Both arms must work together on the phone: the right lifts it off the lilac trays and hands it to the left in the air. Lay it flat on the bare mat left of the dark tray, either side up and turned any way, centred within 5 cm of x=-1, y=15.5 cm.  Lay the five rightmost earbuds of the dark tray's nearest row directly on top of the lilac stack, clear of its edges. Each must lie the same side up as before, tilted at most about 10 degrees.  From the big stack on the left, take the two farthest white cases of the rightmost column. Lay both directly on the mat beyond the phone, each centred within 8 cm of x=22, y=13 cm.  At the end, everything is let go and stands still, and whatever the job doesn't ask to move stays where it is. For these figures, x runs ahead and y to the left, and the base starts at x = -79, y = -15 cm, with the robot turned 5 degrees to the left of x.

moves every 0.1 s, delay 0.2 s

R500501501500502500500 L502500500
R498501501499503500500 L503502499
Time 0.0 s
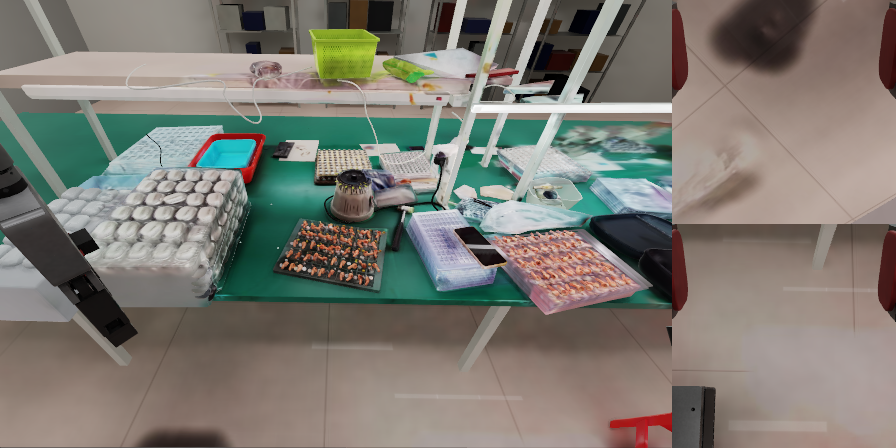C539 R617577291501582557600500499106e662527199 L392625332499600501572501431106e356561302 E500539

R497506503497512501500 L510501500500502499500e497491499
R496510506496521501500 L518500500500504499500e499489500
R494516510494532501500e431433493 L528498501501506499500
R493521512491540503500e410420511 L535497502501507498500
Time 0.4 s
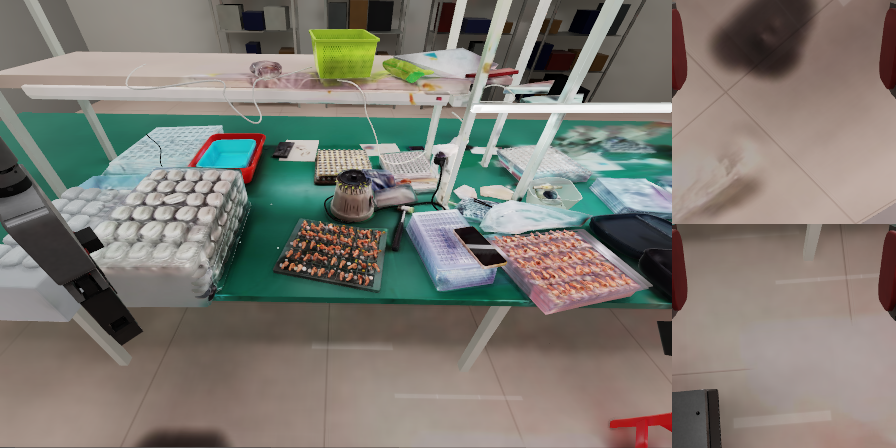C539 R617579293508584554599500485106e655518198 L395624333499600502571502429106e356559303 E500539

R493524513491544505500 L539497503501507497500
R494525514492547505500 L541498503502508497500
R493525515493547507500 L541498503502508498500
R492526514494546509500 L541497503501508498500
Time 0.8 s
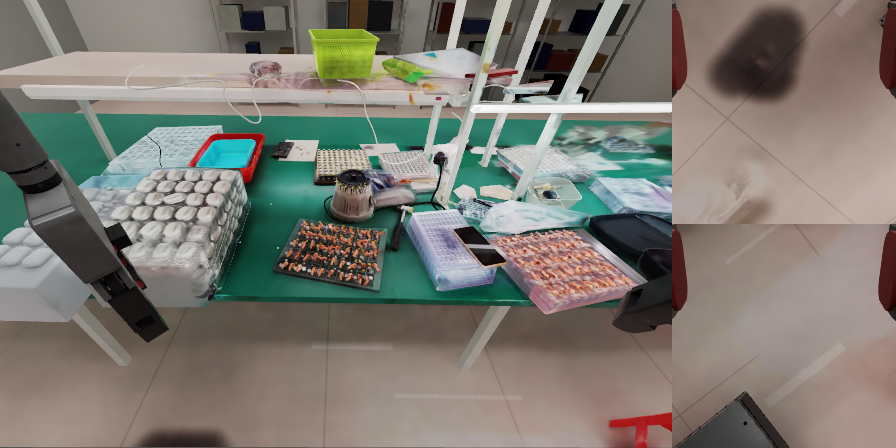C539 R615587297527590535578501438106e626492202 L408622334503600504564501423106e362557306 E500539

R492527514496546509500 L541497503501508497500
R492527514497546510500 L541497503501508497500
R491526514500546511500 L541497503501508498500
R491526515502547510500 L541497503501508497500e533505510
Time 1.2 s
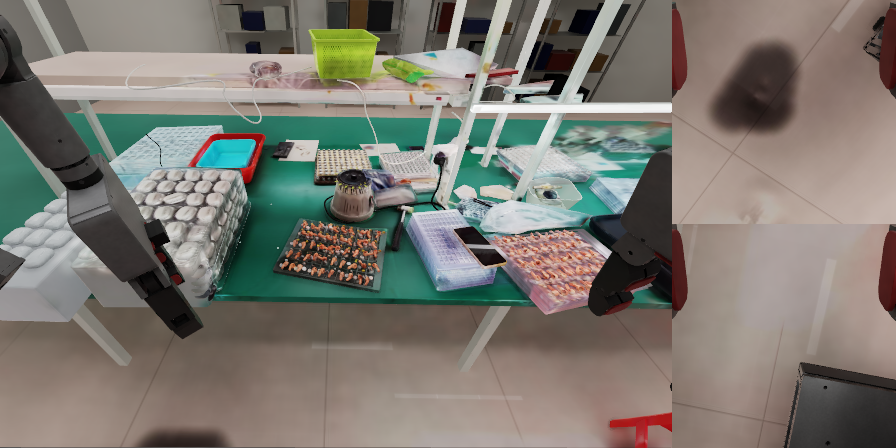C539 R613598303530595506518501402106e603480232 L426621336507600506554501416106e372556311 E500539

R490526515503547510500e512505533 L541498503501508497500e534508508
R490526515505546509500e515504521 L540498503500508498500
R491524514506543508500 L535498502500507498500
R491522514507540507500 L531499502500506498500
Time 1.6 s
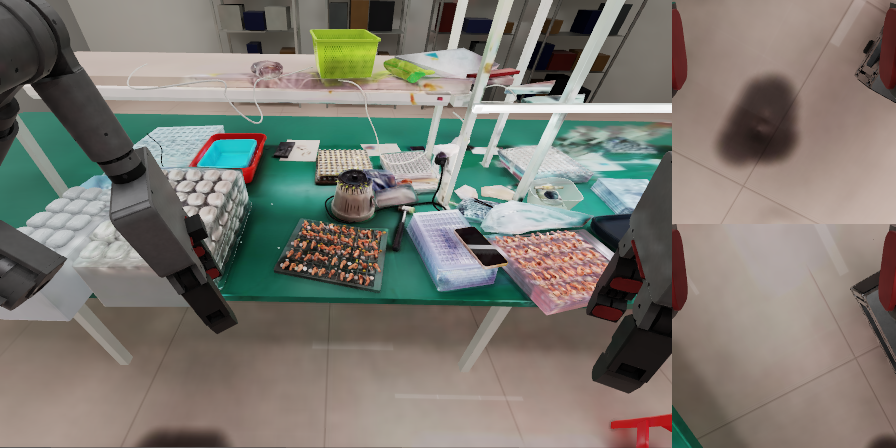C539 R610610310512599493441501419106e603481252 L446618338513599507542501409106e386557315 E500539

R492516511506529504500 L521500501500504498500e521508502
R494510508504520502500 L513500500e517510501
R495505505502511501500 L505502499
R496502503501503501500 L501502499
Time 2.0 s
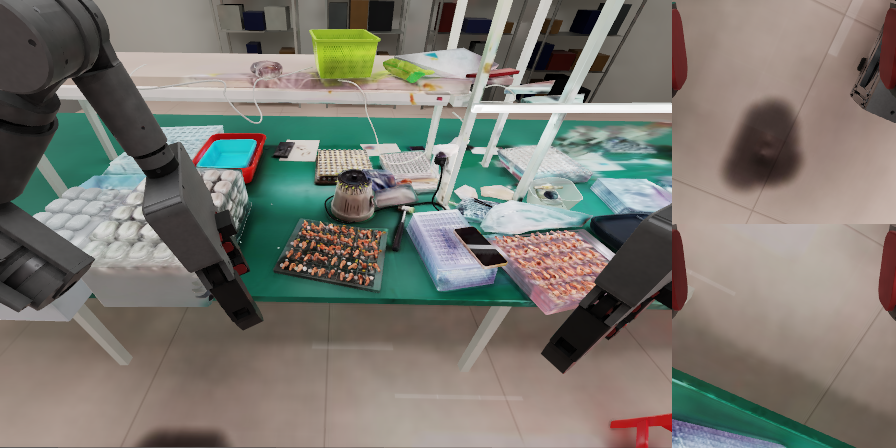C539 R608618315502600498410501456106e604481253 L457617339516598507535501406106e394557316 E500539

R497500502e506500499 L500502498
R497499501e505500499 L500503498
R497499501 L499503499
R497500502 L499502499
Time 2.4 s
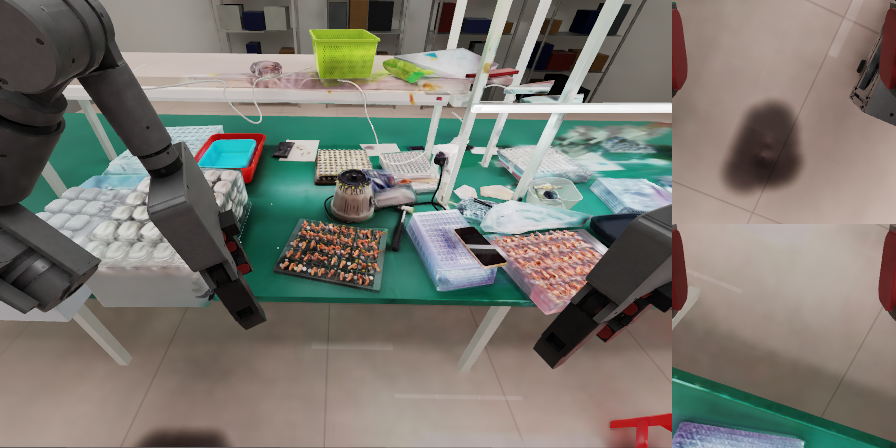C539 R607620316500600499406500465106e604481253 L458617340517598507534501406106e396557316 E500539

R497500502 L500502498
R497499501 L500502498
R497499501 L499502498
R497500501 L499502498
R497500501 L500502499
R497499502 L500502499
R497499502 L499502498
R497500501 L499502498
R497500501 L500502498
R497499501 L500503498 B505501499
R497499501 L499503499 B510501498
R497500502 L499502499 B515502497
R497500502 L500502498 B518502497
R497499501 L500502498 B519503497
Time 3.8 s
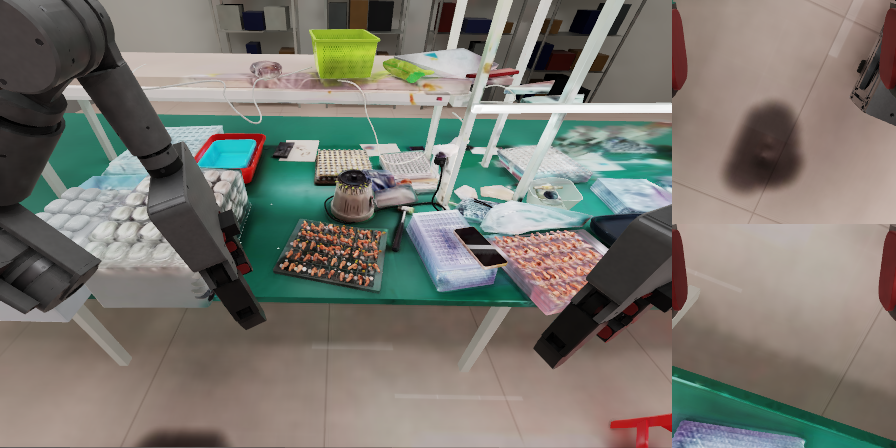C539 R607620316500600500406500465106e605481253 L458617340517598507534501406106e396557316 E500539

R497499501 L499502498 B519503496
R497500501 L500502498 B520503496
R497500501 L500502499 B520504495
R497499501 L499502499 B520504495
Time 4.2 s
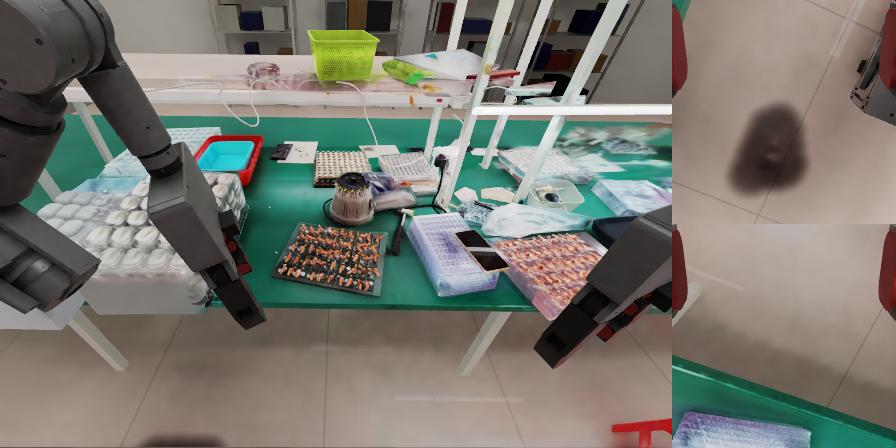C539 R607623314500600500406500465106e604485251 L458621338516598507534501406106e396561314 E500539

R497499502 L499503498 B520504495
R497500502 L500503498 B519504496
R497500501 L500502498 B519503496
R497499501 L500502498 B519503496
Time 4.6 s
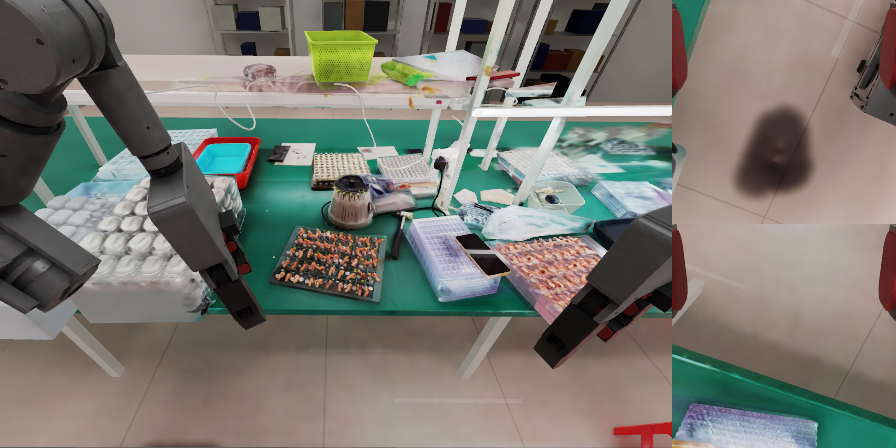C540 R605617313500600500406500465106e602479251 L456614338516598507534501406106e394555315 E500539

R497499501 L499502498 B519503496
R497500501 L499502498 B519503495
R496500501 L500502499 B519504495
R497499502 L500502499 B519504495
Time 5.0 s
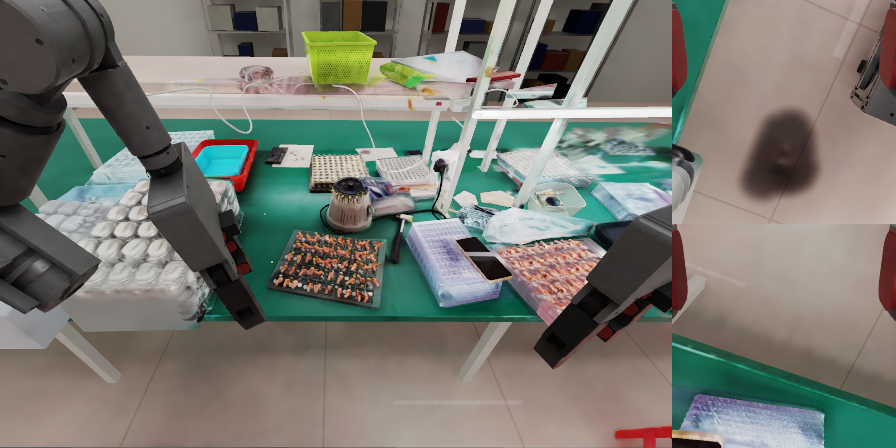C539 R608618314500600500406500467106e603480251 L459616341517598507533501405106e397556319 E500539

R497499502 L499502498 B520504495
R497500501 L499502498 B520504496
R497500501 L500503498 B520503496
R497499501 L500503498 B520503496
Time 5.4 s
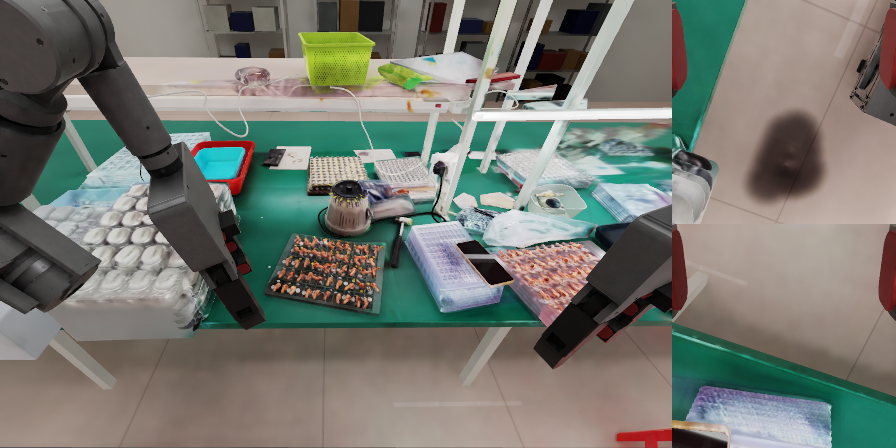C538 R608619321500600500407500464106e607481258 L459616343516598507536501407106e397557318 E500539

R497499501 L500502499 B519503496
R497500501 L499502499 B519504495
R497500501 L499502498 B519504495
R497499502 L500502498 B519504495
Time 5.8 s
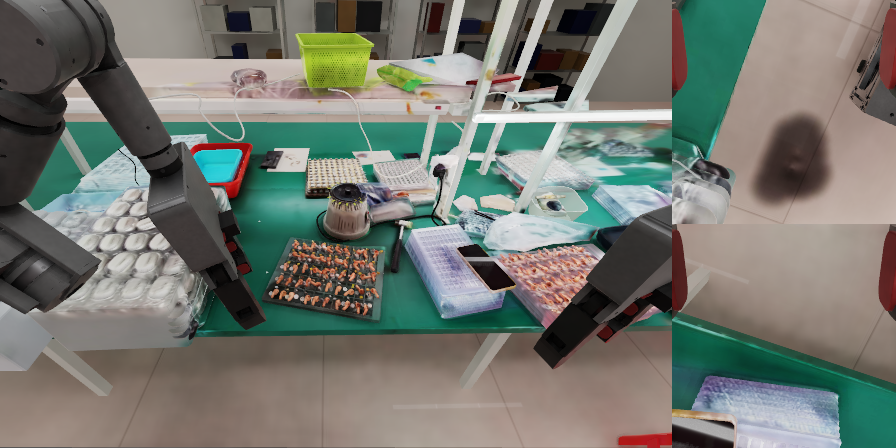C539 R605619316500600500406500465106e602480253 L456616341516598507534501406106e394556317 E500539

R497499502 L500502498 B519504496
R497500501 L499502498 B519504496
R497500501 L499502499 B519503496
R497499501 L500503499 B520503495
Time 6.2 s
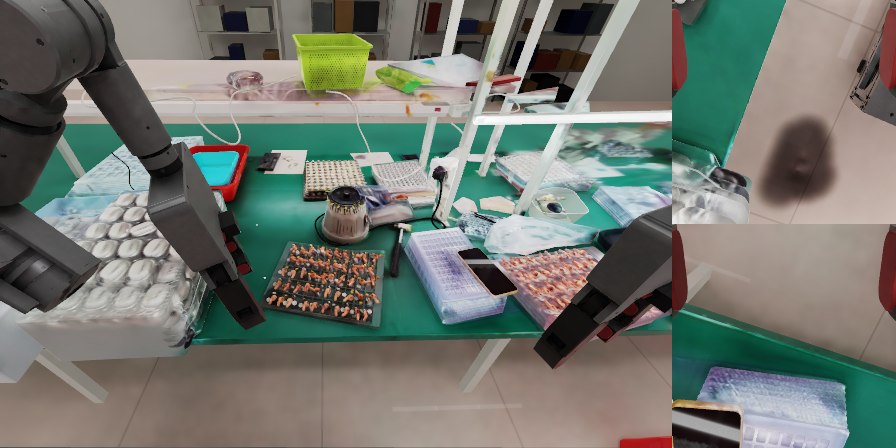C540 R608622316500600500407500464106e606484253 L458619339516598507535501406106e397560314 E500539

R496499501 L500503498 B520503495
R496500502 L499502498 B520504495
R497500502 L499502498 B520504495
R497499501 L500502498 B519504496
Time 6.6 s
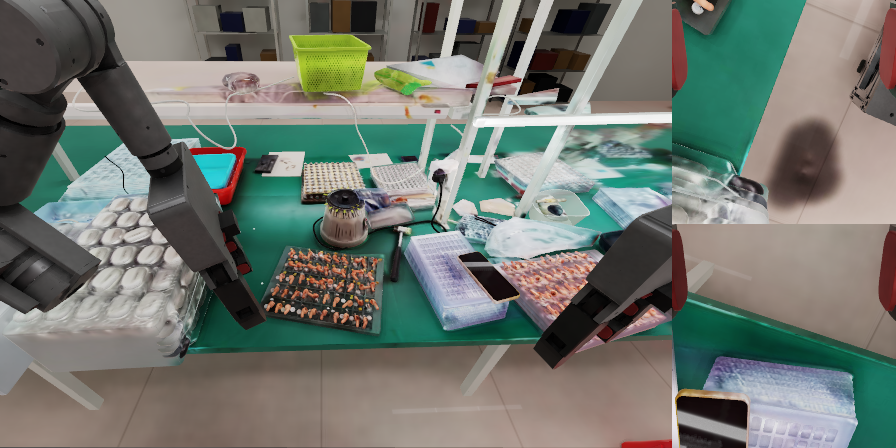C540 R609619316500600500406500466106e605481253 L460616341517598507534501406106e398557318 E500539

R497499501 L500502499 B519504496
R497500501 L499502499 B519503496
R497500501 L499502498 B519503496
R497499501 L500502498 B519503495
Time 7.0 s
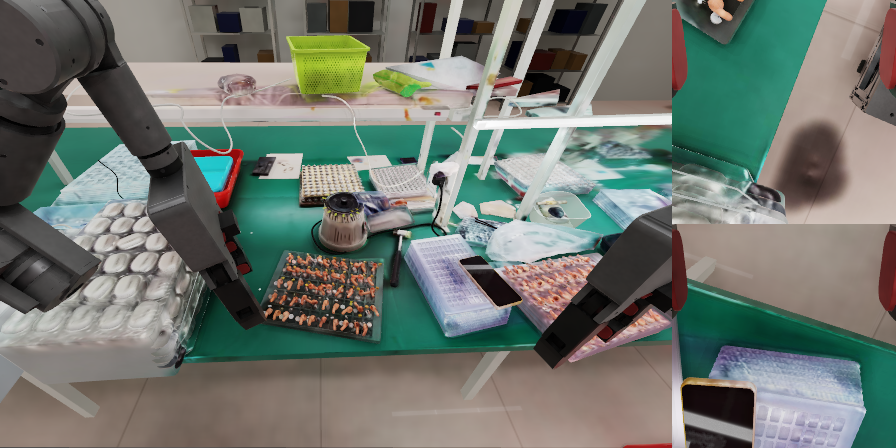C540 R606620315500600500406500465106e603482252 L457618339516598507535501406106e395558316 E500539

R497499501 L500502498 B519504495
R497500502 L499502499 B519504495
R497500502 L499503499 B519504495
R497499501 L500502498 B520504496
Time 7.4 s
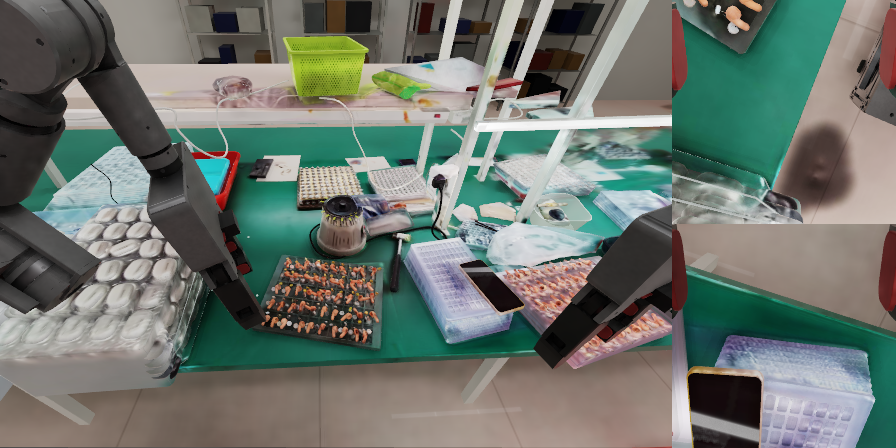C540 R606621317500600500407500464106e604483254 L456618339516598507536501407106e395559314 E500539

R497499501 L500502498 B520503496
R497499501 L500502498 B520503496
R497500501 L500502498 B519503496
R497500502 L499502498 B519504495
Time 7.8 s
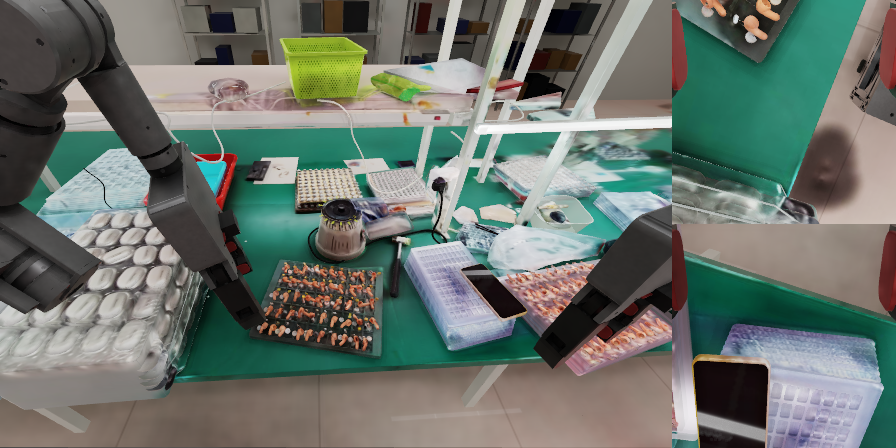C540 R606620315500600500406500466106e603482252 L457618340517598507534501406106e395558317 E500539

R497499502 L499502499 B519504495
R497499501 L500503499 B519504495
R497500501 L500503498 B519504496
R497500501 L499502498 B519504496
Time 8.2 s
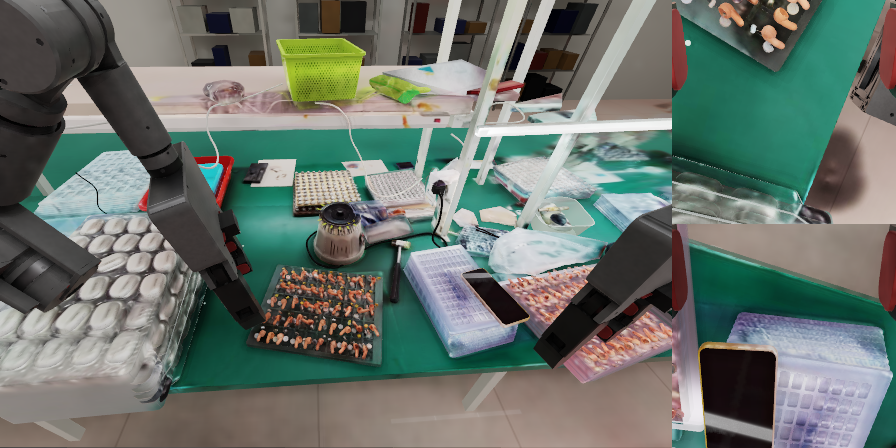C539 R608619317500600500406500465106e605481254 L459617340516598507535501406106e397557316 E500539

R497499501 L499502498 B519503496
R497499501 L500502498 B520503495
R497500502 L500502499 B520503495
R497500502 L500502499 B520503495
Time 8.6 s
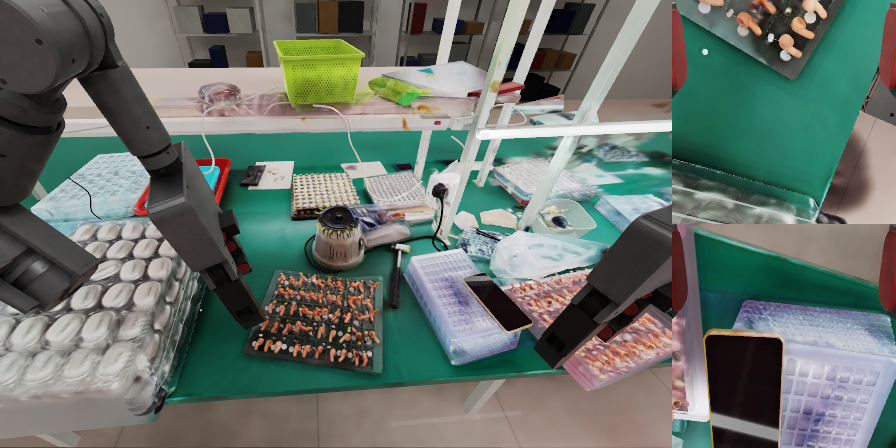C539 R606620316500600500406500465106e603482253 L457617340516598507535501406106e395558316 E500539

R497499501 L500502498 B519504495
R497499501 L499503498 B519504496
R497500501 L499502498 B519504496
R496500501 L500502498 B519504496
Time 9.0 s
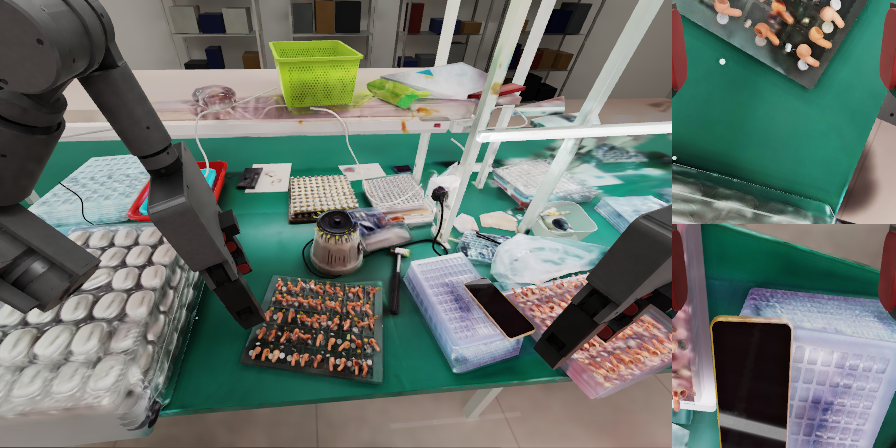C540 R605621314500600500406500466106e602483251 L457619339516598507534501406106e394559316 E500539

R497499502 L500502499 B519503495
R497499501 L499502499 B519503495
R497500501 L499503498 B519503495
R497500501 L500503498 B520503495
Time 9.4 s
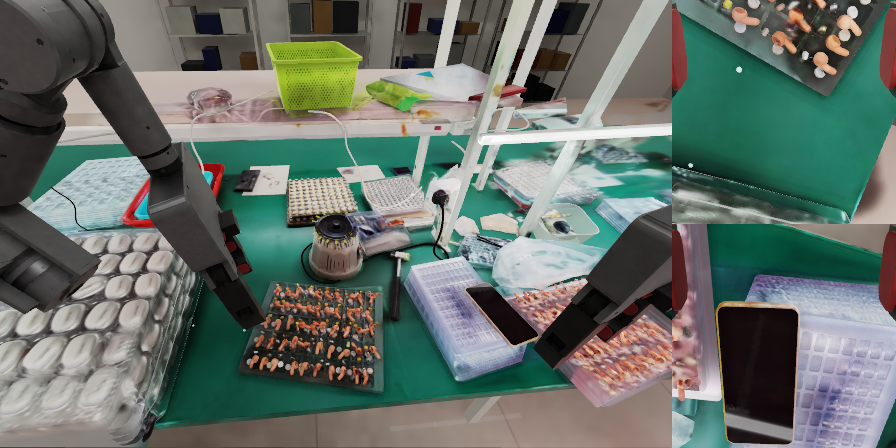C539 R606617316500600500406500466106e602479253 L457615342516598507534501406106e395555319 E500539

R497499502 L500502498 B520503496
R497499502 L499502498 B520503496
R497500501 L499502499 B519503496
R497500501 L500502498 B519503496
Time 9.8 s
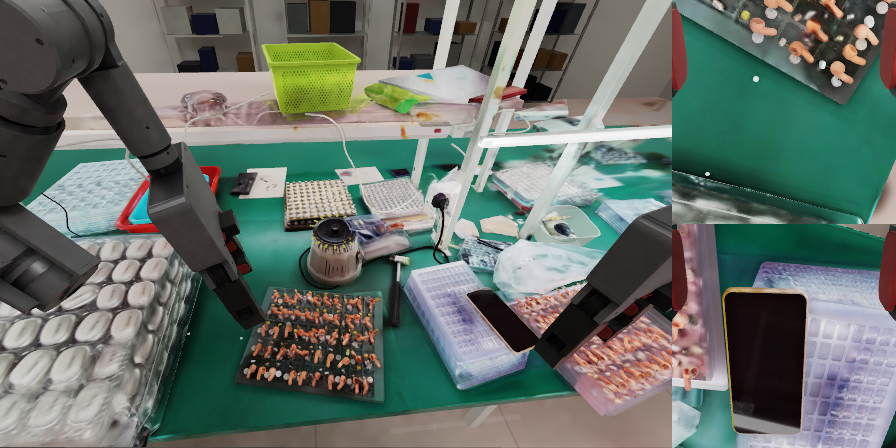C539 R604616315500600500406500465106e601478252 L455614338516598507535501406106e393554315 E500539

R497499501 L500502498 B519503495
R497499501 L500502498 B519503495
R497500501 L499502499 B519503495
R497500502 L499503499 B519503495
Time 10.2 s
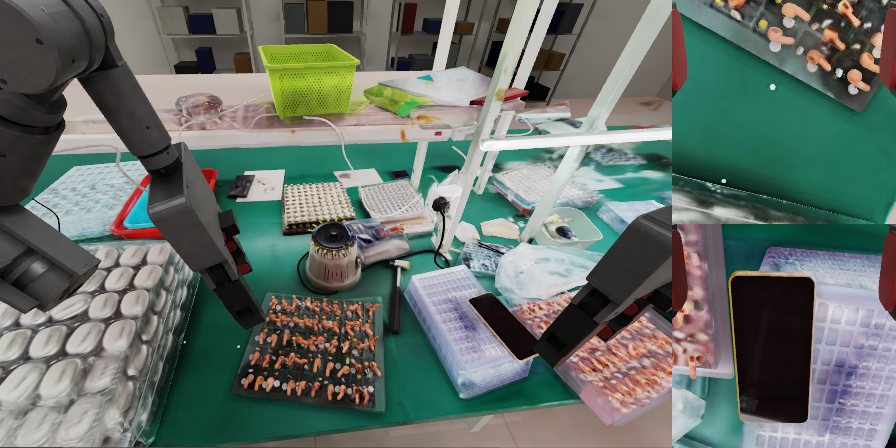C539 R606620316500600500406500465106e603482253 L457618341516598507534501406106e395558317 E500539

R497499502 L500503498 B514503497
R497499501 L500502498 B510502498
R497500501 L499502498 B505502499
R496500501 L500502498
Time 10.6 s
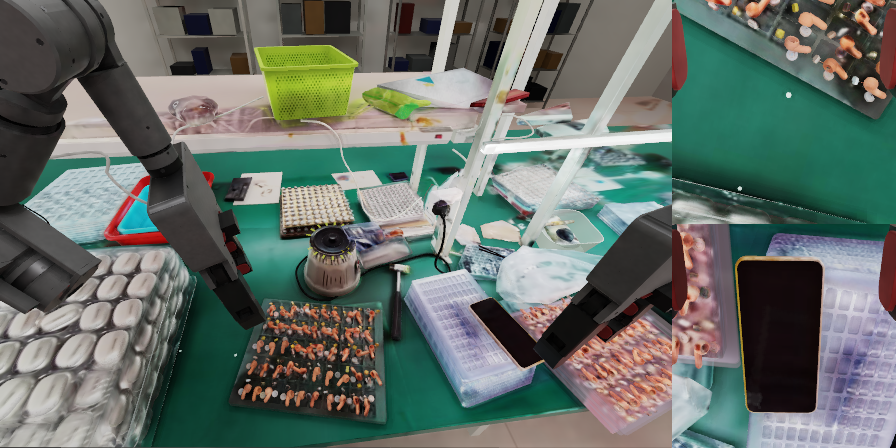C539 R604621318500600500406500465106e601482255 L455618341516598507535501406106e393558317 E500539

R497499501 L500502498
R497499501 L499502499
R497500502 L499502499
R496503505 L500502498
R495506507 L500503498
R490518520 L500503498
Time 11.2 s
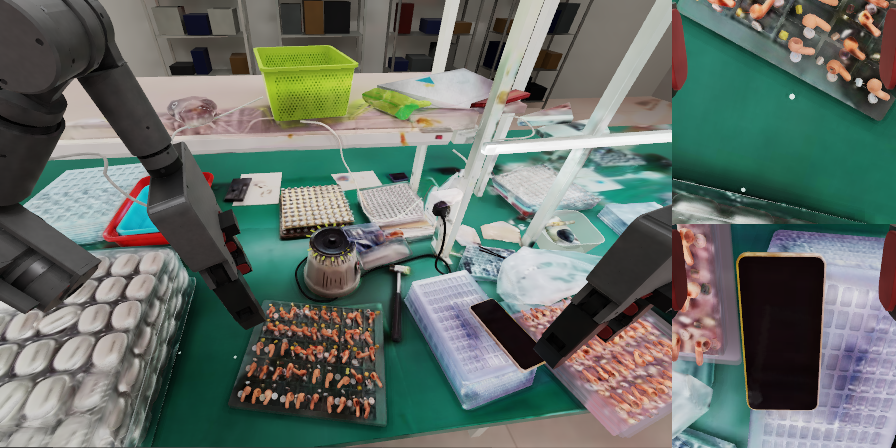C539 R604621317500600499406500465106e601483256 L455618341516598507535501406106e393558317 E500539

R486530532 L500502498
R484536536 L499502498
R484537536e499520544 L499502499
R488526525e503516530 L500502499
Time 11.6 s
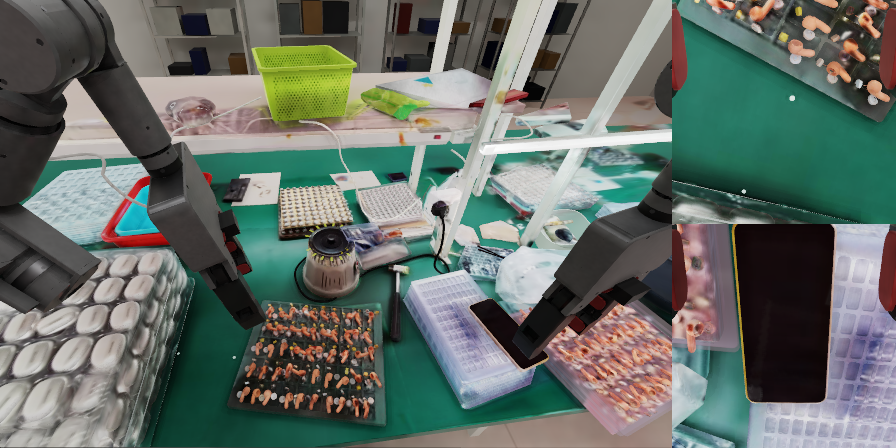C539 R601630327500600500406500465106e600486266 L455618341516598507535501406106e393558317 E500539

R492515515 L500502498
R494506507 L499502498
R496501502 L499502498
R497500501 L500502498
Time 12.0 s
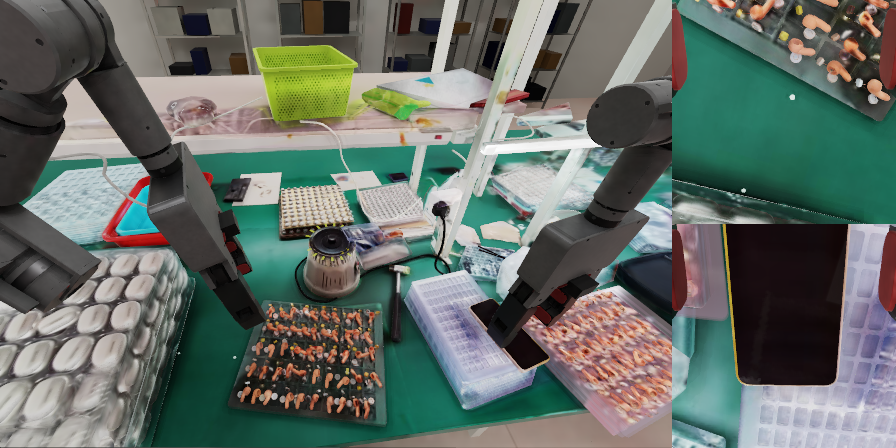C539 R597639336501600499406500465106e599492278 L455618341516598507535501406106e393558317 E500539

R497500501 L500502499
R496500501 L499503499
R496499501 L500503498
R497499501 L500502498
R497500502 L499502498
R496500502 L499502498
R496499501 L500502499
R496499501 L500502499
R496500501 L499502498
R497500501 L499502498
R497500501 L500502498
R496499501 L500502498
R495501502 L500502499
R495504503 L499503499
R492511505501499501500 L499503498
R489517508 L500502498
R490517507 L500502499
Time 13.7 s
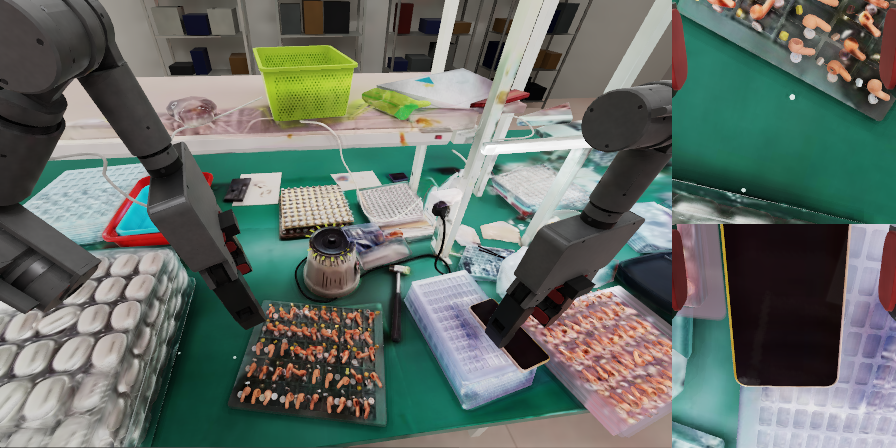C539 R597641337500600500407500464106e599493280 L455618341516598507535501406106e393558317 E500539

R491516506e503508511 L499502498
R493511504e506506508 L499502498
R495507502 L499502499
R496505502 L500502498
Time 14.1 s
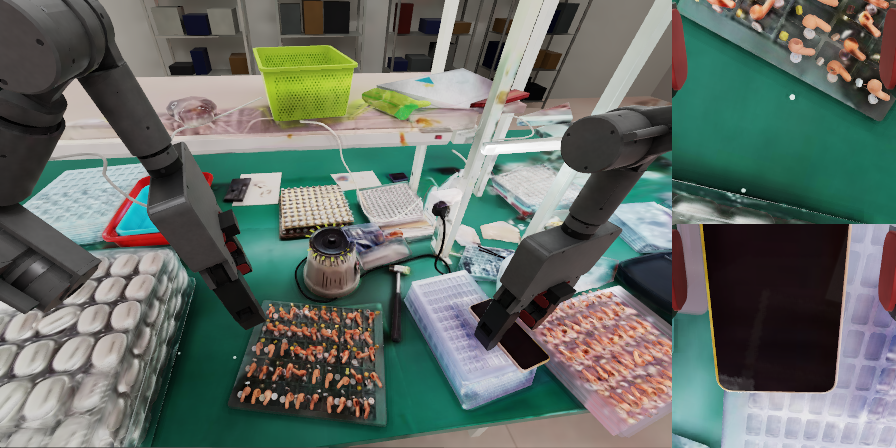C539 R594648339500600500407500464106e599496284 L455618341516598507535501406106e393558317 E500539

R496503501 L500503498
R497501501 L500502498
R496501501 L500502498
R496501501500499501460 L499502499
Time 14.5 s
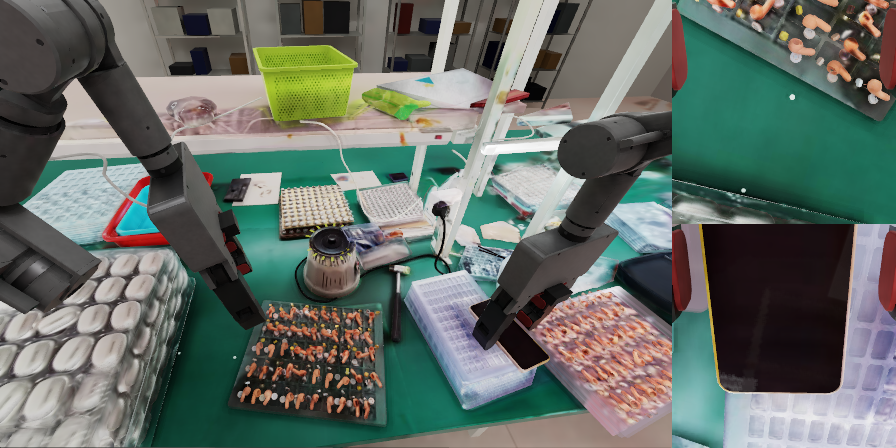C539 R594650340501600501406501465106e599497285 L455618341516598507535501406106e393558317 E500539

R496500501500499501460 L499502499
R489500500500499502460 L500502498
R495498501500500501460 L500502498
R497499501500500501460 L499503498
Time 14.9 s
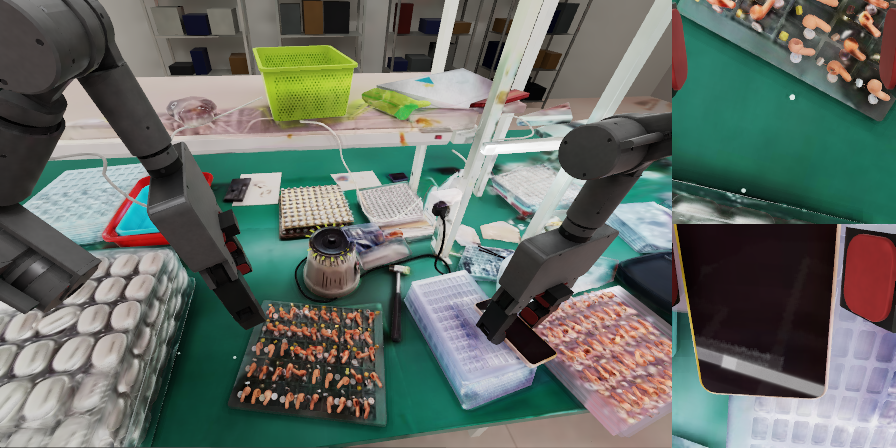C539 R595650340500600501407501464060e600497285 L455618341516598507535501406106e393558317 E500539

R496500500500500500460 L499502499
R496500501500500500460 L500502499
R496499501 L500502498
R496499501 L500502498
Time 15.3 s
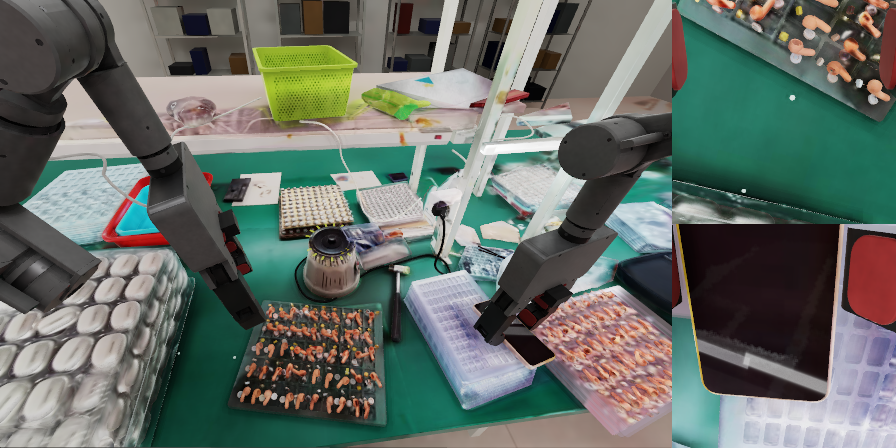C539 R594650340500600500407500463058e600497285 L455618341516598507535501406106e393558317 E500539

R497500501 L499503498
R497500501 L499503498
R496499501 L500502498
R496499501 L500502499
R496499502 L499502499
R496498501 L499502498
R496490501 L500502498
R497483501 L500502499
R497482501 L500502498
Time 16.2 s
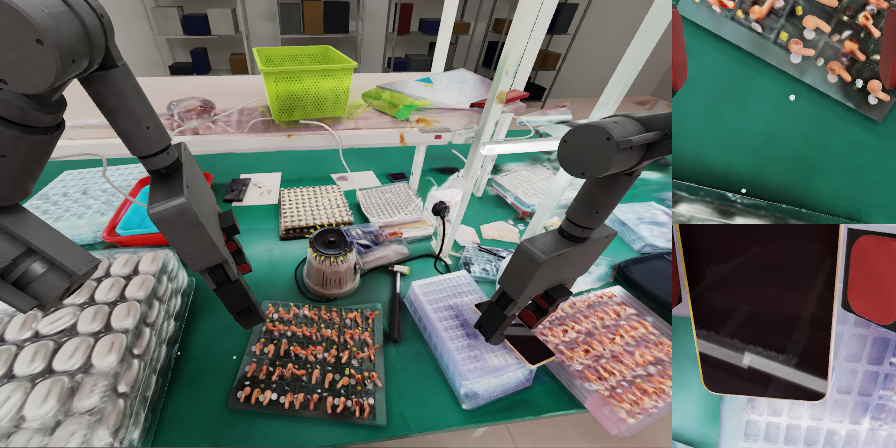C539 R594649340500600500407500463058e600497285 L455618341516598507535501406106e393558317 E500539

R496482501 L499502498
R496488501e507497494 L499502498
R496495501e508499497 L500503498
R497498501 L500503499
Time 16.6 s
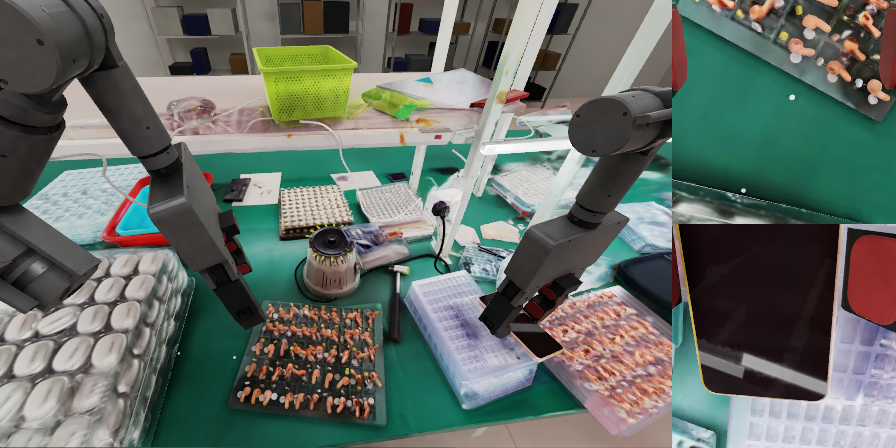C539 R594642340500600500407500463058e601495282 L455618341516598507535501406106e393558317 E500539

R497499501 L499502499
R497499501 L499502498
R497499501 L500502498
R497500501 L500502498
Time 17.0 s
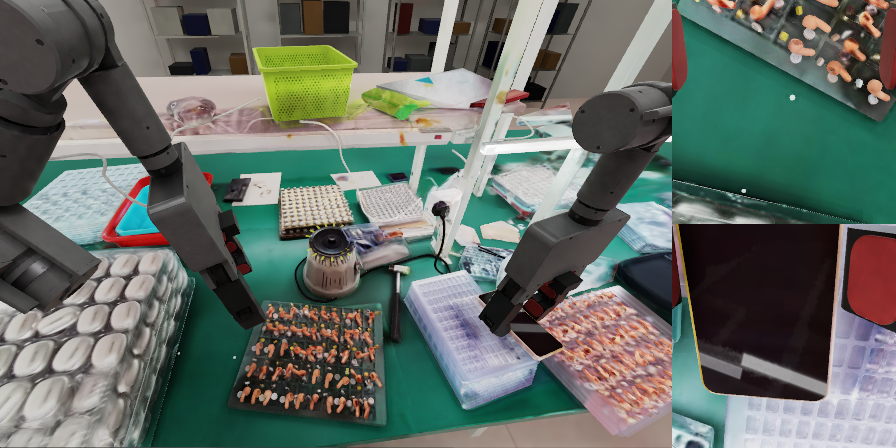C539 R594642340500600500407500463058e602494281 L455618341516598507535501406106e393558317 E500539

R497500501 L500502498
R498500500 L499502499
L499502499
R498500501 L499502498
R498500501 L500502498
R498500501 L500503498
R498500501 L500502498
R497499500 L499502499
L499502499
L500502498
L500502498
R498500500 L499503498
R496500500501499500490 L499503499
R486500501501494500490 L499502499
R477499501500491499490 L500502498
R465498501500486499490 L500502498e506506500
R457498500501482499490 L500502498e506506500
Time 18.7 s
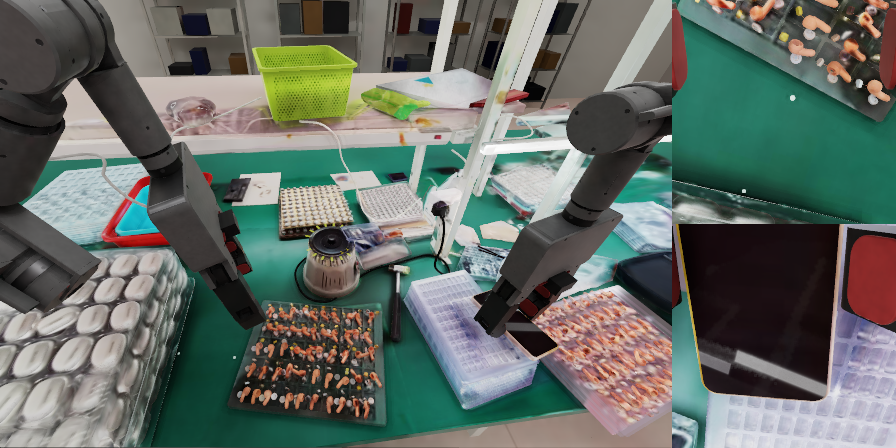C539 R590641340500600501409500459058e600494281 L455618341516598507535501406106e393559317 E500539

R452497501501480498490 L500503498
R450497501501479498490e482507505 L500502499499501500500
R449498501502479499490e486508506 L506503499500503500500
R450497501502480499490 L511504500500504500500
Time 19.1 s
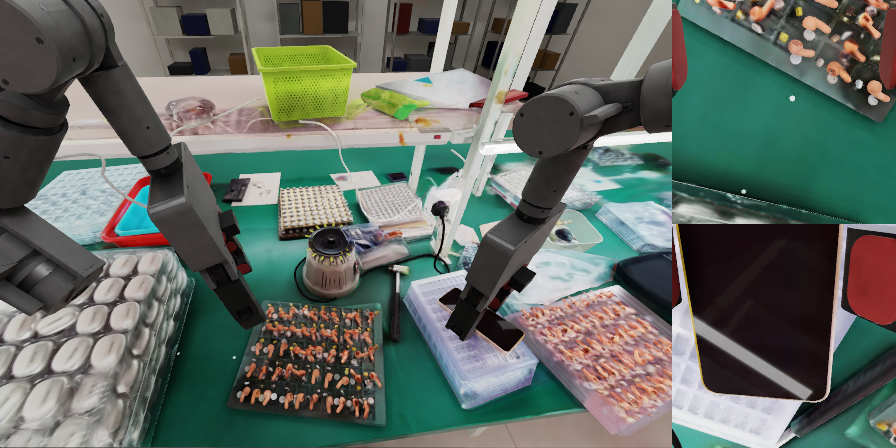C539 R570640340502600502423503436058e591496282 L455618341516598507535501406106e395560317 E500539

R450497501501479498490 L527506502499508499500
R450498500501479498490 L540507503500511498500
R450498500502480499490e485514511 L551509504500515497500
R450498500502479499490e487517513 L558510506500518497500
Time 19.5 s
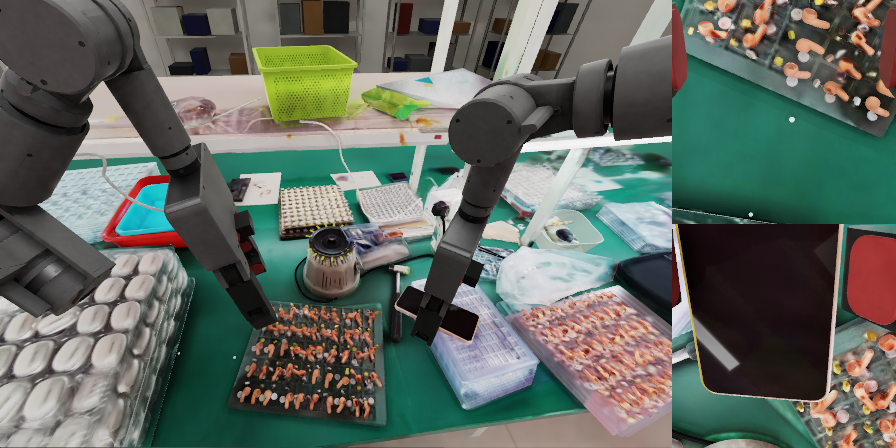C539 R548638341502600505447506415058e582499284 L463619342519598505525501403106e400559317 E500539

R452497501502480499490 L560510506500517497500
R454498500502481499490 L558509505500517498500e557497487
R462499500501484499490 L546508503499514498500
R471500500501488500490e495507522 L537507501499511498500
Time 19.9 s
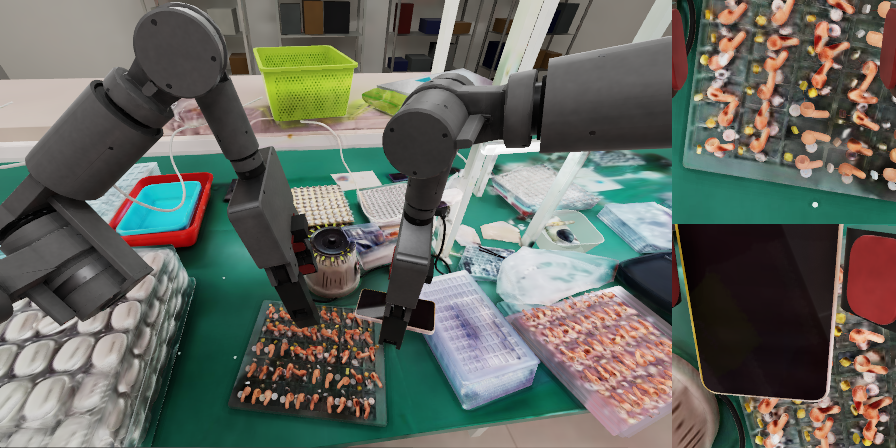C539 R527637342502600509475509404058e575506288 L488623345523597501499501400106e414556316 E500539

R484499500500493500490 L521504501499506499500
R492498501500497500490 L510502499
R498499500e501499507 L504502498e501490500
Re503501505 L501500498
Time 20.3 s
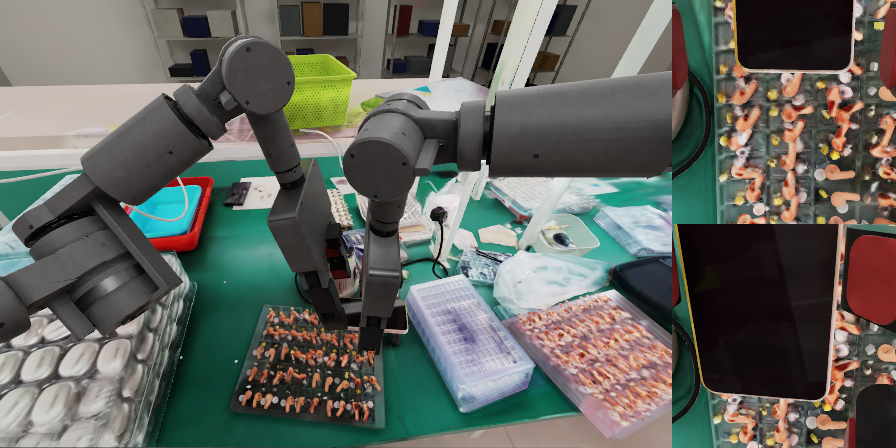C539 R516637342500600509489509401058e571509294 L501625348526596498486502401106e424551314 E500539

L500502498
L500502498
L499501498
L499501498
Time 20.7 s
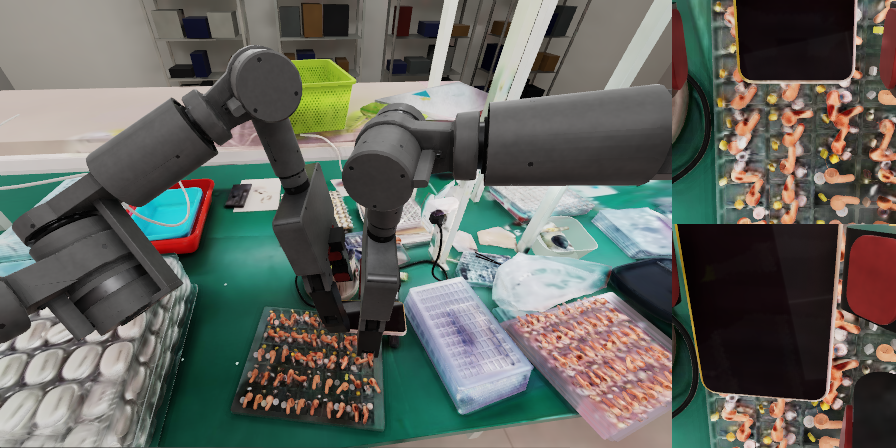C539 R519641340500600510491510401058e575513293 L506629346526597497486501401106e428553312 E500539

L500502498
L500502498
L500502498
L500502498
L499502498
L499501498
L500501498
L500502498
L500502498
L500503498
L500504498
L502509497
L504514497
L504520497
L505522497
L505520497
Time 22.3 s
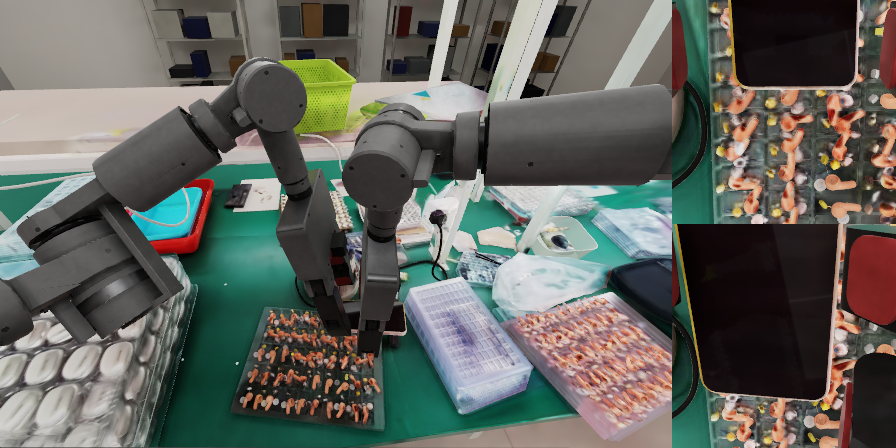C539 R519641340500600510490510401058e575513293 L507633346526597497485500401106e428554312 E500539

L504517497
L502511497
L500506497
L500503498500500500460
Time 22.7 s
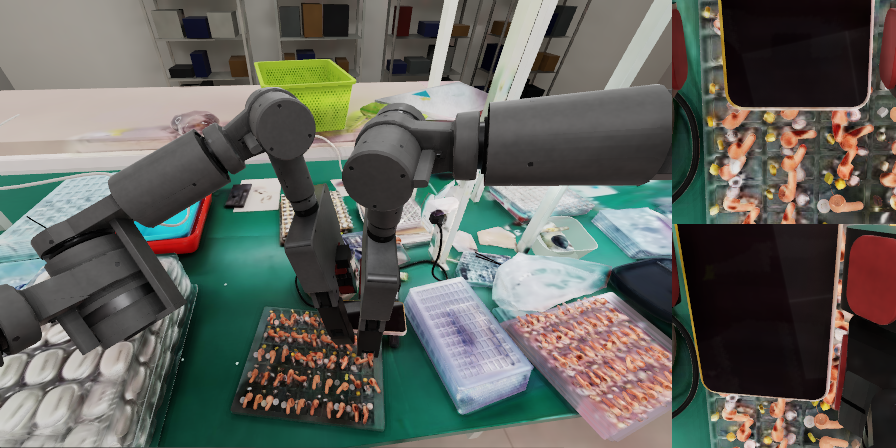C539 R519641340500600510490510401058e575513293 L509640346526597497485500401106e429558312 E500539

L500502498499500500460
L500502498499500500460
L500502498500500500460
L499502497500500500460
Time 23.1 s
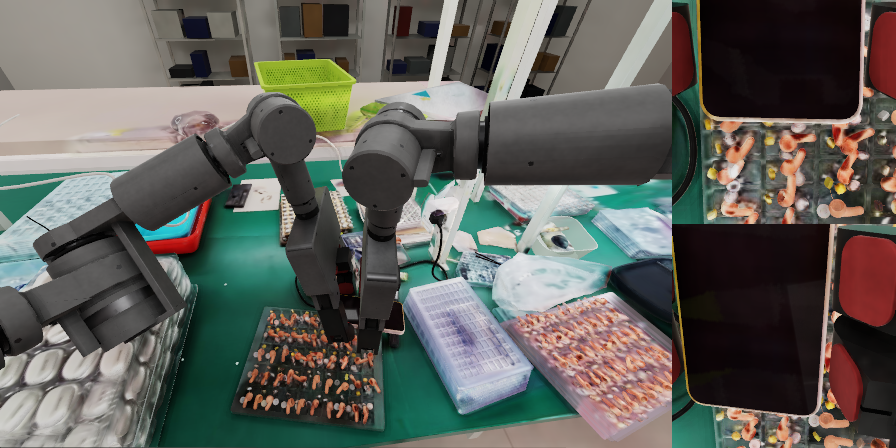C539 R519641341500599510490510401057e575513293 L509641345526596497485500401059e429559312 E500539

L499502498499500501460
L500502498499500501460
L500501498
L499502497
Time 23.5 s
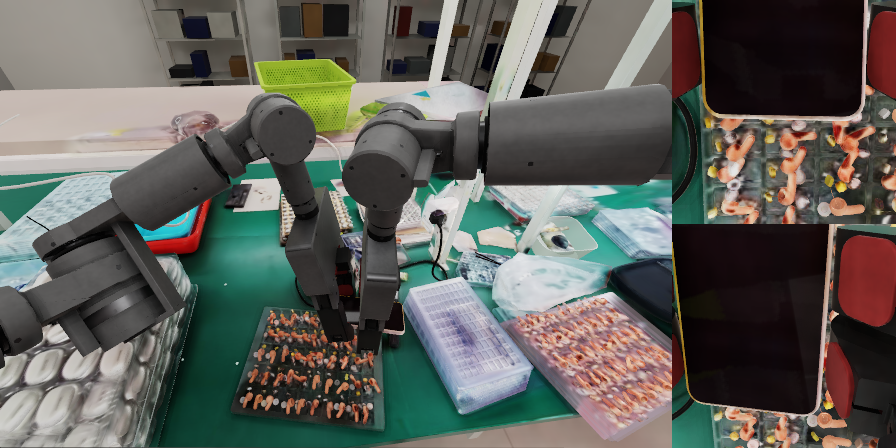C539 R519641341500599510490510401057e575513293 L509641345526597497485500401062e428559312 E500539

L500502497
L500502498
L499501498
L500501498
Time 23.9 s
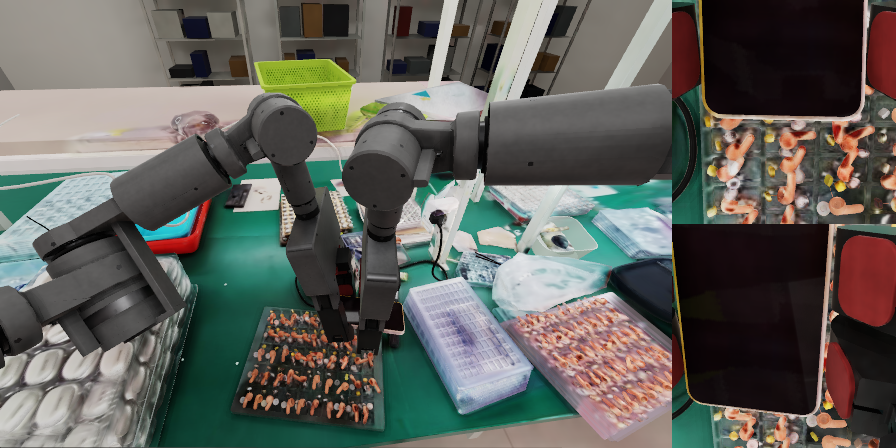C539 R519641341500599510490510401057e575513293 L509641345525597497486501401061e429559312 E500539

L500502498
L499502497
L500502497
L500502498
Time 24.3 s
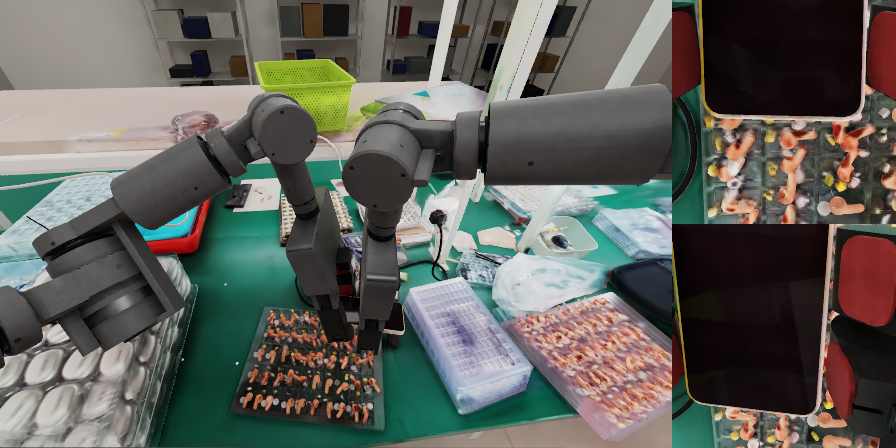C539 R519641341500599510490510401057e575513293 L509641345525597497485501401061e429559312 E500539

L499502498
L500502498
L500501498
L500501497
L499502497
L499502498
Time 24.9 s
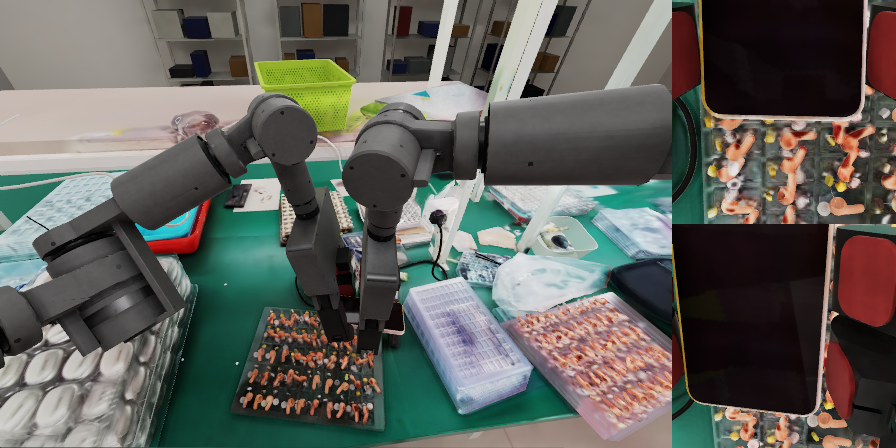C539 R519641341500599510490510401057e575513293 L509641345525597497485501401061e429559312 E500539

L500502498
L500501498
L499502497
L500502497
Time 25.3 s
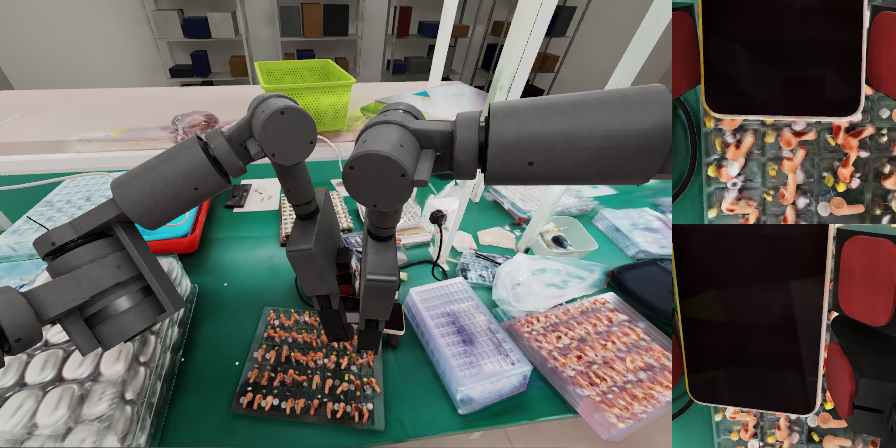C539 R519641341500599510490510401057e575513293 L509641345525597497485501401061e429559312 E500539

L500502498
L499501498
L499501498
L500502498
R500500500500500500540 L500502498
R500500500500500500540 L499502498
R500500500500500500540 L499502498
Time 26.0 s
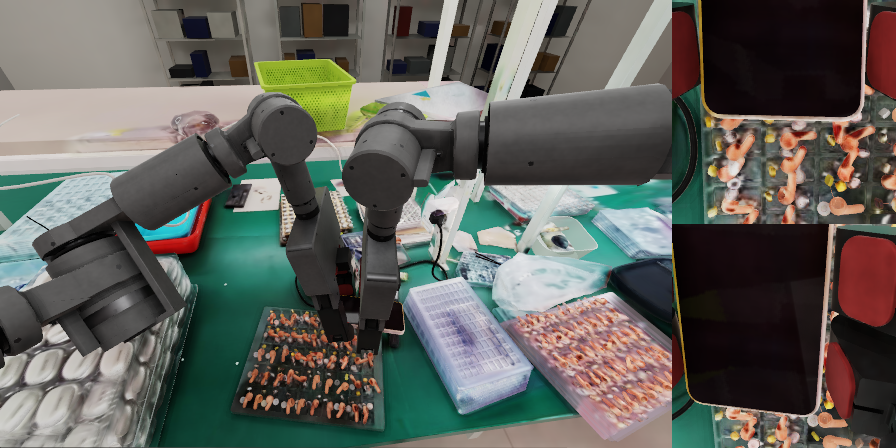C539 R519641341500599510490510401057e575513293 L509641345525597497486501401061e429559312 E500539

R499500500500500500515 L500502497
R499500500500500500523 L500501498499500500460
L500501498499500500460
L500502498500500500460
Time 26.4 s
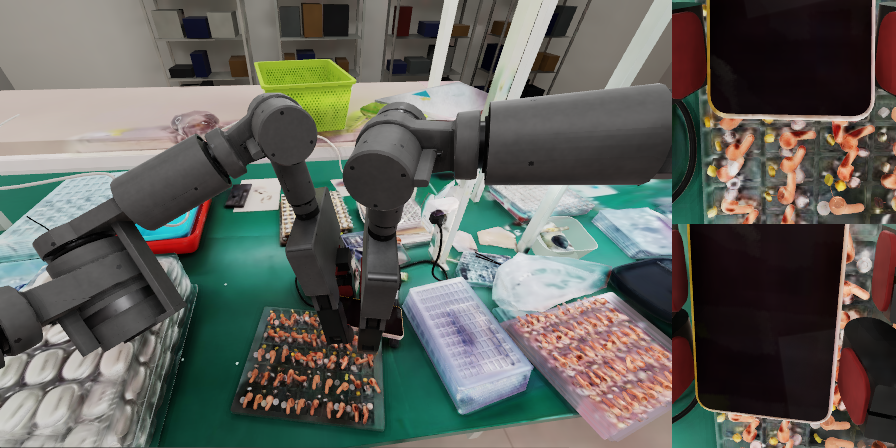C539 R520641341501599510490511401104e575513293 L509641345525597497485501401059e429559312 E500539

L500502498
L500502497
L499502498
L499502498
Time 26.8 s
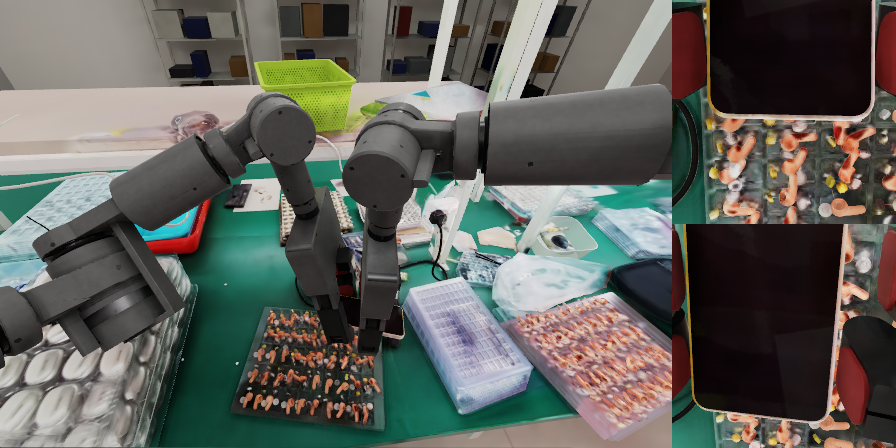C539 R520641341501599510490510401106e575513293 L509641345526597497485501401059e428559312 E500539

R500499500 L500501498
R500498500 L500502498
R500487500 L499502497
R500476500e508499503 L499502497
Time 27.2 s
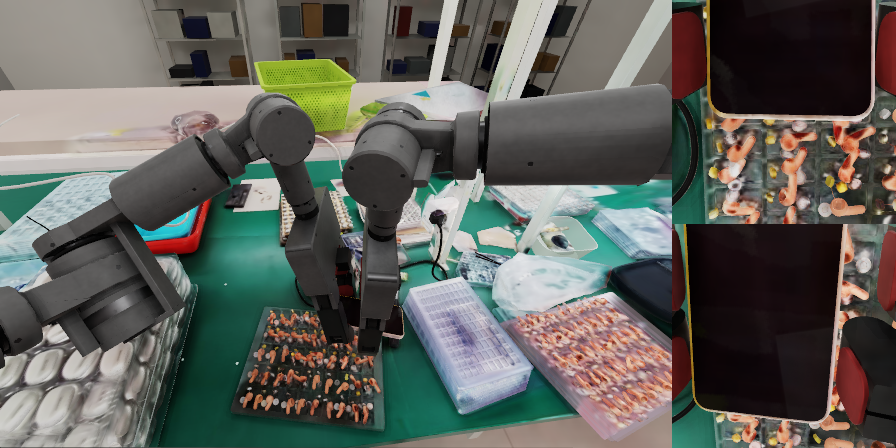C539 R520641341501599510490510401106e575513293 L509641345526597497485501401059e428560312 E500539

R504472499e513498504 L500502498
R510471500 L500502498
R523480498 L500501498
R535490495 L500501498
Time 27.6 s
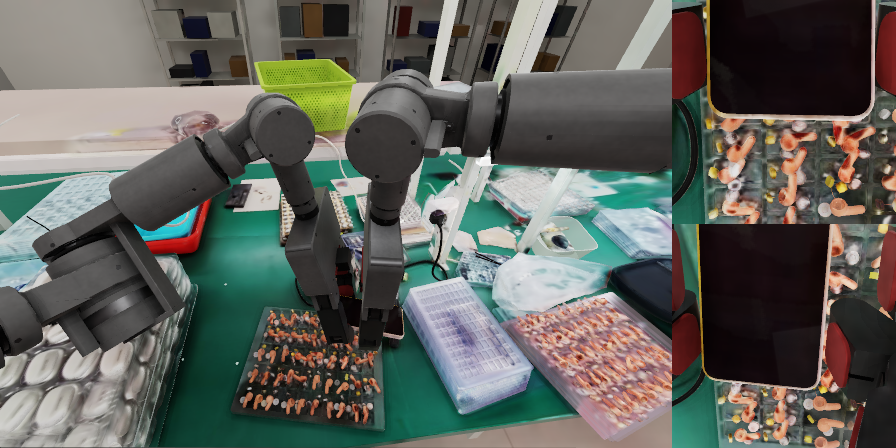C539 R520633340500600510491510401106e577512294 L509641345526597497485501401059e428560312 E500539

R548492493 L500502497
R556491492e557483494 L499502498
R559491492e559485490 L499502498
R560491493 L500502497
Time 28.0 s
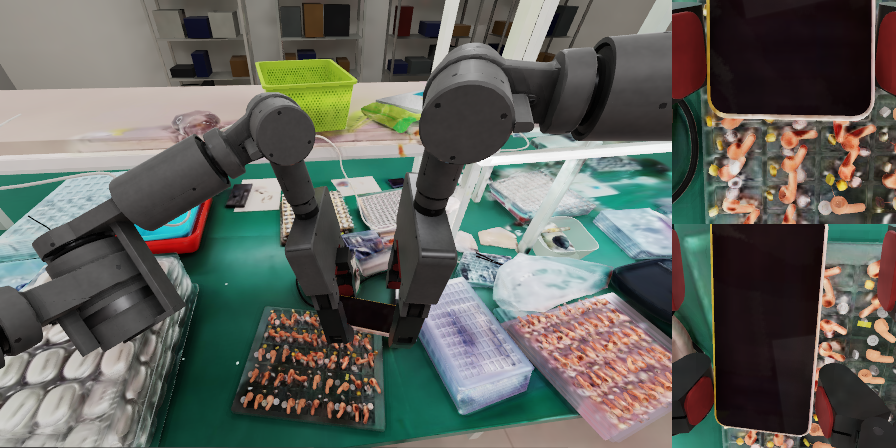C539 R537627337501600510491510401106e594504291 L509641345526597497485501401059e428560312 E500539

R554491493 L500502497
R548493493 L500502498
R533495495 L499501498
R521496497 L499501498
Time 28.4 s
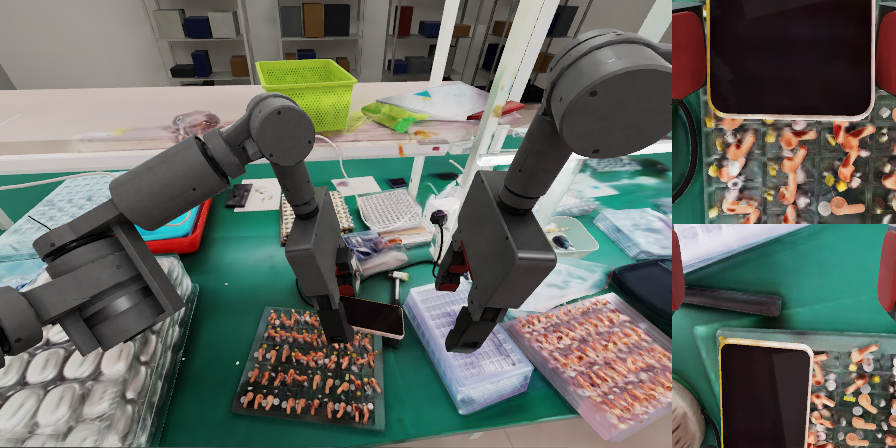C539 R562624333501600510490510401106e616499285 L509641345526597497485501401059e428560312 E500539

R510498499 L500502498
R504499500 L500502497
L500502498
L500502498
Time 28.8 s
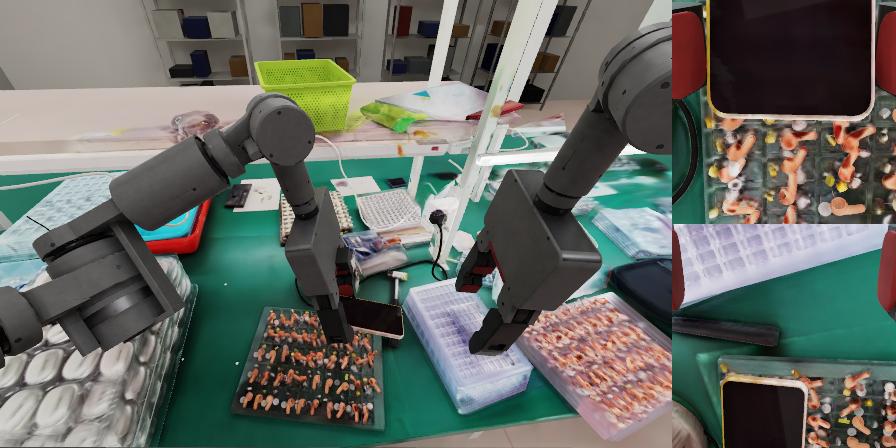C539 R570623332501600510490510401106e624498282 L509641345526597497485501401059e428560312 E500539

L500502497
L499502498
L499502498
L500501497
L500501498
L500502498
L499502497
L499502498
L500502498
L500502498
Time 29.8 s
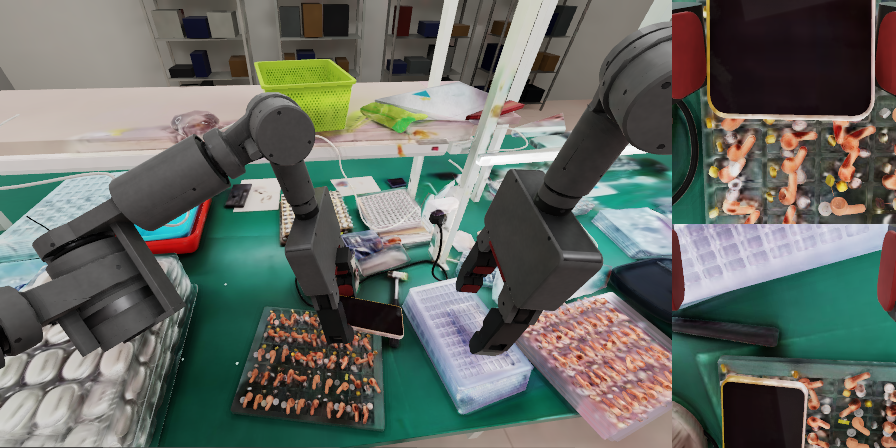C539 R570623332501600510490510401106e624498282 L509641345526597497485501401059e428560312 E500539

L500502497
L498502497
L496502498499501500490
L486503497499507500490
L477504495499512500490
L465505494498517500490
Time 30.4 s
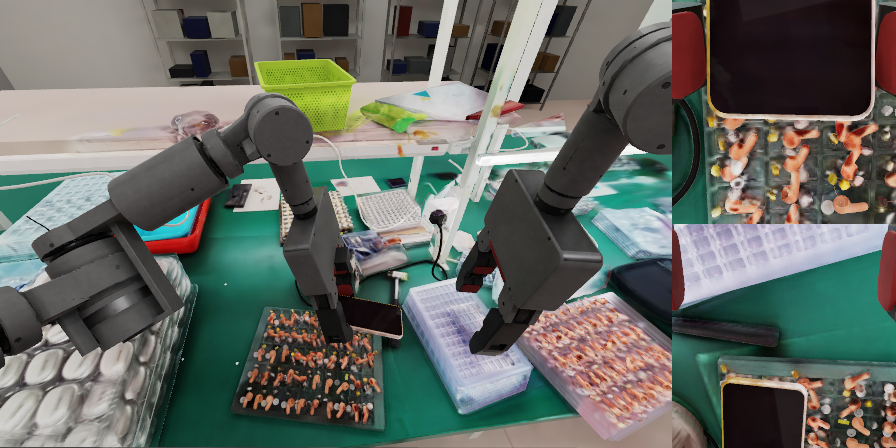C539 R570623332501600510490510401106e624498282 L507641346526597497482501402059e427560313 E500539

L456506493498522500490
L451507493498524500490
L450507492498525500490
L450507492498526500490
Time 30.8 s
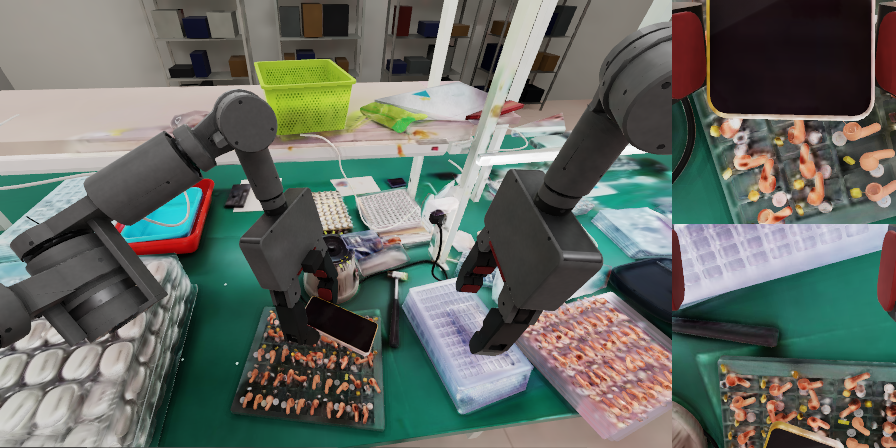C539 R570623332501600510490510401106e624498282 L491643344524596488454500411059e418561315 E500539

L450506492498526500490
L449506492498525501490
L449506492498525501490
L450506492498525500490
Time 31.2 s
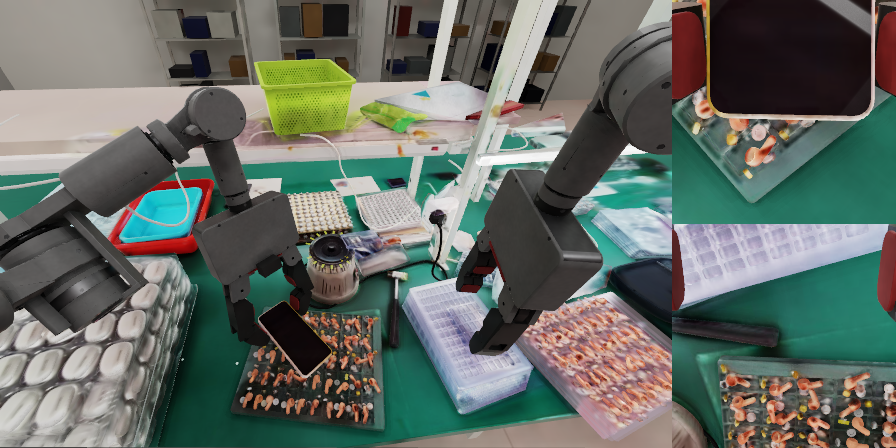C539 R570623332501600510490510401106e624498282 L470645342517596478423499436059e409561316 E500539

L450506492498525500490
L452506493498524501490e493505500
L455506493498523501490e494507500
L465509494499517501490
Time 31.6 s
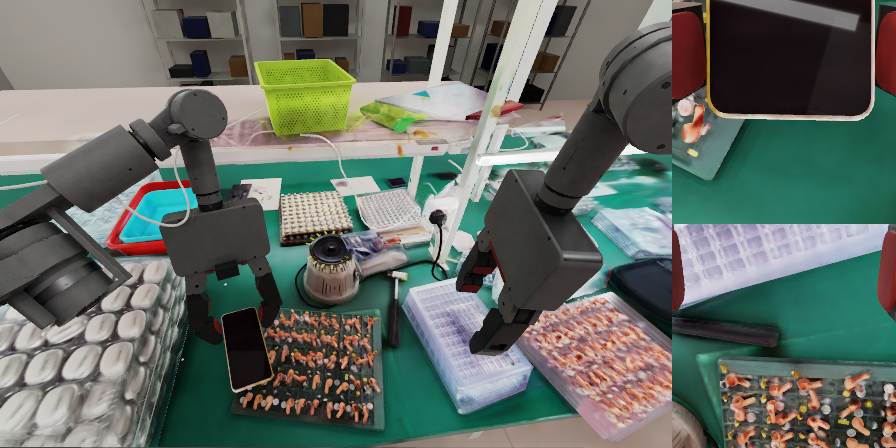C539 R570623332501600510490510401106e624498282 L448647340506596472405498470059e403560317 E500539

L475510494500512501490
L483518495502507501490
L489525496504502501490
L493526496504500501490e488532493
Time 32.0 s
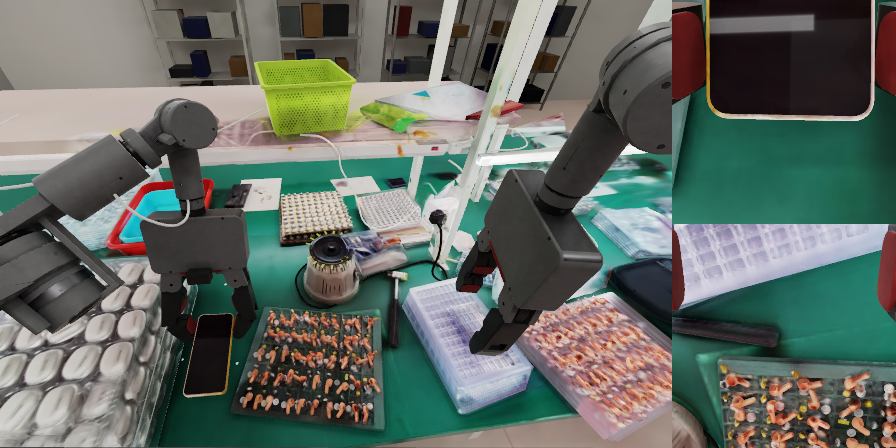C539 R570623332501600510490510401106e624498282 L435651338499596472400497493059e399565316 E500539

L494525497503500501490e492529493
L496518497503500501490
L498512497504500501490
L499511497505500500490
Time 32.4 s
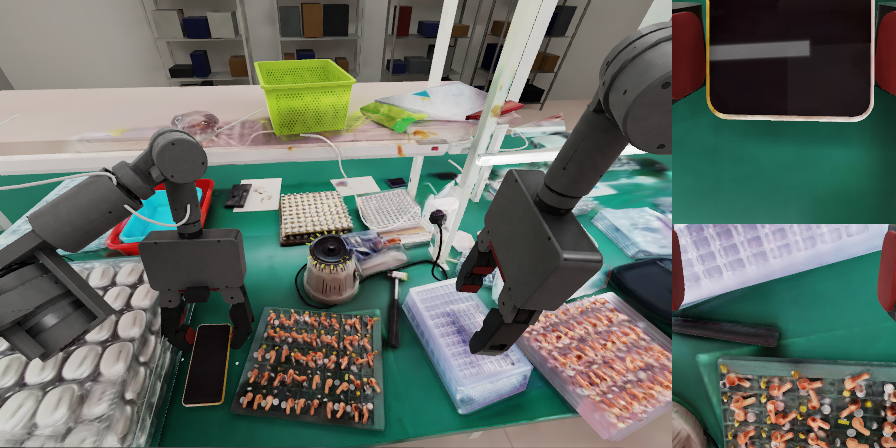C539 R570623332501600510490510401106e624498282 L432660338497598479400496494059e393576314 E500539

L499512497505500500490
L499511497505500501490
L500509497504500501490
L500506497
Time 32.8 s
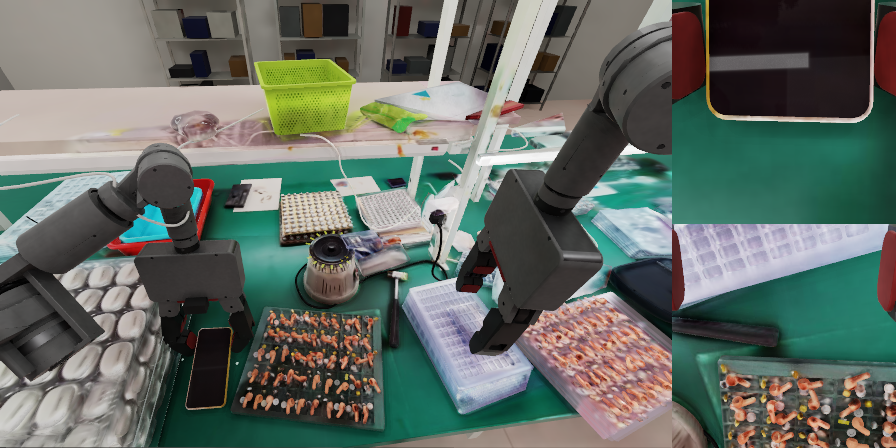C539 R570623332501600510490510401106e624498282 L432664338497599487400496494059e389582312 E500539

L499503497
L499502497
L500502498
L500501498
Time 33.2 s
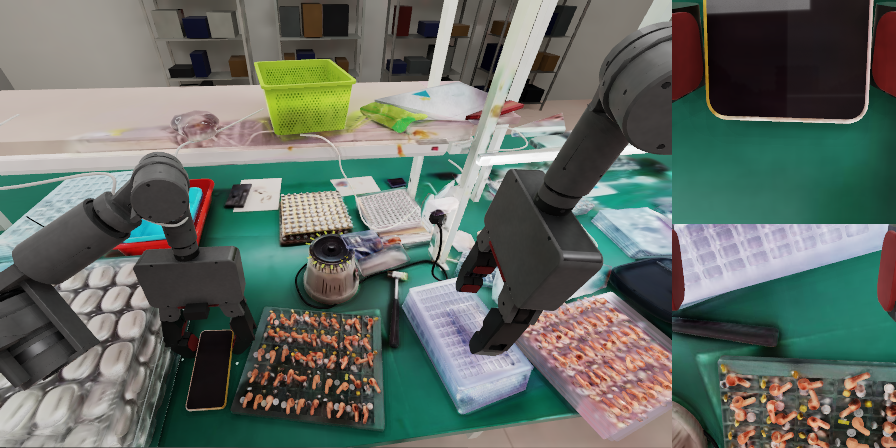C539 R570623332501600510490510401106e624498282 L432666338497599490400496494058e387585311 E500539

L500501497
L500502497
L500502497
L499501497
L499501498
L500501498
L500502497
L500502497
L500501497
L500501497
L500502497500500500540
L499502498500500500540
L499501498500500501540
L500501497500500501515
L500501496499499500521
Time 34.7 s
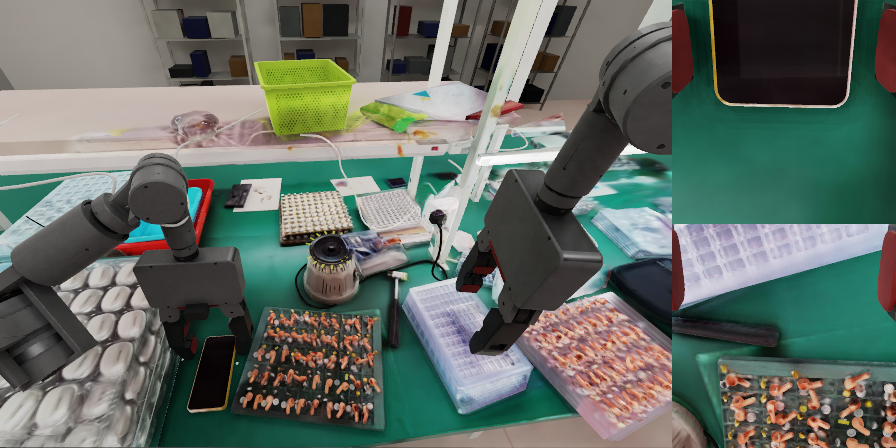C539 R570623332501600510490510401106e624498282 L432666338497599490400496494093e387585310 E500539

L500500497
L499501497
L500501498
L500501497
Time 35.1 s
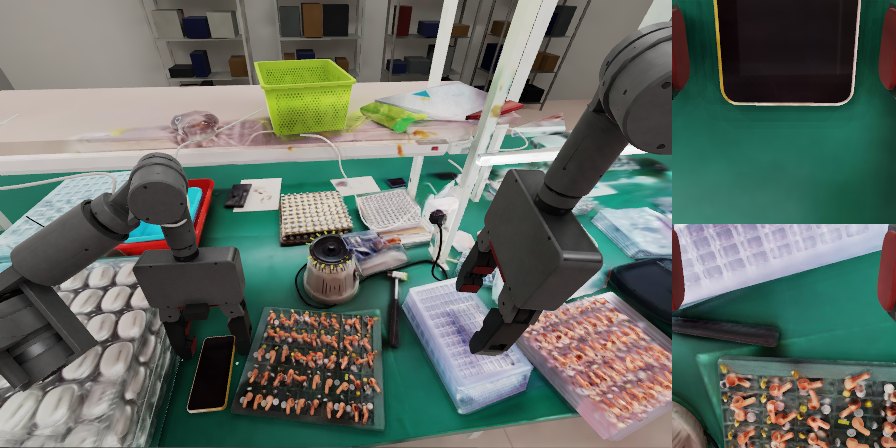C539 R570623332501600510490510401106e624498282 L432666338497600491400496494106e387585310 E500539

L500501497
L500501497
L500500497
L499499498
L499488498
L500478497
L500472499500500501500
L499468502500500502500
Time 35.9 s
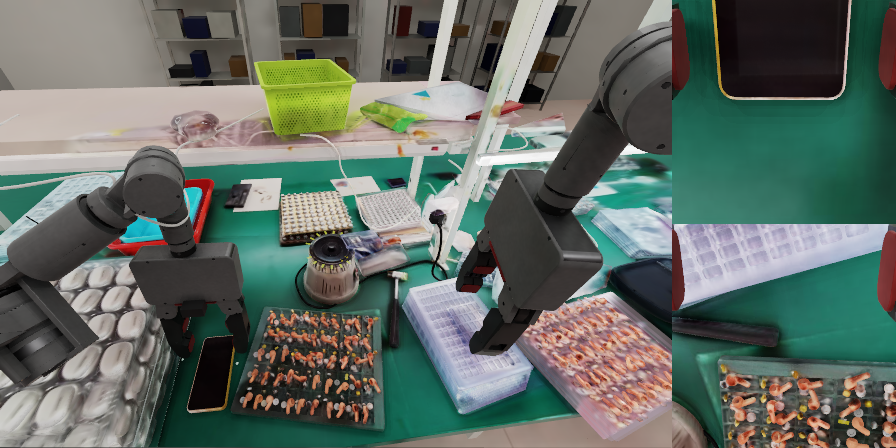C539 R570623332501600510490510401106e624498282 L432662338496599491400496494106e388582311 E500539

L497465509500499504500
L496464514501498505500
L495457520503498507500e520455509
L493450524503498508500e527447506
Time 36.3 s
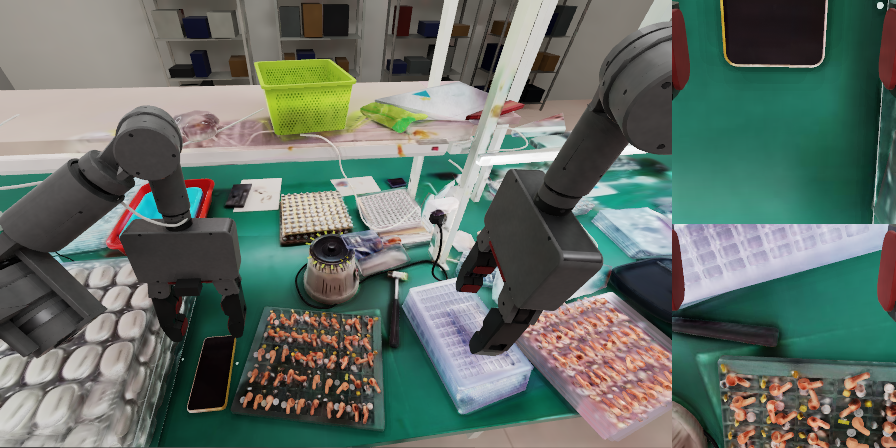C539 R570623332501600510490510401106e624498282 L431647341493599492401492493106e393571315 E500539

L493447526503498508500
L493448526503497509500
L483457519502498508500
L468462507501498508500e548489489
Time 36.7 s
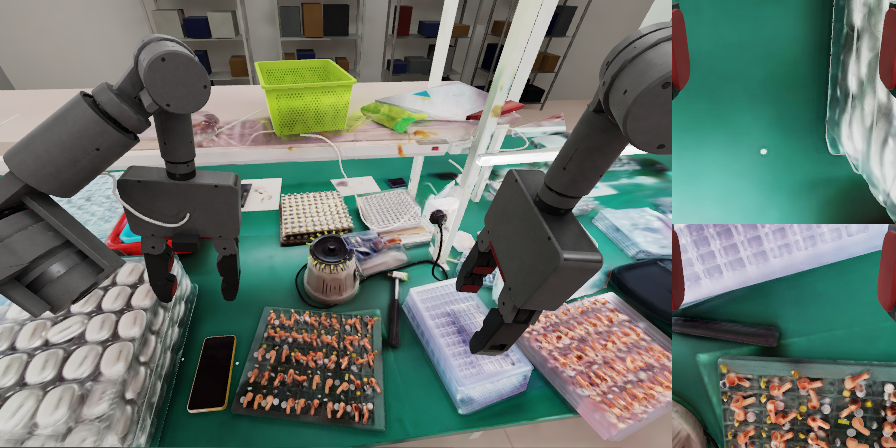C539 R570623332501600510490510401106e624498282 L428626353483598497402482489106e406554316 E500539

L476477501498497506500e519480495
L468488498498498503500
L450488496
L453493495
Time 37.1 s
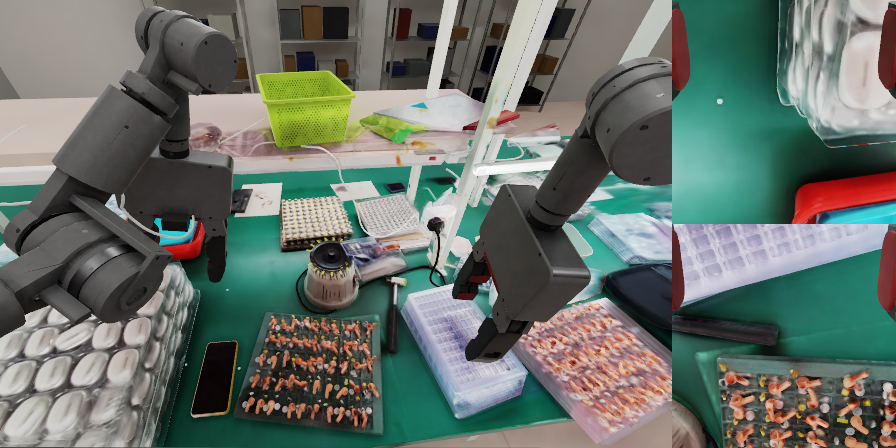C540 R571631332500600510491510401106e626502284 L421623356475597498404475486106e423559312 E500539

L468498494
L485501495
L496502497
L500501498
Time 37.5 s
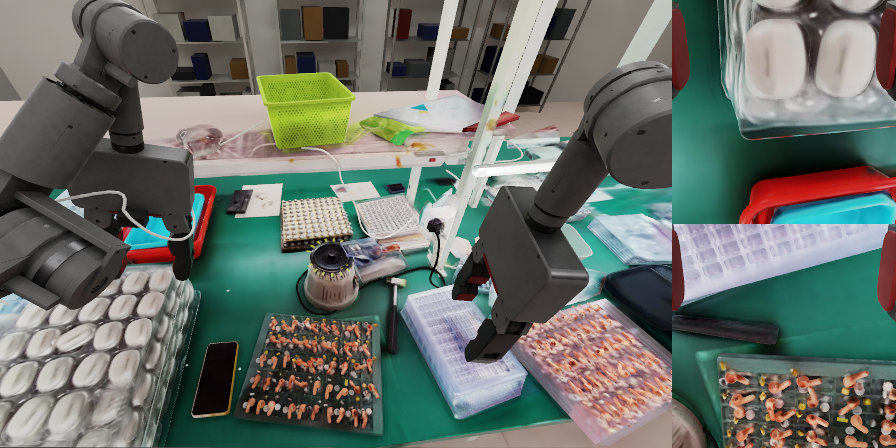C540 R568632331500600510491510401106e623502284 L400620354474597498404474486106e402558314 E500539

L500501498
L500502498
L500502499
L500501498
L500501498
L500502499
L500502498
L500501498
L500501498
L500502498
L500502498
L500501498
L500503500499499501500
L500505501499499502500
L500513506499499506500
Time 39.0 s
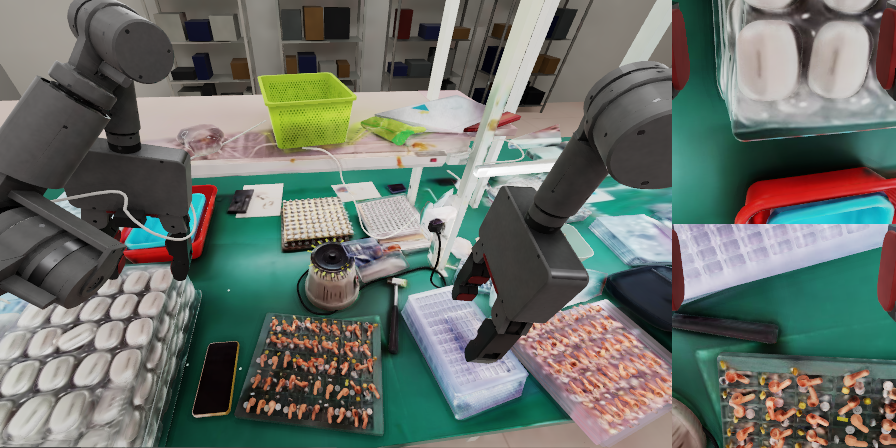C540 R568632331500600510491510401106e623502283 L400620354474597497404474486106e401558314 E500539

L499520510499499510500
L499522512500499511500e515498500
L499522512500499511500e517494499
L500518506499499507500
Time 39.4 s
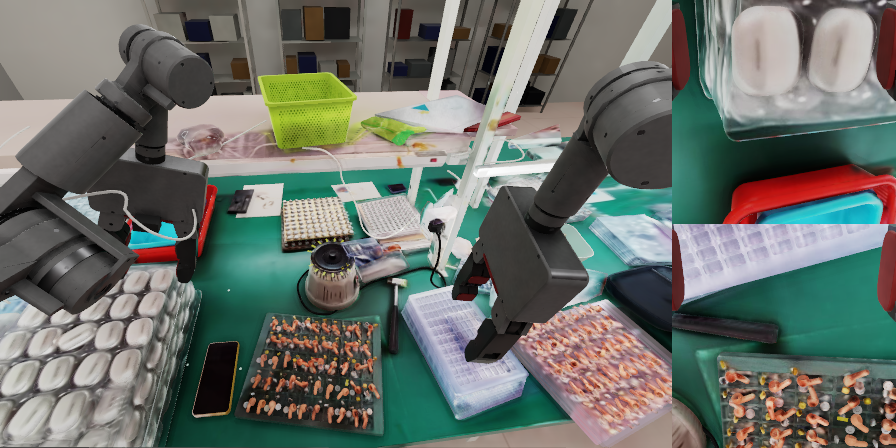C540 R568632331500600510491510401106e623502283 L399624357466594496407466485106e405558314 E500539

L500514503499500503500
L500515500
L500516498
L500513498
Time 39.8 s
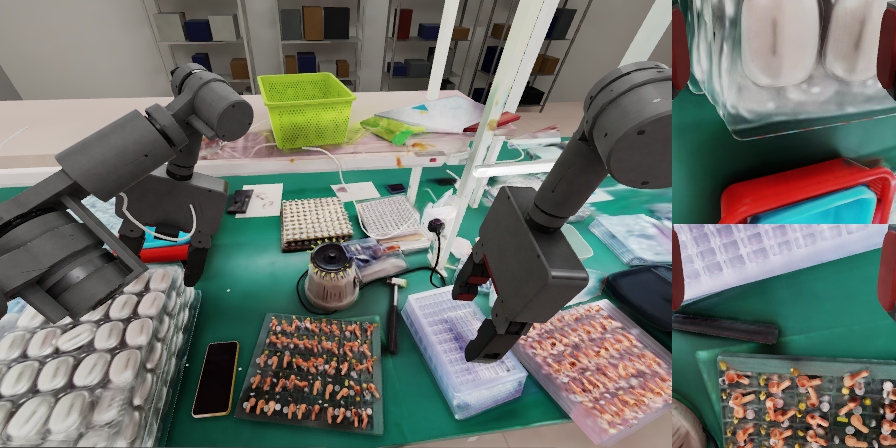C540 R568632331500600510491510401106e623502283 L399631361457590496411457484106e410557314 E500539

L500510498
L500506498
L500503498
L500501498500499500460
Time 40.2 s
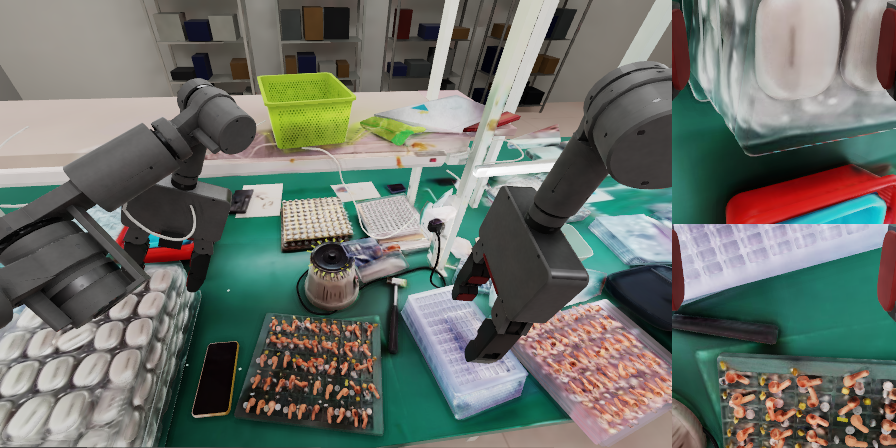C540 R568632331500600510491510401106e623502283 L399636361456590496411456485106e410561314 E500539

L500501498500499500460
L500502498499500501460
L500502498499500501460
L500500500500500500474 B500500500
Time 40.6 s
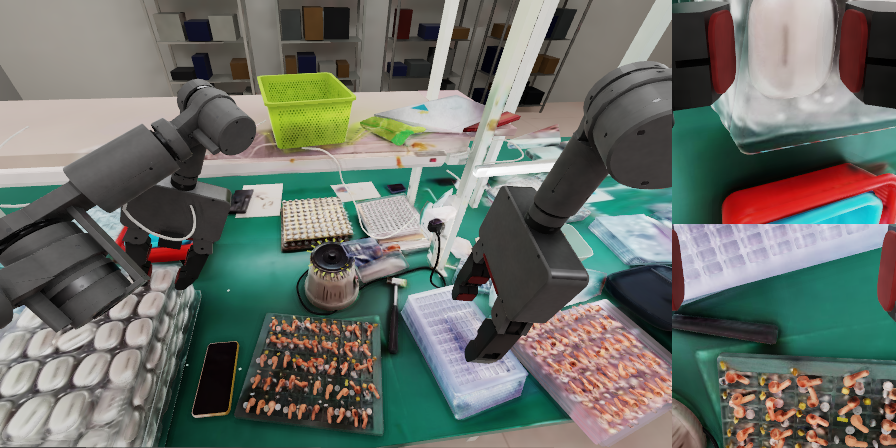C540 R568632331500600510491510401106e623502283 L399636361456590496412456484047e410561314 E500539

L500500500500500500473
L501502499
L500502498
L500502498
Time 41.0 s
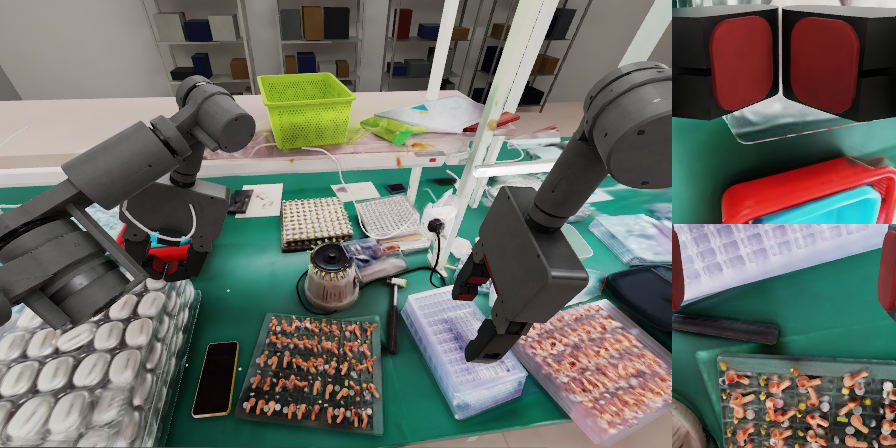C540 R568632331500600510491510401106e623502283 L398635362456590497412456484002e410560314 E500539

L500502498
L500501498
L500501498
L500502498
L500502497
L500502497
L500502498
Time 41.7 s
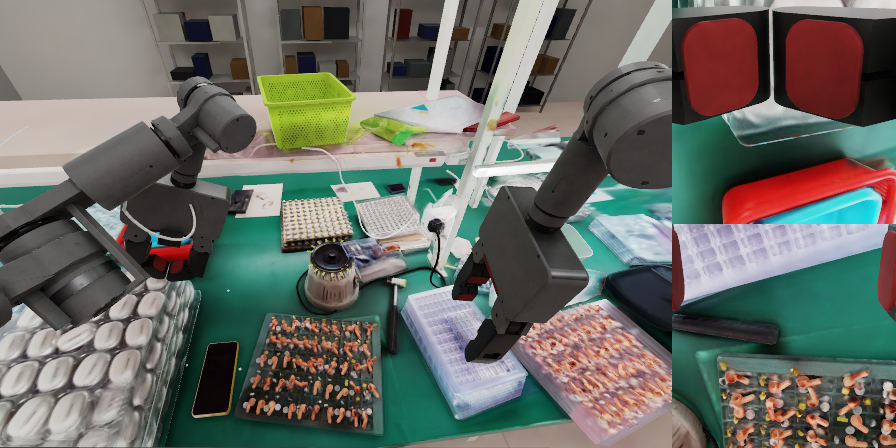C540 R568632331500600510491510401106e623502283 L399635362456590497412456484001e410560314 E500539

L500499498
L501496498
L502488498
L503481498
L503481499
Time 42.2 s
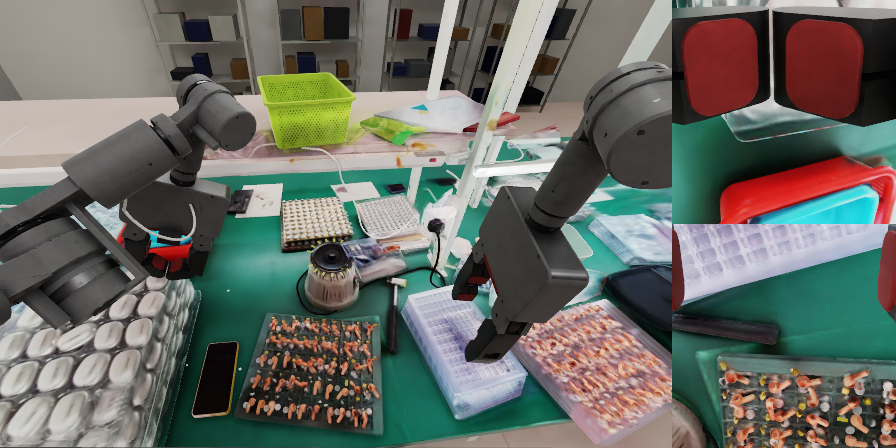C540 R568632331500600510491510401106e623502283 L398634362456590497412456484001e410559314 E500539

L502484499
L501492498
L500498498
hold
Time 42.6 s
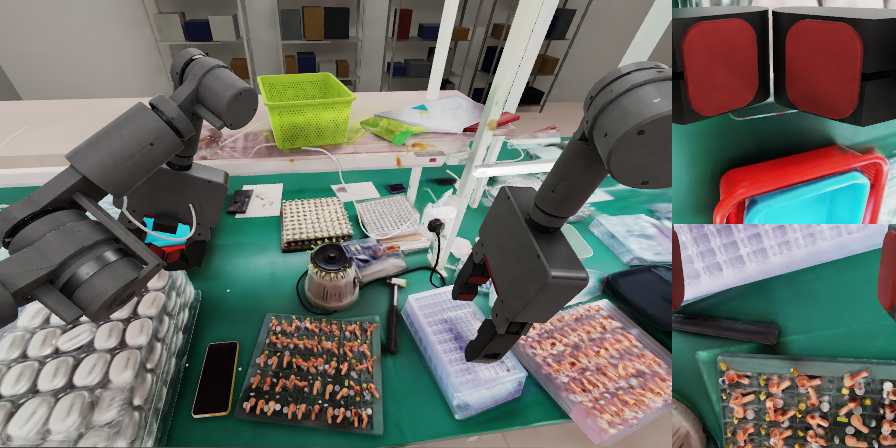C540 R568632331500600510491510401106e623502283 L400626362456590497411456484001e417557312 E500539

hold
hold
hold
hold
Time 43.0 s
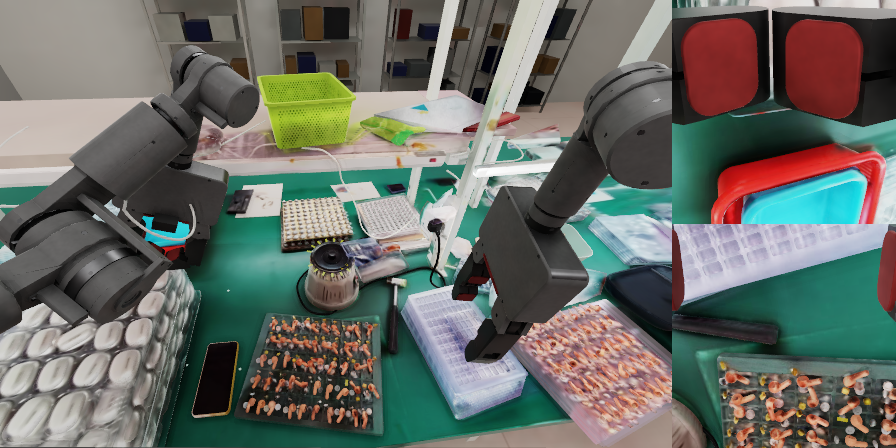C540 R568632331500600510491510401106e623502283 L400625362456590497412456484001e418558312 E500539

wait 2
L502496493500500496540
L503492487500500491540
L503488480499501487540
L505486477499501485540
L502491486499501491540e456490506
L500497492498501497531e477492502
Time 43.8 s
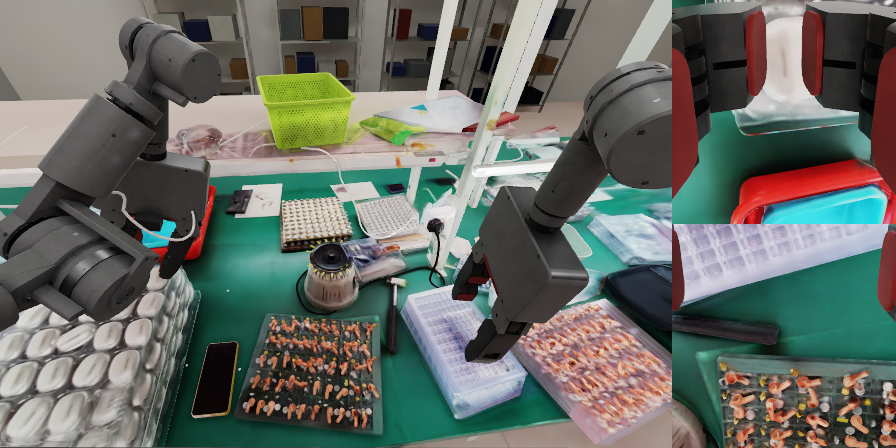C540 R568632331500600510491510401106e623502284 L402622356469595497406469485059e412560313 E500539

L500500498499500500524
L500500500500500500506
hold
hold
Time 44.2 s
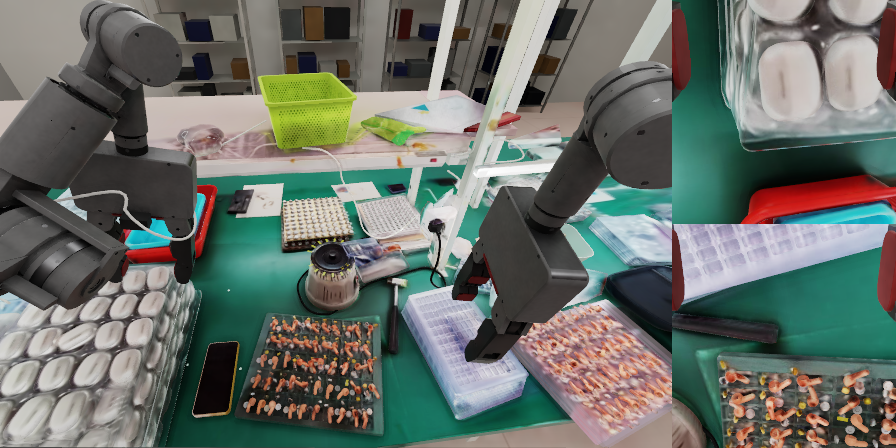C540 R568632331500600510491510401106e623502283 L402620353474597496405474486106e402558314 E500539

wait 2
L501501502501500498500
L501502504501500497500
L501506510501501492500
L503509517502501488500
L502510519502500486500e468499498
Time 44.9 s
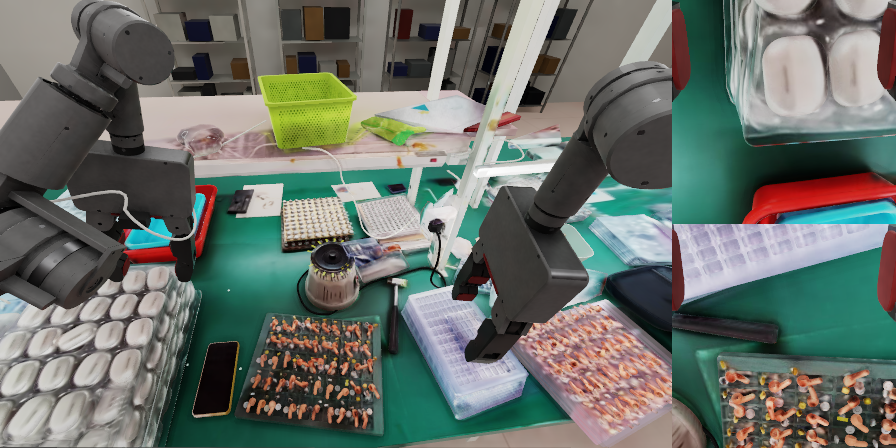C540 R568632331500600510491510401106e623502283 L402621354476597497404476485106e401558314 E500539

L502511519502501486500e466500497
L501510512501501491500
L501509506501500495500
L501511503
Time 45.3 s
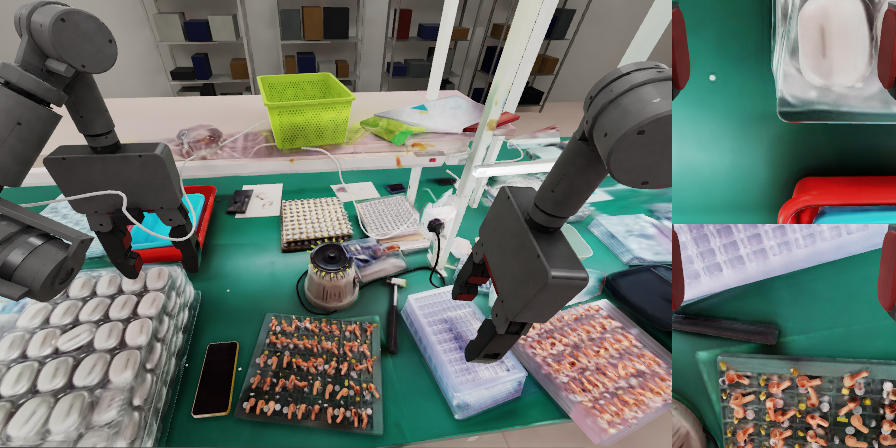C540 R568632331500600510491510401106e623502283 L403625362497600501401497486106e388559313 E500539

L500511501
L500507500
L500504500
L502502500e496497500
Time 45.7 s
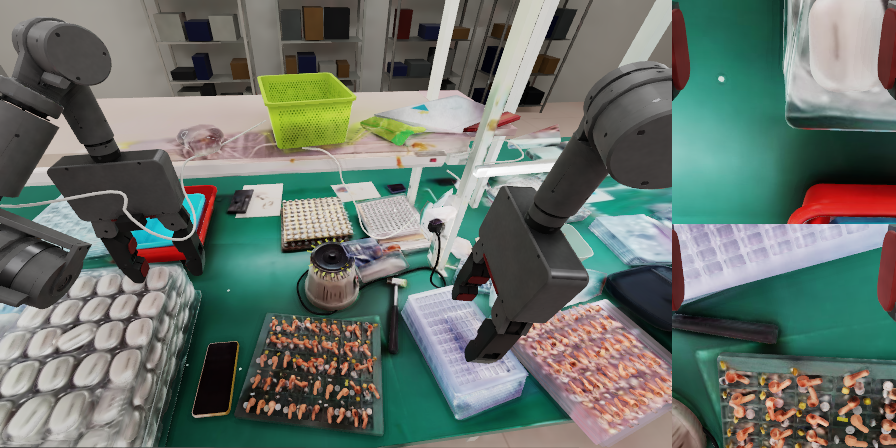C540 R568632331500600510491510401106e623502283 L404630363500600501401500487106e386563312 E500539

L504501500e497496500
L507501501
L509500501
L508500501
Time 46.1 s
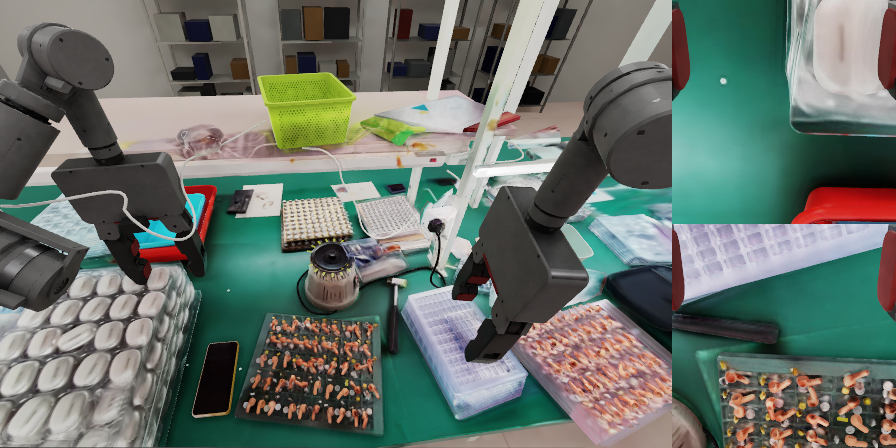C540 R568632331500600510491510401106e623502283 L405631363500600501401501486106e385563312 E500539

L506501501
L503500501
L501499500
L499492500
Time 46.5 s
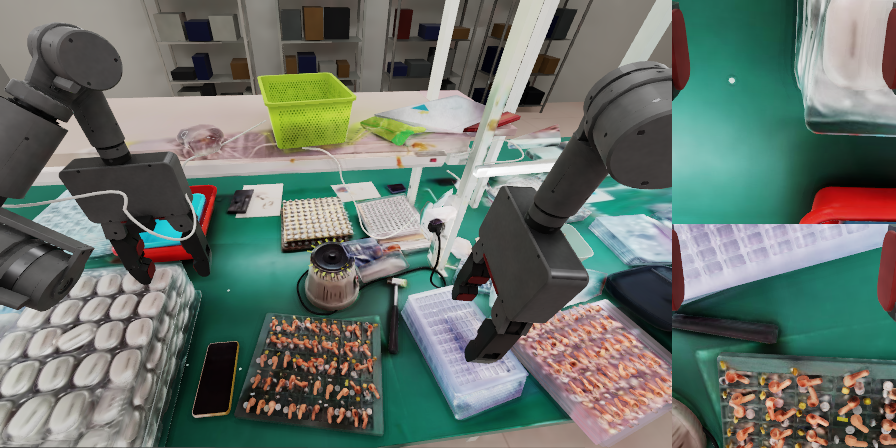C540 R568632331500600510491510401106e623502283 L407631363500600501401500486106e387562313 E500539

L498487499
L493482489499500508500
L488479479498500516500e530491504
L489482477498500517500
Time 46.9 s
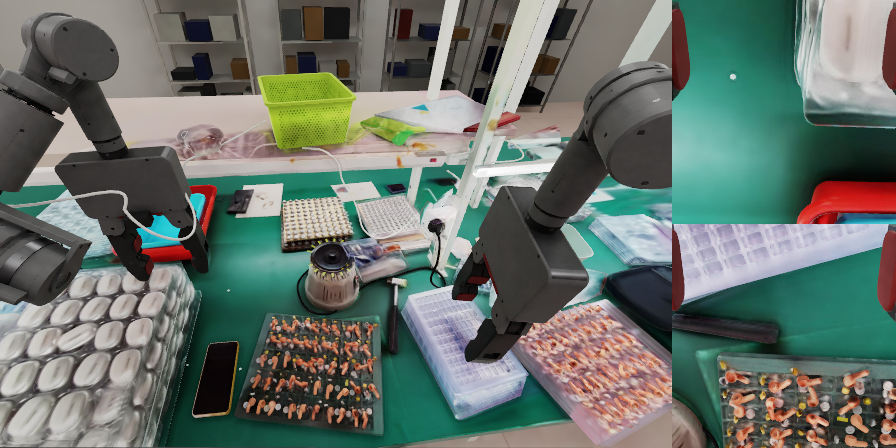C540 R568632331500600510491510401106e623502283 L406627362498600501401498486106e388560313 E500539

L490485477498499516500
L494492487498499509500
L499498497
hold
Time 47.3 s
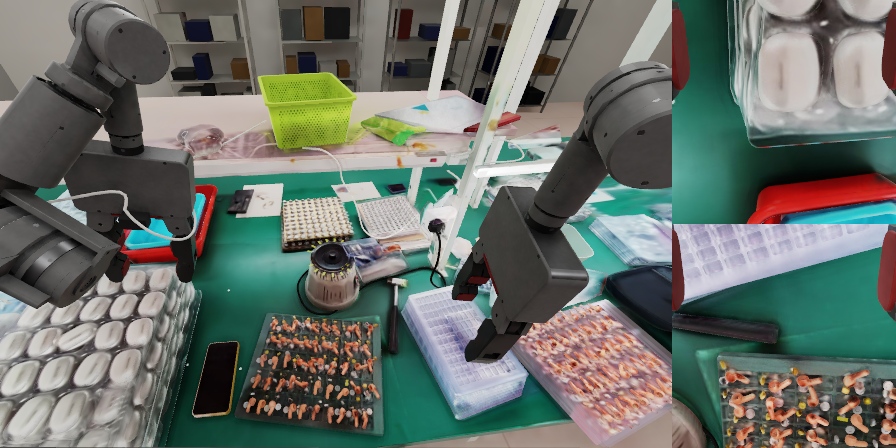C540 R568632331500600510491510401106e623502283 L403621353477597497404477486106e399558314 E500539

hold
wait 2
L499502501500500501460
L498504503500500503460
L496512509501500507495
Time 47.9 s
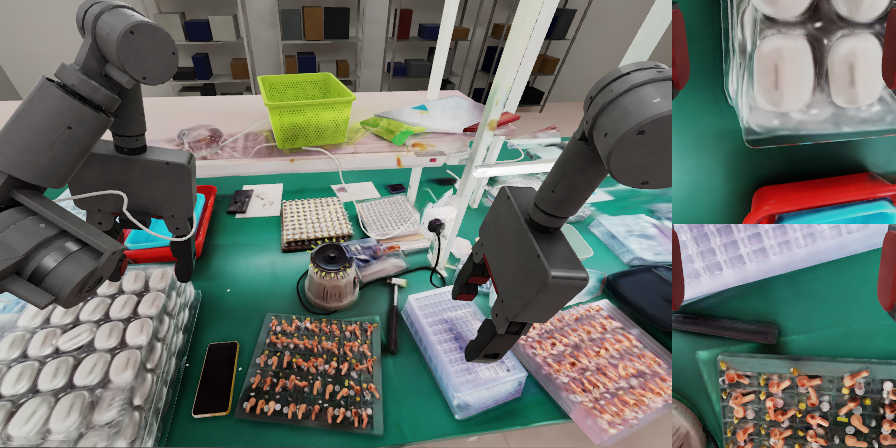C540 R568632331500600510491510401106e623502283 L402620353475597497404475486106e401558314 E500539

L495519515501501510500
L494522516500501510509e510497500
L494521516500500510500e513495500
L497517510500500507500
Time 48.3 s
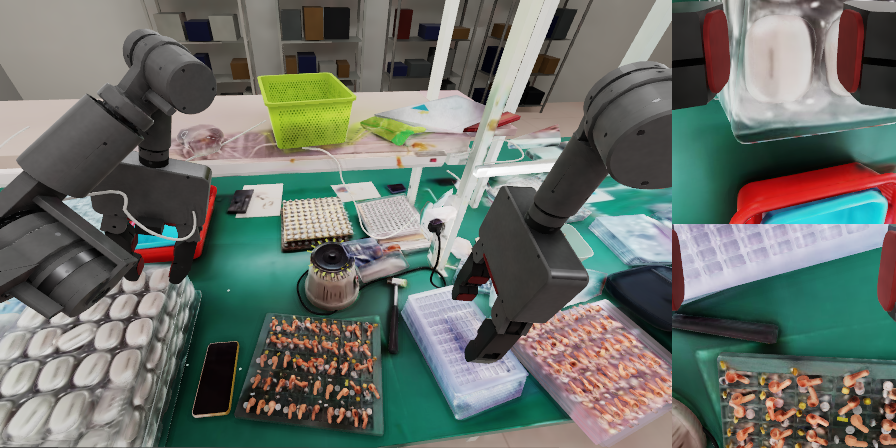C540 R568632331500600510491510401106e623502283 L400626357464593497408464486066e405559314 E500539

L499513506500500504500
L499513503
L500514501500500500506
L500512499
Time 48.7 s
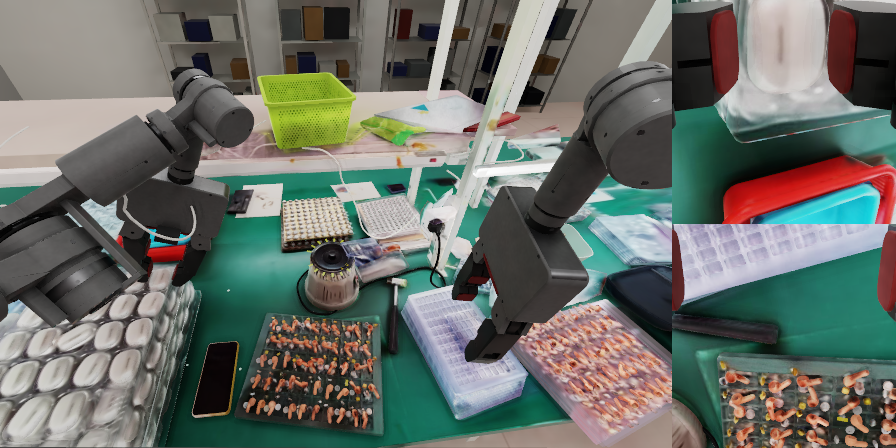C540 R568632331500600510491510401106e623502283 L399633361456590497411456486056e409559314 E500539

L500509500
L500505500
hold
L502500500
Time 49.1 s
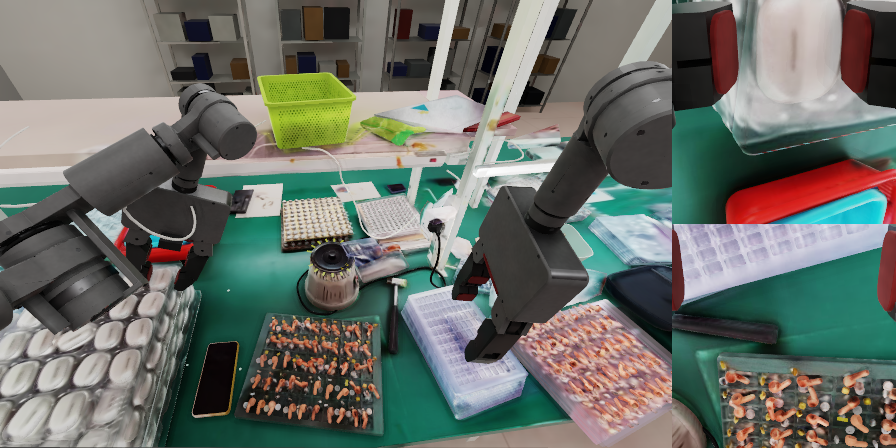C540 R568632331500600510491510401106e623502283 L398637361455589497412455486058e409562314 E500539

hold
L502499501500500500494
L503499501500500500489
L503500501500500500494
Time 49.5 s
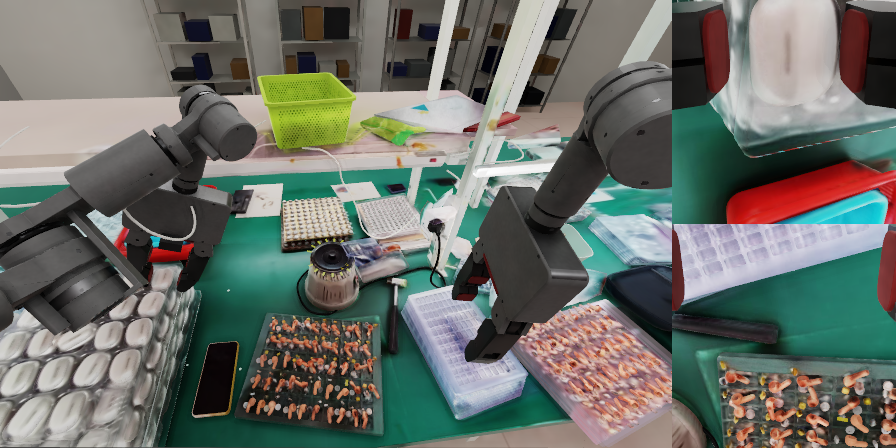C540 R568632331500600510491510401106e623502283 L398638361455589497412455486066e409562314 E500539

L503499501500500500495
L502499501
L502499500500500500495e497498501
hold
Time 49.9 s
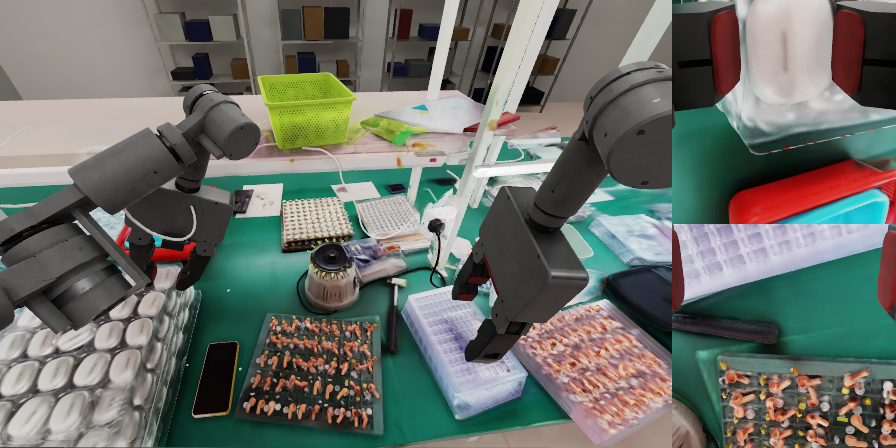C540 R568632331500600510491510401106e623502283 L399637362455589497412455486053e410561314 E500539

hold
hold
hold
hold
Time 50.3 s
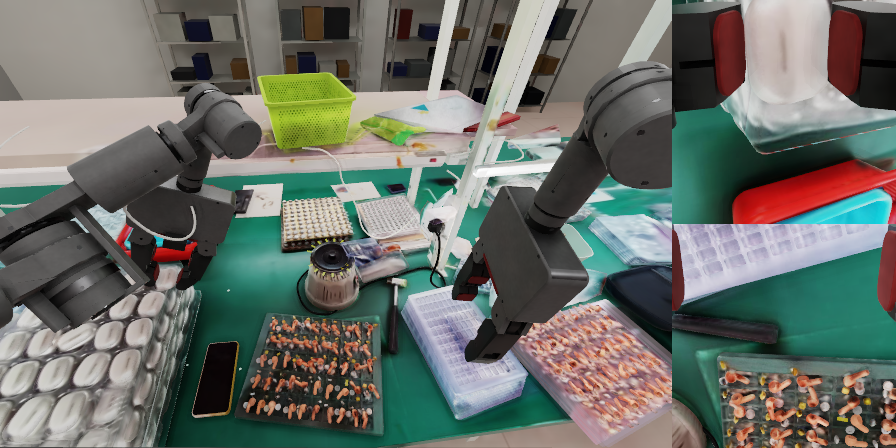C540 R568632331500600510491510401106e623502283 L400637361455589497412455486046e410560314 E500539

hold
L500500500500500500491
L500500500500500500491
L500500500500500500485
L500500501500500500481
L499500500500500500490
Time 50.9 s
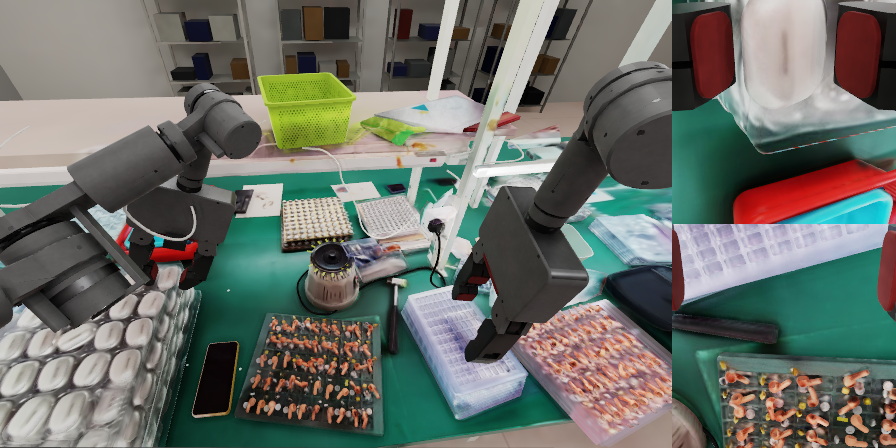C540 R568632331500600510491510401106e623502283 L401637362456590497411456486031e410560314 E500539

hold
hold
hold
hold
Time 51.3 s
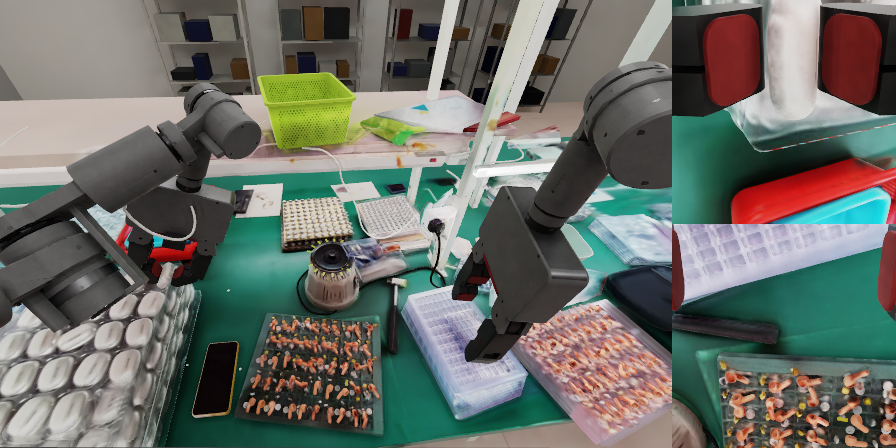C540 R568632331500600510491510401106e623502283 L400637362455589497412455486003e410560314 E500539

hold
hold
hold
hold
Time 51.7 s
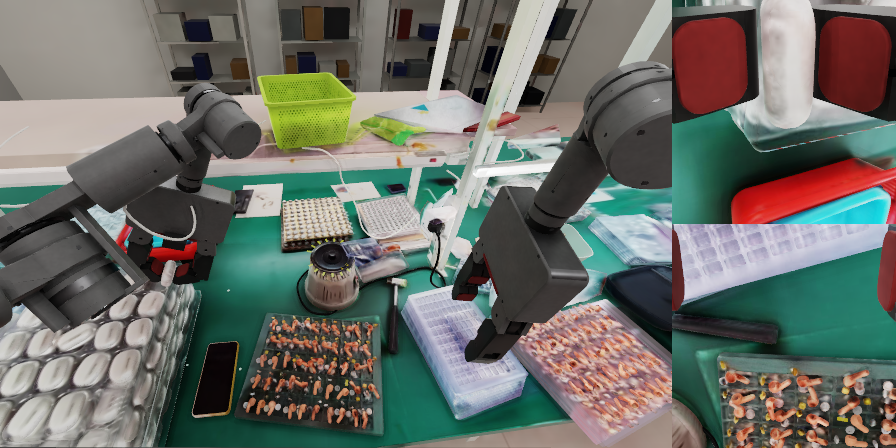C540 R568632331500600510491510401106e623502283 L400637362455589497412455486002e410560314 E500539

hold
L501497500
L501494500
L501486501
L502479501
L502479501
L502482500e515501496
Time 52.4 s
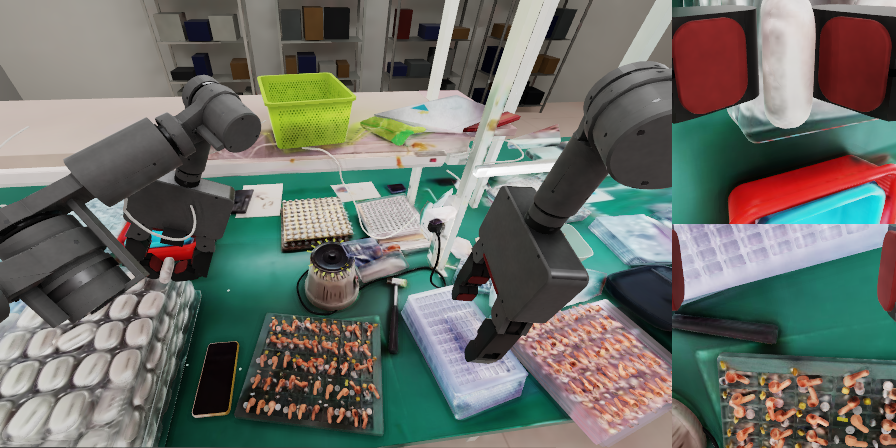C540 R568632331500600510491510401106e623502283 L400634362455589497412455486002e411558314 E500539

L501490500e508502498
L500497500
hold
Le496499501
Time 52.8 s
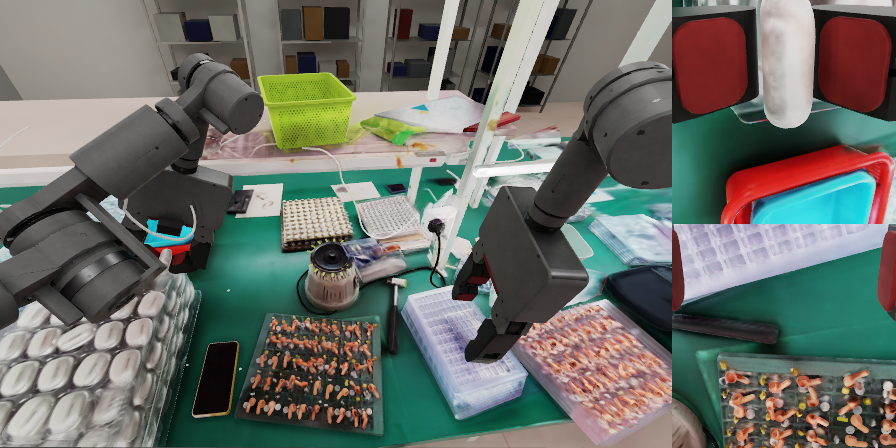C540 R568632331500600510491510401106e623502283 L401627362455589497412456486002e417557312 E500539

Le494499502
Le494499502
Le494499502
L504500501500501499498
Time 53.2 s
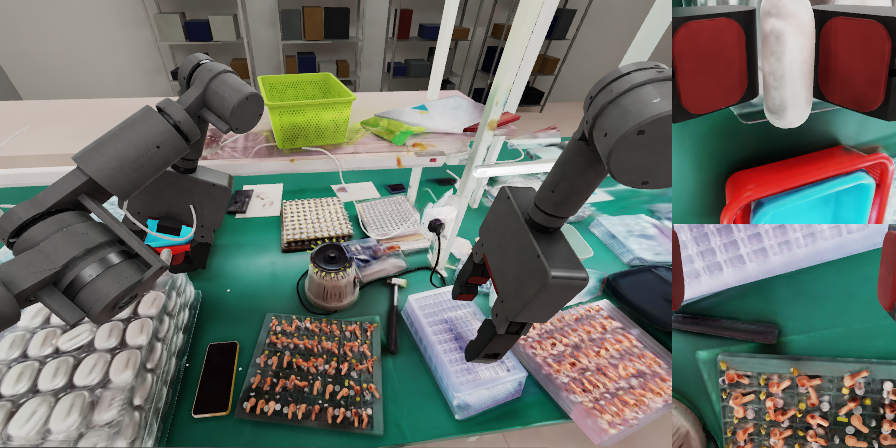C540 R568632331500600510491510401106e623502283 L401627362455589497412456486002e418557312 E500539

L508500501501502498498
L524500503501504497498
L537501504501506495498e513496497
L542507507502507494498e511496497
L543513509502507495498
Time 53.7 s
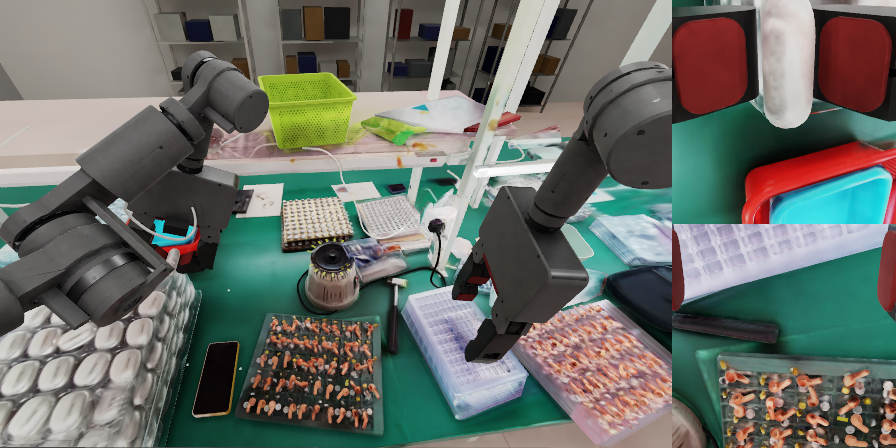C540 R568632331500600510491510401106e623502283 L406627362457590499410458488002e420557312 E500539

L531527512502506498498
L519539515503504501498
L510550517504503503498
L507556519504503503498e500524499
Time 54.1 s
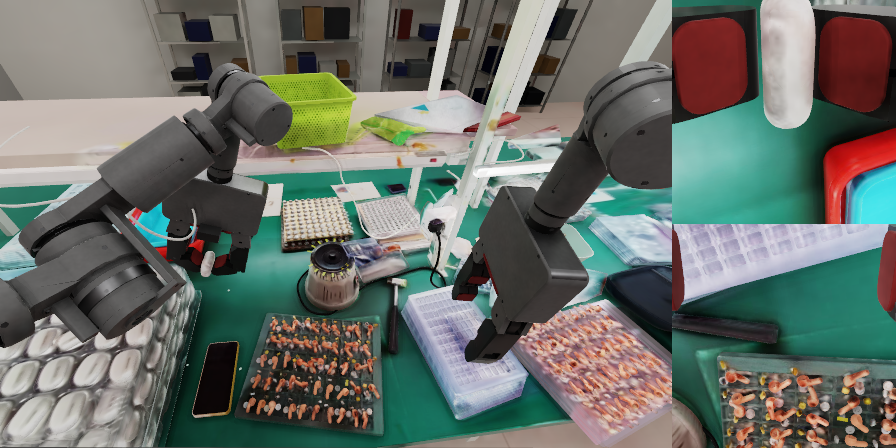C540 R568632331500600510491510401106e623502283 L423636368464593507407464497002e425560310 E500539

L506553517503503503498e501516499
L505548515503503503498
L504534512502502502498
L503523509
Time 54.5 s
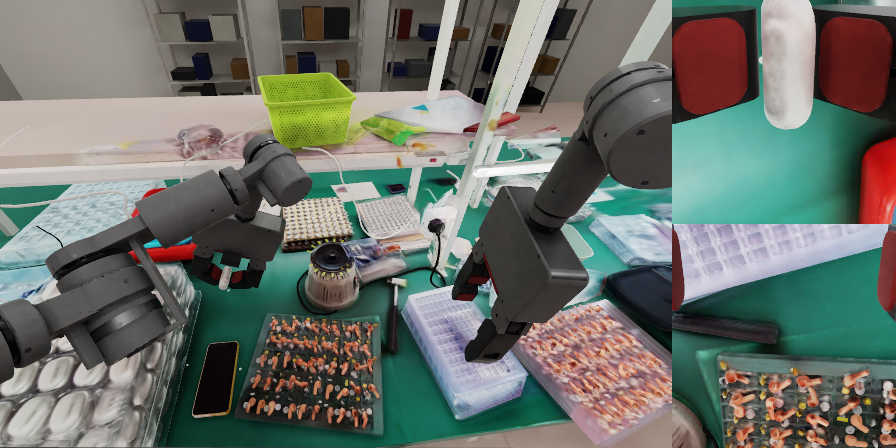C540 R568632331500600510491510401106e623502283 L426655375460591513408460499002e426569309 E500539

L501517508
L500516507e503497500
L500513506e503499499
L500511505
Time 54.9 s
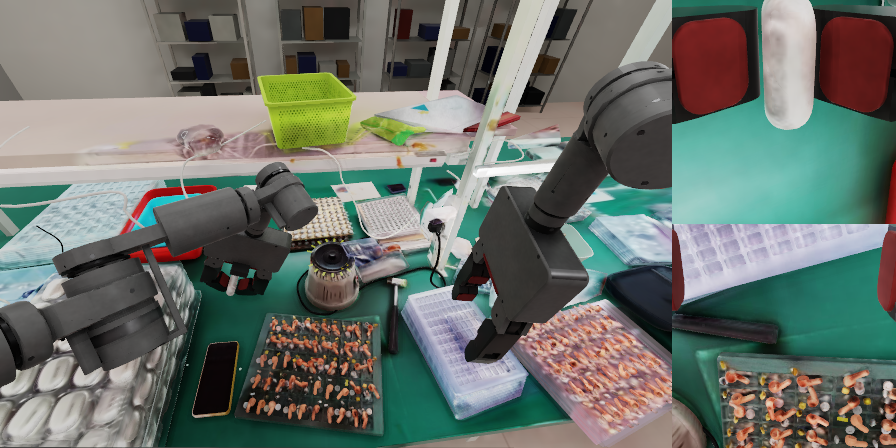C540 R568632331500600510491510401106e623502283 L427668379459590516409458500002e429568309 E500539

L501506503
Re500504499 L501503502
Re499500500
Re499497502
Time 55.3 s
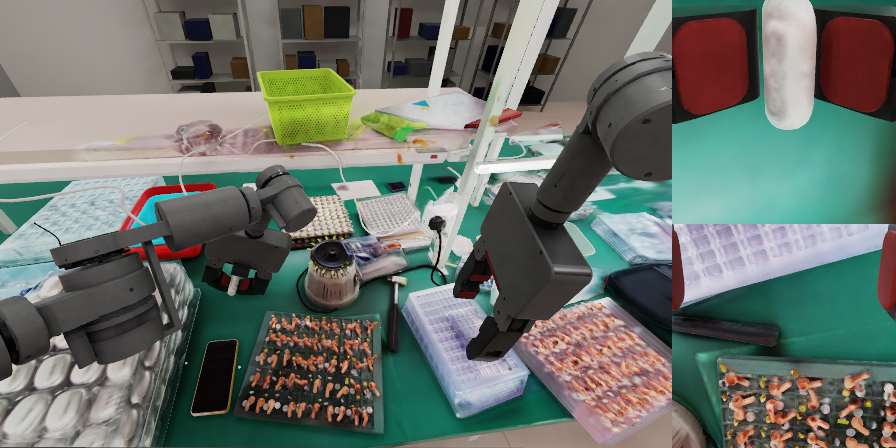C540 R572630332501600510491510401106e626502284 L430670382459590516409459500002e433565310 E500539

Re500495504
Re501496504
Re501496504
L500500500500500500540
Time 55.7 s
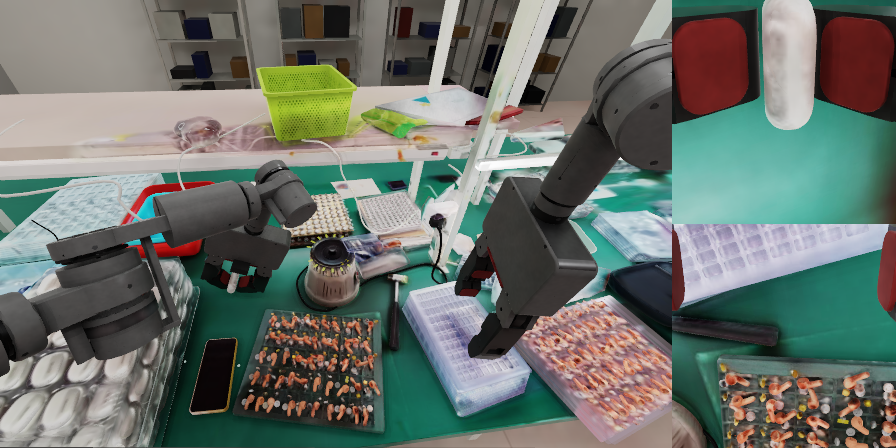C540 R570632328501600510490510401106e623504278 L428671380460590517409459501002e431566308 E500539

L500500500500500500540
L500501500500500500540
L500501500500500500540
L500500500500500500540
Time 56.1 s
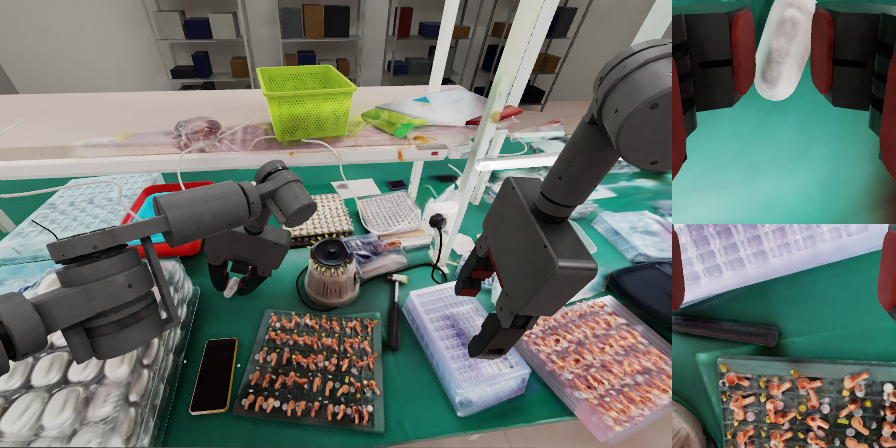C540 R570632328501600510490510401106e623504278 L428671380460590517409459501047e431566308 E500539

L500500500500500500524
L500501500500500500508
hold
hold
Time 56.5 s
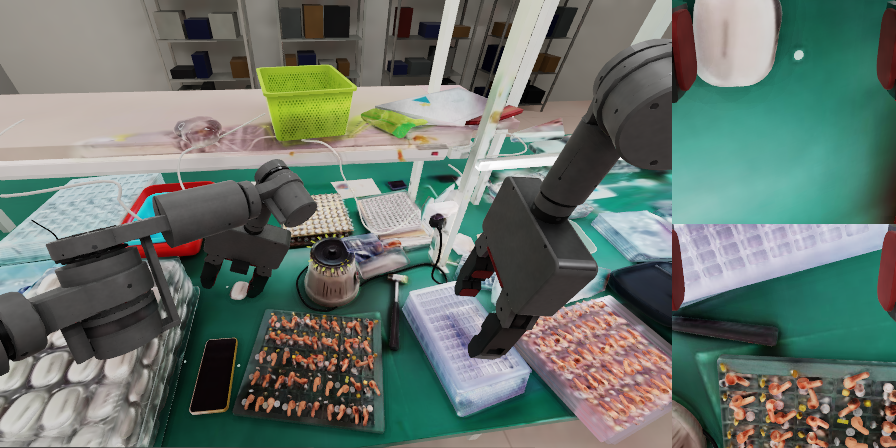C540 R570631328501600510490510401106e623504278 L428671380459590517409459501104e430566308 E500539

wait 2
L500500500
L500499500
L501491497500500496500
L501483494500500493500e453517514
L495475491499498491500e454515510
L496470491500496488500
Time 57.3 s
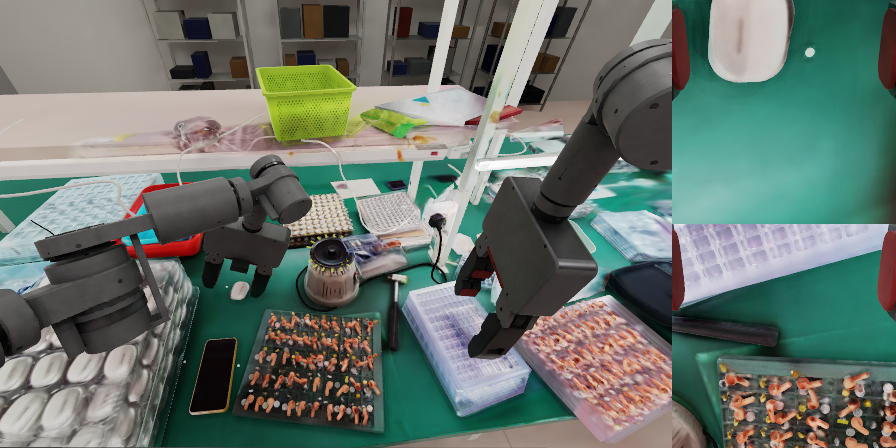C540 R570631328501600510490510401106e623504278 L430668379464592517407463502106e424567310 E500539

L498473490498489490500
L498478488496482493500
L501475485495473493500e520466497
L501473482494467492500e523471495
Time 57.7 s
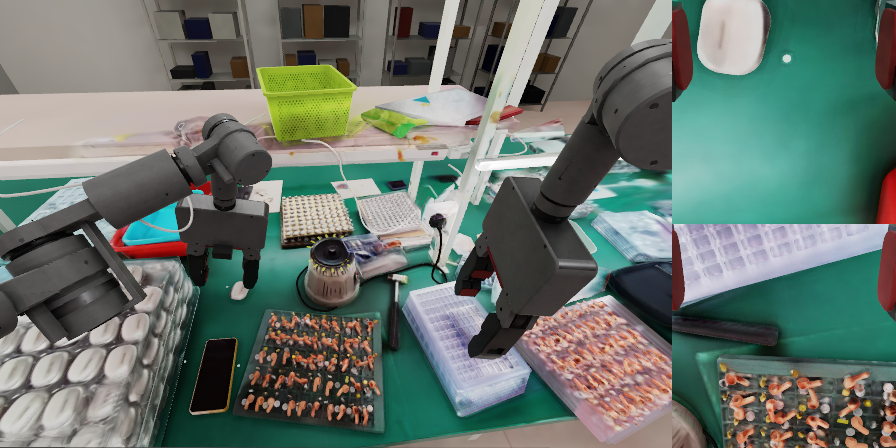C540 R570631328501600510490510401106e623504278 L428657375475596511403476490106e411567313 E500539

L502472480497465490500
L499483490496479495500
Re497476509 L498483491494478495500e489472502
Re496473511 L500472484494466491500e477468503
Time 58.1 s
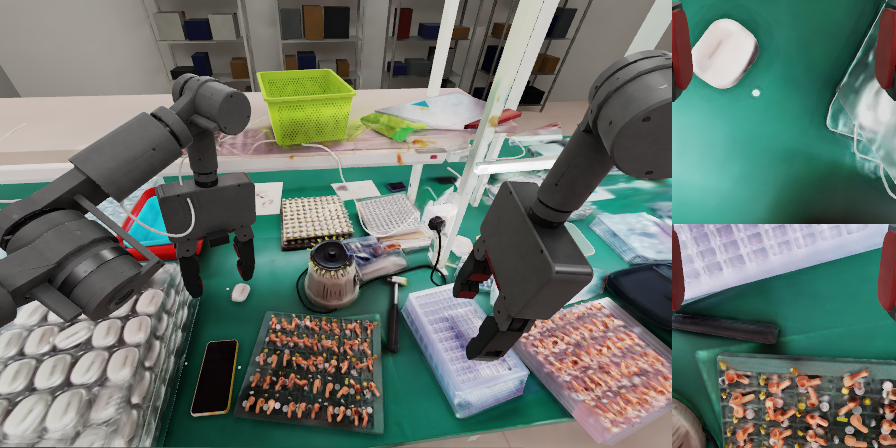C540 R571630332500600510491510401106e625500283 L430646370487599497415487449106e417557314 E500539

Re498483509 L499469481495462489500e469488503
Re500491507 L499470481498463488500e465519500
L498471479500463489500
L496475478501465490500
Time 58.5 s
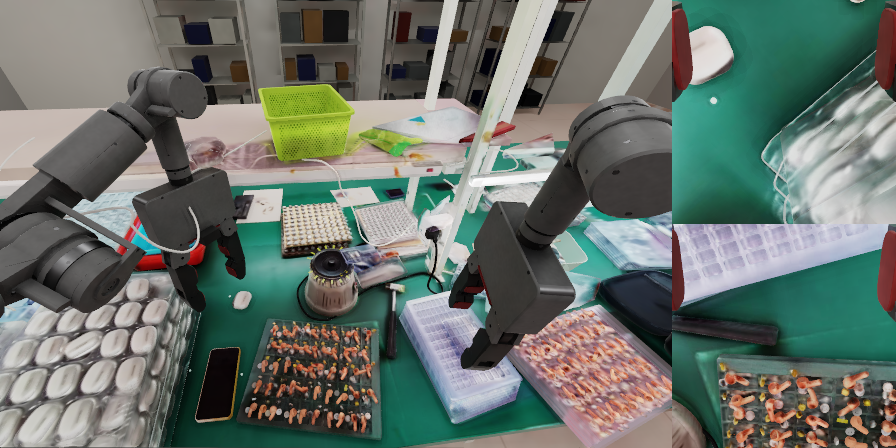C539 R569638331501600510490510401106e622502285 L428645365502599490442493419106e407559315 E500539

L495476480503467490500
L478479482503474493500e474526491
L462482484503481495500e442512490
L453487488502490497500
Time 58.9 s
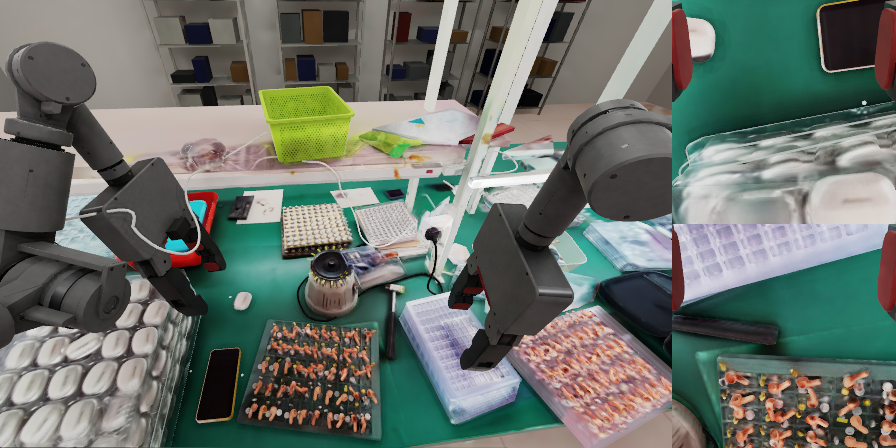C539 R569639332501600510491510401106e622502285 L427633356523597500492502400106e399577313 E500539

L450492490500496499500
L468496495
L487498498
L497499500e483496495
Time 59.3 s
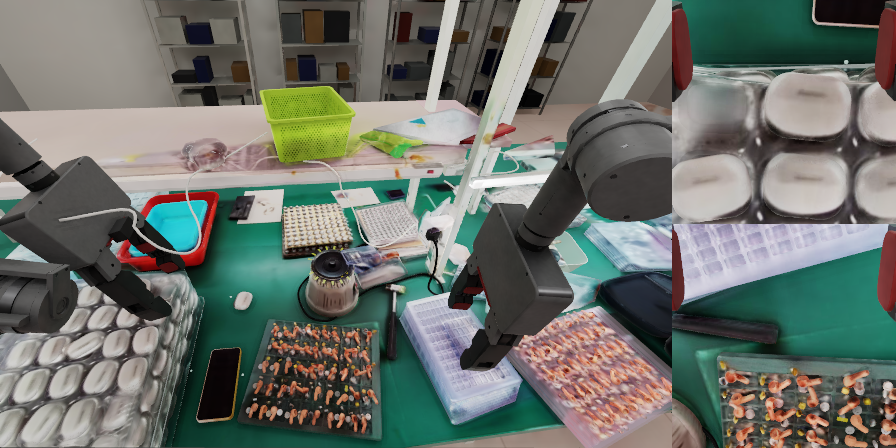C539 R569639332501600510490510401106e622502285 L409628351527596506510504401106e378579309 E500539

Le485497496
hold
hold
hold
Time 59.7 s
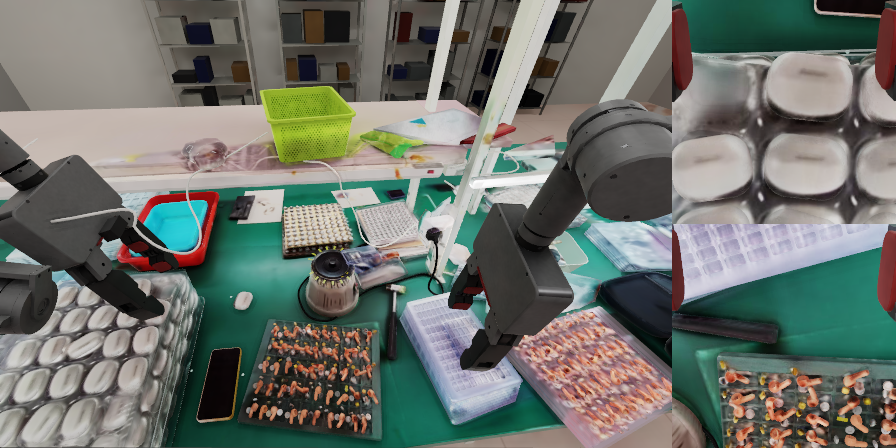C539 R569639332501600510490510401106e622502285 L406627351527596507511504401106e372578307 E500539

L500500499500502500460
L500500499499504501460
L499501498496513503493e487476502
L498502498494522505500e488463504
L497504497492533508506
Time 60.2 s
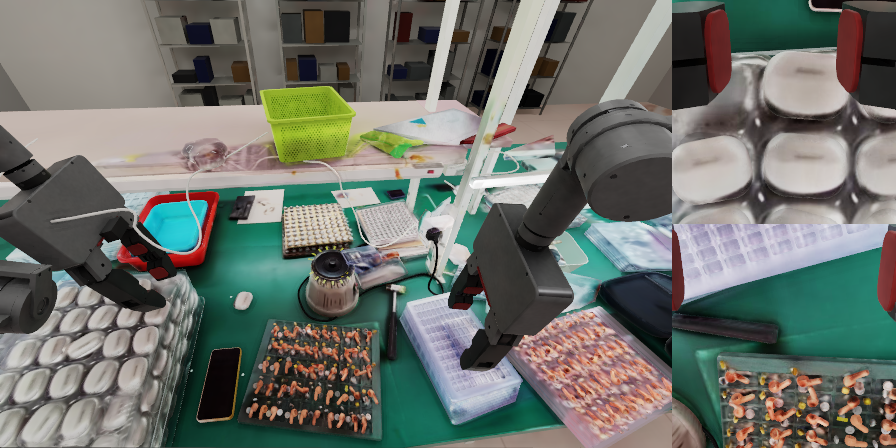C539 R569639332501600510490510401106e622502285 L406628350526596503504502400060e372575308 E500539

L497505497491542511500
L497504497492547514500
L497504497495549517500
L498505494497550518500
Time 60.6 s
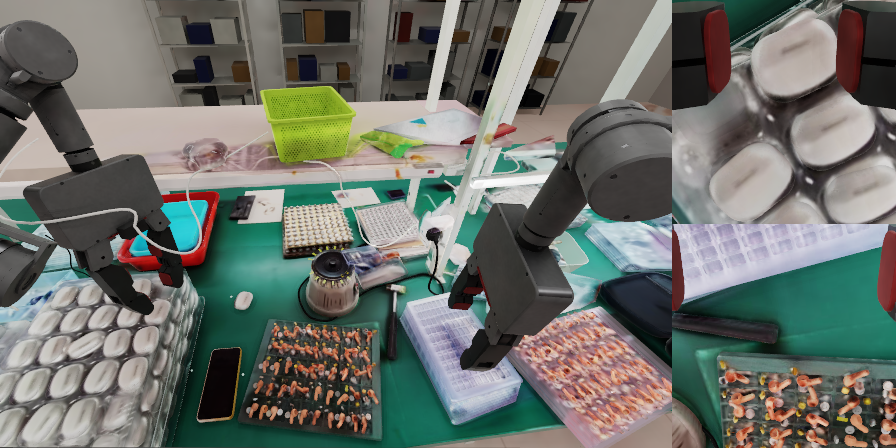C539 R569639331501600510490510401106e622502285 L404630349507598482453487413062e379559313 E500539

L497506495500551517505
L497507495502545515500
L498507495503540513500
L498506496503528509500
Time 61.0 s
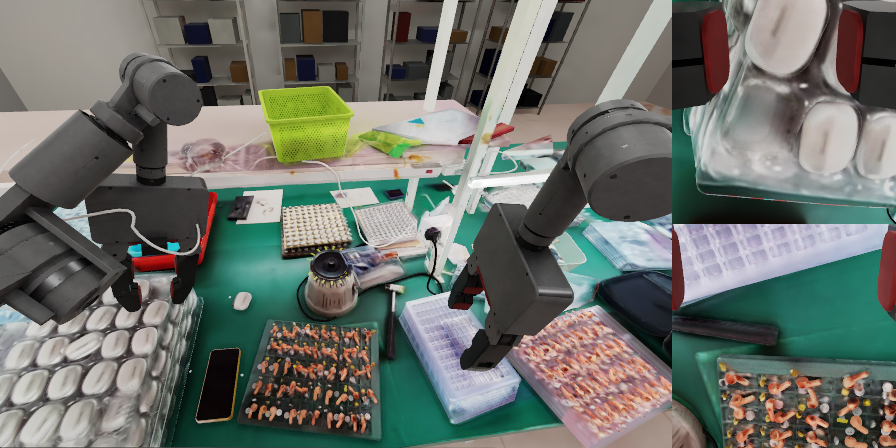C539 R569639331501600510490510401106e622502285 L403632347472595486414469460066e399562316 E500539

L498505496502517505500
L498508498501508503500
L499511499500502501506
L500515500
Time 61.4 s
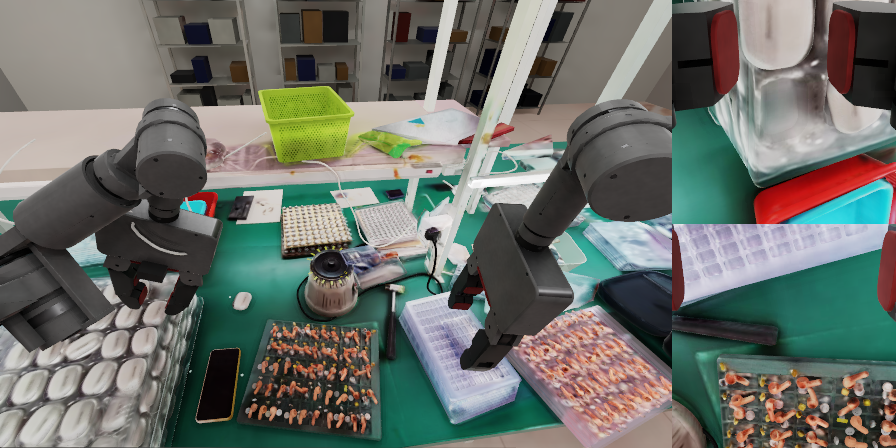C539 R569639332501600510490510401106e622502285 L403635346457590507410457499059e397570315 E500539

L500518500e493505499
L500516500e493504499
L500513500
L500508500
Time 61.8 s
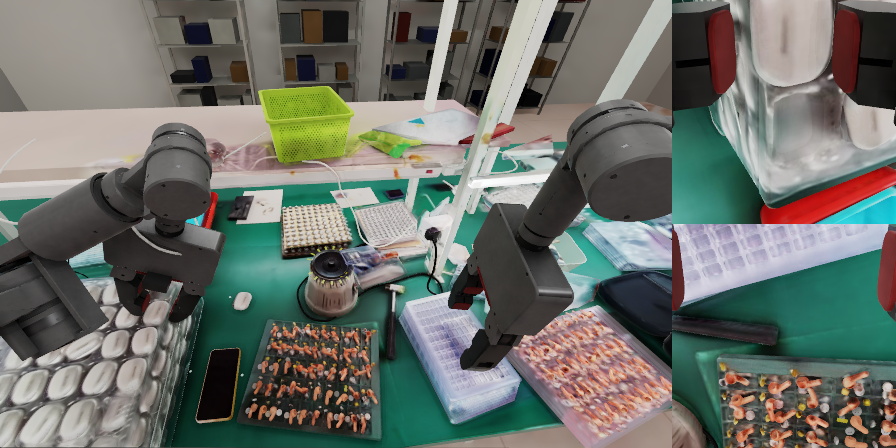C539 R569639332501600510490510401106e622502285 L403641346456590507410456500058e395573315 E500539

L499503500500500500506
hold
L502500500500500500493
L502499500500500500492
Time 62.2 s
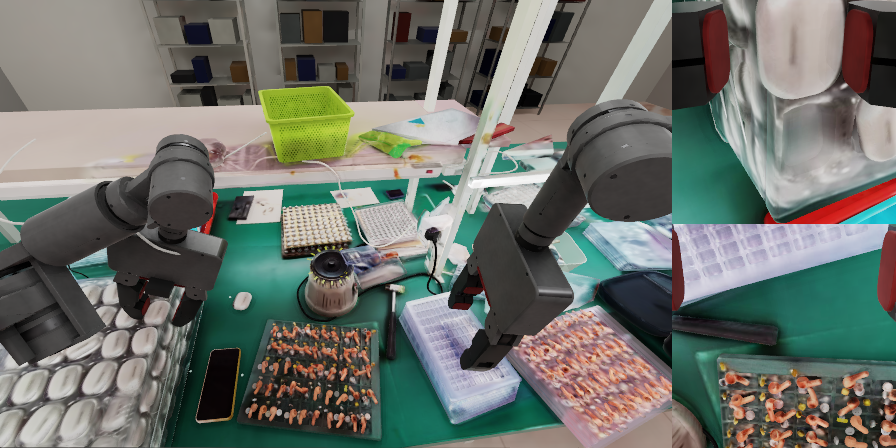C539 R569639332501600510490510401106e622502285 L402644346456590507410456500065e394575314 E500539

L502499501
L503499501
L503499500
L502499500500500500495
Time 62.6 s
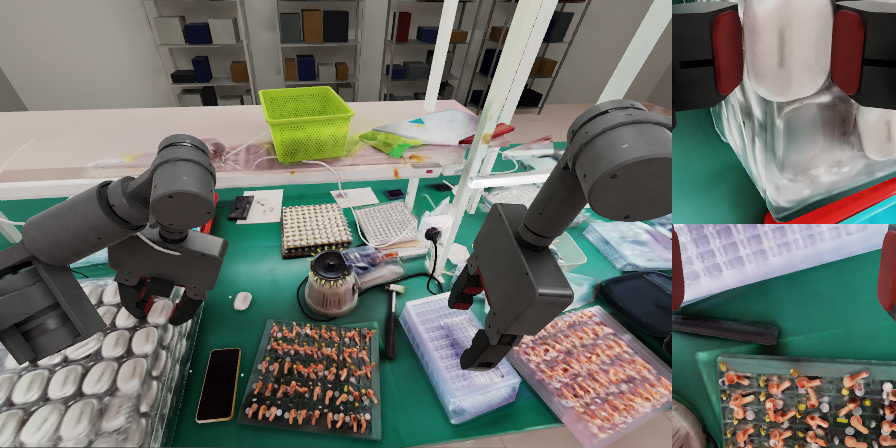C539 R569639331501600510490510401106e622502285 L403644346456590507410456500051e395574314 E500539

L502499501500500500495
L501499501500500500508
hold
L500500500500500500505
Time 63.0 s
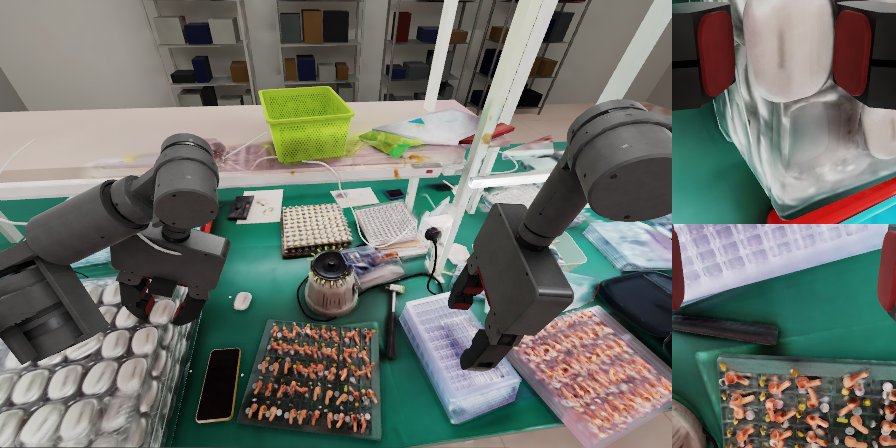C539 R569639331501600510490510401106e622502285 L404644346456590507410456500048e395574314 E500539

hold
hold
hold
L500500500500500500491
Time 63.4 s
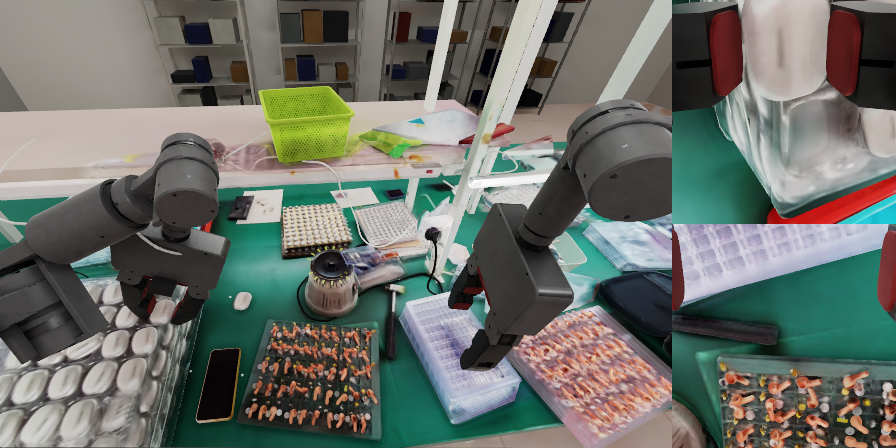C539 R569639331501600510490510401106e622502285 L404644346456590507410456500047e395574315 E500539

L500499500500500500491
L500499500500500500485
L500500500500500500481
L500500500500500500496
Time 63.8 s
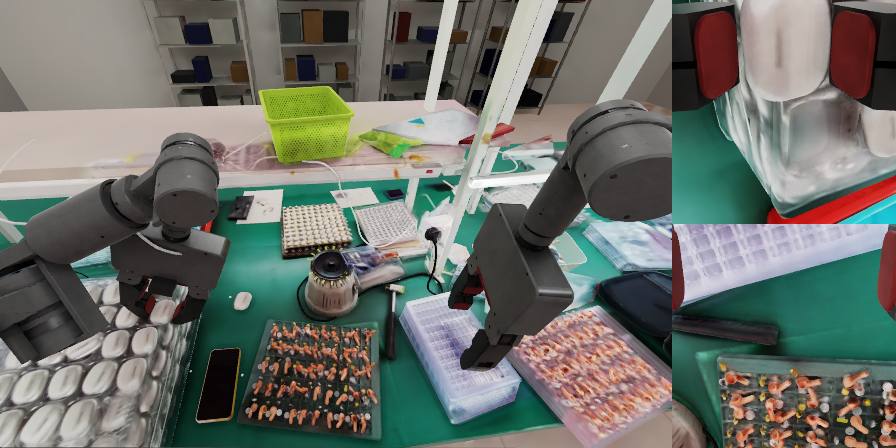C539 R569639332501600510490510401106e622502285 L404644346456590507410456500025e396574315 E500539

hold
hold
hold
hold
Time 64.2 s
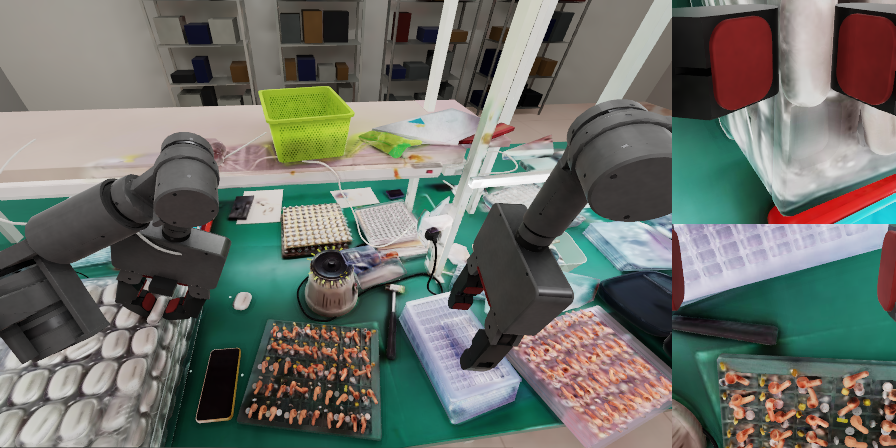C539 R569639332501600510490510401106e622502285 L404644346456590507410456500003e396574315 E500539

hold
hold
hold
hold
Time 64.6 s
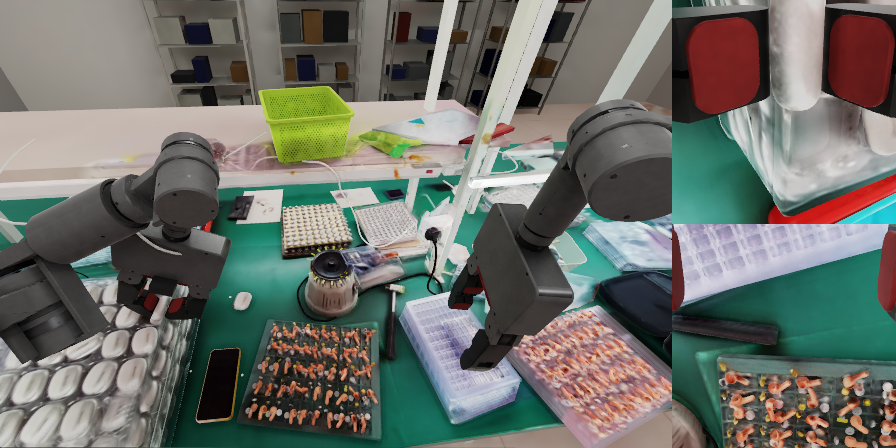C539 R569639332501600510490510401106e622502285 L404644346456590507410456500002e396573315 E500539

hold
L501497500
L501495500
L501486500
L502478500
L502480500
L502483500
L501490500
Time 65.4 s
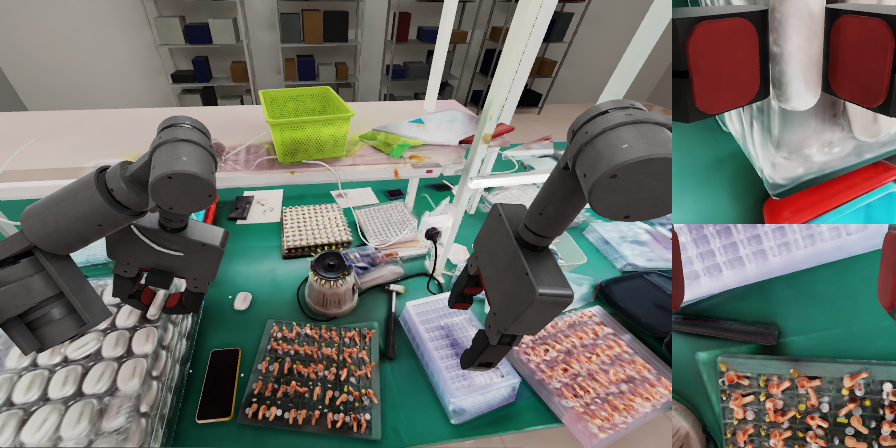C539 R569639332501600510490510401106e622502285 L404638346456590507410456500002e397570315 E500539

L500497501
L500499500
hold
hold
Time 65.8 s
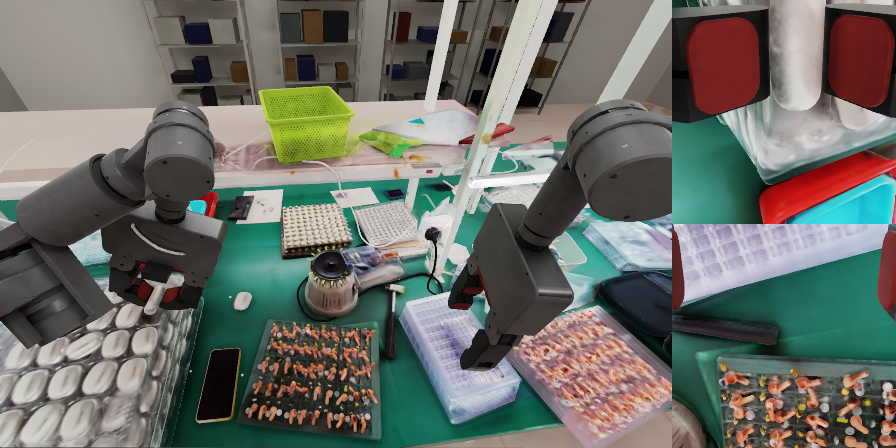C539 R569639332501600510490510401106e622502285 L405634346456590507410456500002e398568316 E500539

hold
L502500502
L504500504500499499498
L514500513500499498498
L523500521500499497498
L531500529500498495498
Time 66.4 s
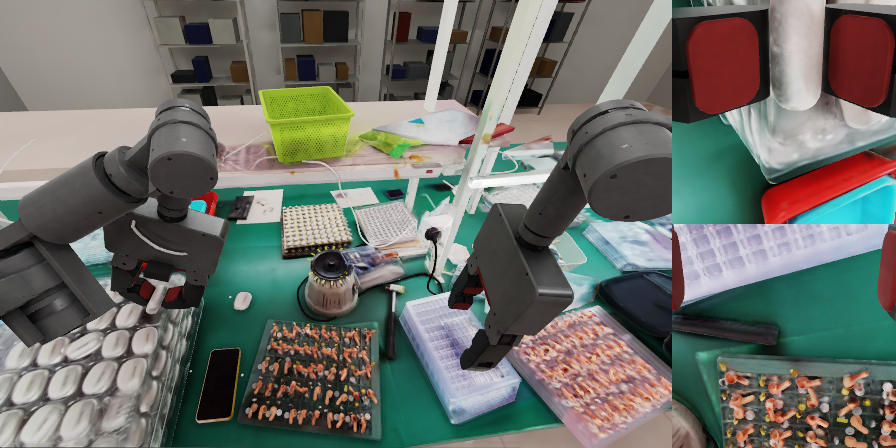C539 R569639331501600510490510401106e622502285 L405634347457590507410456500002e399567316 E500539

L536500533500498494498
L535507532501500496498
L532515529502501497498e534498495
L528529524504503498498e526517495
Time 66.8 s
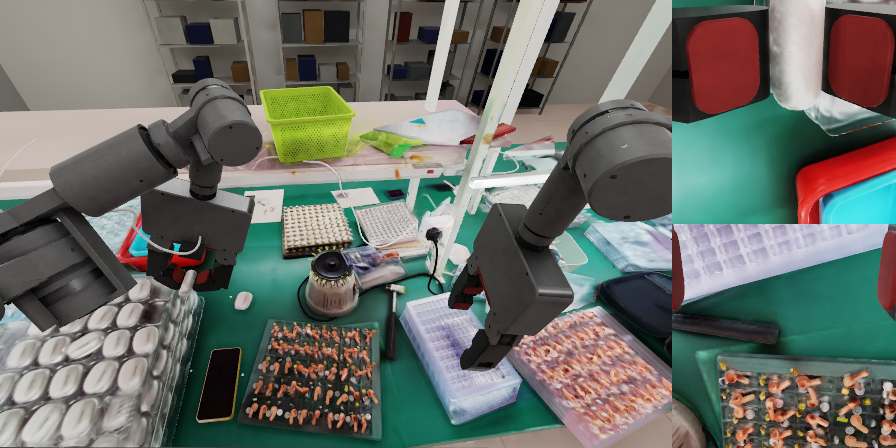C539 R569639331501600510490510401106e622502285 L420635360463593505407463498002e409559316 E500539

L524540520505506500498
L524548519505507501498
L525552520505507501498e520533491
L524549519505507501498e520532489
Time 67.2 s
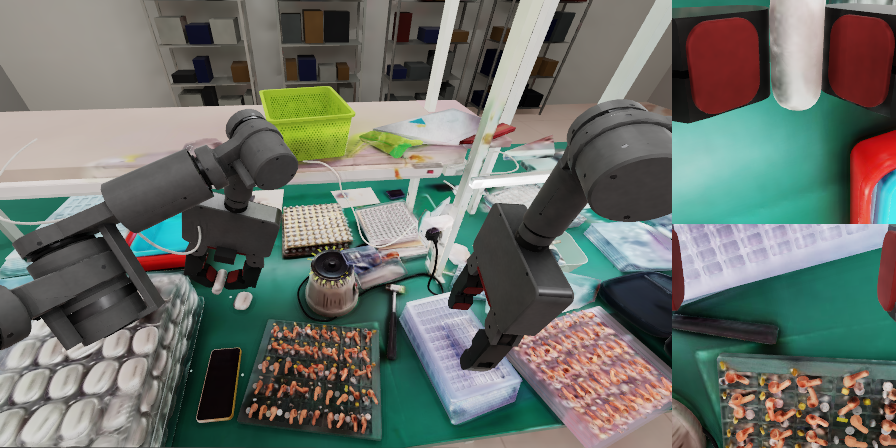C539 R569639331501600510490510401106e622502285 L431649370465593513406465501002e419564314 E500539

L522545517505507501498
L516534513503505501498
L511525509502503501498
L506518509e510511493
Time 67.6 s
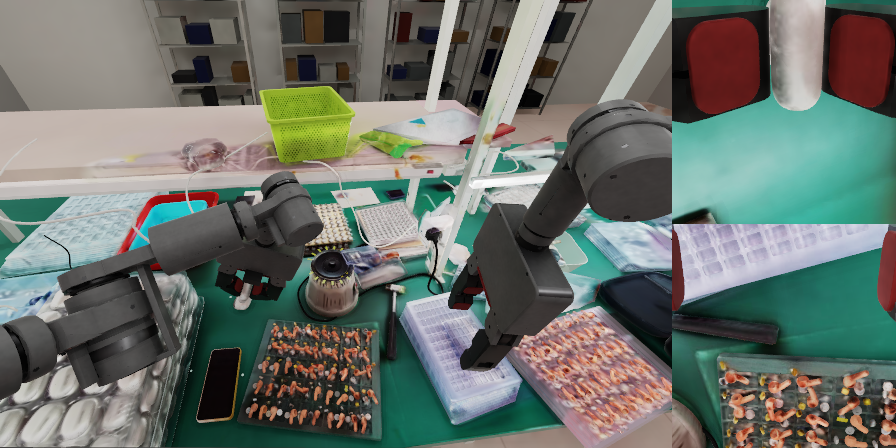C539 R569639331501600510490510401106e622502285 L441668377466591522407463508002e426576310 E500539

L501515508e506506496
L500515507
L500513506
L500508504
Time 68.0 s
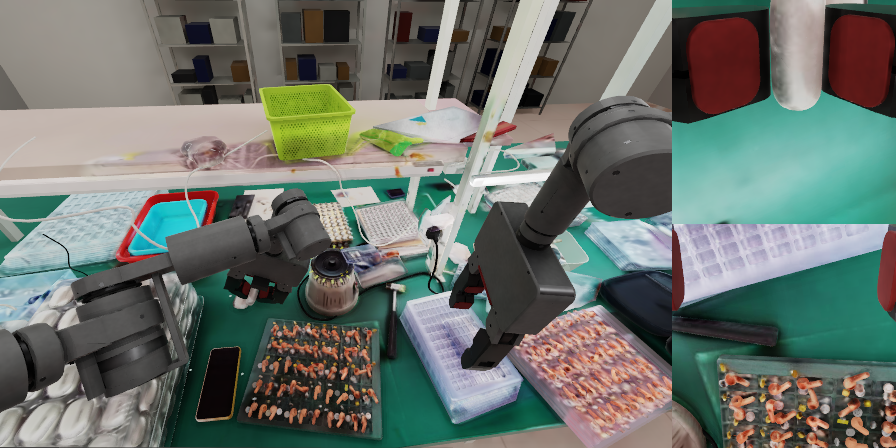C539 R570639333501600510492510401106e623503287 L443677380465591524408462508002e431578307 E500539

L500503501
hold
hold
hold
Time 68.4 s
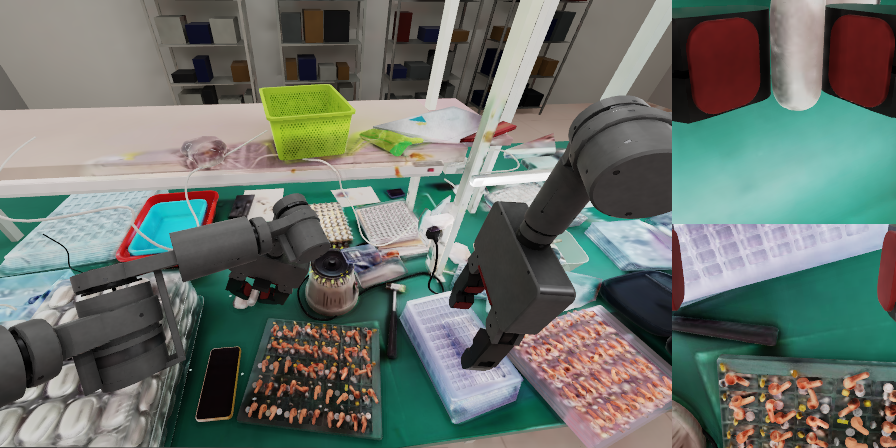C539 R570639333501600510492510401106e623503287 L443679381465591524408462508002e432576307 E500539

hold
L500500501500500500540
L500500501500500500540
L500500500500500500540
L500500500500500500540
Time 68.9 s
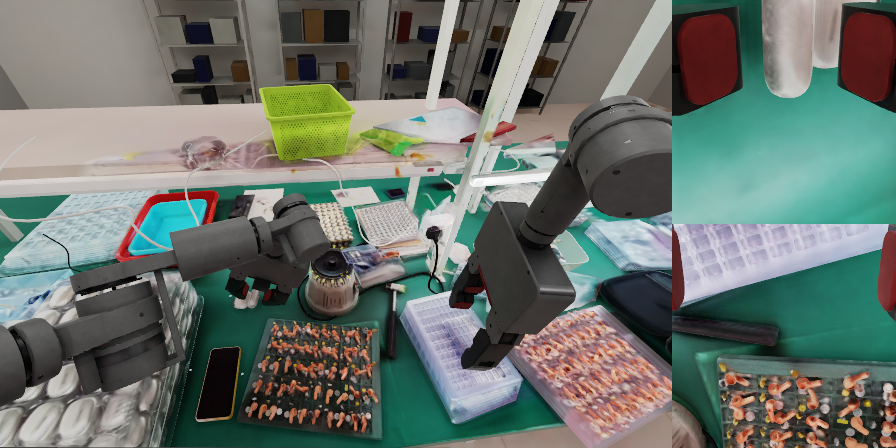C539 R570639333501600510492510401106e623503287 L443679381465591524408462508023e432575307 E500539

L500501500500500500540
L500501500500500500524
L500500500500500500510
hold
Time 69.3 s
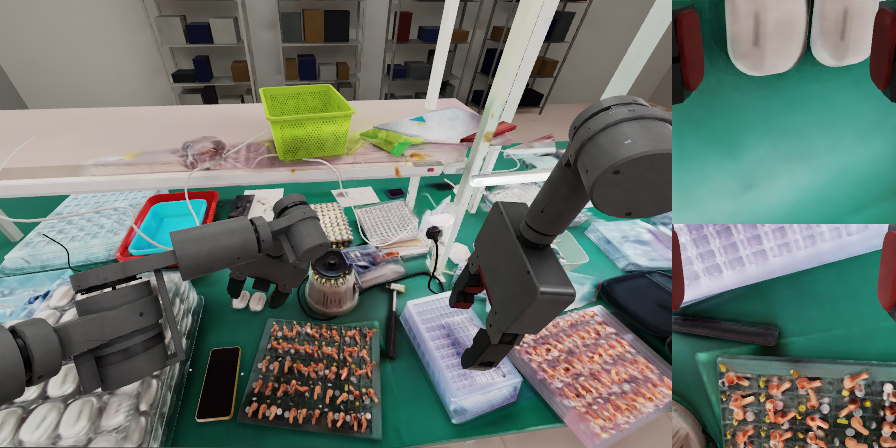C539 R570639333501600510492510401106e623503287 L443679382465591524408462508098e432575307 E500539

hold
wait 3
L500500499
L500491497500500497500e484515502
L501483495500500494500e474519504
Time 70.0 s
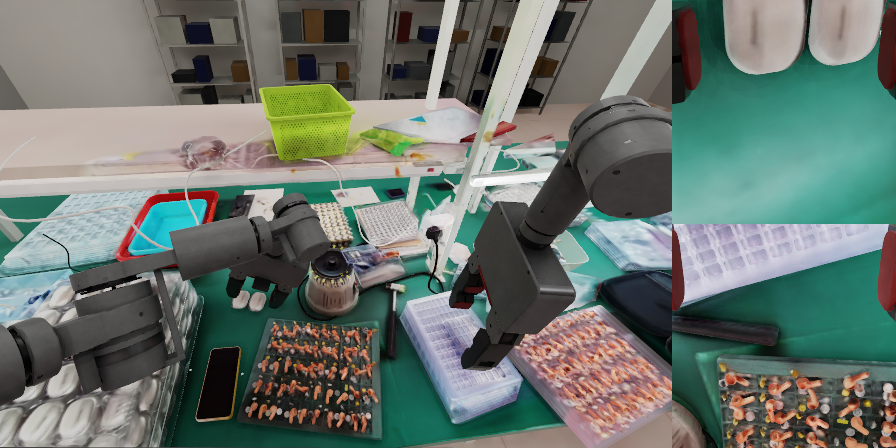C539 R570639333501600510492510401106e623503287 L443679382465590524408462508104e432575308 E500539

L497476494500500493500
L498472491499500491500
L497478492498495493500
L497484494497490496500
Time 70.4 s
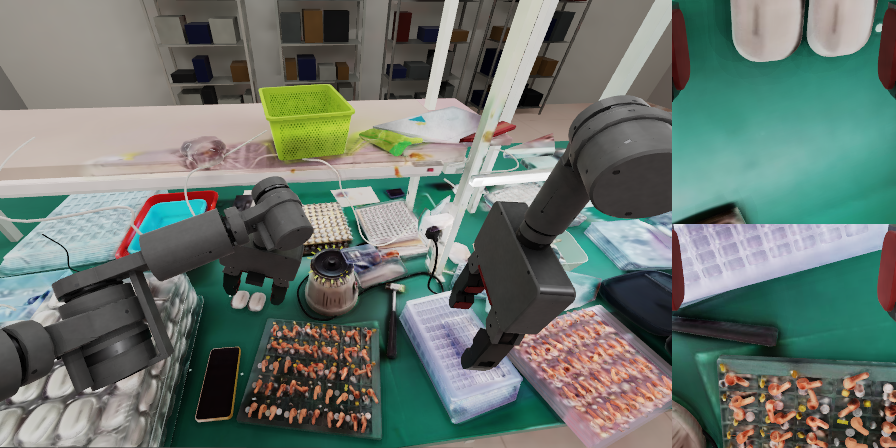C539 R570639333501600510492510401106e623503287 L444671379474593524405471508106e422580309 E500539

L498482494496482496500
L498478493495474495500
L497474491495467493500
L498471490495463492500
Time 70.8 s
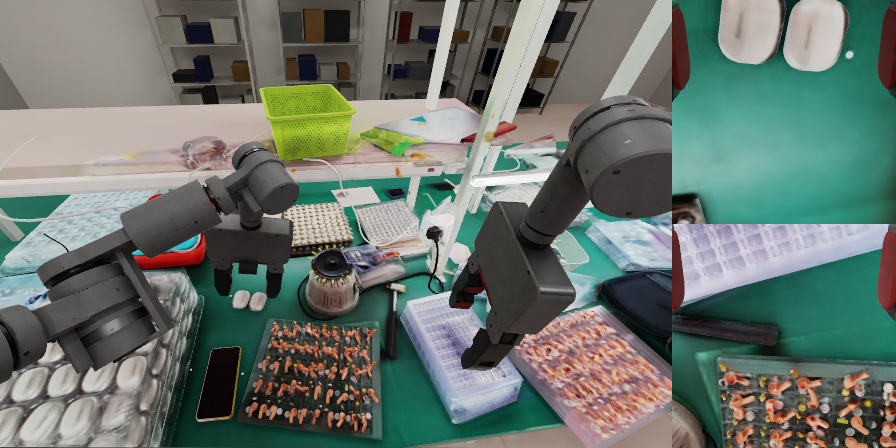C539 R570639333501600510492510401106e623503287 L442663376477596514403479488106e421572311 E500539

L497469490496462491500
L498466490497463490500
L495469489497462490500
L493471489498462491500
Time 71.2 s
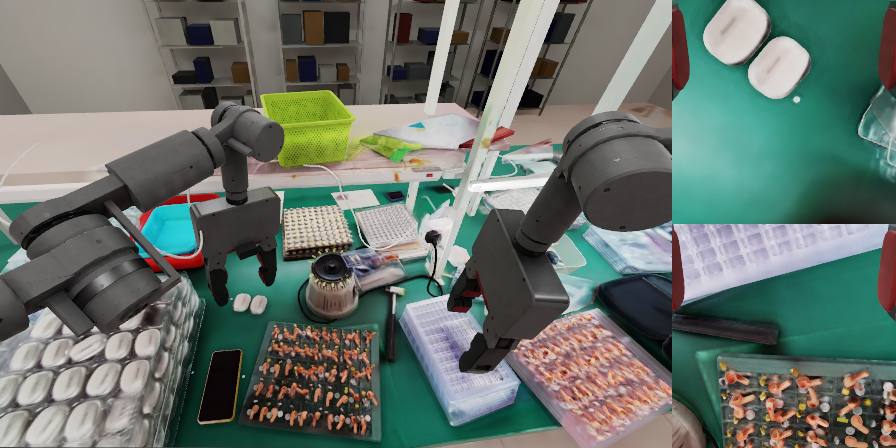C539 R571642334500600510490510401106e623504289 L443654374488599499421490440106e425556314 E500539

L494471489500463490500
L494471488502463490500
L492475487502466492500e467533499
L493477489503469493500e473526498
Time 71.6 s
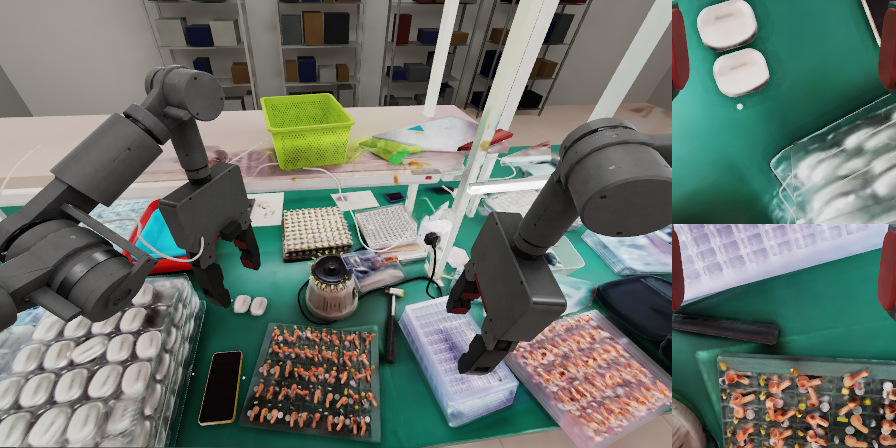C540 R570646333500600510492510401106e623506289 L440644366506600497467499405106e412565313 E500539

L496484491503478495500
L497490494503485497500
L499495497502492498500
L499499499e485498501
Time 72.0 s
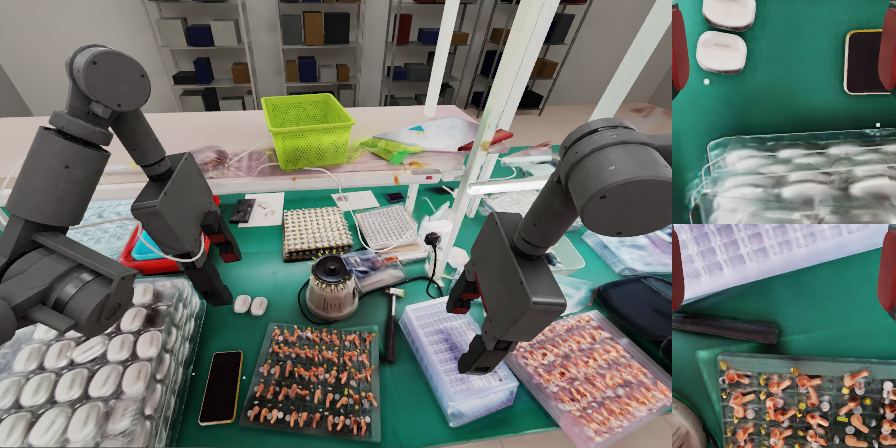C540 R570646333500600510492510401106e623506289 L438636362515599505505505400106e403575312 E500539

L499500499e485495501
hold
hold
hold
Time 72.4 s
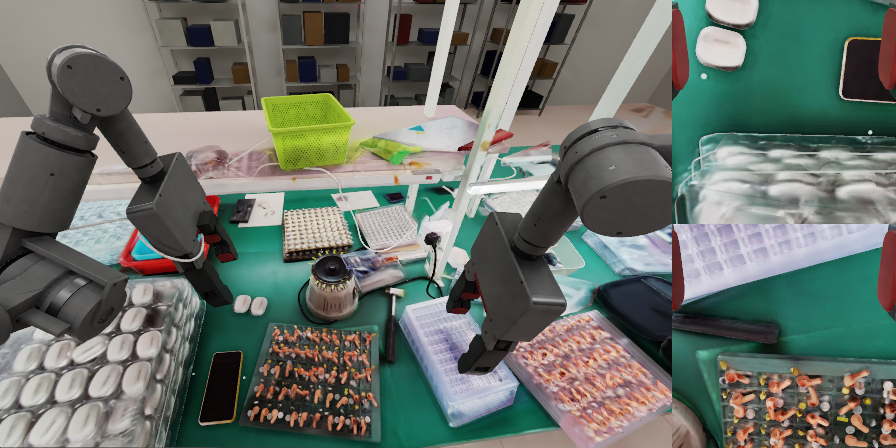C540 R570646333500600510492510401106e623506289 L437635361516598508513506401106e400577311 E500539

hold
B498505500
B497509500
B495514500
B494517500
B493518500
B493519500
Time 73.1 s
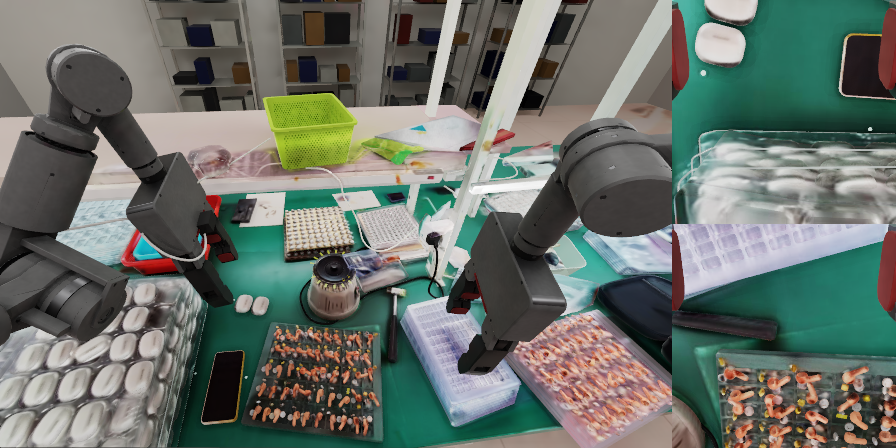C539 R567643333500600510490510401106e620503289 L435633364516598508511506401106e397575315 E500539

B493519500
B493519500
B493519500
B493519500
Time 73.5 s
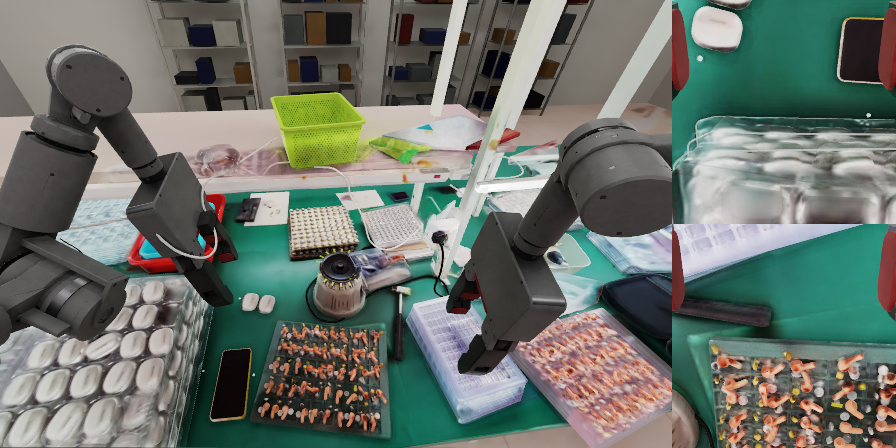C539 R567642329500600510490510401106e619502285 L435631361516598508510506401106e397573312 E500539

B493519500
B493519500
B493518500
B493518500
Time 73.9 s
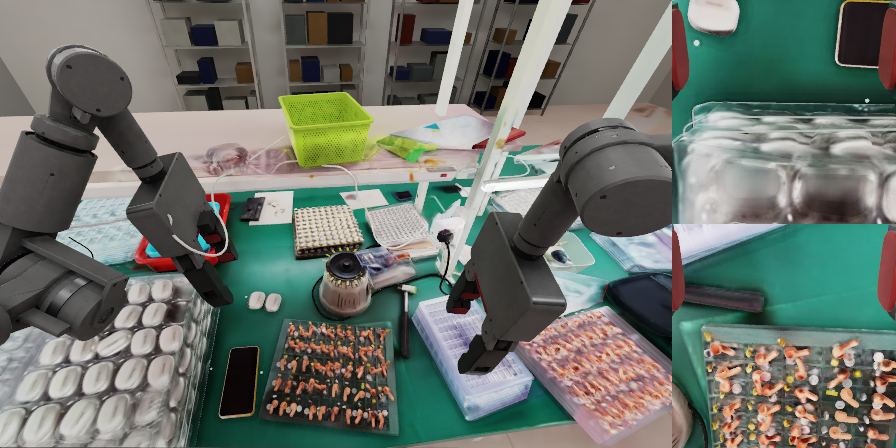C540 R568644331500600510490510401106e620504286 L436634363517598508510506401106e397576314 E500539

B493518500
B493519500
B493519500
B493519500
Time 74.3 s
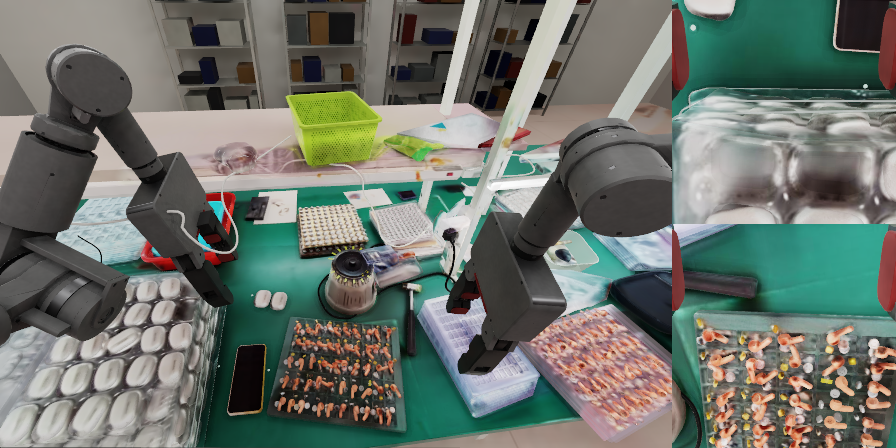C540 R569645331500600510491510401106e621505287 L437634362516598508511506401106e398576313 E500539

B493519500
B493519500
B493519500
B493519500
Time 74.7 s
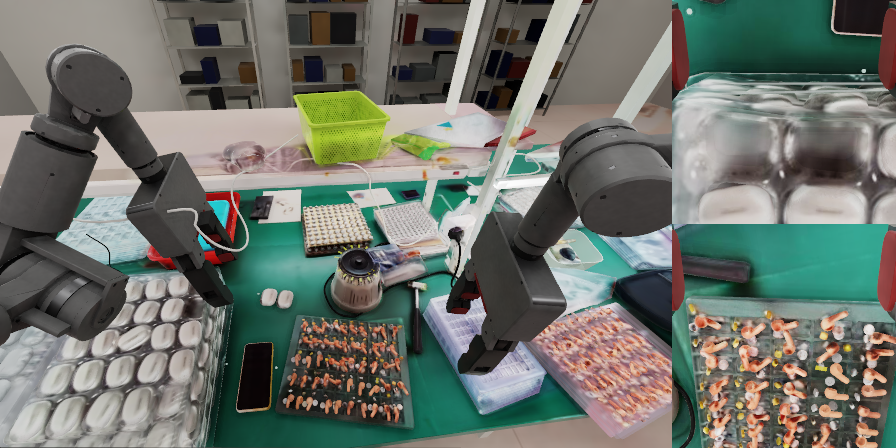C539 R568641332500600510490510401106e620502288 L436631364516598508511506401106e398573315 E500539

B493518500
B493518500
B493518500
B493519500
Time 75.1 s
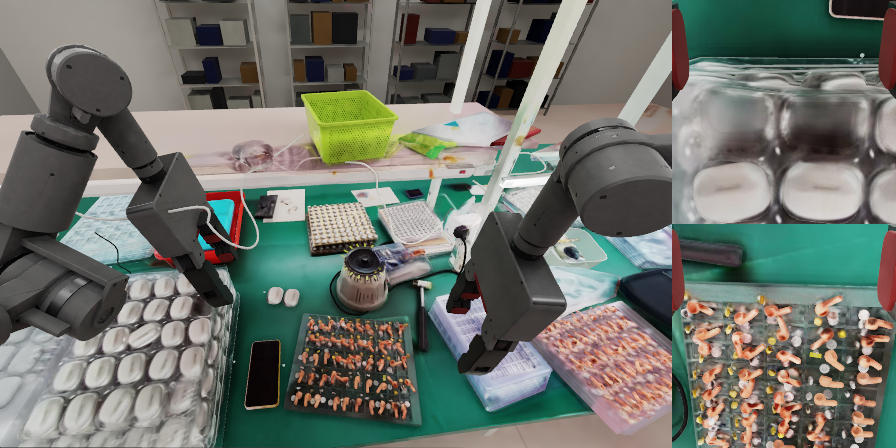C539 R570644336500600510491510401106e623504292 L438633367516598508511506401106e400575318 E500539

B493519500
B493519500
B493519500
B493519500
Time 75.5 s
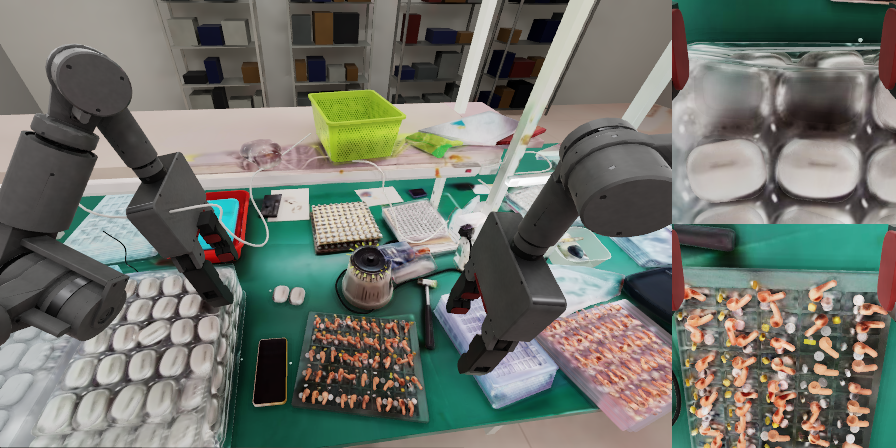C539 R567644333500600510491510401106e619504289 L434634363516598508512506401106e396576313 E500539

B493518500
B493518500
B493518500
B493519500
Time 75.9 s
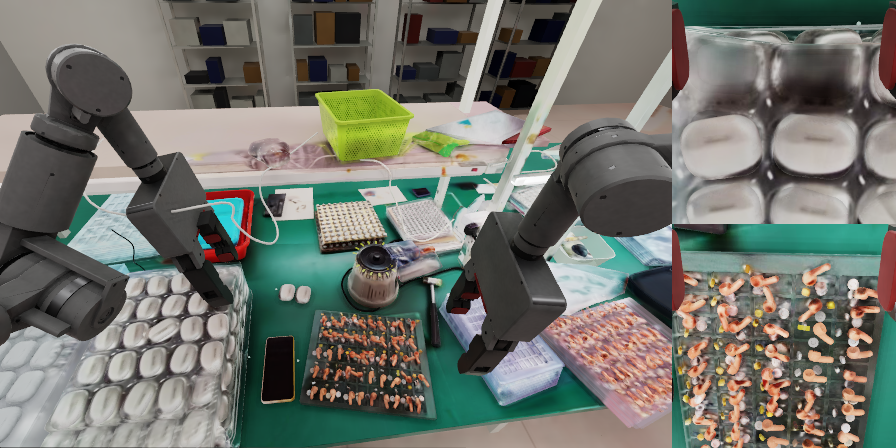C539 R564643334500600510490510401106e616504290 L431633366516598508511506401106e393575316 E500539

B493519500
B493519500
B493519500
B493519500
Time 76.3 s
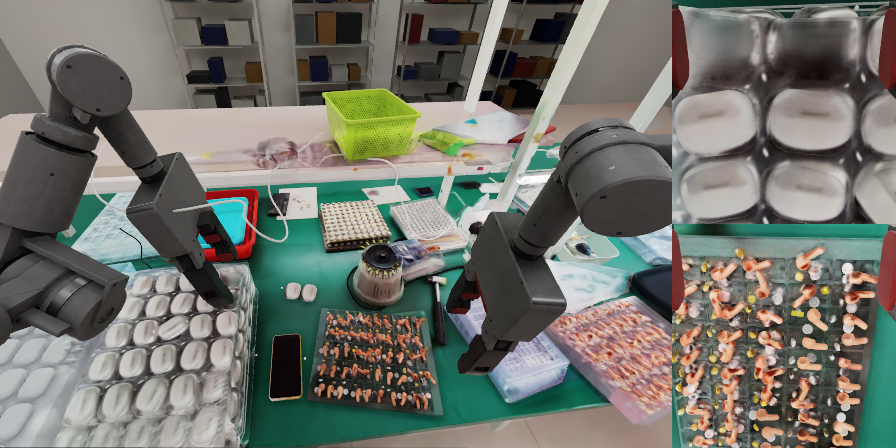C539 R567644333500600510491510401106e619504288 L434634363516598508511506401106e396576314 E500539

B493519500
B493519500
B493518500
B493518500
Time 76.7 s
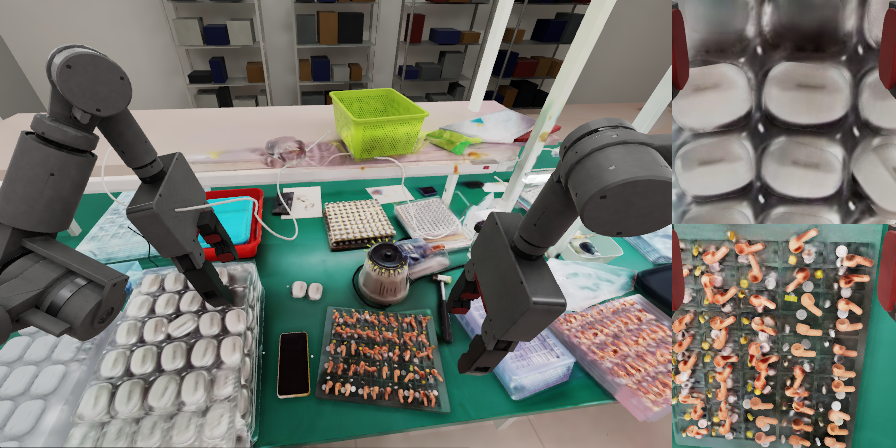C540 R568648329500600510493510401106e621508286 L435637357516598508513506401106e397579308 E500539

B494518500
B494519500
B493519500
B493519500
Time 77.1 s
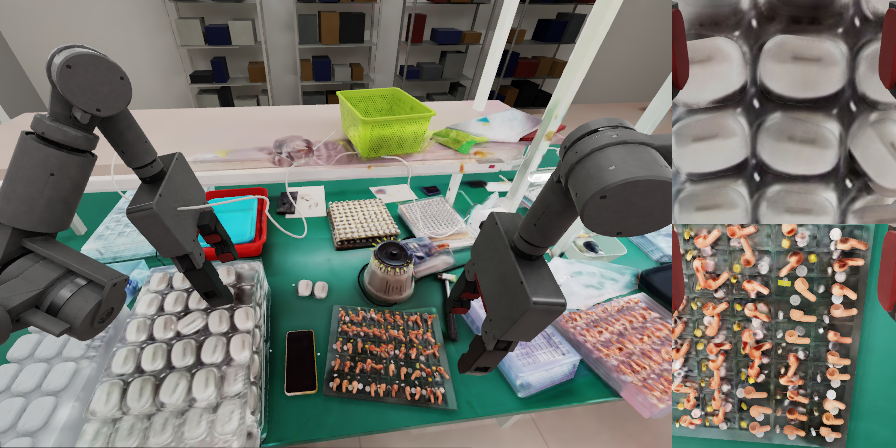C540 R569644332500600510490510401106e621504287 L437634363516598508511506401106e398576314 E500539

B493519500
B493519500
B493519500
B493518500
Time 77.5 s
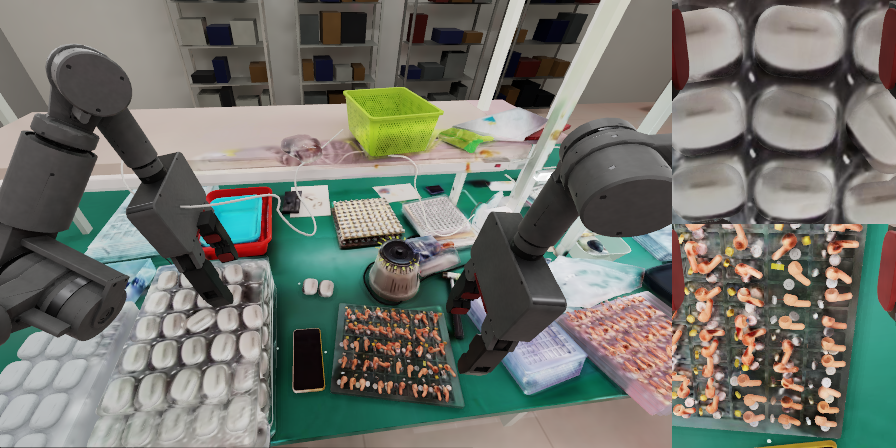C539 R567643331500600510491510401106e619503287 L435632362516598508511506401106e396574313 E500539

B493518500
B493518500
B493519500
B493519500
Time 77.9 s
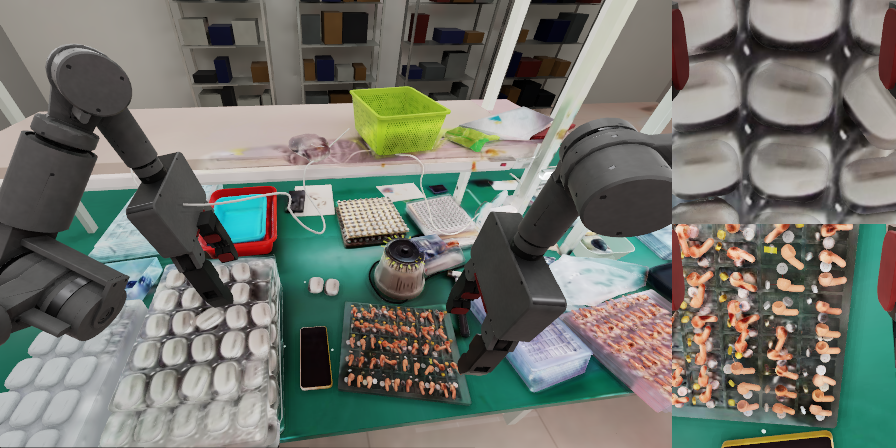C539 R565648334500600510491510401106e618508290 L433637364516598508511506401106e395579315 E500539

B493519500
B493519500
B493519500
B493519500
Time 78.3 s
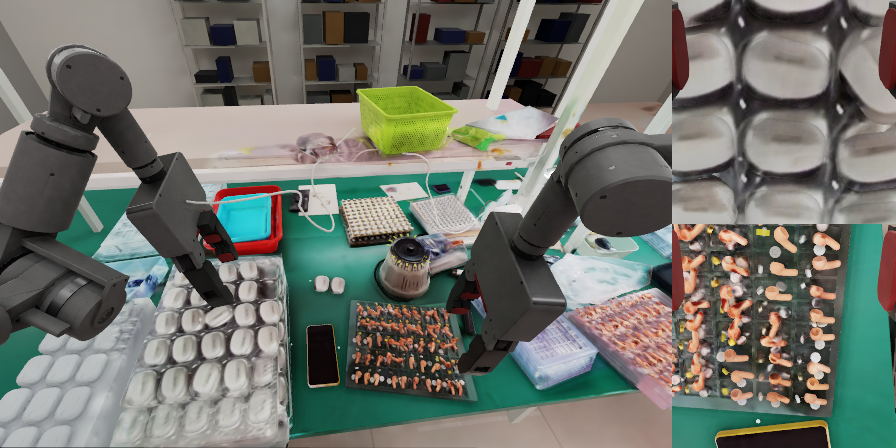C540 R570643332500600510491510401106e622503287 L437632362516598508511506401106e399574313 E500539

B493519500
B493518500
B493518500
B493518500
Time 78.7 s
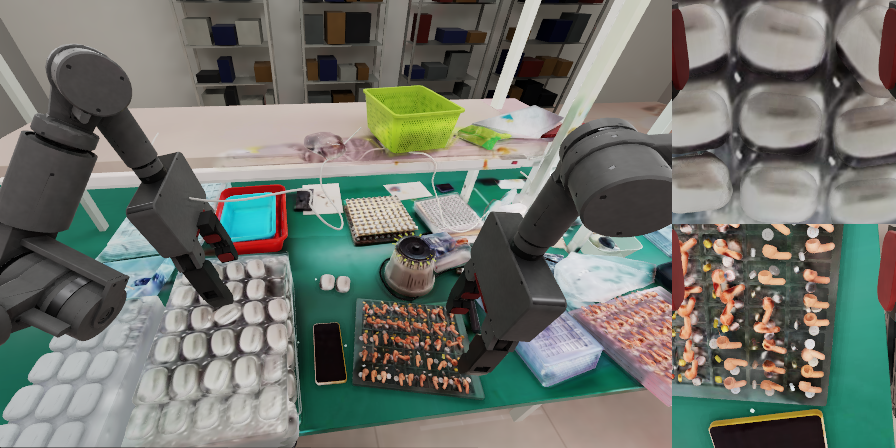C540 R567646330500600510490510401106e619507285 L435636362516598508510506401106e396578313 E500539

B493519500
B493519500
B493519500
B493519500
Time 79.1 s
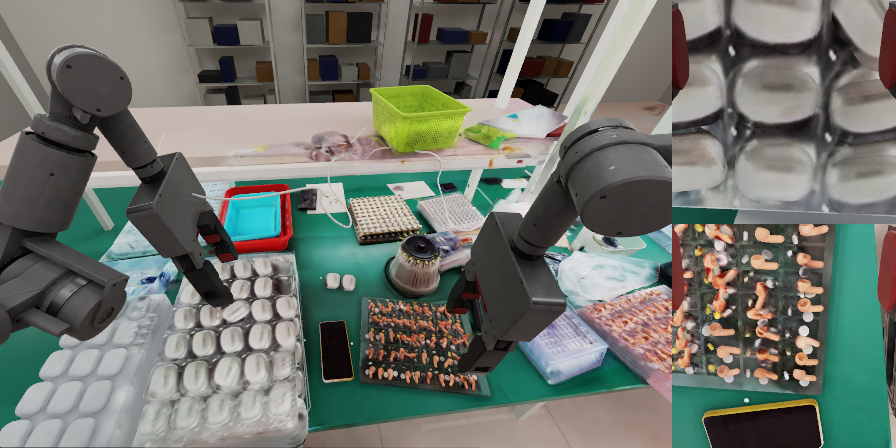C539 R570643331500600510490510401106e622504287 L438633362516598508511506401106e400575313 E500539

B493519500
B493519500
B493518500
B493518500
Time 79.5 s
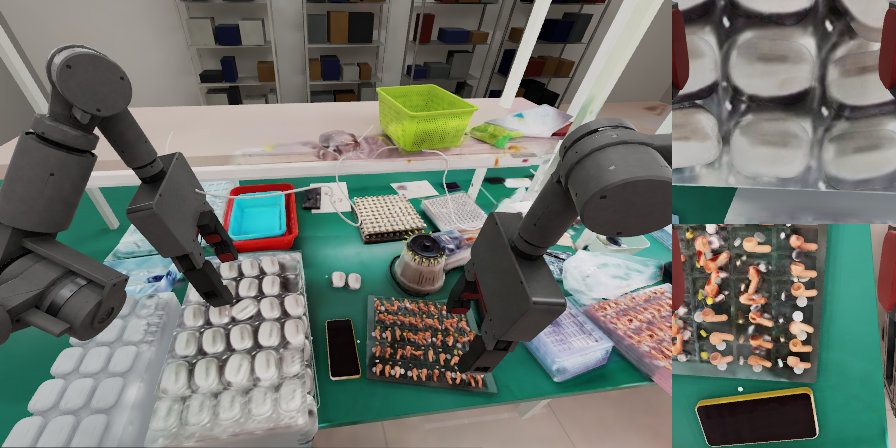C539 R569643332500600510490510401106e621504287 L437633363516598508510506401106e398575314 E500539

B493518500
B493519500
B493519500
B493519500
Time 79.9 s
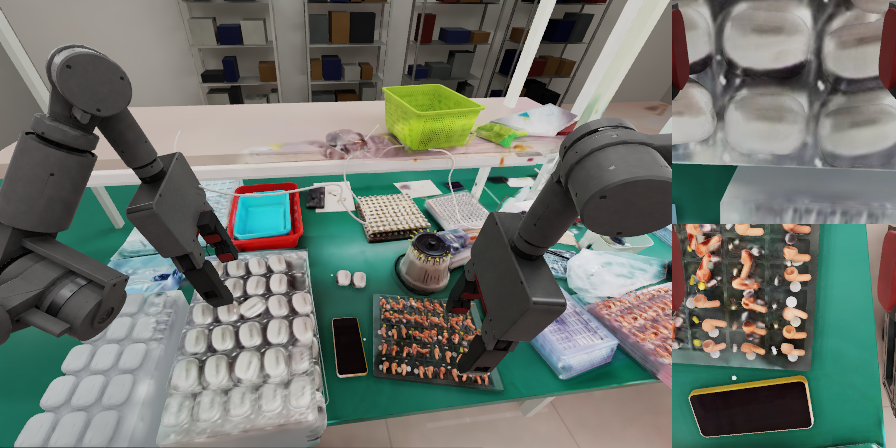C539 R567642331500600510490510401106e619503287 L435632363517598508510506401106e396574314 E500539

B493519500
B493519500
B493519500
B493518500
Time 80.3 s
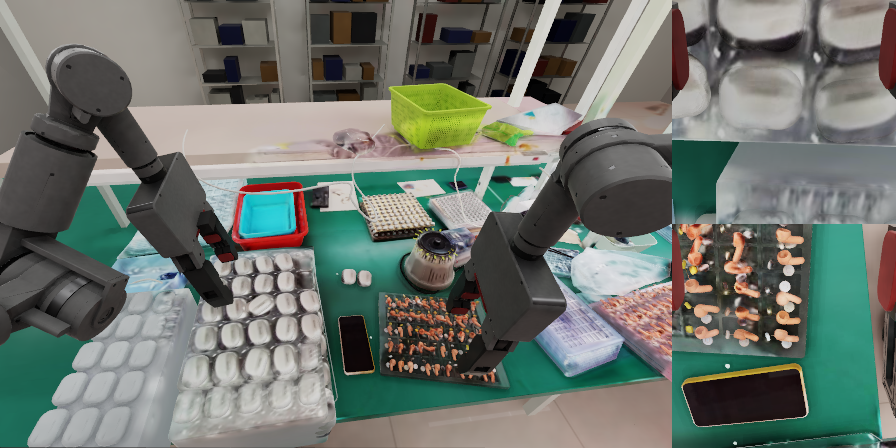C540 R567646332500600510491510401106e619506287 L434635362516598508512506401106e396577312 E500539

B493517500
B494513500
B496508500
B497505500
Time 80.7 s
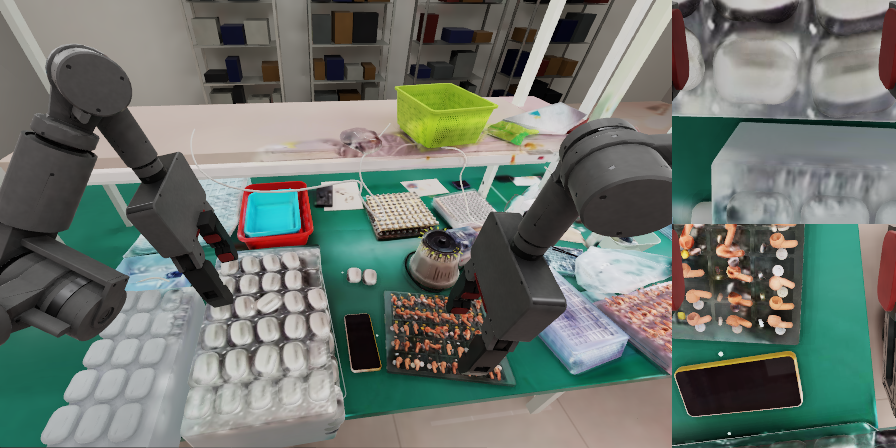C540 R568644331500600510491510401106e621504287 L435633361516598508511506401106e398575312 E500539

hold
hold
hold
hold
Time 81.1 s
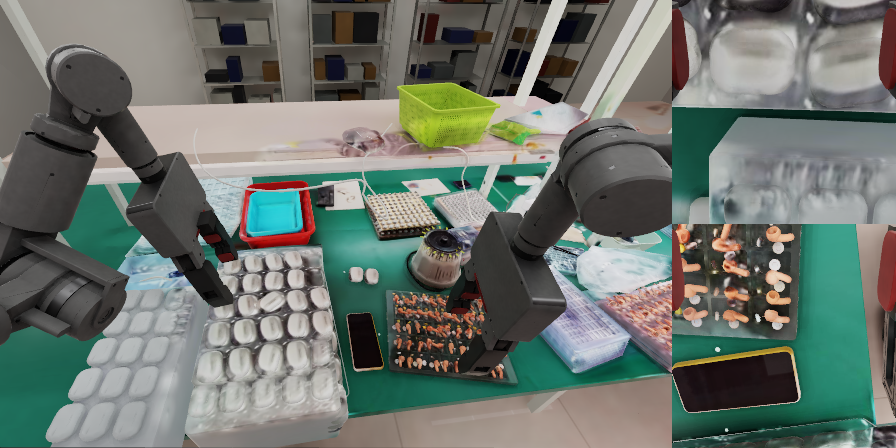C540 R567643330500600510490510401106e619503286 L435632362517598508510506401106e396574313 E500539

R500500499e501500500
R502501497499502502500e506501499
R505503493497505504500e513502498
R507504490495508505500e518504497
R508505486493510507500e523506495
R508505482492512509500e530508492
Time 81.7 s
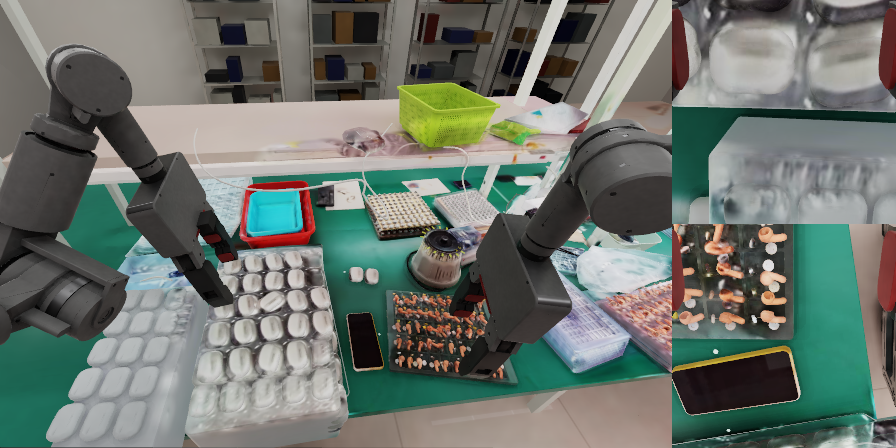C540 R568644328497600507484507401106e623504284 L435632362517598508510506401106e396574313 E500539

R506505480491514511500e535510489
R504505478491516513500e538513486
R501504476490518515500e541516481
R496501476488520517500e542519478
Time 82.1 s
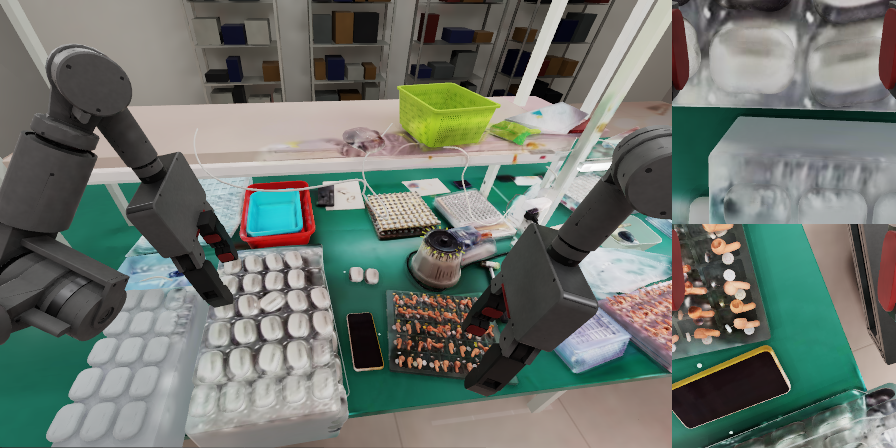C540 R571646322486599498469494405106e633507282 L435632362517598508510506401106e396574313 E500539

R492498476488522519500e543523474
R488495478487524520500e544526468
R485491483487525522500e541530465
R483487488487526524500e539533459
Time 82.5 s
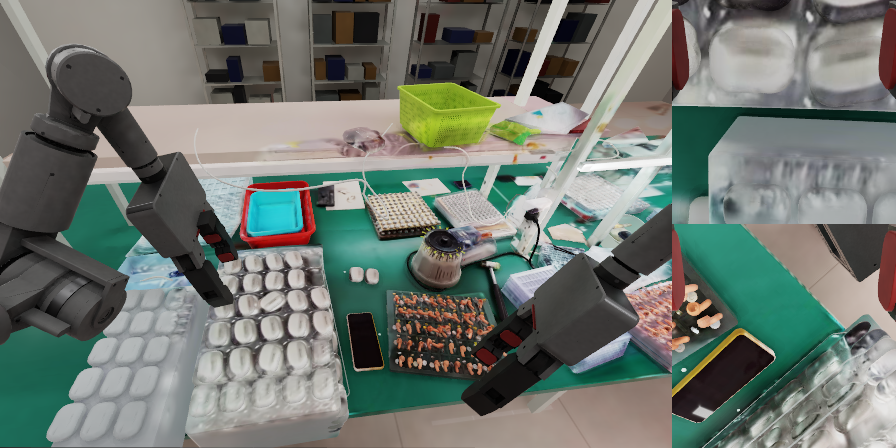C540 R570647311460591490447468421106e652515272 L435632362517598508510506401106e396574313 E500539

R482482494487528525500e535536455
R483478501487530525500e530537450
R486475509487531526500e524540447
R492474516487531527500e518542444
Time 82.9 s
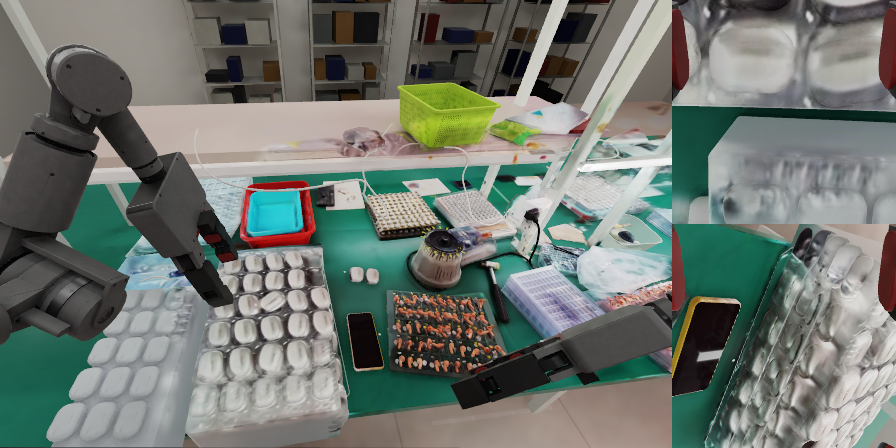C540 R562640305425566499440431459106e669531252 L435632362517598508510506401106e396574313 E500539

R499474521487532528500e511543442
R507475525486533528500e503542440
R516478528486533528500e496541439
R528488527485534527500e489536440
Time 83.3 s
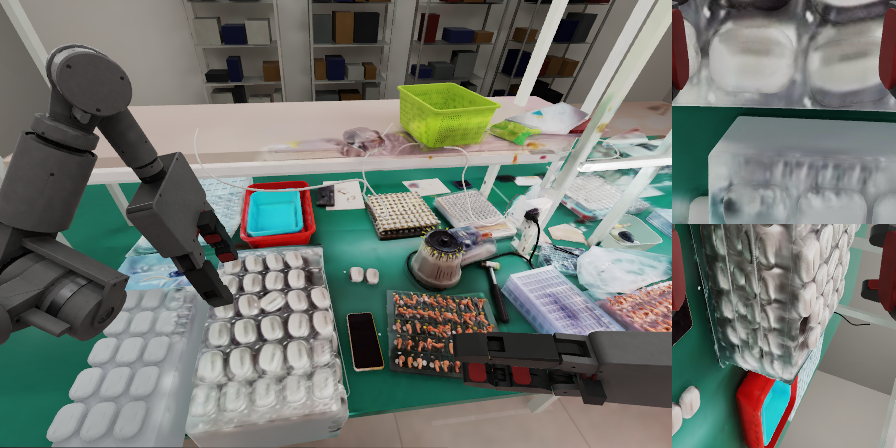C540 R559629312410534529464407499106e675549228 L435632362517598508510506401106e396574313 E500539

R531489529486534528500e481539440
R536495525486532528500e474537443
R539504518485531527500e468533446
R540511513485530527500e463528449
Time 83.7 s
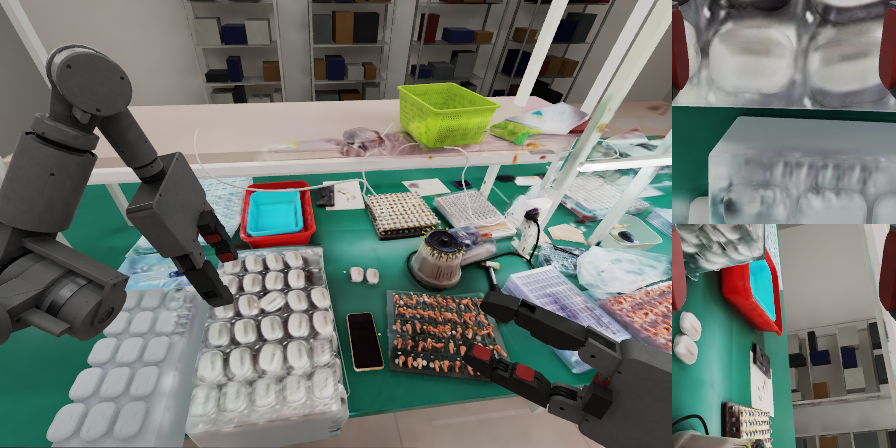C539 R570624323426510566512404527106e669565203 L435632362517598508510506401106e396574313 E500539

R539518507485529526500e459525454
R534524501485527526500e456522458
R529528496486525526500e454519463
R524530492487523524500e453516468
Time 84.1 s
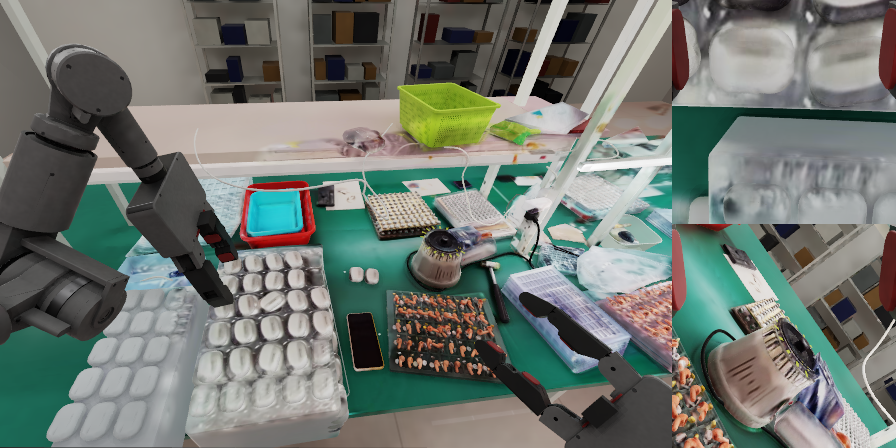C539 R584628328455504589554422531106e656576184 L435632362517598508510506401106e396574313 E500539

R517530490488521523500e453512472
R511529488489519523500e455509477
R505528487490517521500e457506481
R500526487491516519500e460504485
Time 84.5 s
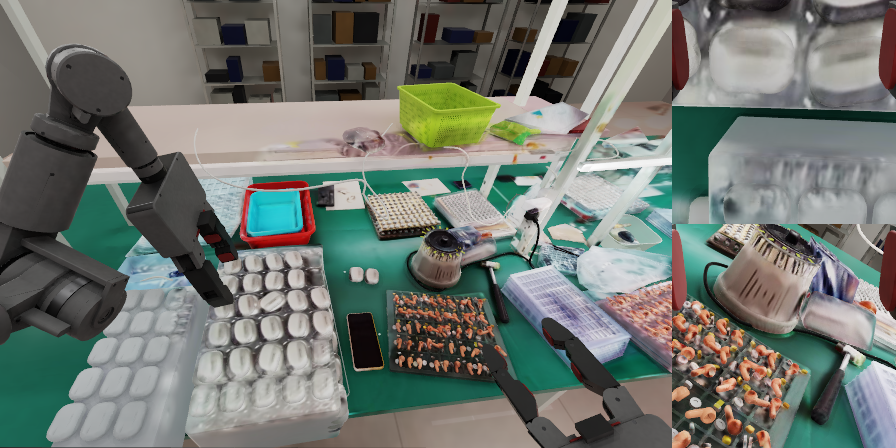C539 R594640326485511598587454519106e636583170 L435632362517598508510506401106e396574313 E500539

R497522488492514518500e464502488
R495518490493511516500e469500491
R494515492495509513500e474500493
R494512494496507510500e479500496
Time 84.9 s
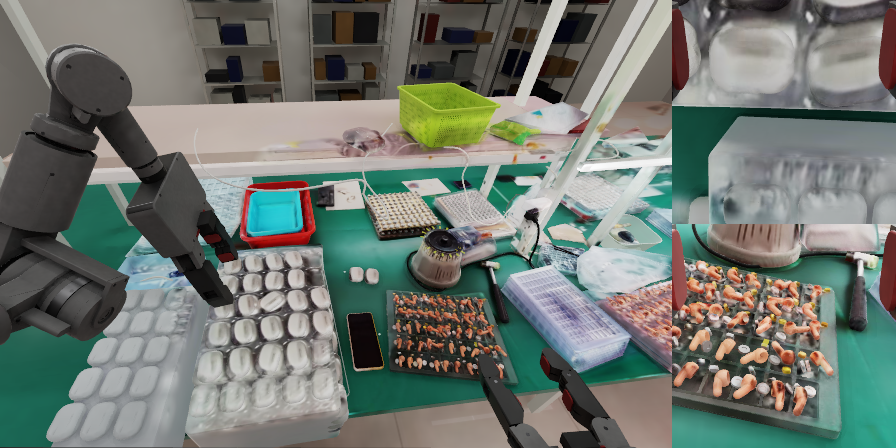C539 R595652320504525597599486499106e618585163 L435632362517598508510506401106e396574313 E500539

R495508496497505507500e485499497
R497505497499503504500e491499498
Re497499499
hold
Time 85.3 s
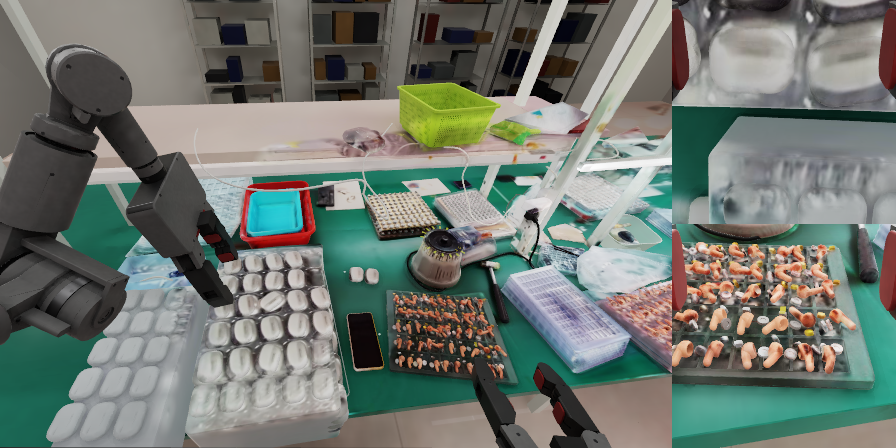C539 R592657317509531595600499490106e610585161 L435632362517598508510506401106e396574313 E500539

hold
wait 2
R500506504
R500513509502500500500
R501525516504499500500
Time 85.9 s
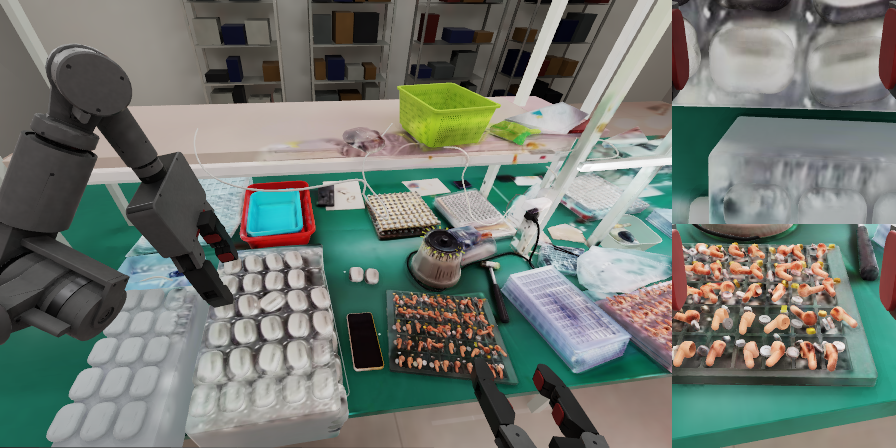C540 R592658318510530595599500490106e609587162 L435632362517598508510506401106e396574313 E500539

R501533521505499499500
R501520515504500499500
R500505506
hold
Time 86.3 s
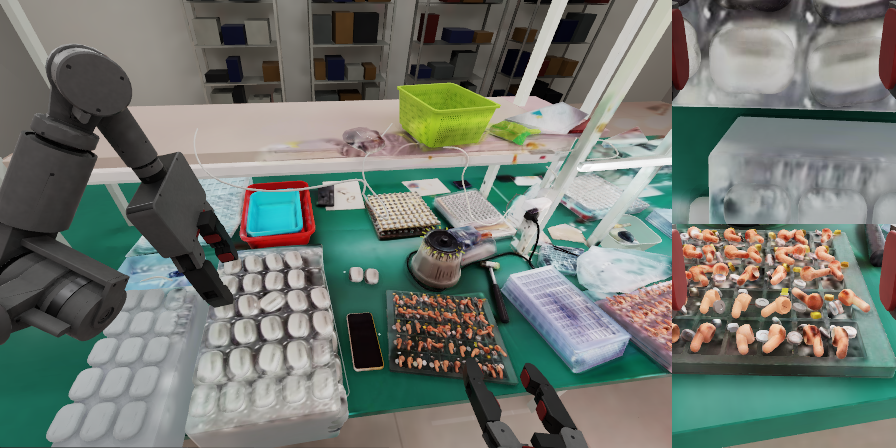C539 R593669324509526596600500490106e610598167 L435632362517598508510506401106e396574313 E500539

hold
hold
hold
R499501500
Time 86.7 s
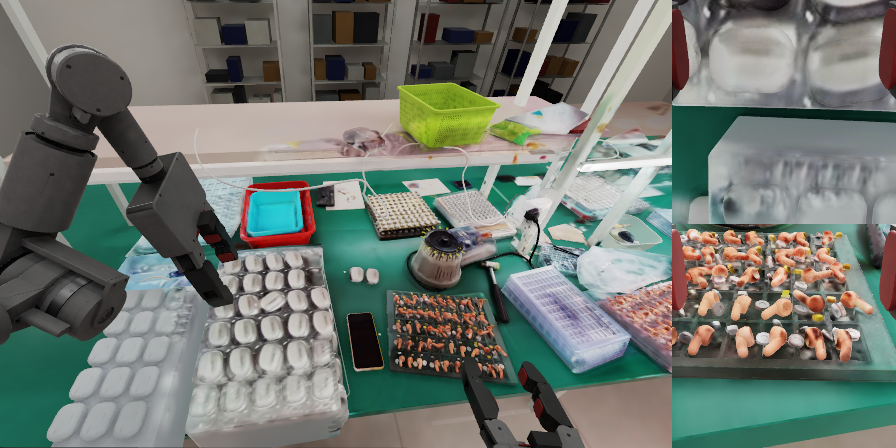C539 R593669324509525596600500490106e610601169 L435632362517598508510506401106e396574313 E500539

R499502500500499500500
R496507498502496500500
R494511496503493500500
R492515495503490500500
R490519494504489499500
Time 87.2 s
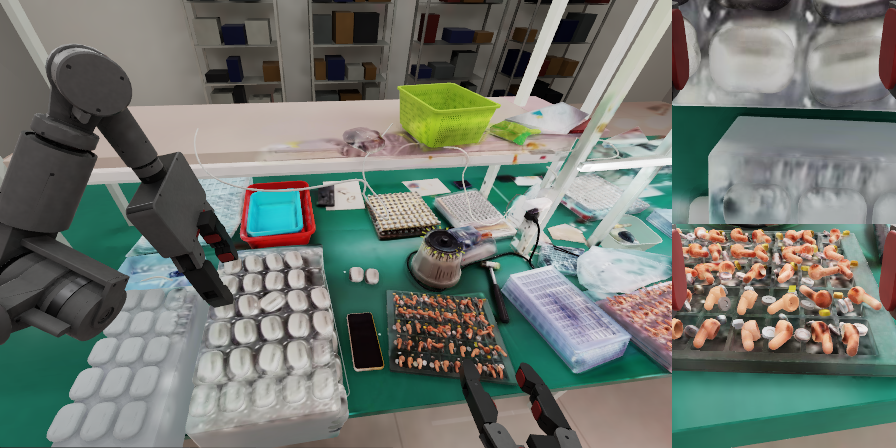C539 R591672324506523597600501494106e614602171 L435632362517598508510506401106e396574313 E500539

R489519494504489499500
R490516494504489500500
R494511496503492500500
R496507498502495500500
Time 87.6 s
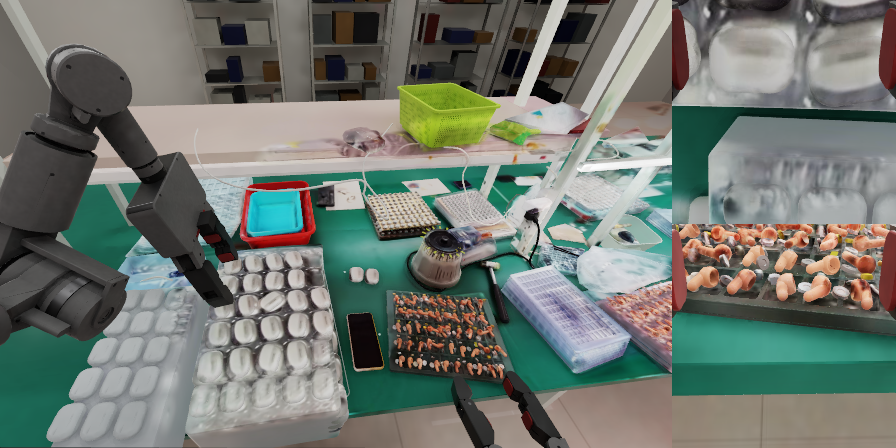C539 R587680320490518598599501510106e626606178 L435632362517598508510506401106e396574313 E500539

R497502500
hold
hold
hold
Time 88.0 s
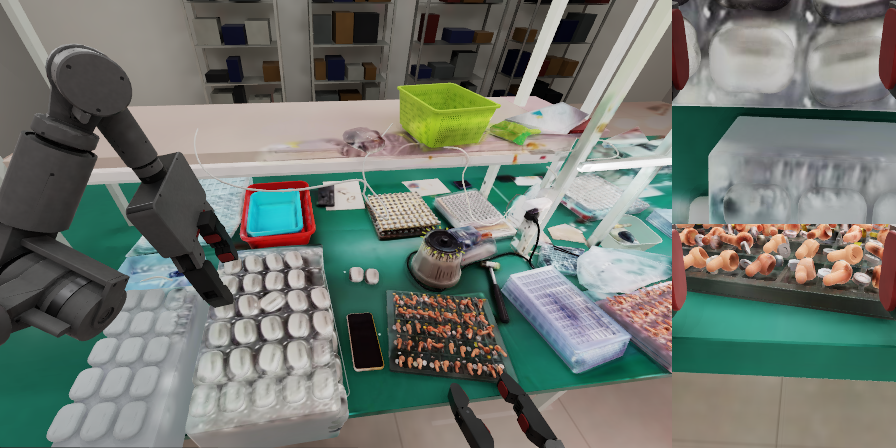C539 R585683320484516597599500516106e630609182 L435632362517598508510506401106e396574313 E500539

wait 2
R501501501
R502502502
R503503505
R505504506
R506503507
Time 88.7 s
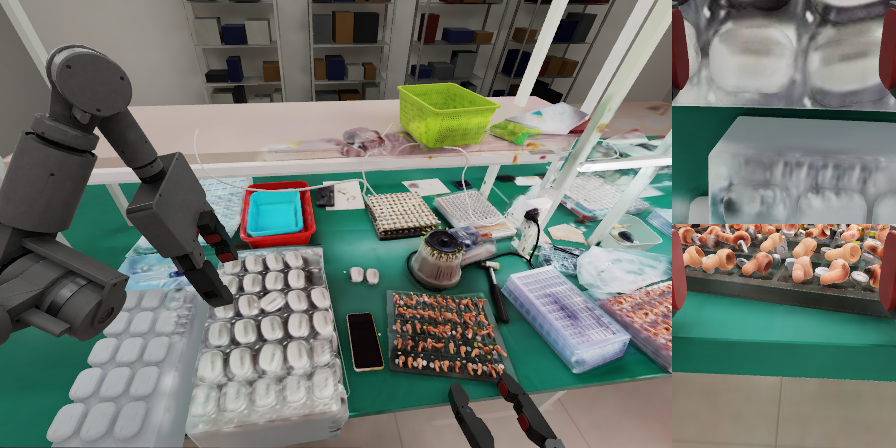C539 R586683321484516597599500516106e630609183 L435632362517598508510506401106e396574313 E500539

R506501508
R507500509
R507501508
R505501507
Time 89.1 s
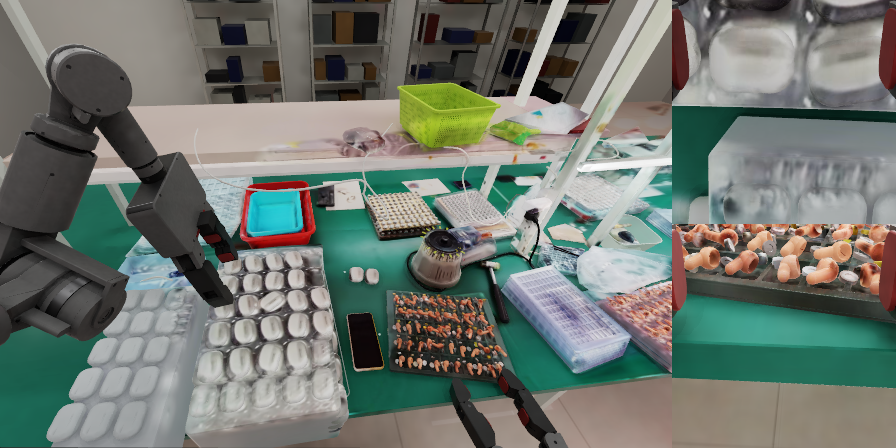C539 R588685323483516597599500517106e632610185 L435632362517598508510506401106e396574313 E500539

R503500505
R501499501
R498499497
R490496490
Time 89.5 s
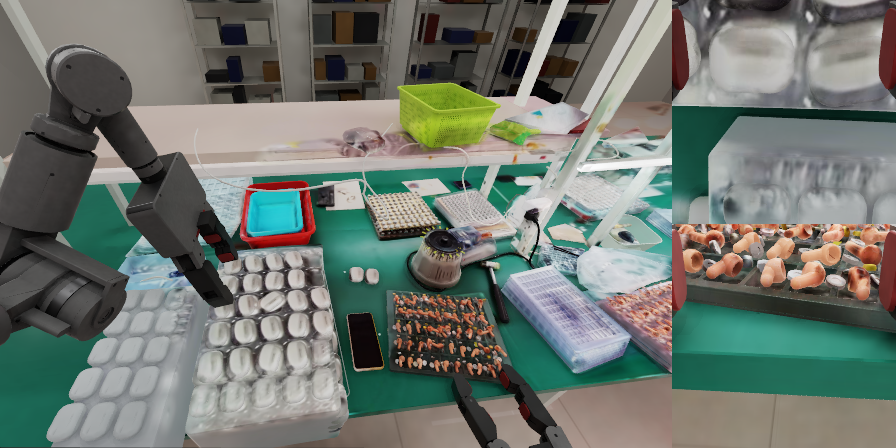C539 R590685326483516597599500517106e633611186 L435632362517598508510506401106e396574313 E500539

R484493483
R477495488
R472499496
R471500500
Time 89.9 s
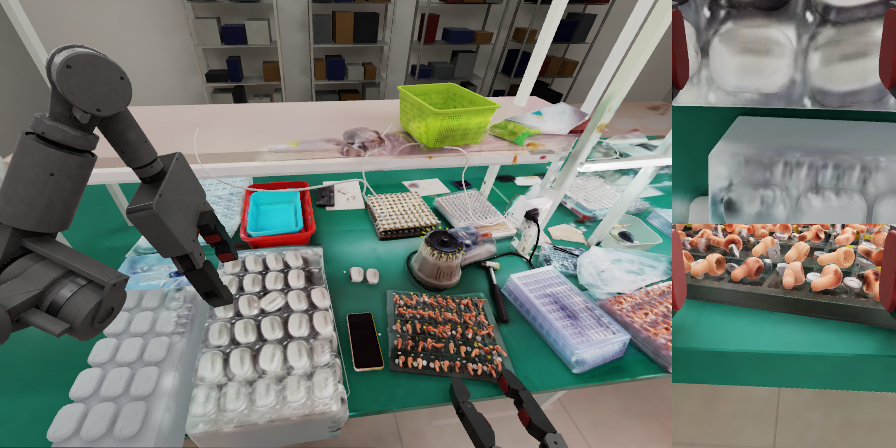C539 R587683322484516597599501516106e631609184 L435632362517598508510506401106e396574313 E500539

R472501502
R483502504
R495503506
R501504507
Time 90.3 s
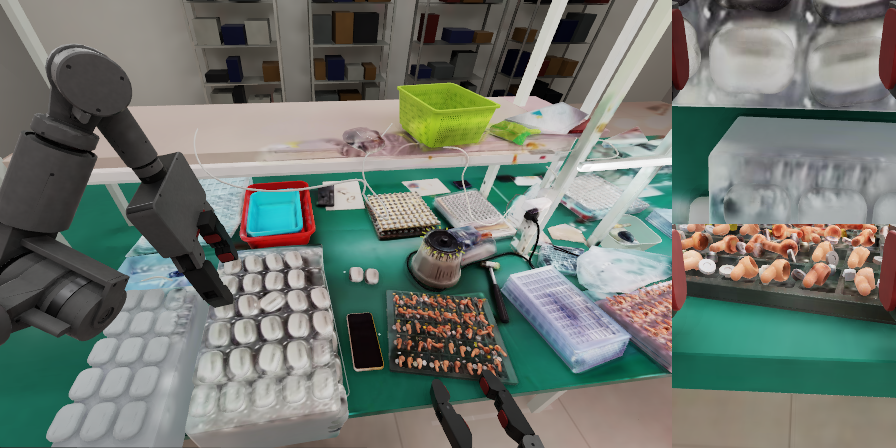C539 R575683322484516597599501516106e624612182 L435632362517598508510506401106e396574313 E500539

R503503508
R503502508
R503501508
R503501508
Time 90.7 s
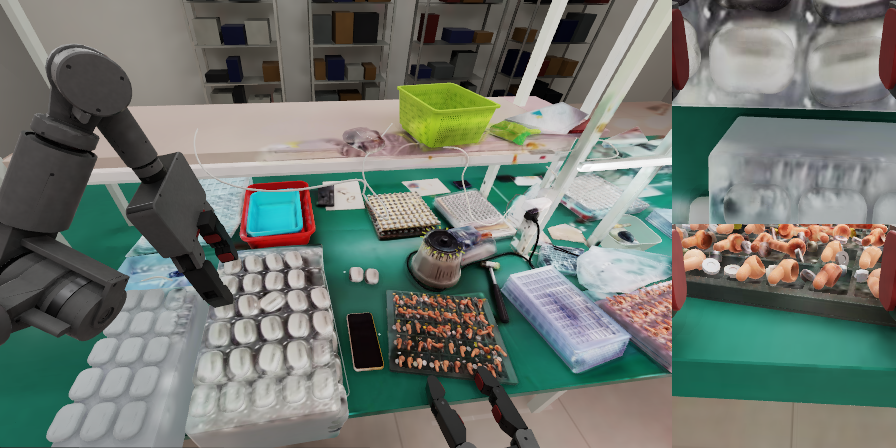C539 R574684325483515597599500517106e623614184 L435632362517598508510506401106e396574313 E500539

R504501508
R503501506
R501500504
R499499498
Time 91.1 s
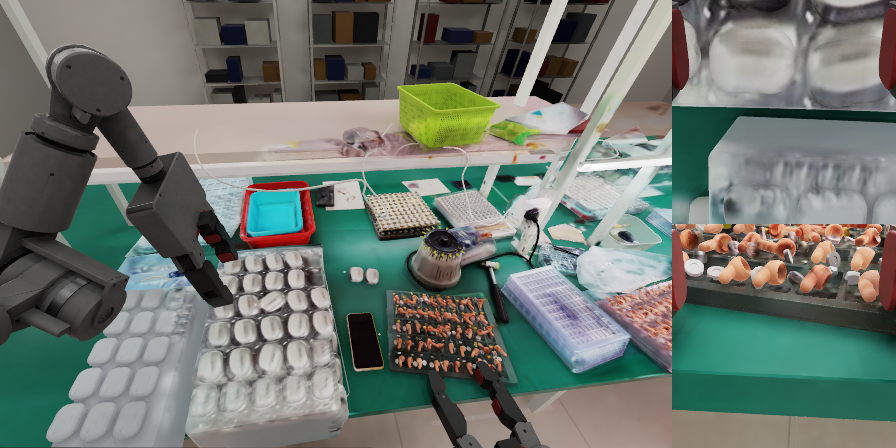C539 R575684328483516597599500517106e623615185 L435632362517598508510506401106e396574313 E500539

R498498493
R491495488
R486493483
R477496489
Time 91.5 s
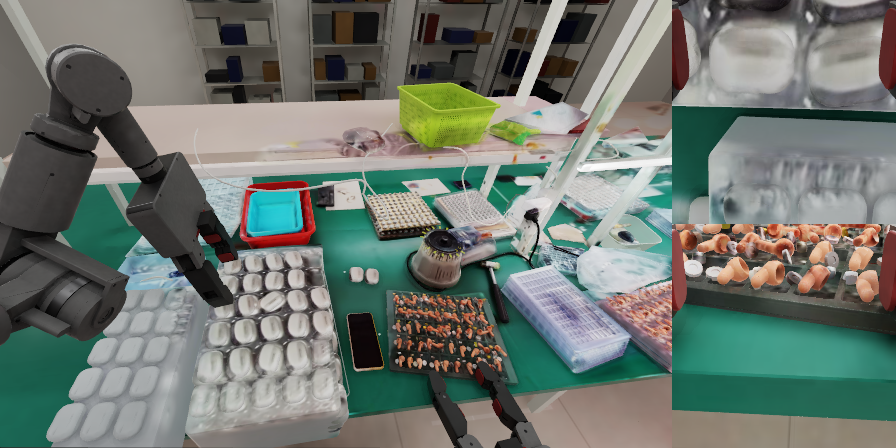C539 R575684328483516597599500517106e624615185 L435632362517598508510506401106e396574313 E500539

R469500496
R471501499
R476501500
R487502504
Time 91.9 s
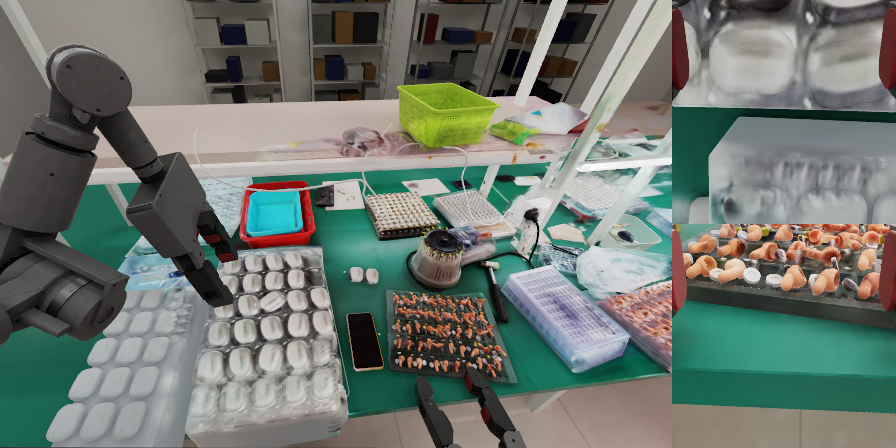C539 R564682323484515597599501516106e617614182 L435632362517598508510506401106e396574313 E500539

R497504507
R502504508
R502503507
R501501506
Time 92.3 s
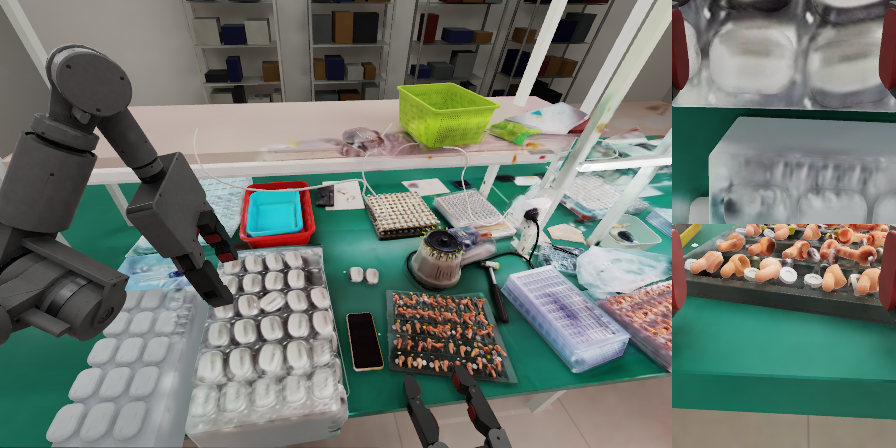C539 R559683325483515597599500517106e613617183 L435632362517598508510506401106e396574313 E500539

R501501506
R502501506
R502501505
R501500503
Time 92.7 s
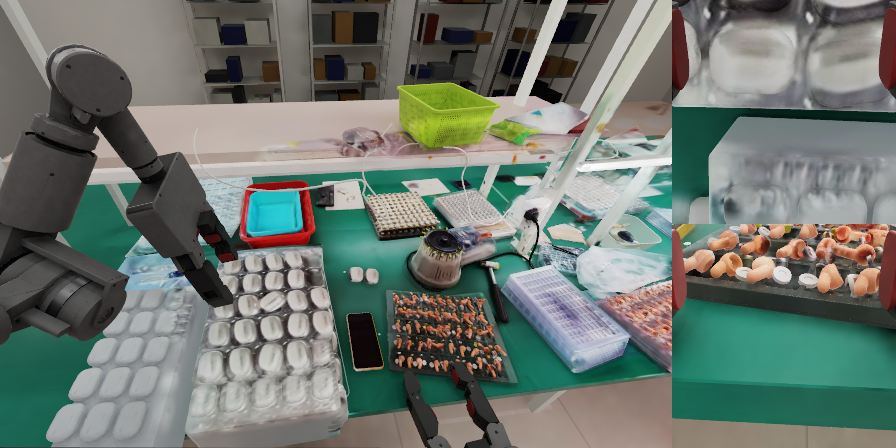C539 R560684328483515597599500517106e613618185 L435632362517598508510506401106e396574313 E500539

hold
R499498496
R498495492
R499487490
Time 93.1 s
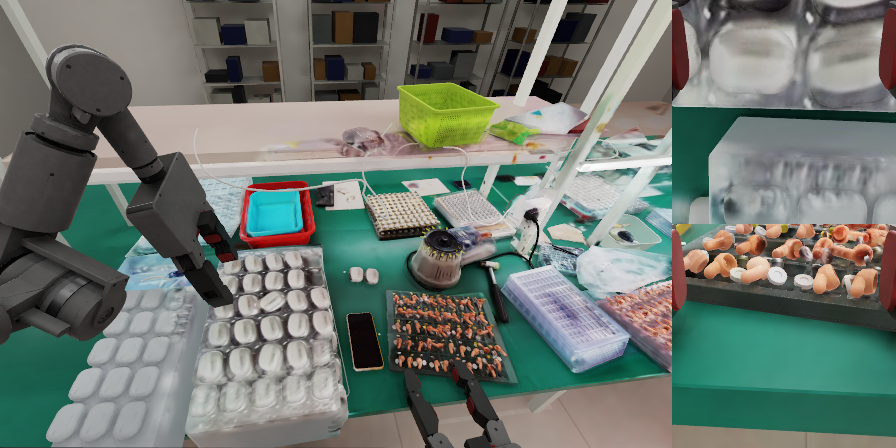C539 R560684328483516597599500517106e613618185 L435632362517598508510506401106e396574313 E500539

R500480490500501500500
R510480494499503500500
R520482498498504499500
R537490501498507499500
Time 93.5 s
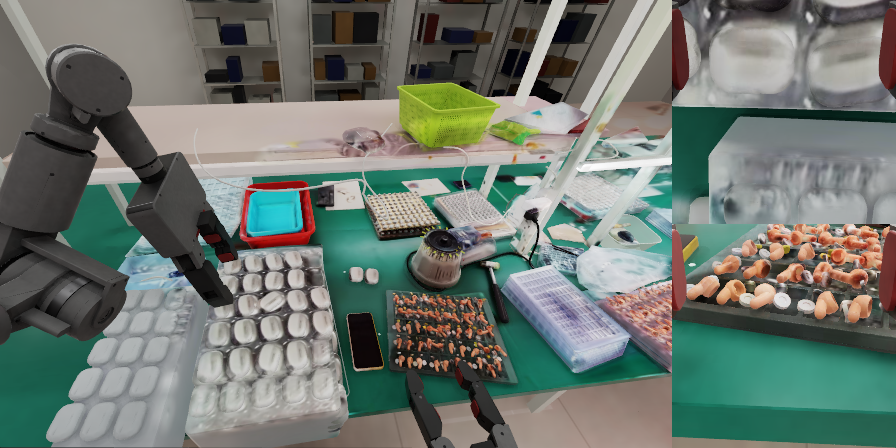C539 R561678325485515598599501515106e614614180 L435632362517598508510506401106e396574313 E500539

R549498502497510500500
R556500502496511500500
R559499502496511500500
R550499501497509500500
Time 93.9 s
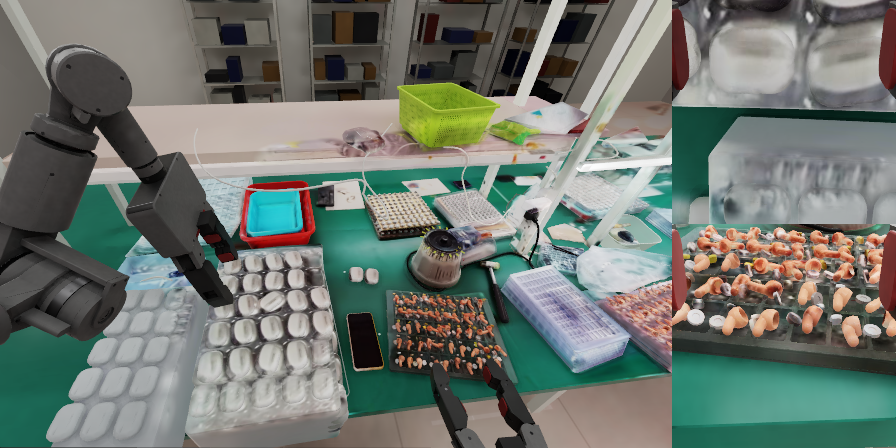C539 R578674326496519598600501503106e614608175 L435632362517598508510506401106e396574313 E500539

R540499501497508500500
R524500501498505500500
R512500500
R505500500
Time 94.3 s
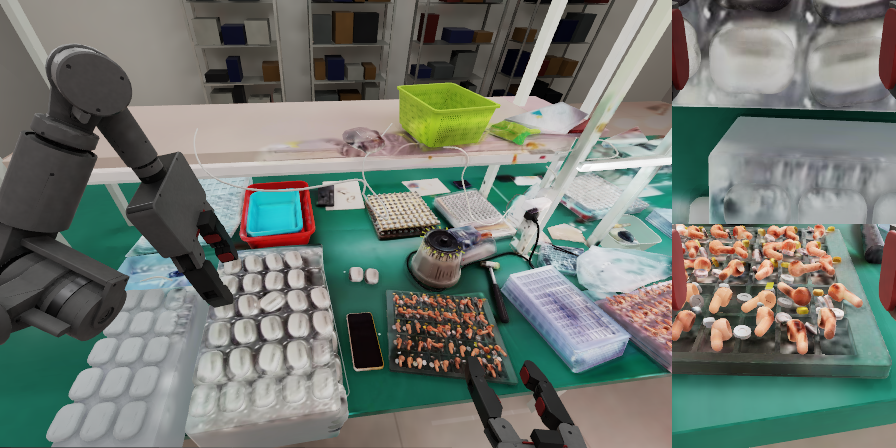C540 R598673327509523597600501490106e614604172 L435632362517598508510506401106e396574313 E500539

hold
hold
hold
hold
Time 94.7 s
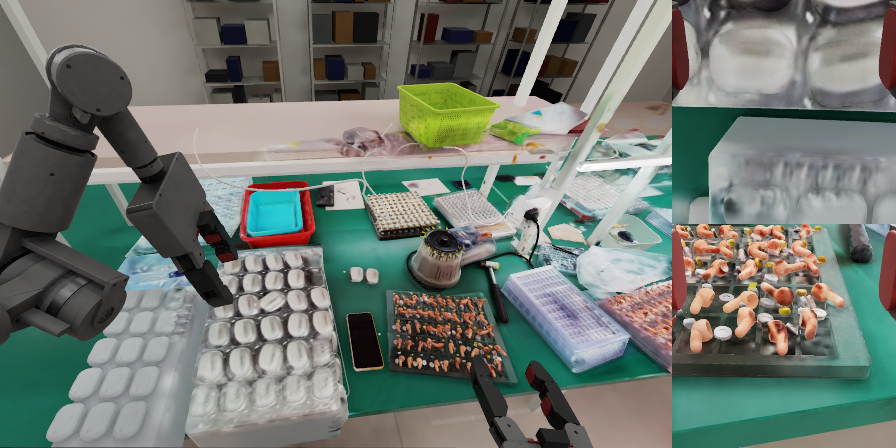C540 R600673327510524597599500490106e614603172 L435632362517598508510506401106e396574313 E500539

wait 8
R500501499500501500460
R500501499500501500460
R500504499501500500460
R500508499502500500461
R499511499503500499512
R500513498504499499510
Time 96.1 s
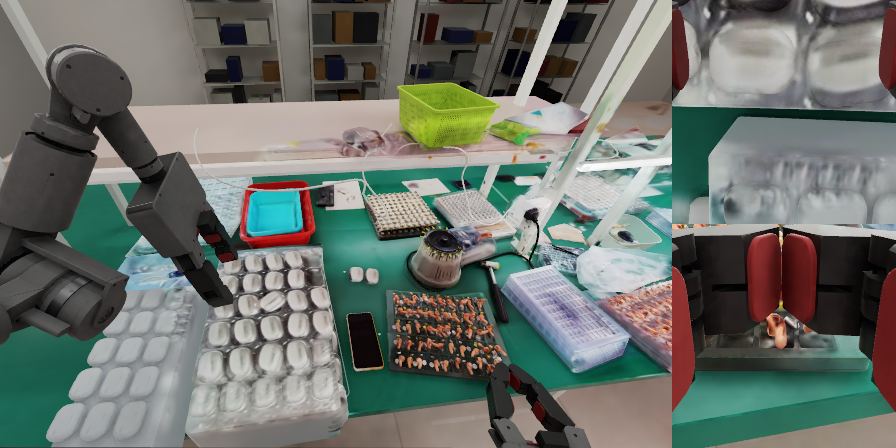C540 R600675326511523597599501489013e614605173 L435632362517598508510506401106e396574313 E500539

R500513498504499500507
R500511499503500500500
R499507499502500499500
R499504500502500499500
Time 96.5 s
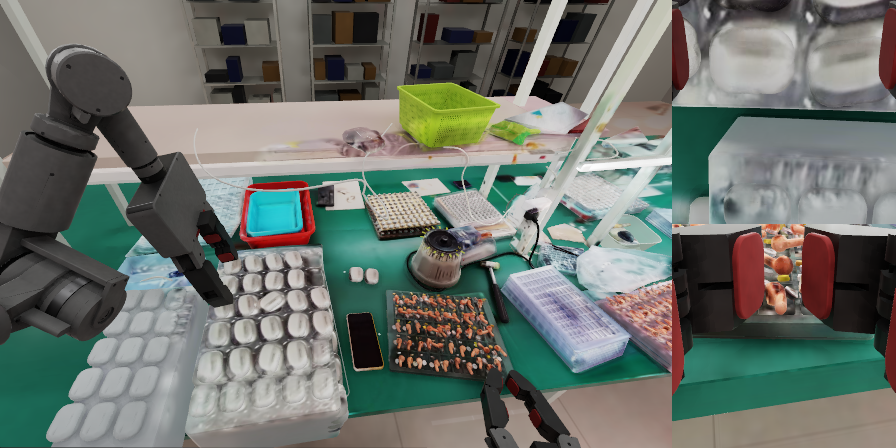C539 R600681325510518598599500490028e614610177 L435632362517598508510506401106e396574313 E500539

R500503503
R501503507
R501503509500500501505
R501504510500500501505
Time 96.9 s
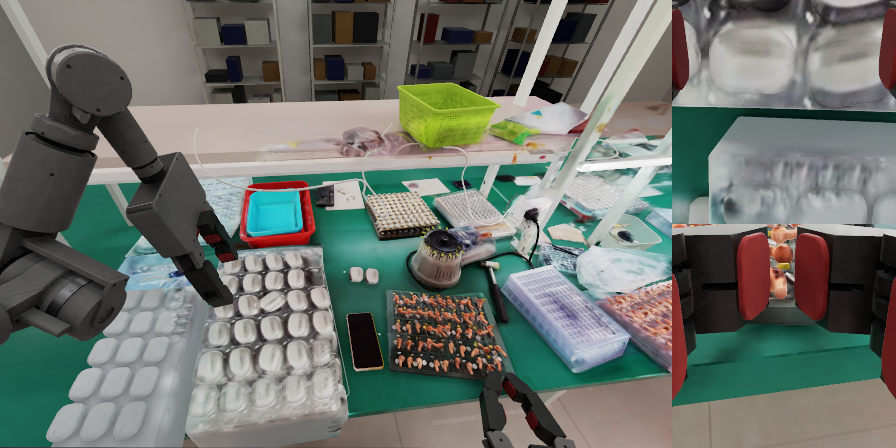C539 R600683326510516598599499490019e613613179 L435632362517598508510506401106e396574313 E500539

R501503510500500500509
R501501509500500500511
R500500507500500500511
R500500506500500500508
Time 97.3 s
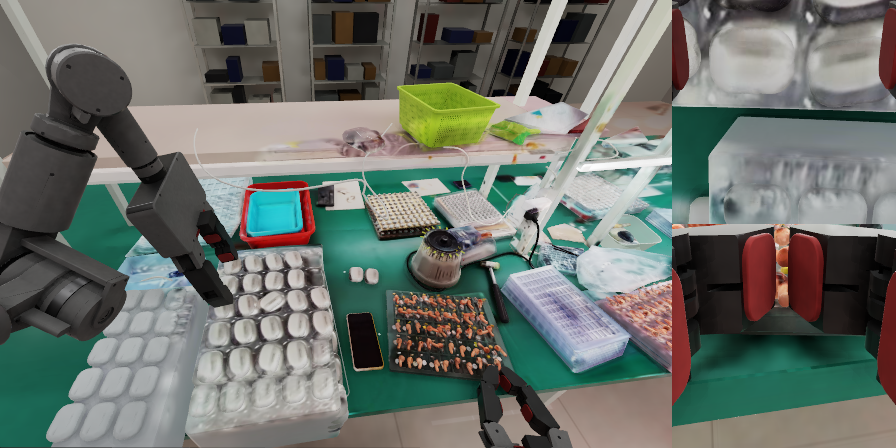C539 R600684329510516598599500490015e613615181 L435632362517598508510506401106e396574313 E500539

R501500504
hold
hold
hold
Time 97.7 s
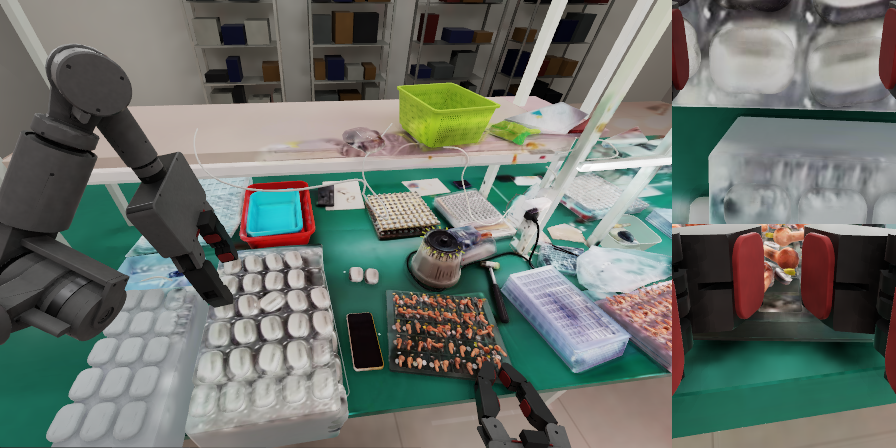C539 R600685331510516598599500490027e613616182 L435632362517598508510506401106e396574313 E500539

R500500499500500500518
R500500499500500500522
hold
hold
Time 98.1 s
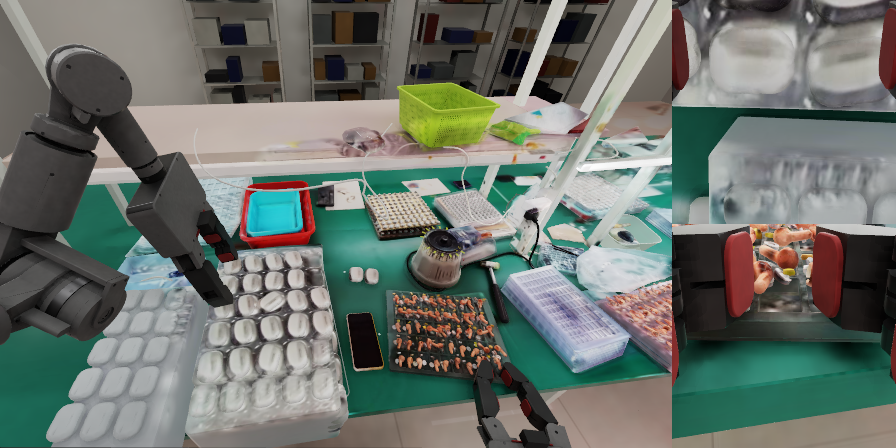C539 R600685332510516598599500490037e613616182 L435632362517598508510506401106e396574313 E500539

R500500499500500500507
R500500499500500500506
hold
hold
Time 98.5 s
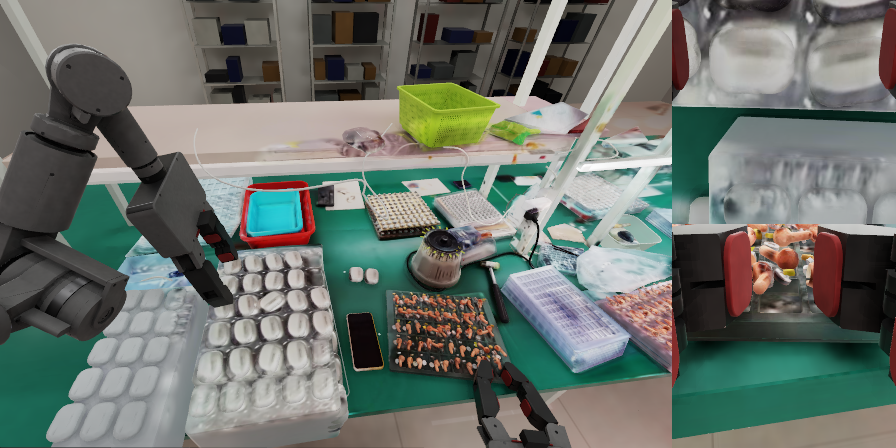C539 R600685332510516598599500490043e613616182 L435632362517598508510506401106e396574313 E500539

hold
hold
R500500500500500500507
R500499501500500500507
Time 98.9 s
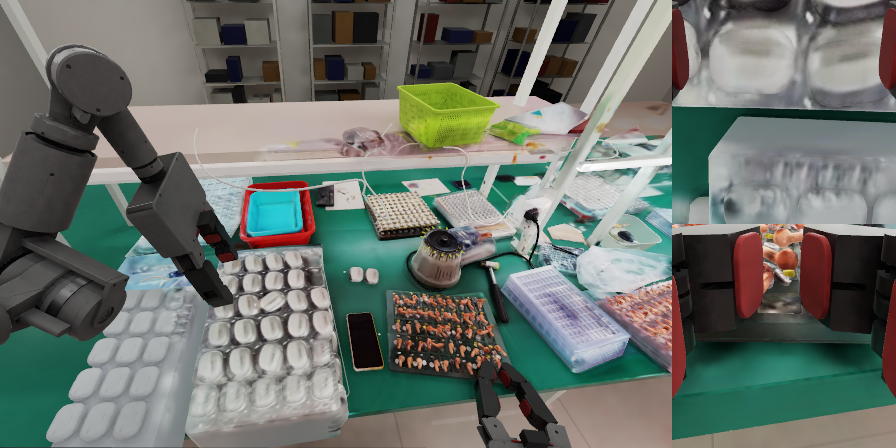C539 R600685332510516598599500490030e613616182 L435632362517598508510506401106e396574313 E500539

hold
hold
hold
hold
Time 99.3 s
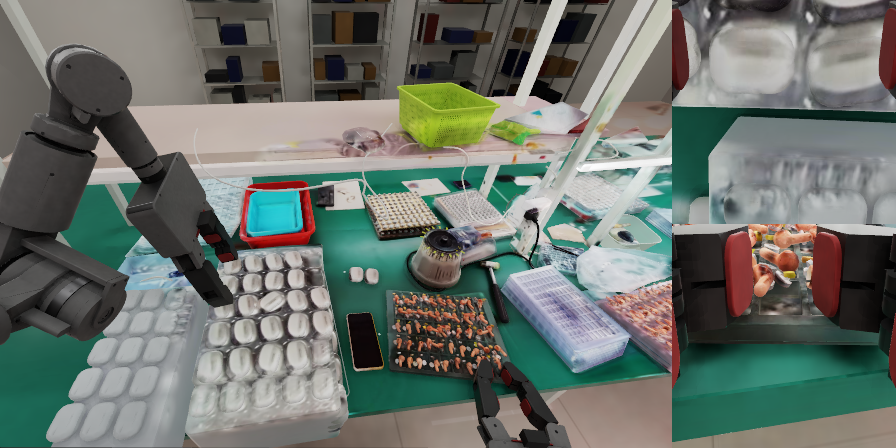C539 R600684332510516598599500490039e613616182 L435632362517598508510506401106e396574313 E500539

R500500500500500500506
R500500500500500500506
hold
hold
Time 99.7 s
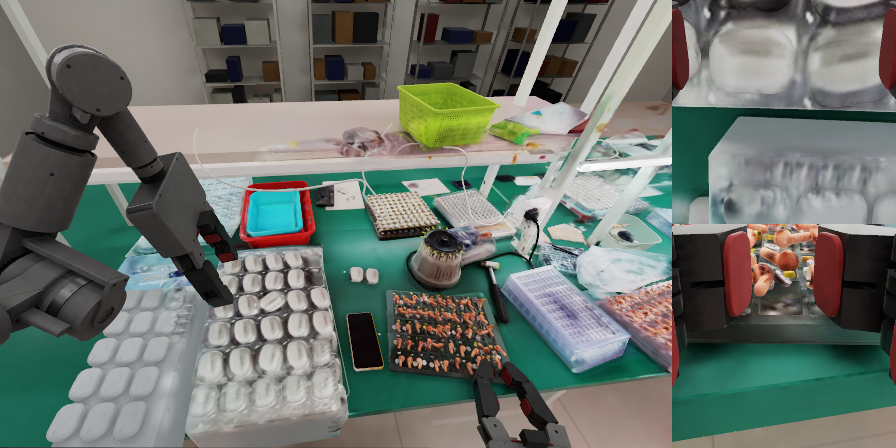C539 R600684332510516598599500490044e613616182 L435632362517598508510506401106e396574313 E500539

hold
hold
R500500500500500500506
R500500500500500500507
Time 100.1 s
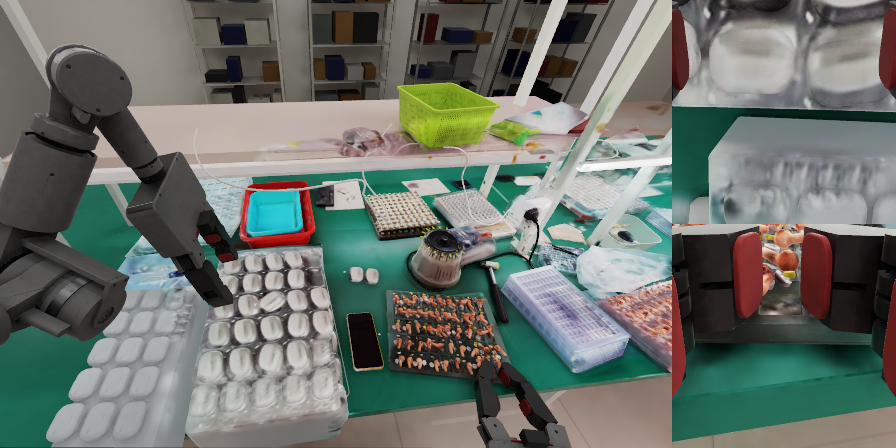C539 R600684332510516598599500490033e613616182 L435632362517598508510506401106e396574313 E500539

hold
hold
hold
hold
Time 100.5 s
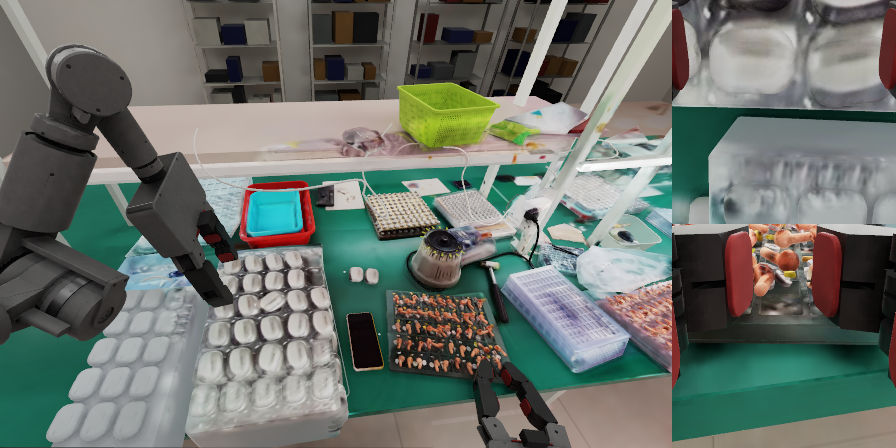C539 R600684332510516598599500490042e613616182 L435632362517598508510506401106e396574313 E500539

R500500500500500500505
R500500500500500500506
hold
hold
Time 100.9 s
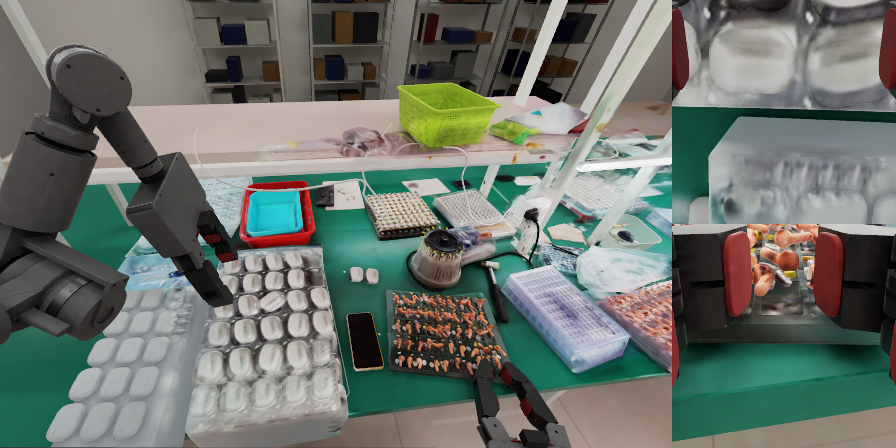C539 R600684332510516598599500490044e613616182 L435632362517598508510506401106e396574313 E500539

hold
hold
R500499500500500500508
R500500500500500500507
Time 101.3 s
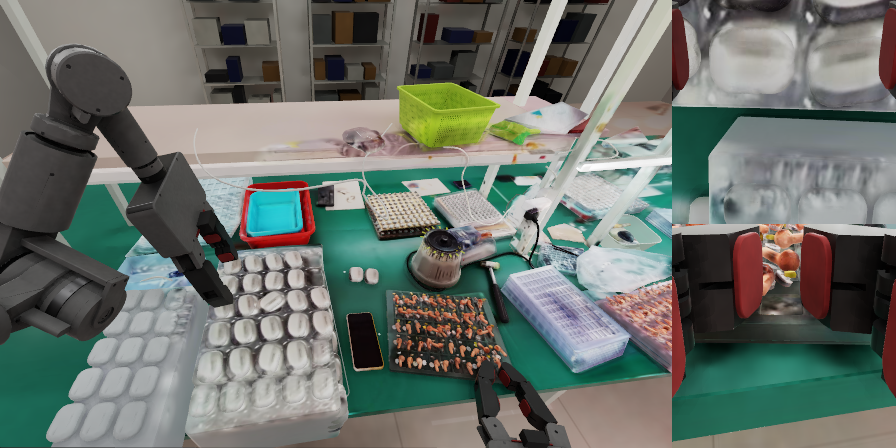C539 R600684332510516598599500490033e613616182 L435632362517598508510506401106e396574313 E500539

hold
hold
hold
hold
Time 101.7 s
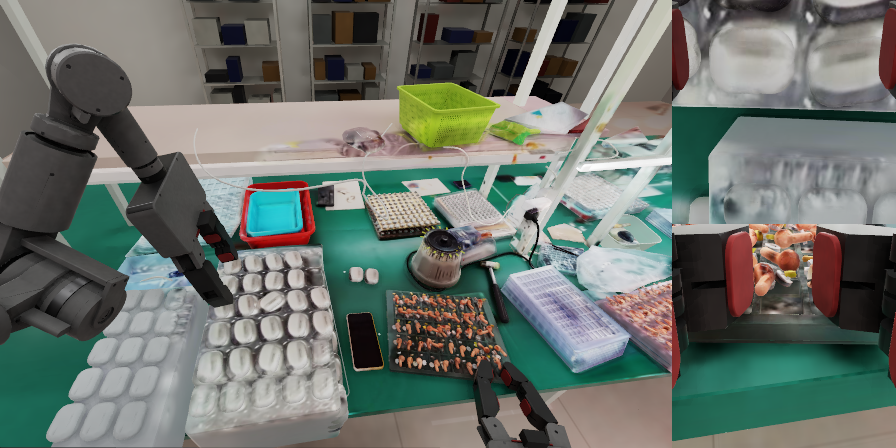C539 R600684332510516598599501490038e613616182 L435632362517598508510506401106e396574313 E500539

R500500500500500500508
R500500500500500500506
hold
hold
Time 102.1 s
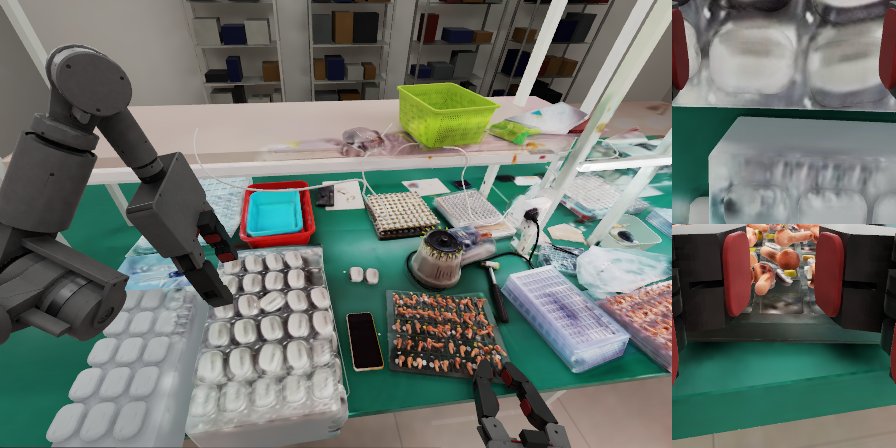C539 R600685332510516598599500490044e613616182 L435632362517598508510506401106e396574313 E500539

hold
hold
R500499500500500500508
R500499500500500500506
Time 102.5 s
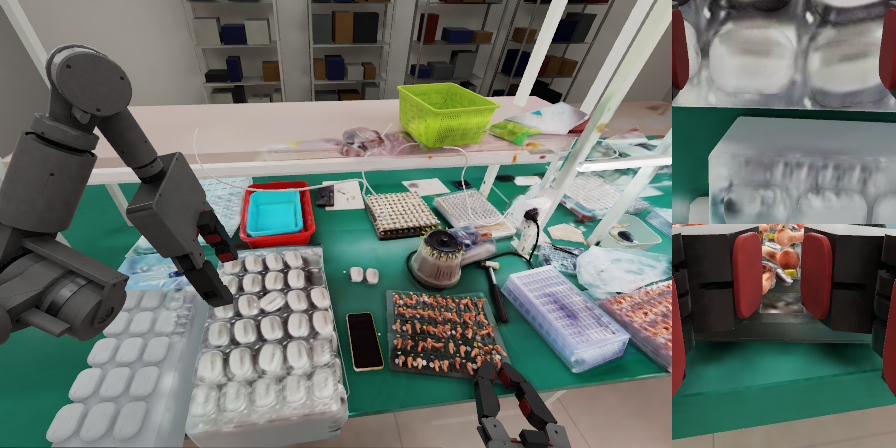C539 R600685331510516598599500490031e613616182 L435632362517598508510506401106e396574313 E500539

R500500500
hold
hold
hold
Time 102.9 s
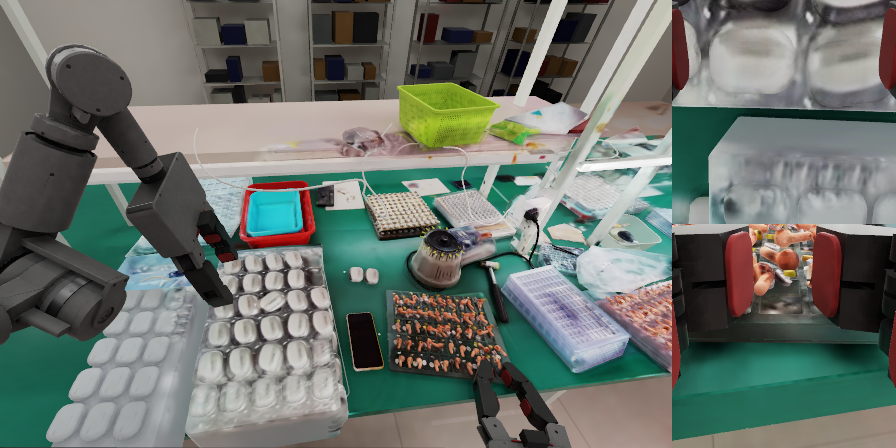C539 R600685332510516598599500490042e613616182 L435632362517598508510506401106e396574313 E500539

R500500499500500500505
R500500500500500500507
hold
hold
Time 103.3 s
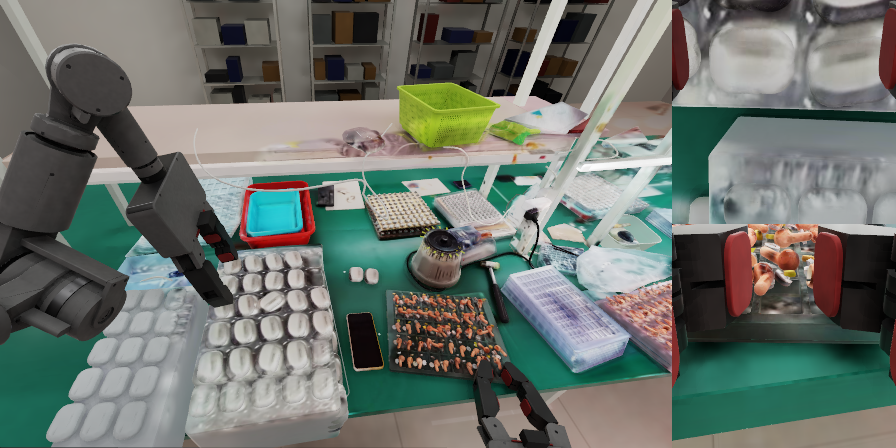C539 R600685332510516598599500490044e613616182 L435632362517598508510506401106e396574313 E500539

hold
hold
R500500500500500500505
R500500500500500500506
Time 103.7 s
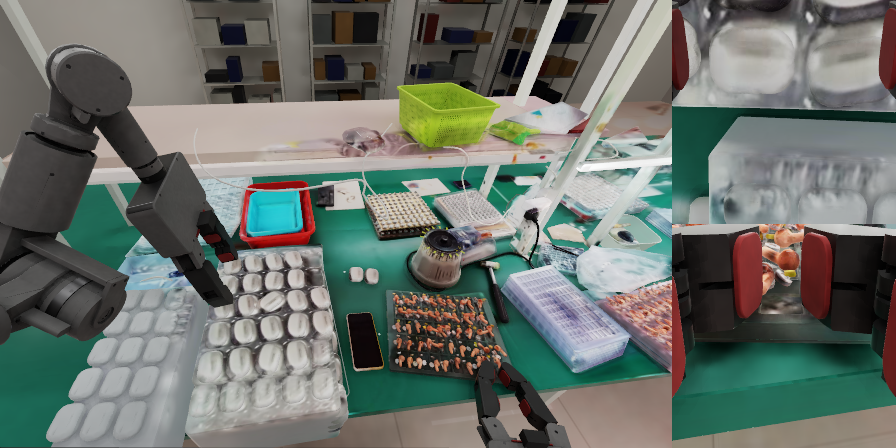C539 R600685332510516598599500490033e613616182 L435632362517598508510506401106e396574313 E500539

hold
hold
hold
hold
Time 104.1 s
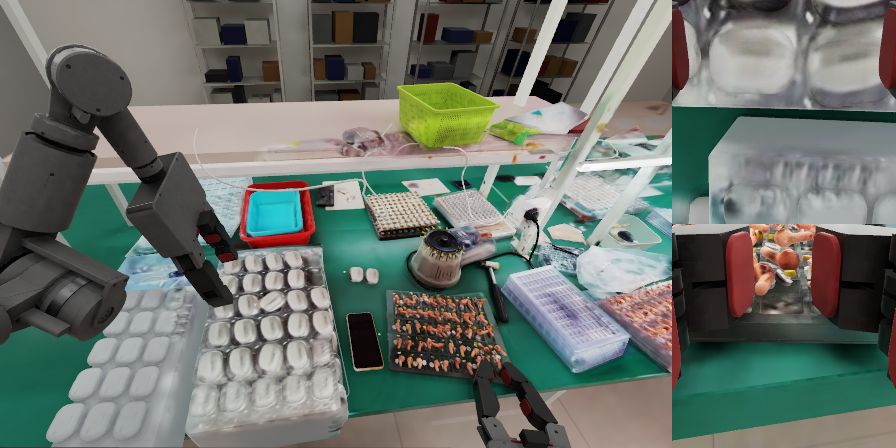C539 R600685332510516598599500490038e613616182 L435632362517598508510506401106e396574313 E500539

R500500500500500500508
R500500500500500500507
hold
hold
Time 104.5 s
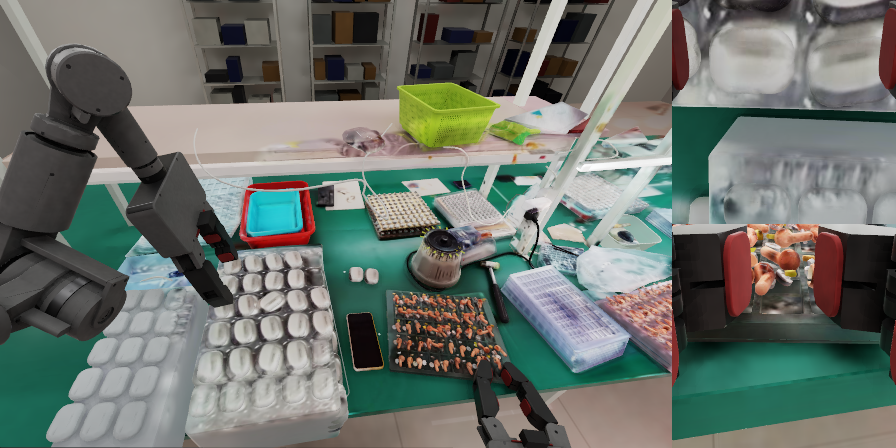C539 R600685332510516598599500490043e613616182 L435632362517598508510506401106e396574313 E500539

hold
hold
R500500499500500500506
R500499500500500500506
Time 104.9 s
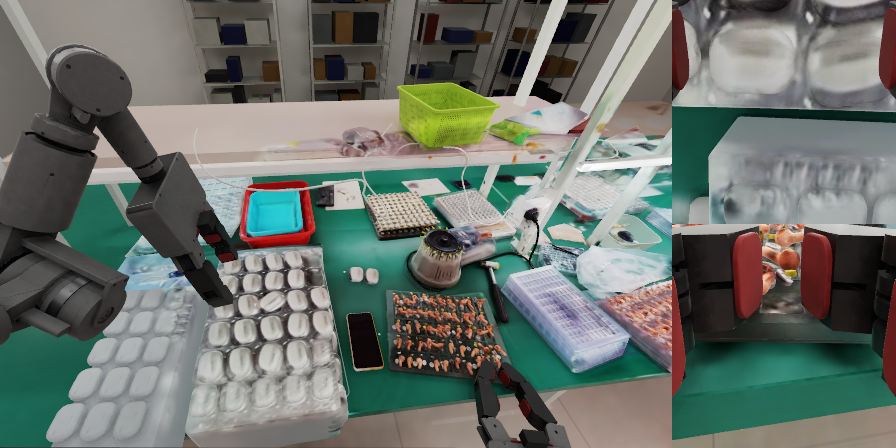C539 R600685331510516598599500490034e613616182 L435632362517598508510506401106e396574313 E500539

hold
hold
hold
hold
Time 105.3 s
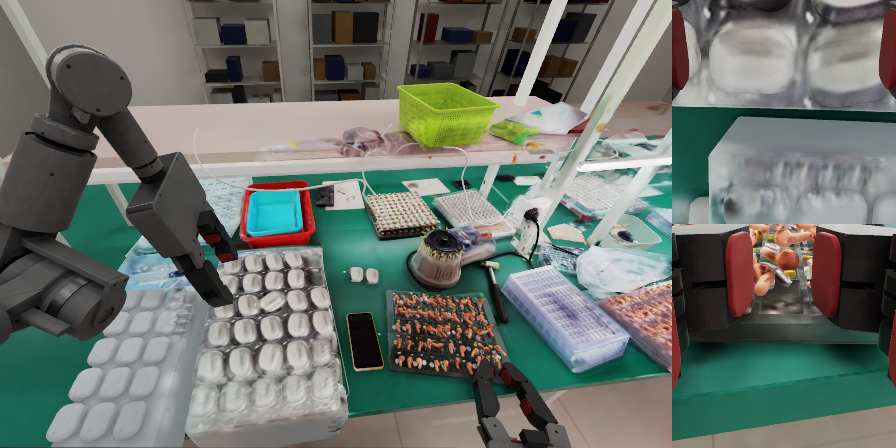C539 R600685332510516598599500490038e613616182 L435632362517598508510506401106e396574313 E500539

R500500500500500500508
R500500500500500500506
hold
hold
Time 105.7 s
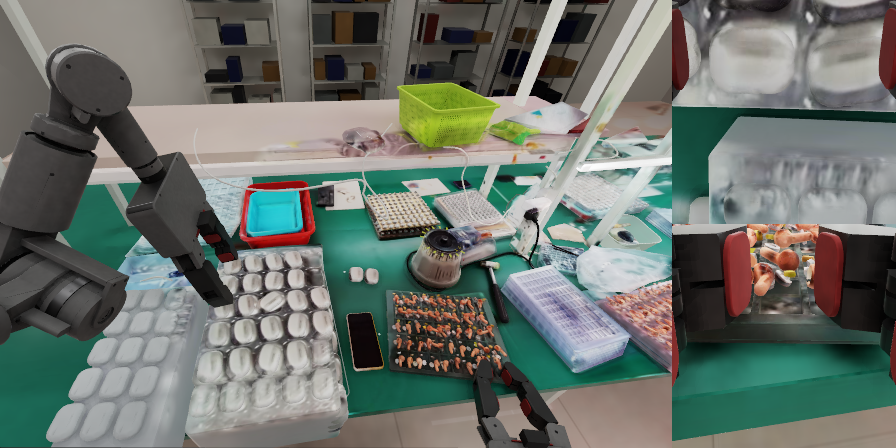C539 R600685332510516598599500490044e613616182 L435632362517598508510506401106e396574313 E500539

hold
hold
R500500500500500500507
R500500499500500500507
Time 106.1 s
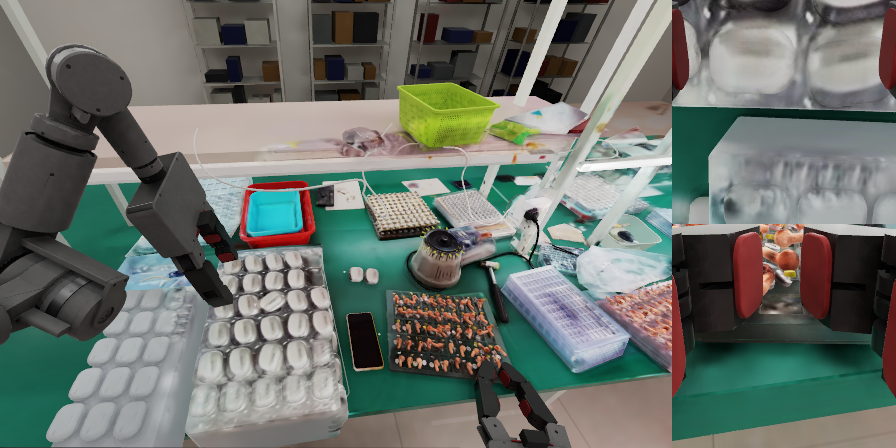C539 R600685332510516598599500490033e613616182 L435632362517598508510506401106e396574313 E500539

hold
hold
hold
hold
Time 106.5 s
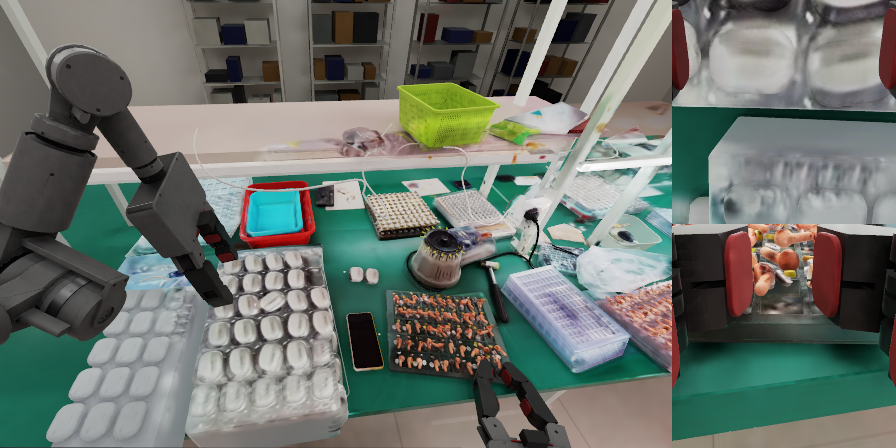C540 R600685332510516598599500490039e613616182 L435632362517598508510506401106e396574313 E500539

R500500500500500500506
R500500500500500500506
hold
hold
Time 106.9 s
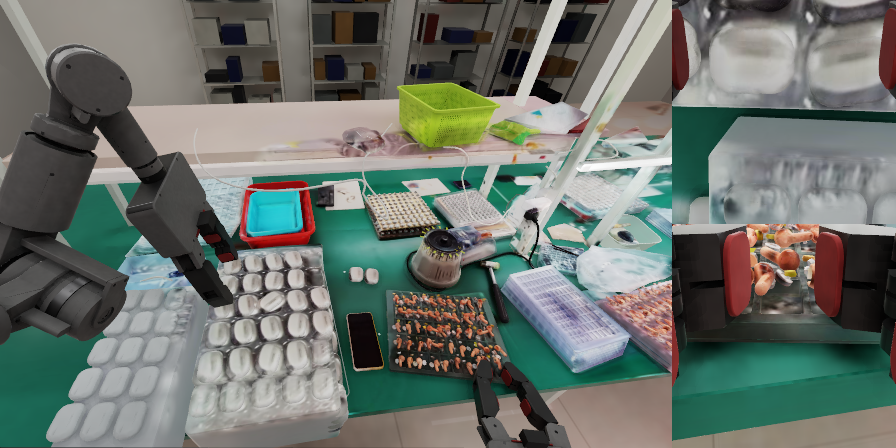C540 R600685332510516598599500490044e613616182 L435632362517598508510506401106e396574313 E500539

hold
hold
R500500500500500500507
R500500500500500500507
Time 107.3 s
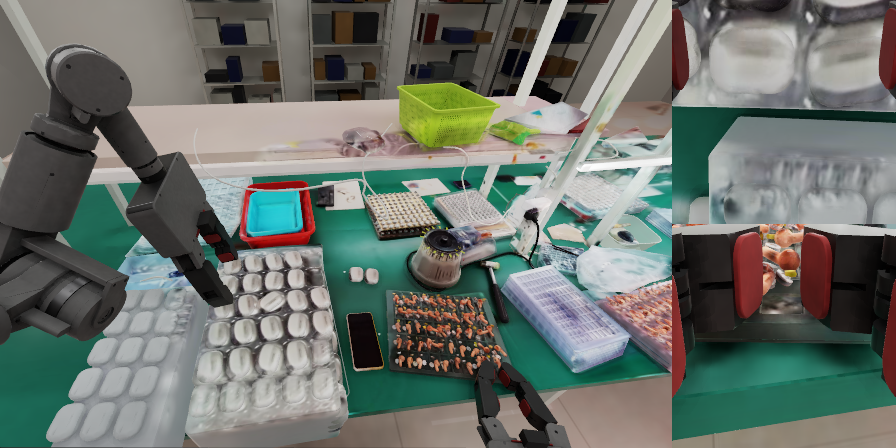C540 R600685332510516598599500490033e613616182 L435632362517598508510506401106e396574313 E500539

hold
hold
hold
hold
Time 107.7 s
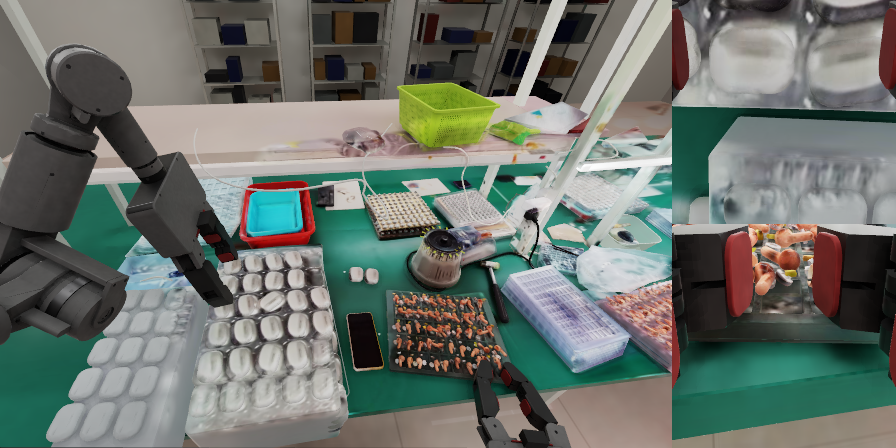C540 R600685331510516598599500490039e613616182 L435632362517598508510506401106e396574313 E500539

R500500500500500500506
R500500500500500500506
hold
hold
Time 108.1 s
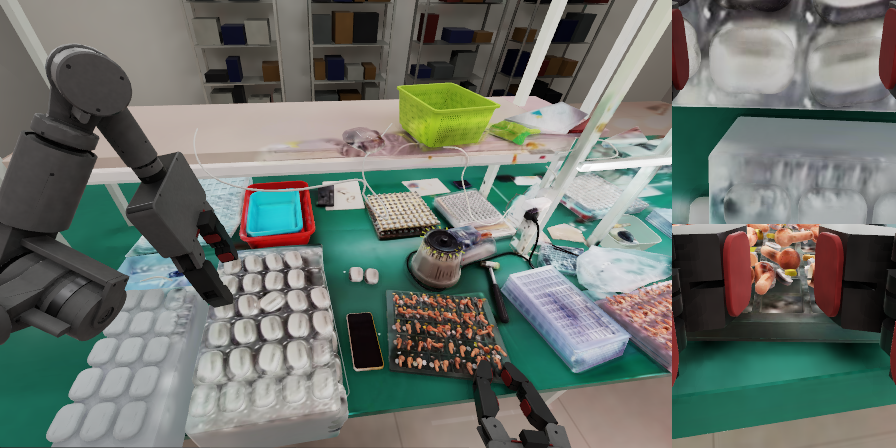C540 R600685331510516598600500490044e613616182 L435632362517598508510506401106e396574313 E500539

hold
hold
R500500500500500500507
R500500500500500500507
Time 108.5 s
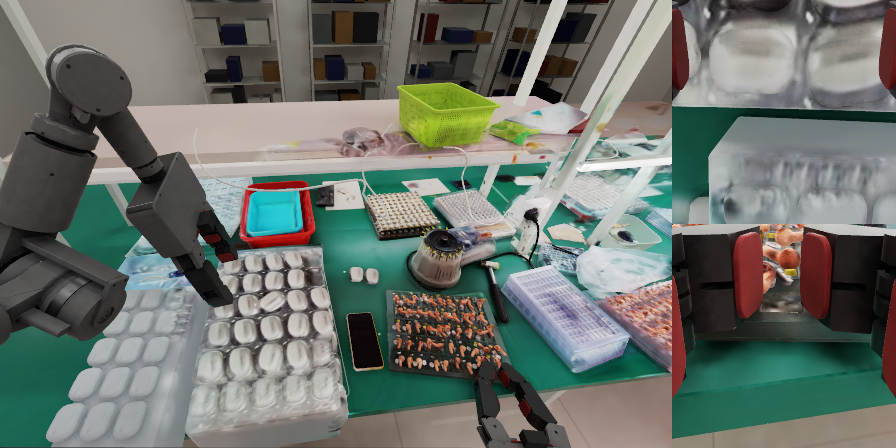C540 R600685331510516598600500490033e613616182 L435632362517598508510506401106e396574313 E500539

hold
hold
hold
hold
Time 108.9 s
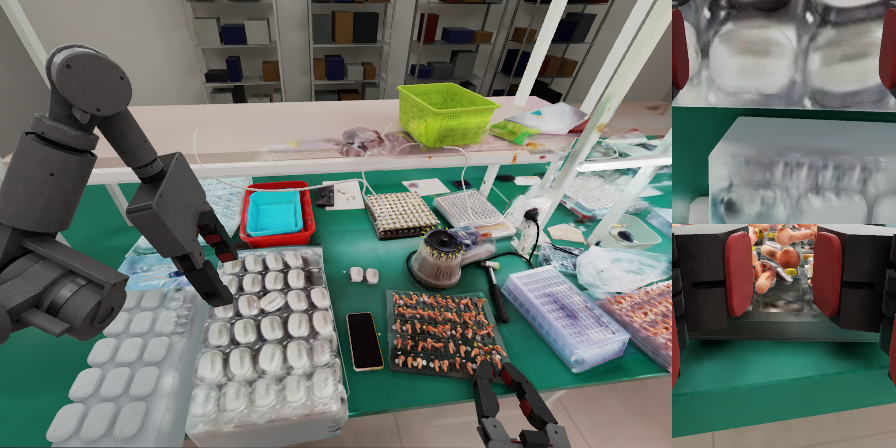C540 R600685331510516598600500490039e613616182 L435632362517598508510506401106e396574313 E500539

R500500500500500500506
R500499500500500500506
hold
hold
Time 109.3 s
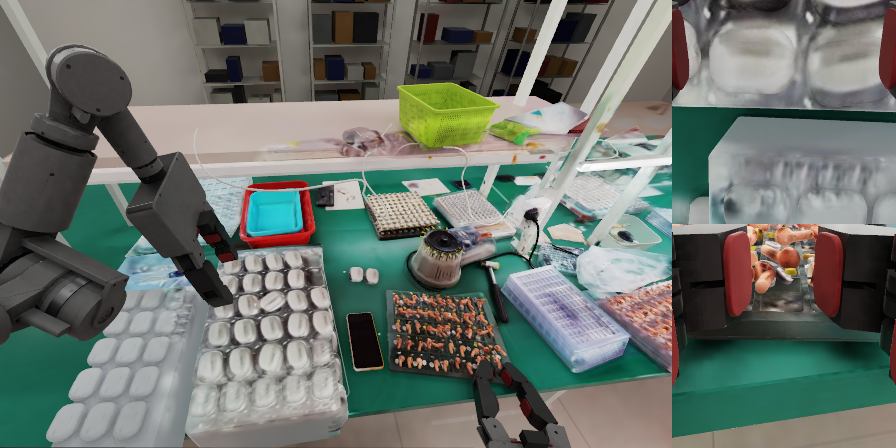C540 R600685331510516598600500490044e613615182 L435632362517598508510506401106e396574313 E500539

hold
hold
R499499500500500500507
R499497500500500500507
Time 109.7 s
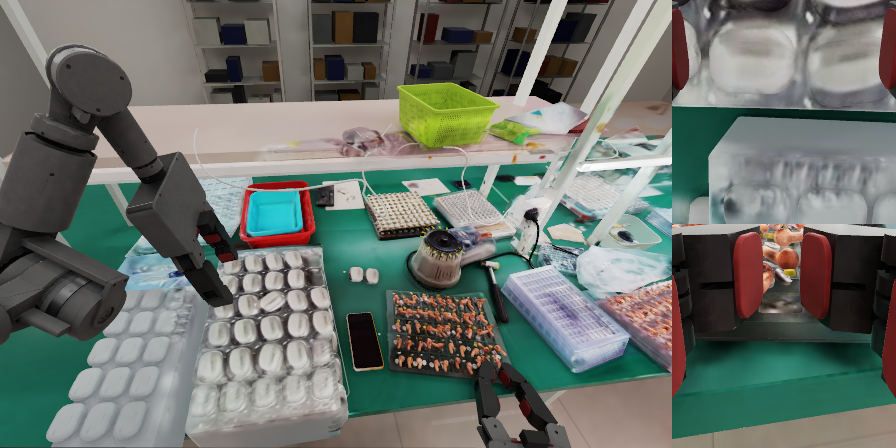C540 R600685331510516598599500490033e613615182 L435632362517598508510506401106e396574313 E500539

R498490498498500500500
R497485497497500500500
R496482496496499500540
R495480495495499500540
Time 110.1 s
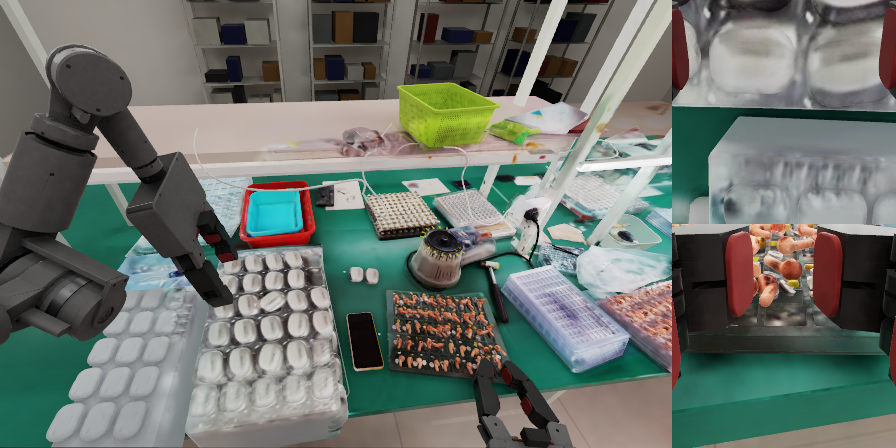C540 R599683331510517598599501490042e613614181 L435632362517598508510506401106e396574313 E500539

R497485496496500500536
R498491497497500500533
R499496498499500501507
hold
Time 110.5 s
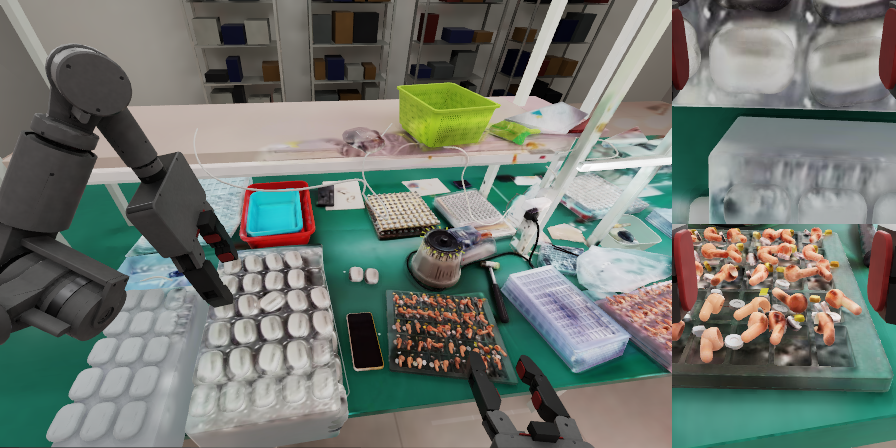C540 R598674330509523597600500491104e613606174 L435632362517598508510506401106e396574313 E500539

hold
hold
hold
hold
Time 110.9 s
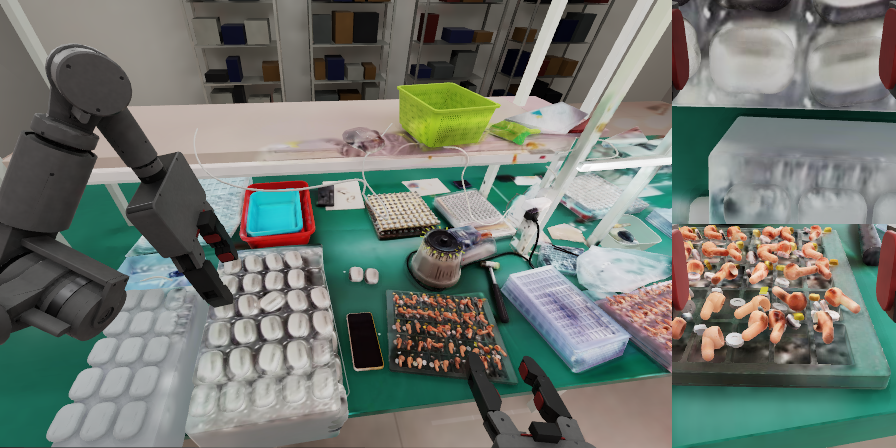C540 R598673329509524597600500491106e613605173 L435632362517598508510506401106e396574313 E500539

R501500500
R503501499
R510505498501499499500
R517508497
R525511496503498500500
R530514495504497500500
R530513495503498499500
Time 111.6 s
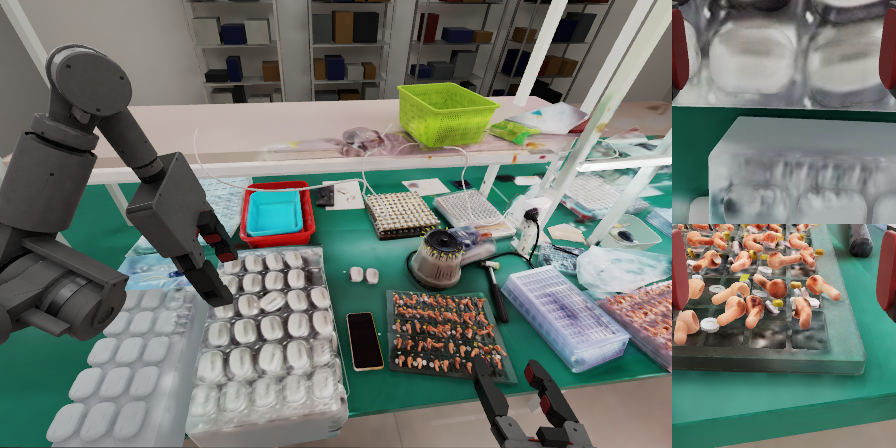C540 R603676328508522597600500492106e618605175 L435632362517598508510506401106e396574313 E500539

R528511496503498499500
R519508497503498499500
R512505499
R506504505
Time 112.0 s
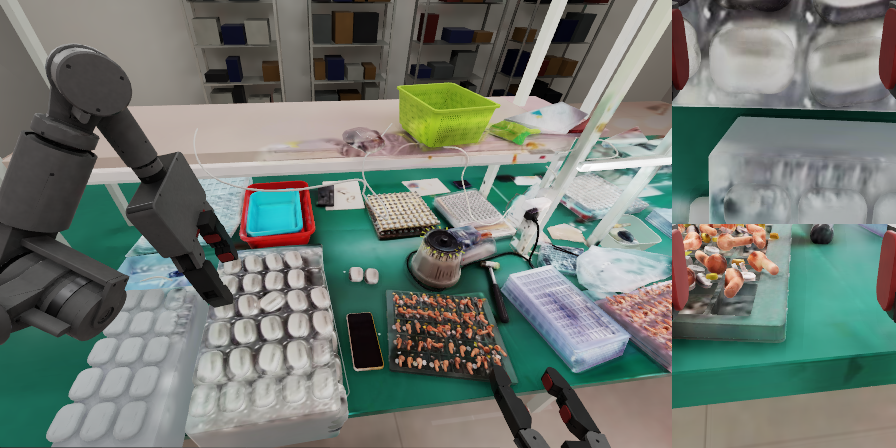C540 R615682326505518598600500495106e628607180 L435632362517598508510506401106e396574313 E500539

R502505510
R501504511
R500503509
R500501510
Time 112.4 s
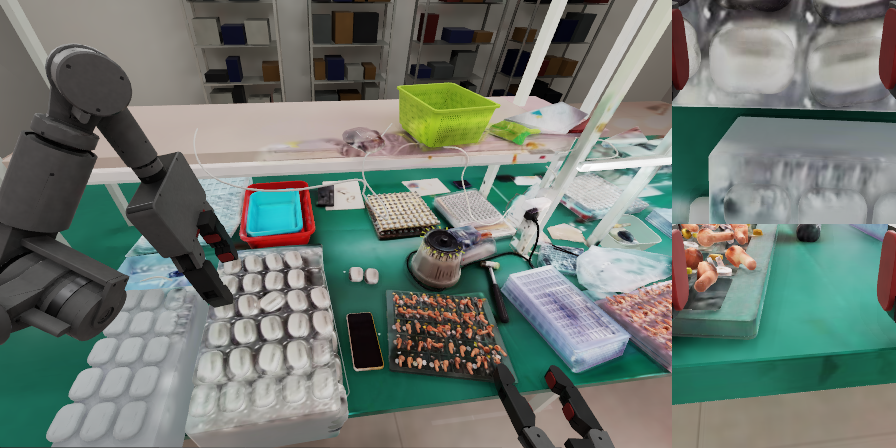C540 R618684328505516599600500495106e630609183 L435632362517598508510506401106e396574313 E500539

R500501512
R500501511
R500501509
R501500504
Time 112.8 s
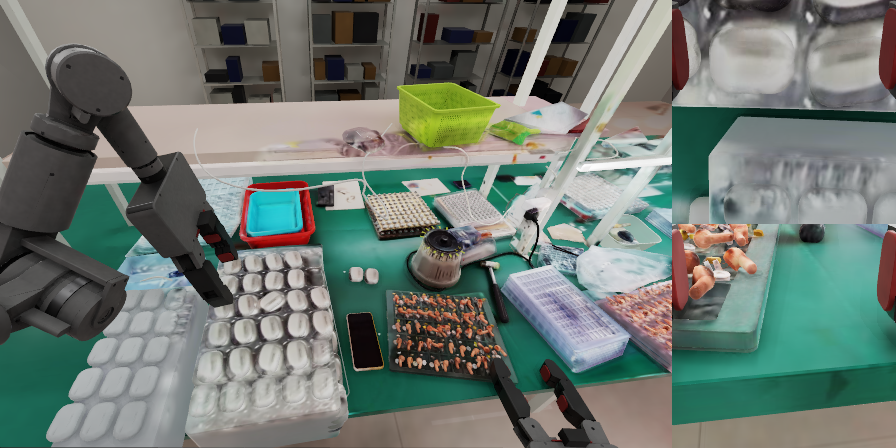C540 R618685333505516599600500495106e630611185 L435632362517598508510506401106e396574313 E500539

R502500501
R505500499
R509500499
R509500499
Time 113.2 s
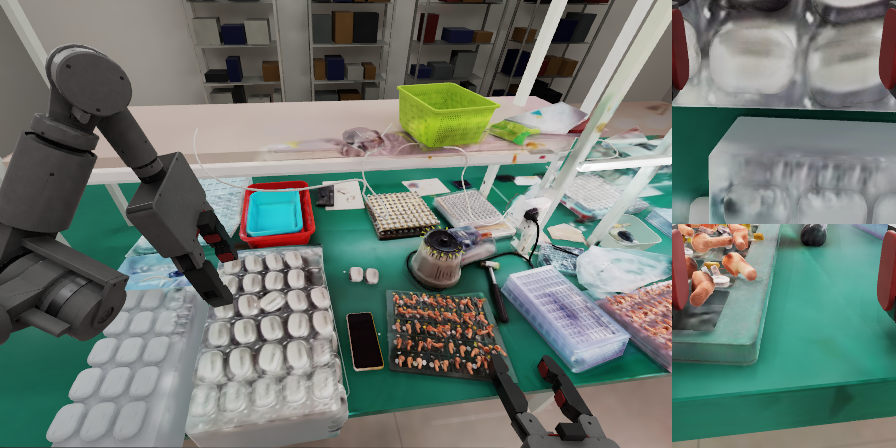C540 R618685335504516599600500495106e630612186 L435632362517598508510506401106e396574313 E500539

R507500499
R504500499
hold
hold
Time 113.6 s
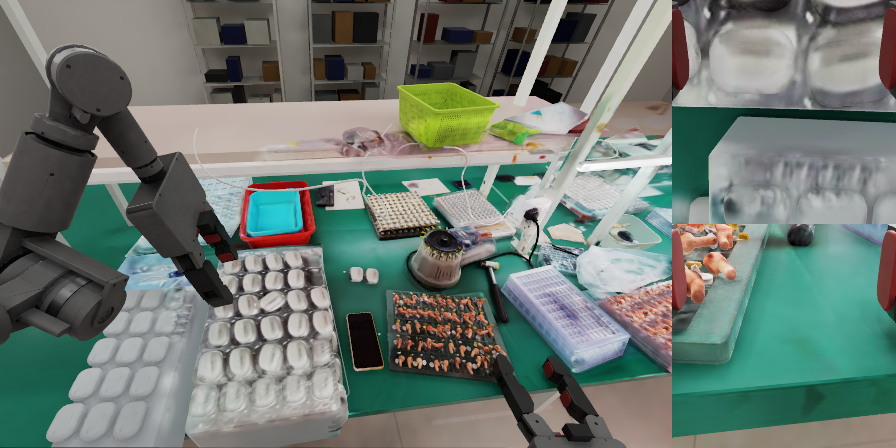C540 R621685334504516599600500496106e632611187 L435632362517598508510506401106e396574313 E500539

R500499499
R499494495
R498490492
R495490492
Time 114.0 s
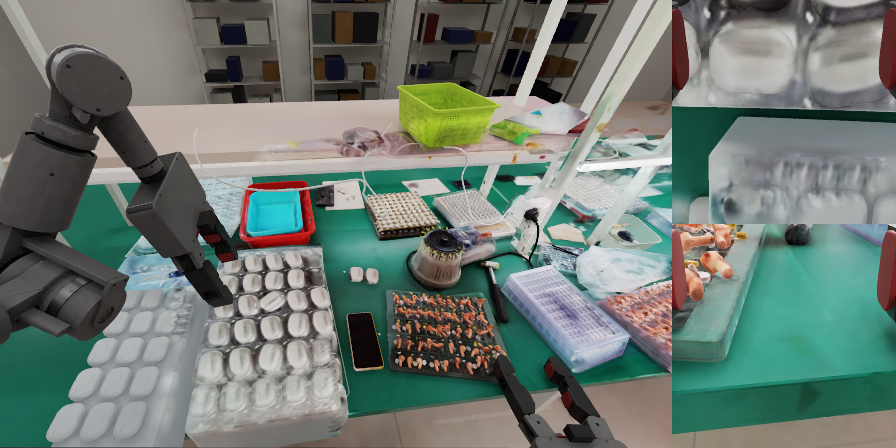C540 R621684334504516599600500496106e632610186 L435632362517598508510506401106e396574313 E500539

R493491494499498500500
R488490497497496500500
R484488499496495500500
R481487499496495500500
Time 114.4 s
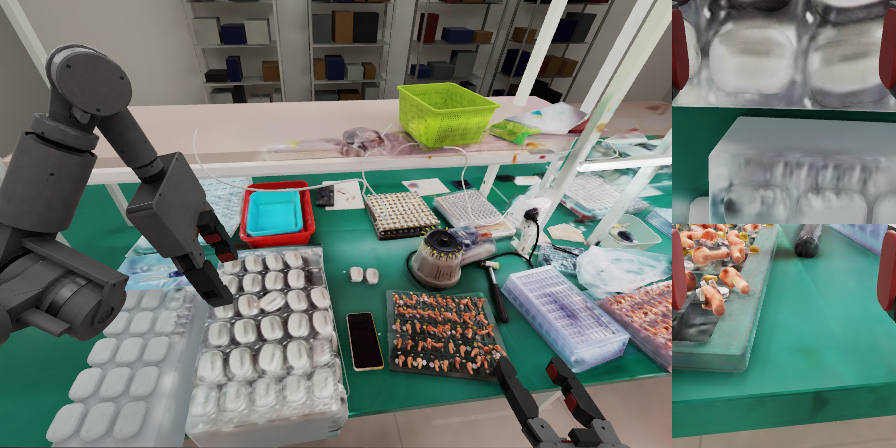C540 R619680331502518598600500498106e634606183 L435632362517598508510506401106e396574313 E500539

R481487499495495500500
R487492499496496500500
R493496499
R497498499
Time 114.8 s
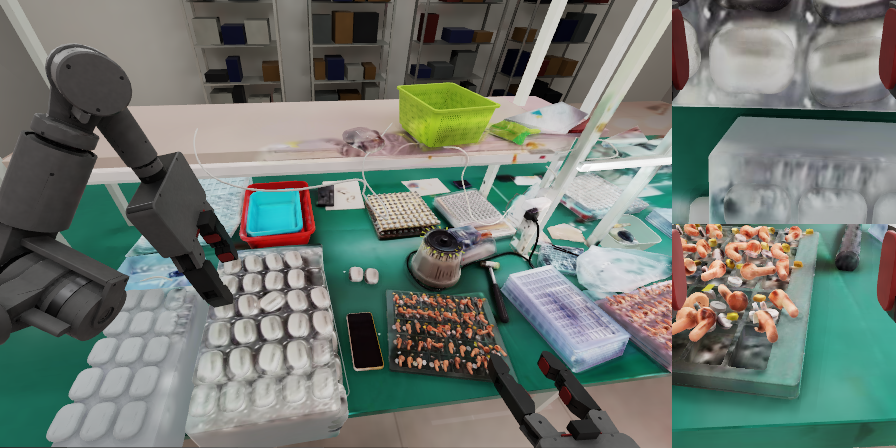C540 R611674331495523597600500505106e639599180 L435632362517598508510506401106e396574313 E500539

hold
hold
hold
hold
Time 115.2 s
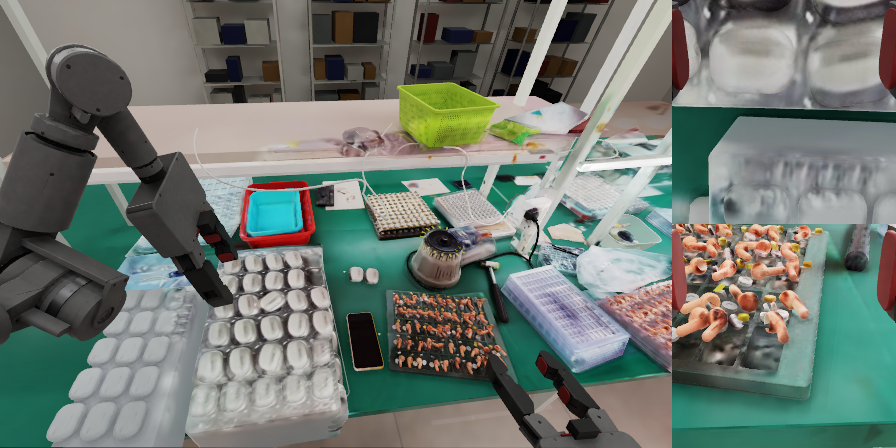C540 R610674330494525597600500506106e640598180 L435632362517598508510506401106e396574313 E500539

hold
R500501501
R500502501500499500500
R501507501502497500500
R502512502503495500500
R502514503504494500460
R502516504504493501460
R501515504504493501478
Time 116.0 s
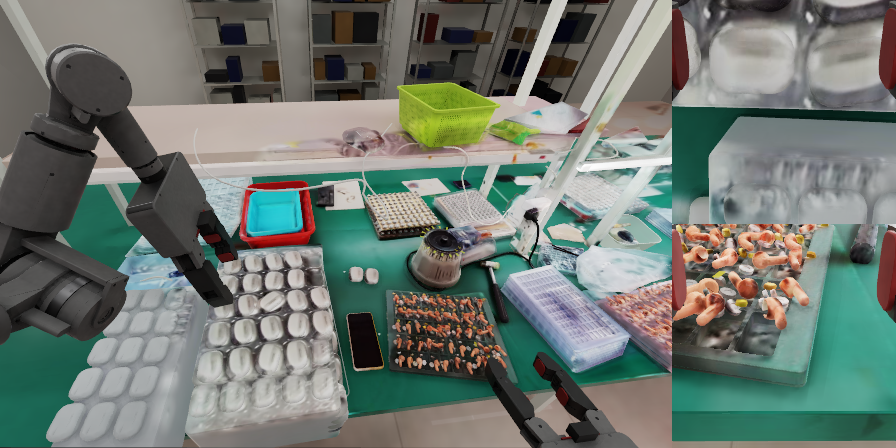C540 R611678331490522597599500511088e643600184 L435632362517598508510506401106e396574313 E500539

R501511504504494500483
R499506503502497500511
R499502503
R498501507
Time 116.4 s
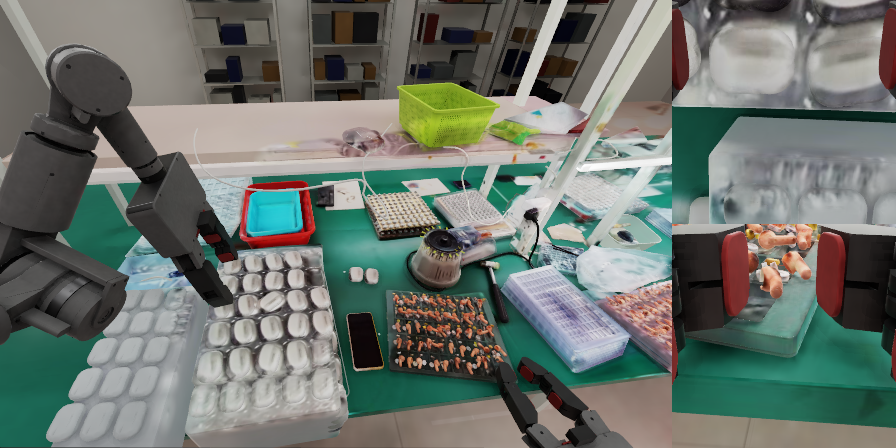C540 R611684332481517597598500519046e646605192 L435632362517598508510506401106e396574313 E500539

R497500512
R497501513
R497501513501499500505
R498502508501499500507
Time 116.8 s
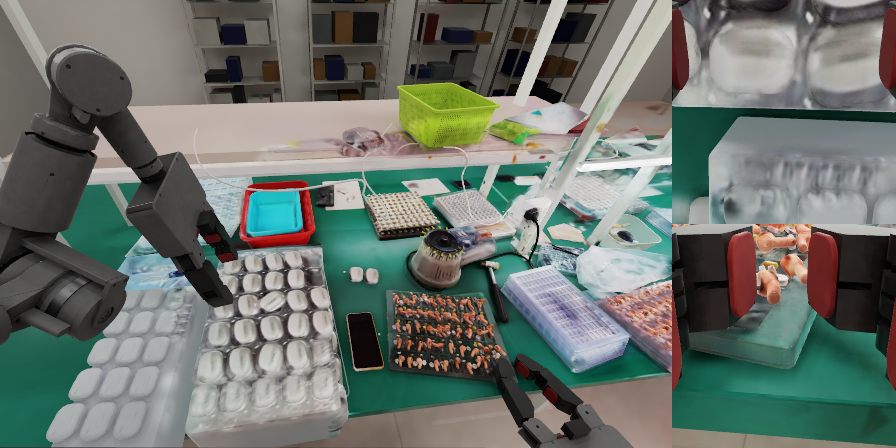C540 R611684336481517597598500519037e646607194 L435632362517598508510506401106e396574313 E500539

R499504504
R500503501500500500460
R500501500500500500460
hold
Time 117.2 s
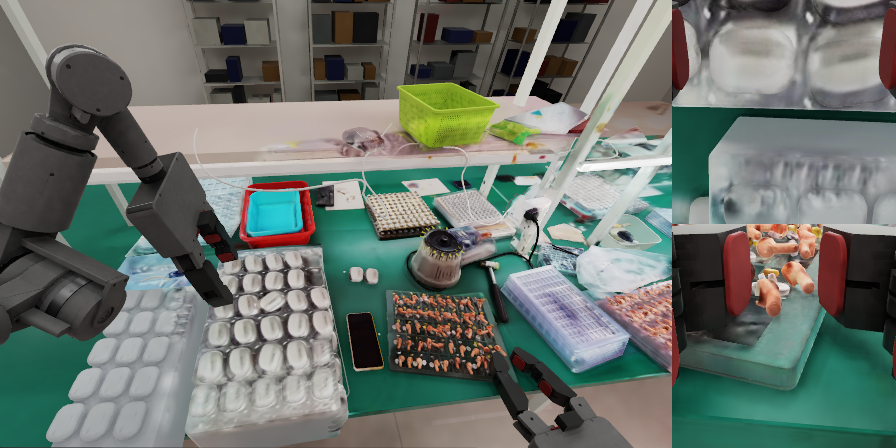C540 R610685339480515597598500520030e645610197 L435632362517598508510506401106e396574313 E500539

hold
hold
hold
R500499499
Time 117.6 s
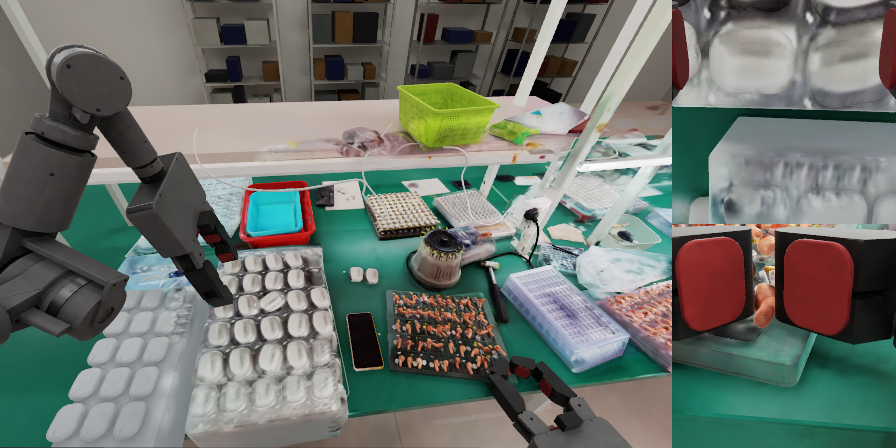C540 R610685339480515597598500520002e645610197 L435632362517598508510506401106e396574313 E500539

R500498499
R500491500
R500485500
R500484500
R501485500
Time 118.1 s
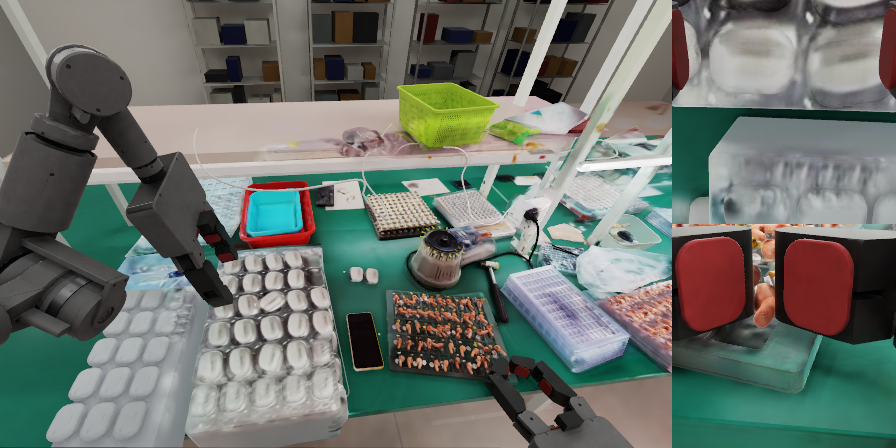C540 R610683339480516597598500521002e646608196 L435632362517598508510506401106e396574313 E500539

R501492500
hold
hold
hold
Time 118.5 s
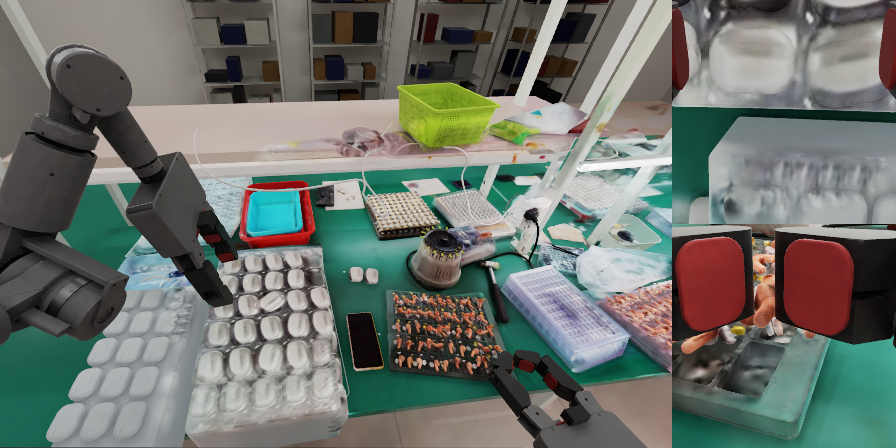C540 R610678339480515597598500521002e648605194 L435632362517598508510506401106e396574313 E500539

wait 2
R500497499
R500494499
R500485501
R501477502
R508478507
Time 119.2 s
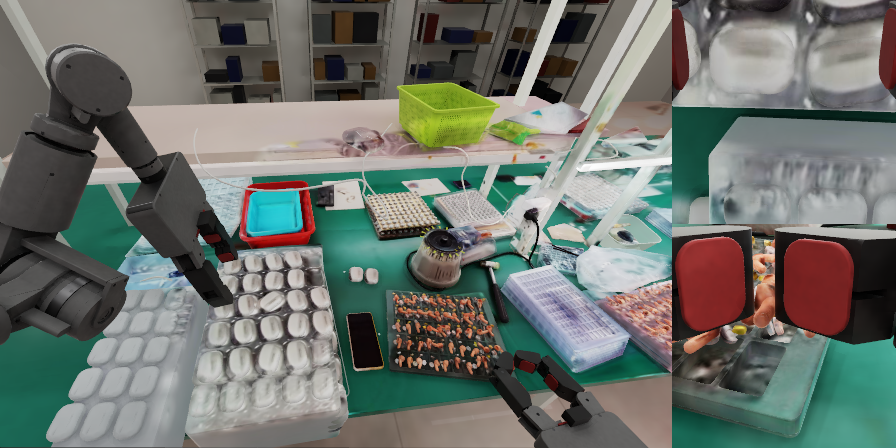C540 R610676339480516597598500521002e649603194 L435632362517598508510506401106e396574313 E500539

R514483512
R523491523
R530497531
R536498537
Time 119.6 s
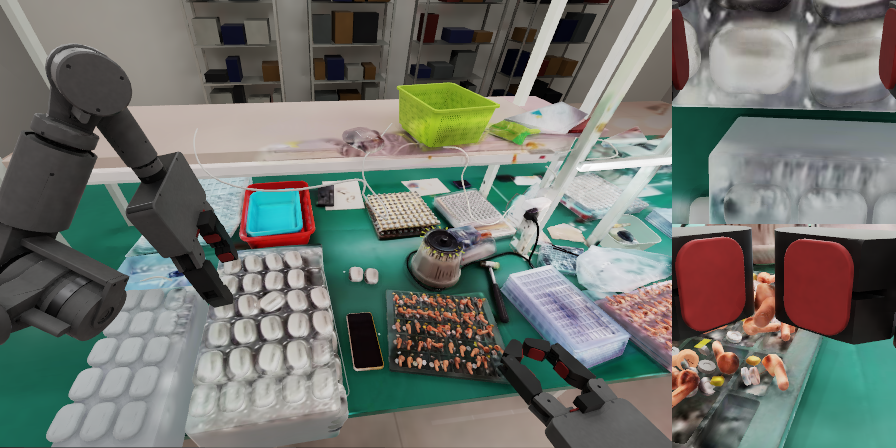C540 R613668342480516597598499520002e653598193 L435632362517598508510506401106e396574313 E500539

R538497540
R538498541500499500500
R538498541
R539498541
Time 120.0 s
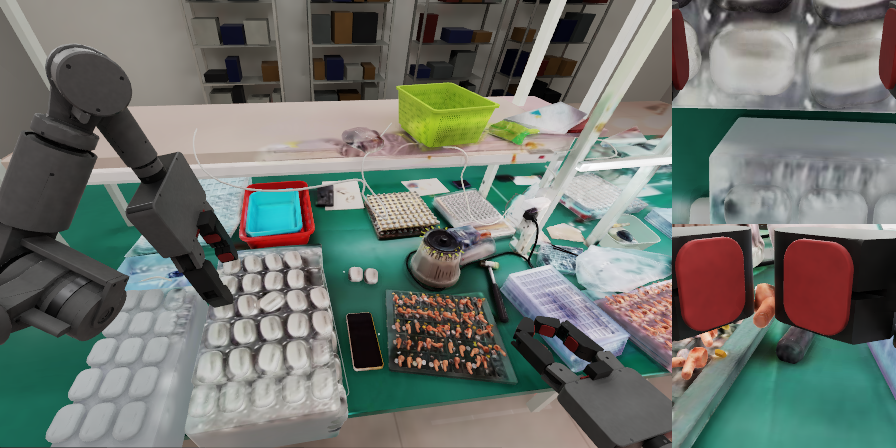C540 R629668358480516597598500521002e660599205 L435632362516598508510506401106e396574313 E500539

R538498541
R538497541
R537497541
R537497541
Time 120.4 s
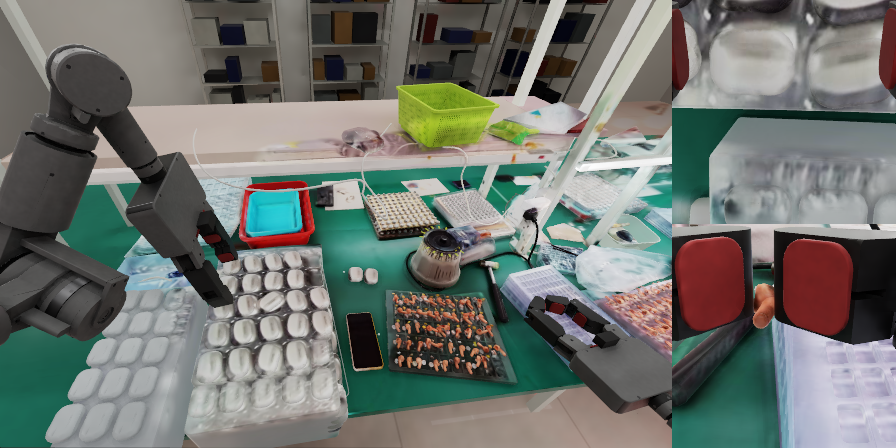C539 R644669373479517596598500521002e663601218 L435632362516598508510506401106e396574313 E500539

R536497540500499500500
R529497534
R523497529
R514501519
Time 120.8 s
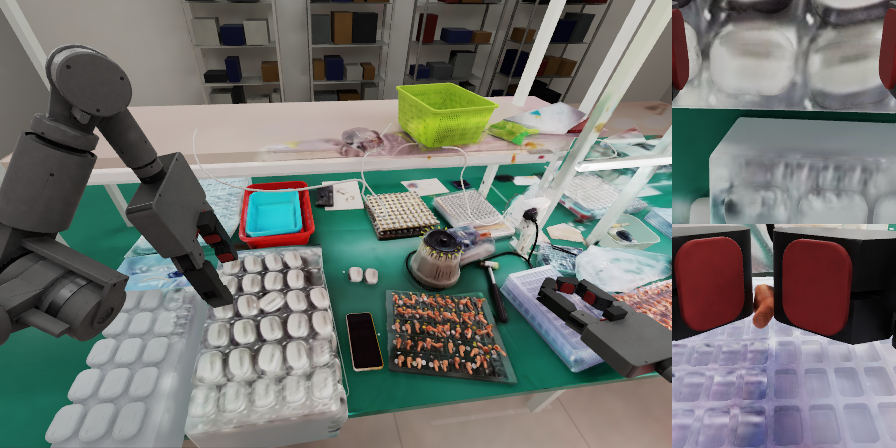C539 R664668392479517596598500521002e662606237 L435632362516598508510506401106e396574313 E500539

R506504511
R501510505
R499515501e477512533
R497511501e477509532
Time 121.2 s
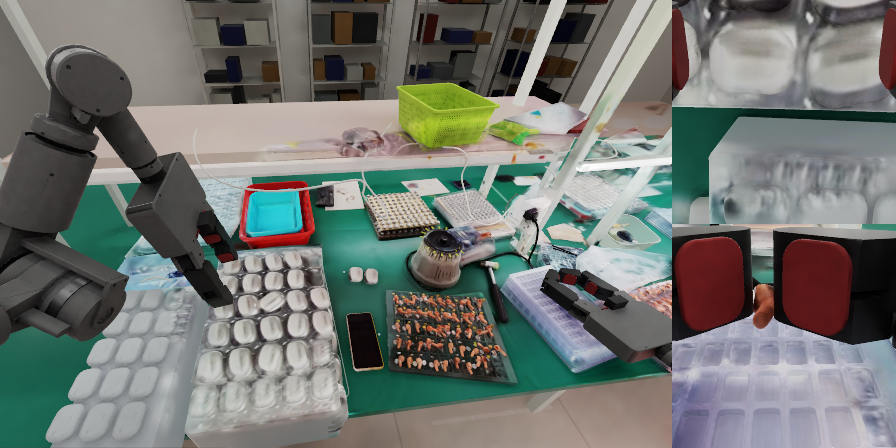C539 R670670399479517596598500521002e657609251 L435632362516598508510506401106e396574313 E500539

R495512499e484504527
R496507499
R498502500
hold
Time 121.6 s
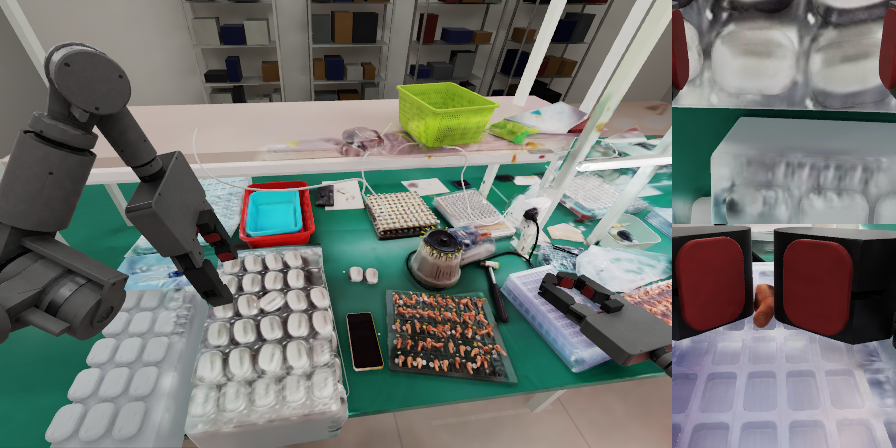C539 R670674399479517596598500521002e650612262 L435631362516598508510506401106e396574313 E500539

hold
hold
Re497501504
Re497501504
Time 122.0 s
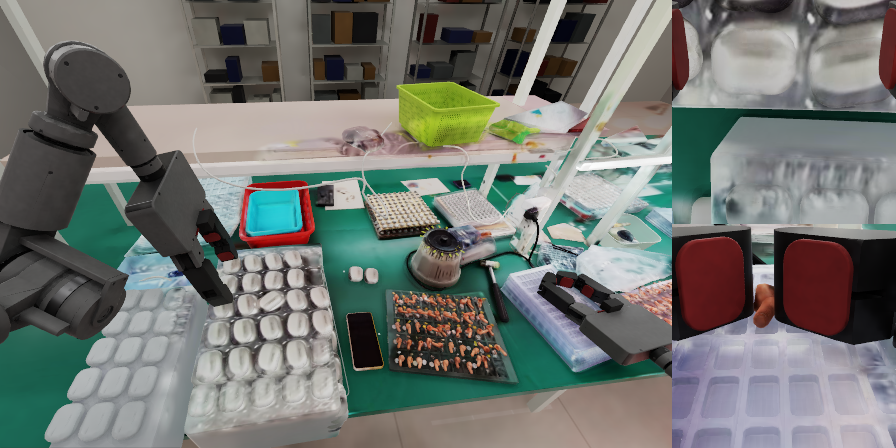C539 R668674404477516596597500523002e650613267 L434632364516598508512506401106e396575314 E500539

hold
hold
hold
R500500500500500500540
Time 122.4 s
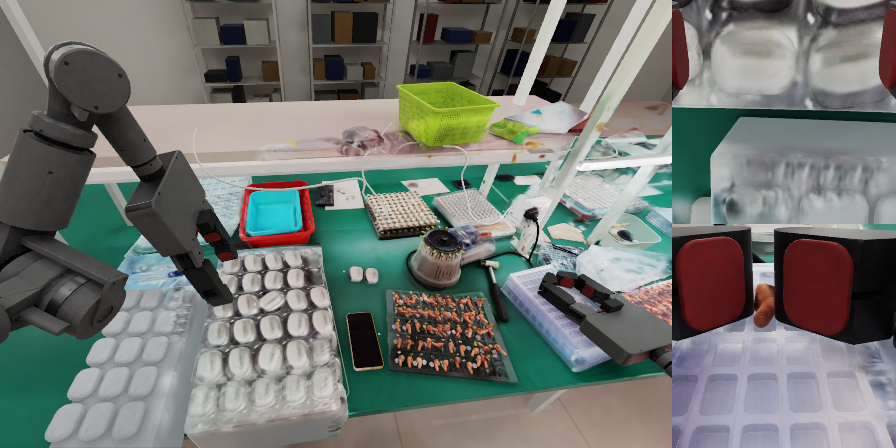C539 R668675404477516596597500523002e650612268 L434632364516598508512506401106e396575314 E500539

R500500500500500500540
R500499500500500500519
hold
R500499500
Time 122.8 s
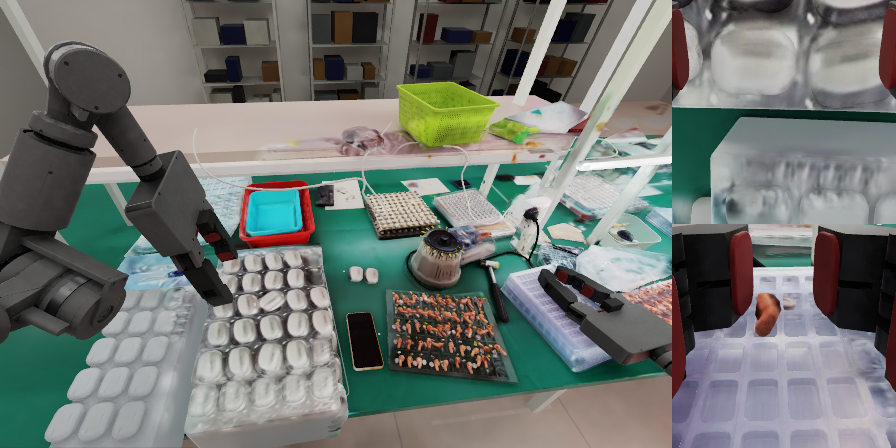C539 R668674404477516596597500523047e650612267 L434632364516598508512506401106e396575314 E500539

R501497499
R501489497500500500507
R502484496
R501486494
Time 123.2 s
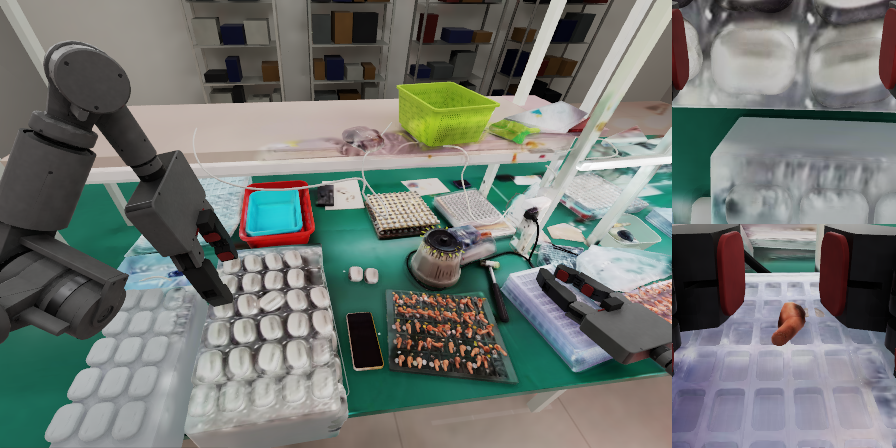C539 R667673404477516596597500524049e651613265 L434632364516598508512506401106e396575314 E500539

R499489493
R490495487499502500540
R482500482499503500540
R472504471498504500531
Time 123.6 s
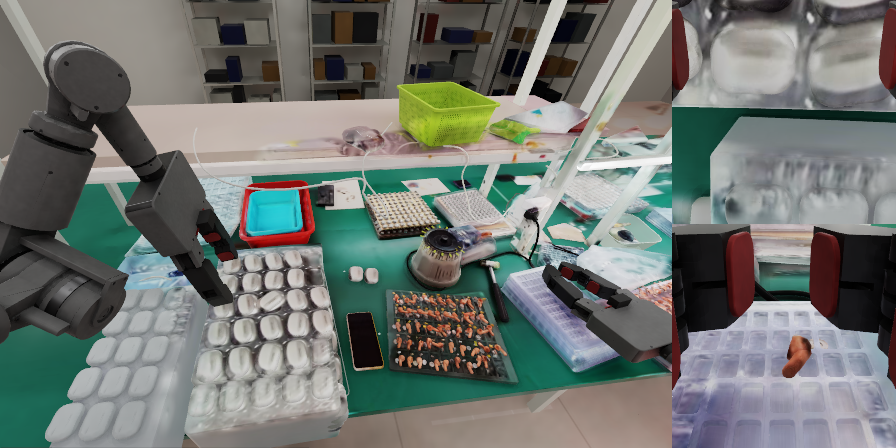C539 R667667402476516596597499524039e656613250 L434632364516598508512506401106e396575314 E500539

R465504464498505500527
R461505460498505501506
R460505460498506501500
R458504460498506500500
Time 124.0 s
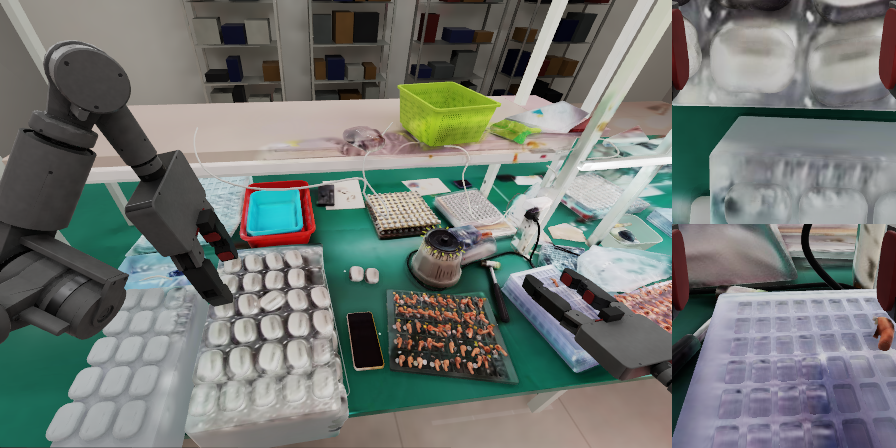C539 R653666389483518597598499518106e656611224 L434632364516598508511506401106e396575314 E500539

R458504459498506500500
R460504459498506501500
R459504459498506501500
R458503460498506500500
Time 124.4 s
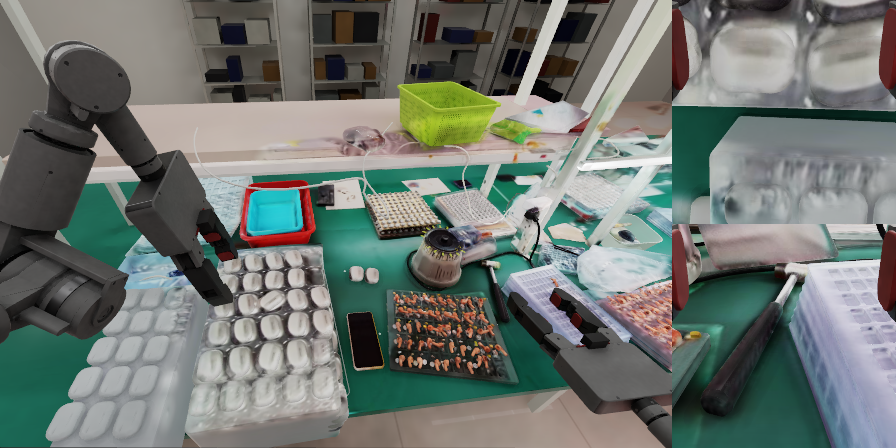C539 R637666375490519598599499510106e648611206 L434632364516598508511506401106e396575314 E500539

R458503460498506500500
R459502460498505501500e440493463
R458502461498505501500e436486467
R460504463498506501500
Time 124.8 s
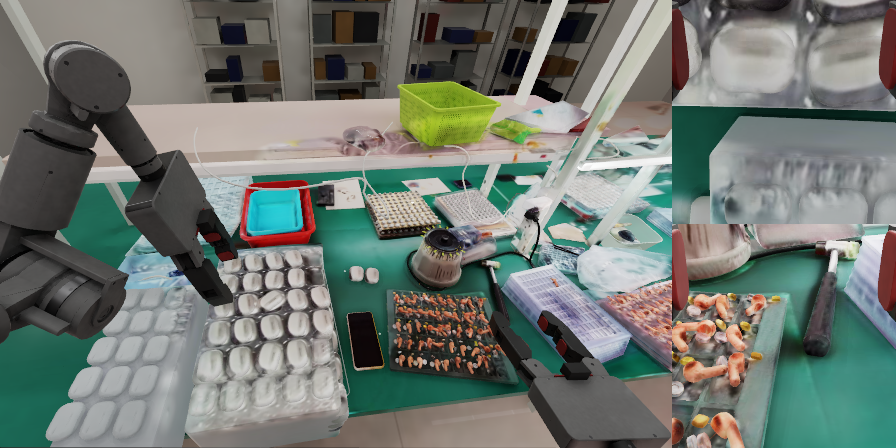C539 R616666355499522598600500501106e622611185 L434632364516598508511506401106e396575314 E500539

R462505464499506501500
R470512472499504501500
R478519480499503501500e466492498
R488516489
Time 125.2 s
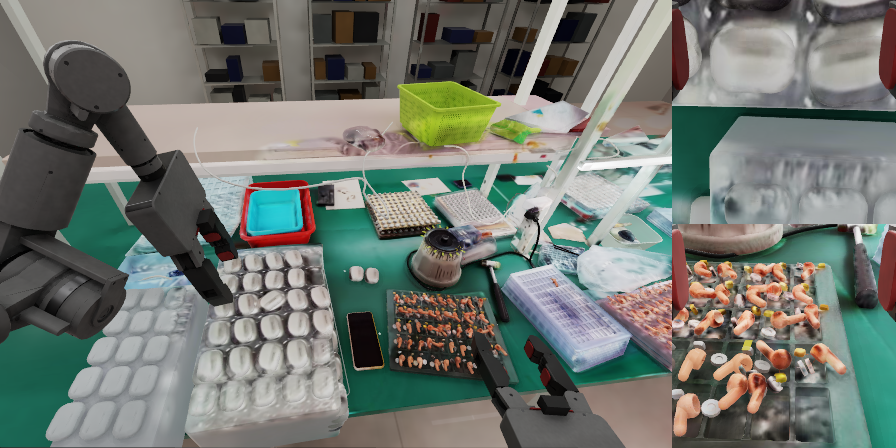C539 R600668340506523597600500494106e595604175 L434632364516598508511506401106e396575314 E500539

R495510496
R499504499
hold
hold
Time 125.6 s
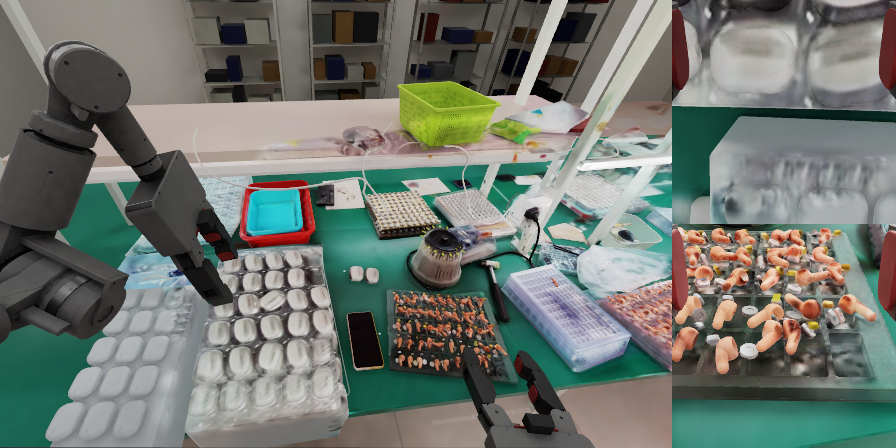C539 R595674336508524597600501492106e587603175 L434632364516598508511506401106e396575314 E500539

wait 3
R501501500
R502502500500499500500
R508505499502495500500
R514509498503492500500
R521512498503488499500
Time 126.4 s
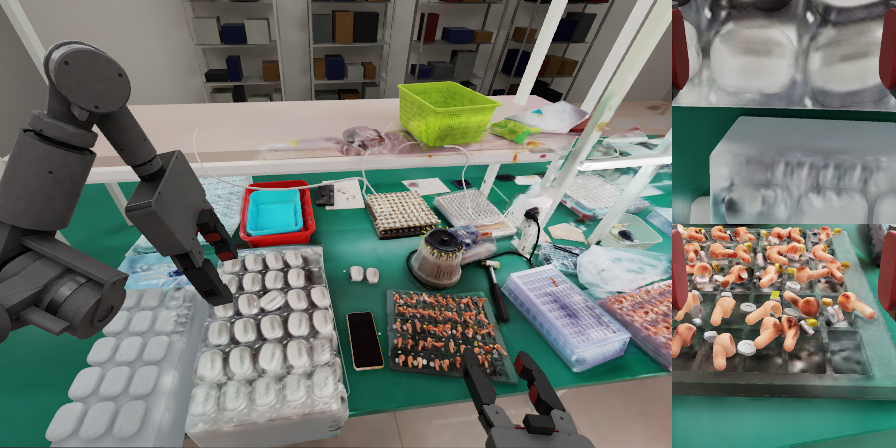C539 R596674336506524597600500494106e591604175 L434632364516598508511506401106e396575314 E500539

R524513498504485499500
R524513498504485500500
R523511498504486500500
R517507499503491500500
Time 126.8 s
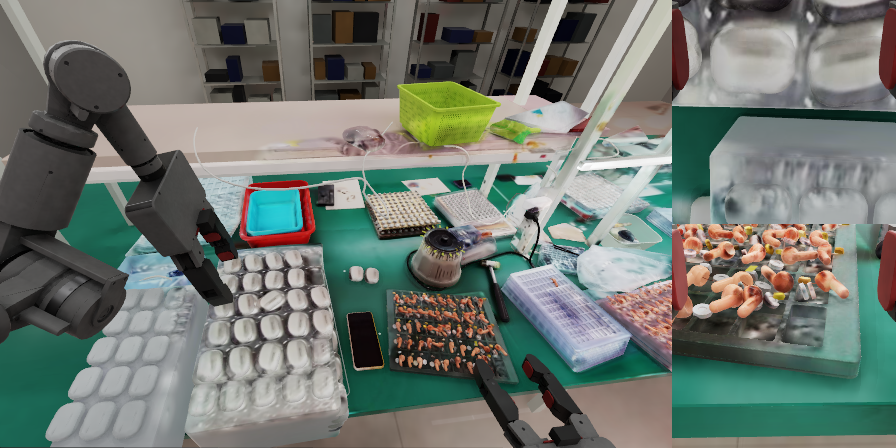C539 R605681334488519597599500512106e613608179 L434632364516598508511506401106e396575314 E500539

R510504500502494500500
R502504506501497500500
R499505511
R498505511
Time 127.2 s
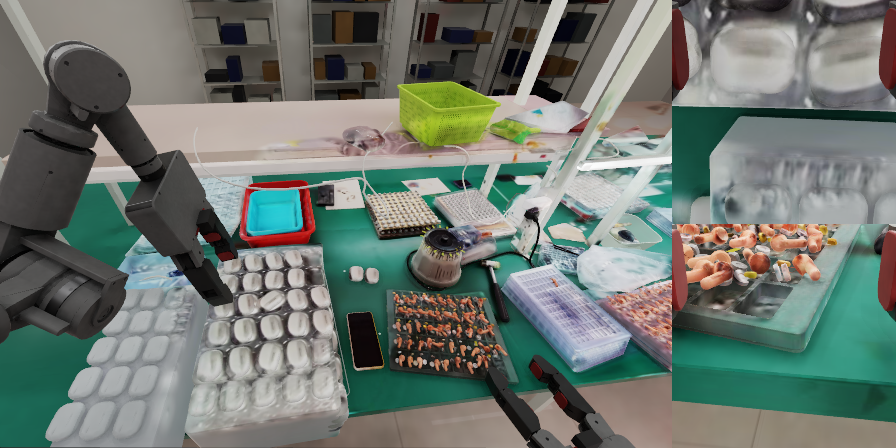C539 R610683333476516596597500524106e627611187 L434632364516598508511506401106e396575314 E500539

R498503510
R497502507
R495501506
R495501506
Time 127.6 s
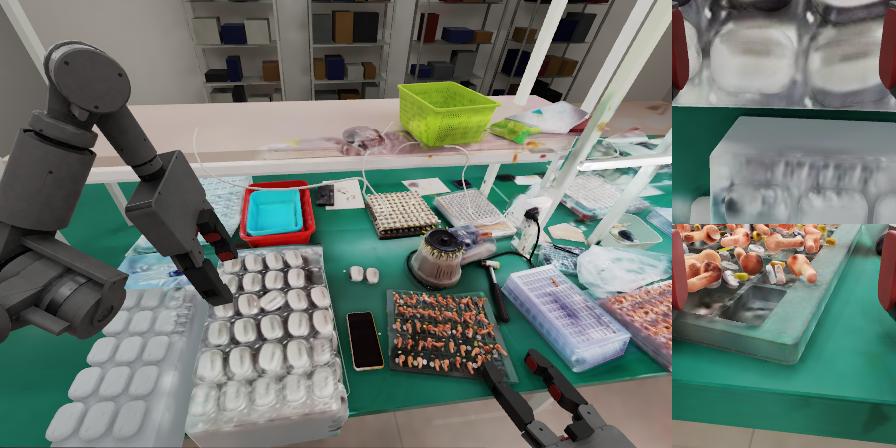C539 R610685338476515596597499524106e627614190 L434632364516598508511506401106e396575314 E500539

R494501507e503502503
R496501504
R499501501
hold
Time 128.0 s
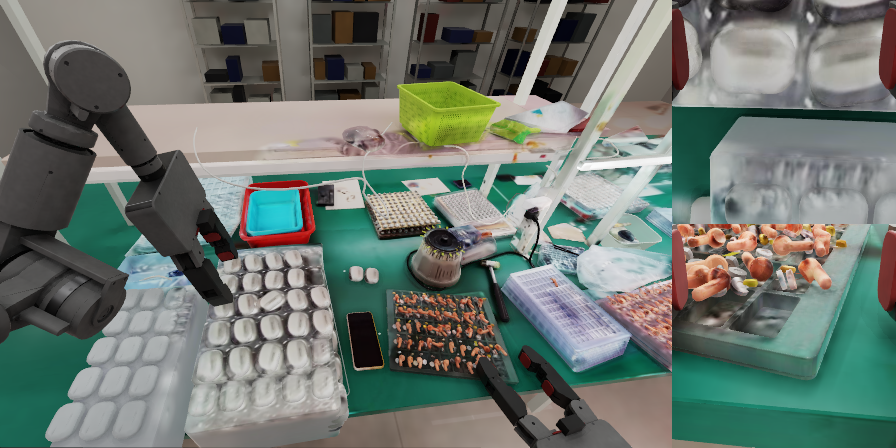C539 R608685341476515596597500524106e627615191 L434632364516598508511506401106e396575314 E500539

R501501500
R505501500
R508501500
R510501500
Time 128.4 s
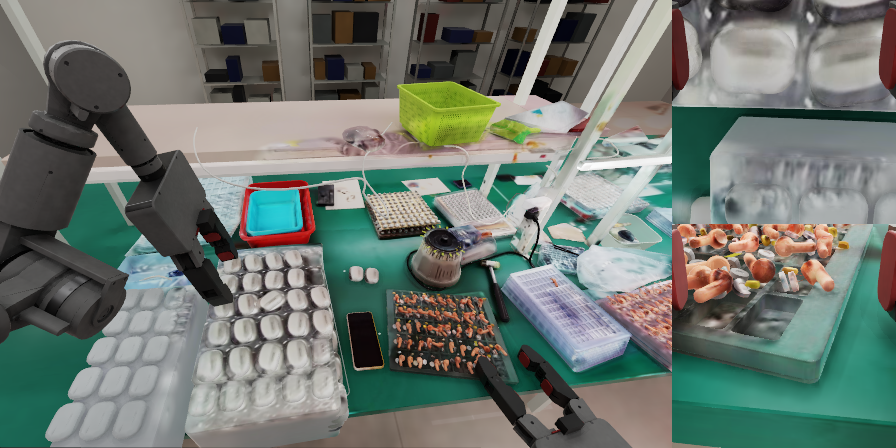C539 R608685341476515596597500524106e627615191 L434632364516598508511506401106e396575314 E500539

R511500500
R508500500
R506500501
R503501500
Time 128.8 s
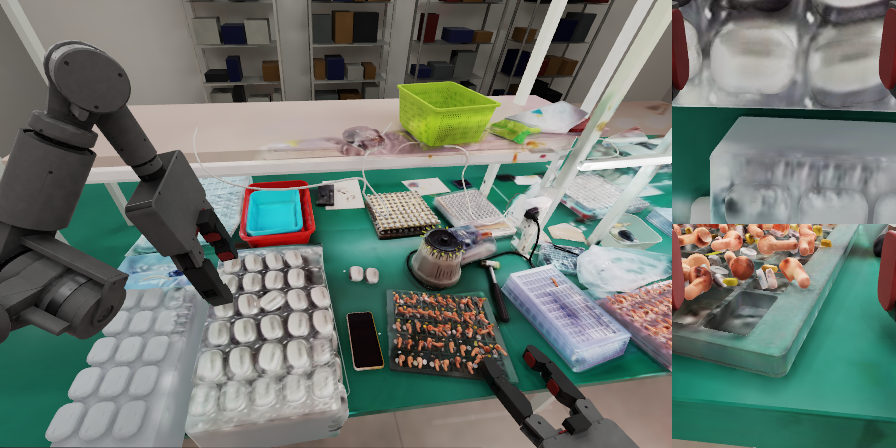C539 R611685341476515596597500524106e629615192 L434632364516598508511506401106e396575314 E500539

R501501500
R500499499
R500498498
R498494494
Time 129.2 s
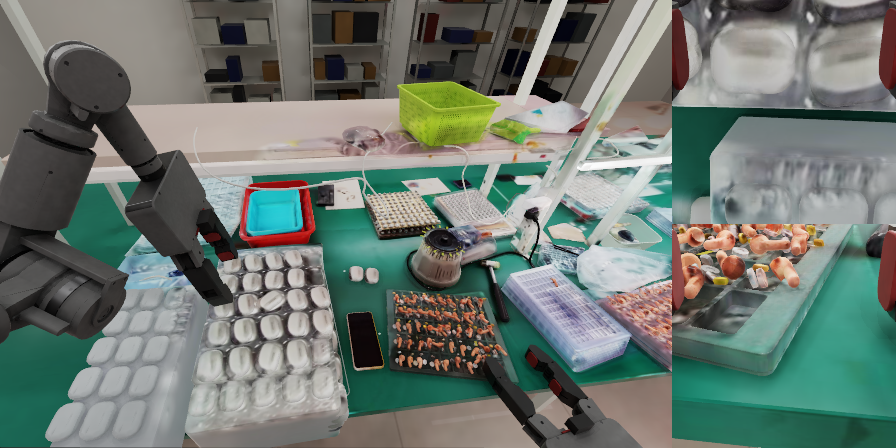C539 R613685341476515596597500524106e630615192 L434632364516598508511506401106e396575314 E500539

R496489491
R493489493499497500500
R491491495498495500500
R487490497496492499500
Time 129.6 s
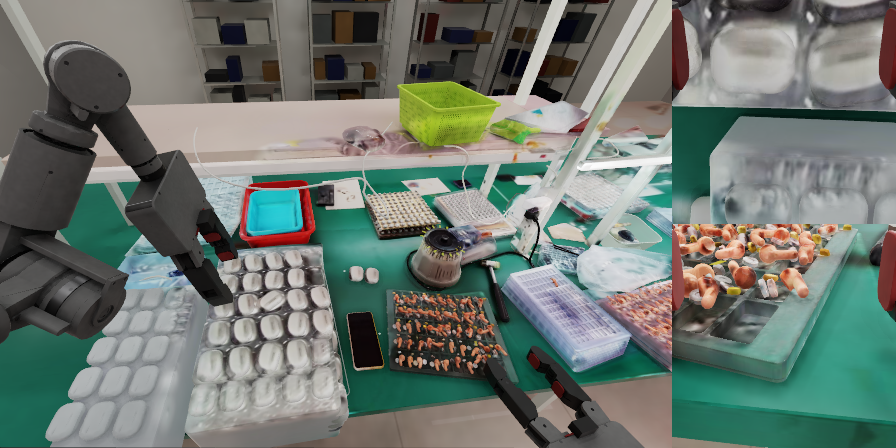C539 R611682339475516596597500525106e631611190 L434632364516598508511506401106e396575314 E500539

R482487498495489498500
R483487499496490498500
R486489499497491498500
R491494499498494499500
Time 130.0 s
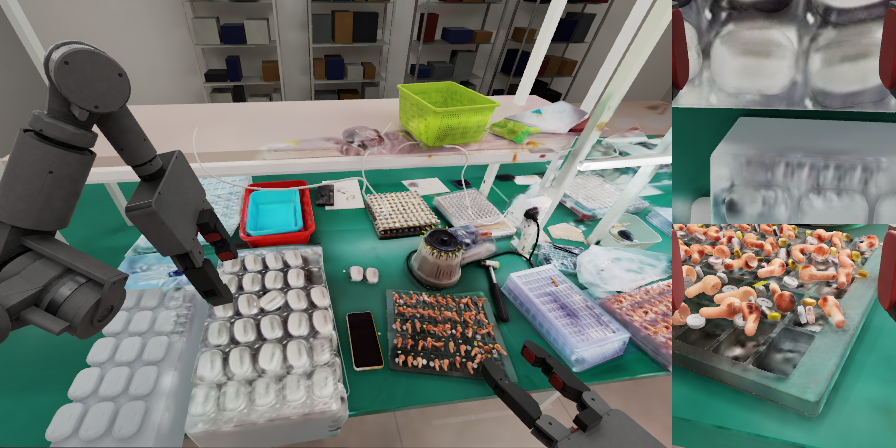C539 R605676338464521591593500537106e642604189 L434632364516598508511506401106e396575314 E500539

R496498499499497500500
hold
hold
hold
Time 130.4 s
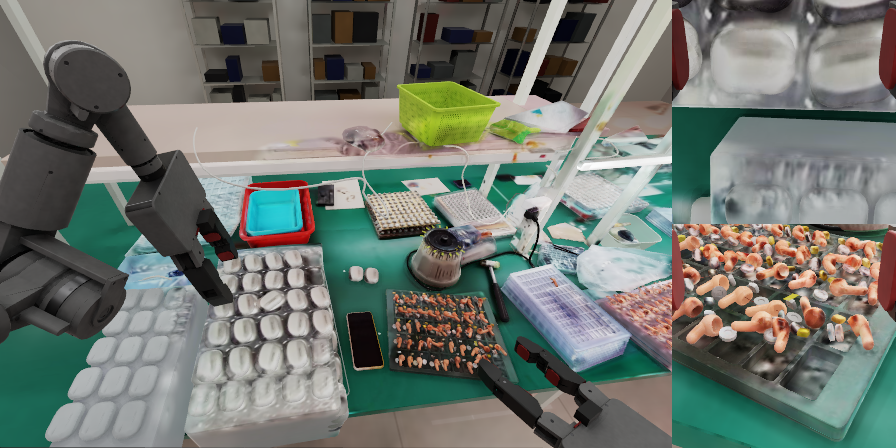C539 R602674337457524587590500544106e648599192 L434632364516598508511506401106e396575314 E500539

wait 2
R500502500
R500507500501499500500
R500511499502498501500
R499515499503497502460
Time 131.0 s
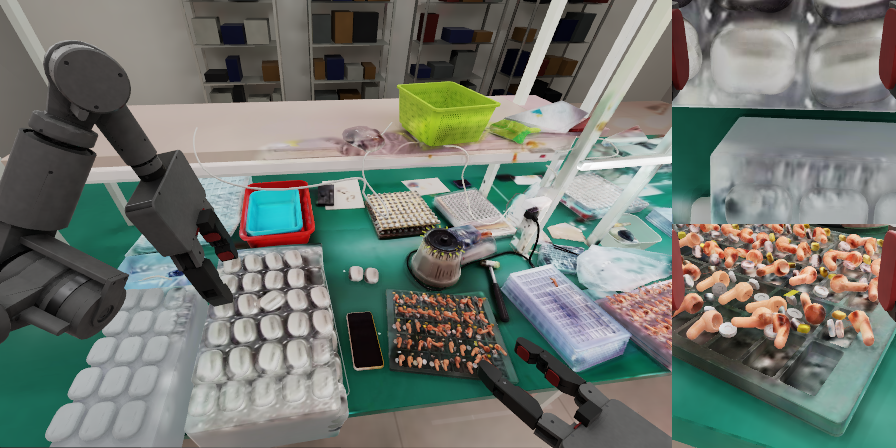C539 R602675337457524587590500545106e648600192 L434632364516598508511506401106e396575314 E500539

R499517499504496502460
R499514500504497502478
R499511500503497501484
R498507501502498501511
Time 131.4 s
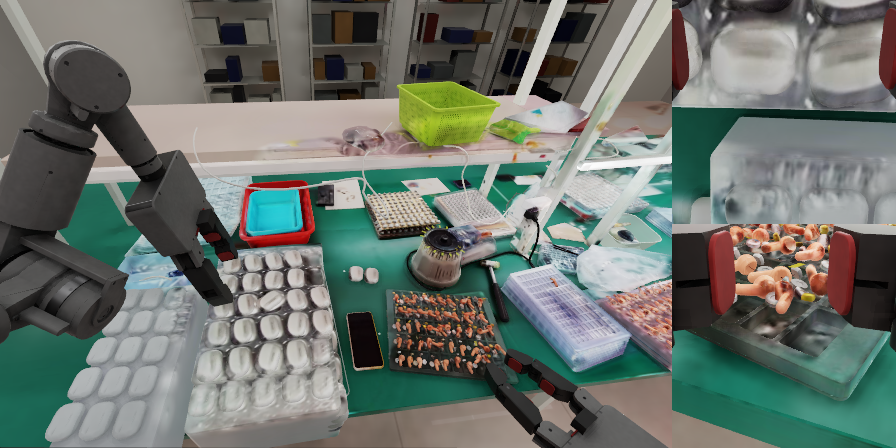C539 R602682336453519586588501548044e645608197 L434632364516598508511506401106e396575314 E500539

R498503502
R496501506
R495500511
R495501512
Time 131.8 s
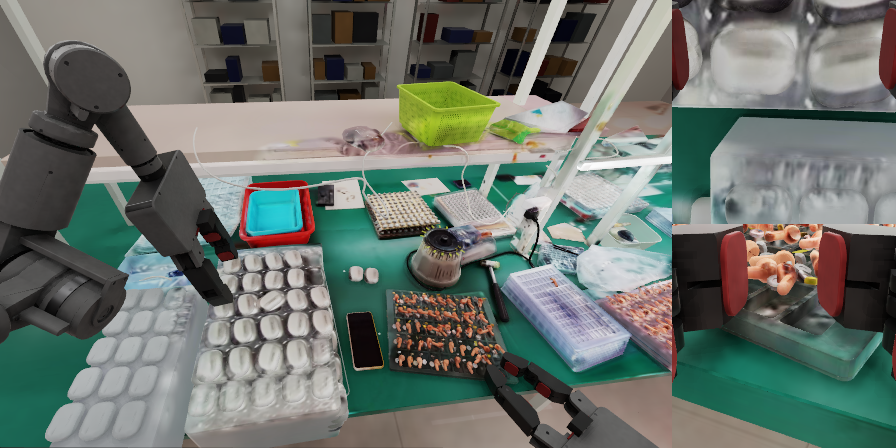C539 R601685337450516585587501550044e643613202 L434632364516598508511506401106e396575314 E500539

R495502512500500500506
R497503508500500500506
R499505504
R499503501500500500460
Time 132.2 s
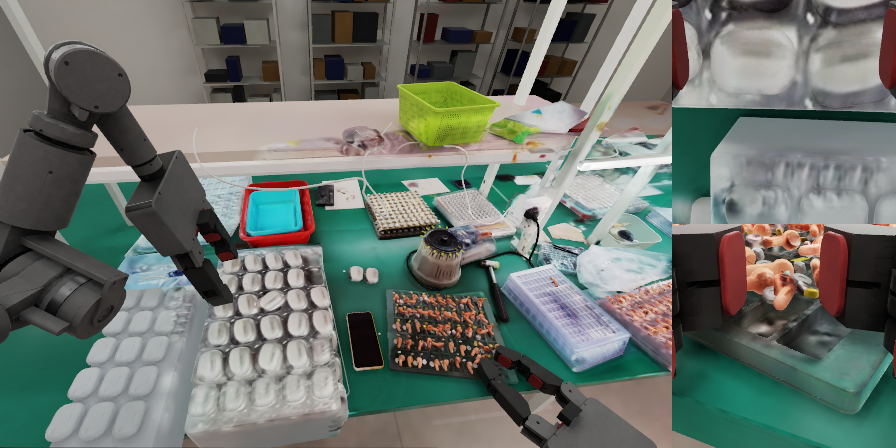C539 R599685341450516585586500550049e643615204 L434632364516598508511506401106e396575314 E500539

R500501500500500500460
hold
hold
hold
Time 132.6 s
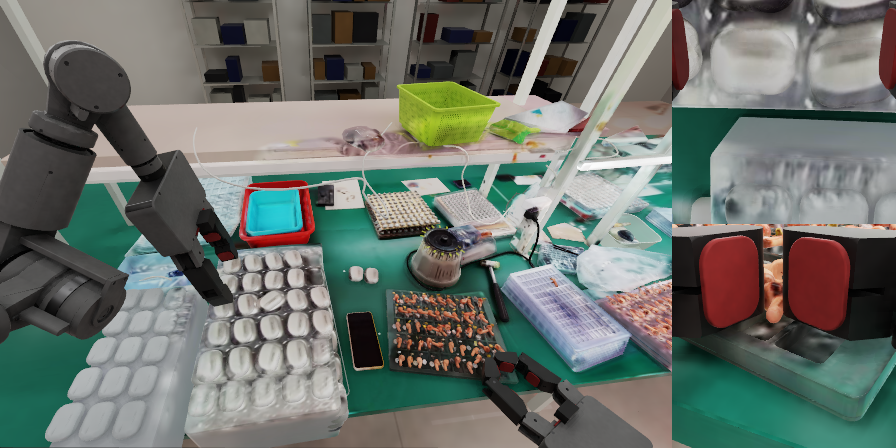C539 R599686342450516585586501550002e643616205 L434632364516598508511506401106e396575314 E500539

hold
R499499500500500499490
hold
R500492500
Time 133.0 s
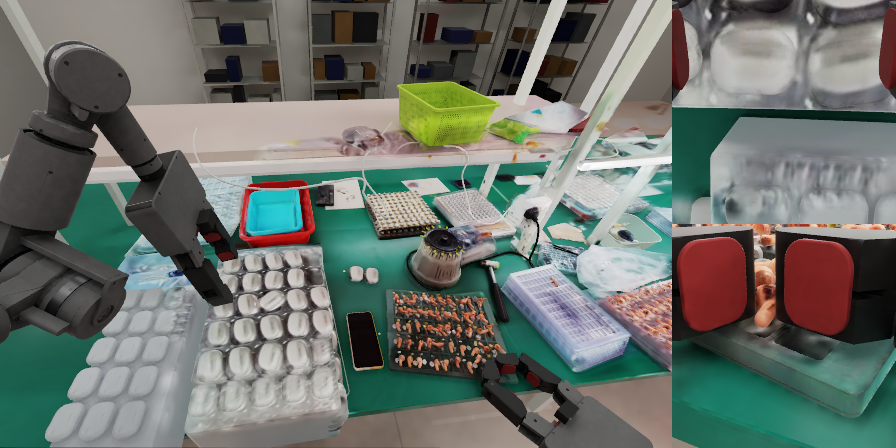C539 R599686342450516585586500550002e643615204 L434632364516598508511506401106e396575314 E500539

R501485500
R501484500
R500486500
R500492500
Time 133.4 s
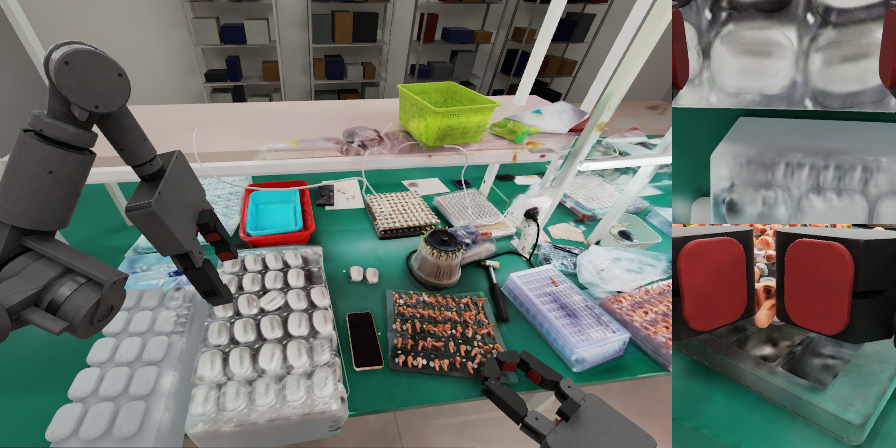C539 R598682342450516585586499551002e644613202 L434632364516598508511506401106e396575314 E500539

R501498499
hold
hold
hold
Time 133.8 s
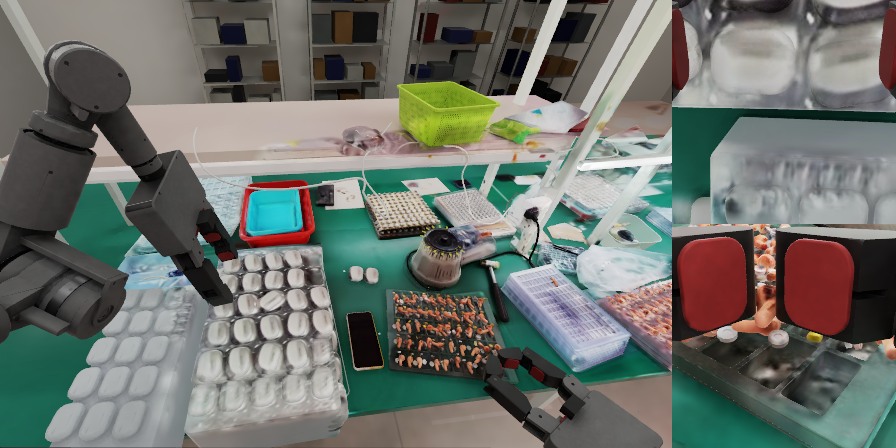C539 R598679342450516585586499551002e646610201 L434632364516598508511506401106e396575314 E500539

hold
R500498500
R500495500
R501486501
R501478502
R508479507500501501499
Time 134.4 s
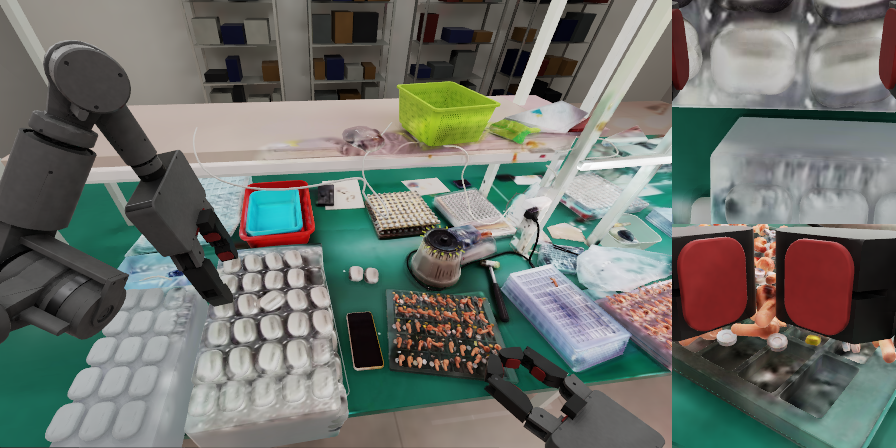C539 R598677342450517585586499551002e647609200 L434632364516598508511506401106e396575314 E500539

R515483511500502500499
R525491521500504500499
R532498528500505500499
R538499533500506500499
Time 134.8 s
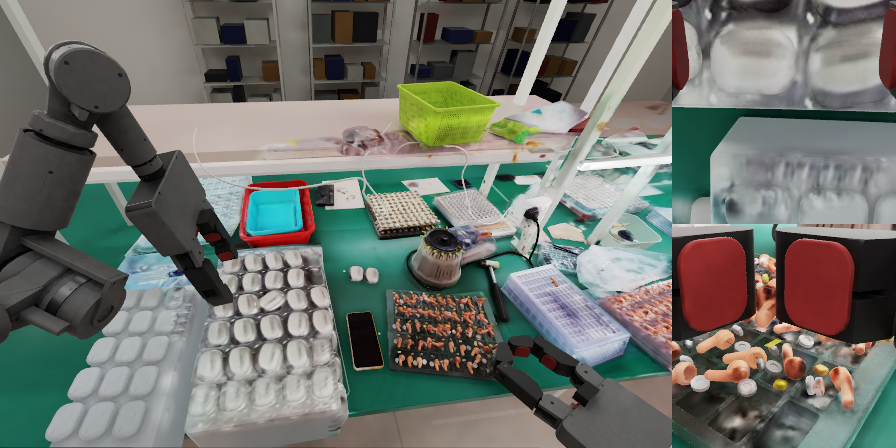C539 R603669346452516586588500548002e651605200 L434632364516598508511506401106e396575314 E500539

R541499536500506500499
R542499537500506500499
R541499537501506500499
R541499537501506500499
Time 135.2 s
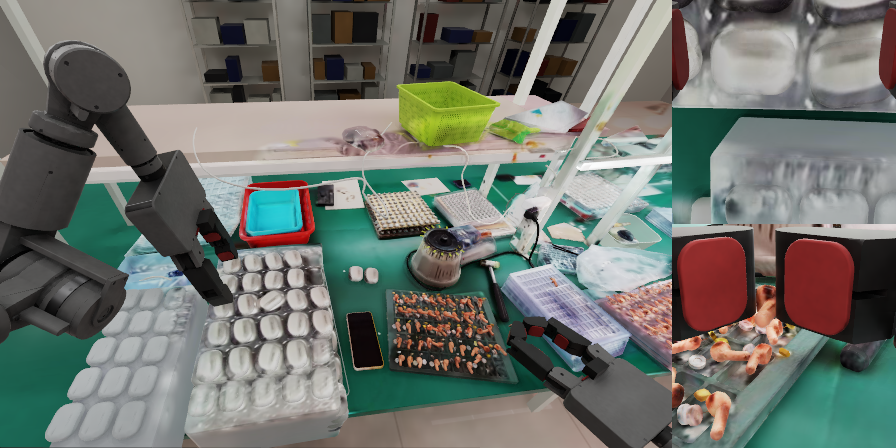C539 R620668360460516590591501541002e653608207 L434632364516598508511506401106e396575314 E500539

R541499538500506500499e507507529
R541499538500506500499e506506531
R541498537501506500499
R535497533501505500499
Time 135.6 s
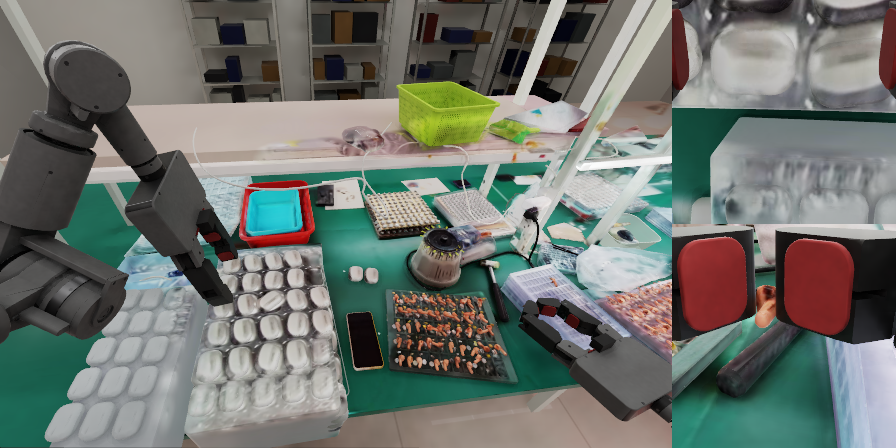C539 R637669376468516593595500532002e655612219 L434632364516598508511506401106e396575314 E500539

R530499528500504500499
R521501520
R512502512500502500499
R505508506
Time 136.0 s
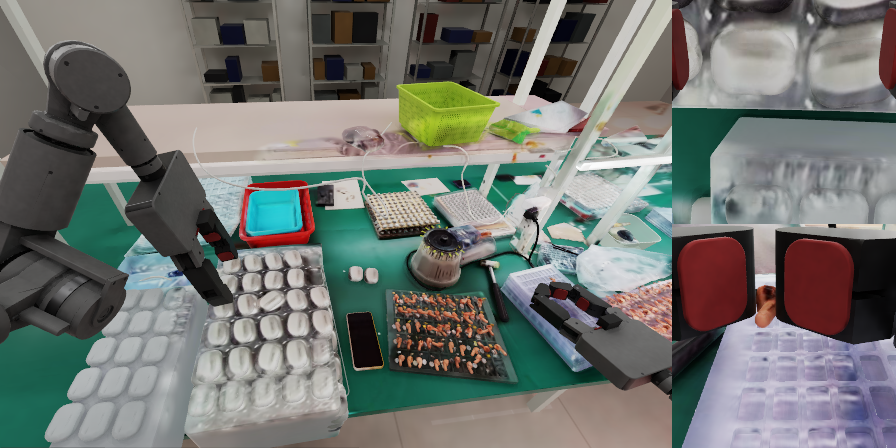C539 R652669390475516596597500525002e655615230 L434632364516598508511506401106e396575314 E500539

R501514502
R499513500
R499510500
R499505501
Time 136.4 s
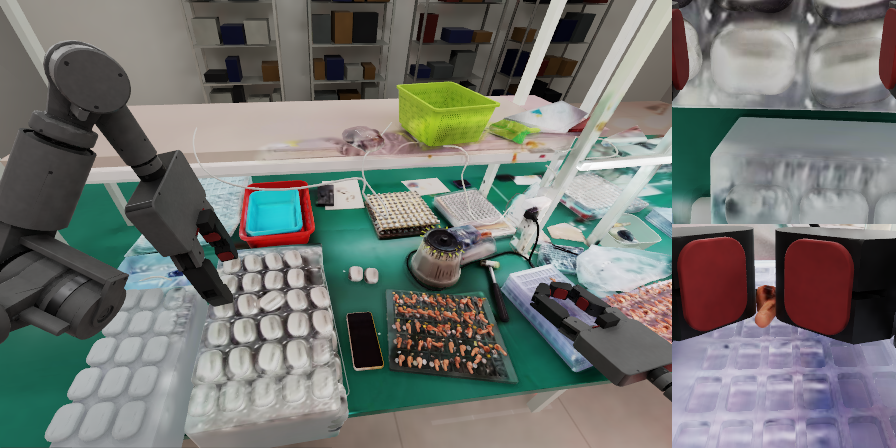C539 R655672392477516596597501523002e653617235 L434632364516598508511506401106e396575314 E500539

R499501501
hold
hold
hold
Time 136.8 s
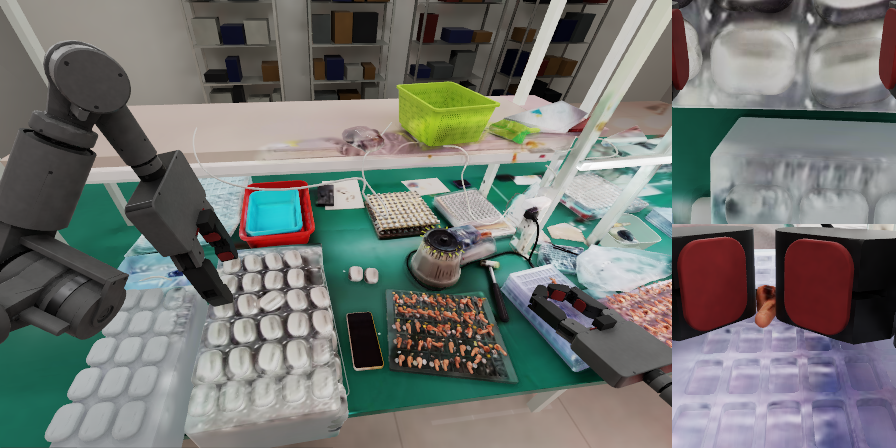C539 R655674392477516596597501523002e652618237 L434632364516598508511506401106e396575314 E500539

hold
R500500500500500500540
R500500500500500500540
R500500500500500500533
R501499500
R501497499
R500497499500500500506
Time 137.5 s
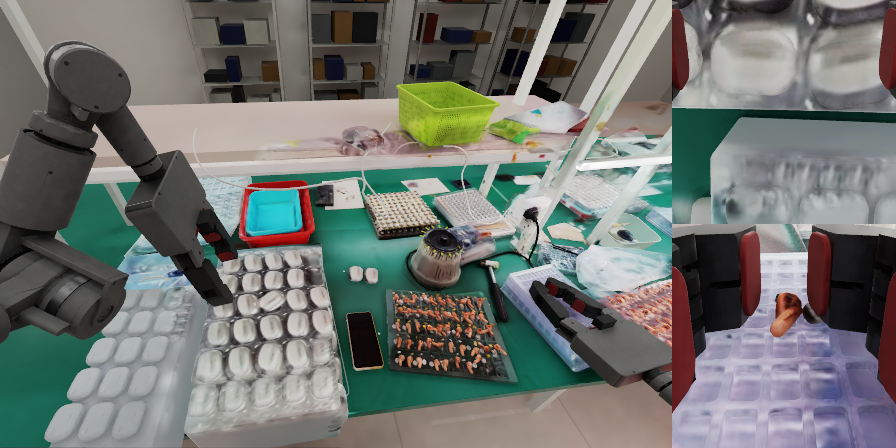C539 R654674392477515596597501524043e652618237 L434632364516598508511506401106e396575314 E500539

R501490498
R501482497
R500484495
R498489494
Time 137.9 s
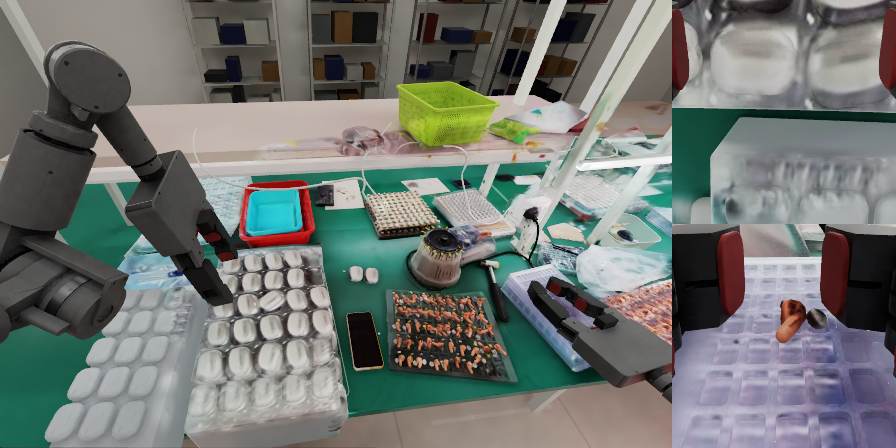C539 R654671391476516596597500524048e653616234 L434632364516598508511506401106e396575314 E500539

R489494489500501500540
R481499483499502500540
R471502474498503500533
R463503467498504500528
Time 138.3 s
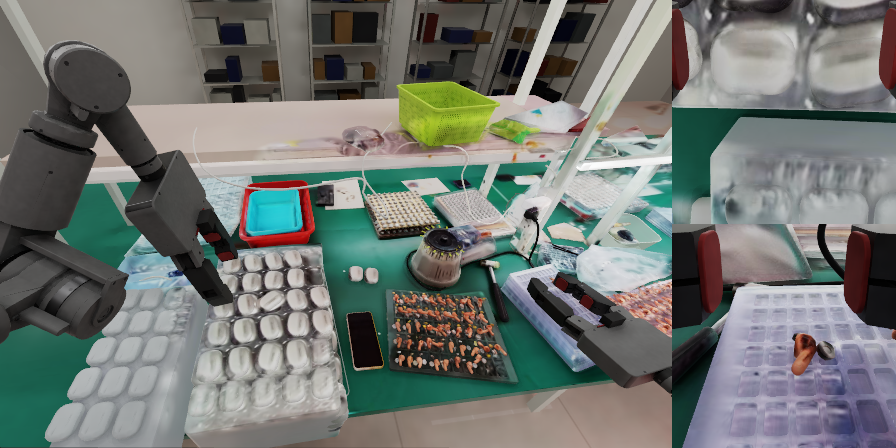C539 R653666389477515596597500523075e656613227 L434632364516598508511506401106e396575314 E500539

R458503463498505500506
R457503462498505500500
R457504461498505500500
R457503462498505500500
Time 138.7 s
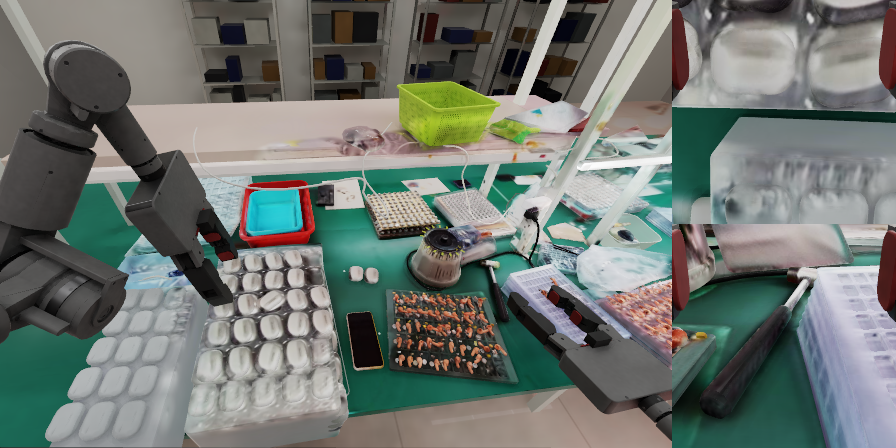C539 R634666374483518597598500517106e649611207 L434632364516598508511506401106e396575314 E500539

R457502462498505500500e460497460
R457502462498505500500e454495462
R457503462498505501500
R456502463498505501500
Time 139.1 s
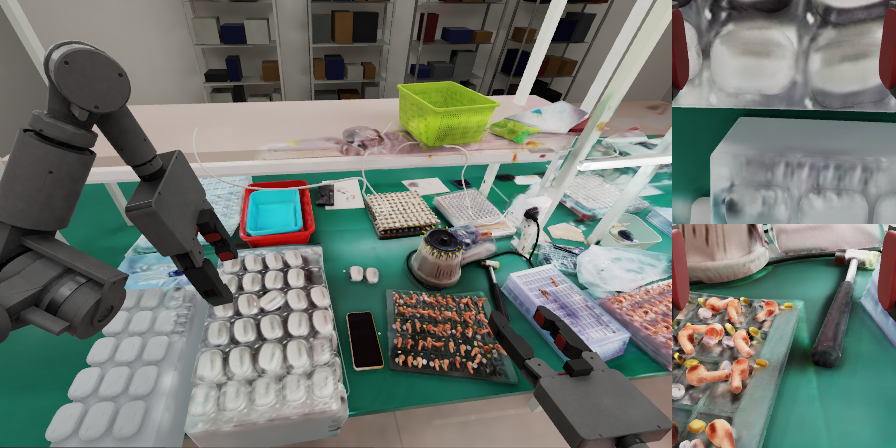C539 R615666358490520597599499510106e632610189 L434632364516598508511506401106e396575314 E500539

R459503465498504501500
R461505467498504500500
R470513475498504500500
R479520482
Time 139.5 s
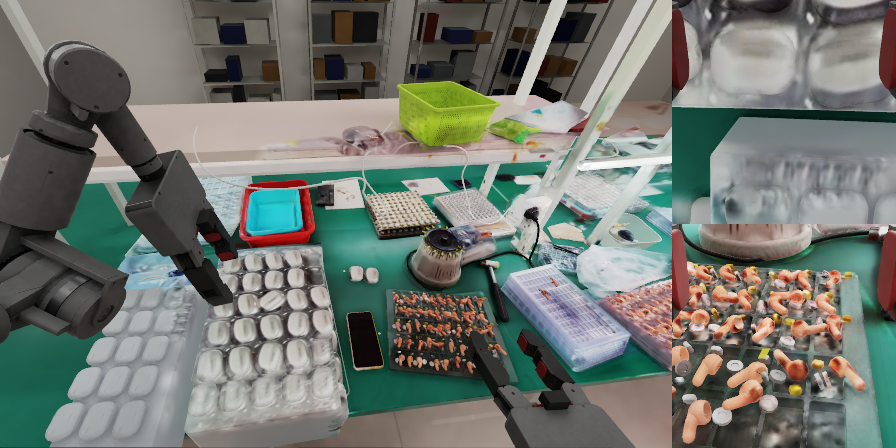C539 R599666344495522597600500505106e611606177 L434632364516598508511506401106e396575314 E500539

R489516490
R495509496
R498504499
hold
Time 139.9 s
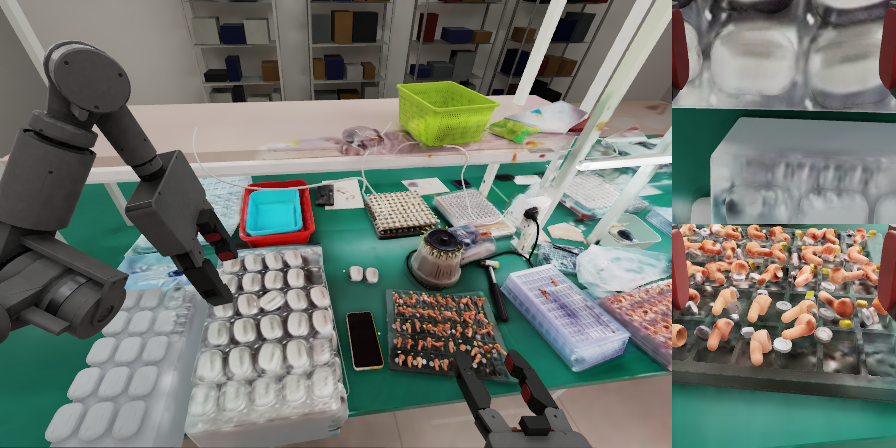C539 R590674335499524597600500501106e595603174 L434632364516598508511506401106e396575314 E500539

hold
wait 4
R500502500
R498507497502496500500
R497511495503493500500
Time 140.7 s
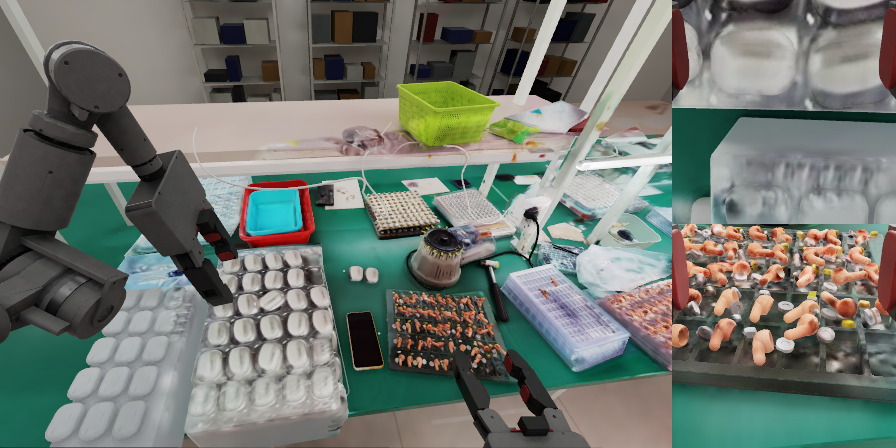C539 R589674335499524597600500501106e595604174 L434632364516598508511506401106e396575314 E500539

R497515494503492500460
R496518494504490501460
R496516495504491501479
R497512496503493500482
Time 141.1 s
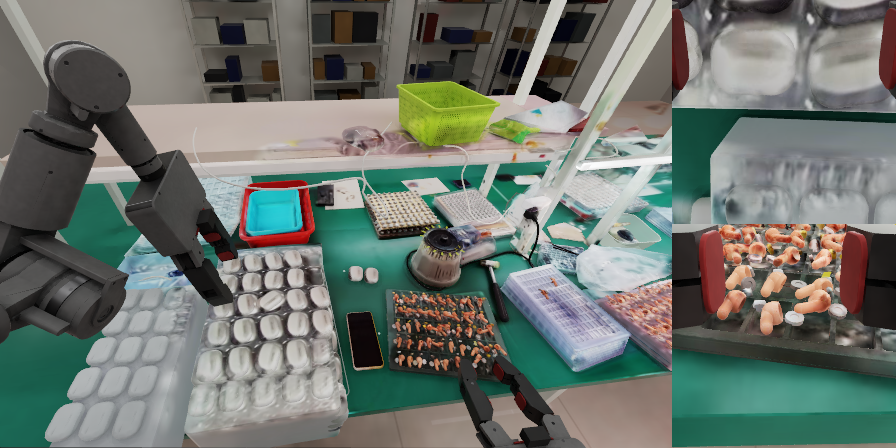C539 R588679333491521597600500509070e601607176 L434632364516598508511506401106e396575314 E500539

R497506498502495500511
R499503501
R498502507
R497501511
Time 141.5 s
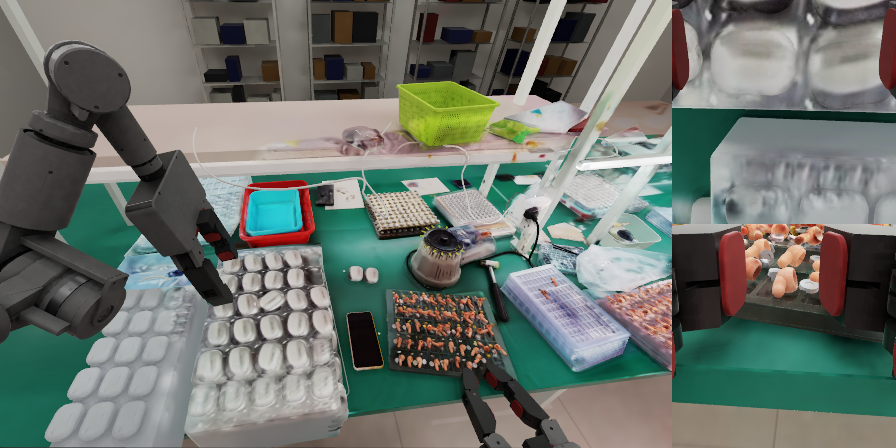C539 R587684331480516597598500520049e609612181 L434632364516598508511506401106e396575314 E500539

R497501513
R498502513500500501506
R499502508500500500508
R499502503
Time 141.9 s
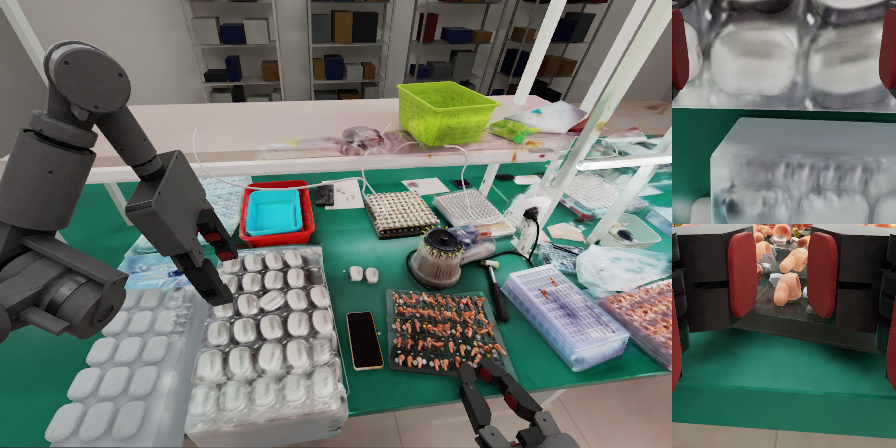C539 R586685336480516597598500521042e610614184 L434632364516598508511506401106e396575314 E500539

R500503501500500500460
R500502501500500500460
R500500500500500500496
hold
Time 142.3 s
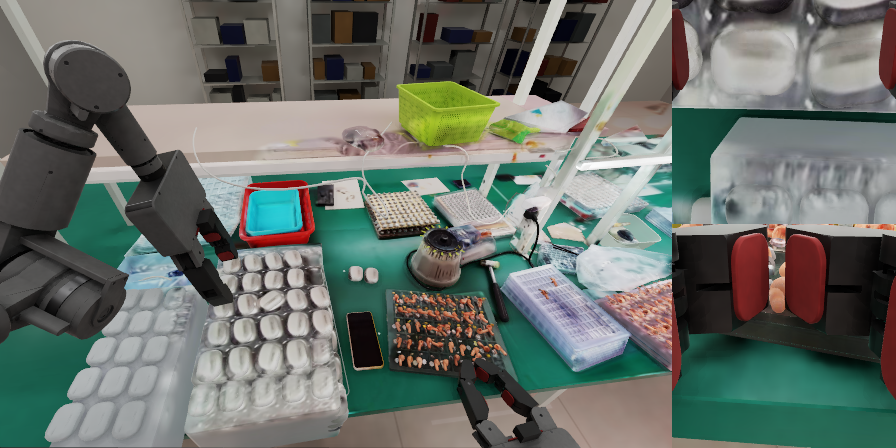C539 R586686338480516597598500521007e610616185 L434632364516598508511506401106e396575314 E500539

hold
hold
hold
hold
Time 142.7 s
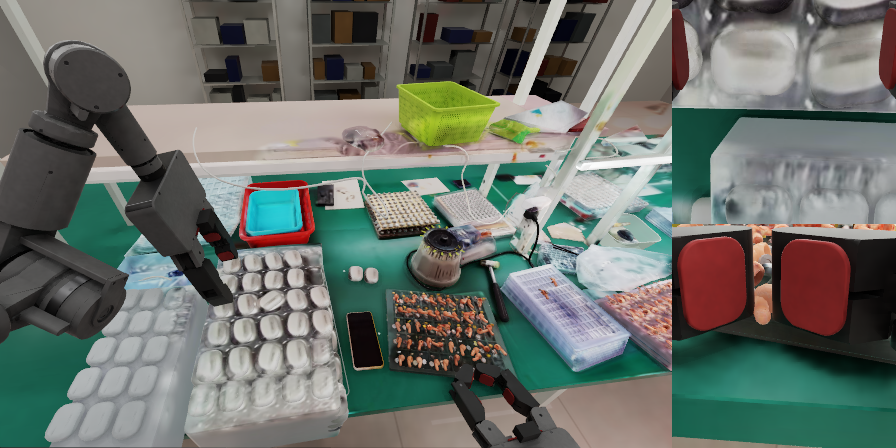C539 R586686338480516597598500521002e610616185 L434632364516598508511506401106e396575314 E500539

R500495500
R500490500
R500486500
R500482500
R500488499
R500496499
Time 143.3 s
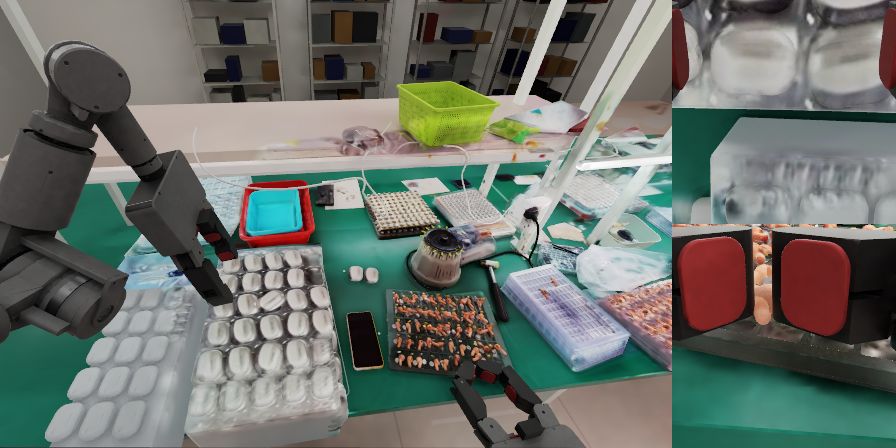C539 R585681338479516597598500521002e610614183 L434632364516598508511506401106e396575314 E500539

hold
hold
hold
hold
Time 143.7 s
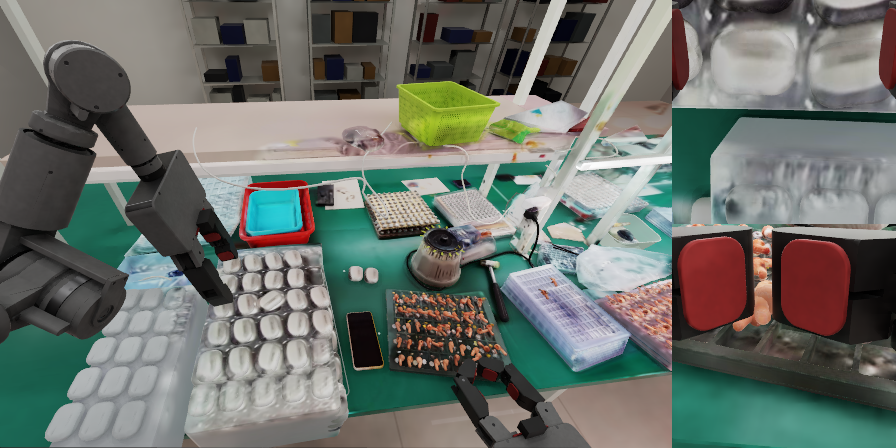C539 R585679338479516597598500521002e611612181 L434632364516598508511506401106e396575314 E500539

R500497500
R500494500
R501486501
R502479501
R509479504
R516483508
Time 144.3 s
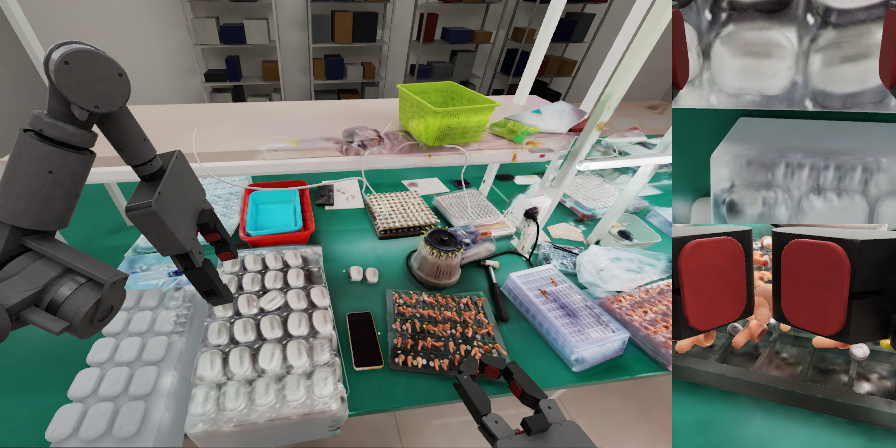C539 R585675338480516597598500521002e612610180 L434632364516598508511506401106e396575314 E500539

R529492515
R538498521
R545499525
R547499527501499500499
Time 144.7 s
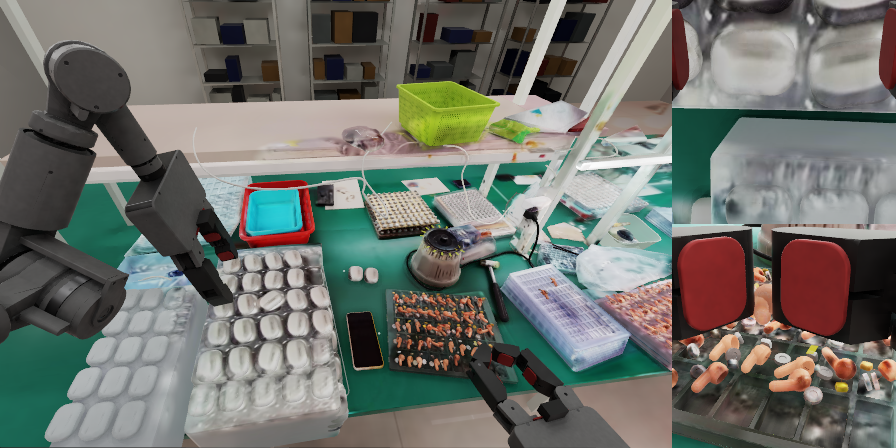C539 R594668343479516597598500521002e622608181 L434632364516598508511506401106e396575314 E500539

R548500528e541502528
R548499528e540499529
R548498528
R548498528500499500499
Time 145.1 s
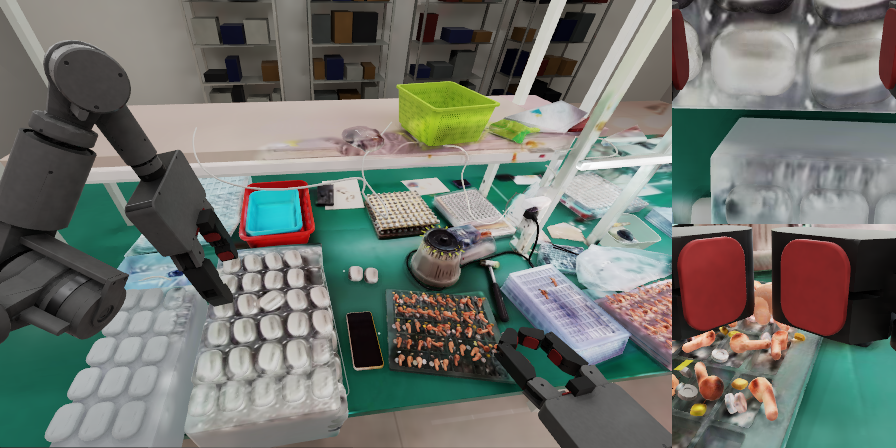C539 R613669353479516596598500521002e636609191 L434632364516598508511506401106e396575314 E500539

R548498528
R548498528
R548498528
R548498528500499499499
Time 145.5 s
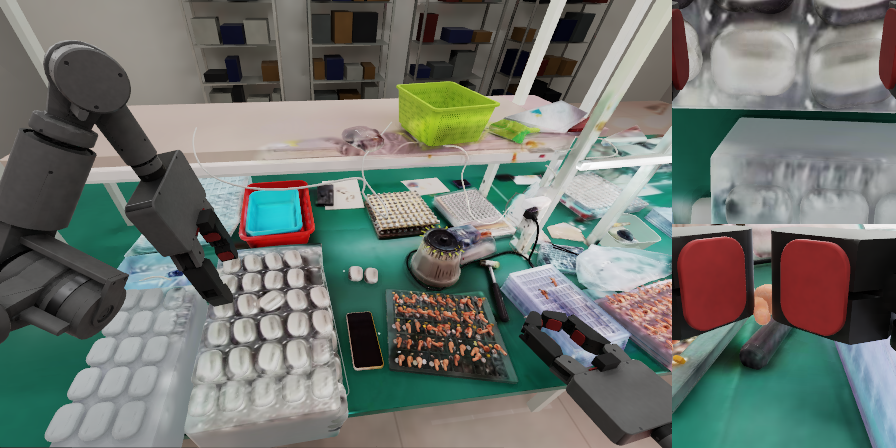C539 R636669366478516596598501522002e650609206 L434632364516598508511506401106e396575314 E500539

R548498528
R547497528
R542497525501499500499
R538497523
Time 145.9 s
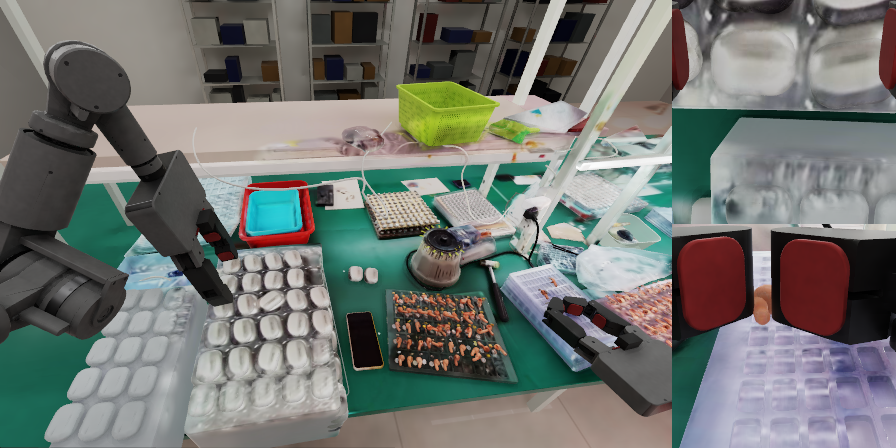C539 R657669378478516596597500522002e657610221 L434632364516598508511506401106e396575314 E500539

R525499517
R515500512
R508507506
R502512502
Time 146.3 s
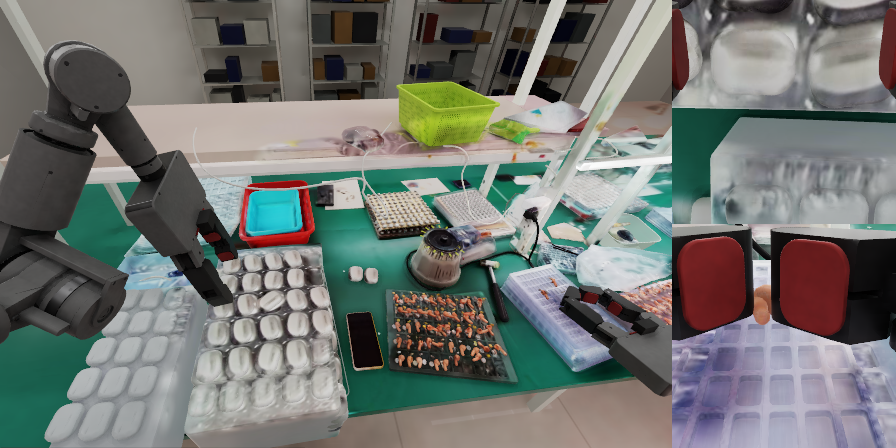C539 R671668386478516596597500523002e658612237 L434632364516598508511506401106e396575314 E500539

R498512501
R498510501
R499506501
Re499499510
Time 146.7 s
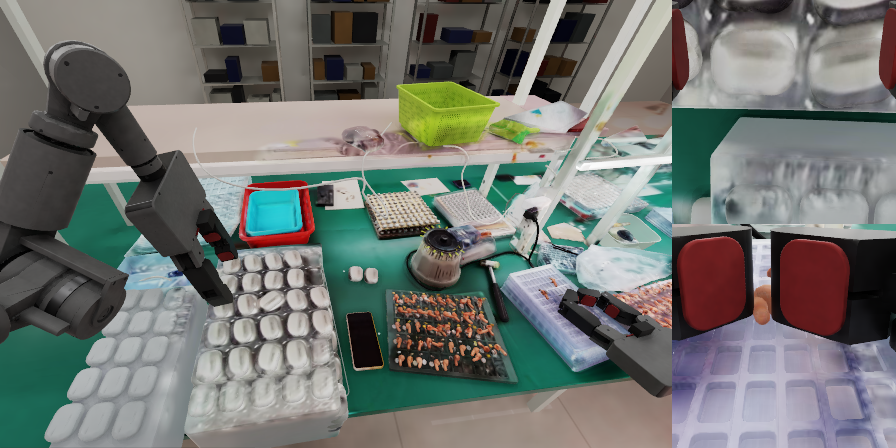C539 R673674387477516596597500523002e655614247 L434632364516598508511506401106e396575314 E500539

hold
hold
hold
hold
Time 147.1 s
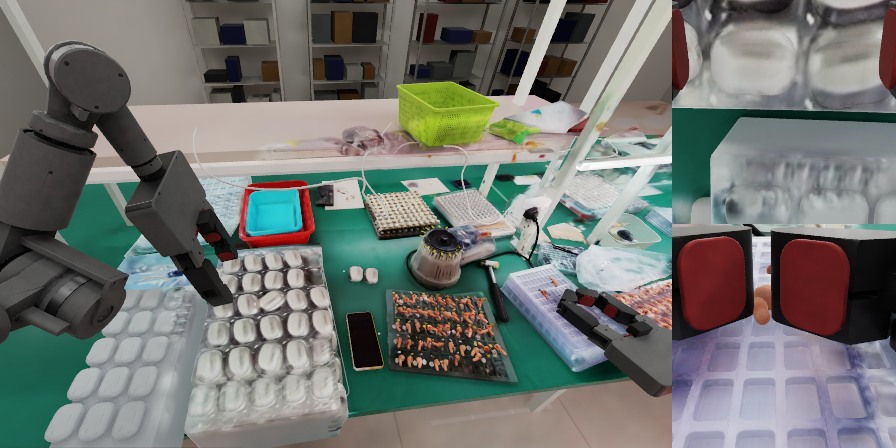C539 R673674388477515596597500523002e654614251 L434632364516598508511506401106e396575314 E500539

hold
R500500500500499500540
R500499500500499500540
R500498501500500500534e500501495
Re500501493
R501499499
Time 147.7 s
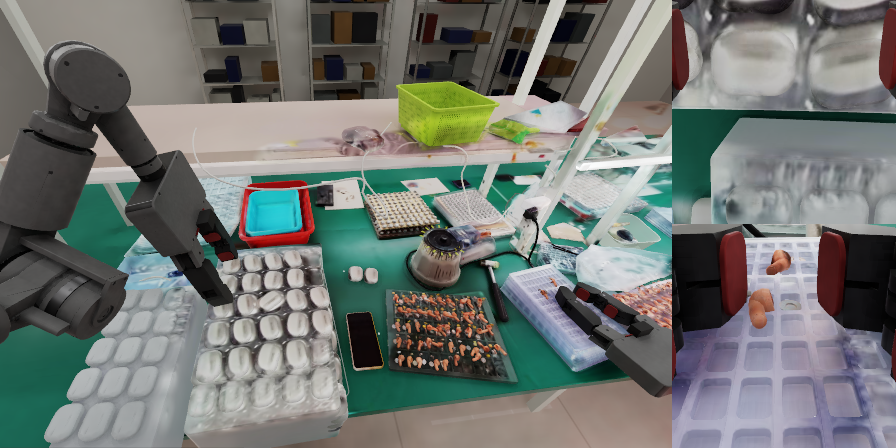C539 R673674388476515596597500524048e654614253 L434632364516598508511506401106e396575314 E500539

R501496499500500500507
R501489498500500500505
R501483496
R500485495
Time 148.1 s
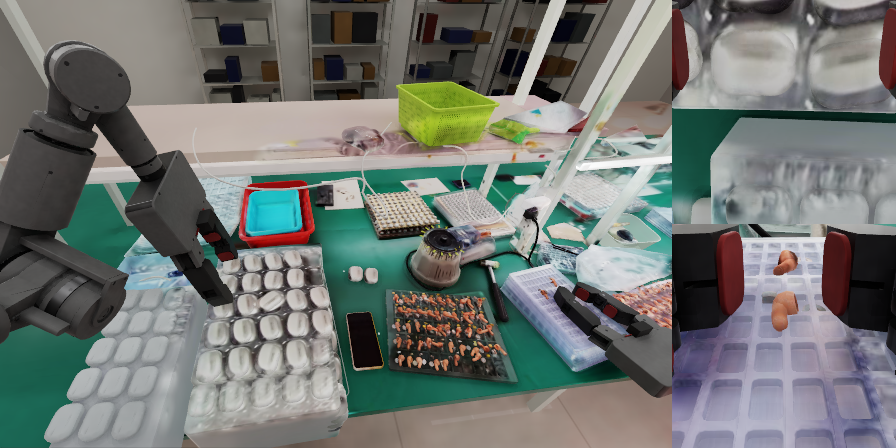C539 R672673387476516596597500525050e655614248 L434632364516598508512506401106e396575314 E500539

R498489494
R488494490499502500540
R479499486499503500540
R467504478498503500532
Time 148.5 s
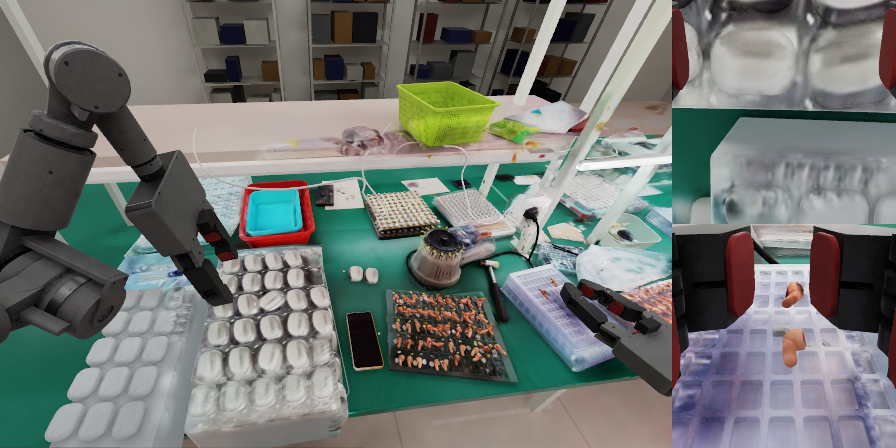C539 R670667385476516596597500524057e658612236 L434632364516598508511506401106e396575314 E500539

R459504474498504500529
R453503471498505500506
R452504469498505500500
R452504469498505500500
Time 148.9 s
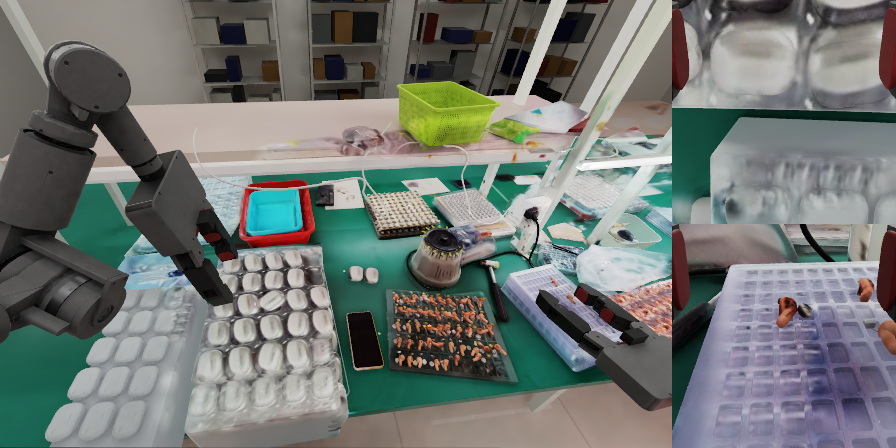C539 R655666376481517597598500519106e656609215 L434632364516598508511506401106e396575314 E500539

R453504470498505500500
R451502470498505501500
R451502470498505501500
R451502470498505500500
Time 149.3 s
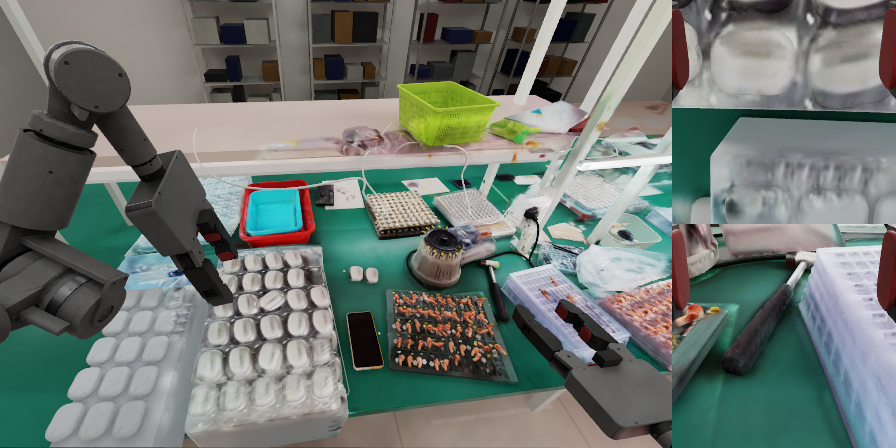C539 R636666365487519597599499513106e647608199 L434632364516598508511506401106e396575314 E500539

R452502471498505500500
R451502471498505500500
R451502471498505500500
R453504472498504501500
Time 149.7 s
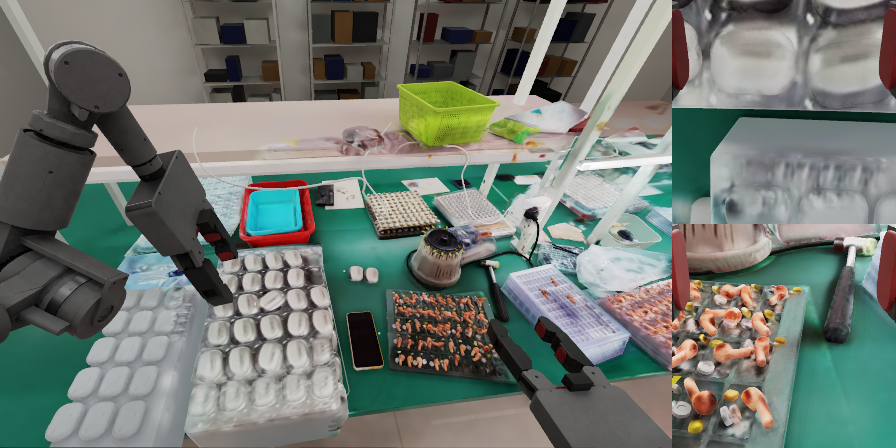C539 R614666352494521598600500506106e626609184 L434632364516598508511506401106e396575314 E500539

R456506474498504501500
R467512481499503500500
R476519487500503500500
R488516493
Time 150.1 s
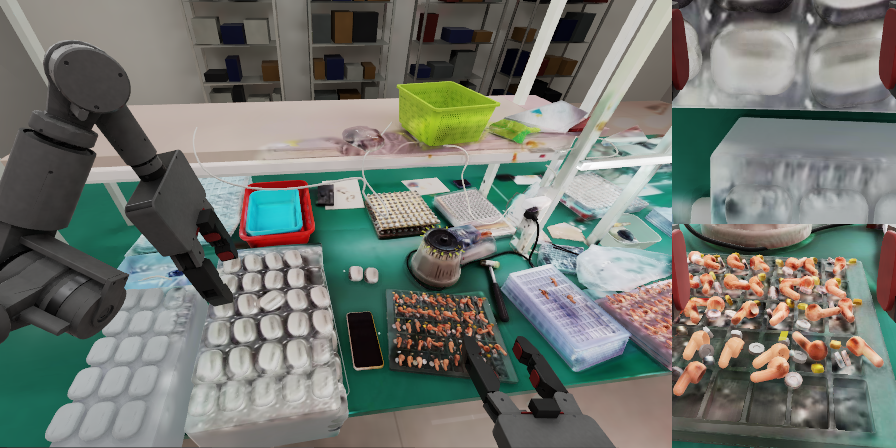C539 R595668341500524597600500500106e599604174 L434632364516598508511506401106e396575314 E500539

R495509498e501503502
R499503500e508503500
hold
hold
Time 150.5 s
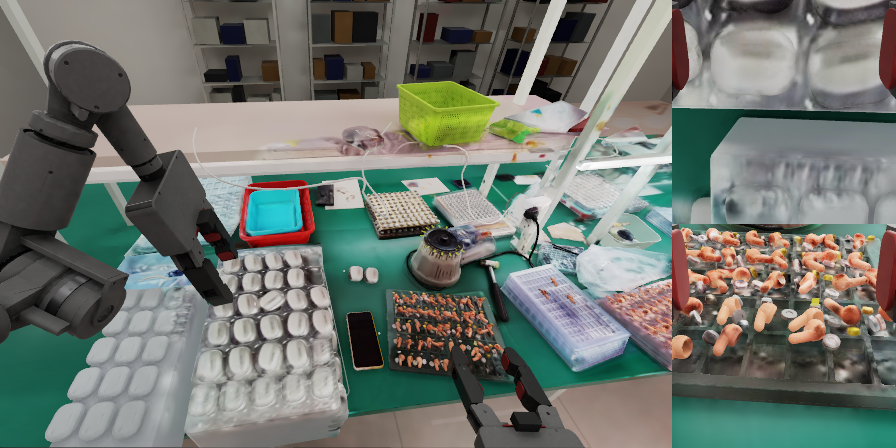C539 R588673337503524597600499497106e588604175 L434632364516598508511506401106e396575314 E500539

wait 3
R501501500
R502502500
R507505499501498501500
R512508499502496501500
R518512499503495500500
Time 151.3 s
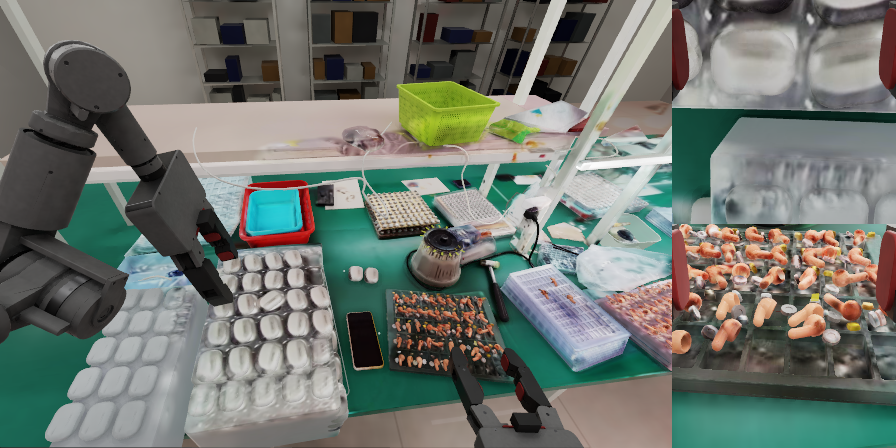C539 R588674337502523597600500498106e591605175 L434632364516598508511506401106e396575314 E500539

R522515499504494500500
R522514500504494500500
R520512500503494500500
R514508500502496500500
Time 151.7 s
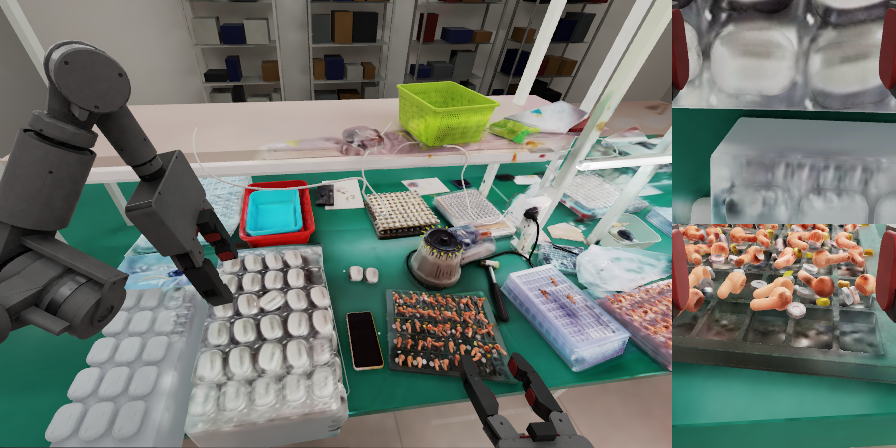C539 R596681336494519598600501506106e603609179 L434632364516598508511506401106e396575314 E500539

R509506501502498500500
R504503506
R501502510
R500503513
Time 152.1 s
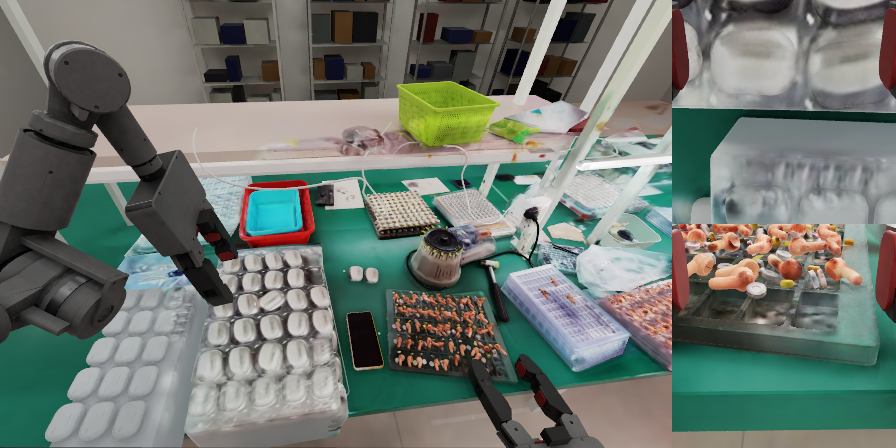C539 R602684336490516598599501510106e611613183 L434632364516598508511506401106e396575314 E500539

R500503515
R500503512
R500502509
R500501504
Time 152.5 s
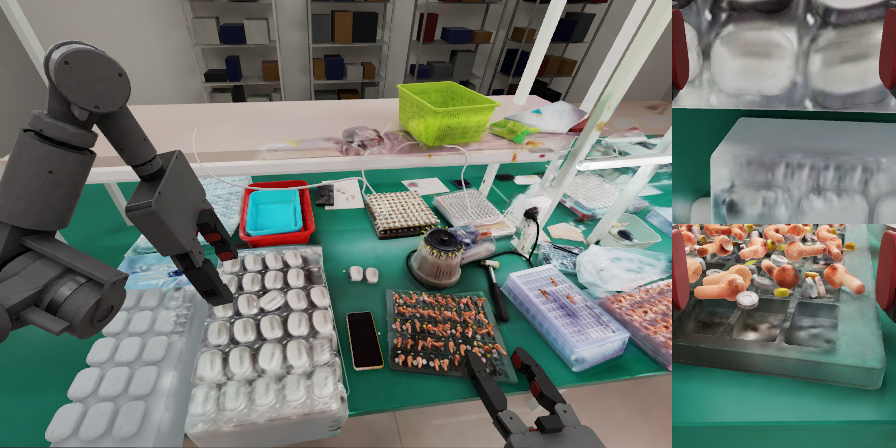C539 R602685341489516598599501511106e611616186 L434632364516598508511506401106e396575314 E500539

hold
R502500499
R504500499
R506501497
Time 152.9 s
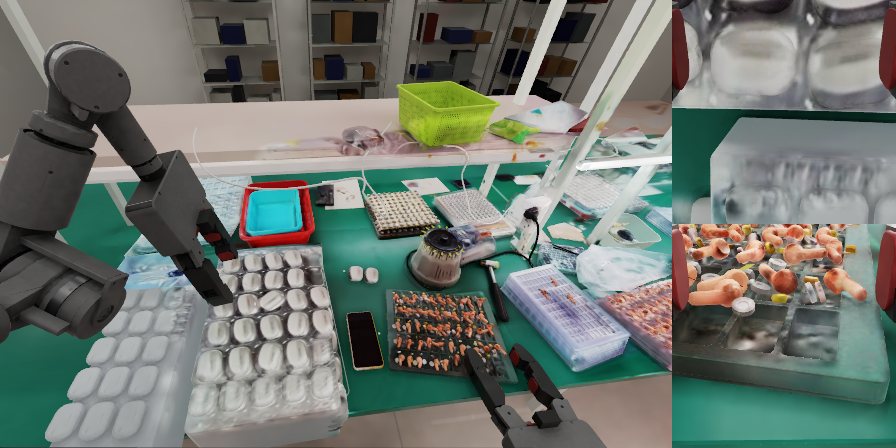C539 R602685344489515598599501511106e612617187 L434632364516598508511506401106e396575314 E500539

R508501496
R509500497e510497499
R509500498e511497500
R510500499
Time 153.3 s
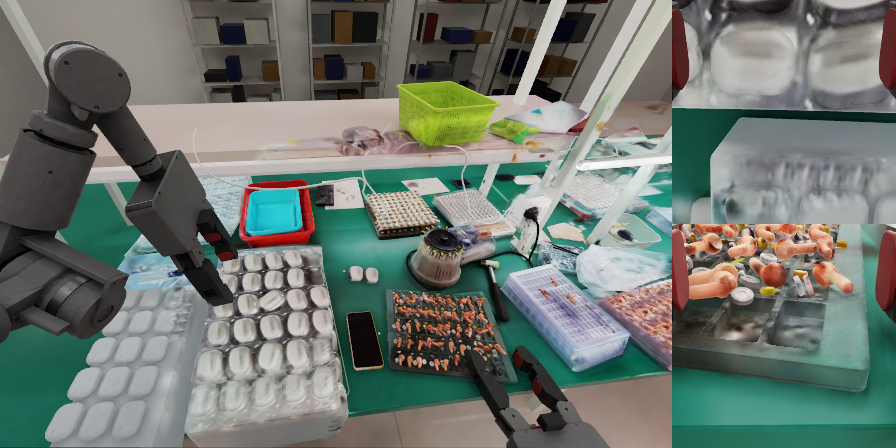C539 R605685343489516598599501511106e614617187 L434632364516598508511506401106e396575314 E500539

R509500498
R506500499
R503500500
hold
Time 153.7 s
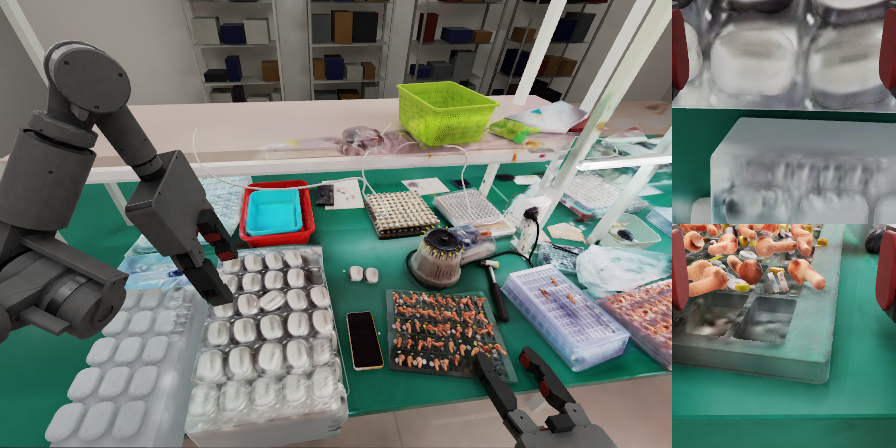C539 R608685342489516598599501511106e617616187 L434632364516598508511506401106e396575314 E500539

hold
R499496497
R498493494
R496491493
R494490493499499500500
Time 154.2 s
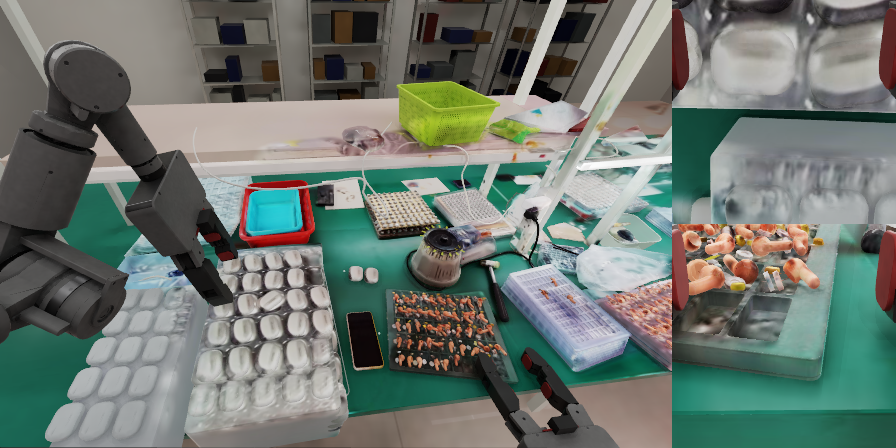C539 R609685341489516598599501511106e618615186 L434632364516598508511506401106e396575314 E500539

R489490495497497499500
R486489498496496499500
R483488499496495499500
R481487499496494499500
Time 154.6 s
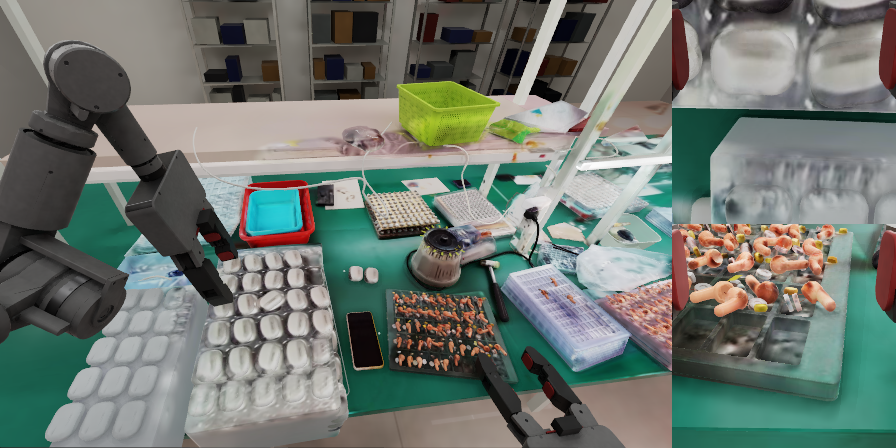C539 R605679339486518597599500514106e620610182 L434632364516598508511506401106e396575314 E500539

R485490499496496500500
R490494499497497500500
R495498499
hold
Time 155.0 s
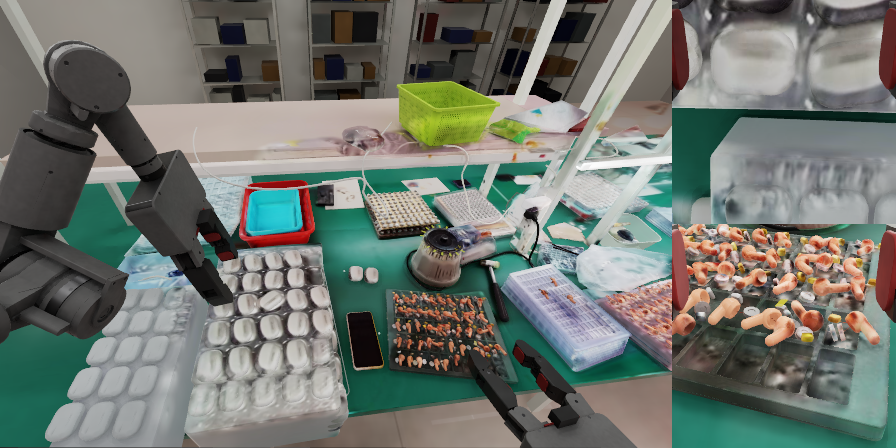C539 R598674339480523595598500521106e627604180 L434632364516598508511506401106e396575314 E500539

hold
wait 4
R501501500
R505505500501501500500
R509509499502501500500
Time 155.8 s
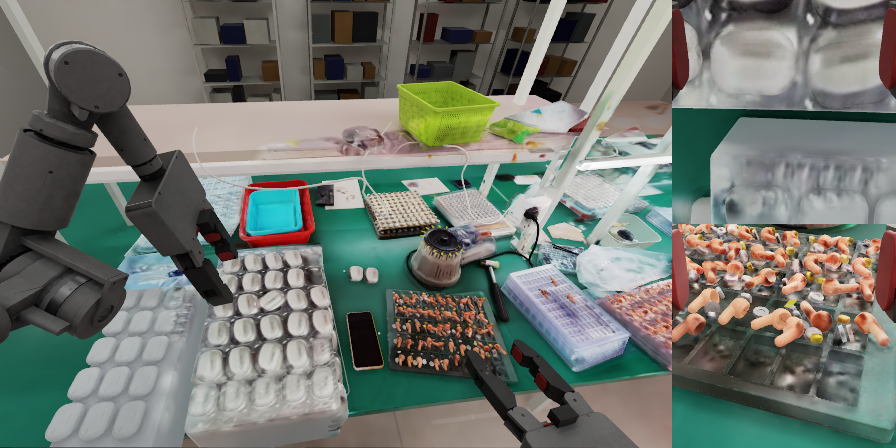C539 R597674338479524595598500522106e629603180 L434632364516598508511506401106e396575314 E500539

R512512499503501500500
R515514499504502500500
R515514499505502501500
R513512499504501501500
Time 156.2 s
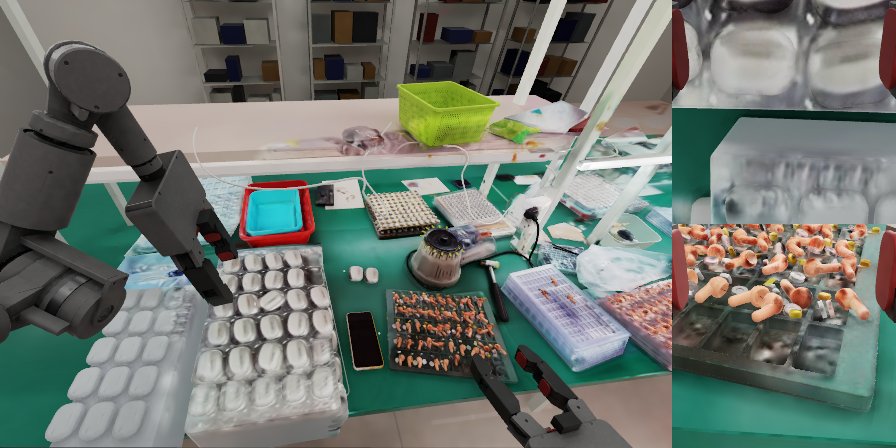C539 R602679338481522596598501520106e626607182 L434632364516598508511506401106e396575314 E500539

R509508500503501500500
R506505501
R502503506
R500502510
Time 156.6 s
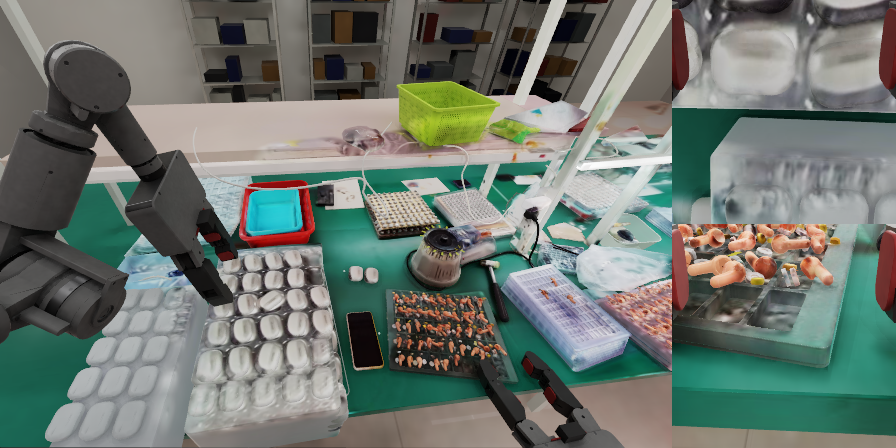C539 R607684337483517597598501517106e623612186 L434632364516598508511506401106e396575314 E500539

R500503513
R500504515
R500502512
R500501507
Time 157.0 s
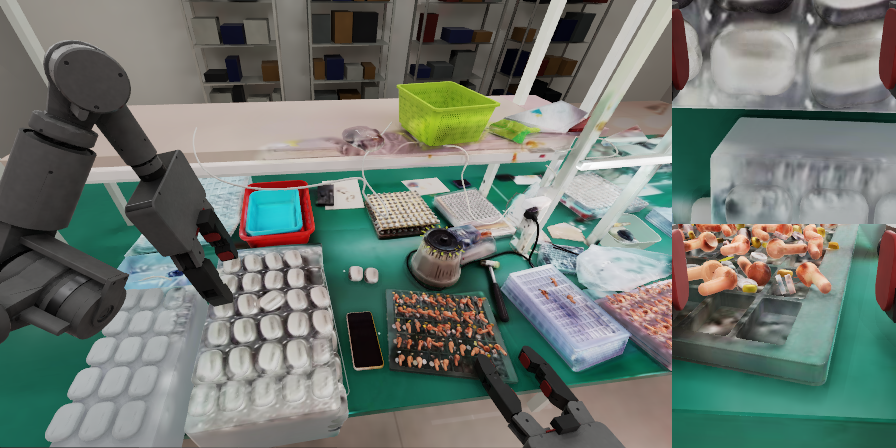C539 R607685342483516597598500517106e623615188 L434632364516598508511506401106e396575314 E500539

R500501503
R500500500
R504500500
R507500500
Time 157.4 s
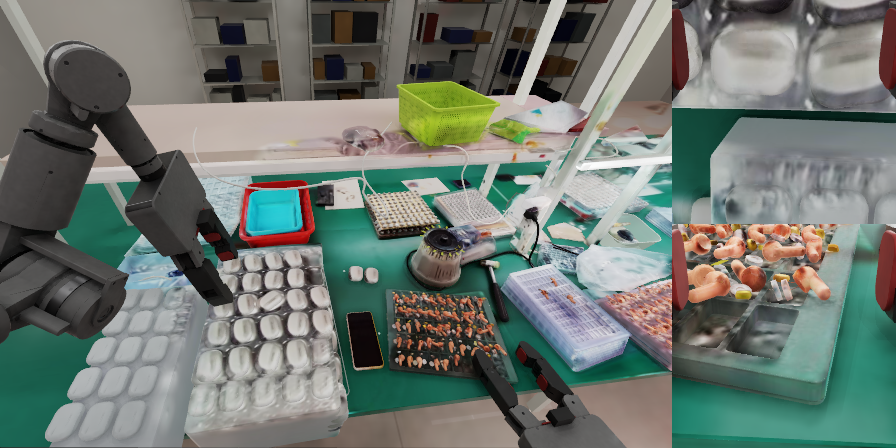C539 R607685345483516597598500517106e623616190 L434632364516598508511506401106e396575314 E500539

R508500500
R508500500
R505500500
hold
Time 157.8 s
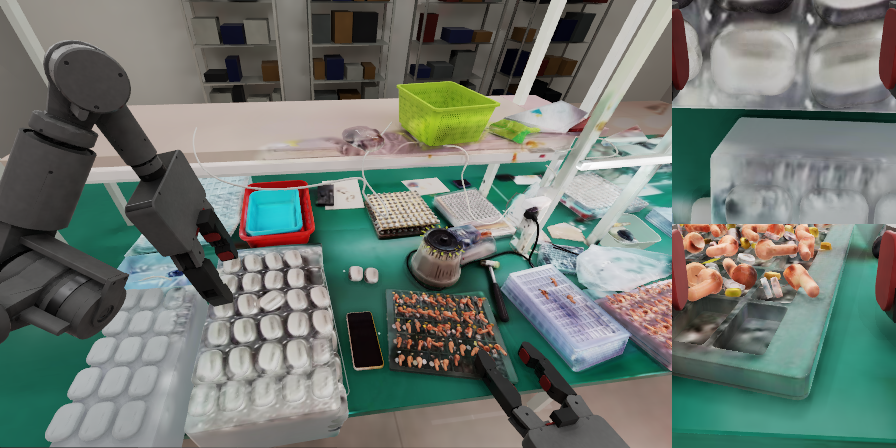C539 R609685344482516597598501518106e625616191 L434632364516598508511506401106e396575314 E500539

hold
R500500499
R498495495
R496490491
R494490492
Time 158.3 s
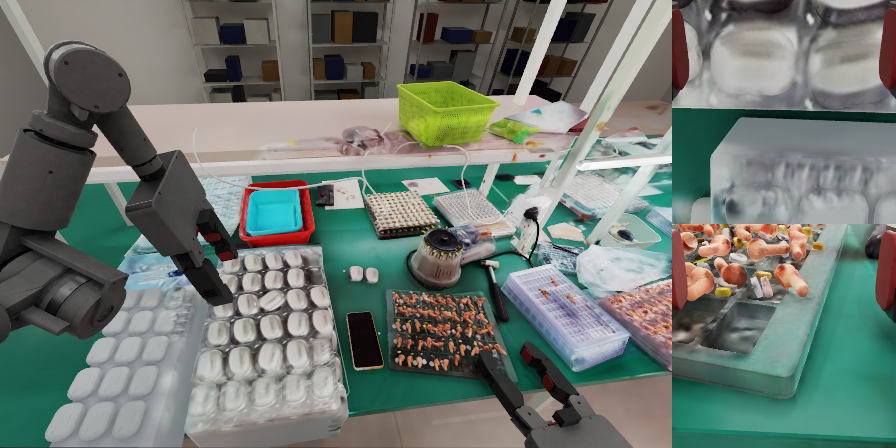C539 R610685344482516597598500518106e625616191 L434632364516598508511506401106e396575314 E500539

R493491494499499500500
R489489496497499500500e509486490
R484488497496499499500
R482488497496498499500
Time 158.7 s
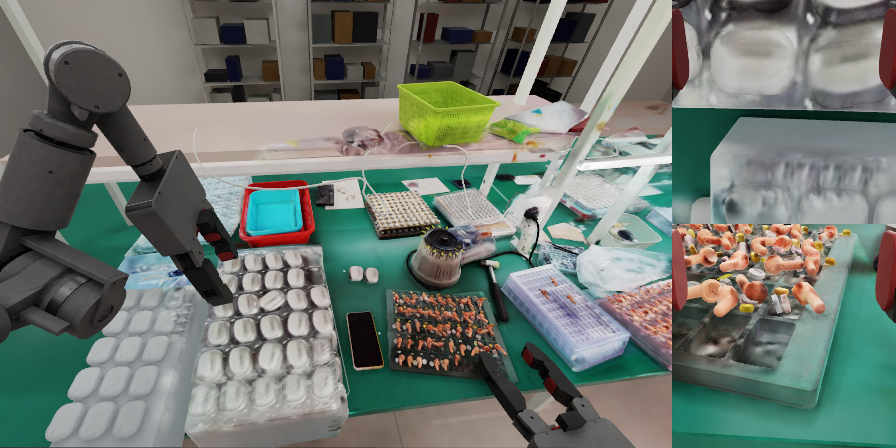C539 R608680341482517597598500518106e626611186 L434632364516598508511506401106e396575314 E500539

R483488497495498499500
R488492498496499500500
R493496499
R498498499
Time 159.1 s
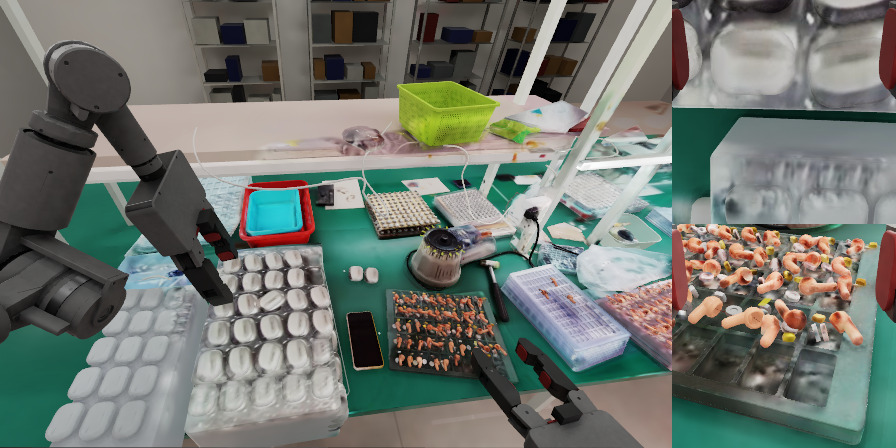C539 R601674340480523595598499521106e630605182 L434632364516598508511506401106e396575314 E500539

R500500499
hold
hold
hold
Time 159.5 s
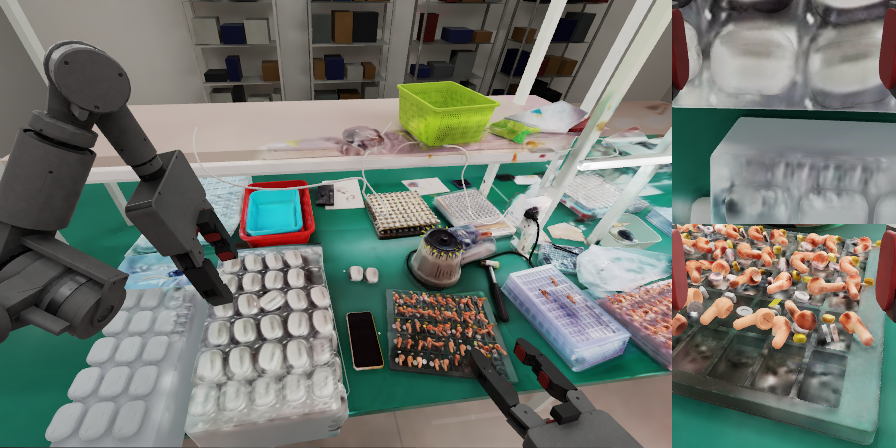C539 R600674340480524595598500521106e630604182 L434632364516598508511506401106e396575314 E500539

hold
R499501500
R500502500500499500500
R500507500502498500500
R500511499503498500500
R500515499504498500460
R499518499504497501460
R499515500504497501478
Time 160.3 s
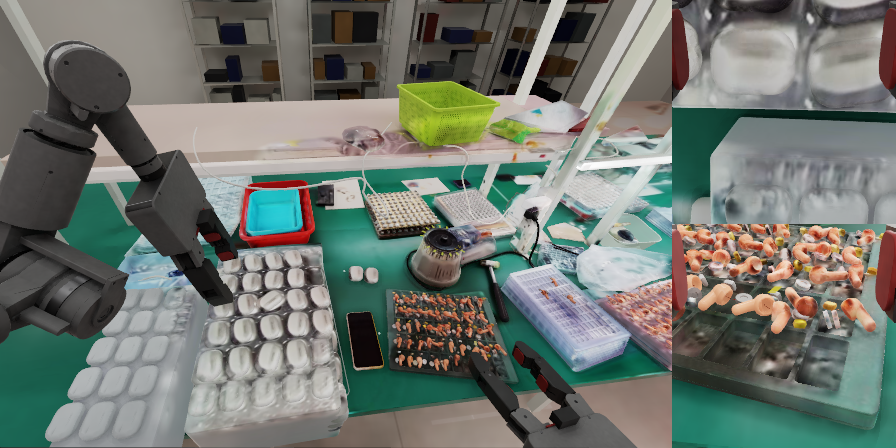C539 R600678339478521595597500523088e630607184 L434632364516598508511506401106e396575314 E500539

R499512500504498501482
R499507501502499500511
R499503502
R498502507
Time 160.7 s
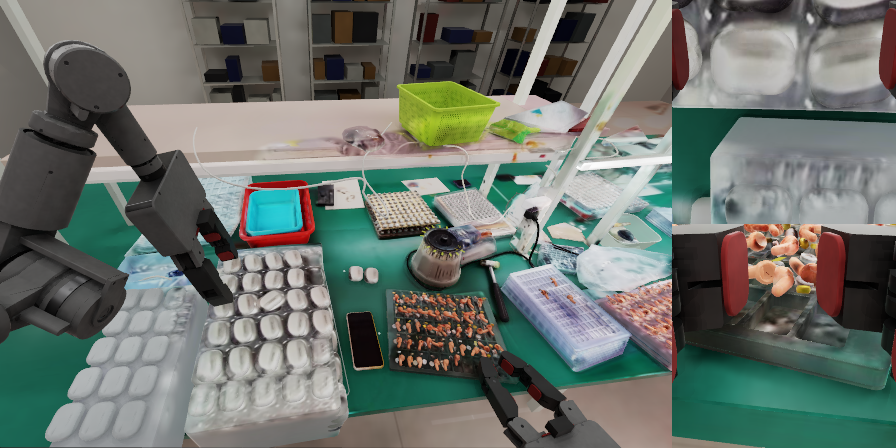C539 R600685339474517595597500526047e628613189 L434632364516598508511506401106e396575314 E500539

R497501512
R497501513
R496501513500500501506
R498502508500500500507
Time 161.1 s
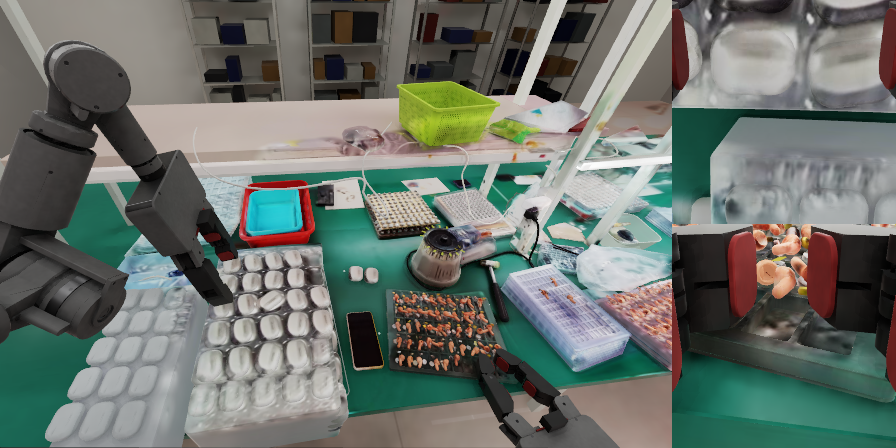C539 R599685342474516595596499526038e627615191 L434632364516598508511506401106e396575314 E500539

R499503503
R500502501500500500460
R500501500500500500460
hold
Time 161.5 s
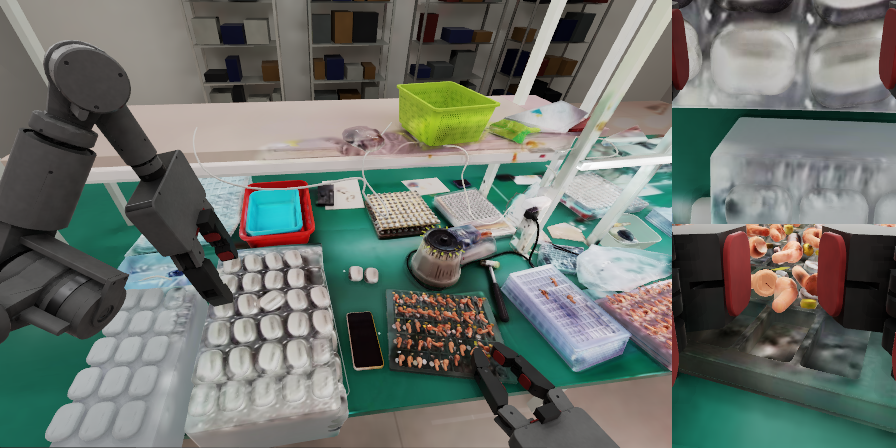C539 R598685345474516595596500526029e627617193 L434632364516598508511506401106e396575314 E500539

hold
hold
hold
hold
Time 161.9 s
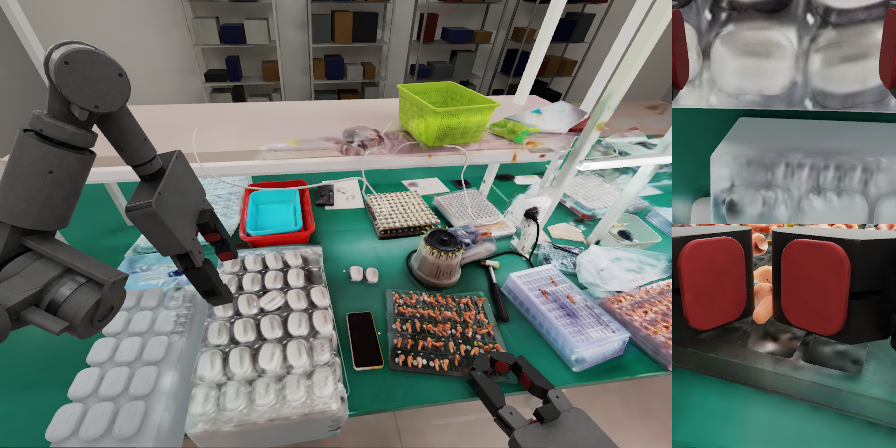C539 R598686345474516595596500527002e627617193 L434632364516598508511506401106e396575314 E500539

hold
R501495498
R501490495
R502485492
R503481491
R502488494
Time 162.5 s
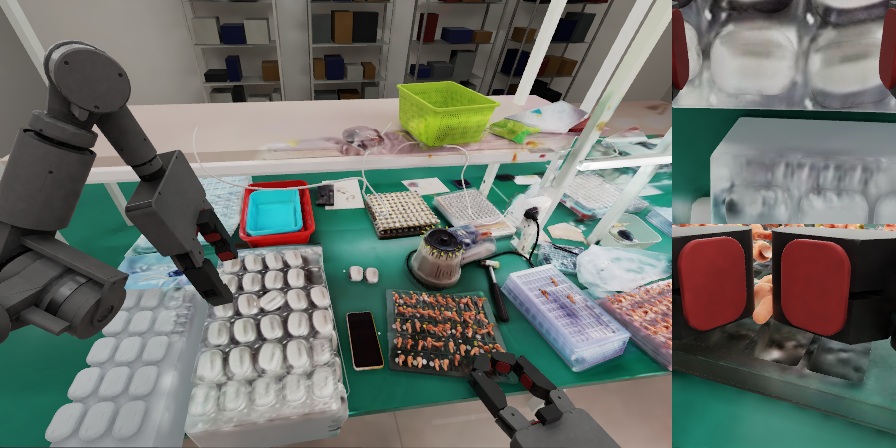C539 R597684344474516595596499527002e627616192 L434632364516598508511506401106e396575314 E500539

R501496497
hold
hold
hold
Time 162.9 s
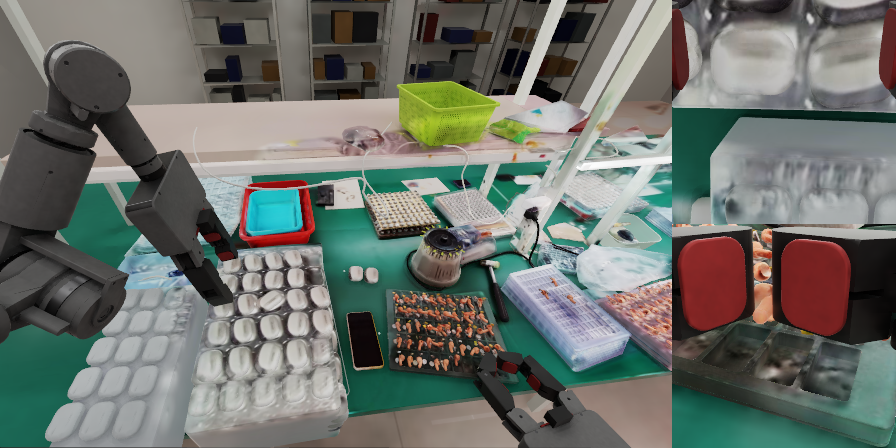C539 R598679342474516595596499527002e629611188 L434632364516598508511506401106e396575314 E500539

hold
R500497500
R500494500
R501486500
R502478501
R509479505
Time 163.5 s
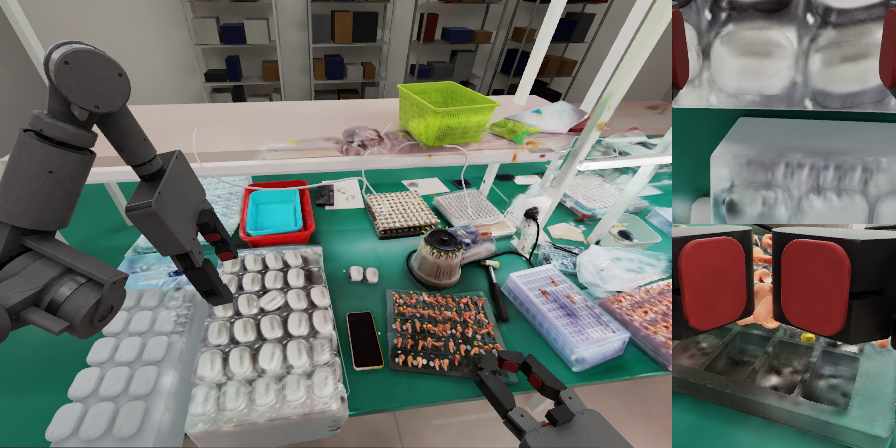C539 R598677342474516595596499527002e630611187 L434632364516598508511506401106e396575314 E500539

R517483508
R529491515
R538498520
R545499524500501500500
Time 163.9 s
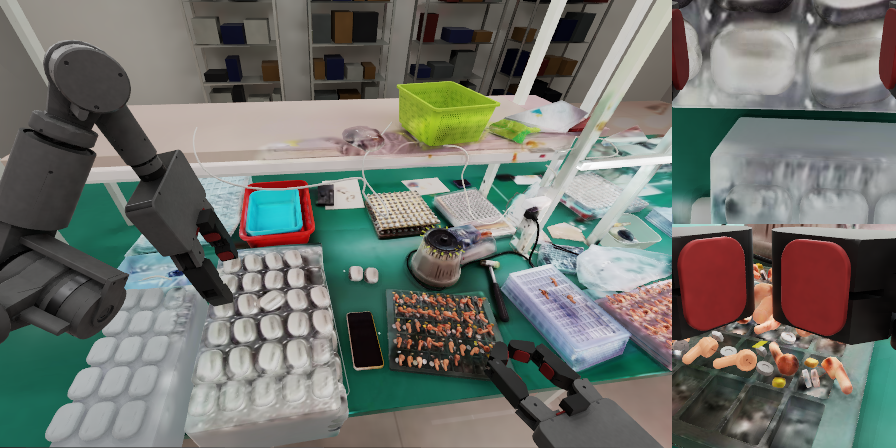C539 R604669344474516595596499527002e636606187 L434632364516598508511506401106e396575314 E500539

R547498526
R548498527
R549498527
R548498527501501501500
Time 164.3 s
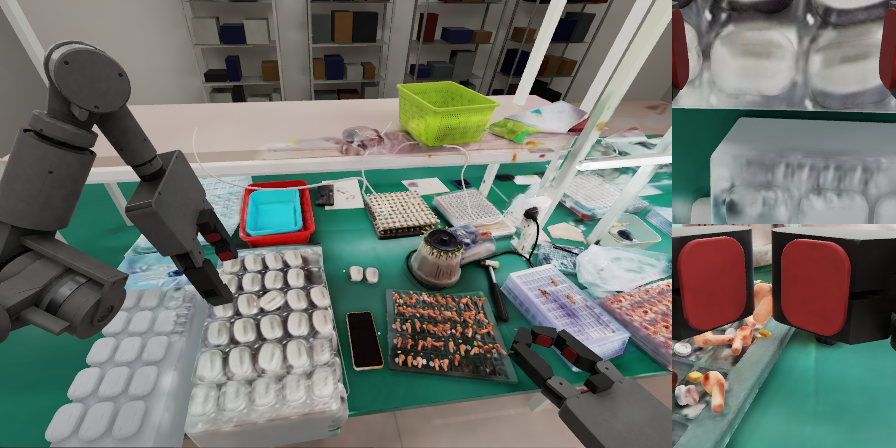C539 R623669355475517595597500525002e647606196 L434632364516598508511506401106e396575314 E500539

R548499527
R545499526e518501533
R543498525e516501534
R535496521
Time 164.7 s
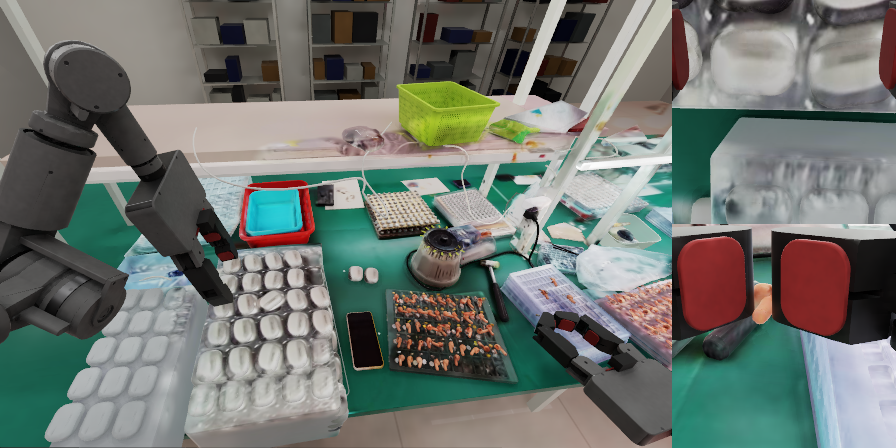C539 R644669366476516596597501524002e654608209 L434632364516598508511506401106e396575314 E500539

R526498516
R513504509
R505509504
R501512501
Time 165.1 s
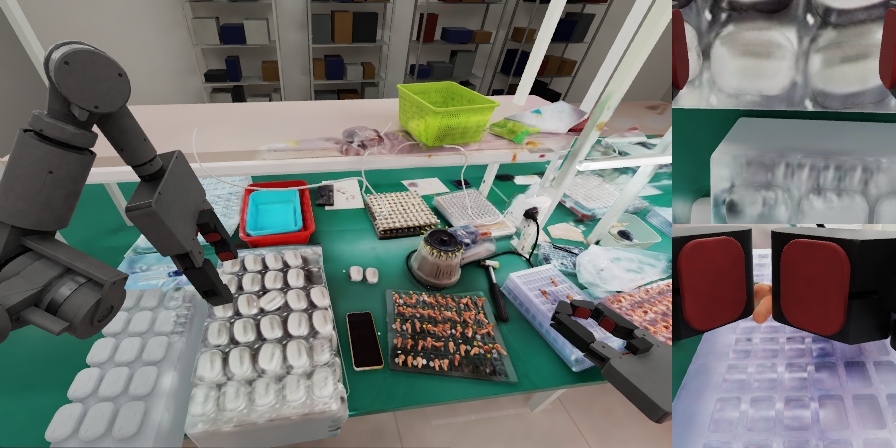C539 R658669374476516596597500524002e658609221 L434632364516598508511506401106e396575314 E500539

R500514501
R499509501
R499504500
R499502500
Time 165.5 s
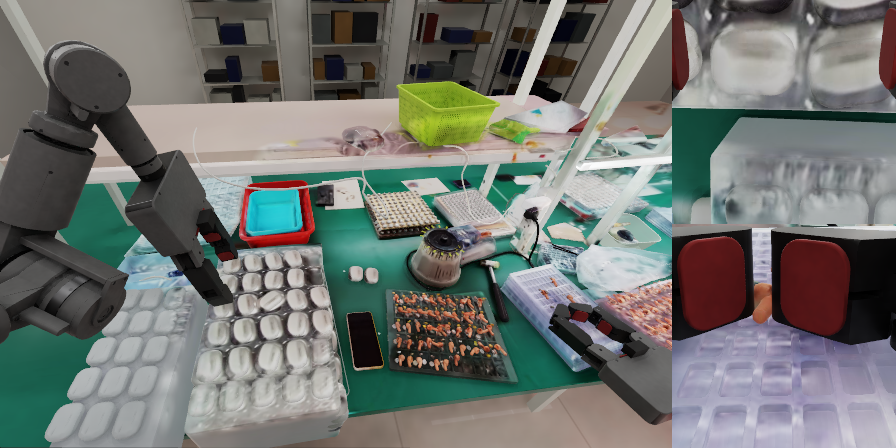C539 R659674375476516596597501524002e656612225 L434632364516598508511506401106e396575314 E500539

hold
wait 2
R500500500500501500540
R500500500500501500540
R501500500500500500520
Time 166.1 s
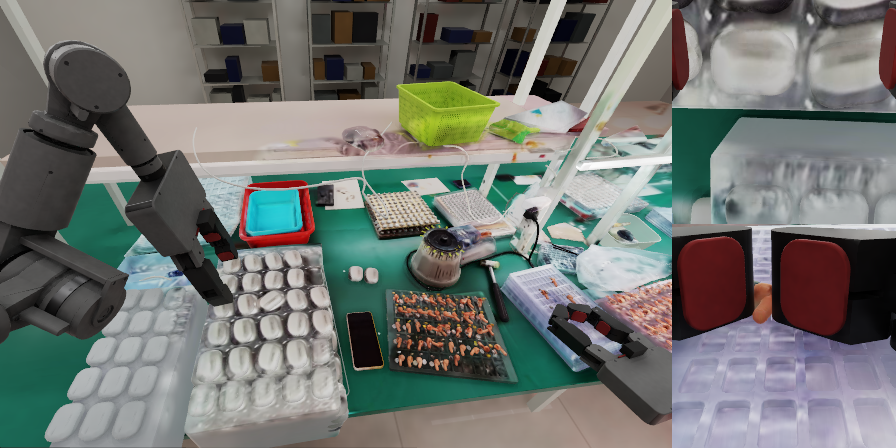C539 R659674375476515596597501524016e656613226 L434632364516598508511506401106e396575314 E500539

R500499500
R500498499
R501496499500500500506
R501489498500500500505
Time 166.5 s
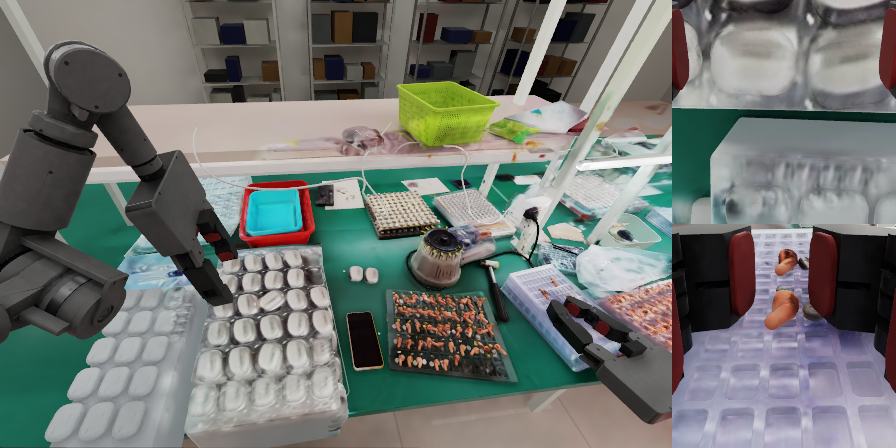C539 R658674375476515596597501524043e656613225 L434632364516598508511506401106e396575314 E500539

R501482497
R500484496
R498489495499501500500
R486494492499502500540
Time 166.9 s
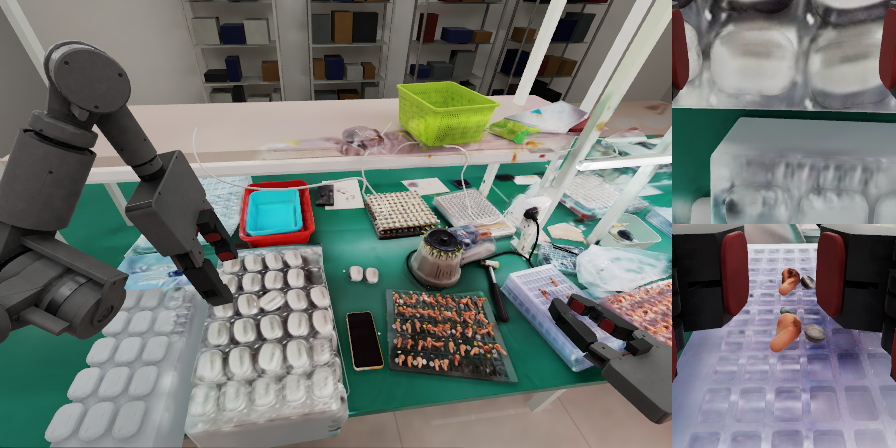C539 R658669374476515596597500525043e658609221 L434632364516598508511506401106e396575314 E500539

R477499488499503500540
R465502483499505500532
R456503478498506499528
R451504475497506500506
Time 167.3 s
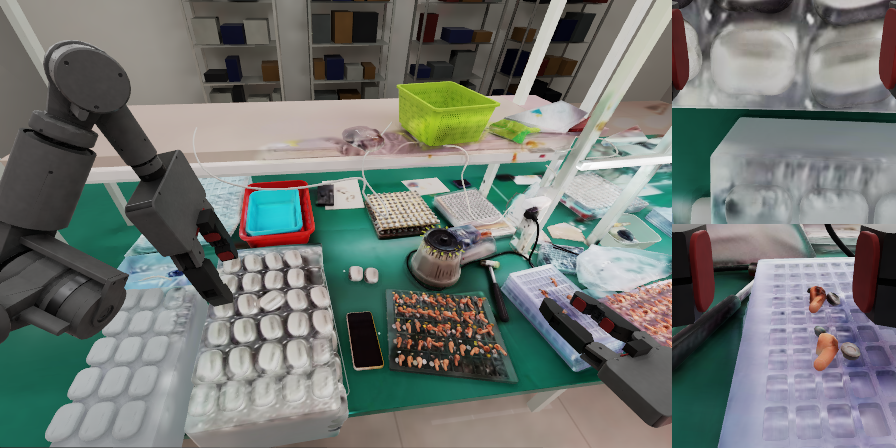C539 R651666370479516597598500521092e657606211 L434632364516598508511506401106e396575314 E500539

R450503475497507500500
R449503475498507500500
R449503474498507501500
R449502475498507501500
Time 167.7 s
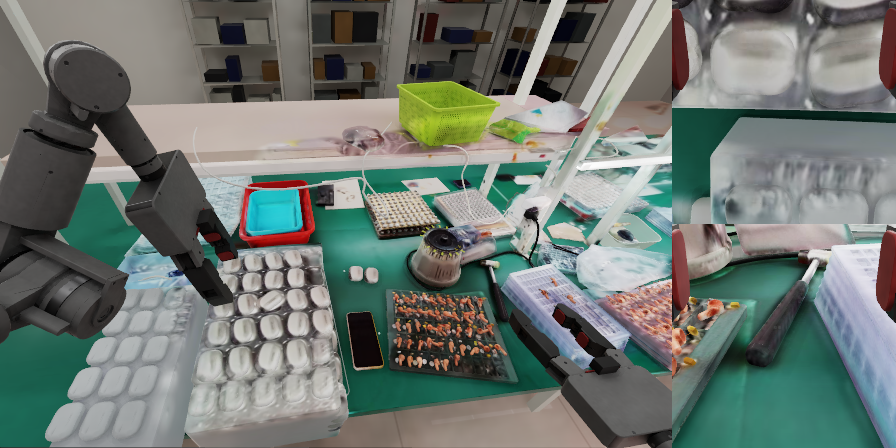C539 R629666360488519598599500512106e643606195 L434632364516598508511506401106e396575314 E500539

R449502476498507500500
R449502476498507500500
R448501476498507501500
R449502477498507501500
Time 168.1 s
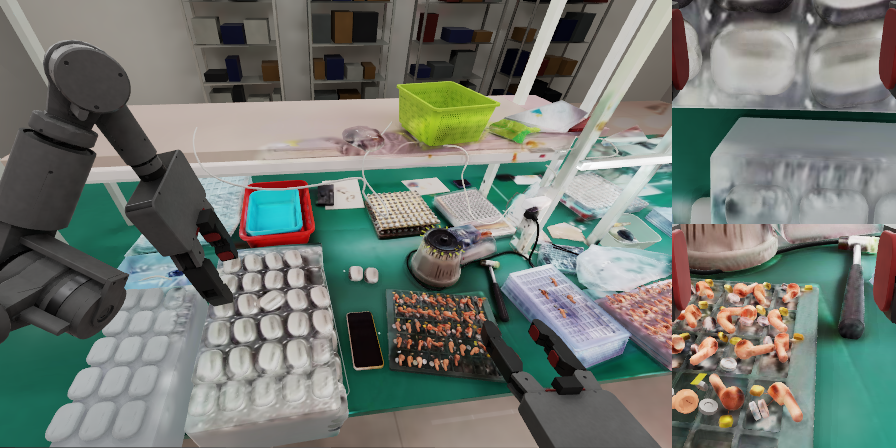C539 R607666350498521598600500502106e616609181 L434632364516598508511506401106e396575314 E500539

R451502478498507500500
R461510482499505500500e446485499
R471518486499504501500e466493505
R485516492500503501500
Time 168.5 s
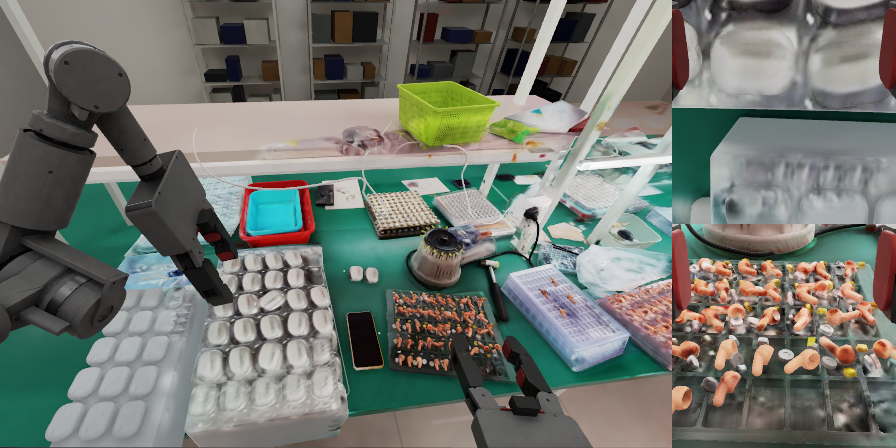C539 R586667340507523597600499493106e585603175 L434632364516598508511506401106e396575314 E500539

R492511497
R497505500
hold
hold
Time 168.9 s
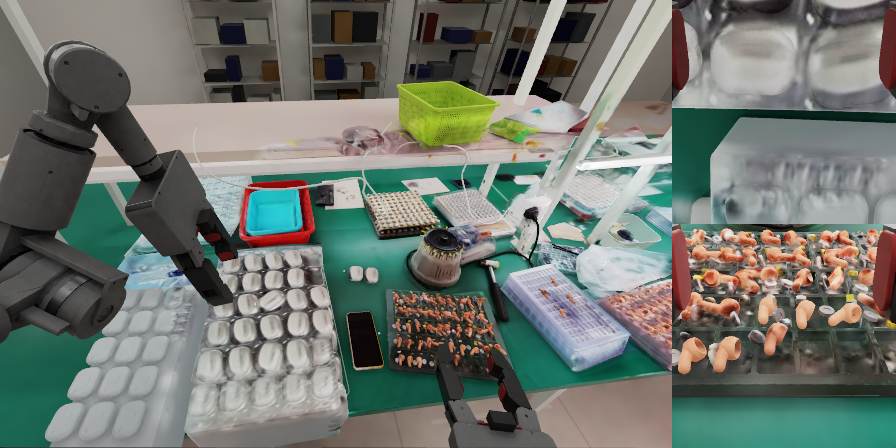C539 R580673337510524597599500490106e576602177 L434632364516598508511506401106e396575314 E500539

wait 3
R501500500499500499500
R501500501499499497500
R502498503498497491500
R503496504497495485500
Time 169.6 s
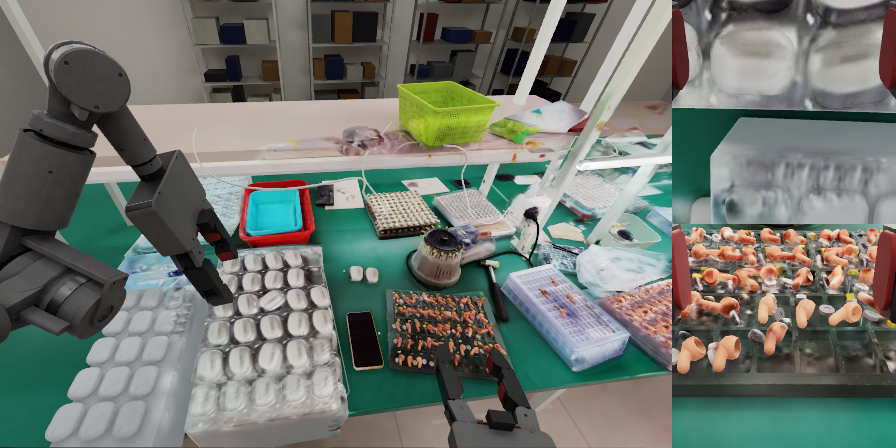C539 R580673337510524597599499490106e576602177 L434632364516598508511506401106e396575314 E500539

R504493506497493477500
R504492508497492471500
R505492509498491468500
R506492510499491467500e505506502
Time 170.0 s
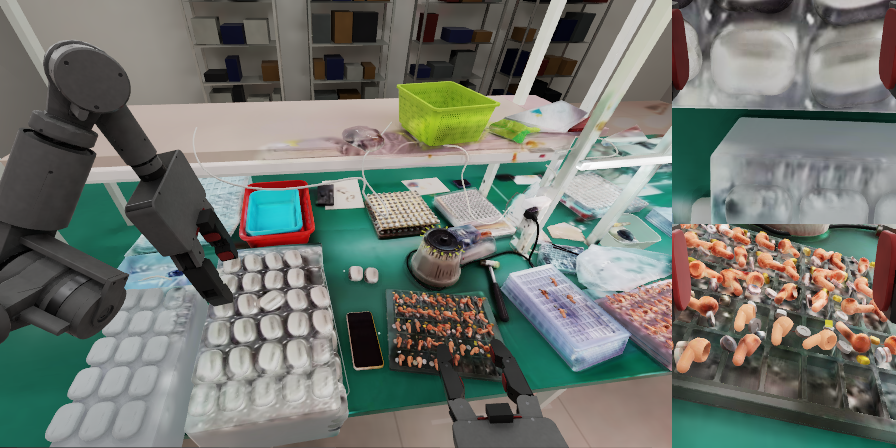C539 R581671339509525596597477497106e576602177 L434632364516598508511506401106e396575314 E500539

R506492509500492470500e505507503
R505493508501494474500
R502495505501496482500
R501497503501497490500e505504501
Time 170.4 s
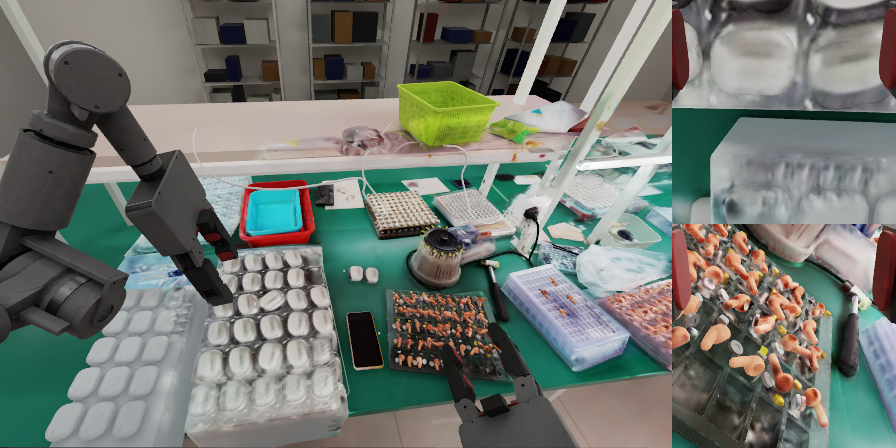C539 R583668343508522597575435509106e577604178 L434632364516598508511506401106e396575314 E500539

R501502502501498495500e508506501
R501506501
R500508500
R500510500
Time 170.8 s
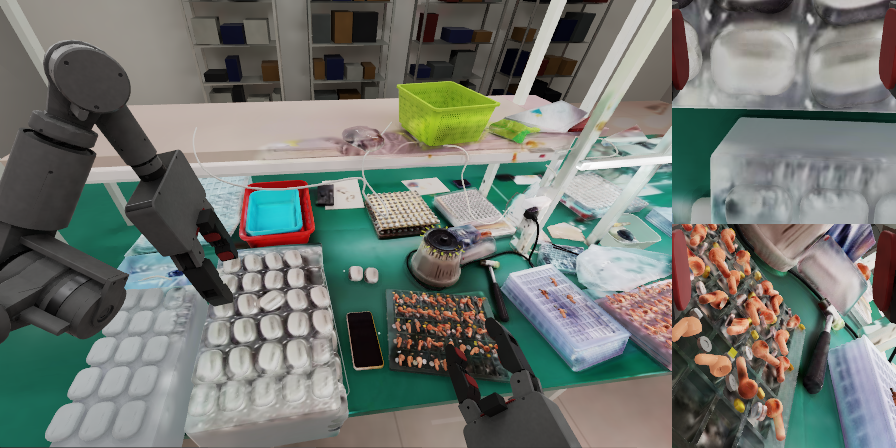C539 R584668344507519598560421511106e577606179 L434632364516598508511506401106e396575314 E500539

R500507500
R500503500
R503503499
R506502498e512503497
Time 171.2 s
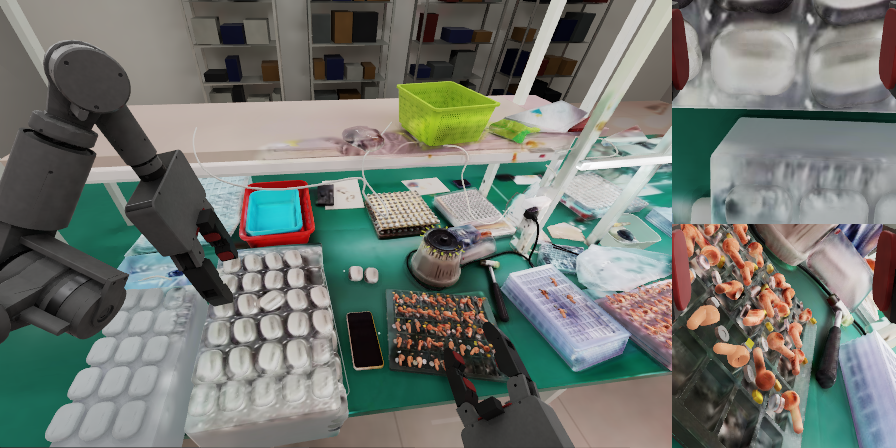C539 R584671344507519598560421511106e577607181 L434632364516598508511506401106e396575314 E500539

R507502497e514502496
R508502497
R509501497
R510500497
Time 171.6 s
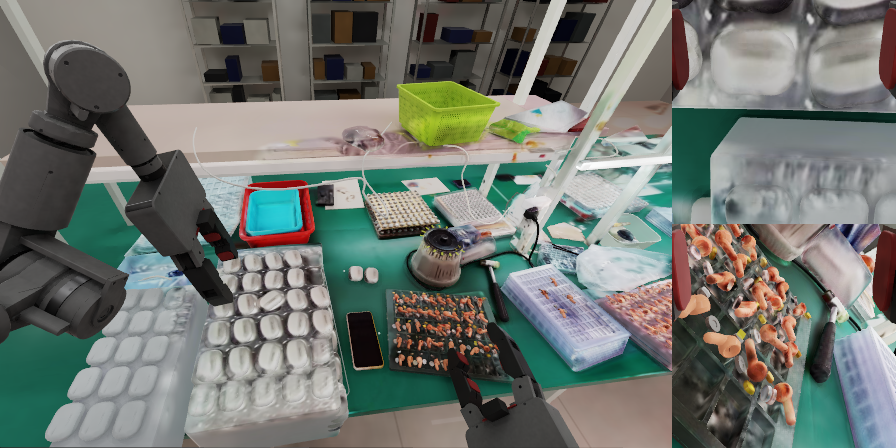C539 R586672344507519598560421510106e581608180 L434632364516598508511506401106e396575314 E500539

R510500496
R509500496
R507501497
R505500498
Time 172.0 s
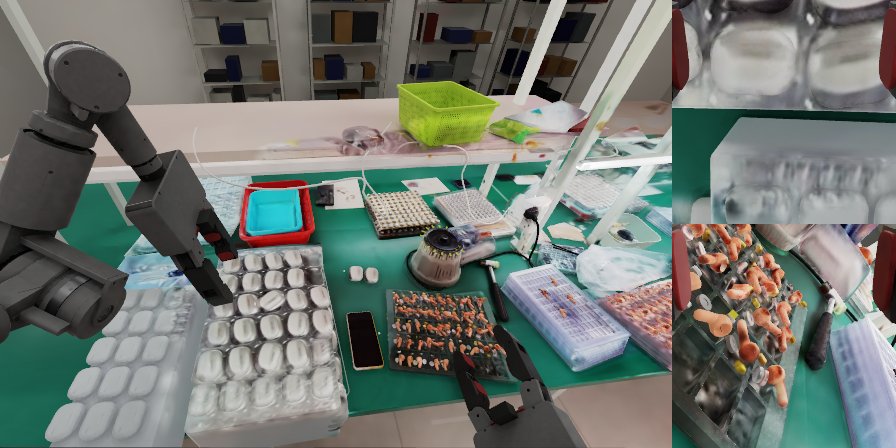C539 R590672342507519598560421511106e583608179 L434632364516598508511506401106e396575314 E500539

R502500499
hold
R499497500
R499493501
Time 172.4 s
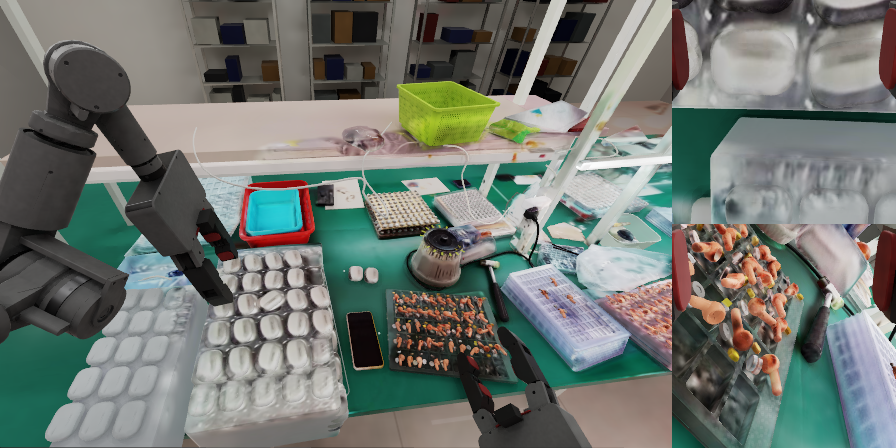C539 R592672341507519598560421511106e585607179 L434632364516598508511506401106e396575314 E500539

R497490501499501502500
R495488500499501503500
R495494497499502511500
R496503495499504518500
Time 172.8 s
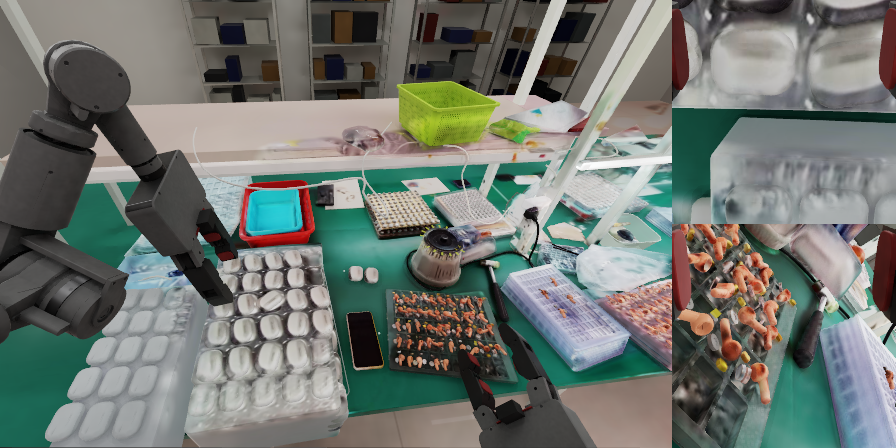C539 R591668342508519598561421511106e585606177 L434632364516598508511506401106e396575314 E500539

R494508492499506527500
R493510490499507535500e516496493
R494510489500508536500
R494510489502509536500
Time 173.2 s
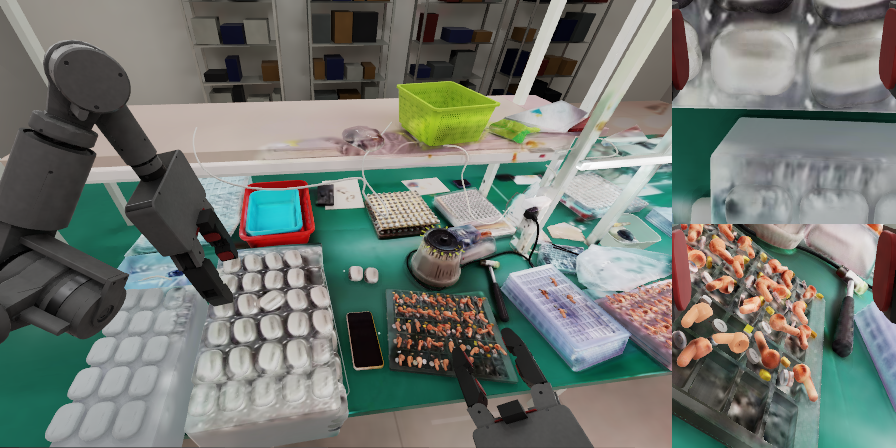C539 R589669340507523597584446506106e587604175 L434632364516598508511506401106e396575314 E500539

R494508491502507529500
R496506494502506522500
R498503497502504513500
R499501499501501505500e506502501
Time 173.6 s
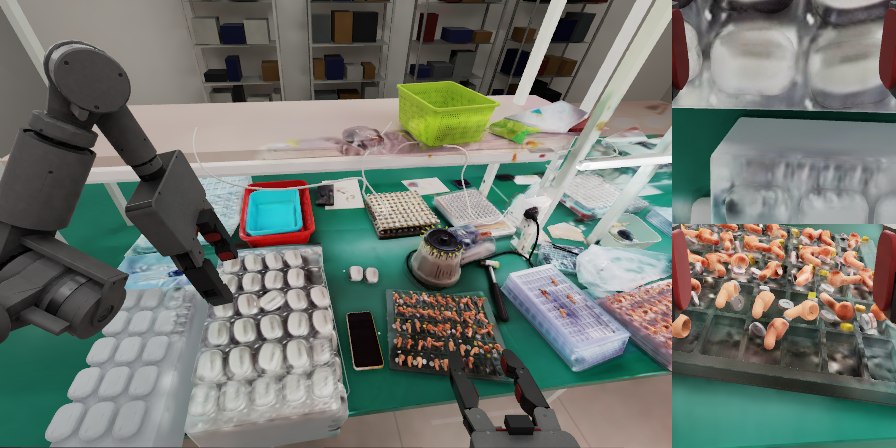C539 R586673335506525597599491496106e592603174 L434632364516598508511506401106e396575314 E500539

Re506502500
hold
hold
hold
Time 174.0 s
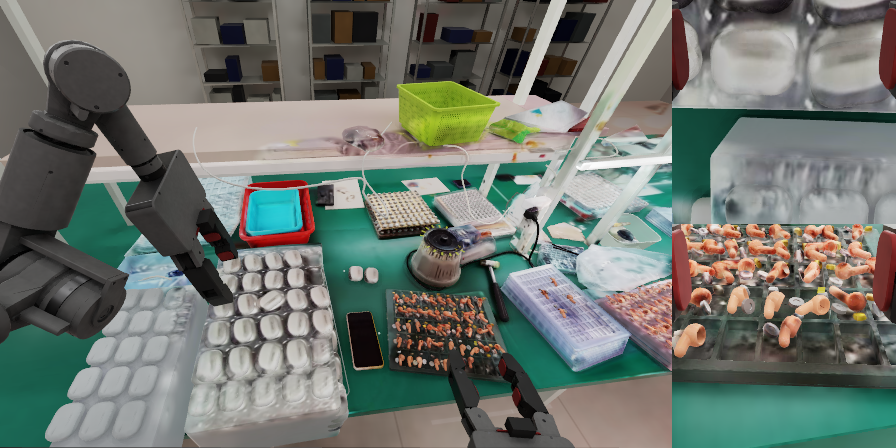C539 R586674334506525597600500494106e593604174 L434632364516598508511506401106e396575314 E500539

R500502500
R500503500
R500507500502500500500
R501511500503500500500
R501515501504500501460
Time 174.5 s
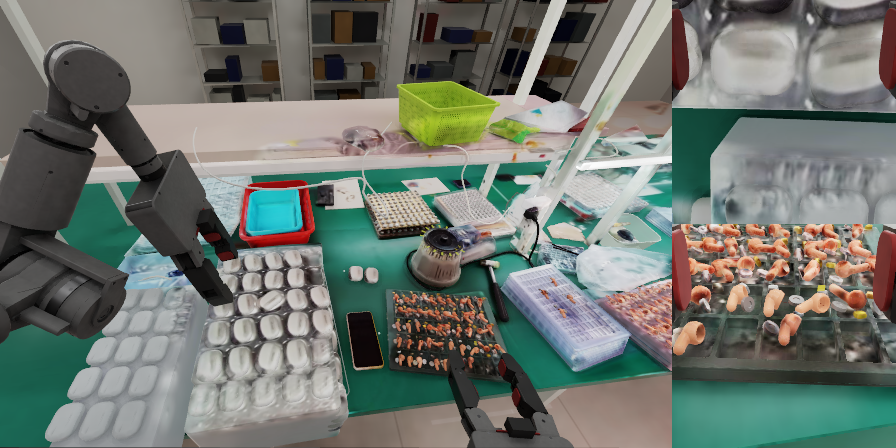C539 R586675334506524597600500493106e593605175 L434632364516598508511506401106e396575314 E500539

R501518501505500501460
R501515501504500500475
R500512501504500500481
R500507502503500500512
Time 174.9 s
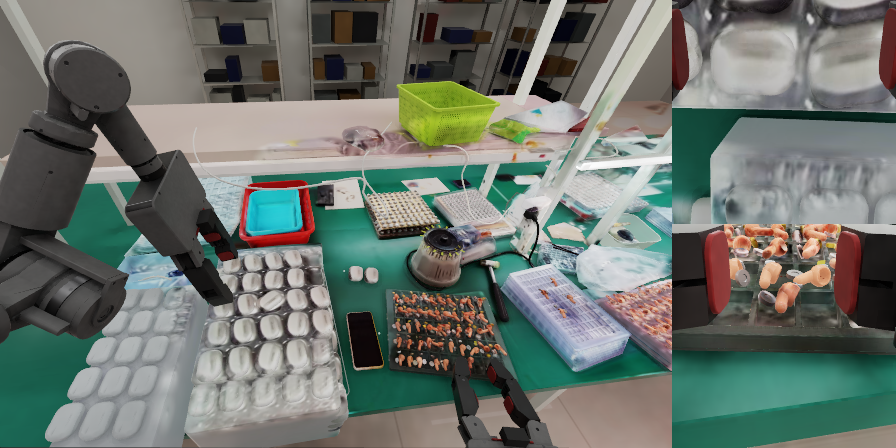C539 R587682334506519598600500493049e594611180 L434632364516598508511506401106e396575314 E500539

R500503503
R500502507
R501501512
R501501513
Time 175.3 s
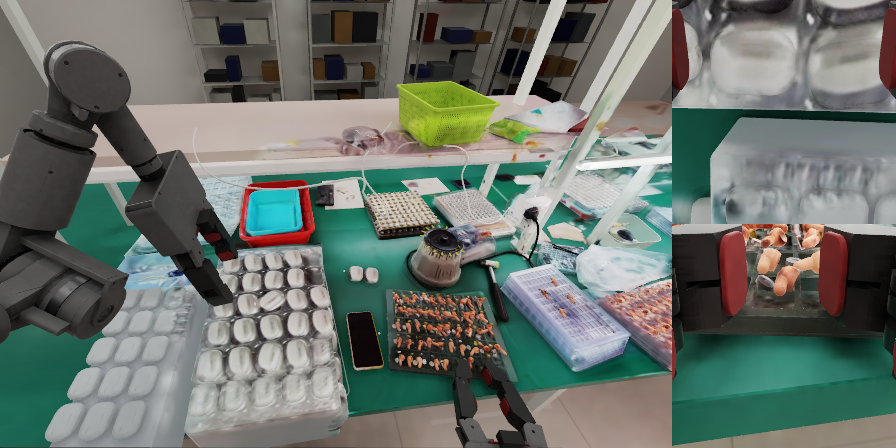C539 R587685335506515599600500494046e594615183 L434632364516598508511506401106e396575314 E500539

R501501513500500500506
R500502508500500500507
R500503503
R500502501500500500460
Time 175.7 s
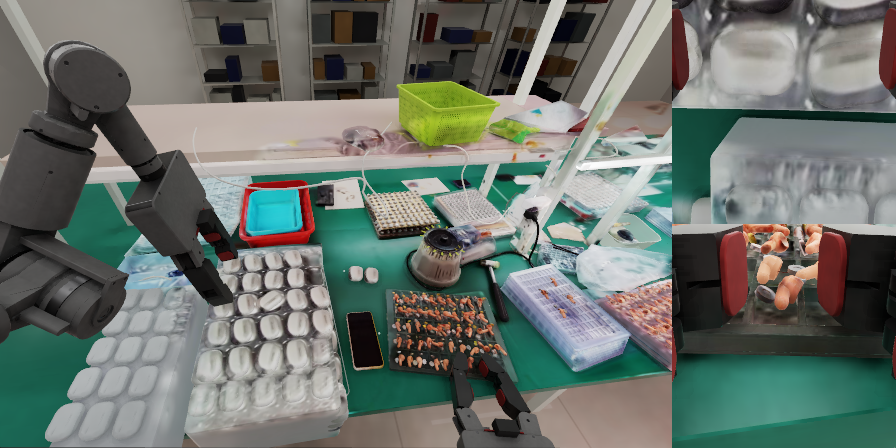C539 R587685340506515599600500494048e594617186 L434632364516598508511506401106e396575314 E500539

R500501501500500500460
R500501500500500500496
hold
hold
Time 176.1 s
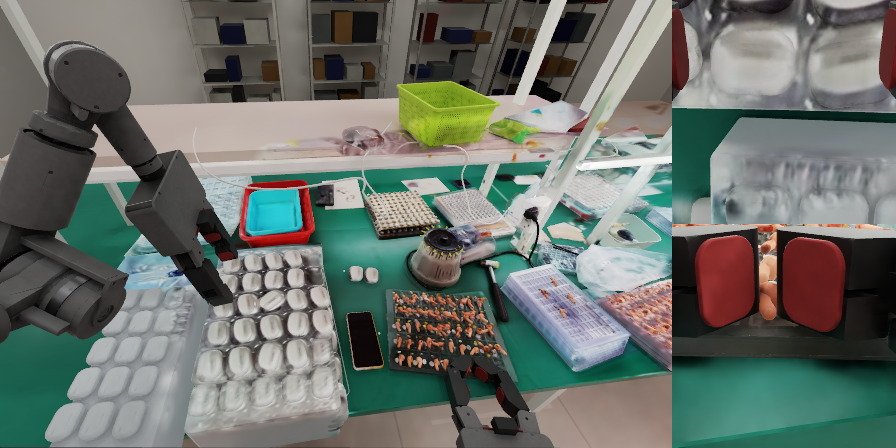C539 R587686341506515599600501494002e594618187 L434632364516598508511506401106e396575314 E500539

hold
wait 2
R500495500
R500490500
R500485500
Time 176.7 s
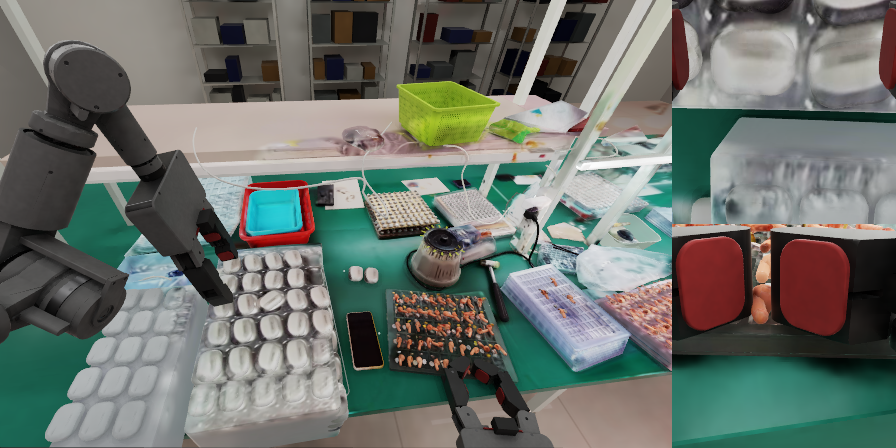C539 R587686341506515599600501494002e594618186 L434632364516598508511506401106e396575314 E500539

R500482500
R500488500
R500495499
hold
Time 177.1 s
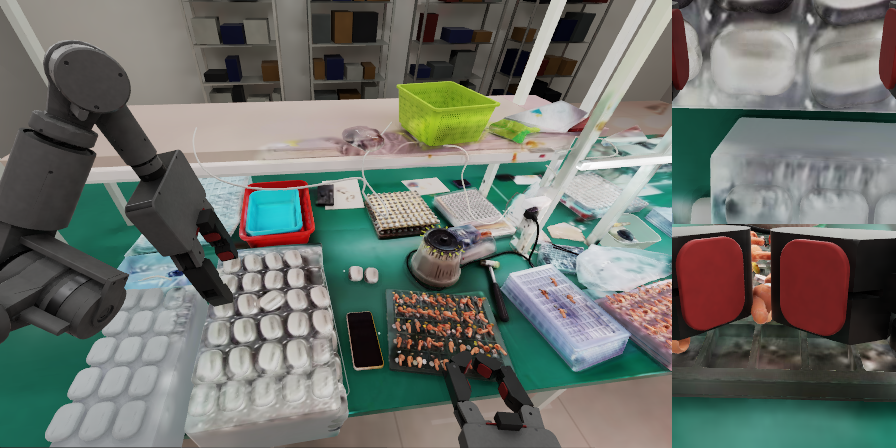C539 R586679341506515599600501494002e594615184 L434632364516598508511506401106e396575314 E500539

hold
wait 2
R500497500
R500495500
R501486501
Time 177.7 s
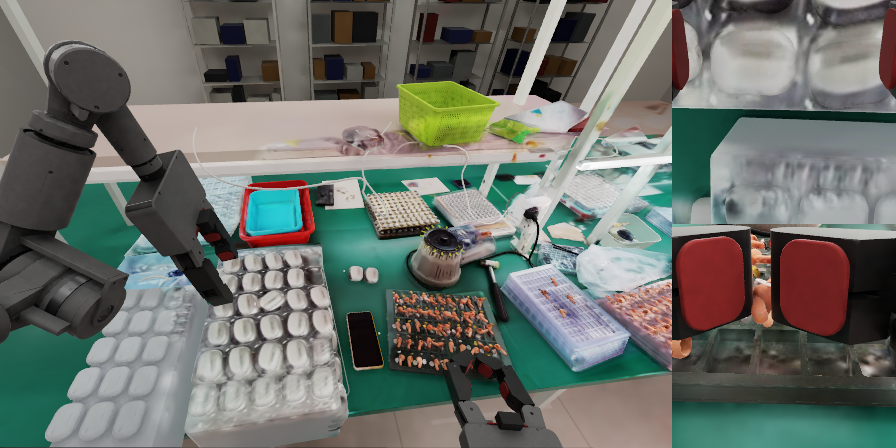C539 R586678341506515599600501494002e594614183 L434632364516598508511506401106e396575314 E500539

R502477501
R510478503
R518483505499499500499
R531491510500497500499
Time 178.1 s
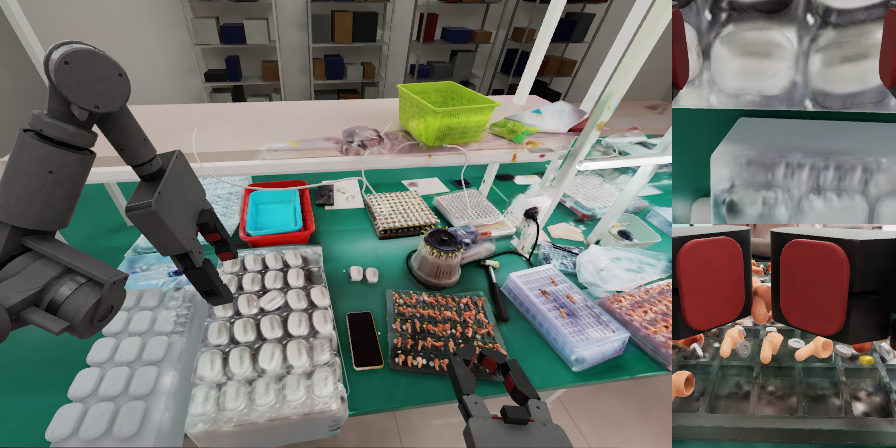C539 R587671342506515599600500494002e596611180 L434632364516598508511506401106e396575314 E500539

R540498513500496500499
R548500516500495500499
R551500518500495500499
R553499519500495499499
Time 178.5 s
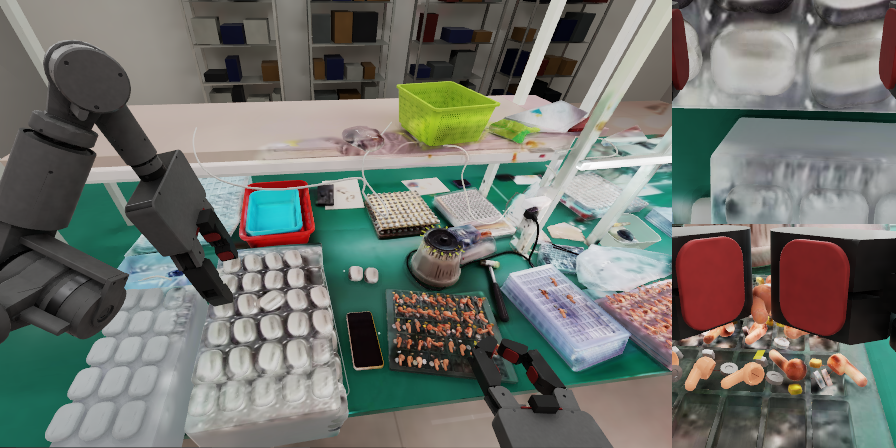C539 R599669345503516599600500497002e608611180 L434632364516598508511506401106e396575314 E500539

R553500518500494499499
R553499518500494500499
R553498519500495500499
R552498519500495499499
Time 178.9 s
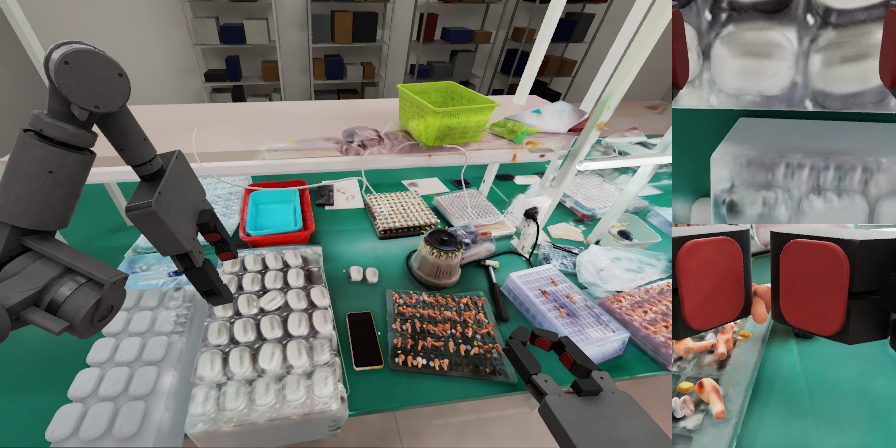C539 R624669354494516598600500506002e638608191 L434632364516598508511506401106e396575314 E500539

R552498519500495499499
R552497519501495500499
R552497519501494500499
R551497519500494499499e521498540
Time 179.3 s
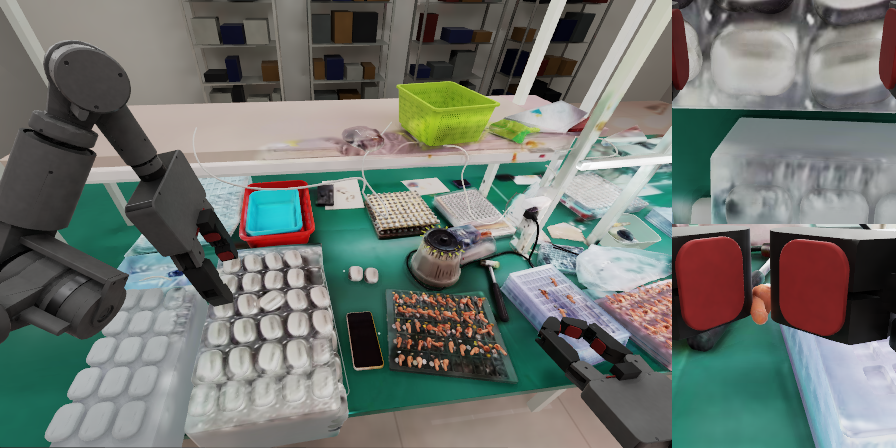C539 R647669362487516598599501513002e656603205 L434632364516598508511506401106e396575314 E500539

R549497518500495499499
R539497515501496499499
R530497513501496500499
R517502508
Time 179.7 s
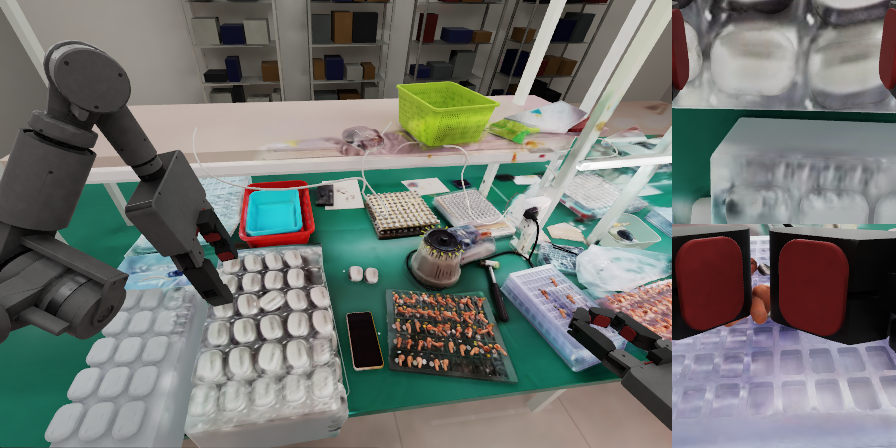C539 R669669369480517597598500520002e663603221 L434632364516598508511506401106e396575314 E500539

R507505505
R501511502
R500515501
R499511501
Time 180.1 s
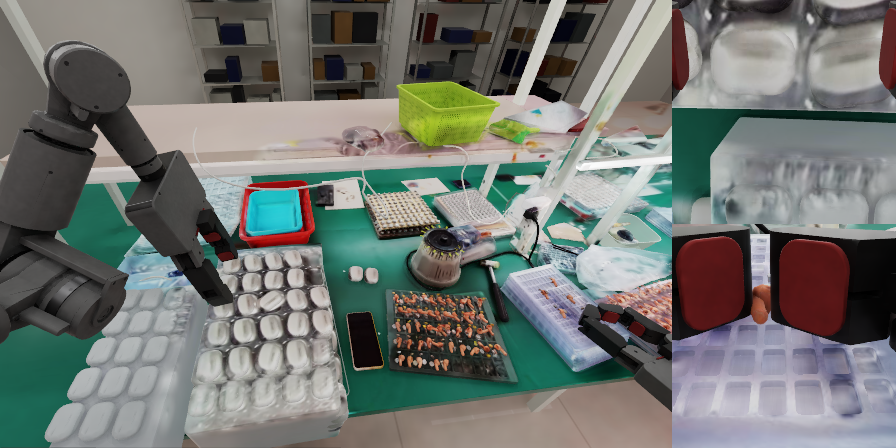C539 R676670372477516596597500524002e662608232 L434632364516598508511506401106e396575314 E500539

R498506501
R500503500
hold
hold
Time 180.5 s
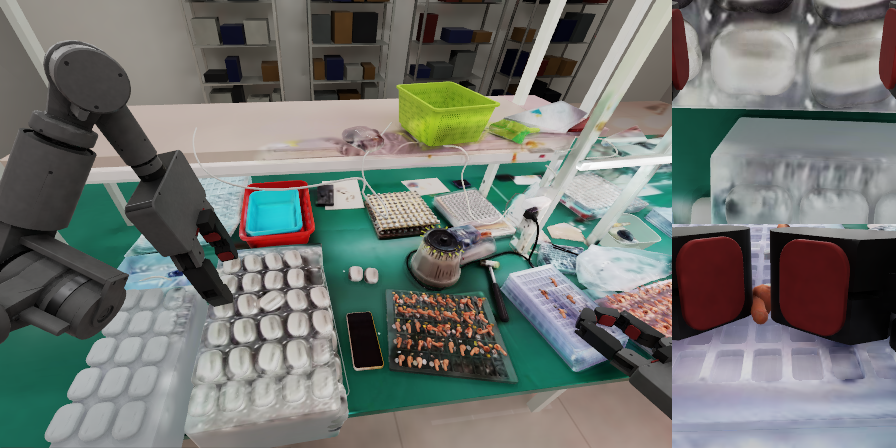C539 R676674372477516596597501523002e659611237 L434632364516598508511506401106e396575314 E500539

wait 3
R499500500500500499540
R500499500500500500540
R501499500500500500534
hold
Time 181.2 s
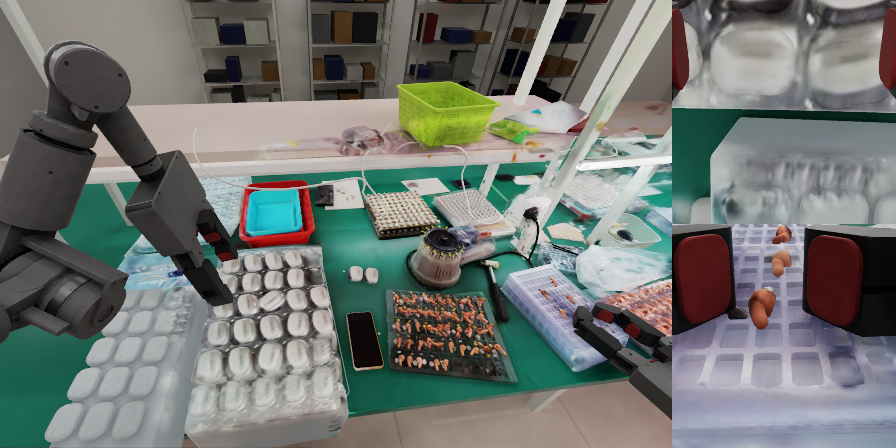C539 R676674372477515596597500523012e659611238 L434632364516598508511506401106e396575314 E500539

R500497500
R500496499
R501490498
R501482497
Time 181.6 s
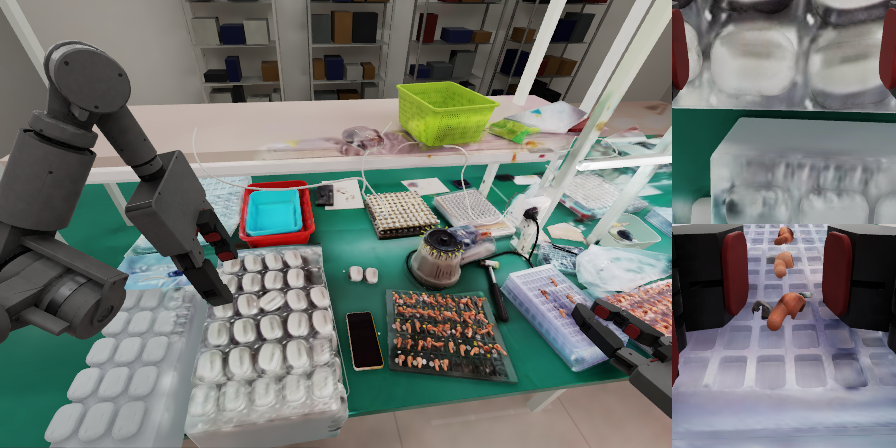C539 R675674372477516596597500524050e660610236 L434632364516598508511506401106e396575314 E500539

R499476497497500500500
R496473498495500499500
R491463501492501498540
R484456504488501497540
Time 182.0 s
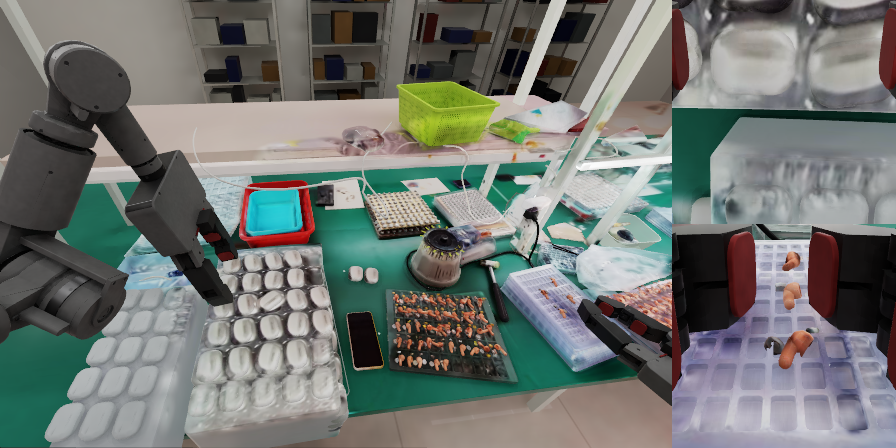C539 R674666371476519595597500524040e666600227 L434632364516598508511506401106e396575314 E500539

R490470502491500498533
R496488500495500499527
R499497500498501499506
hold
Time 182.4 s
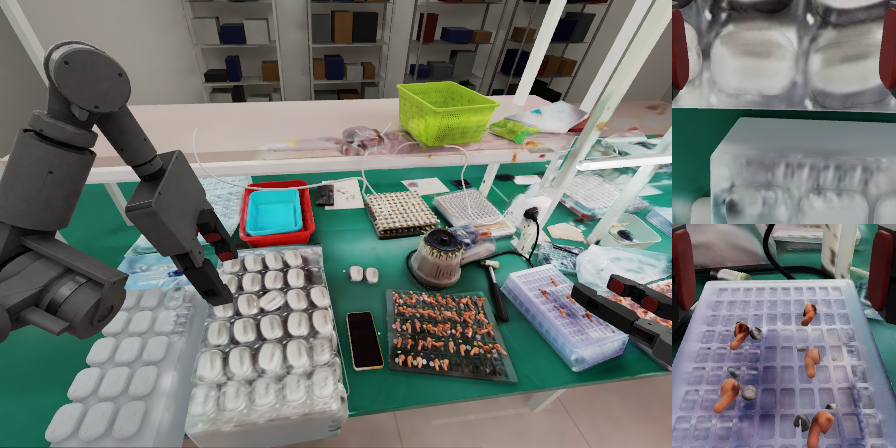C539 R669651373477529593597500524102e675577219 L434632364516598508511506401106e396575314 E500539

hold
hold
hold
hold
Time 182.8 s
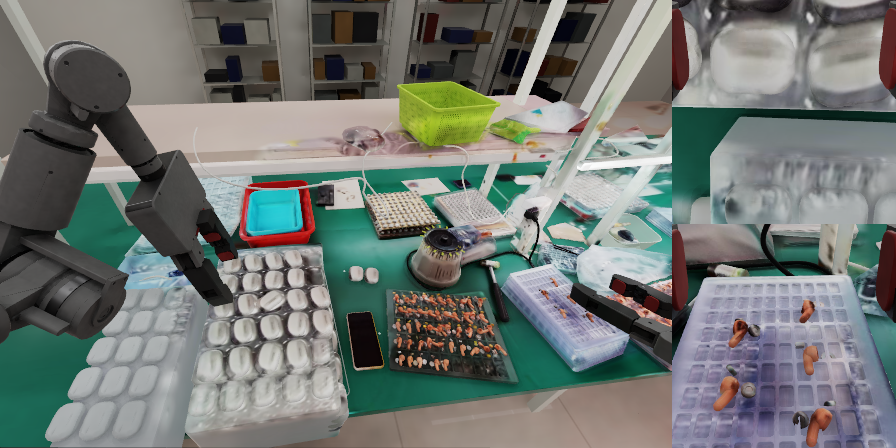C539 R670651372478532592597500523106e675573219 L434632364516598508511506401106e396575314 E500539

hold
hold
hold
hold
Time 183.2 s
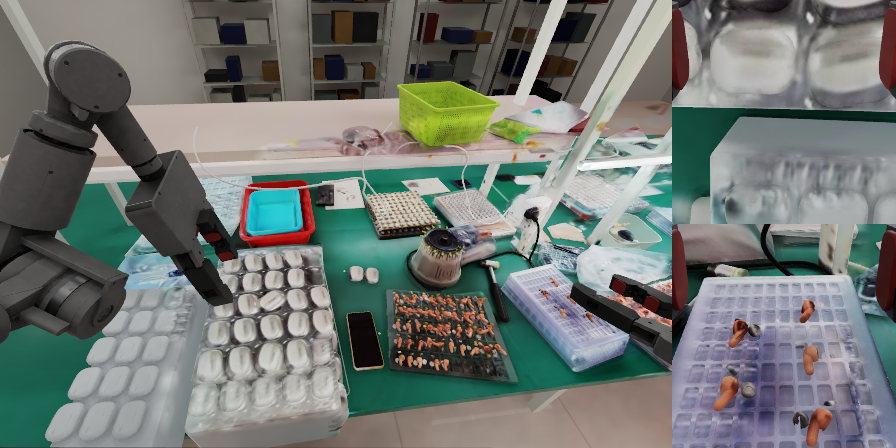C539 R670651372478532592597500523106e675573219 L434632364516598508511506401106e396575314 E500539

hold
hold
hold
hold
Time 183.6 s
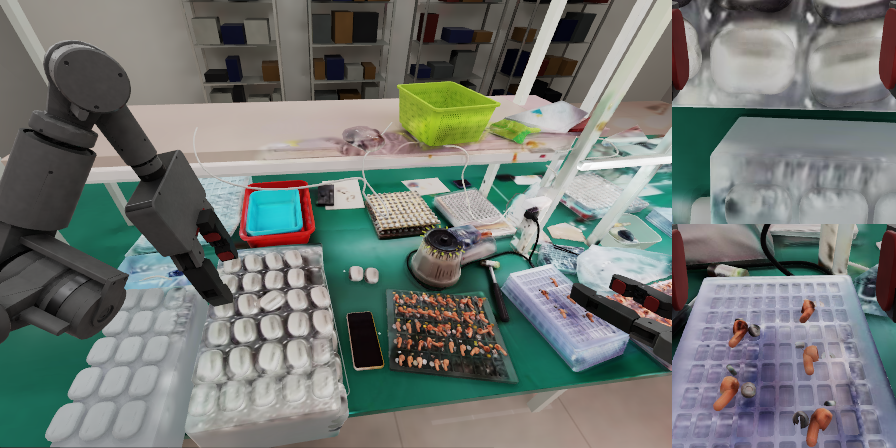C539 R670651372478532592597500523106e675573219 L434632364516598508511506401106e396575314 E500539

hold
hold
hold
hold
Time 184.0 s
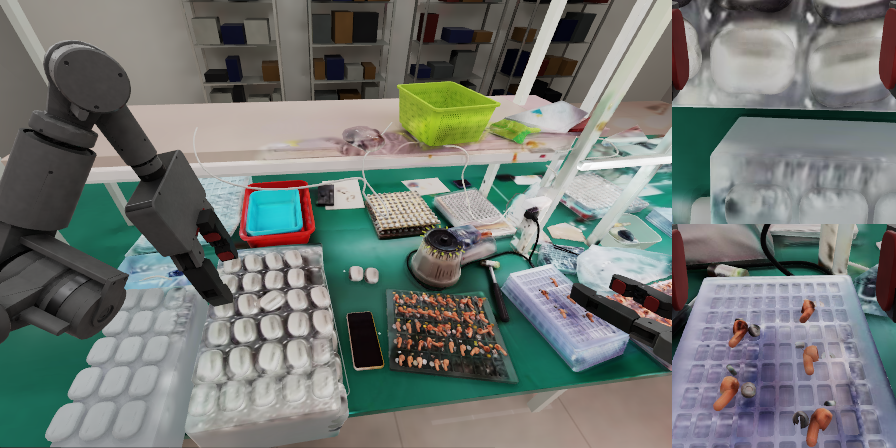C539 R670651372478532592597500523106e675573219 L434632364516598508511506401106e396575314 E500539

done
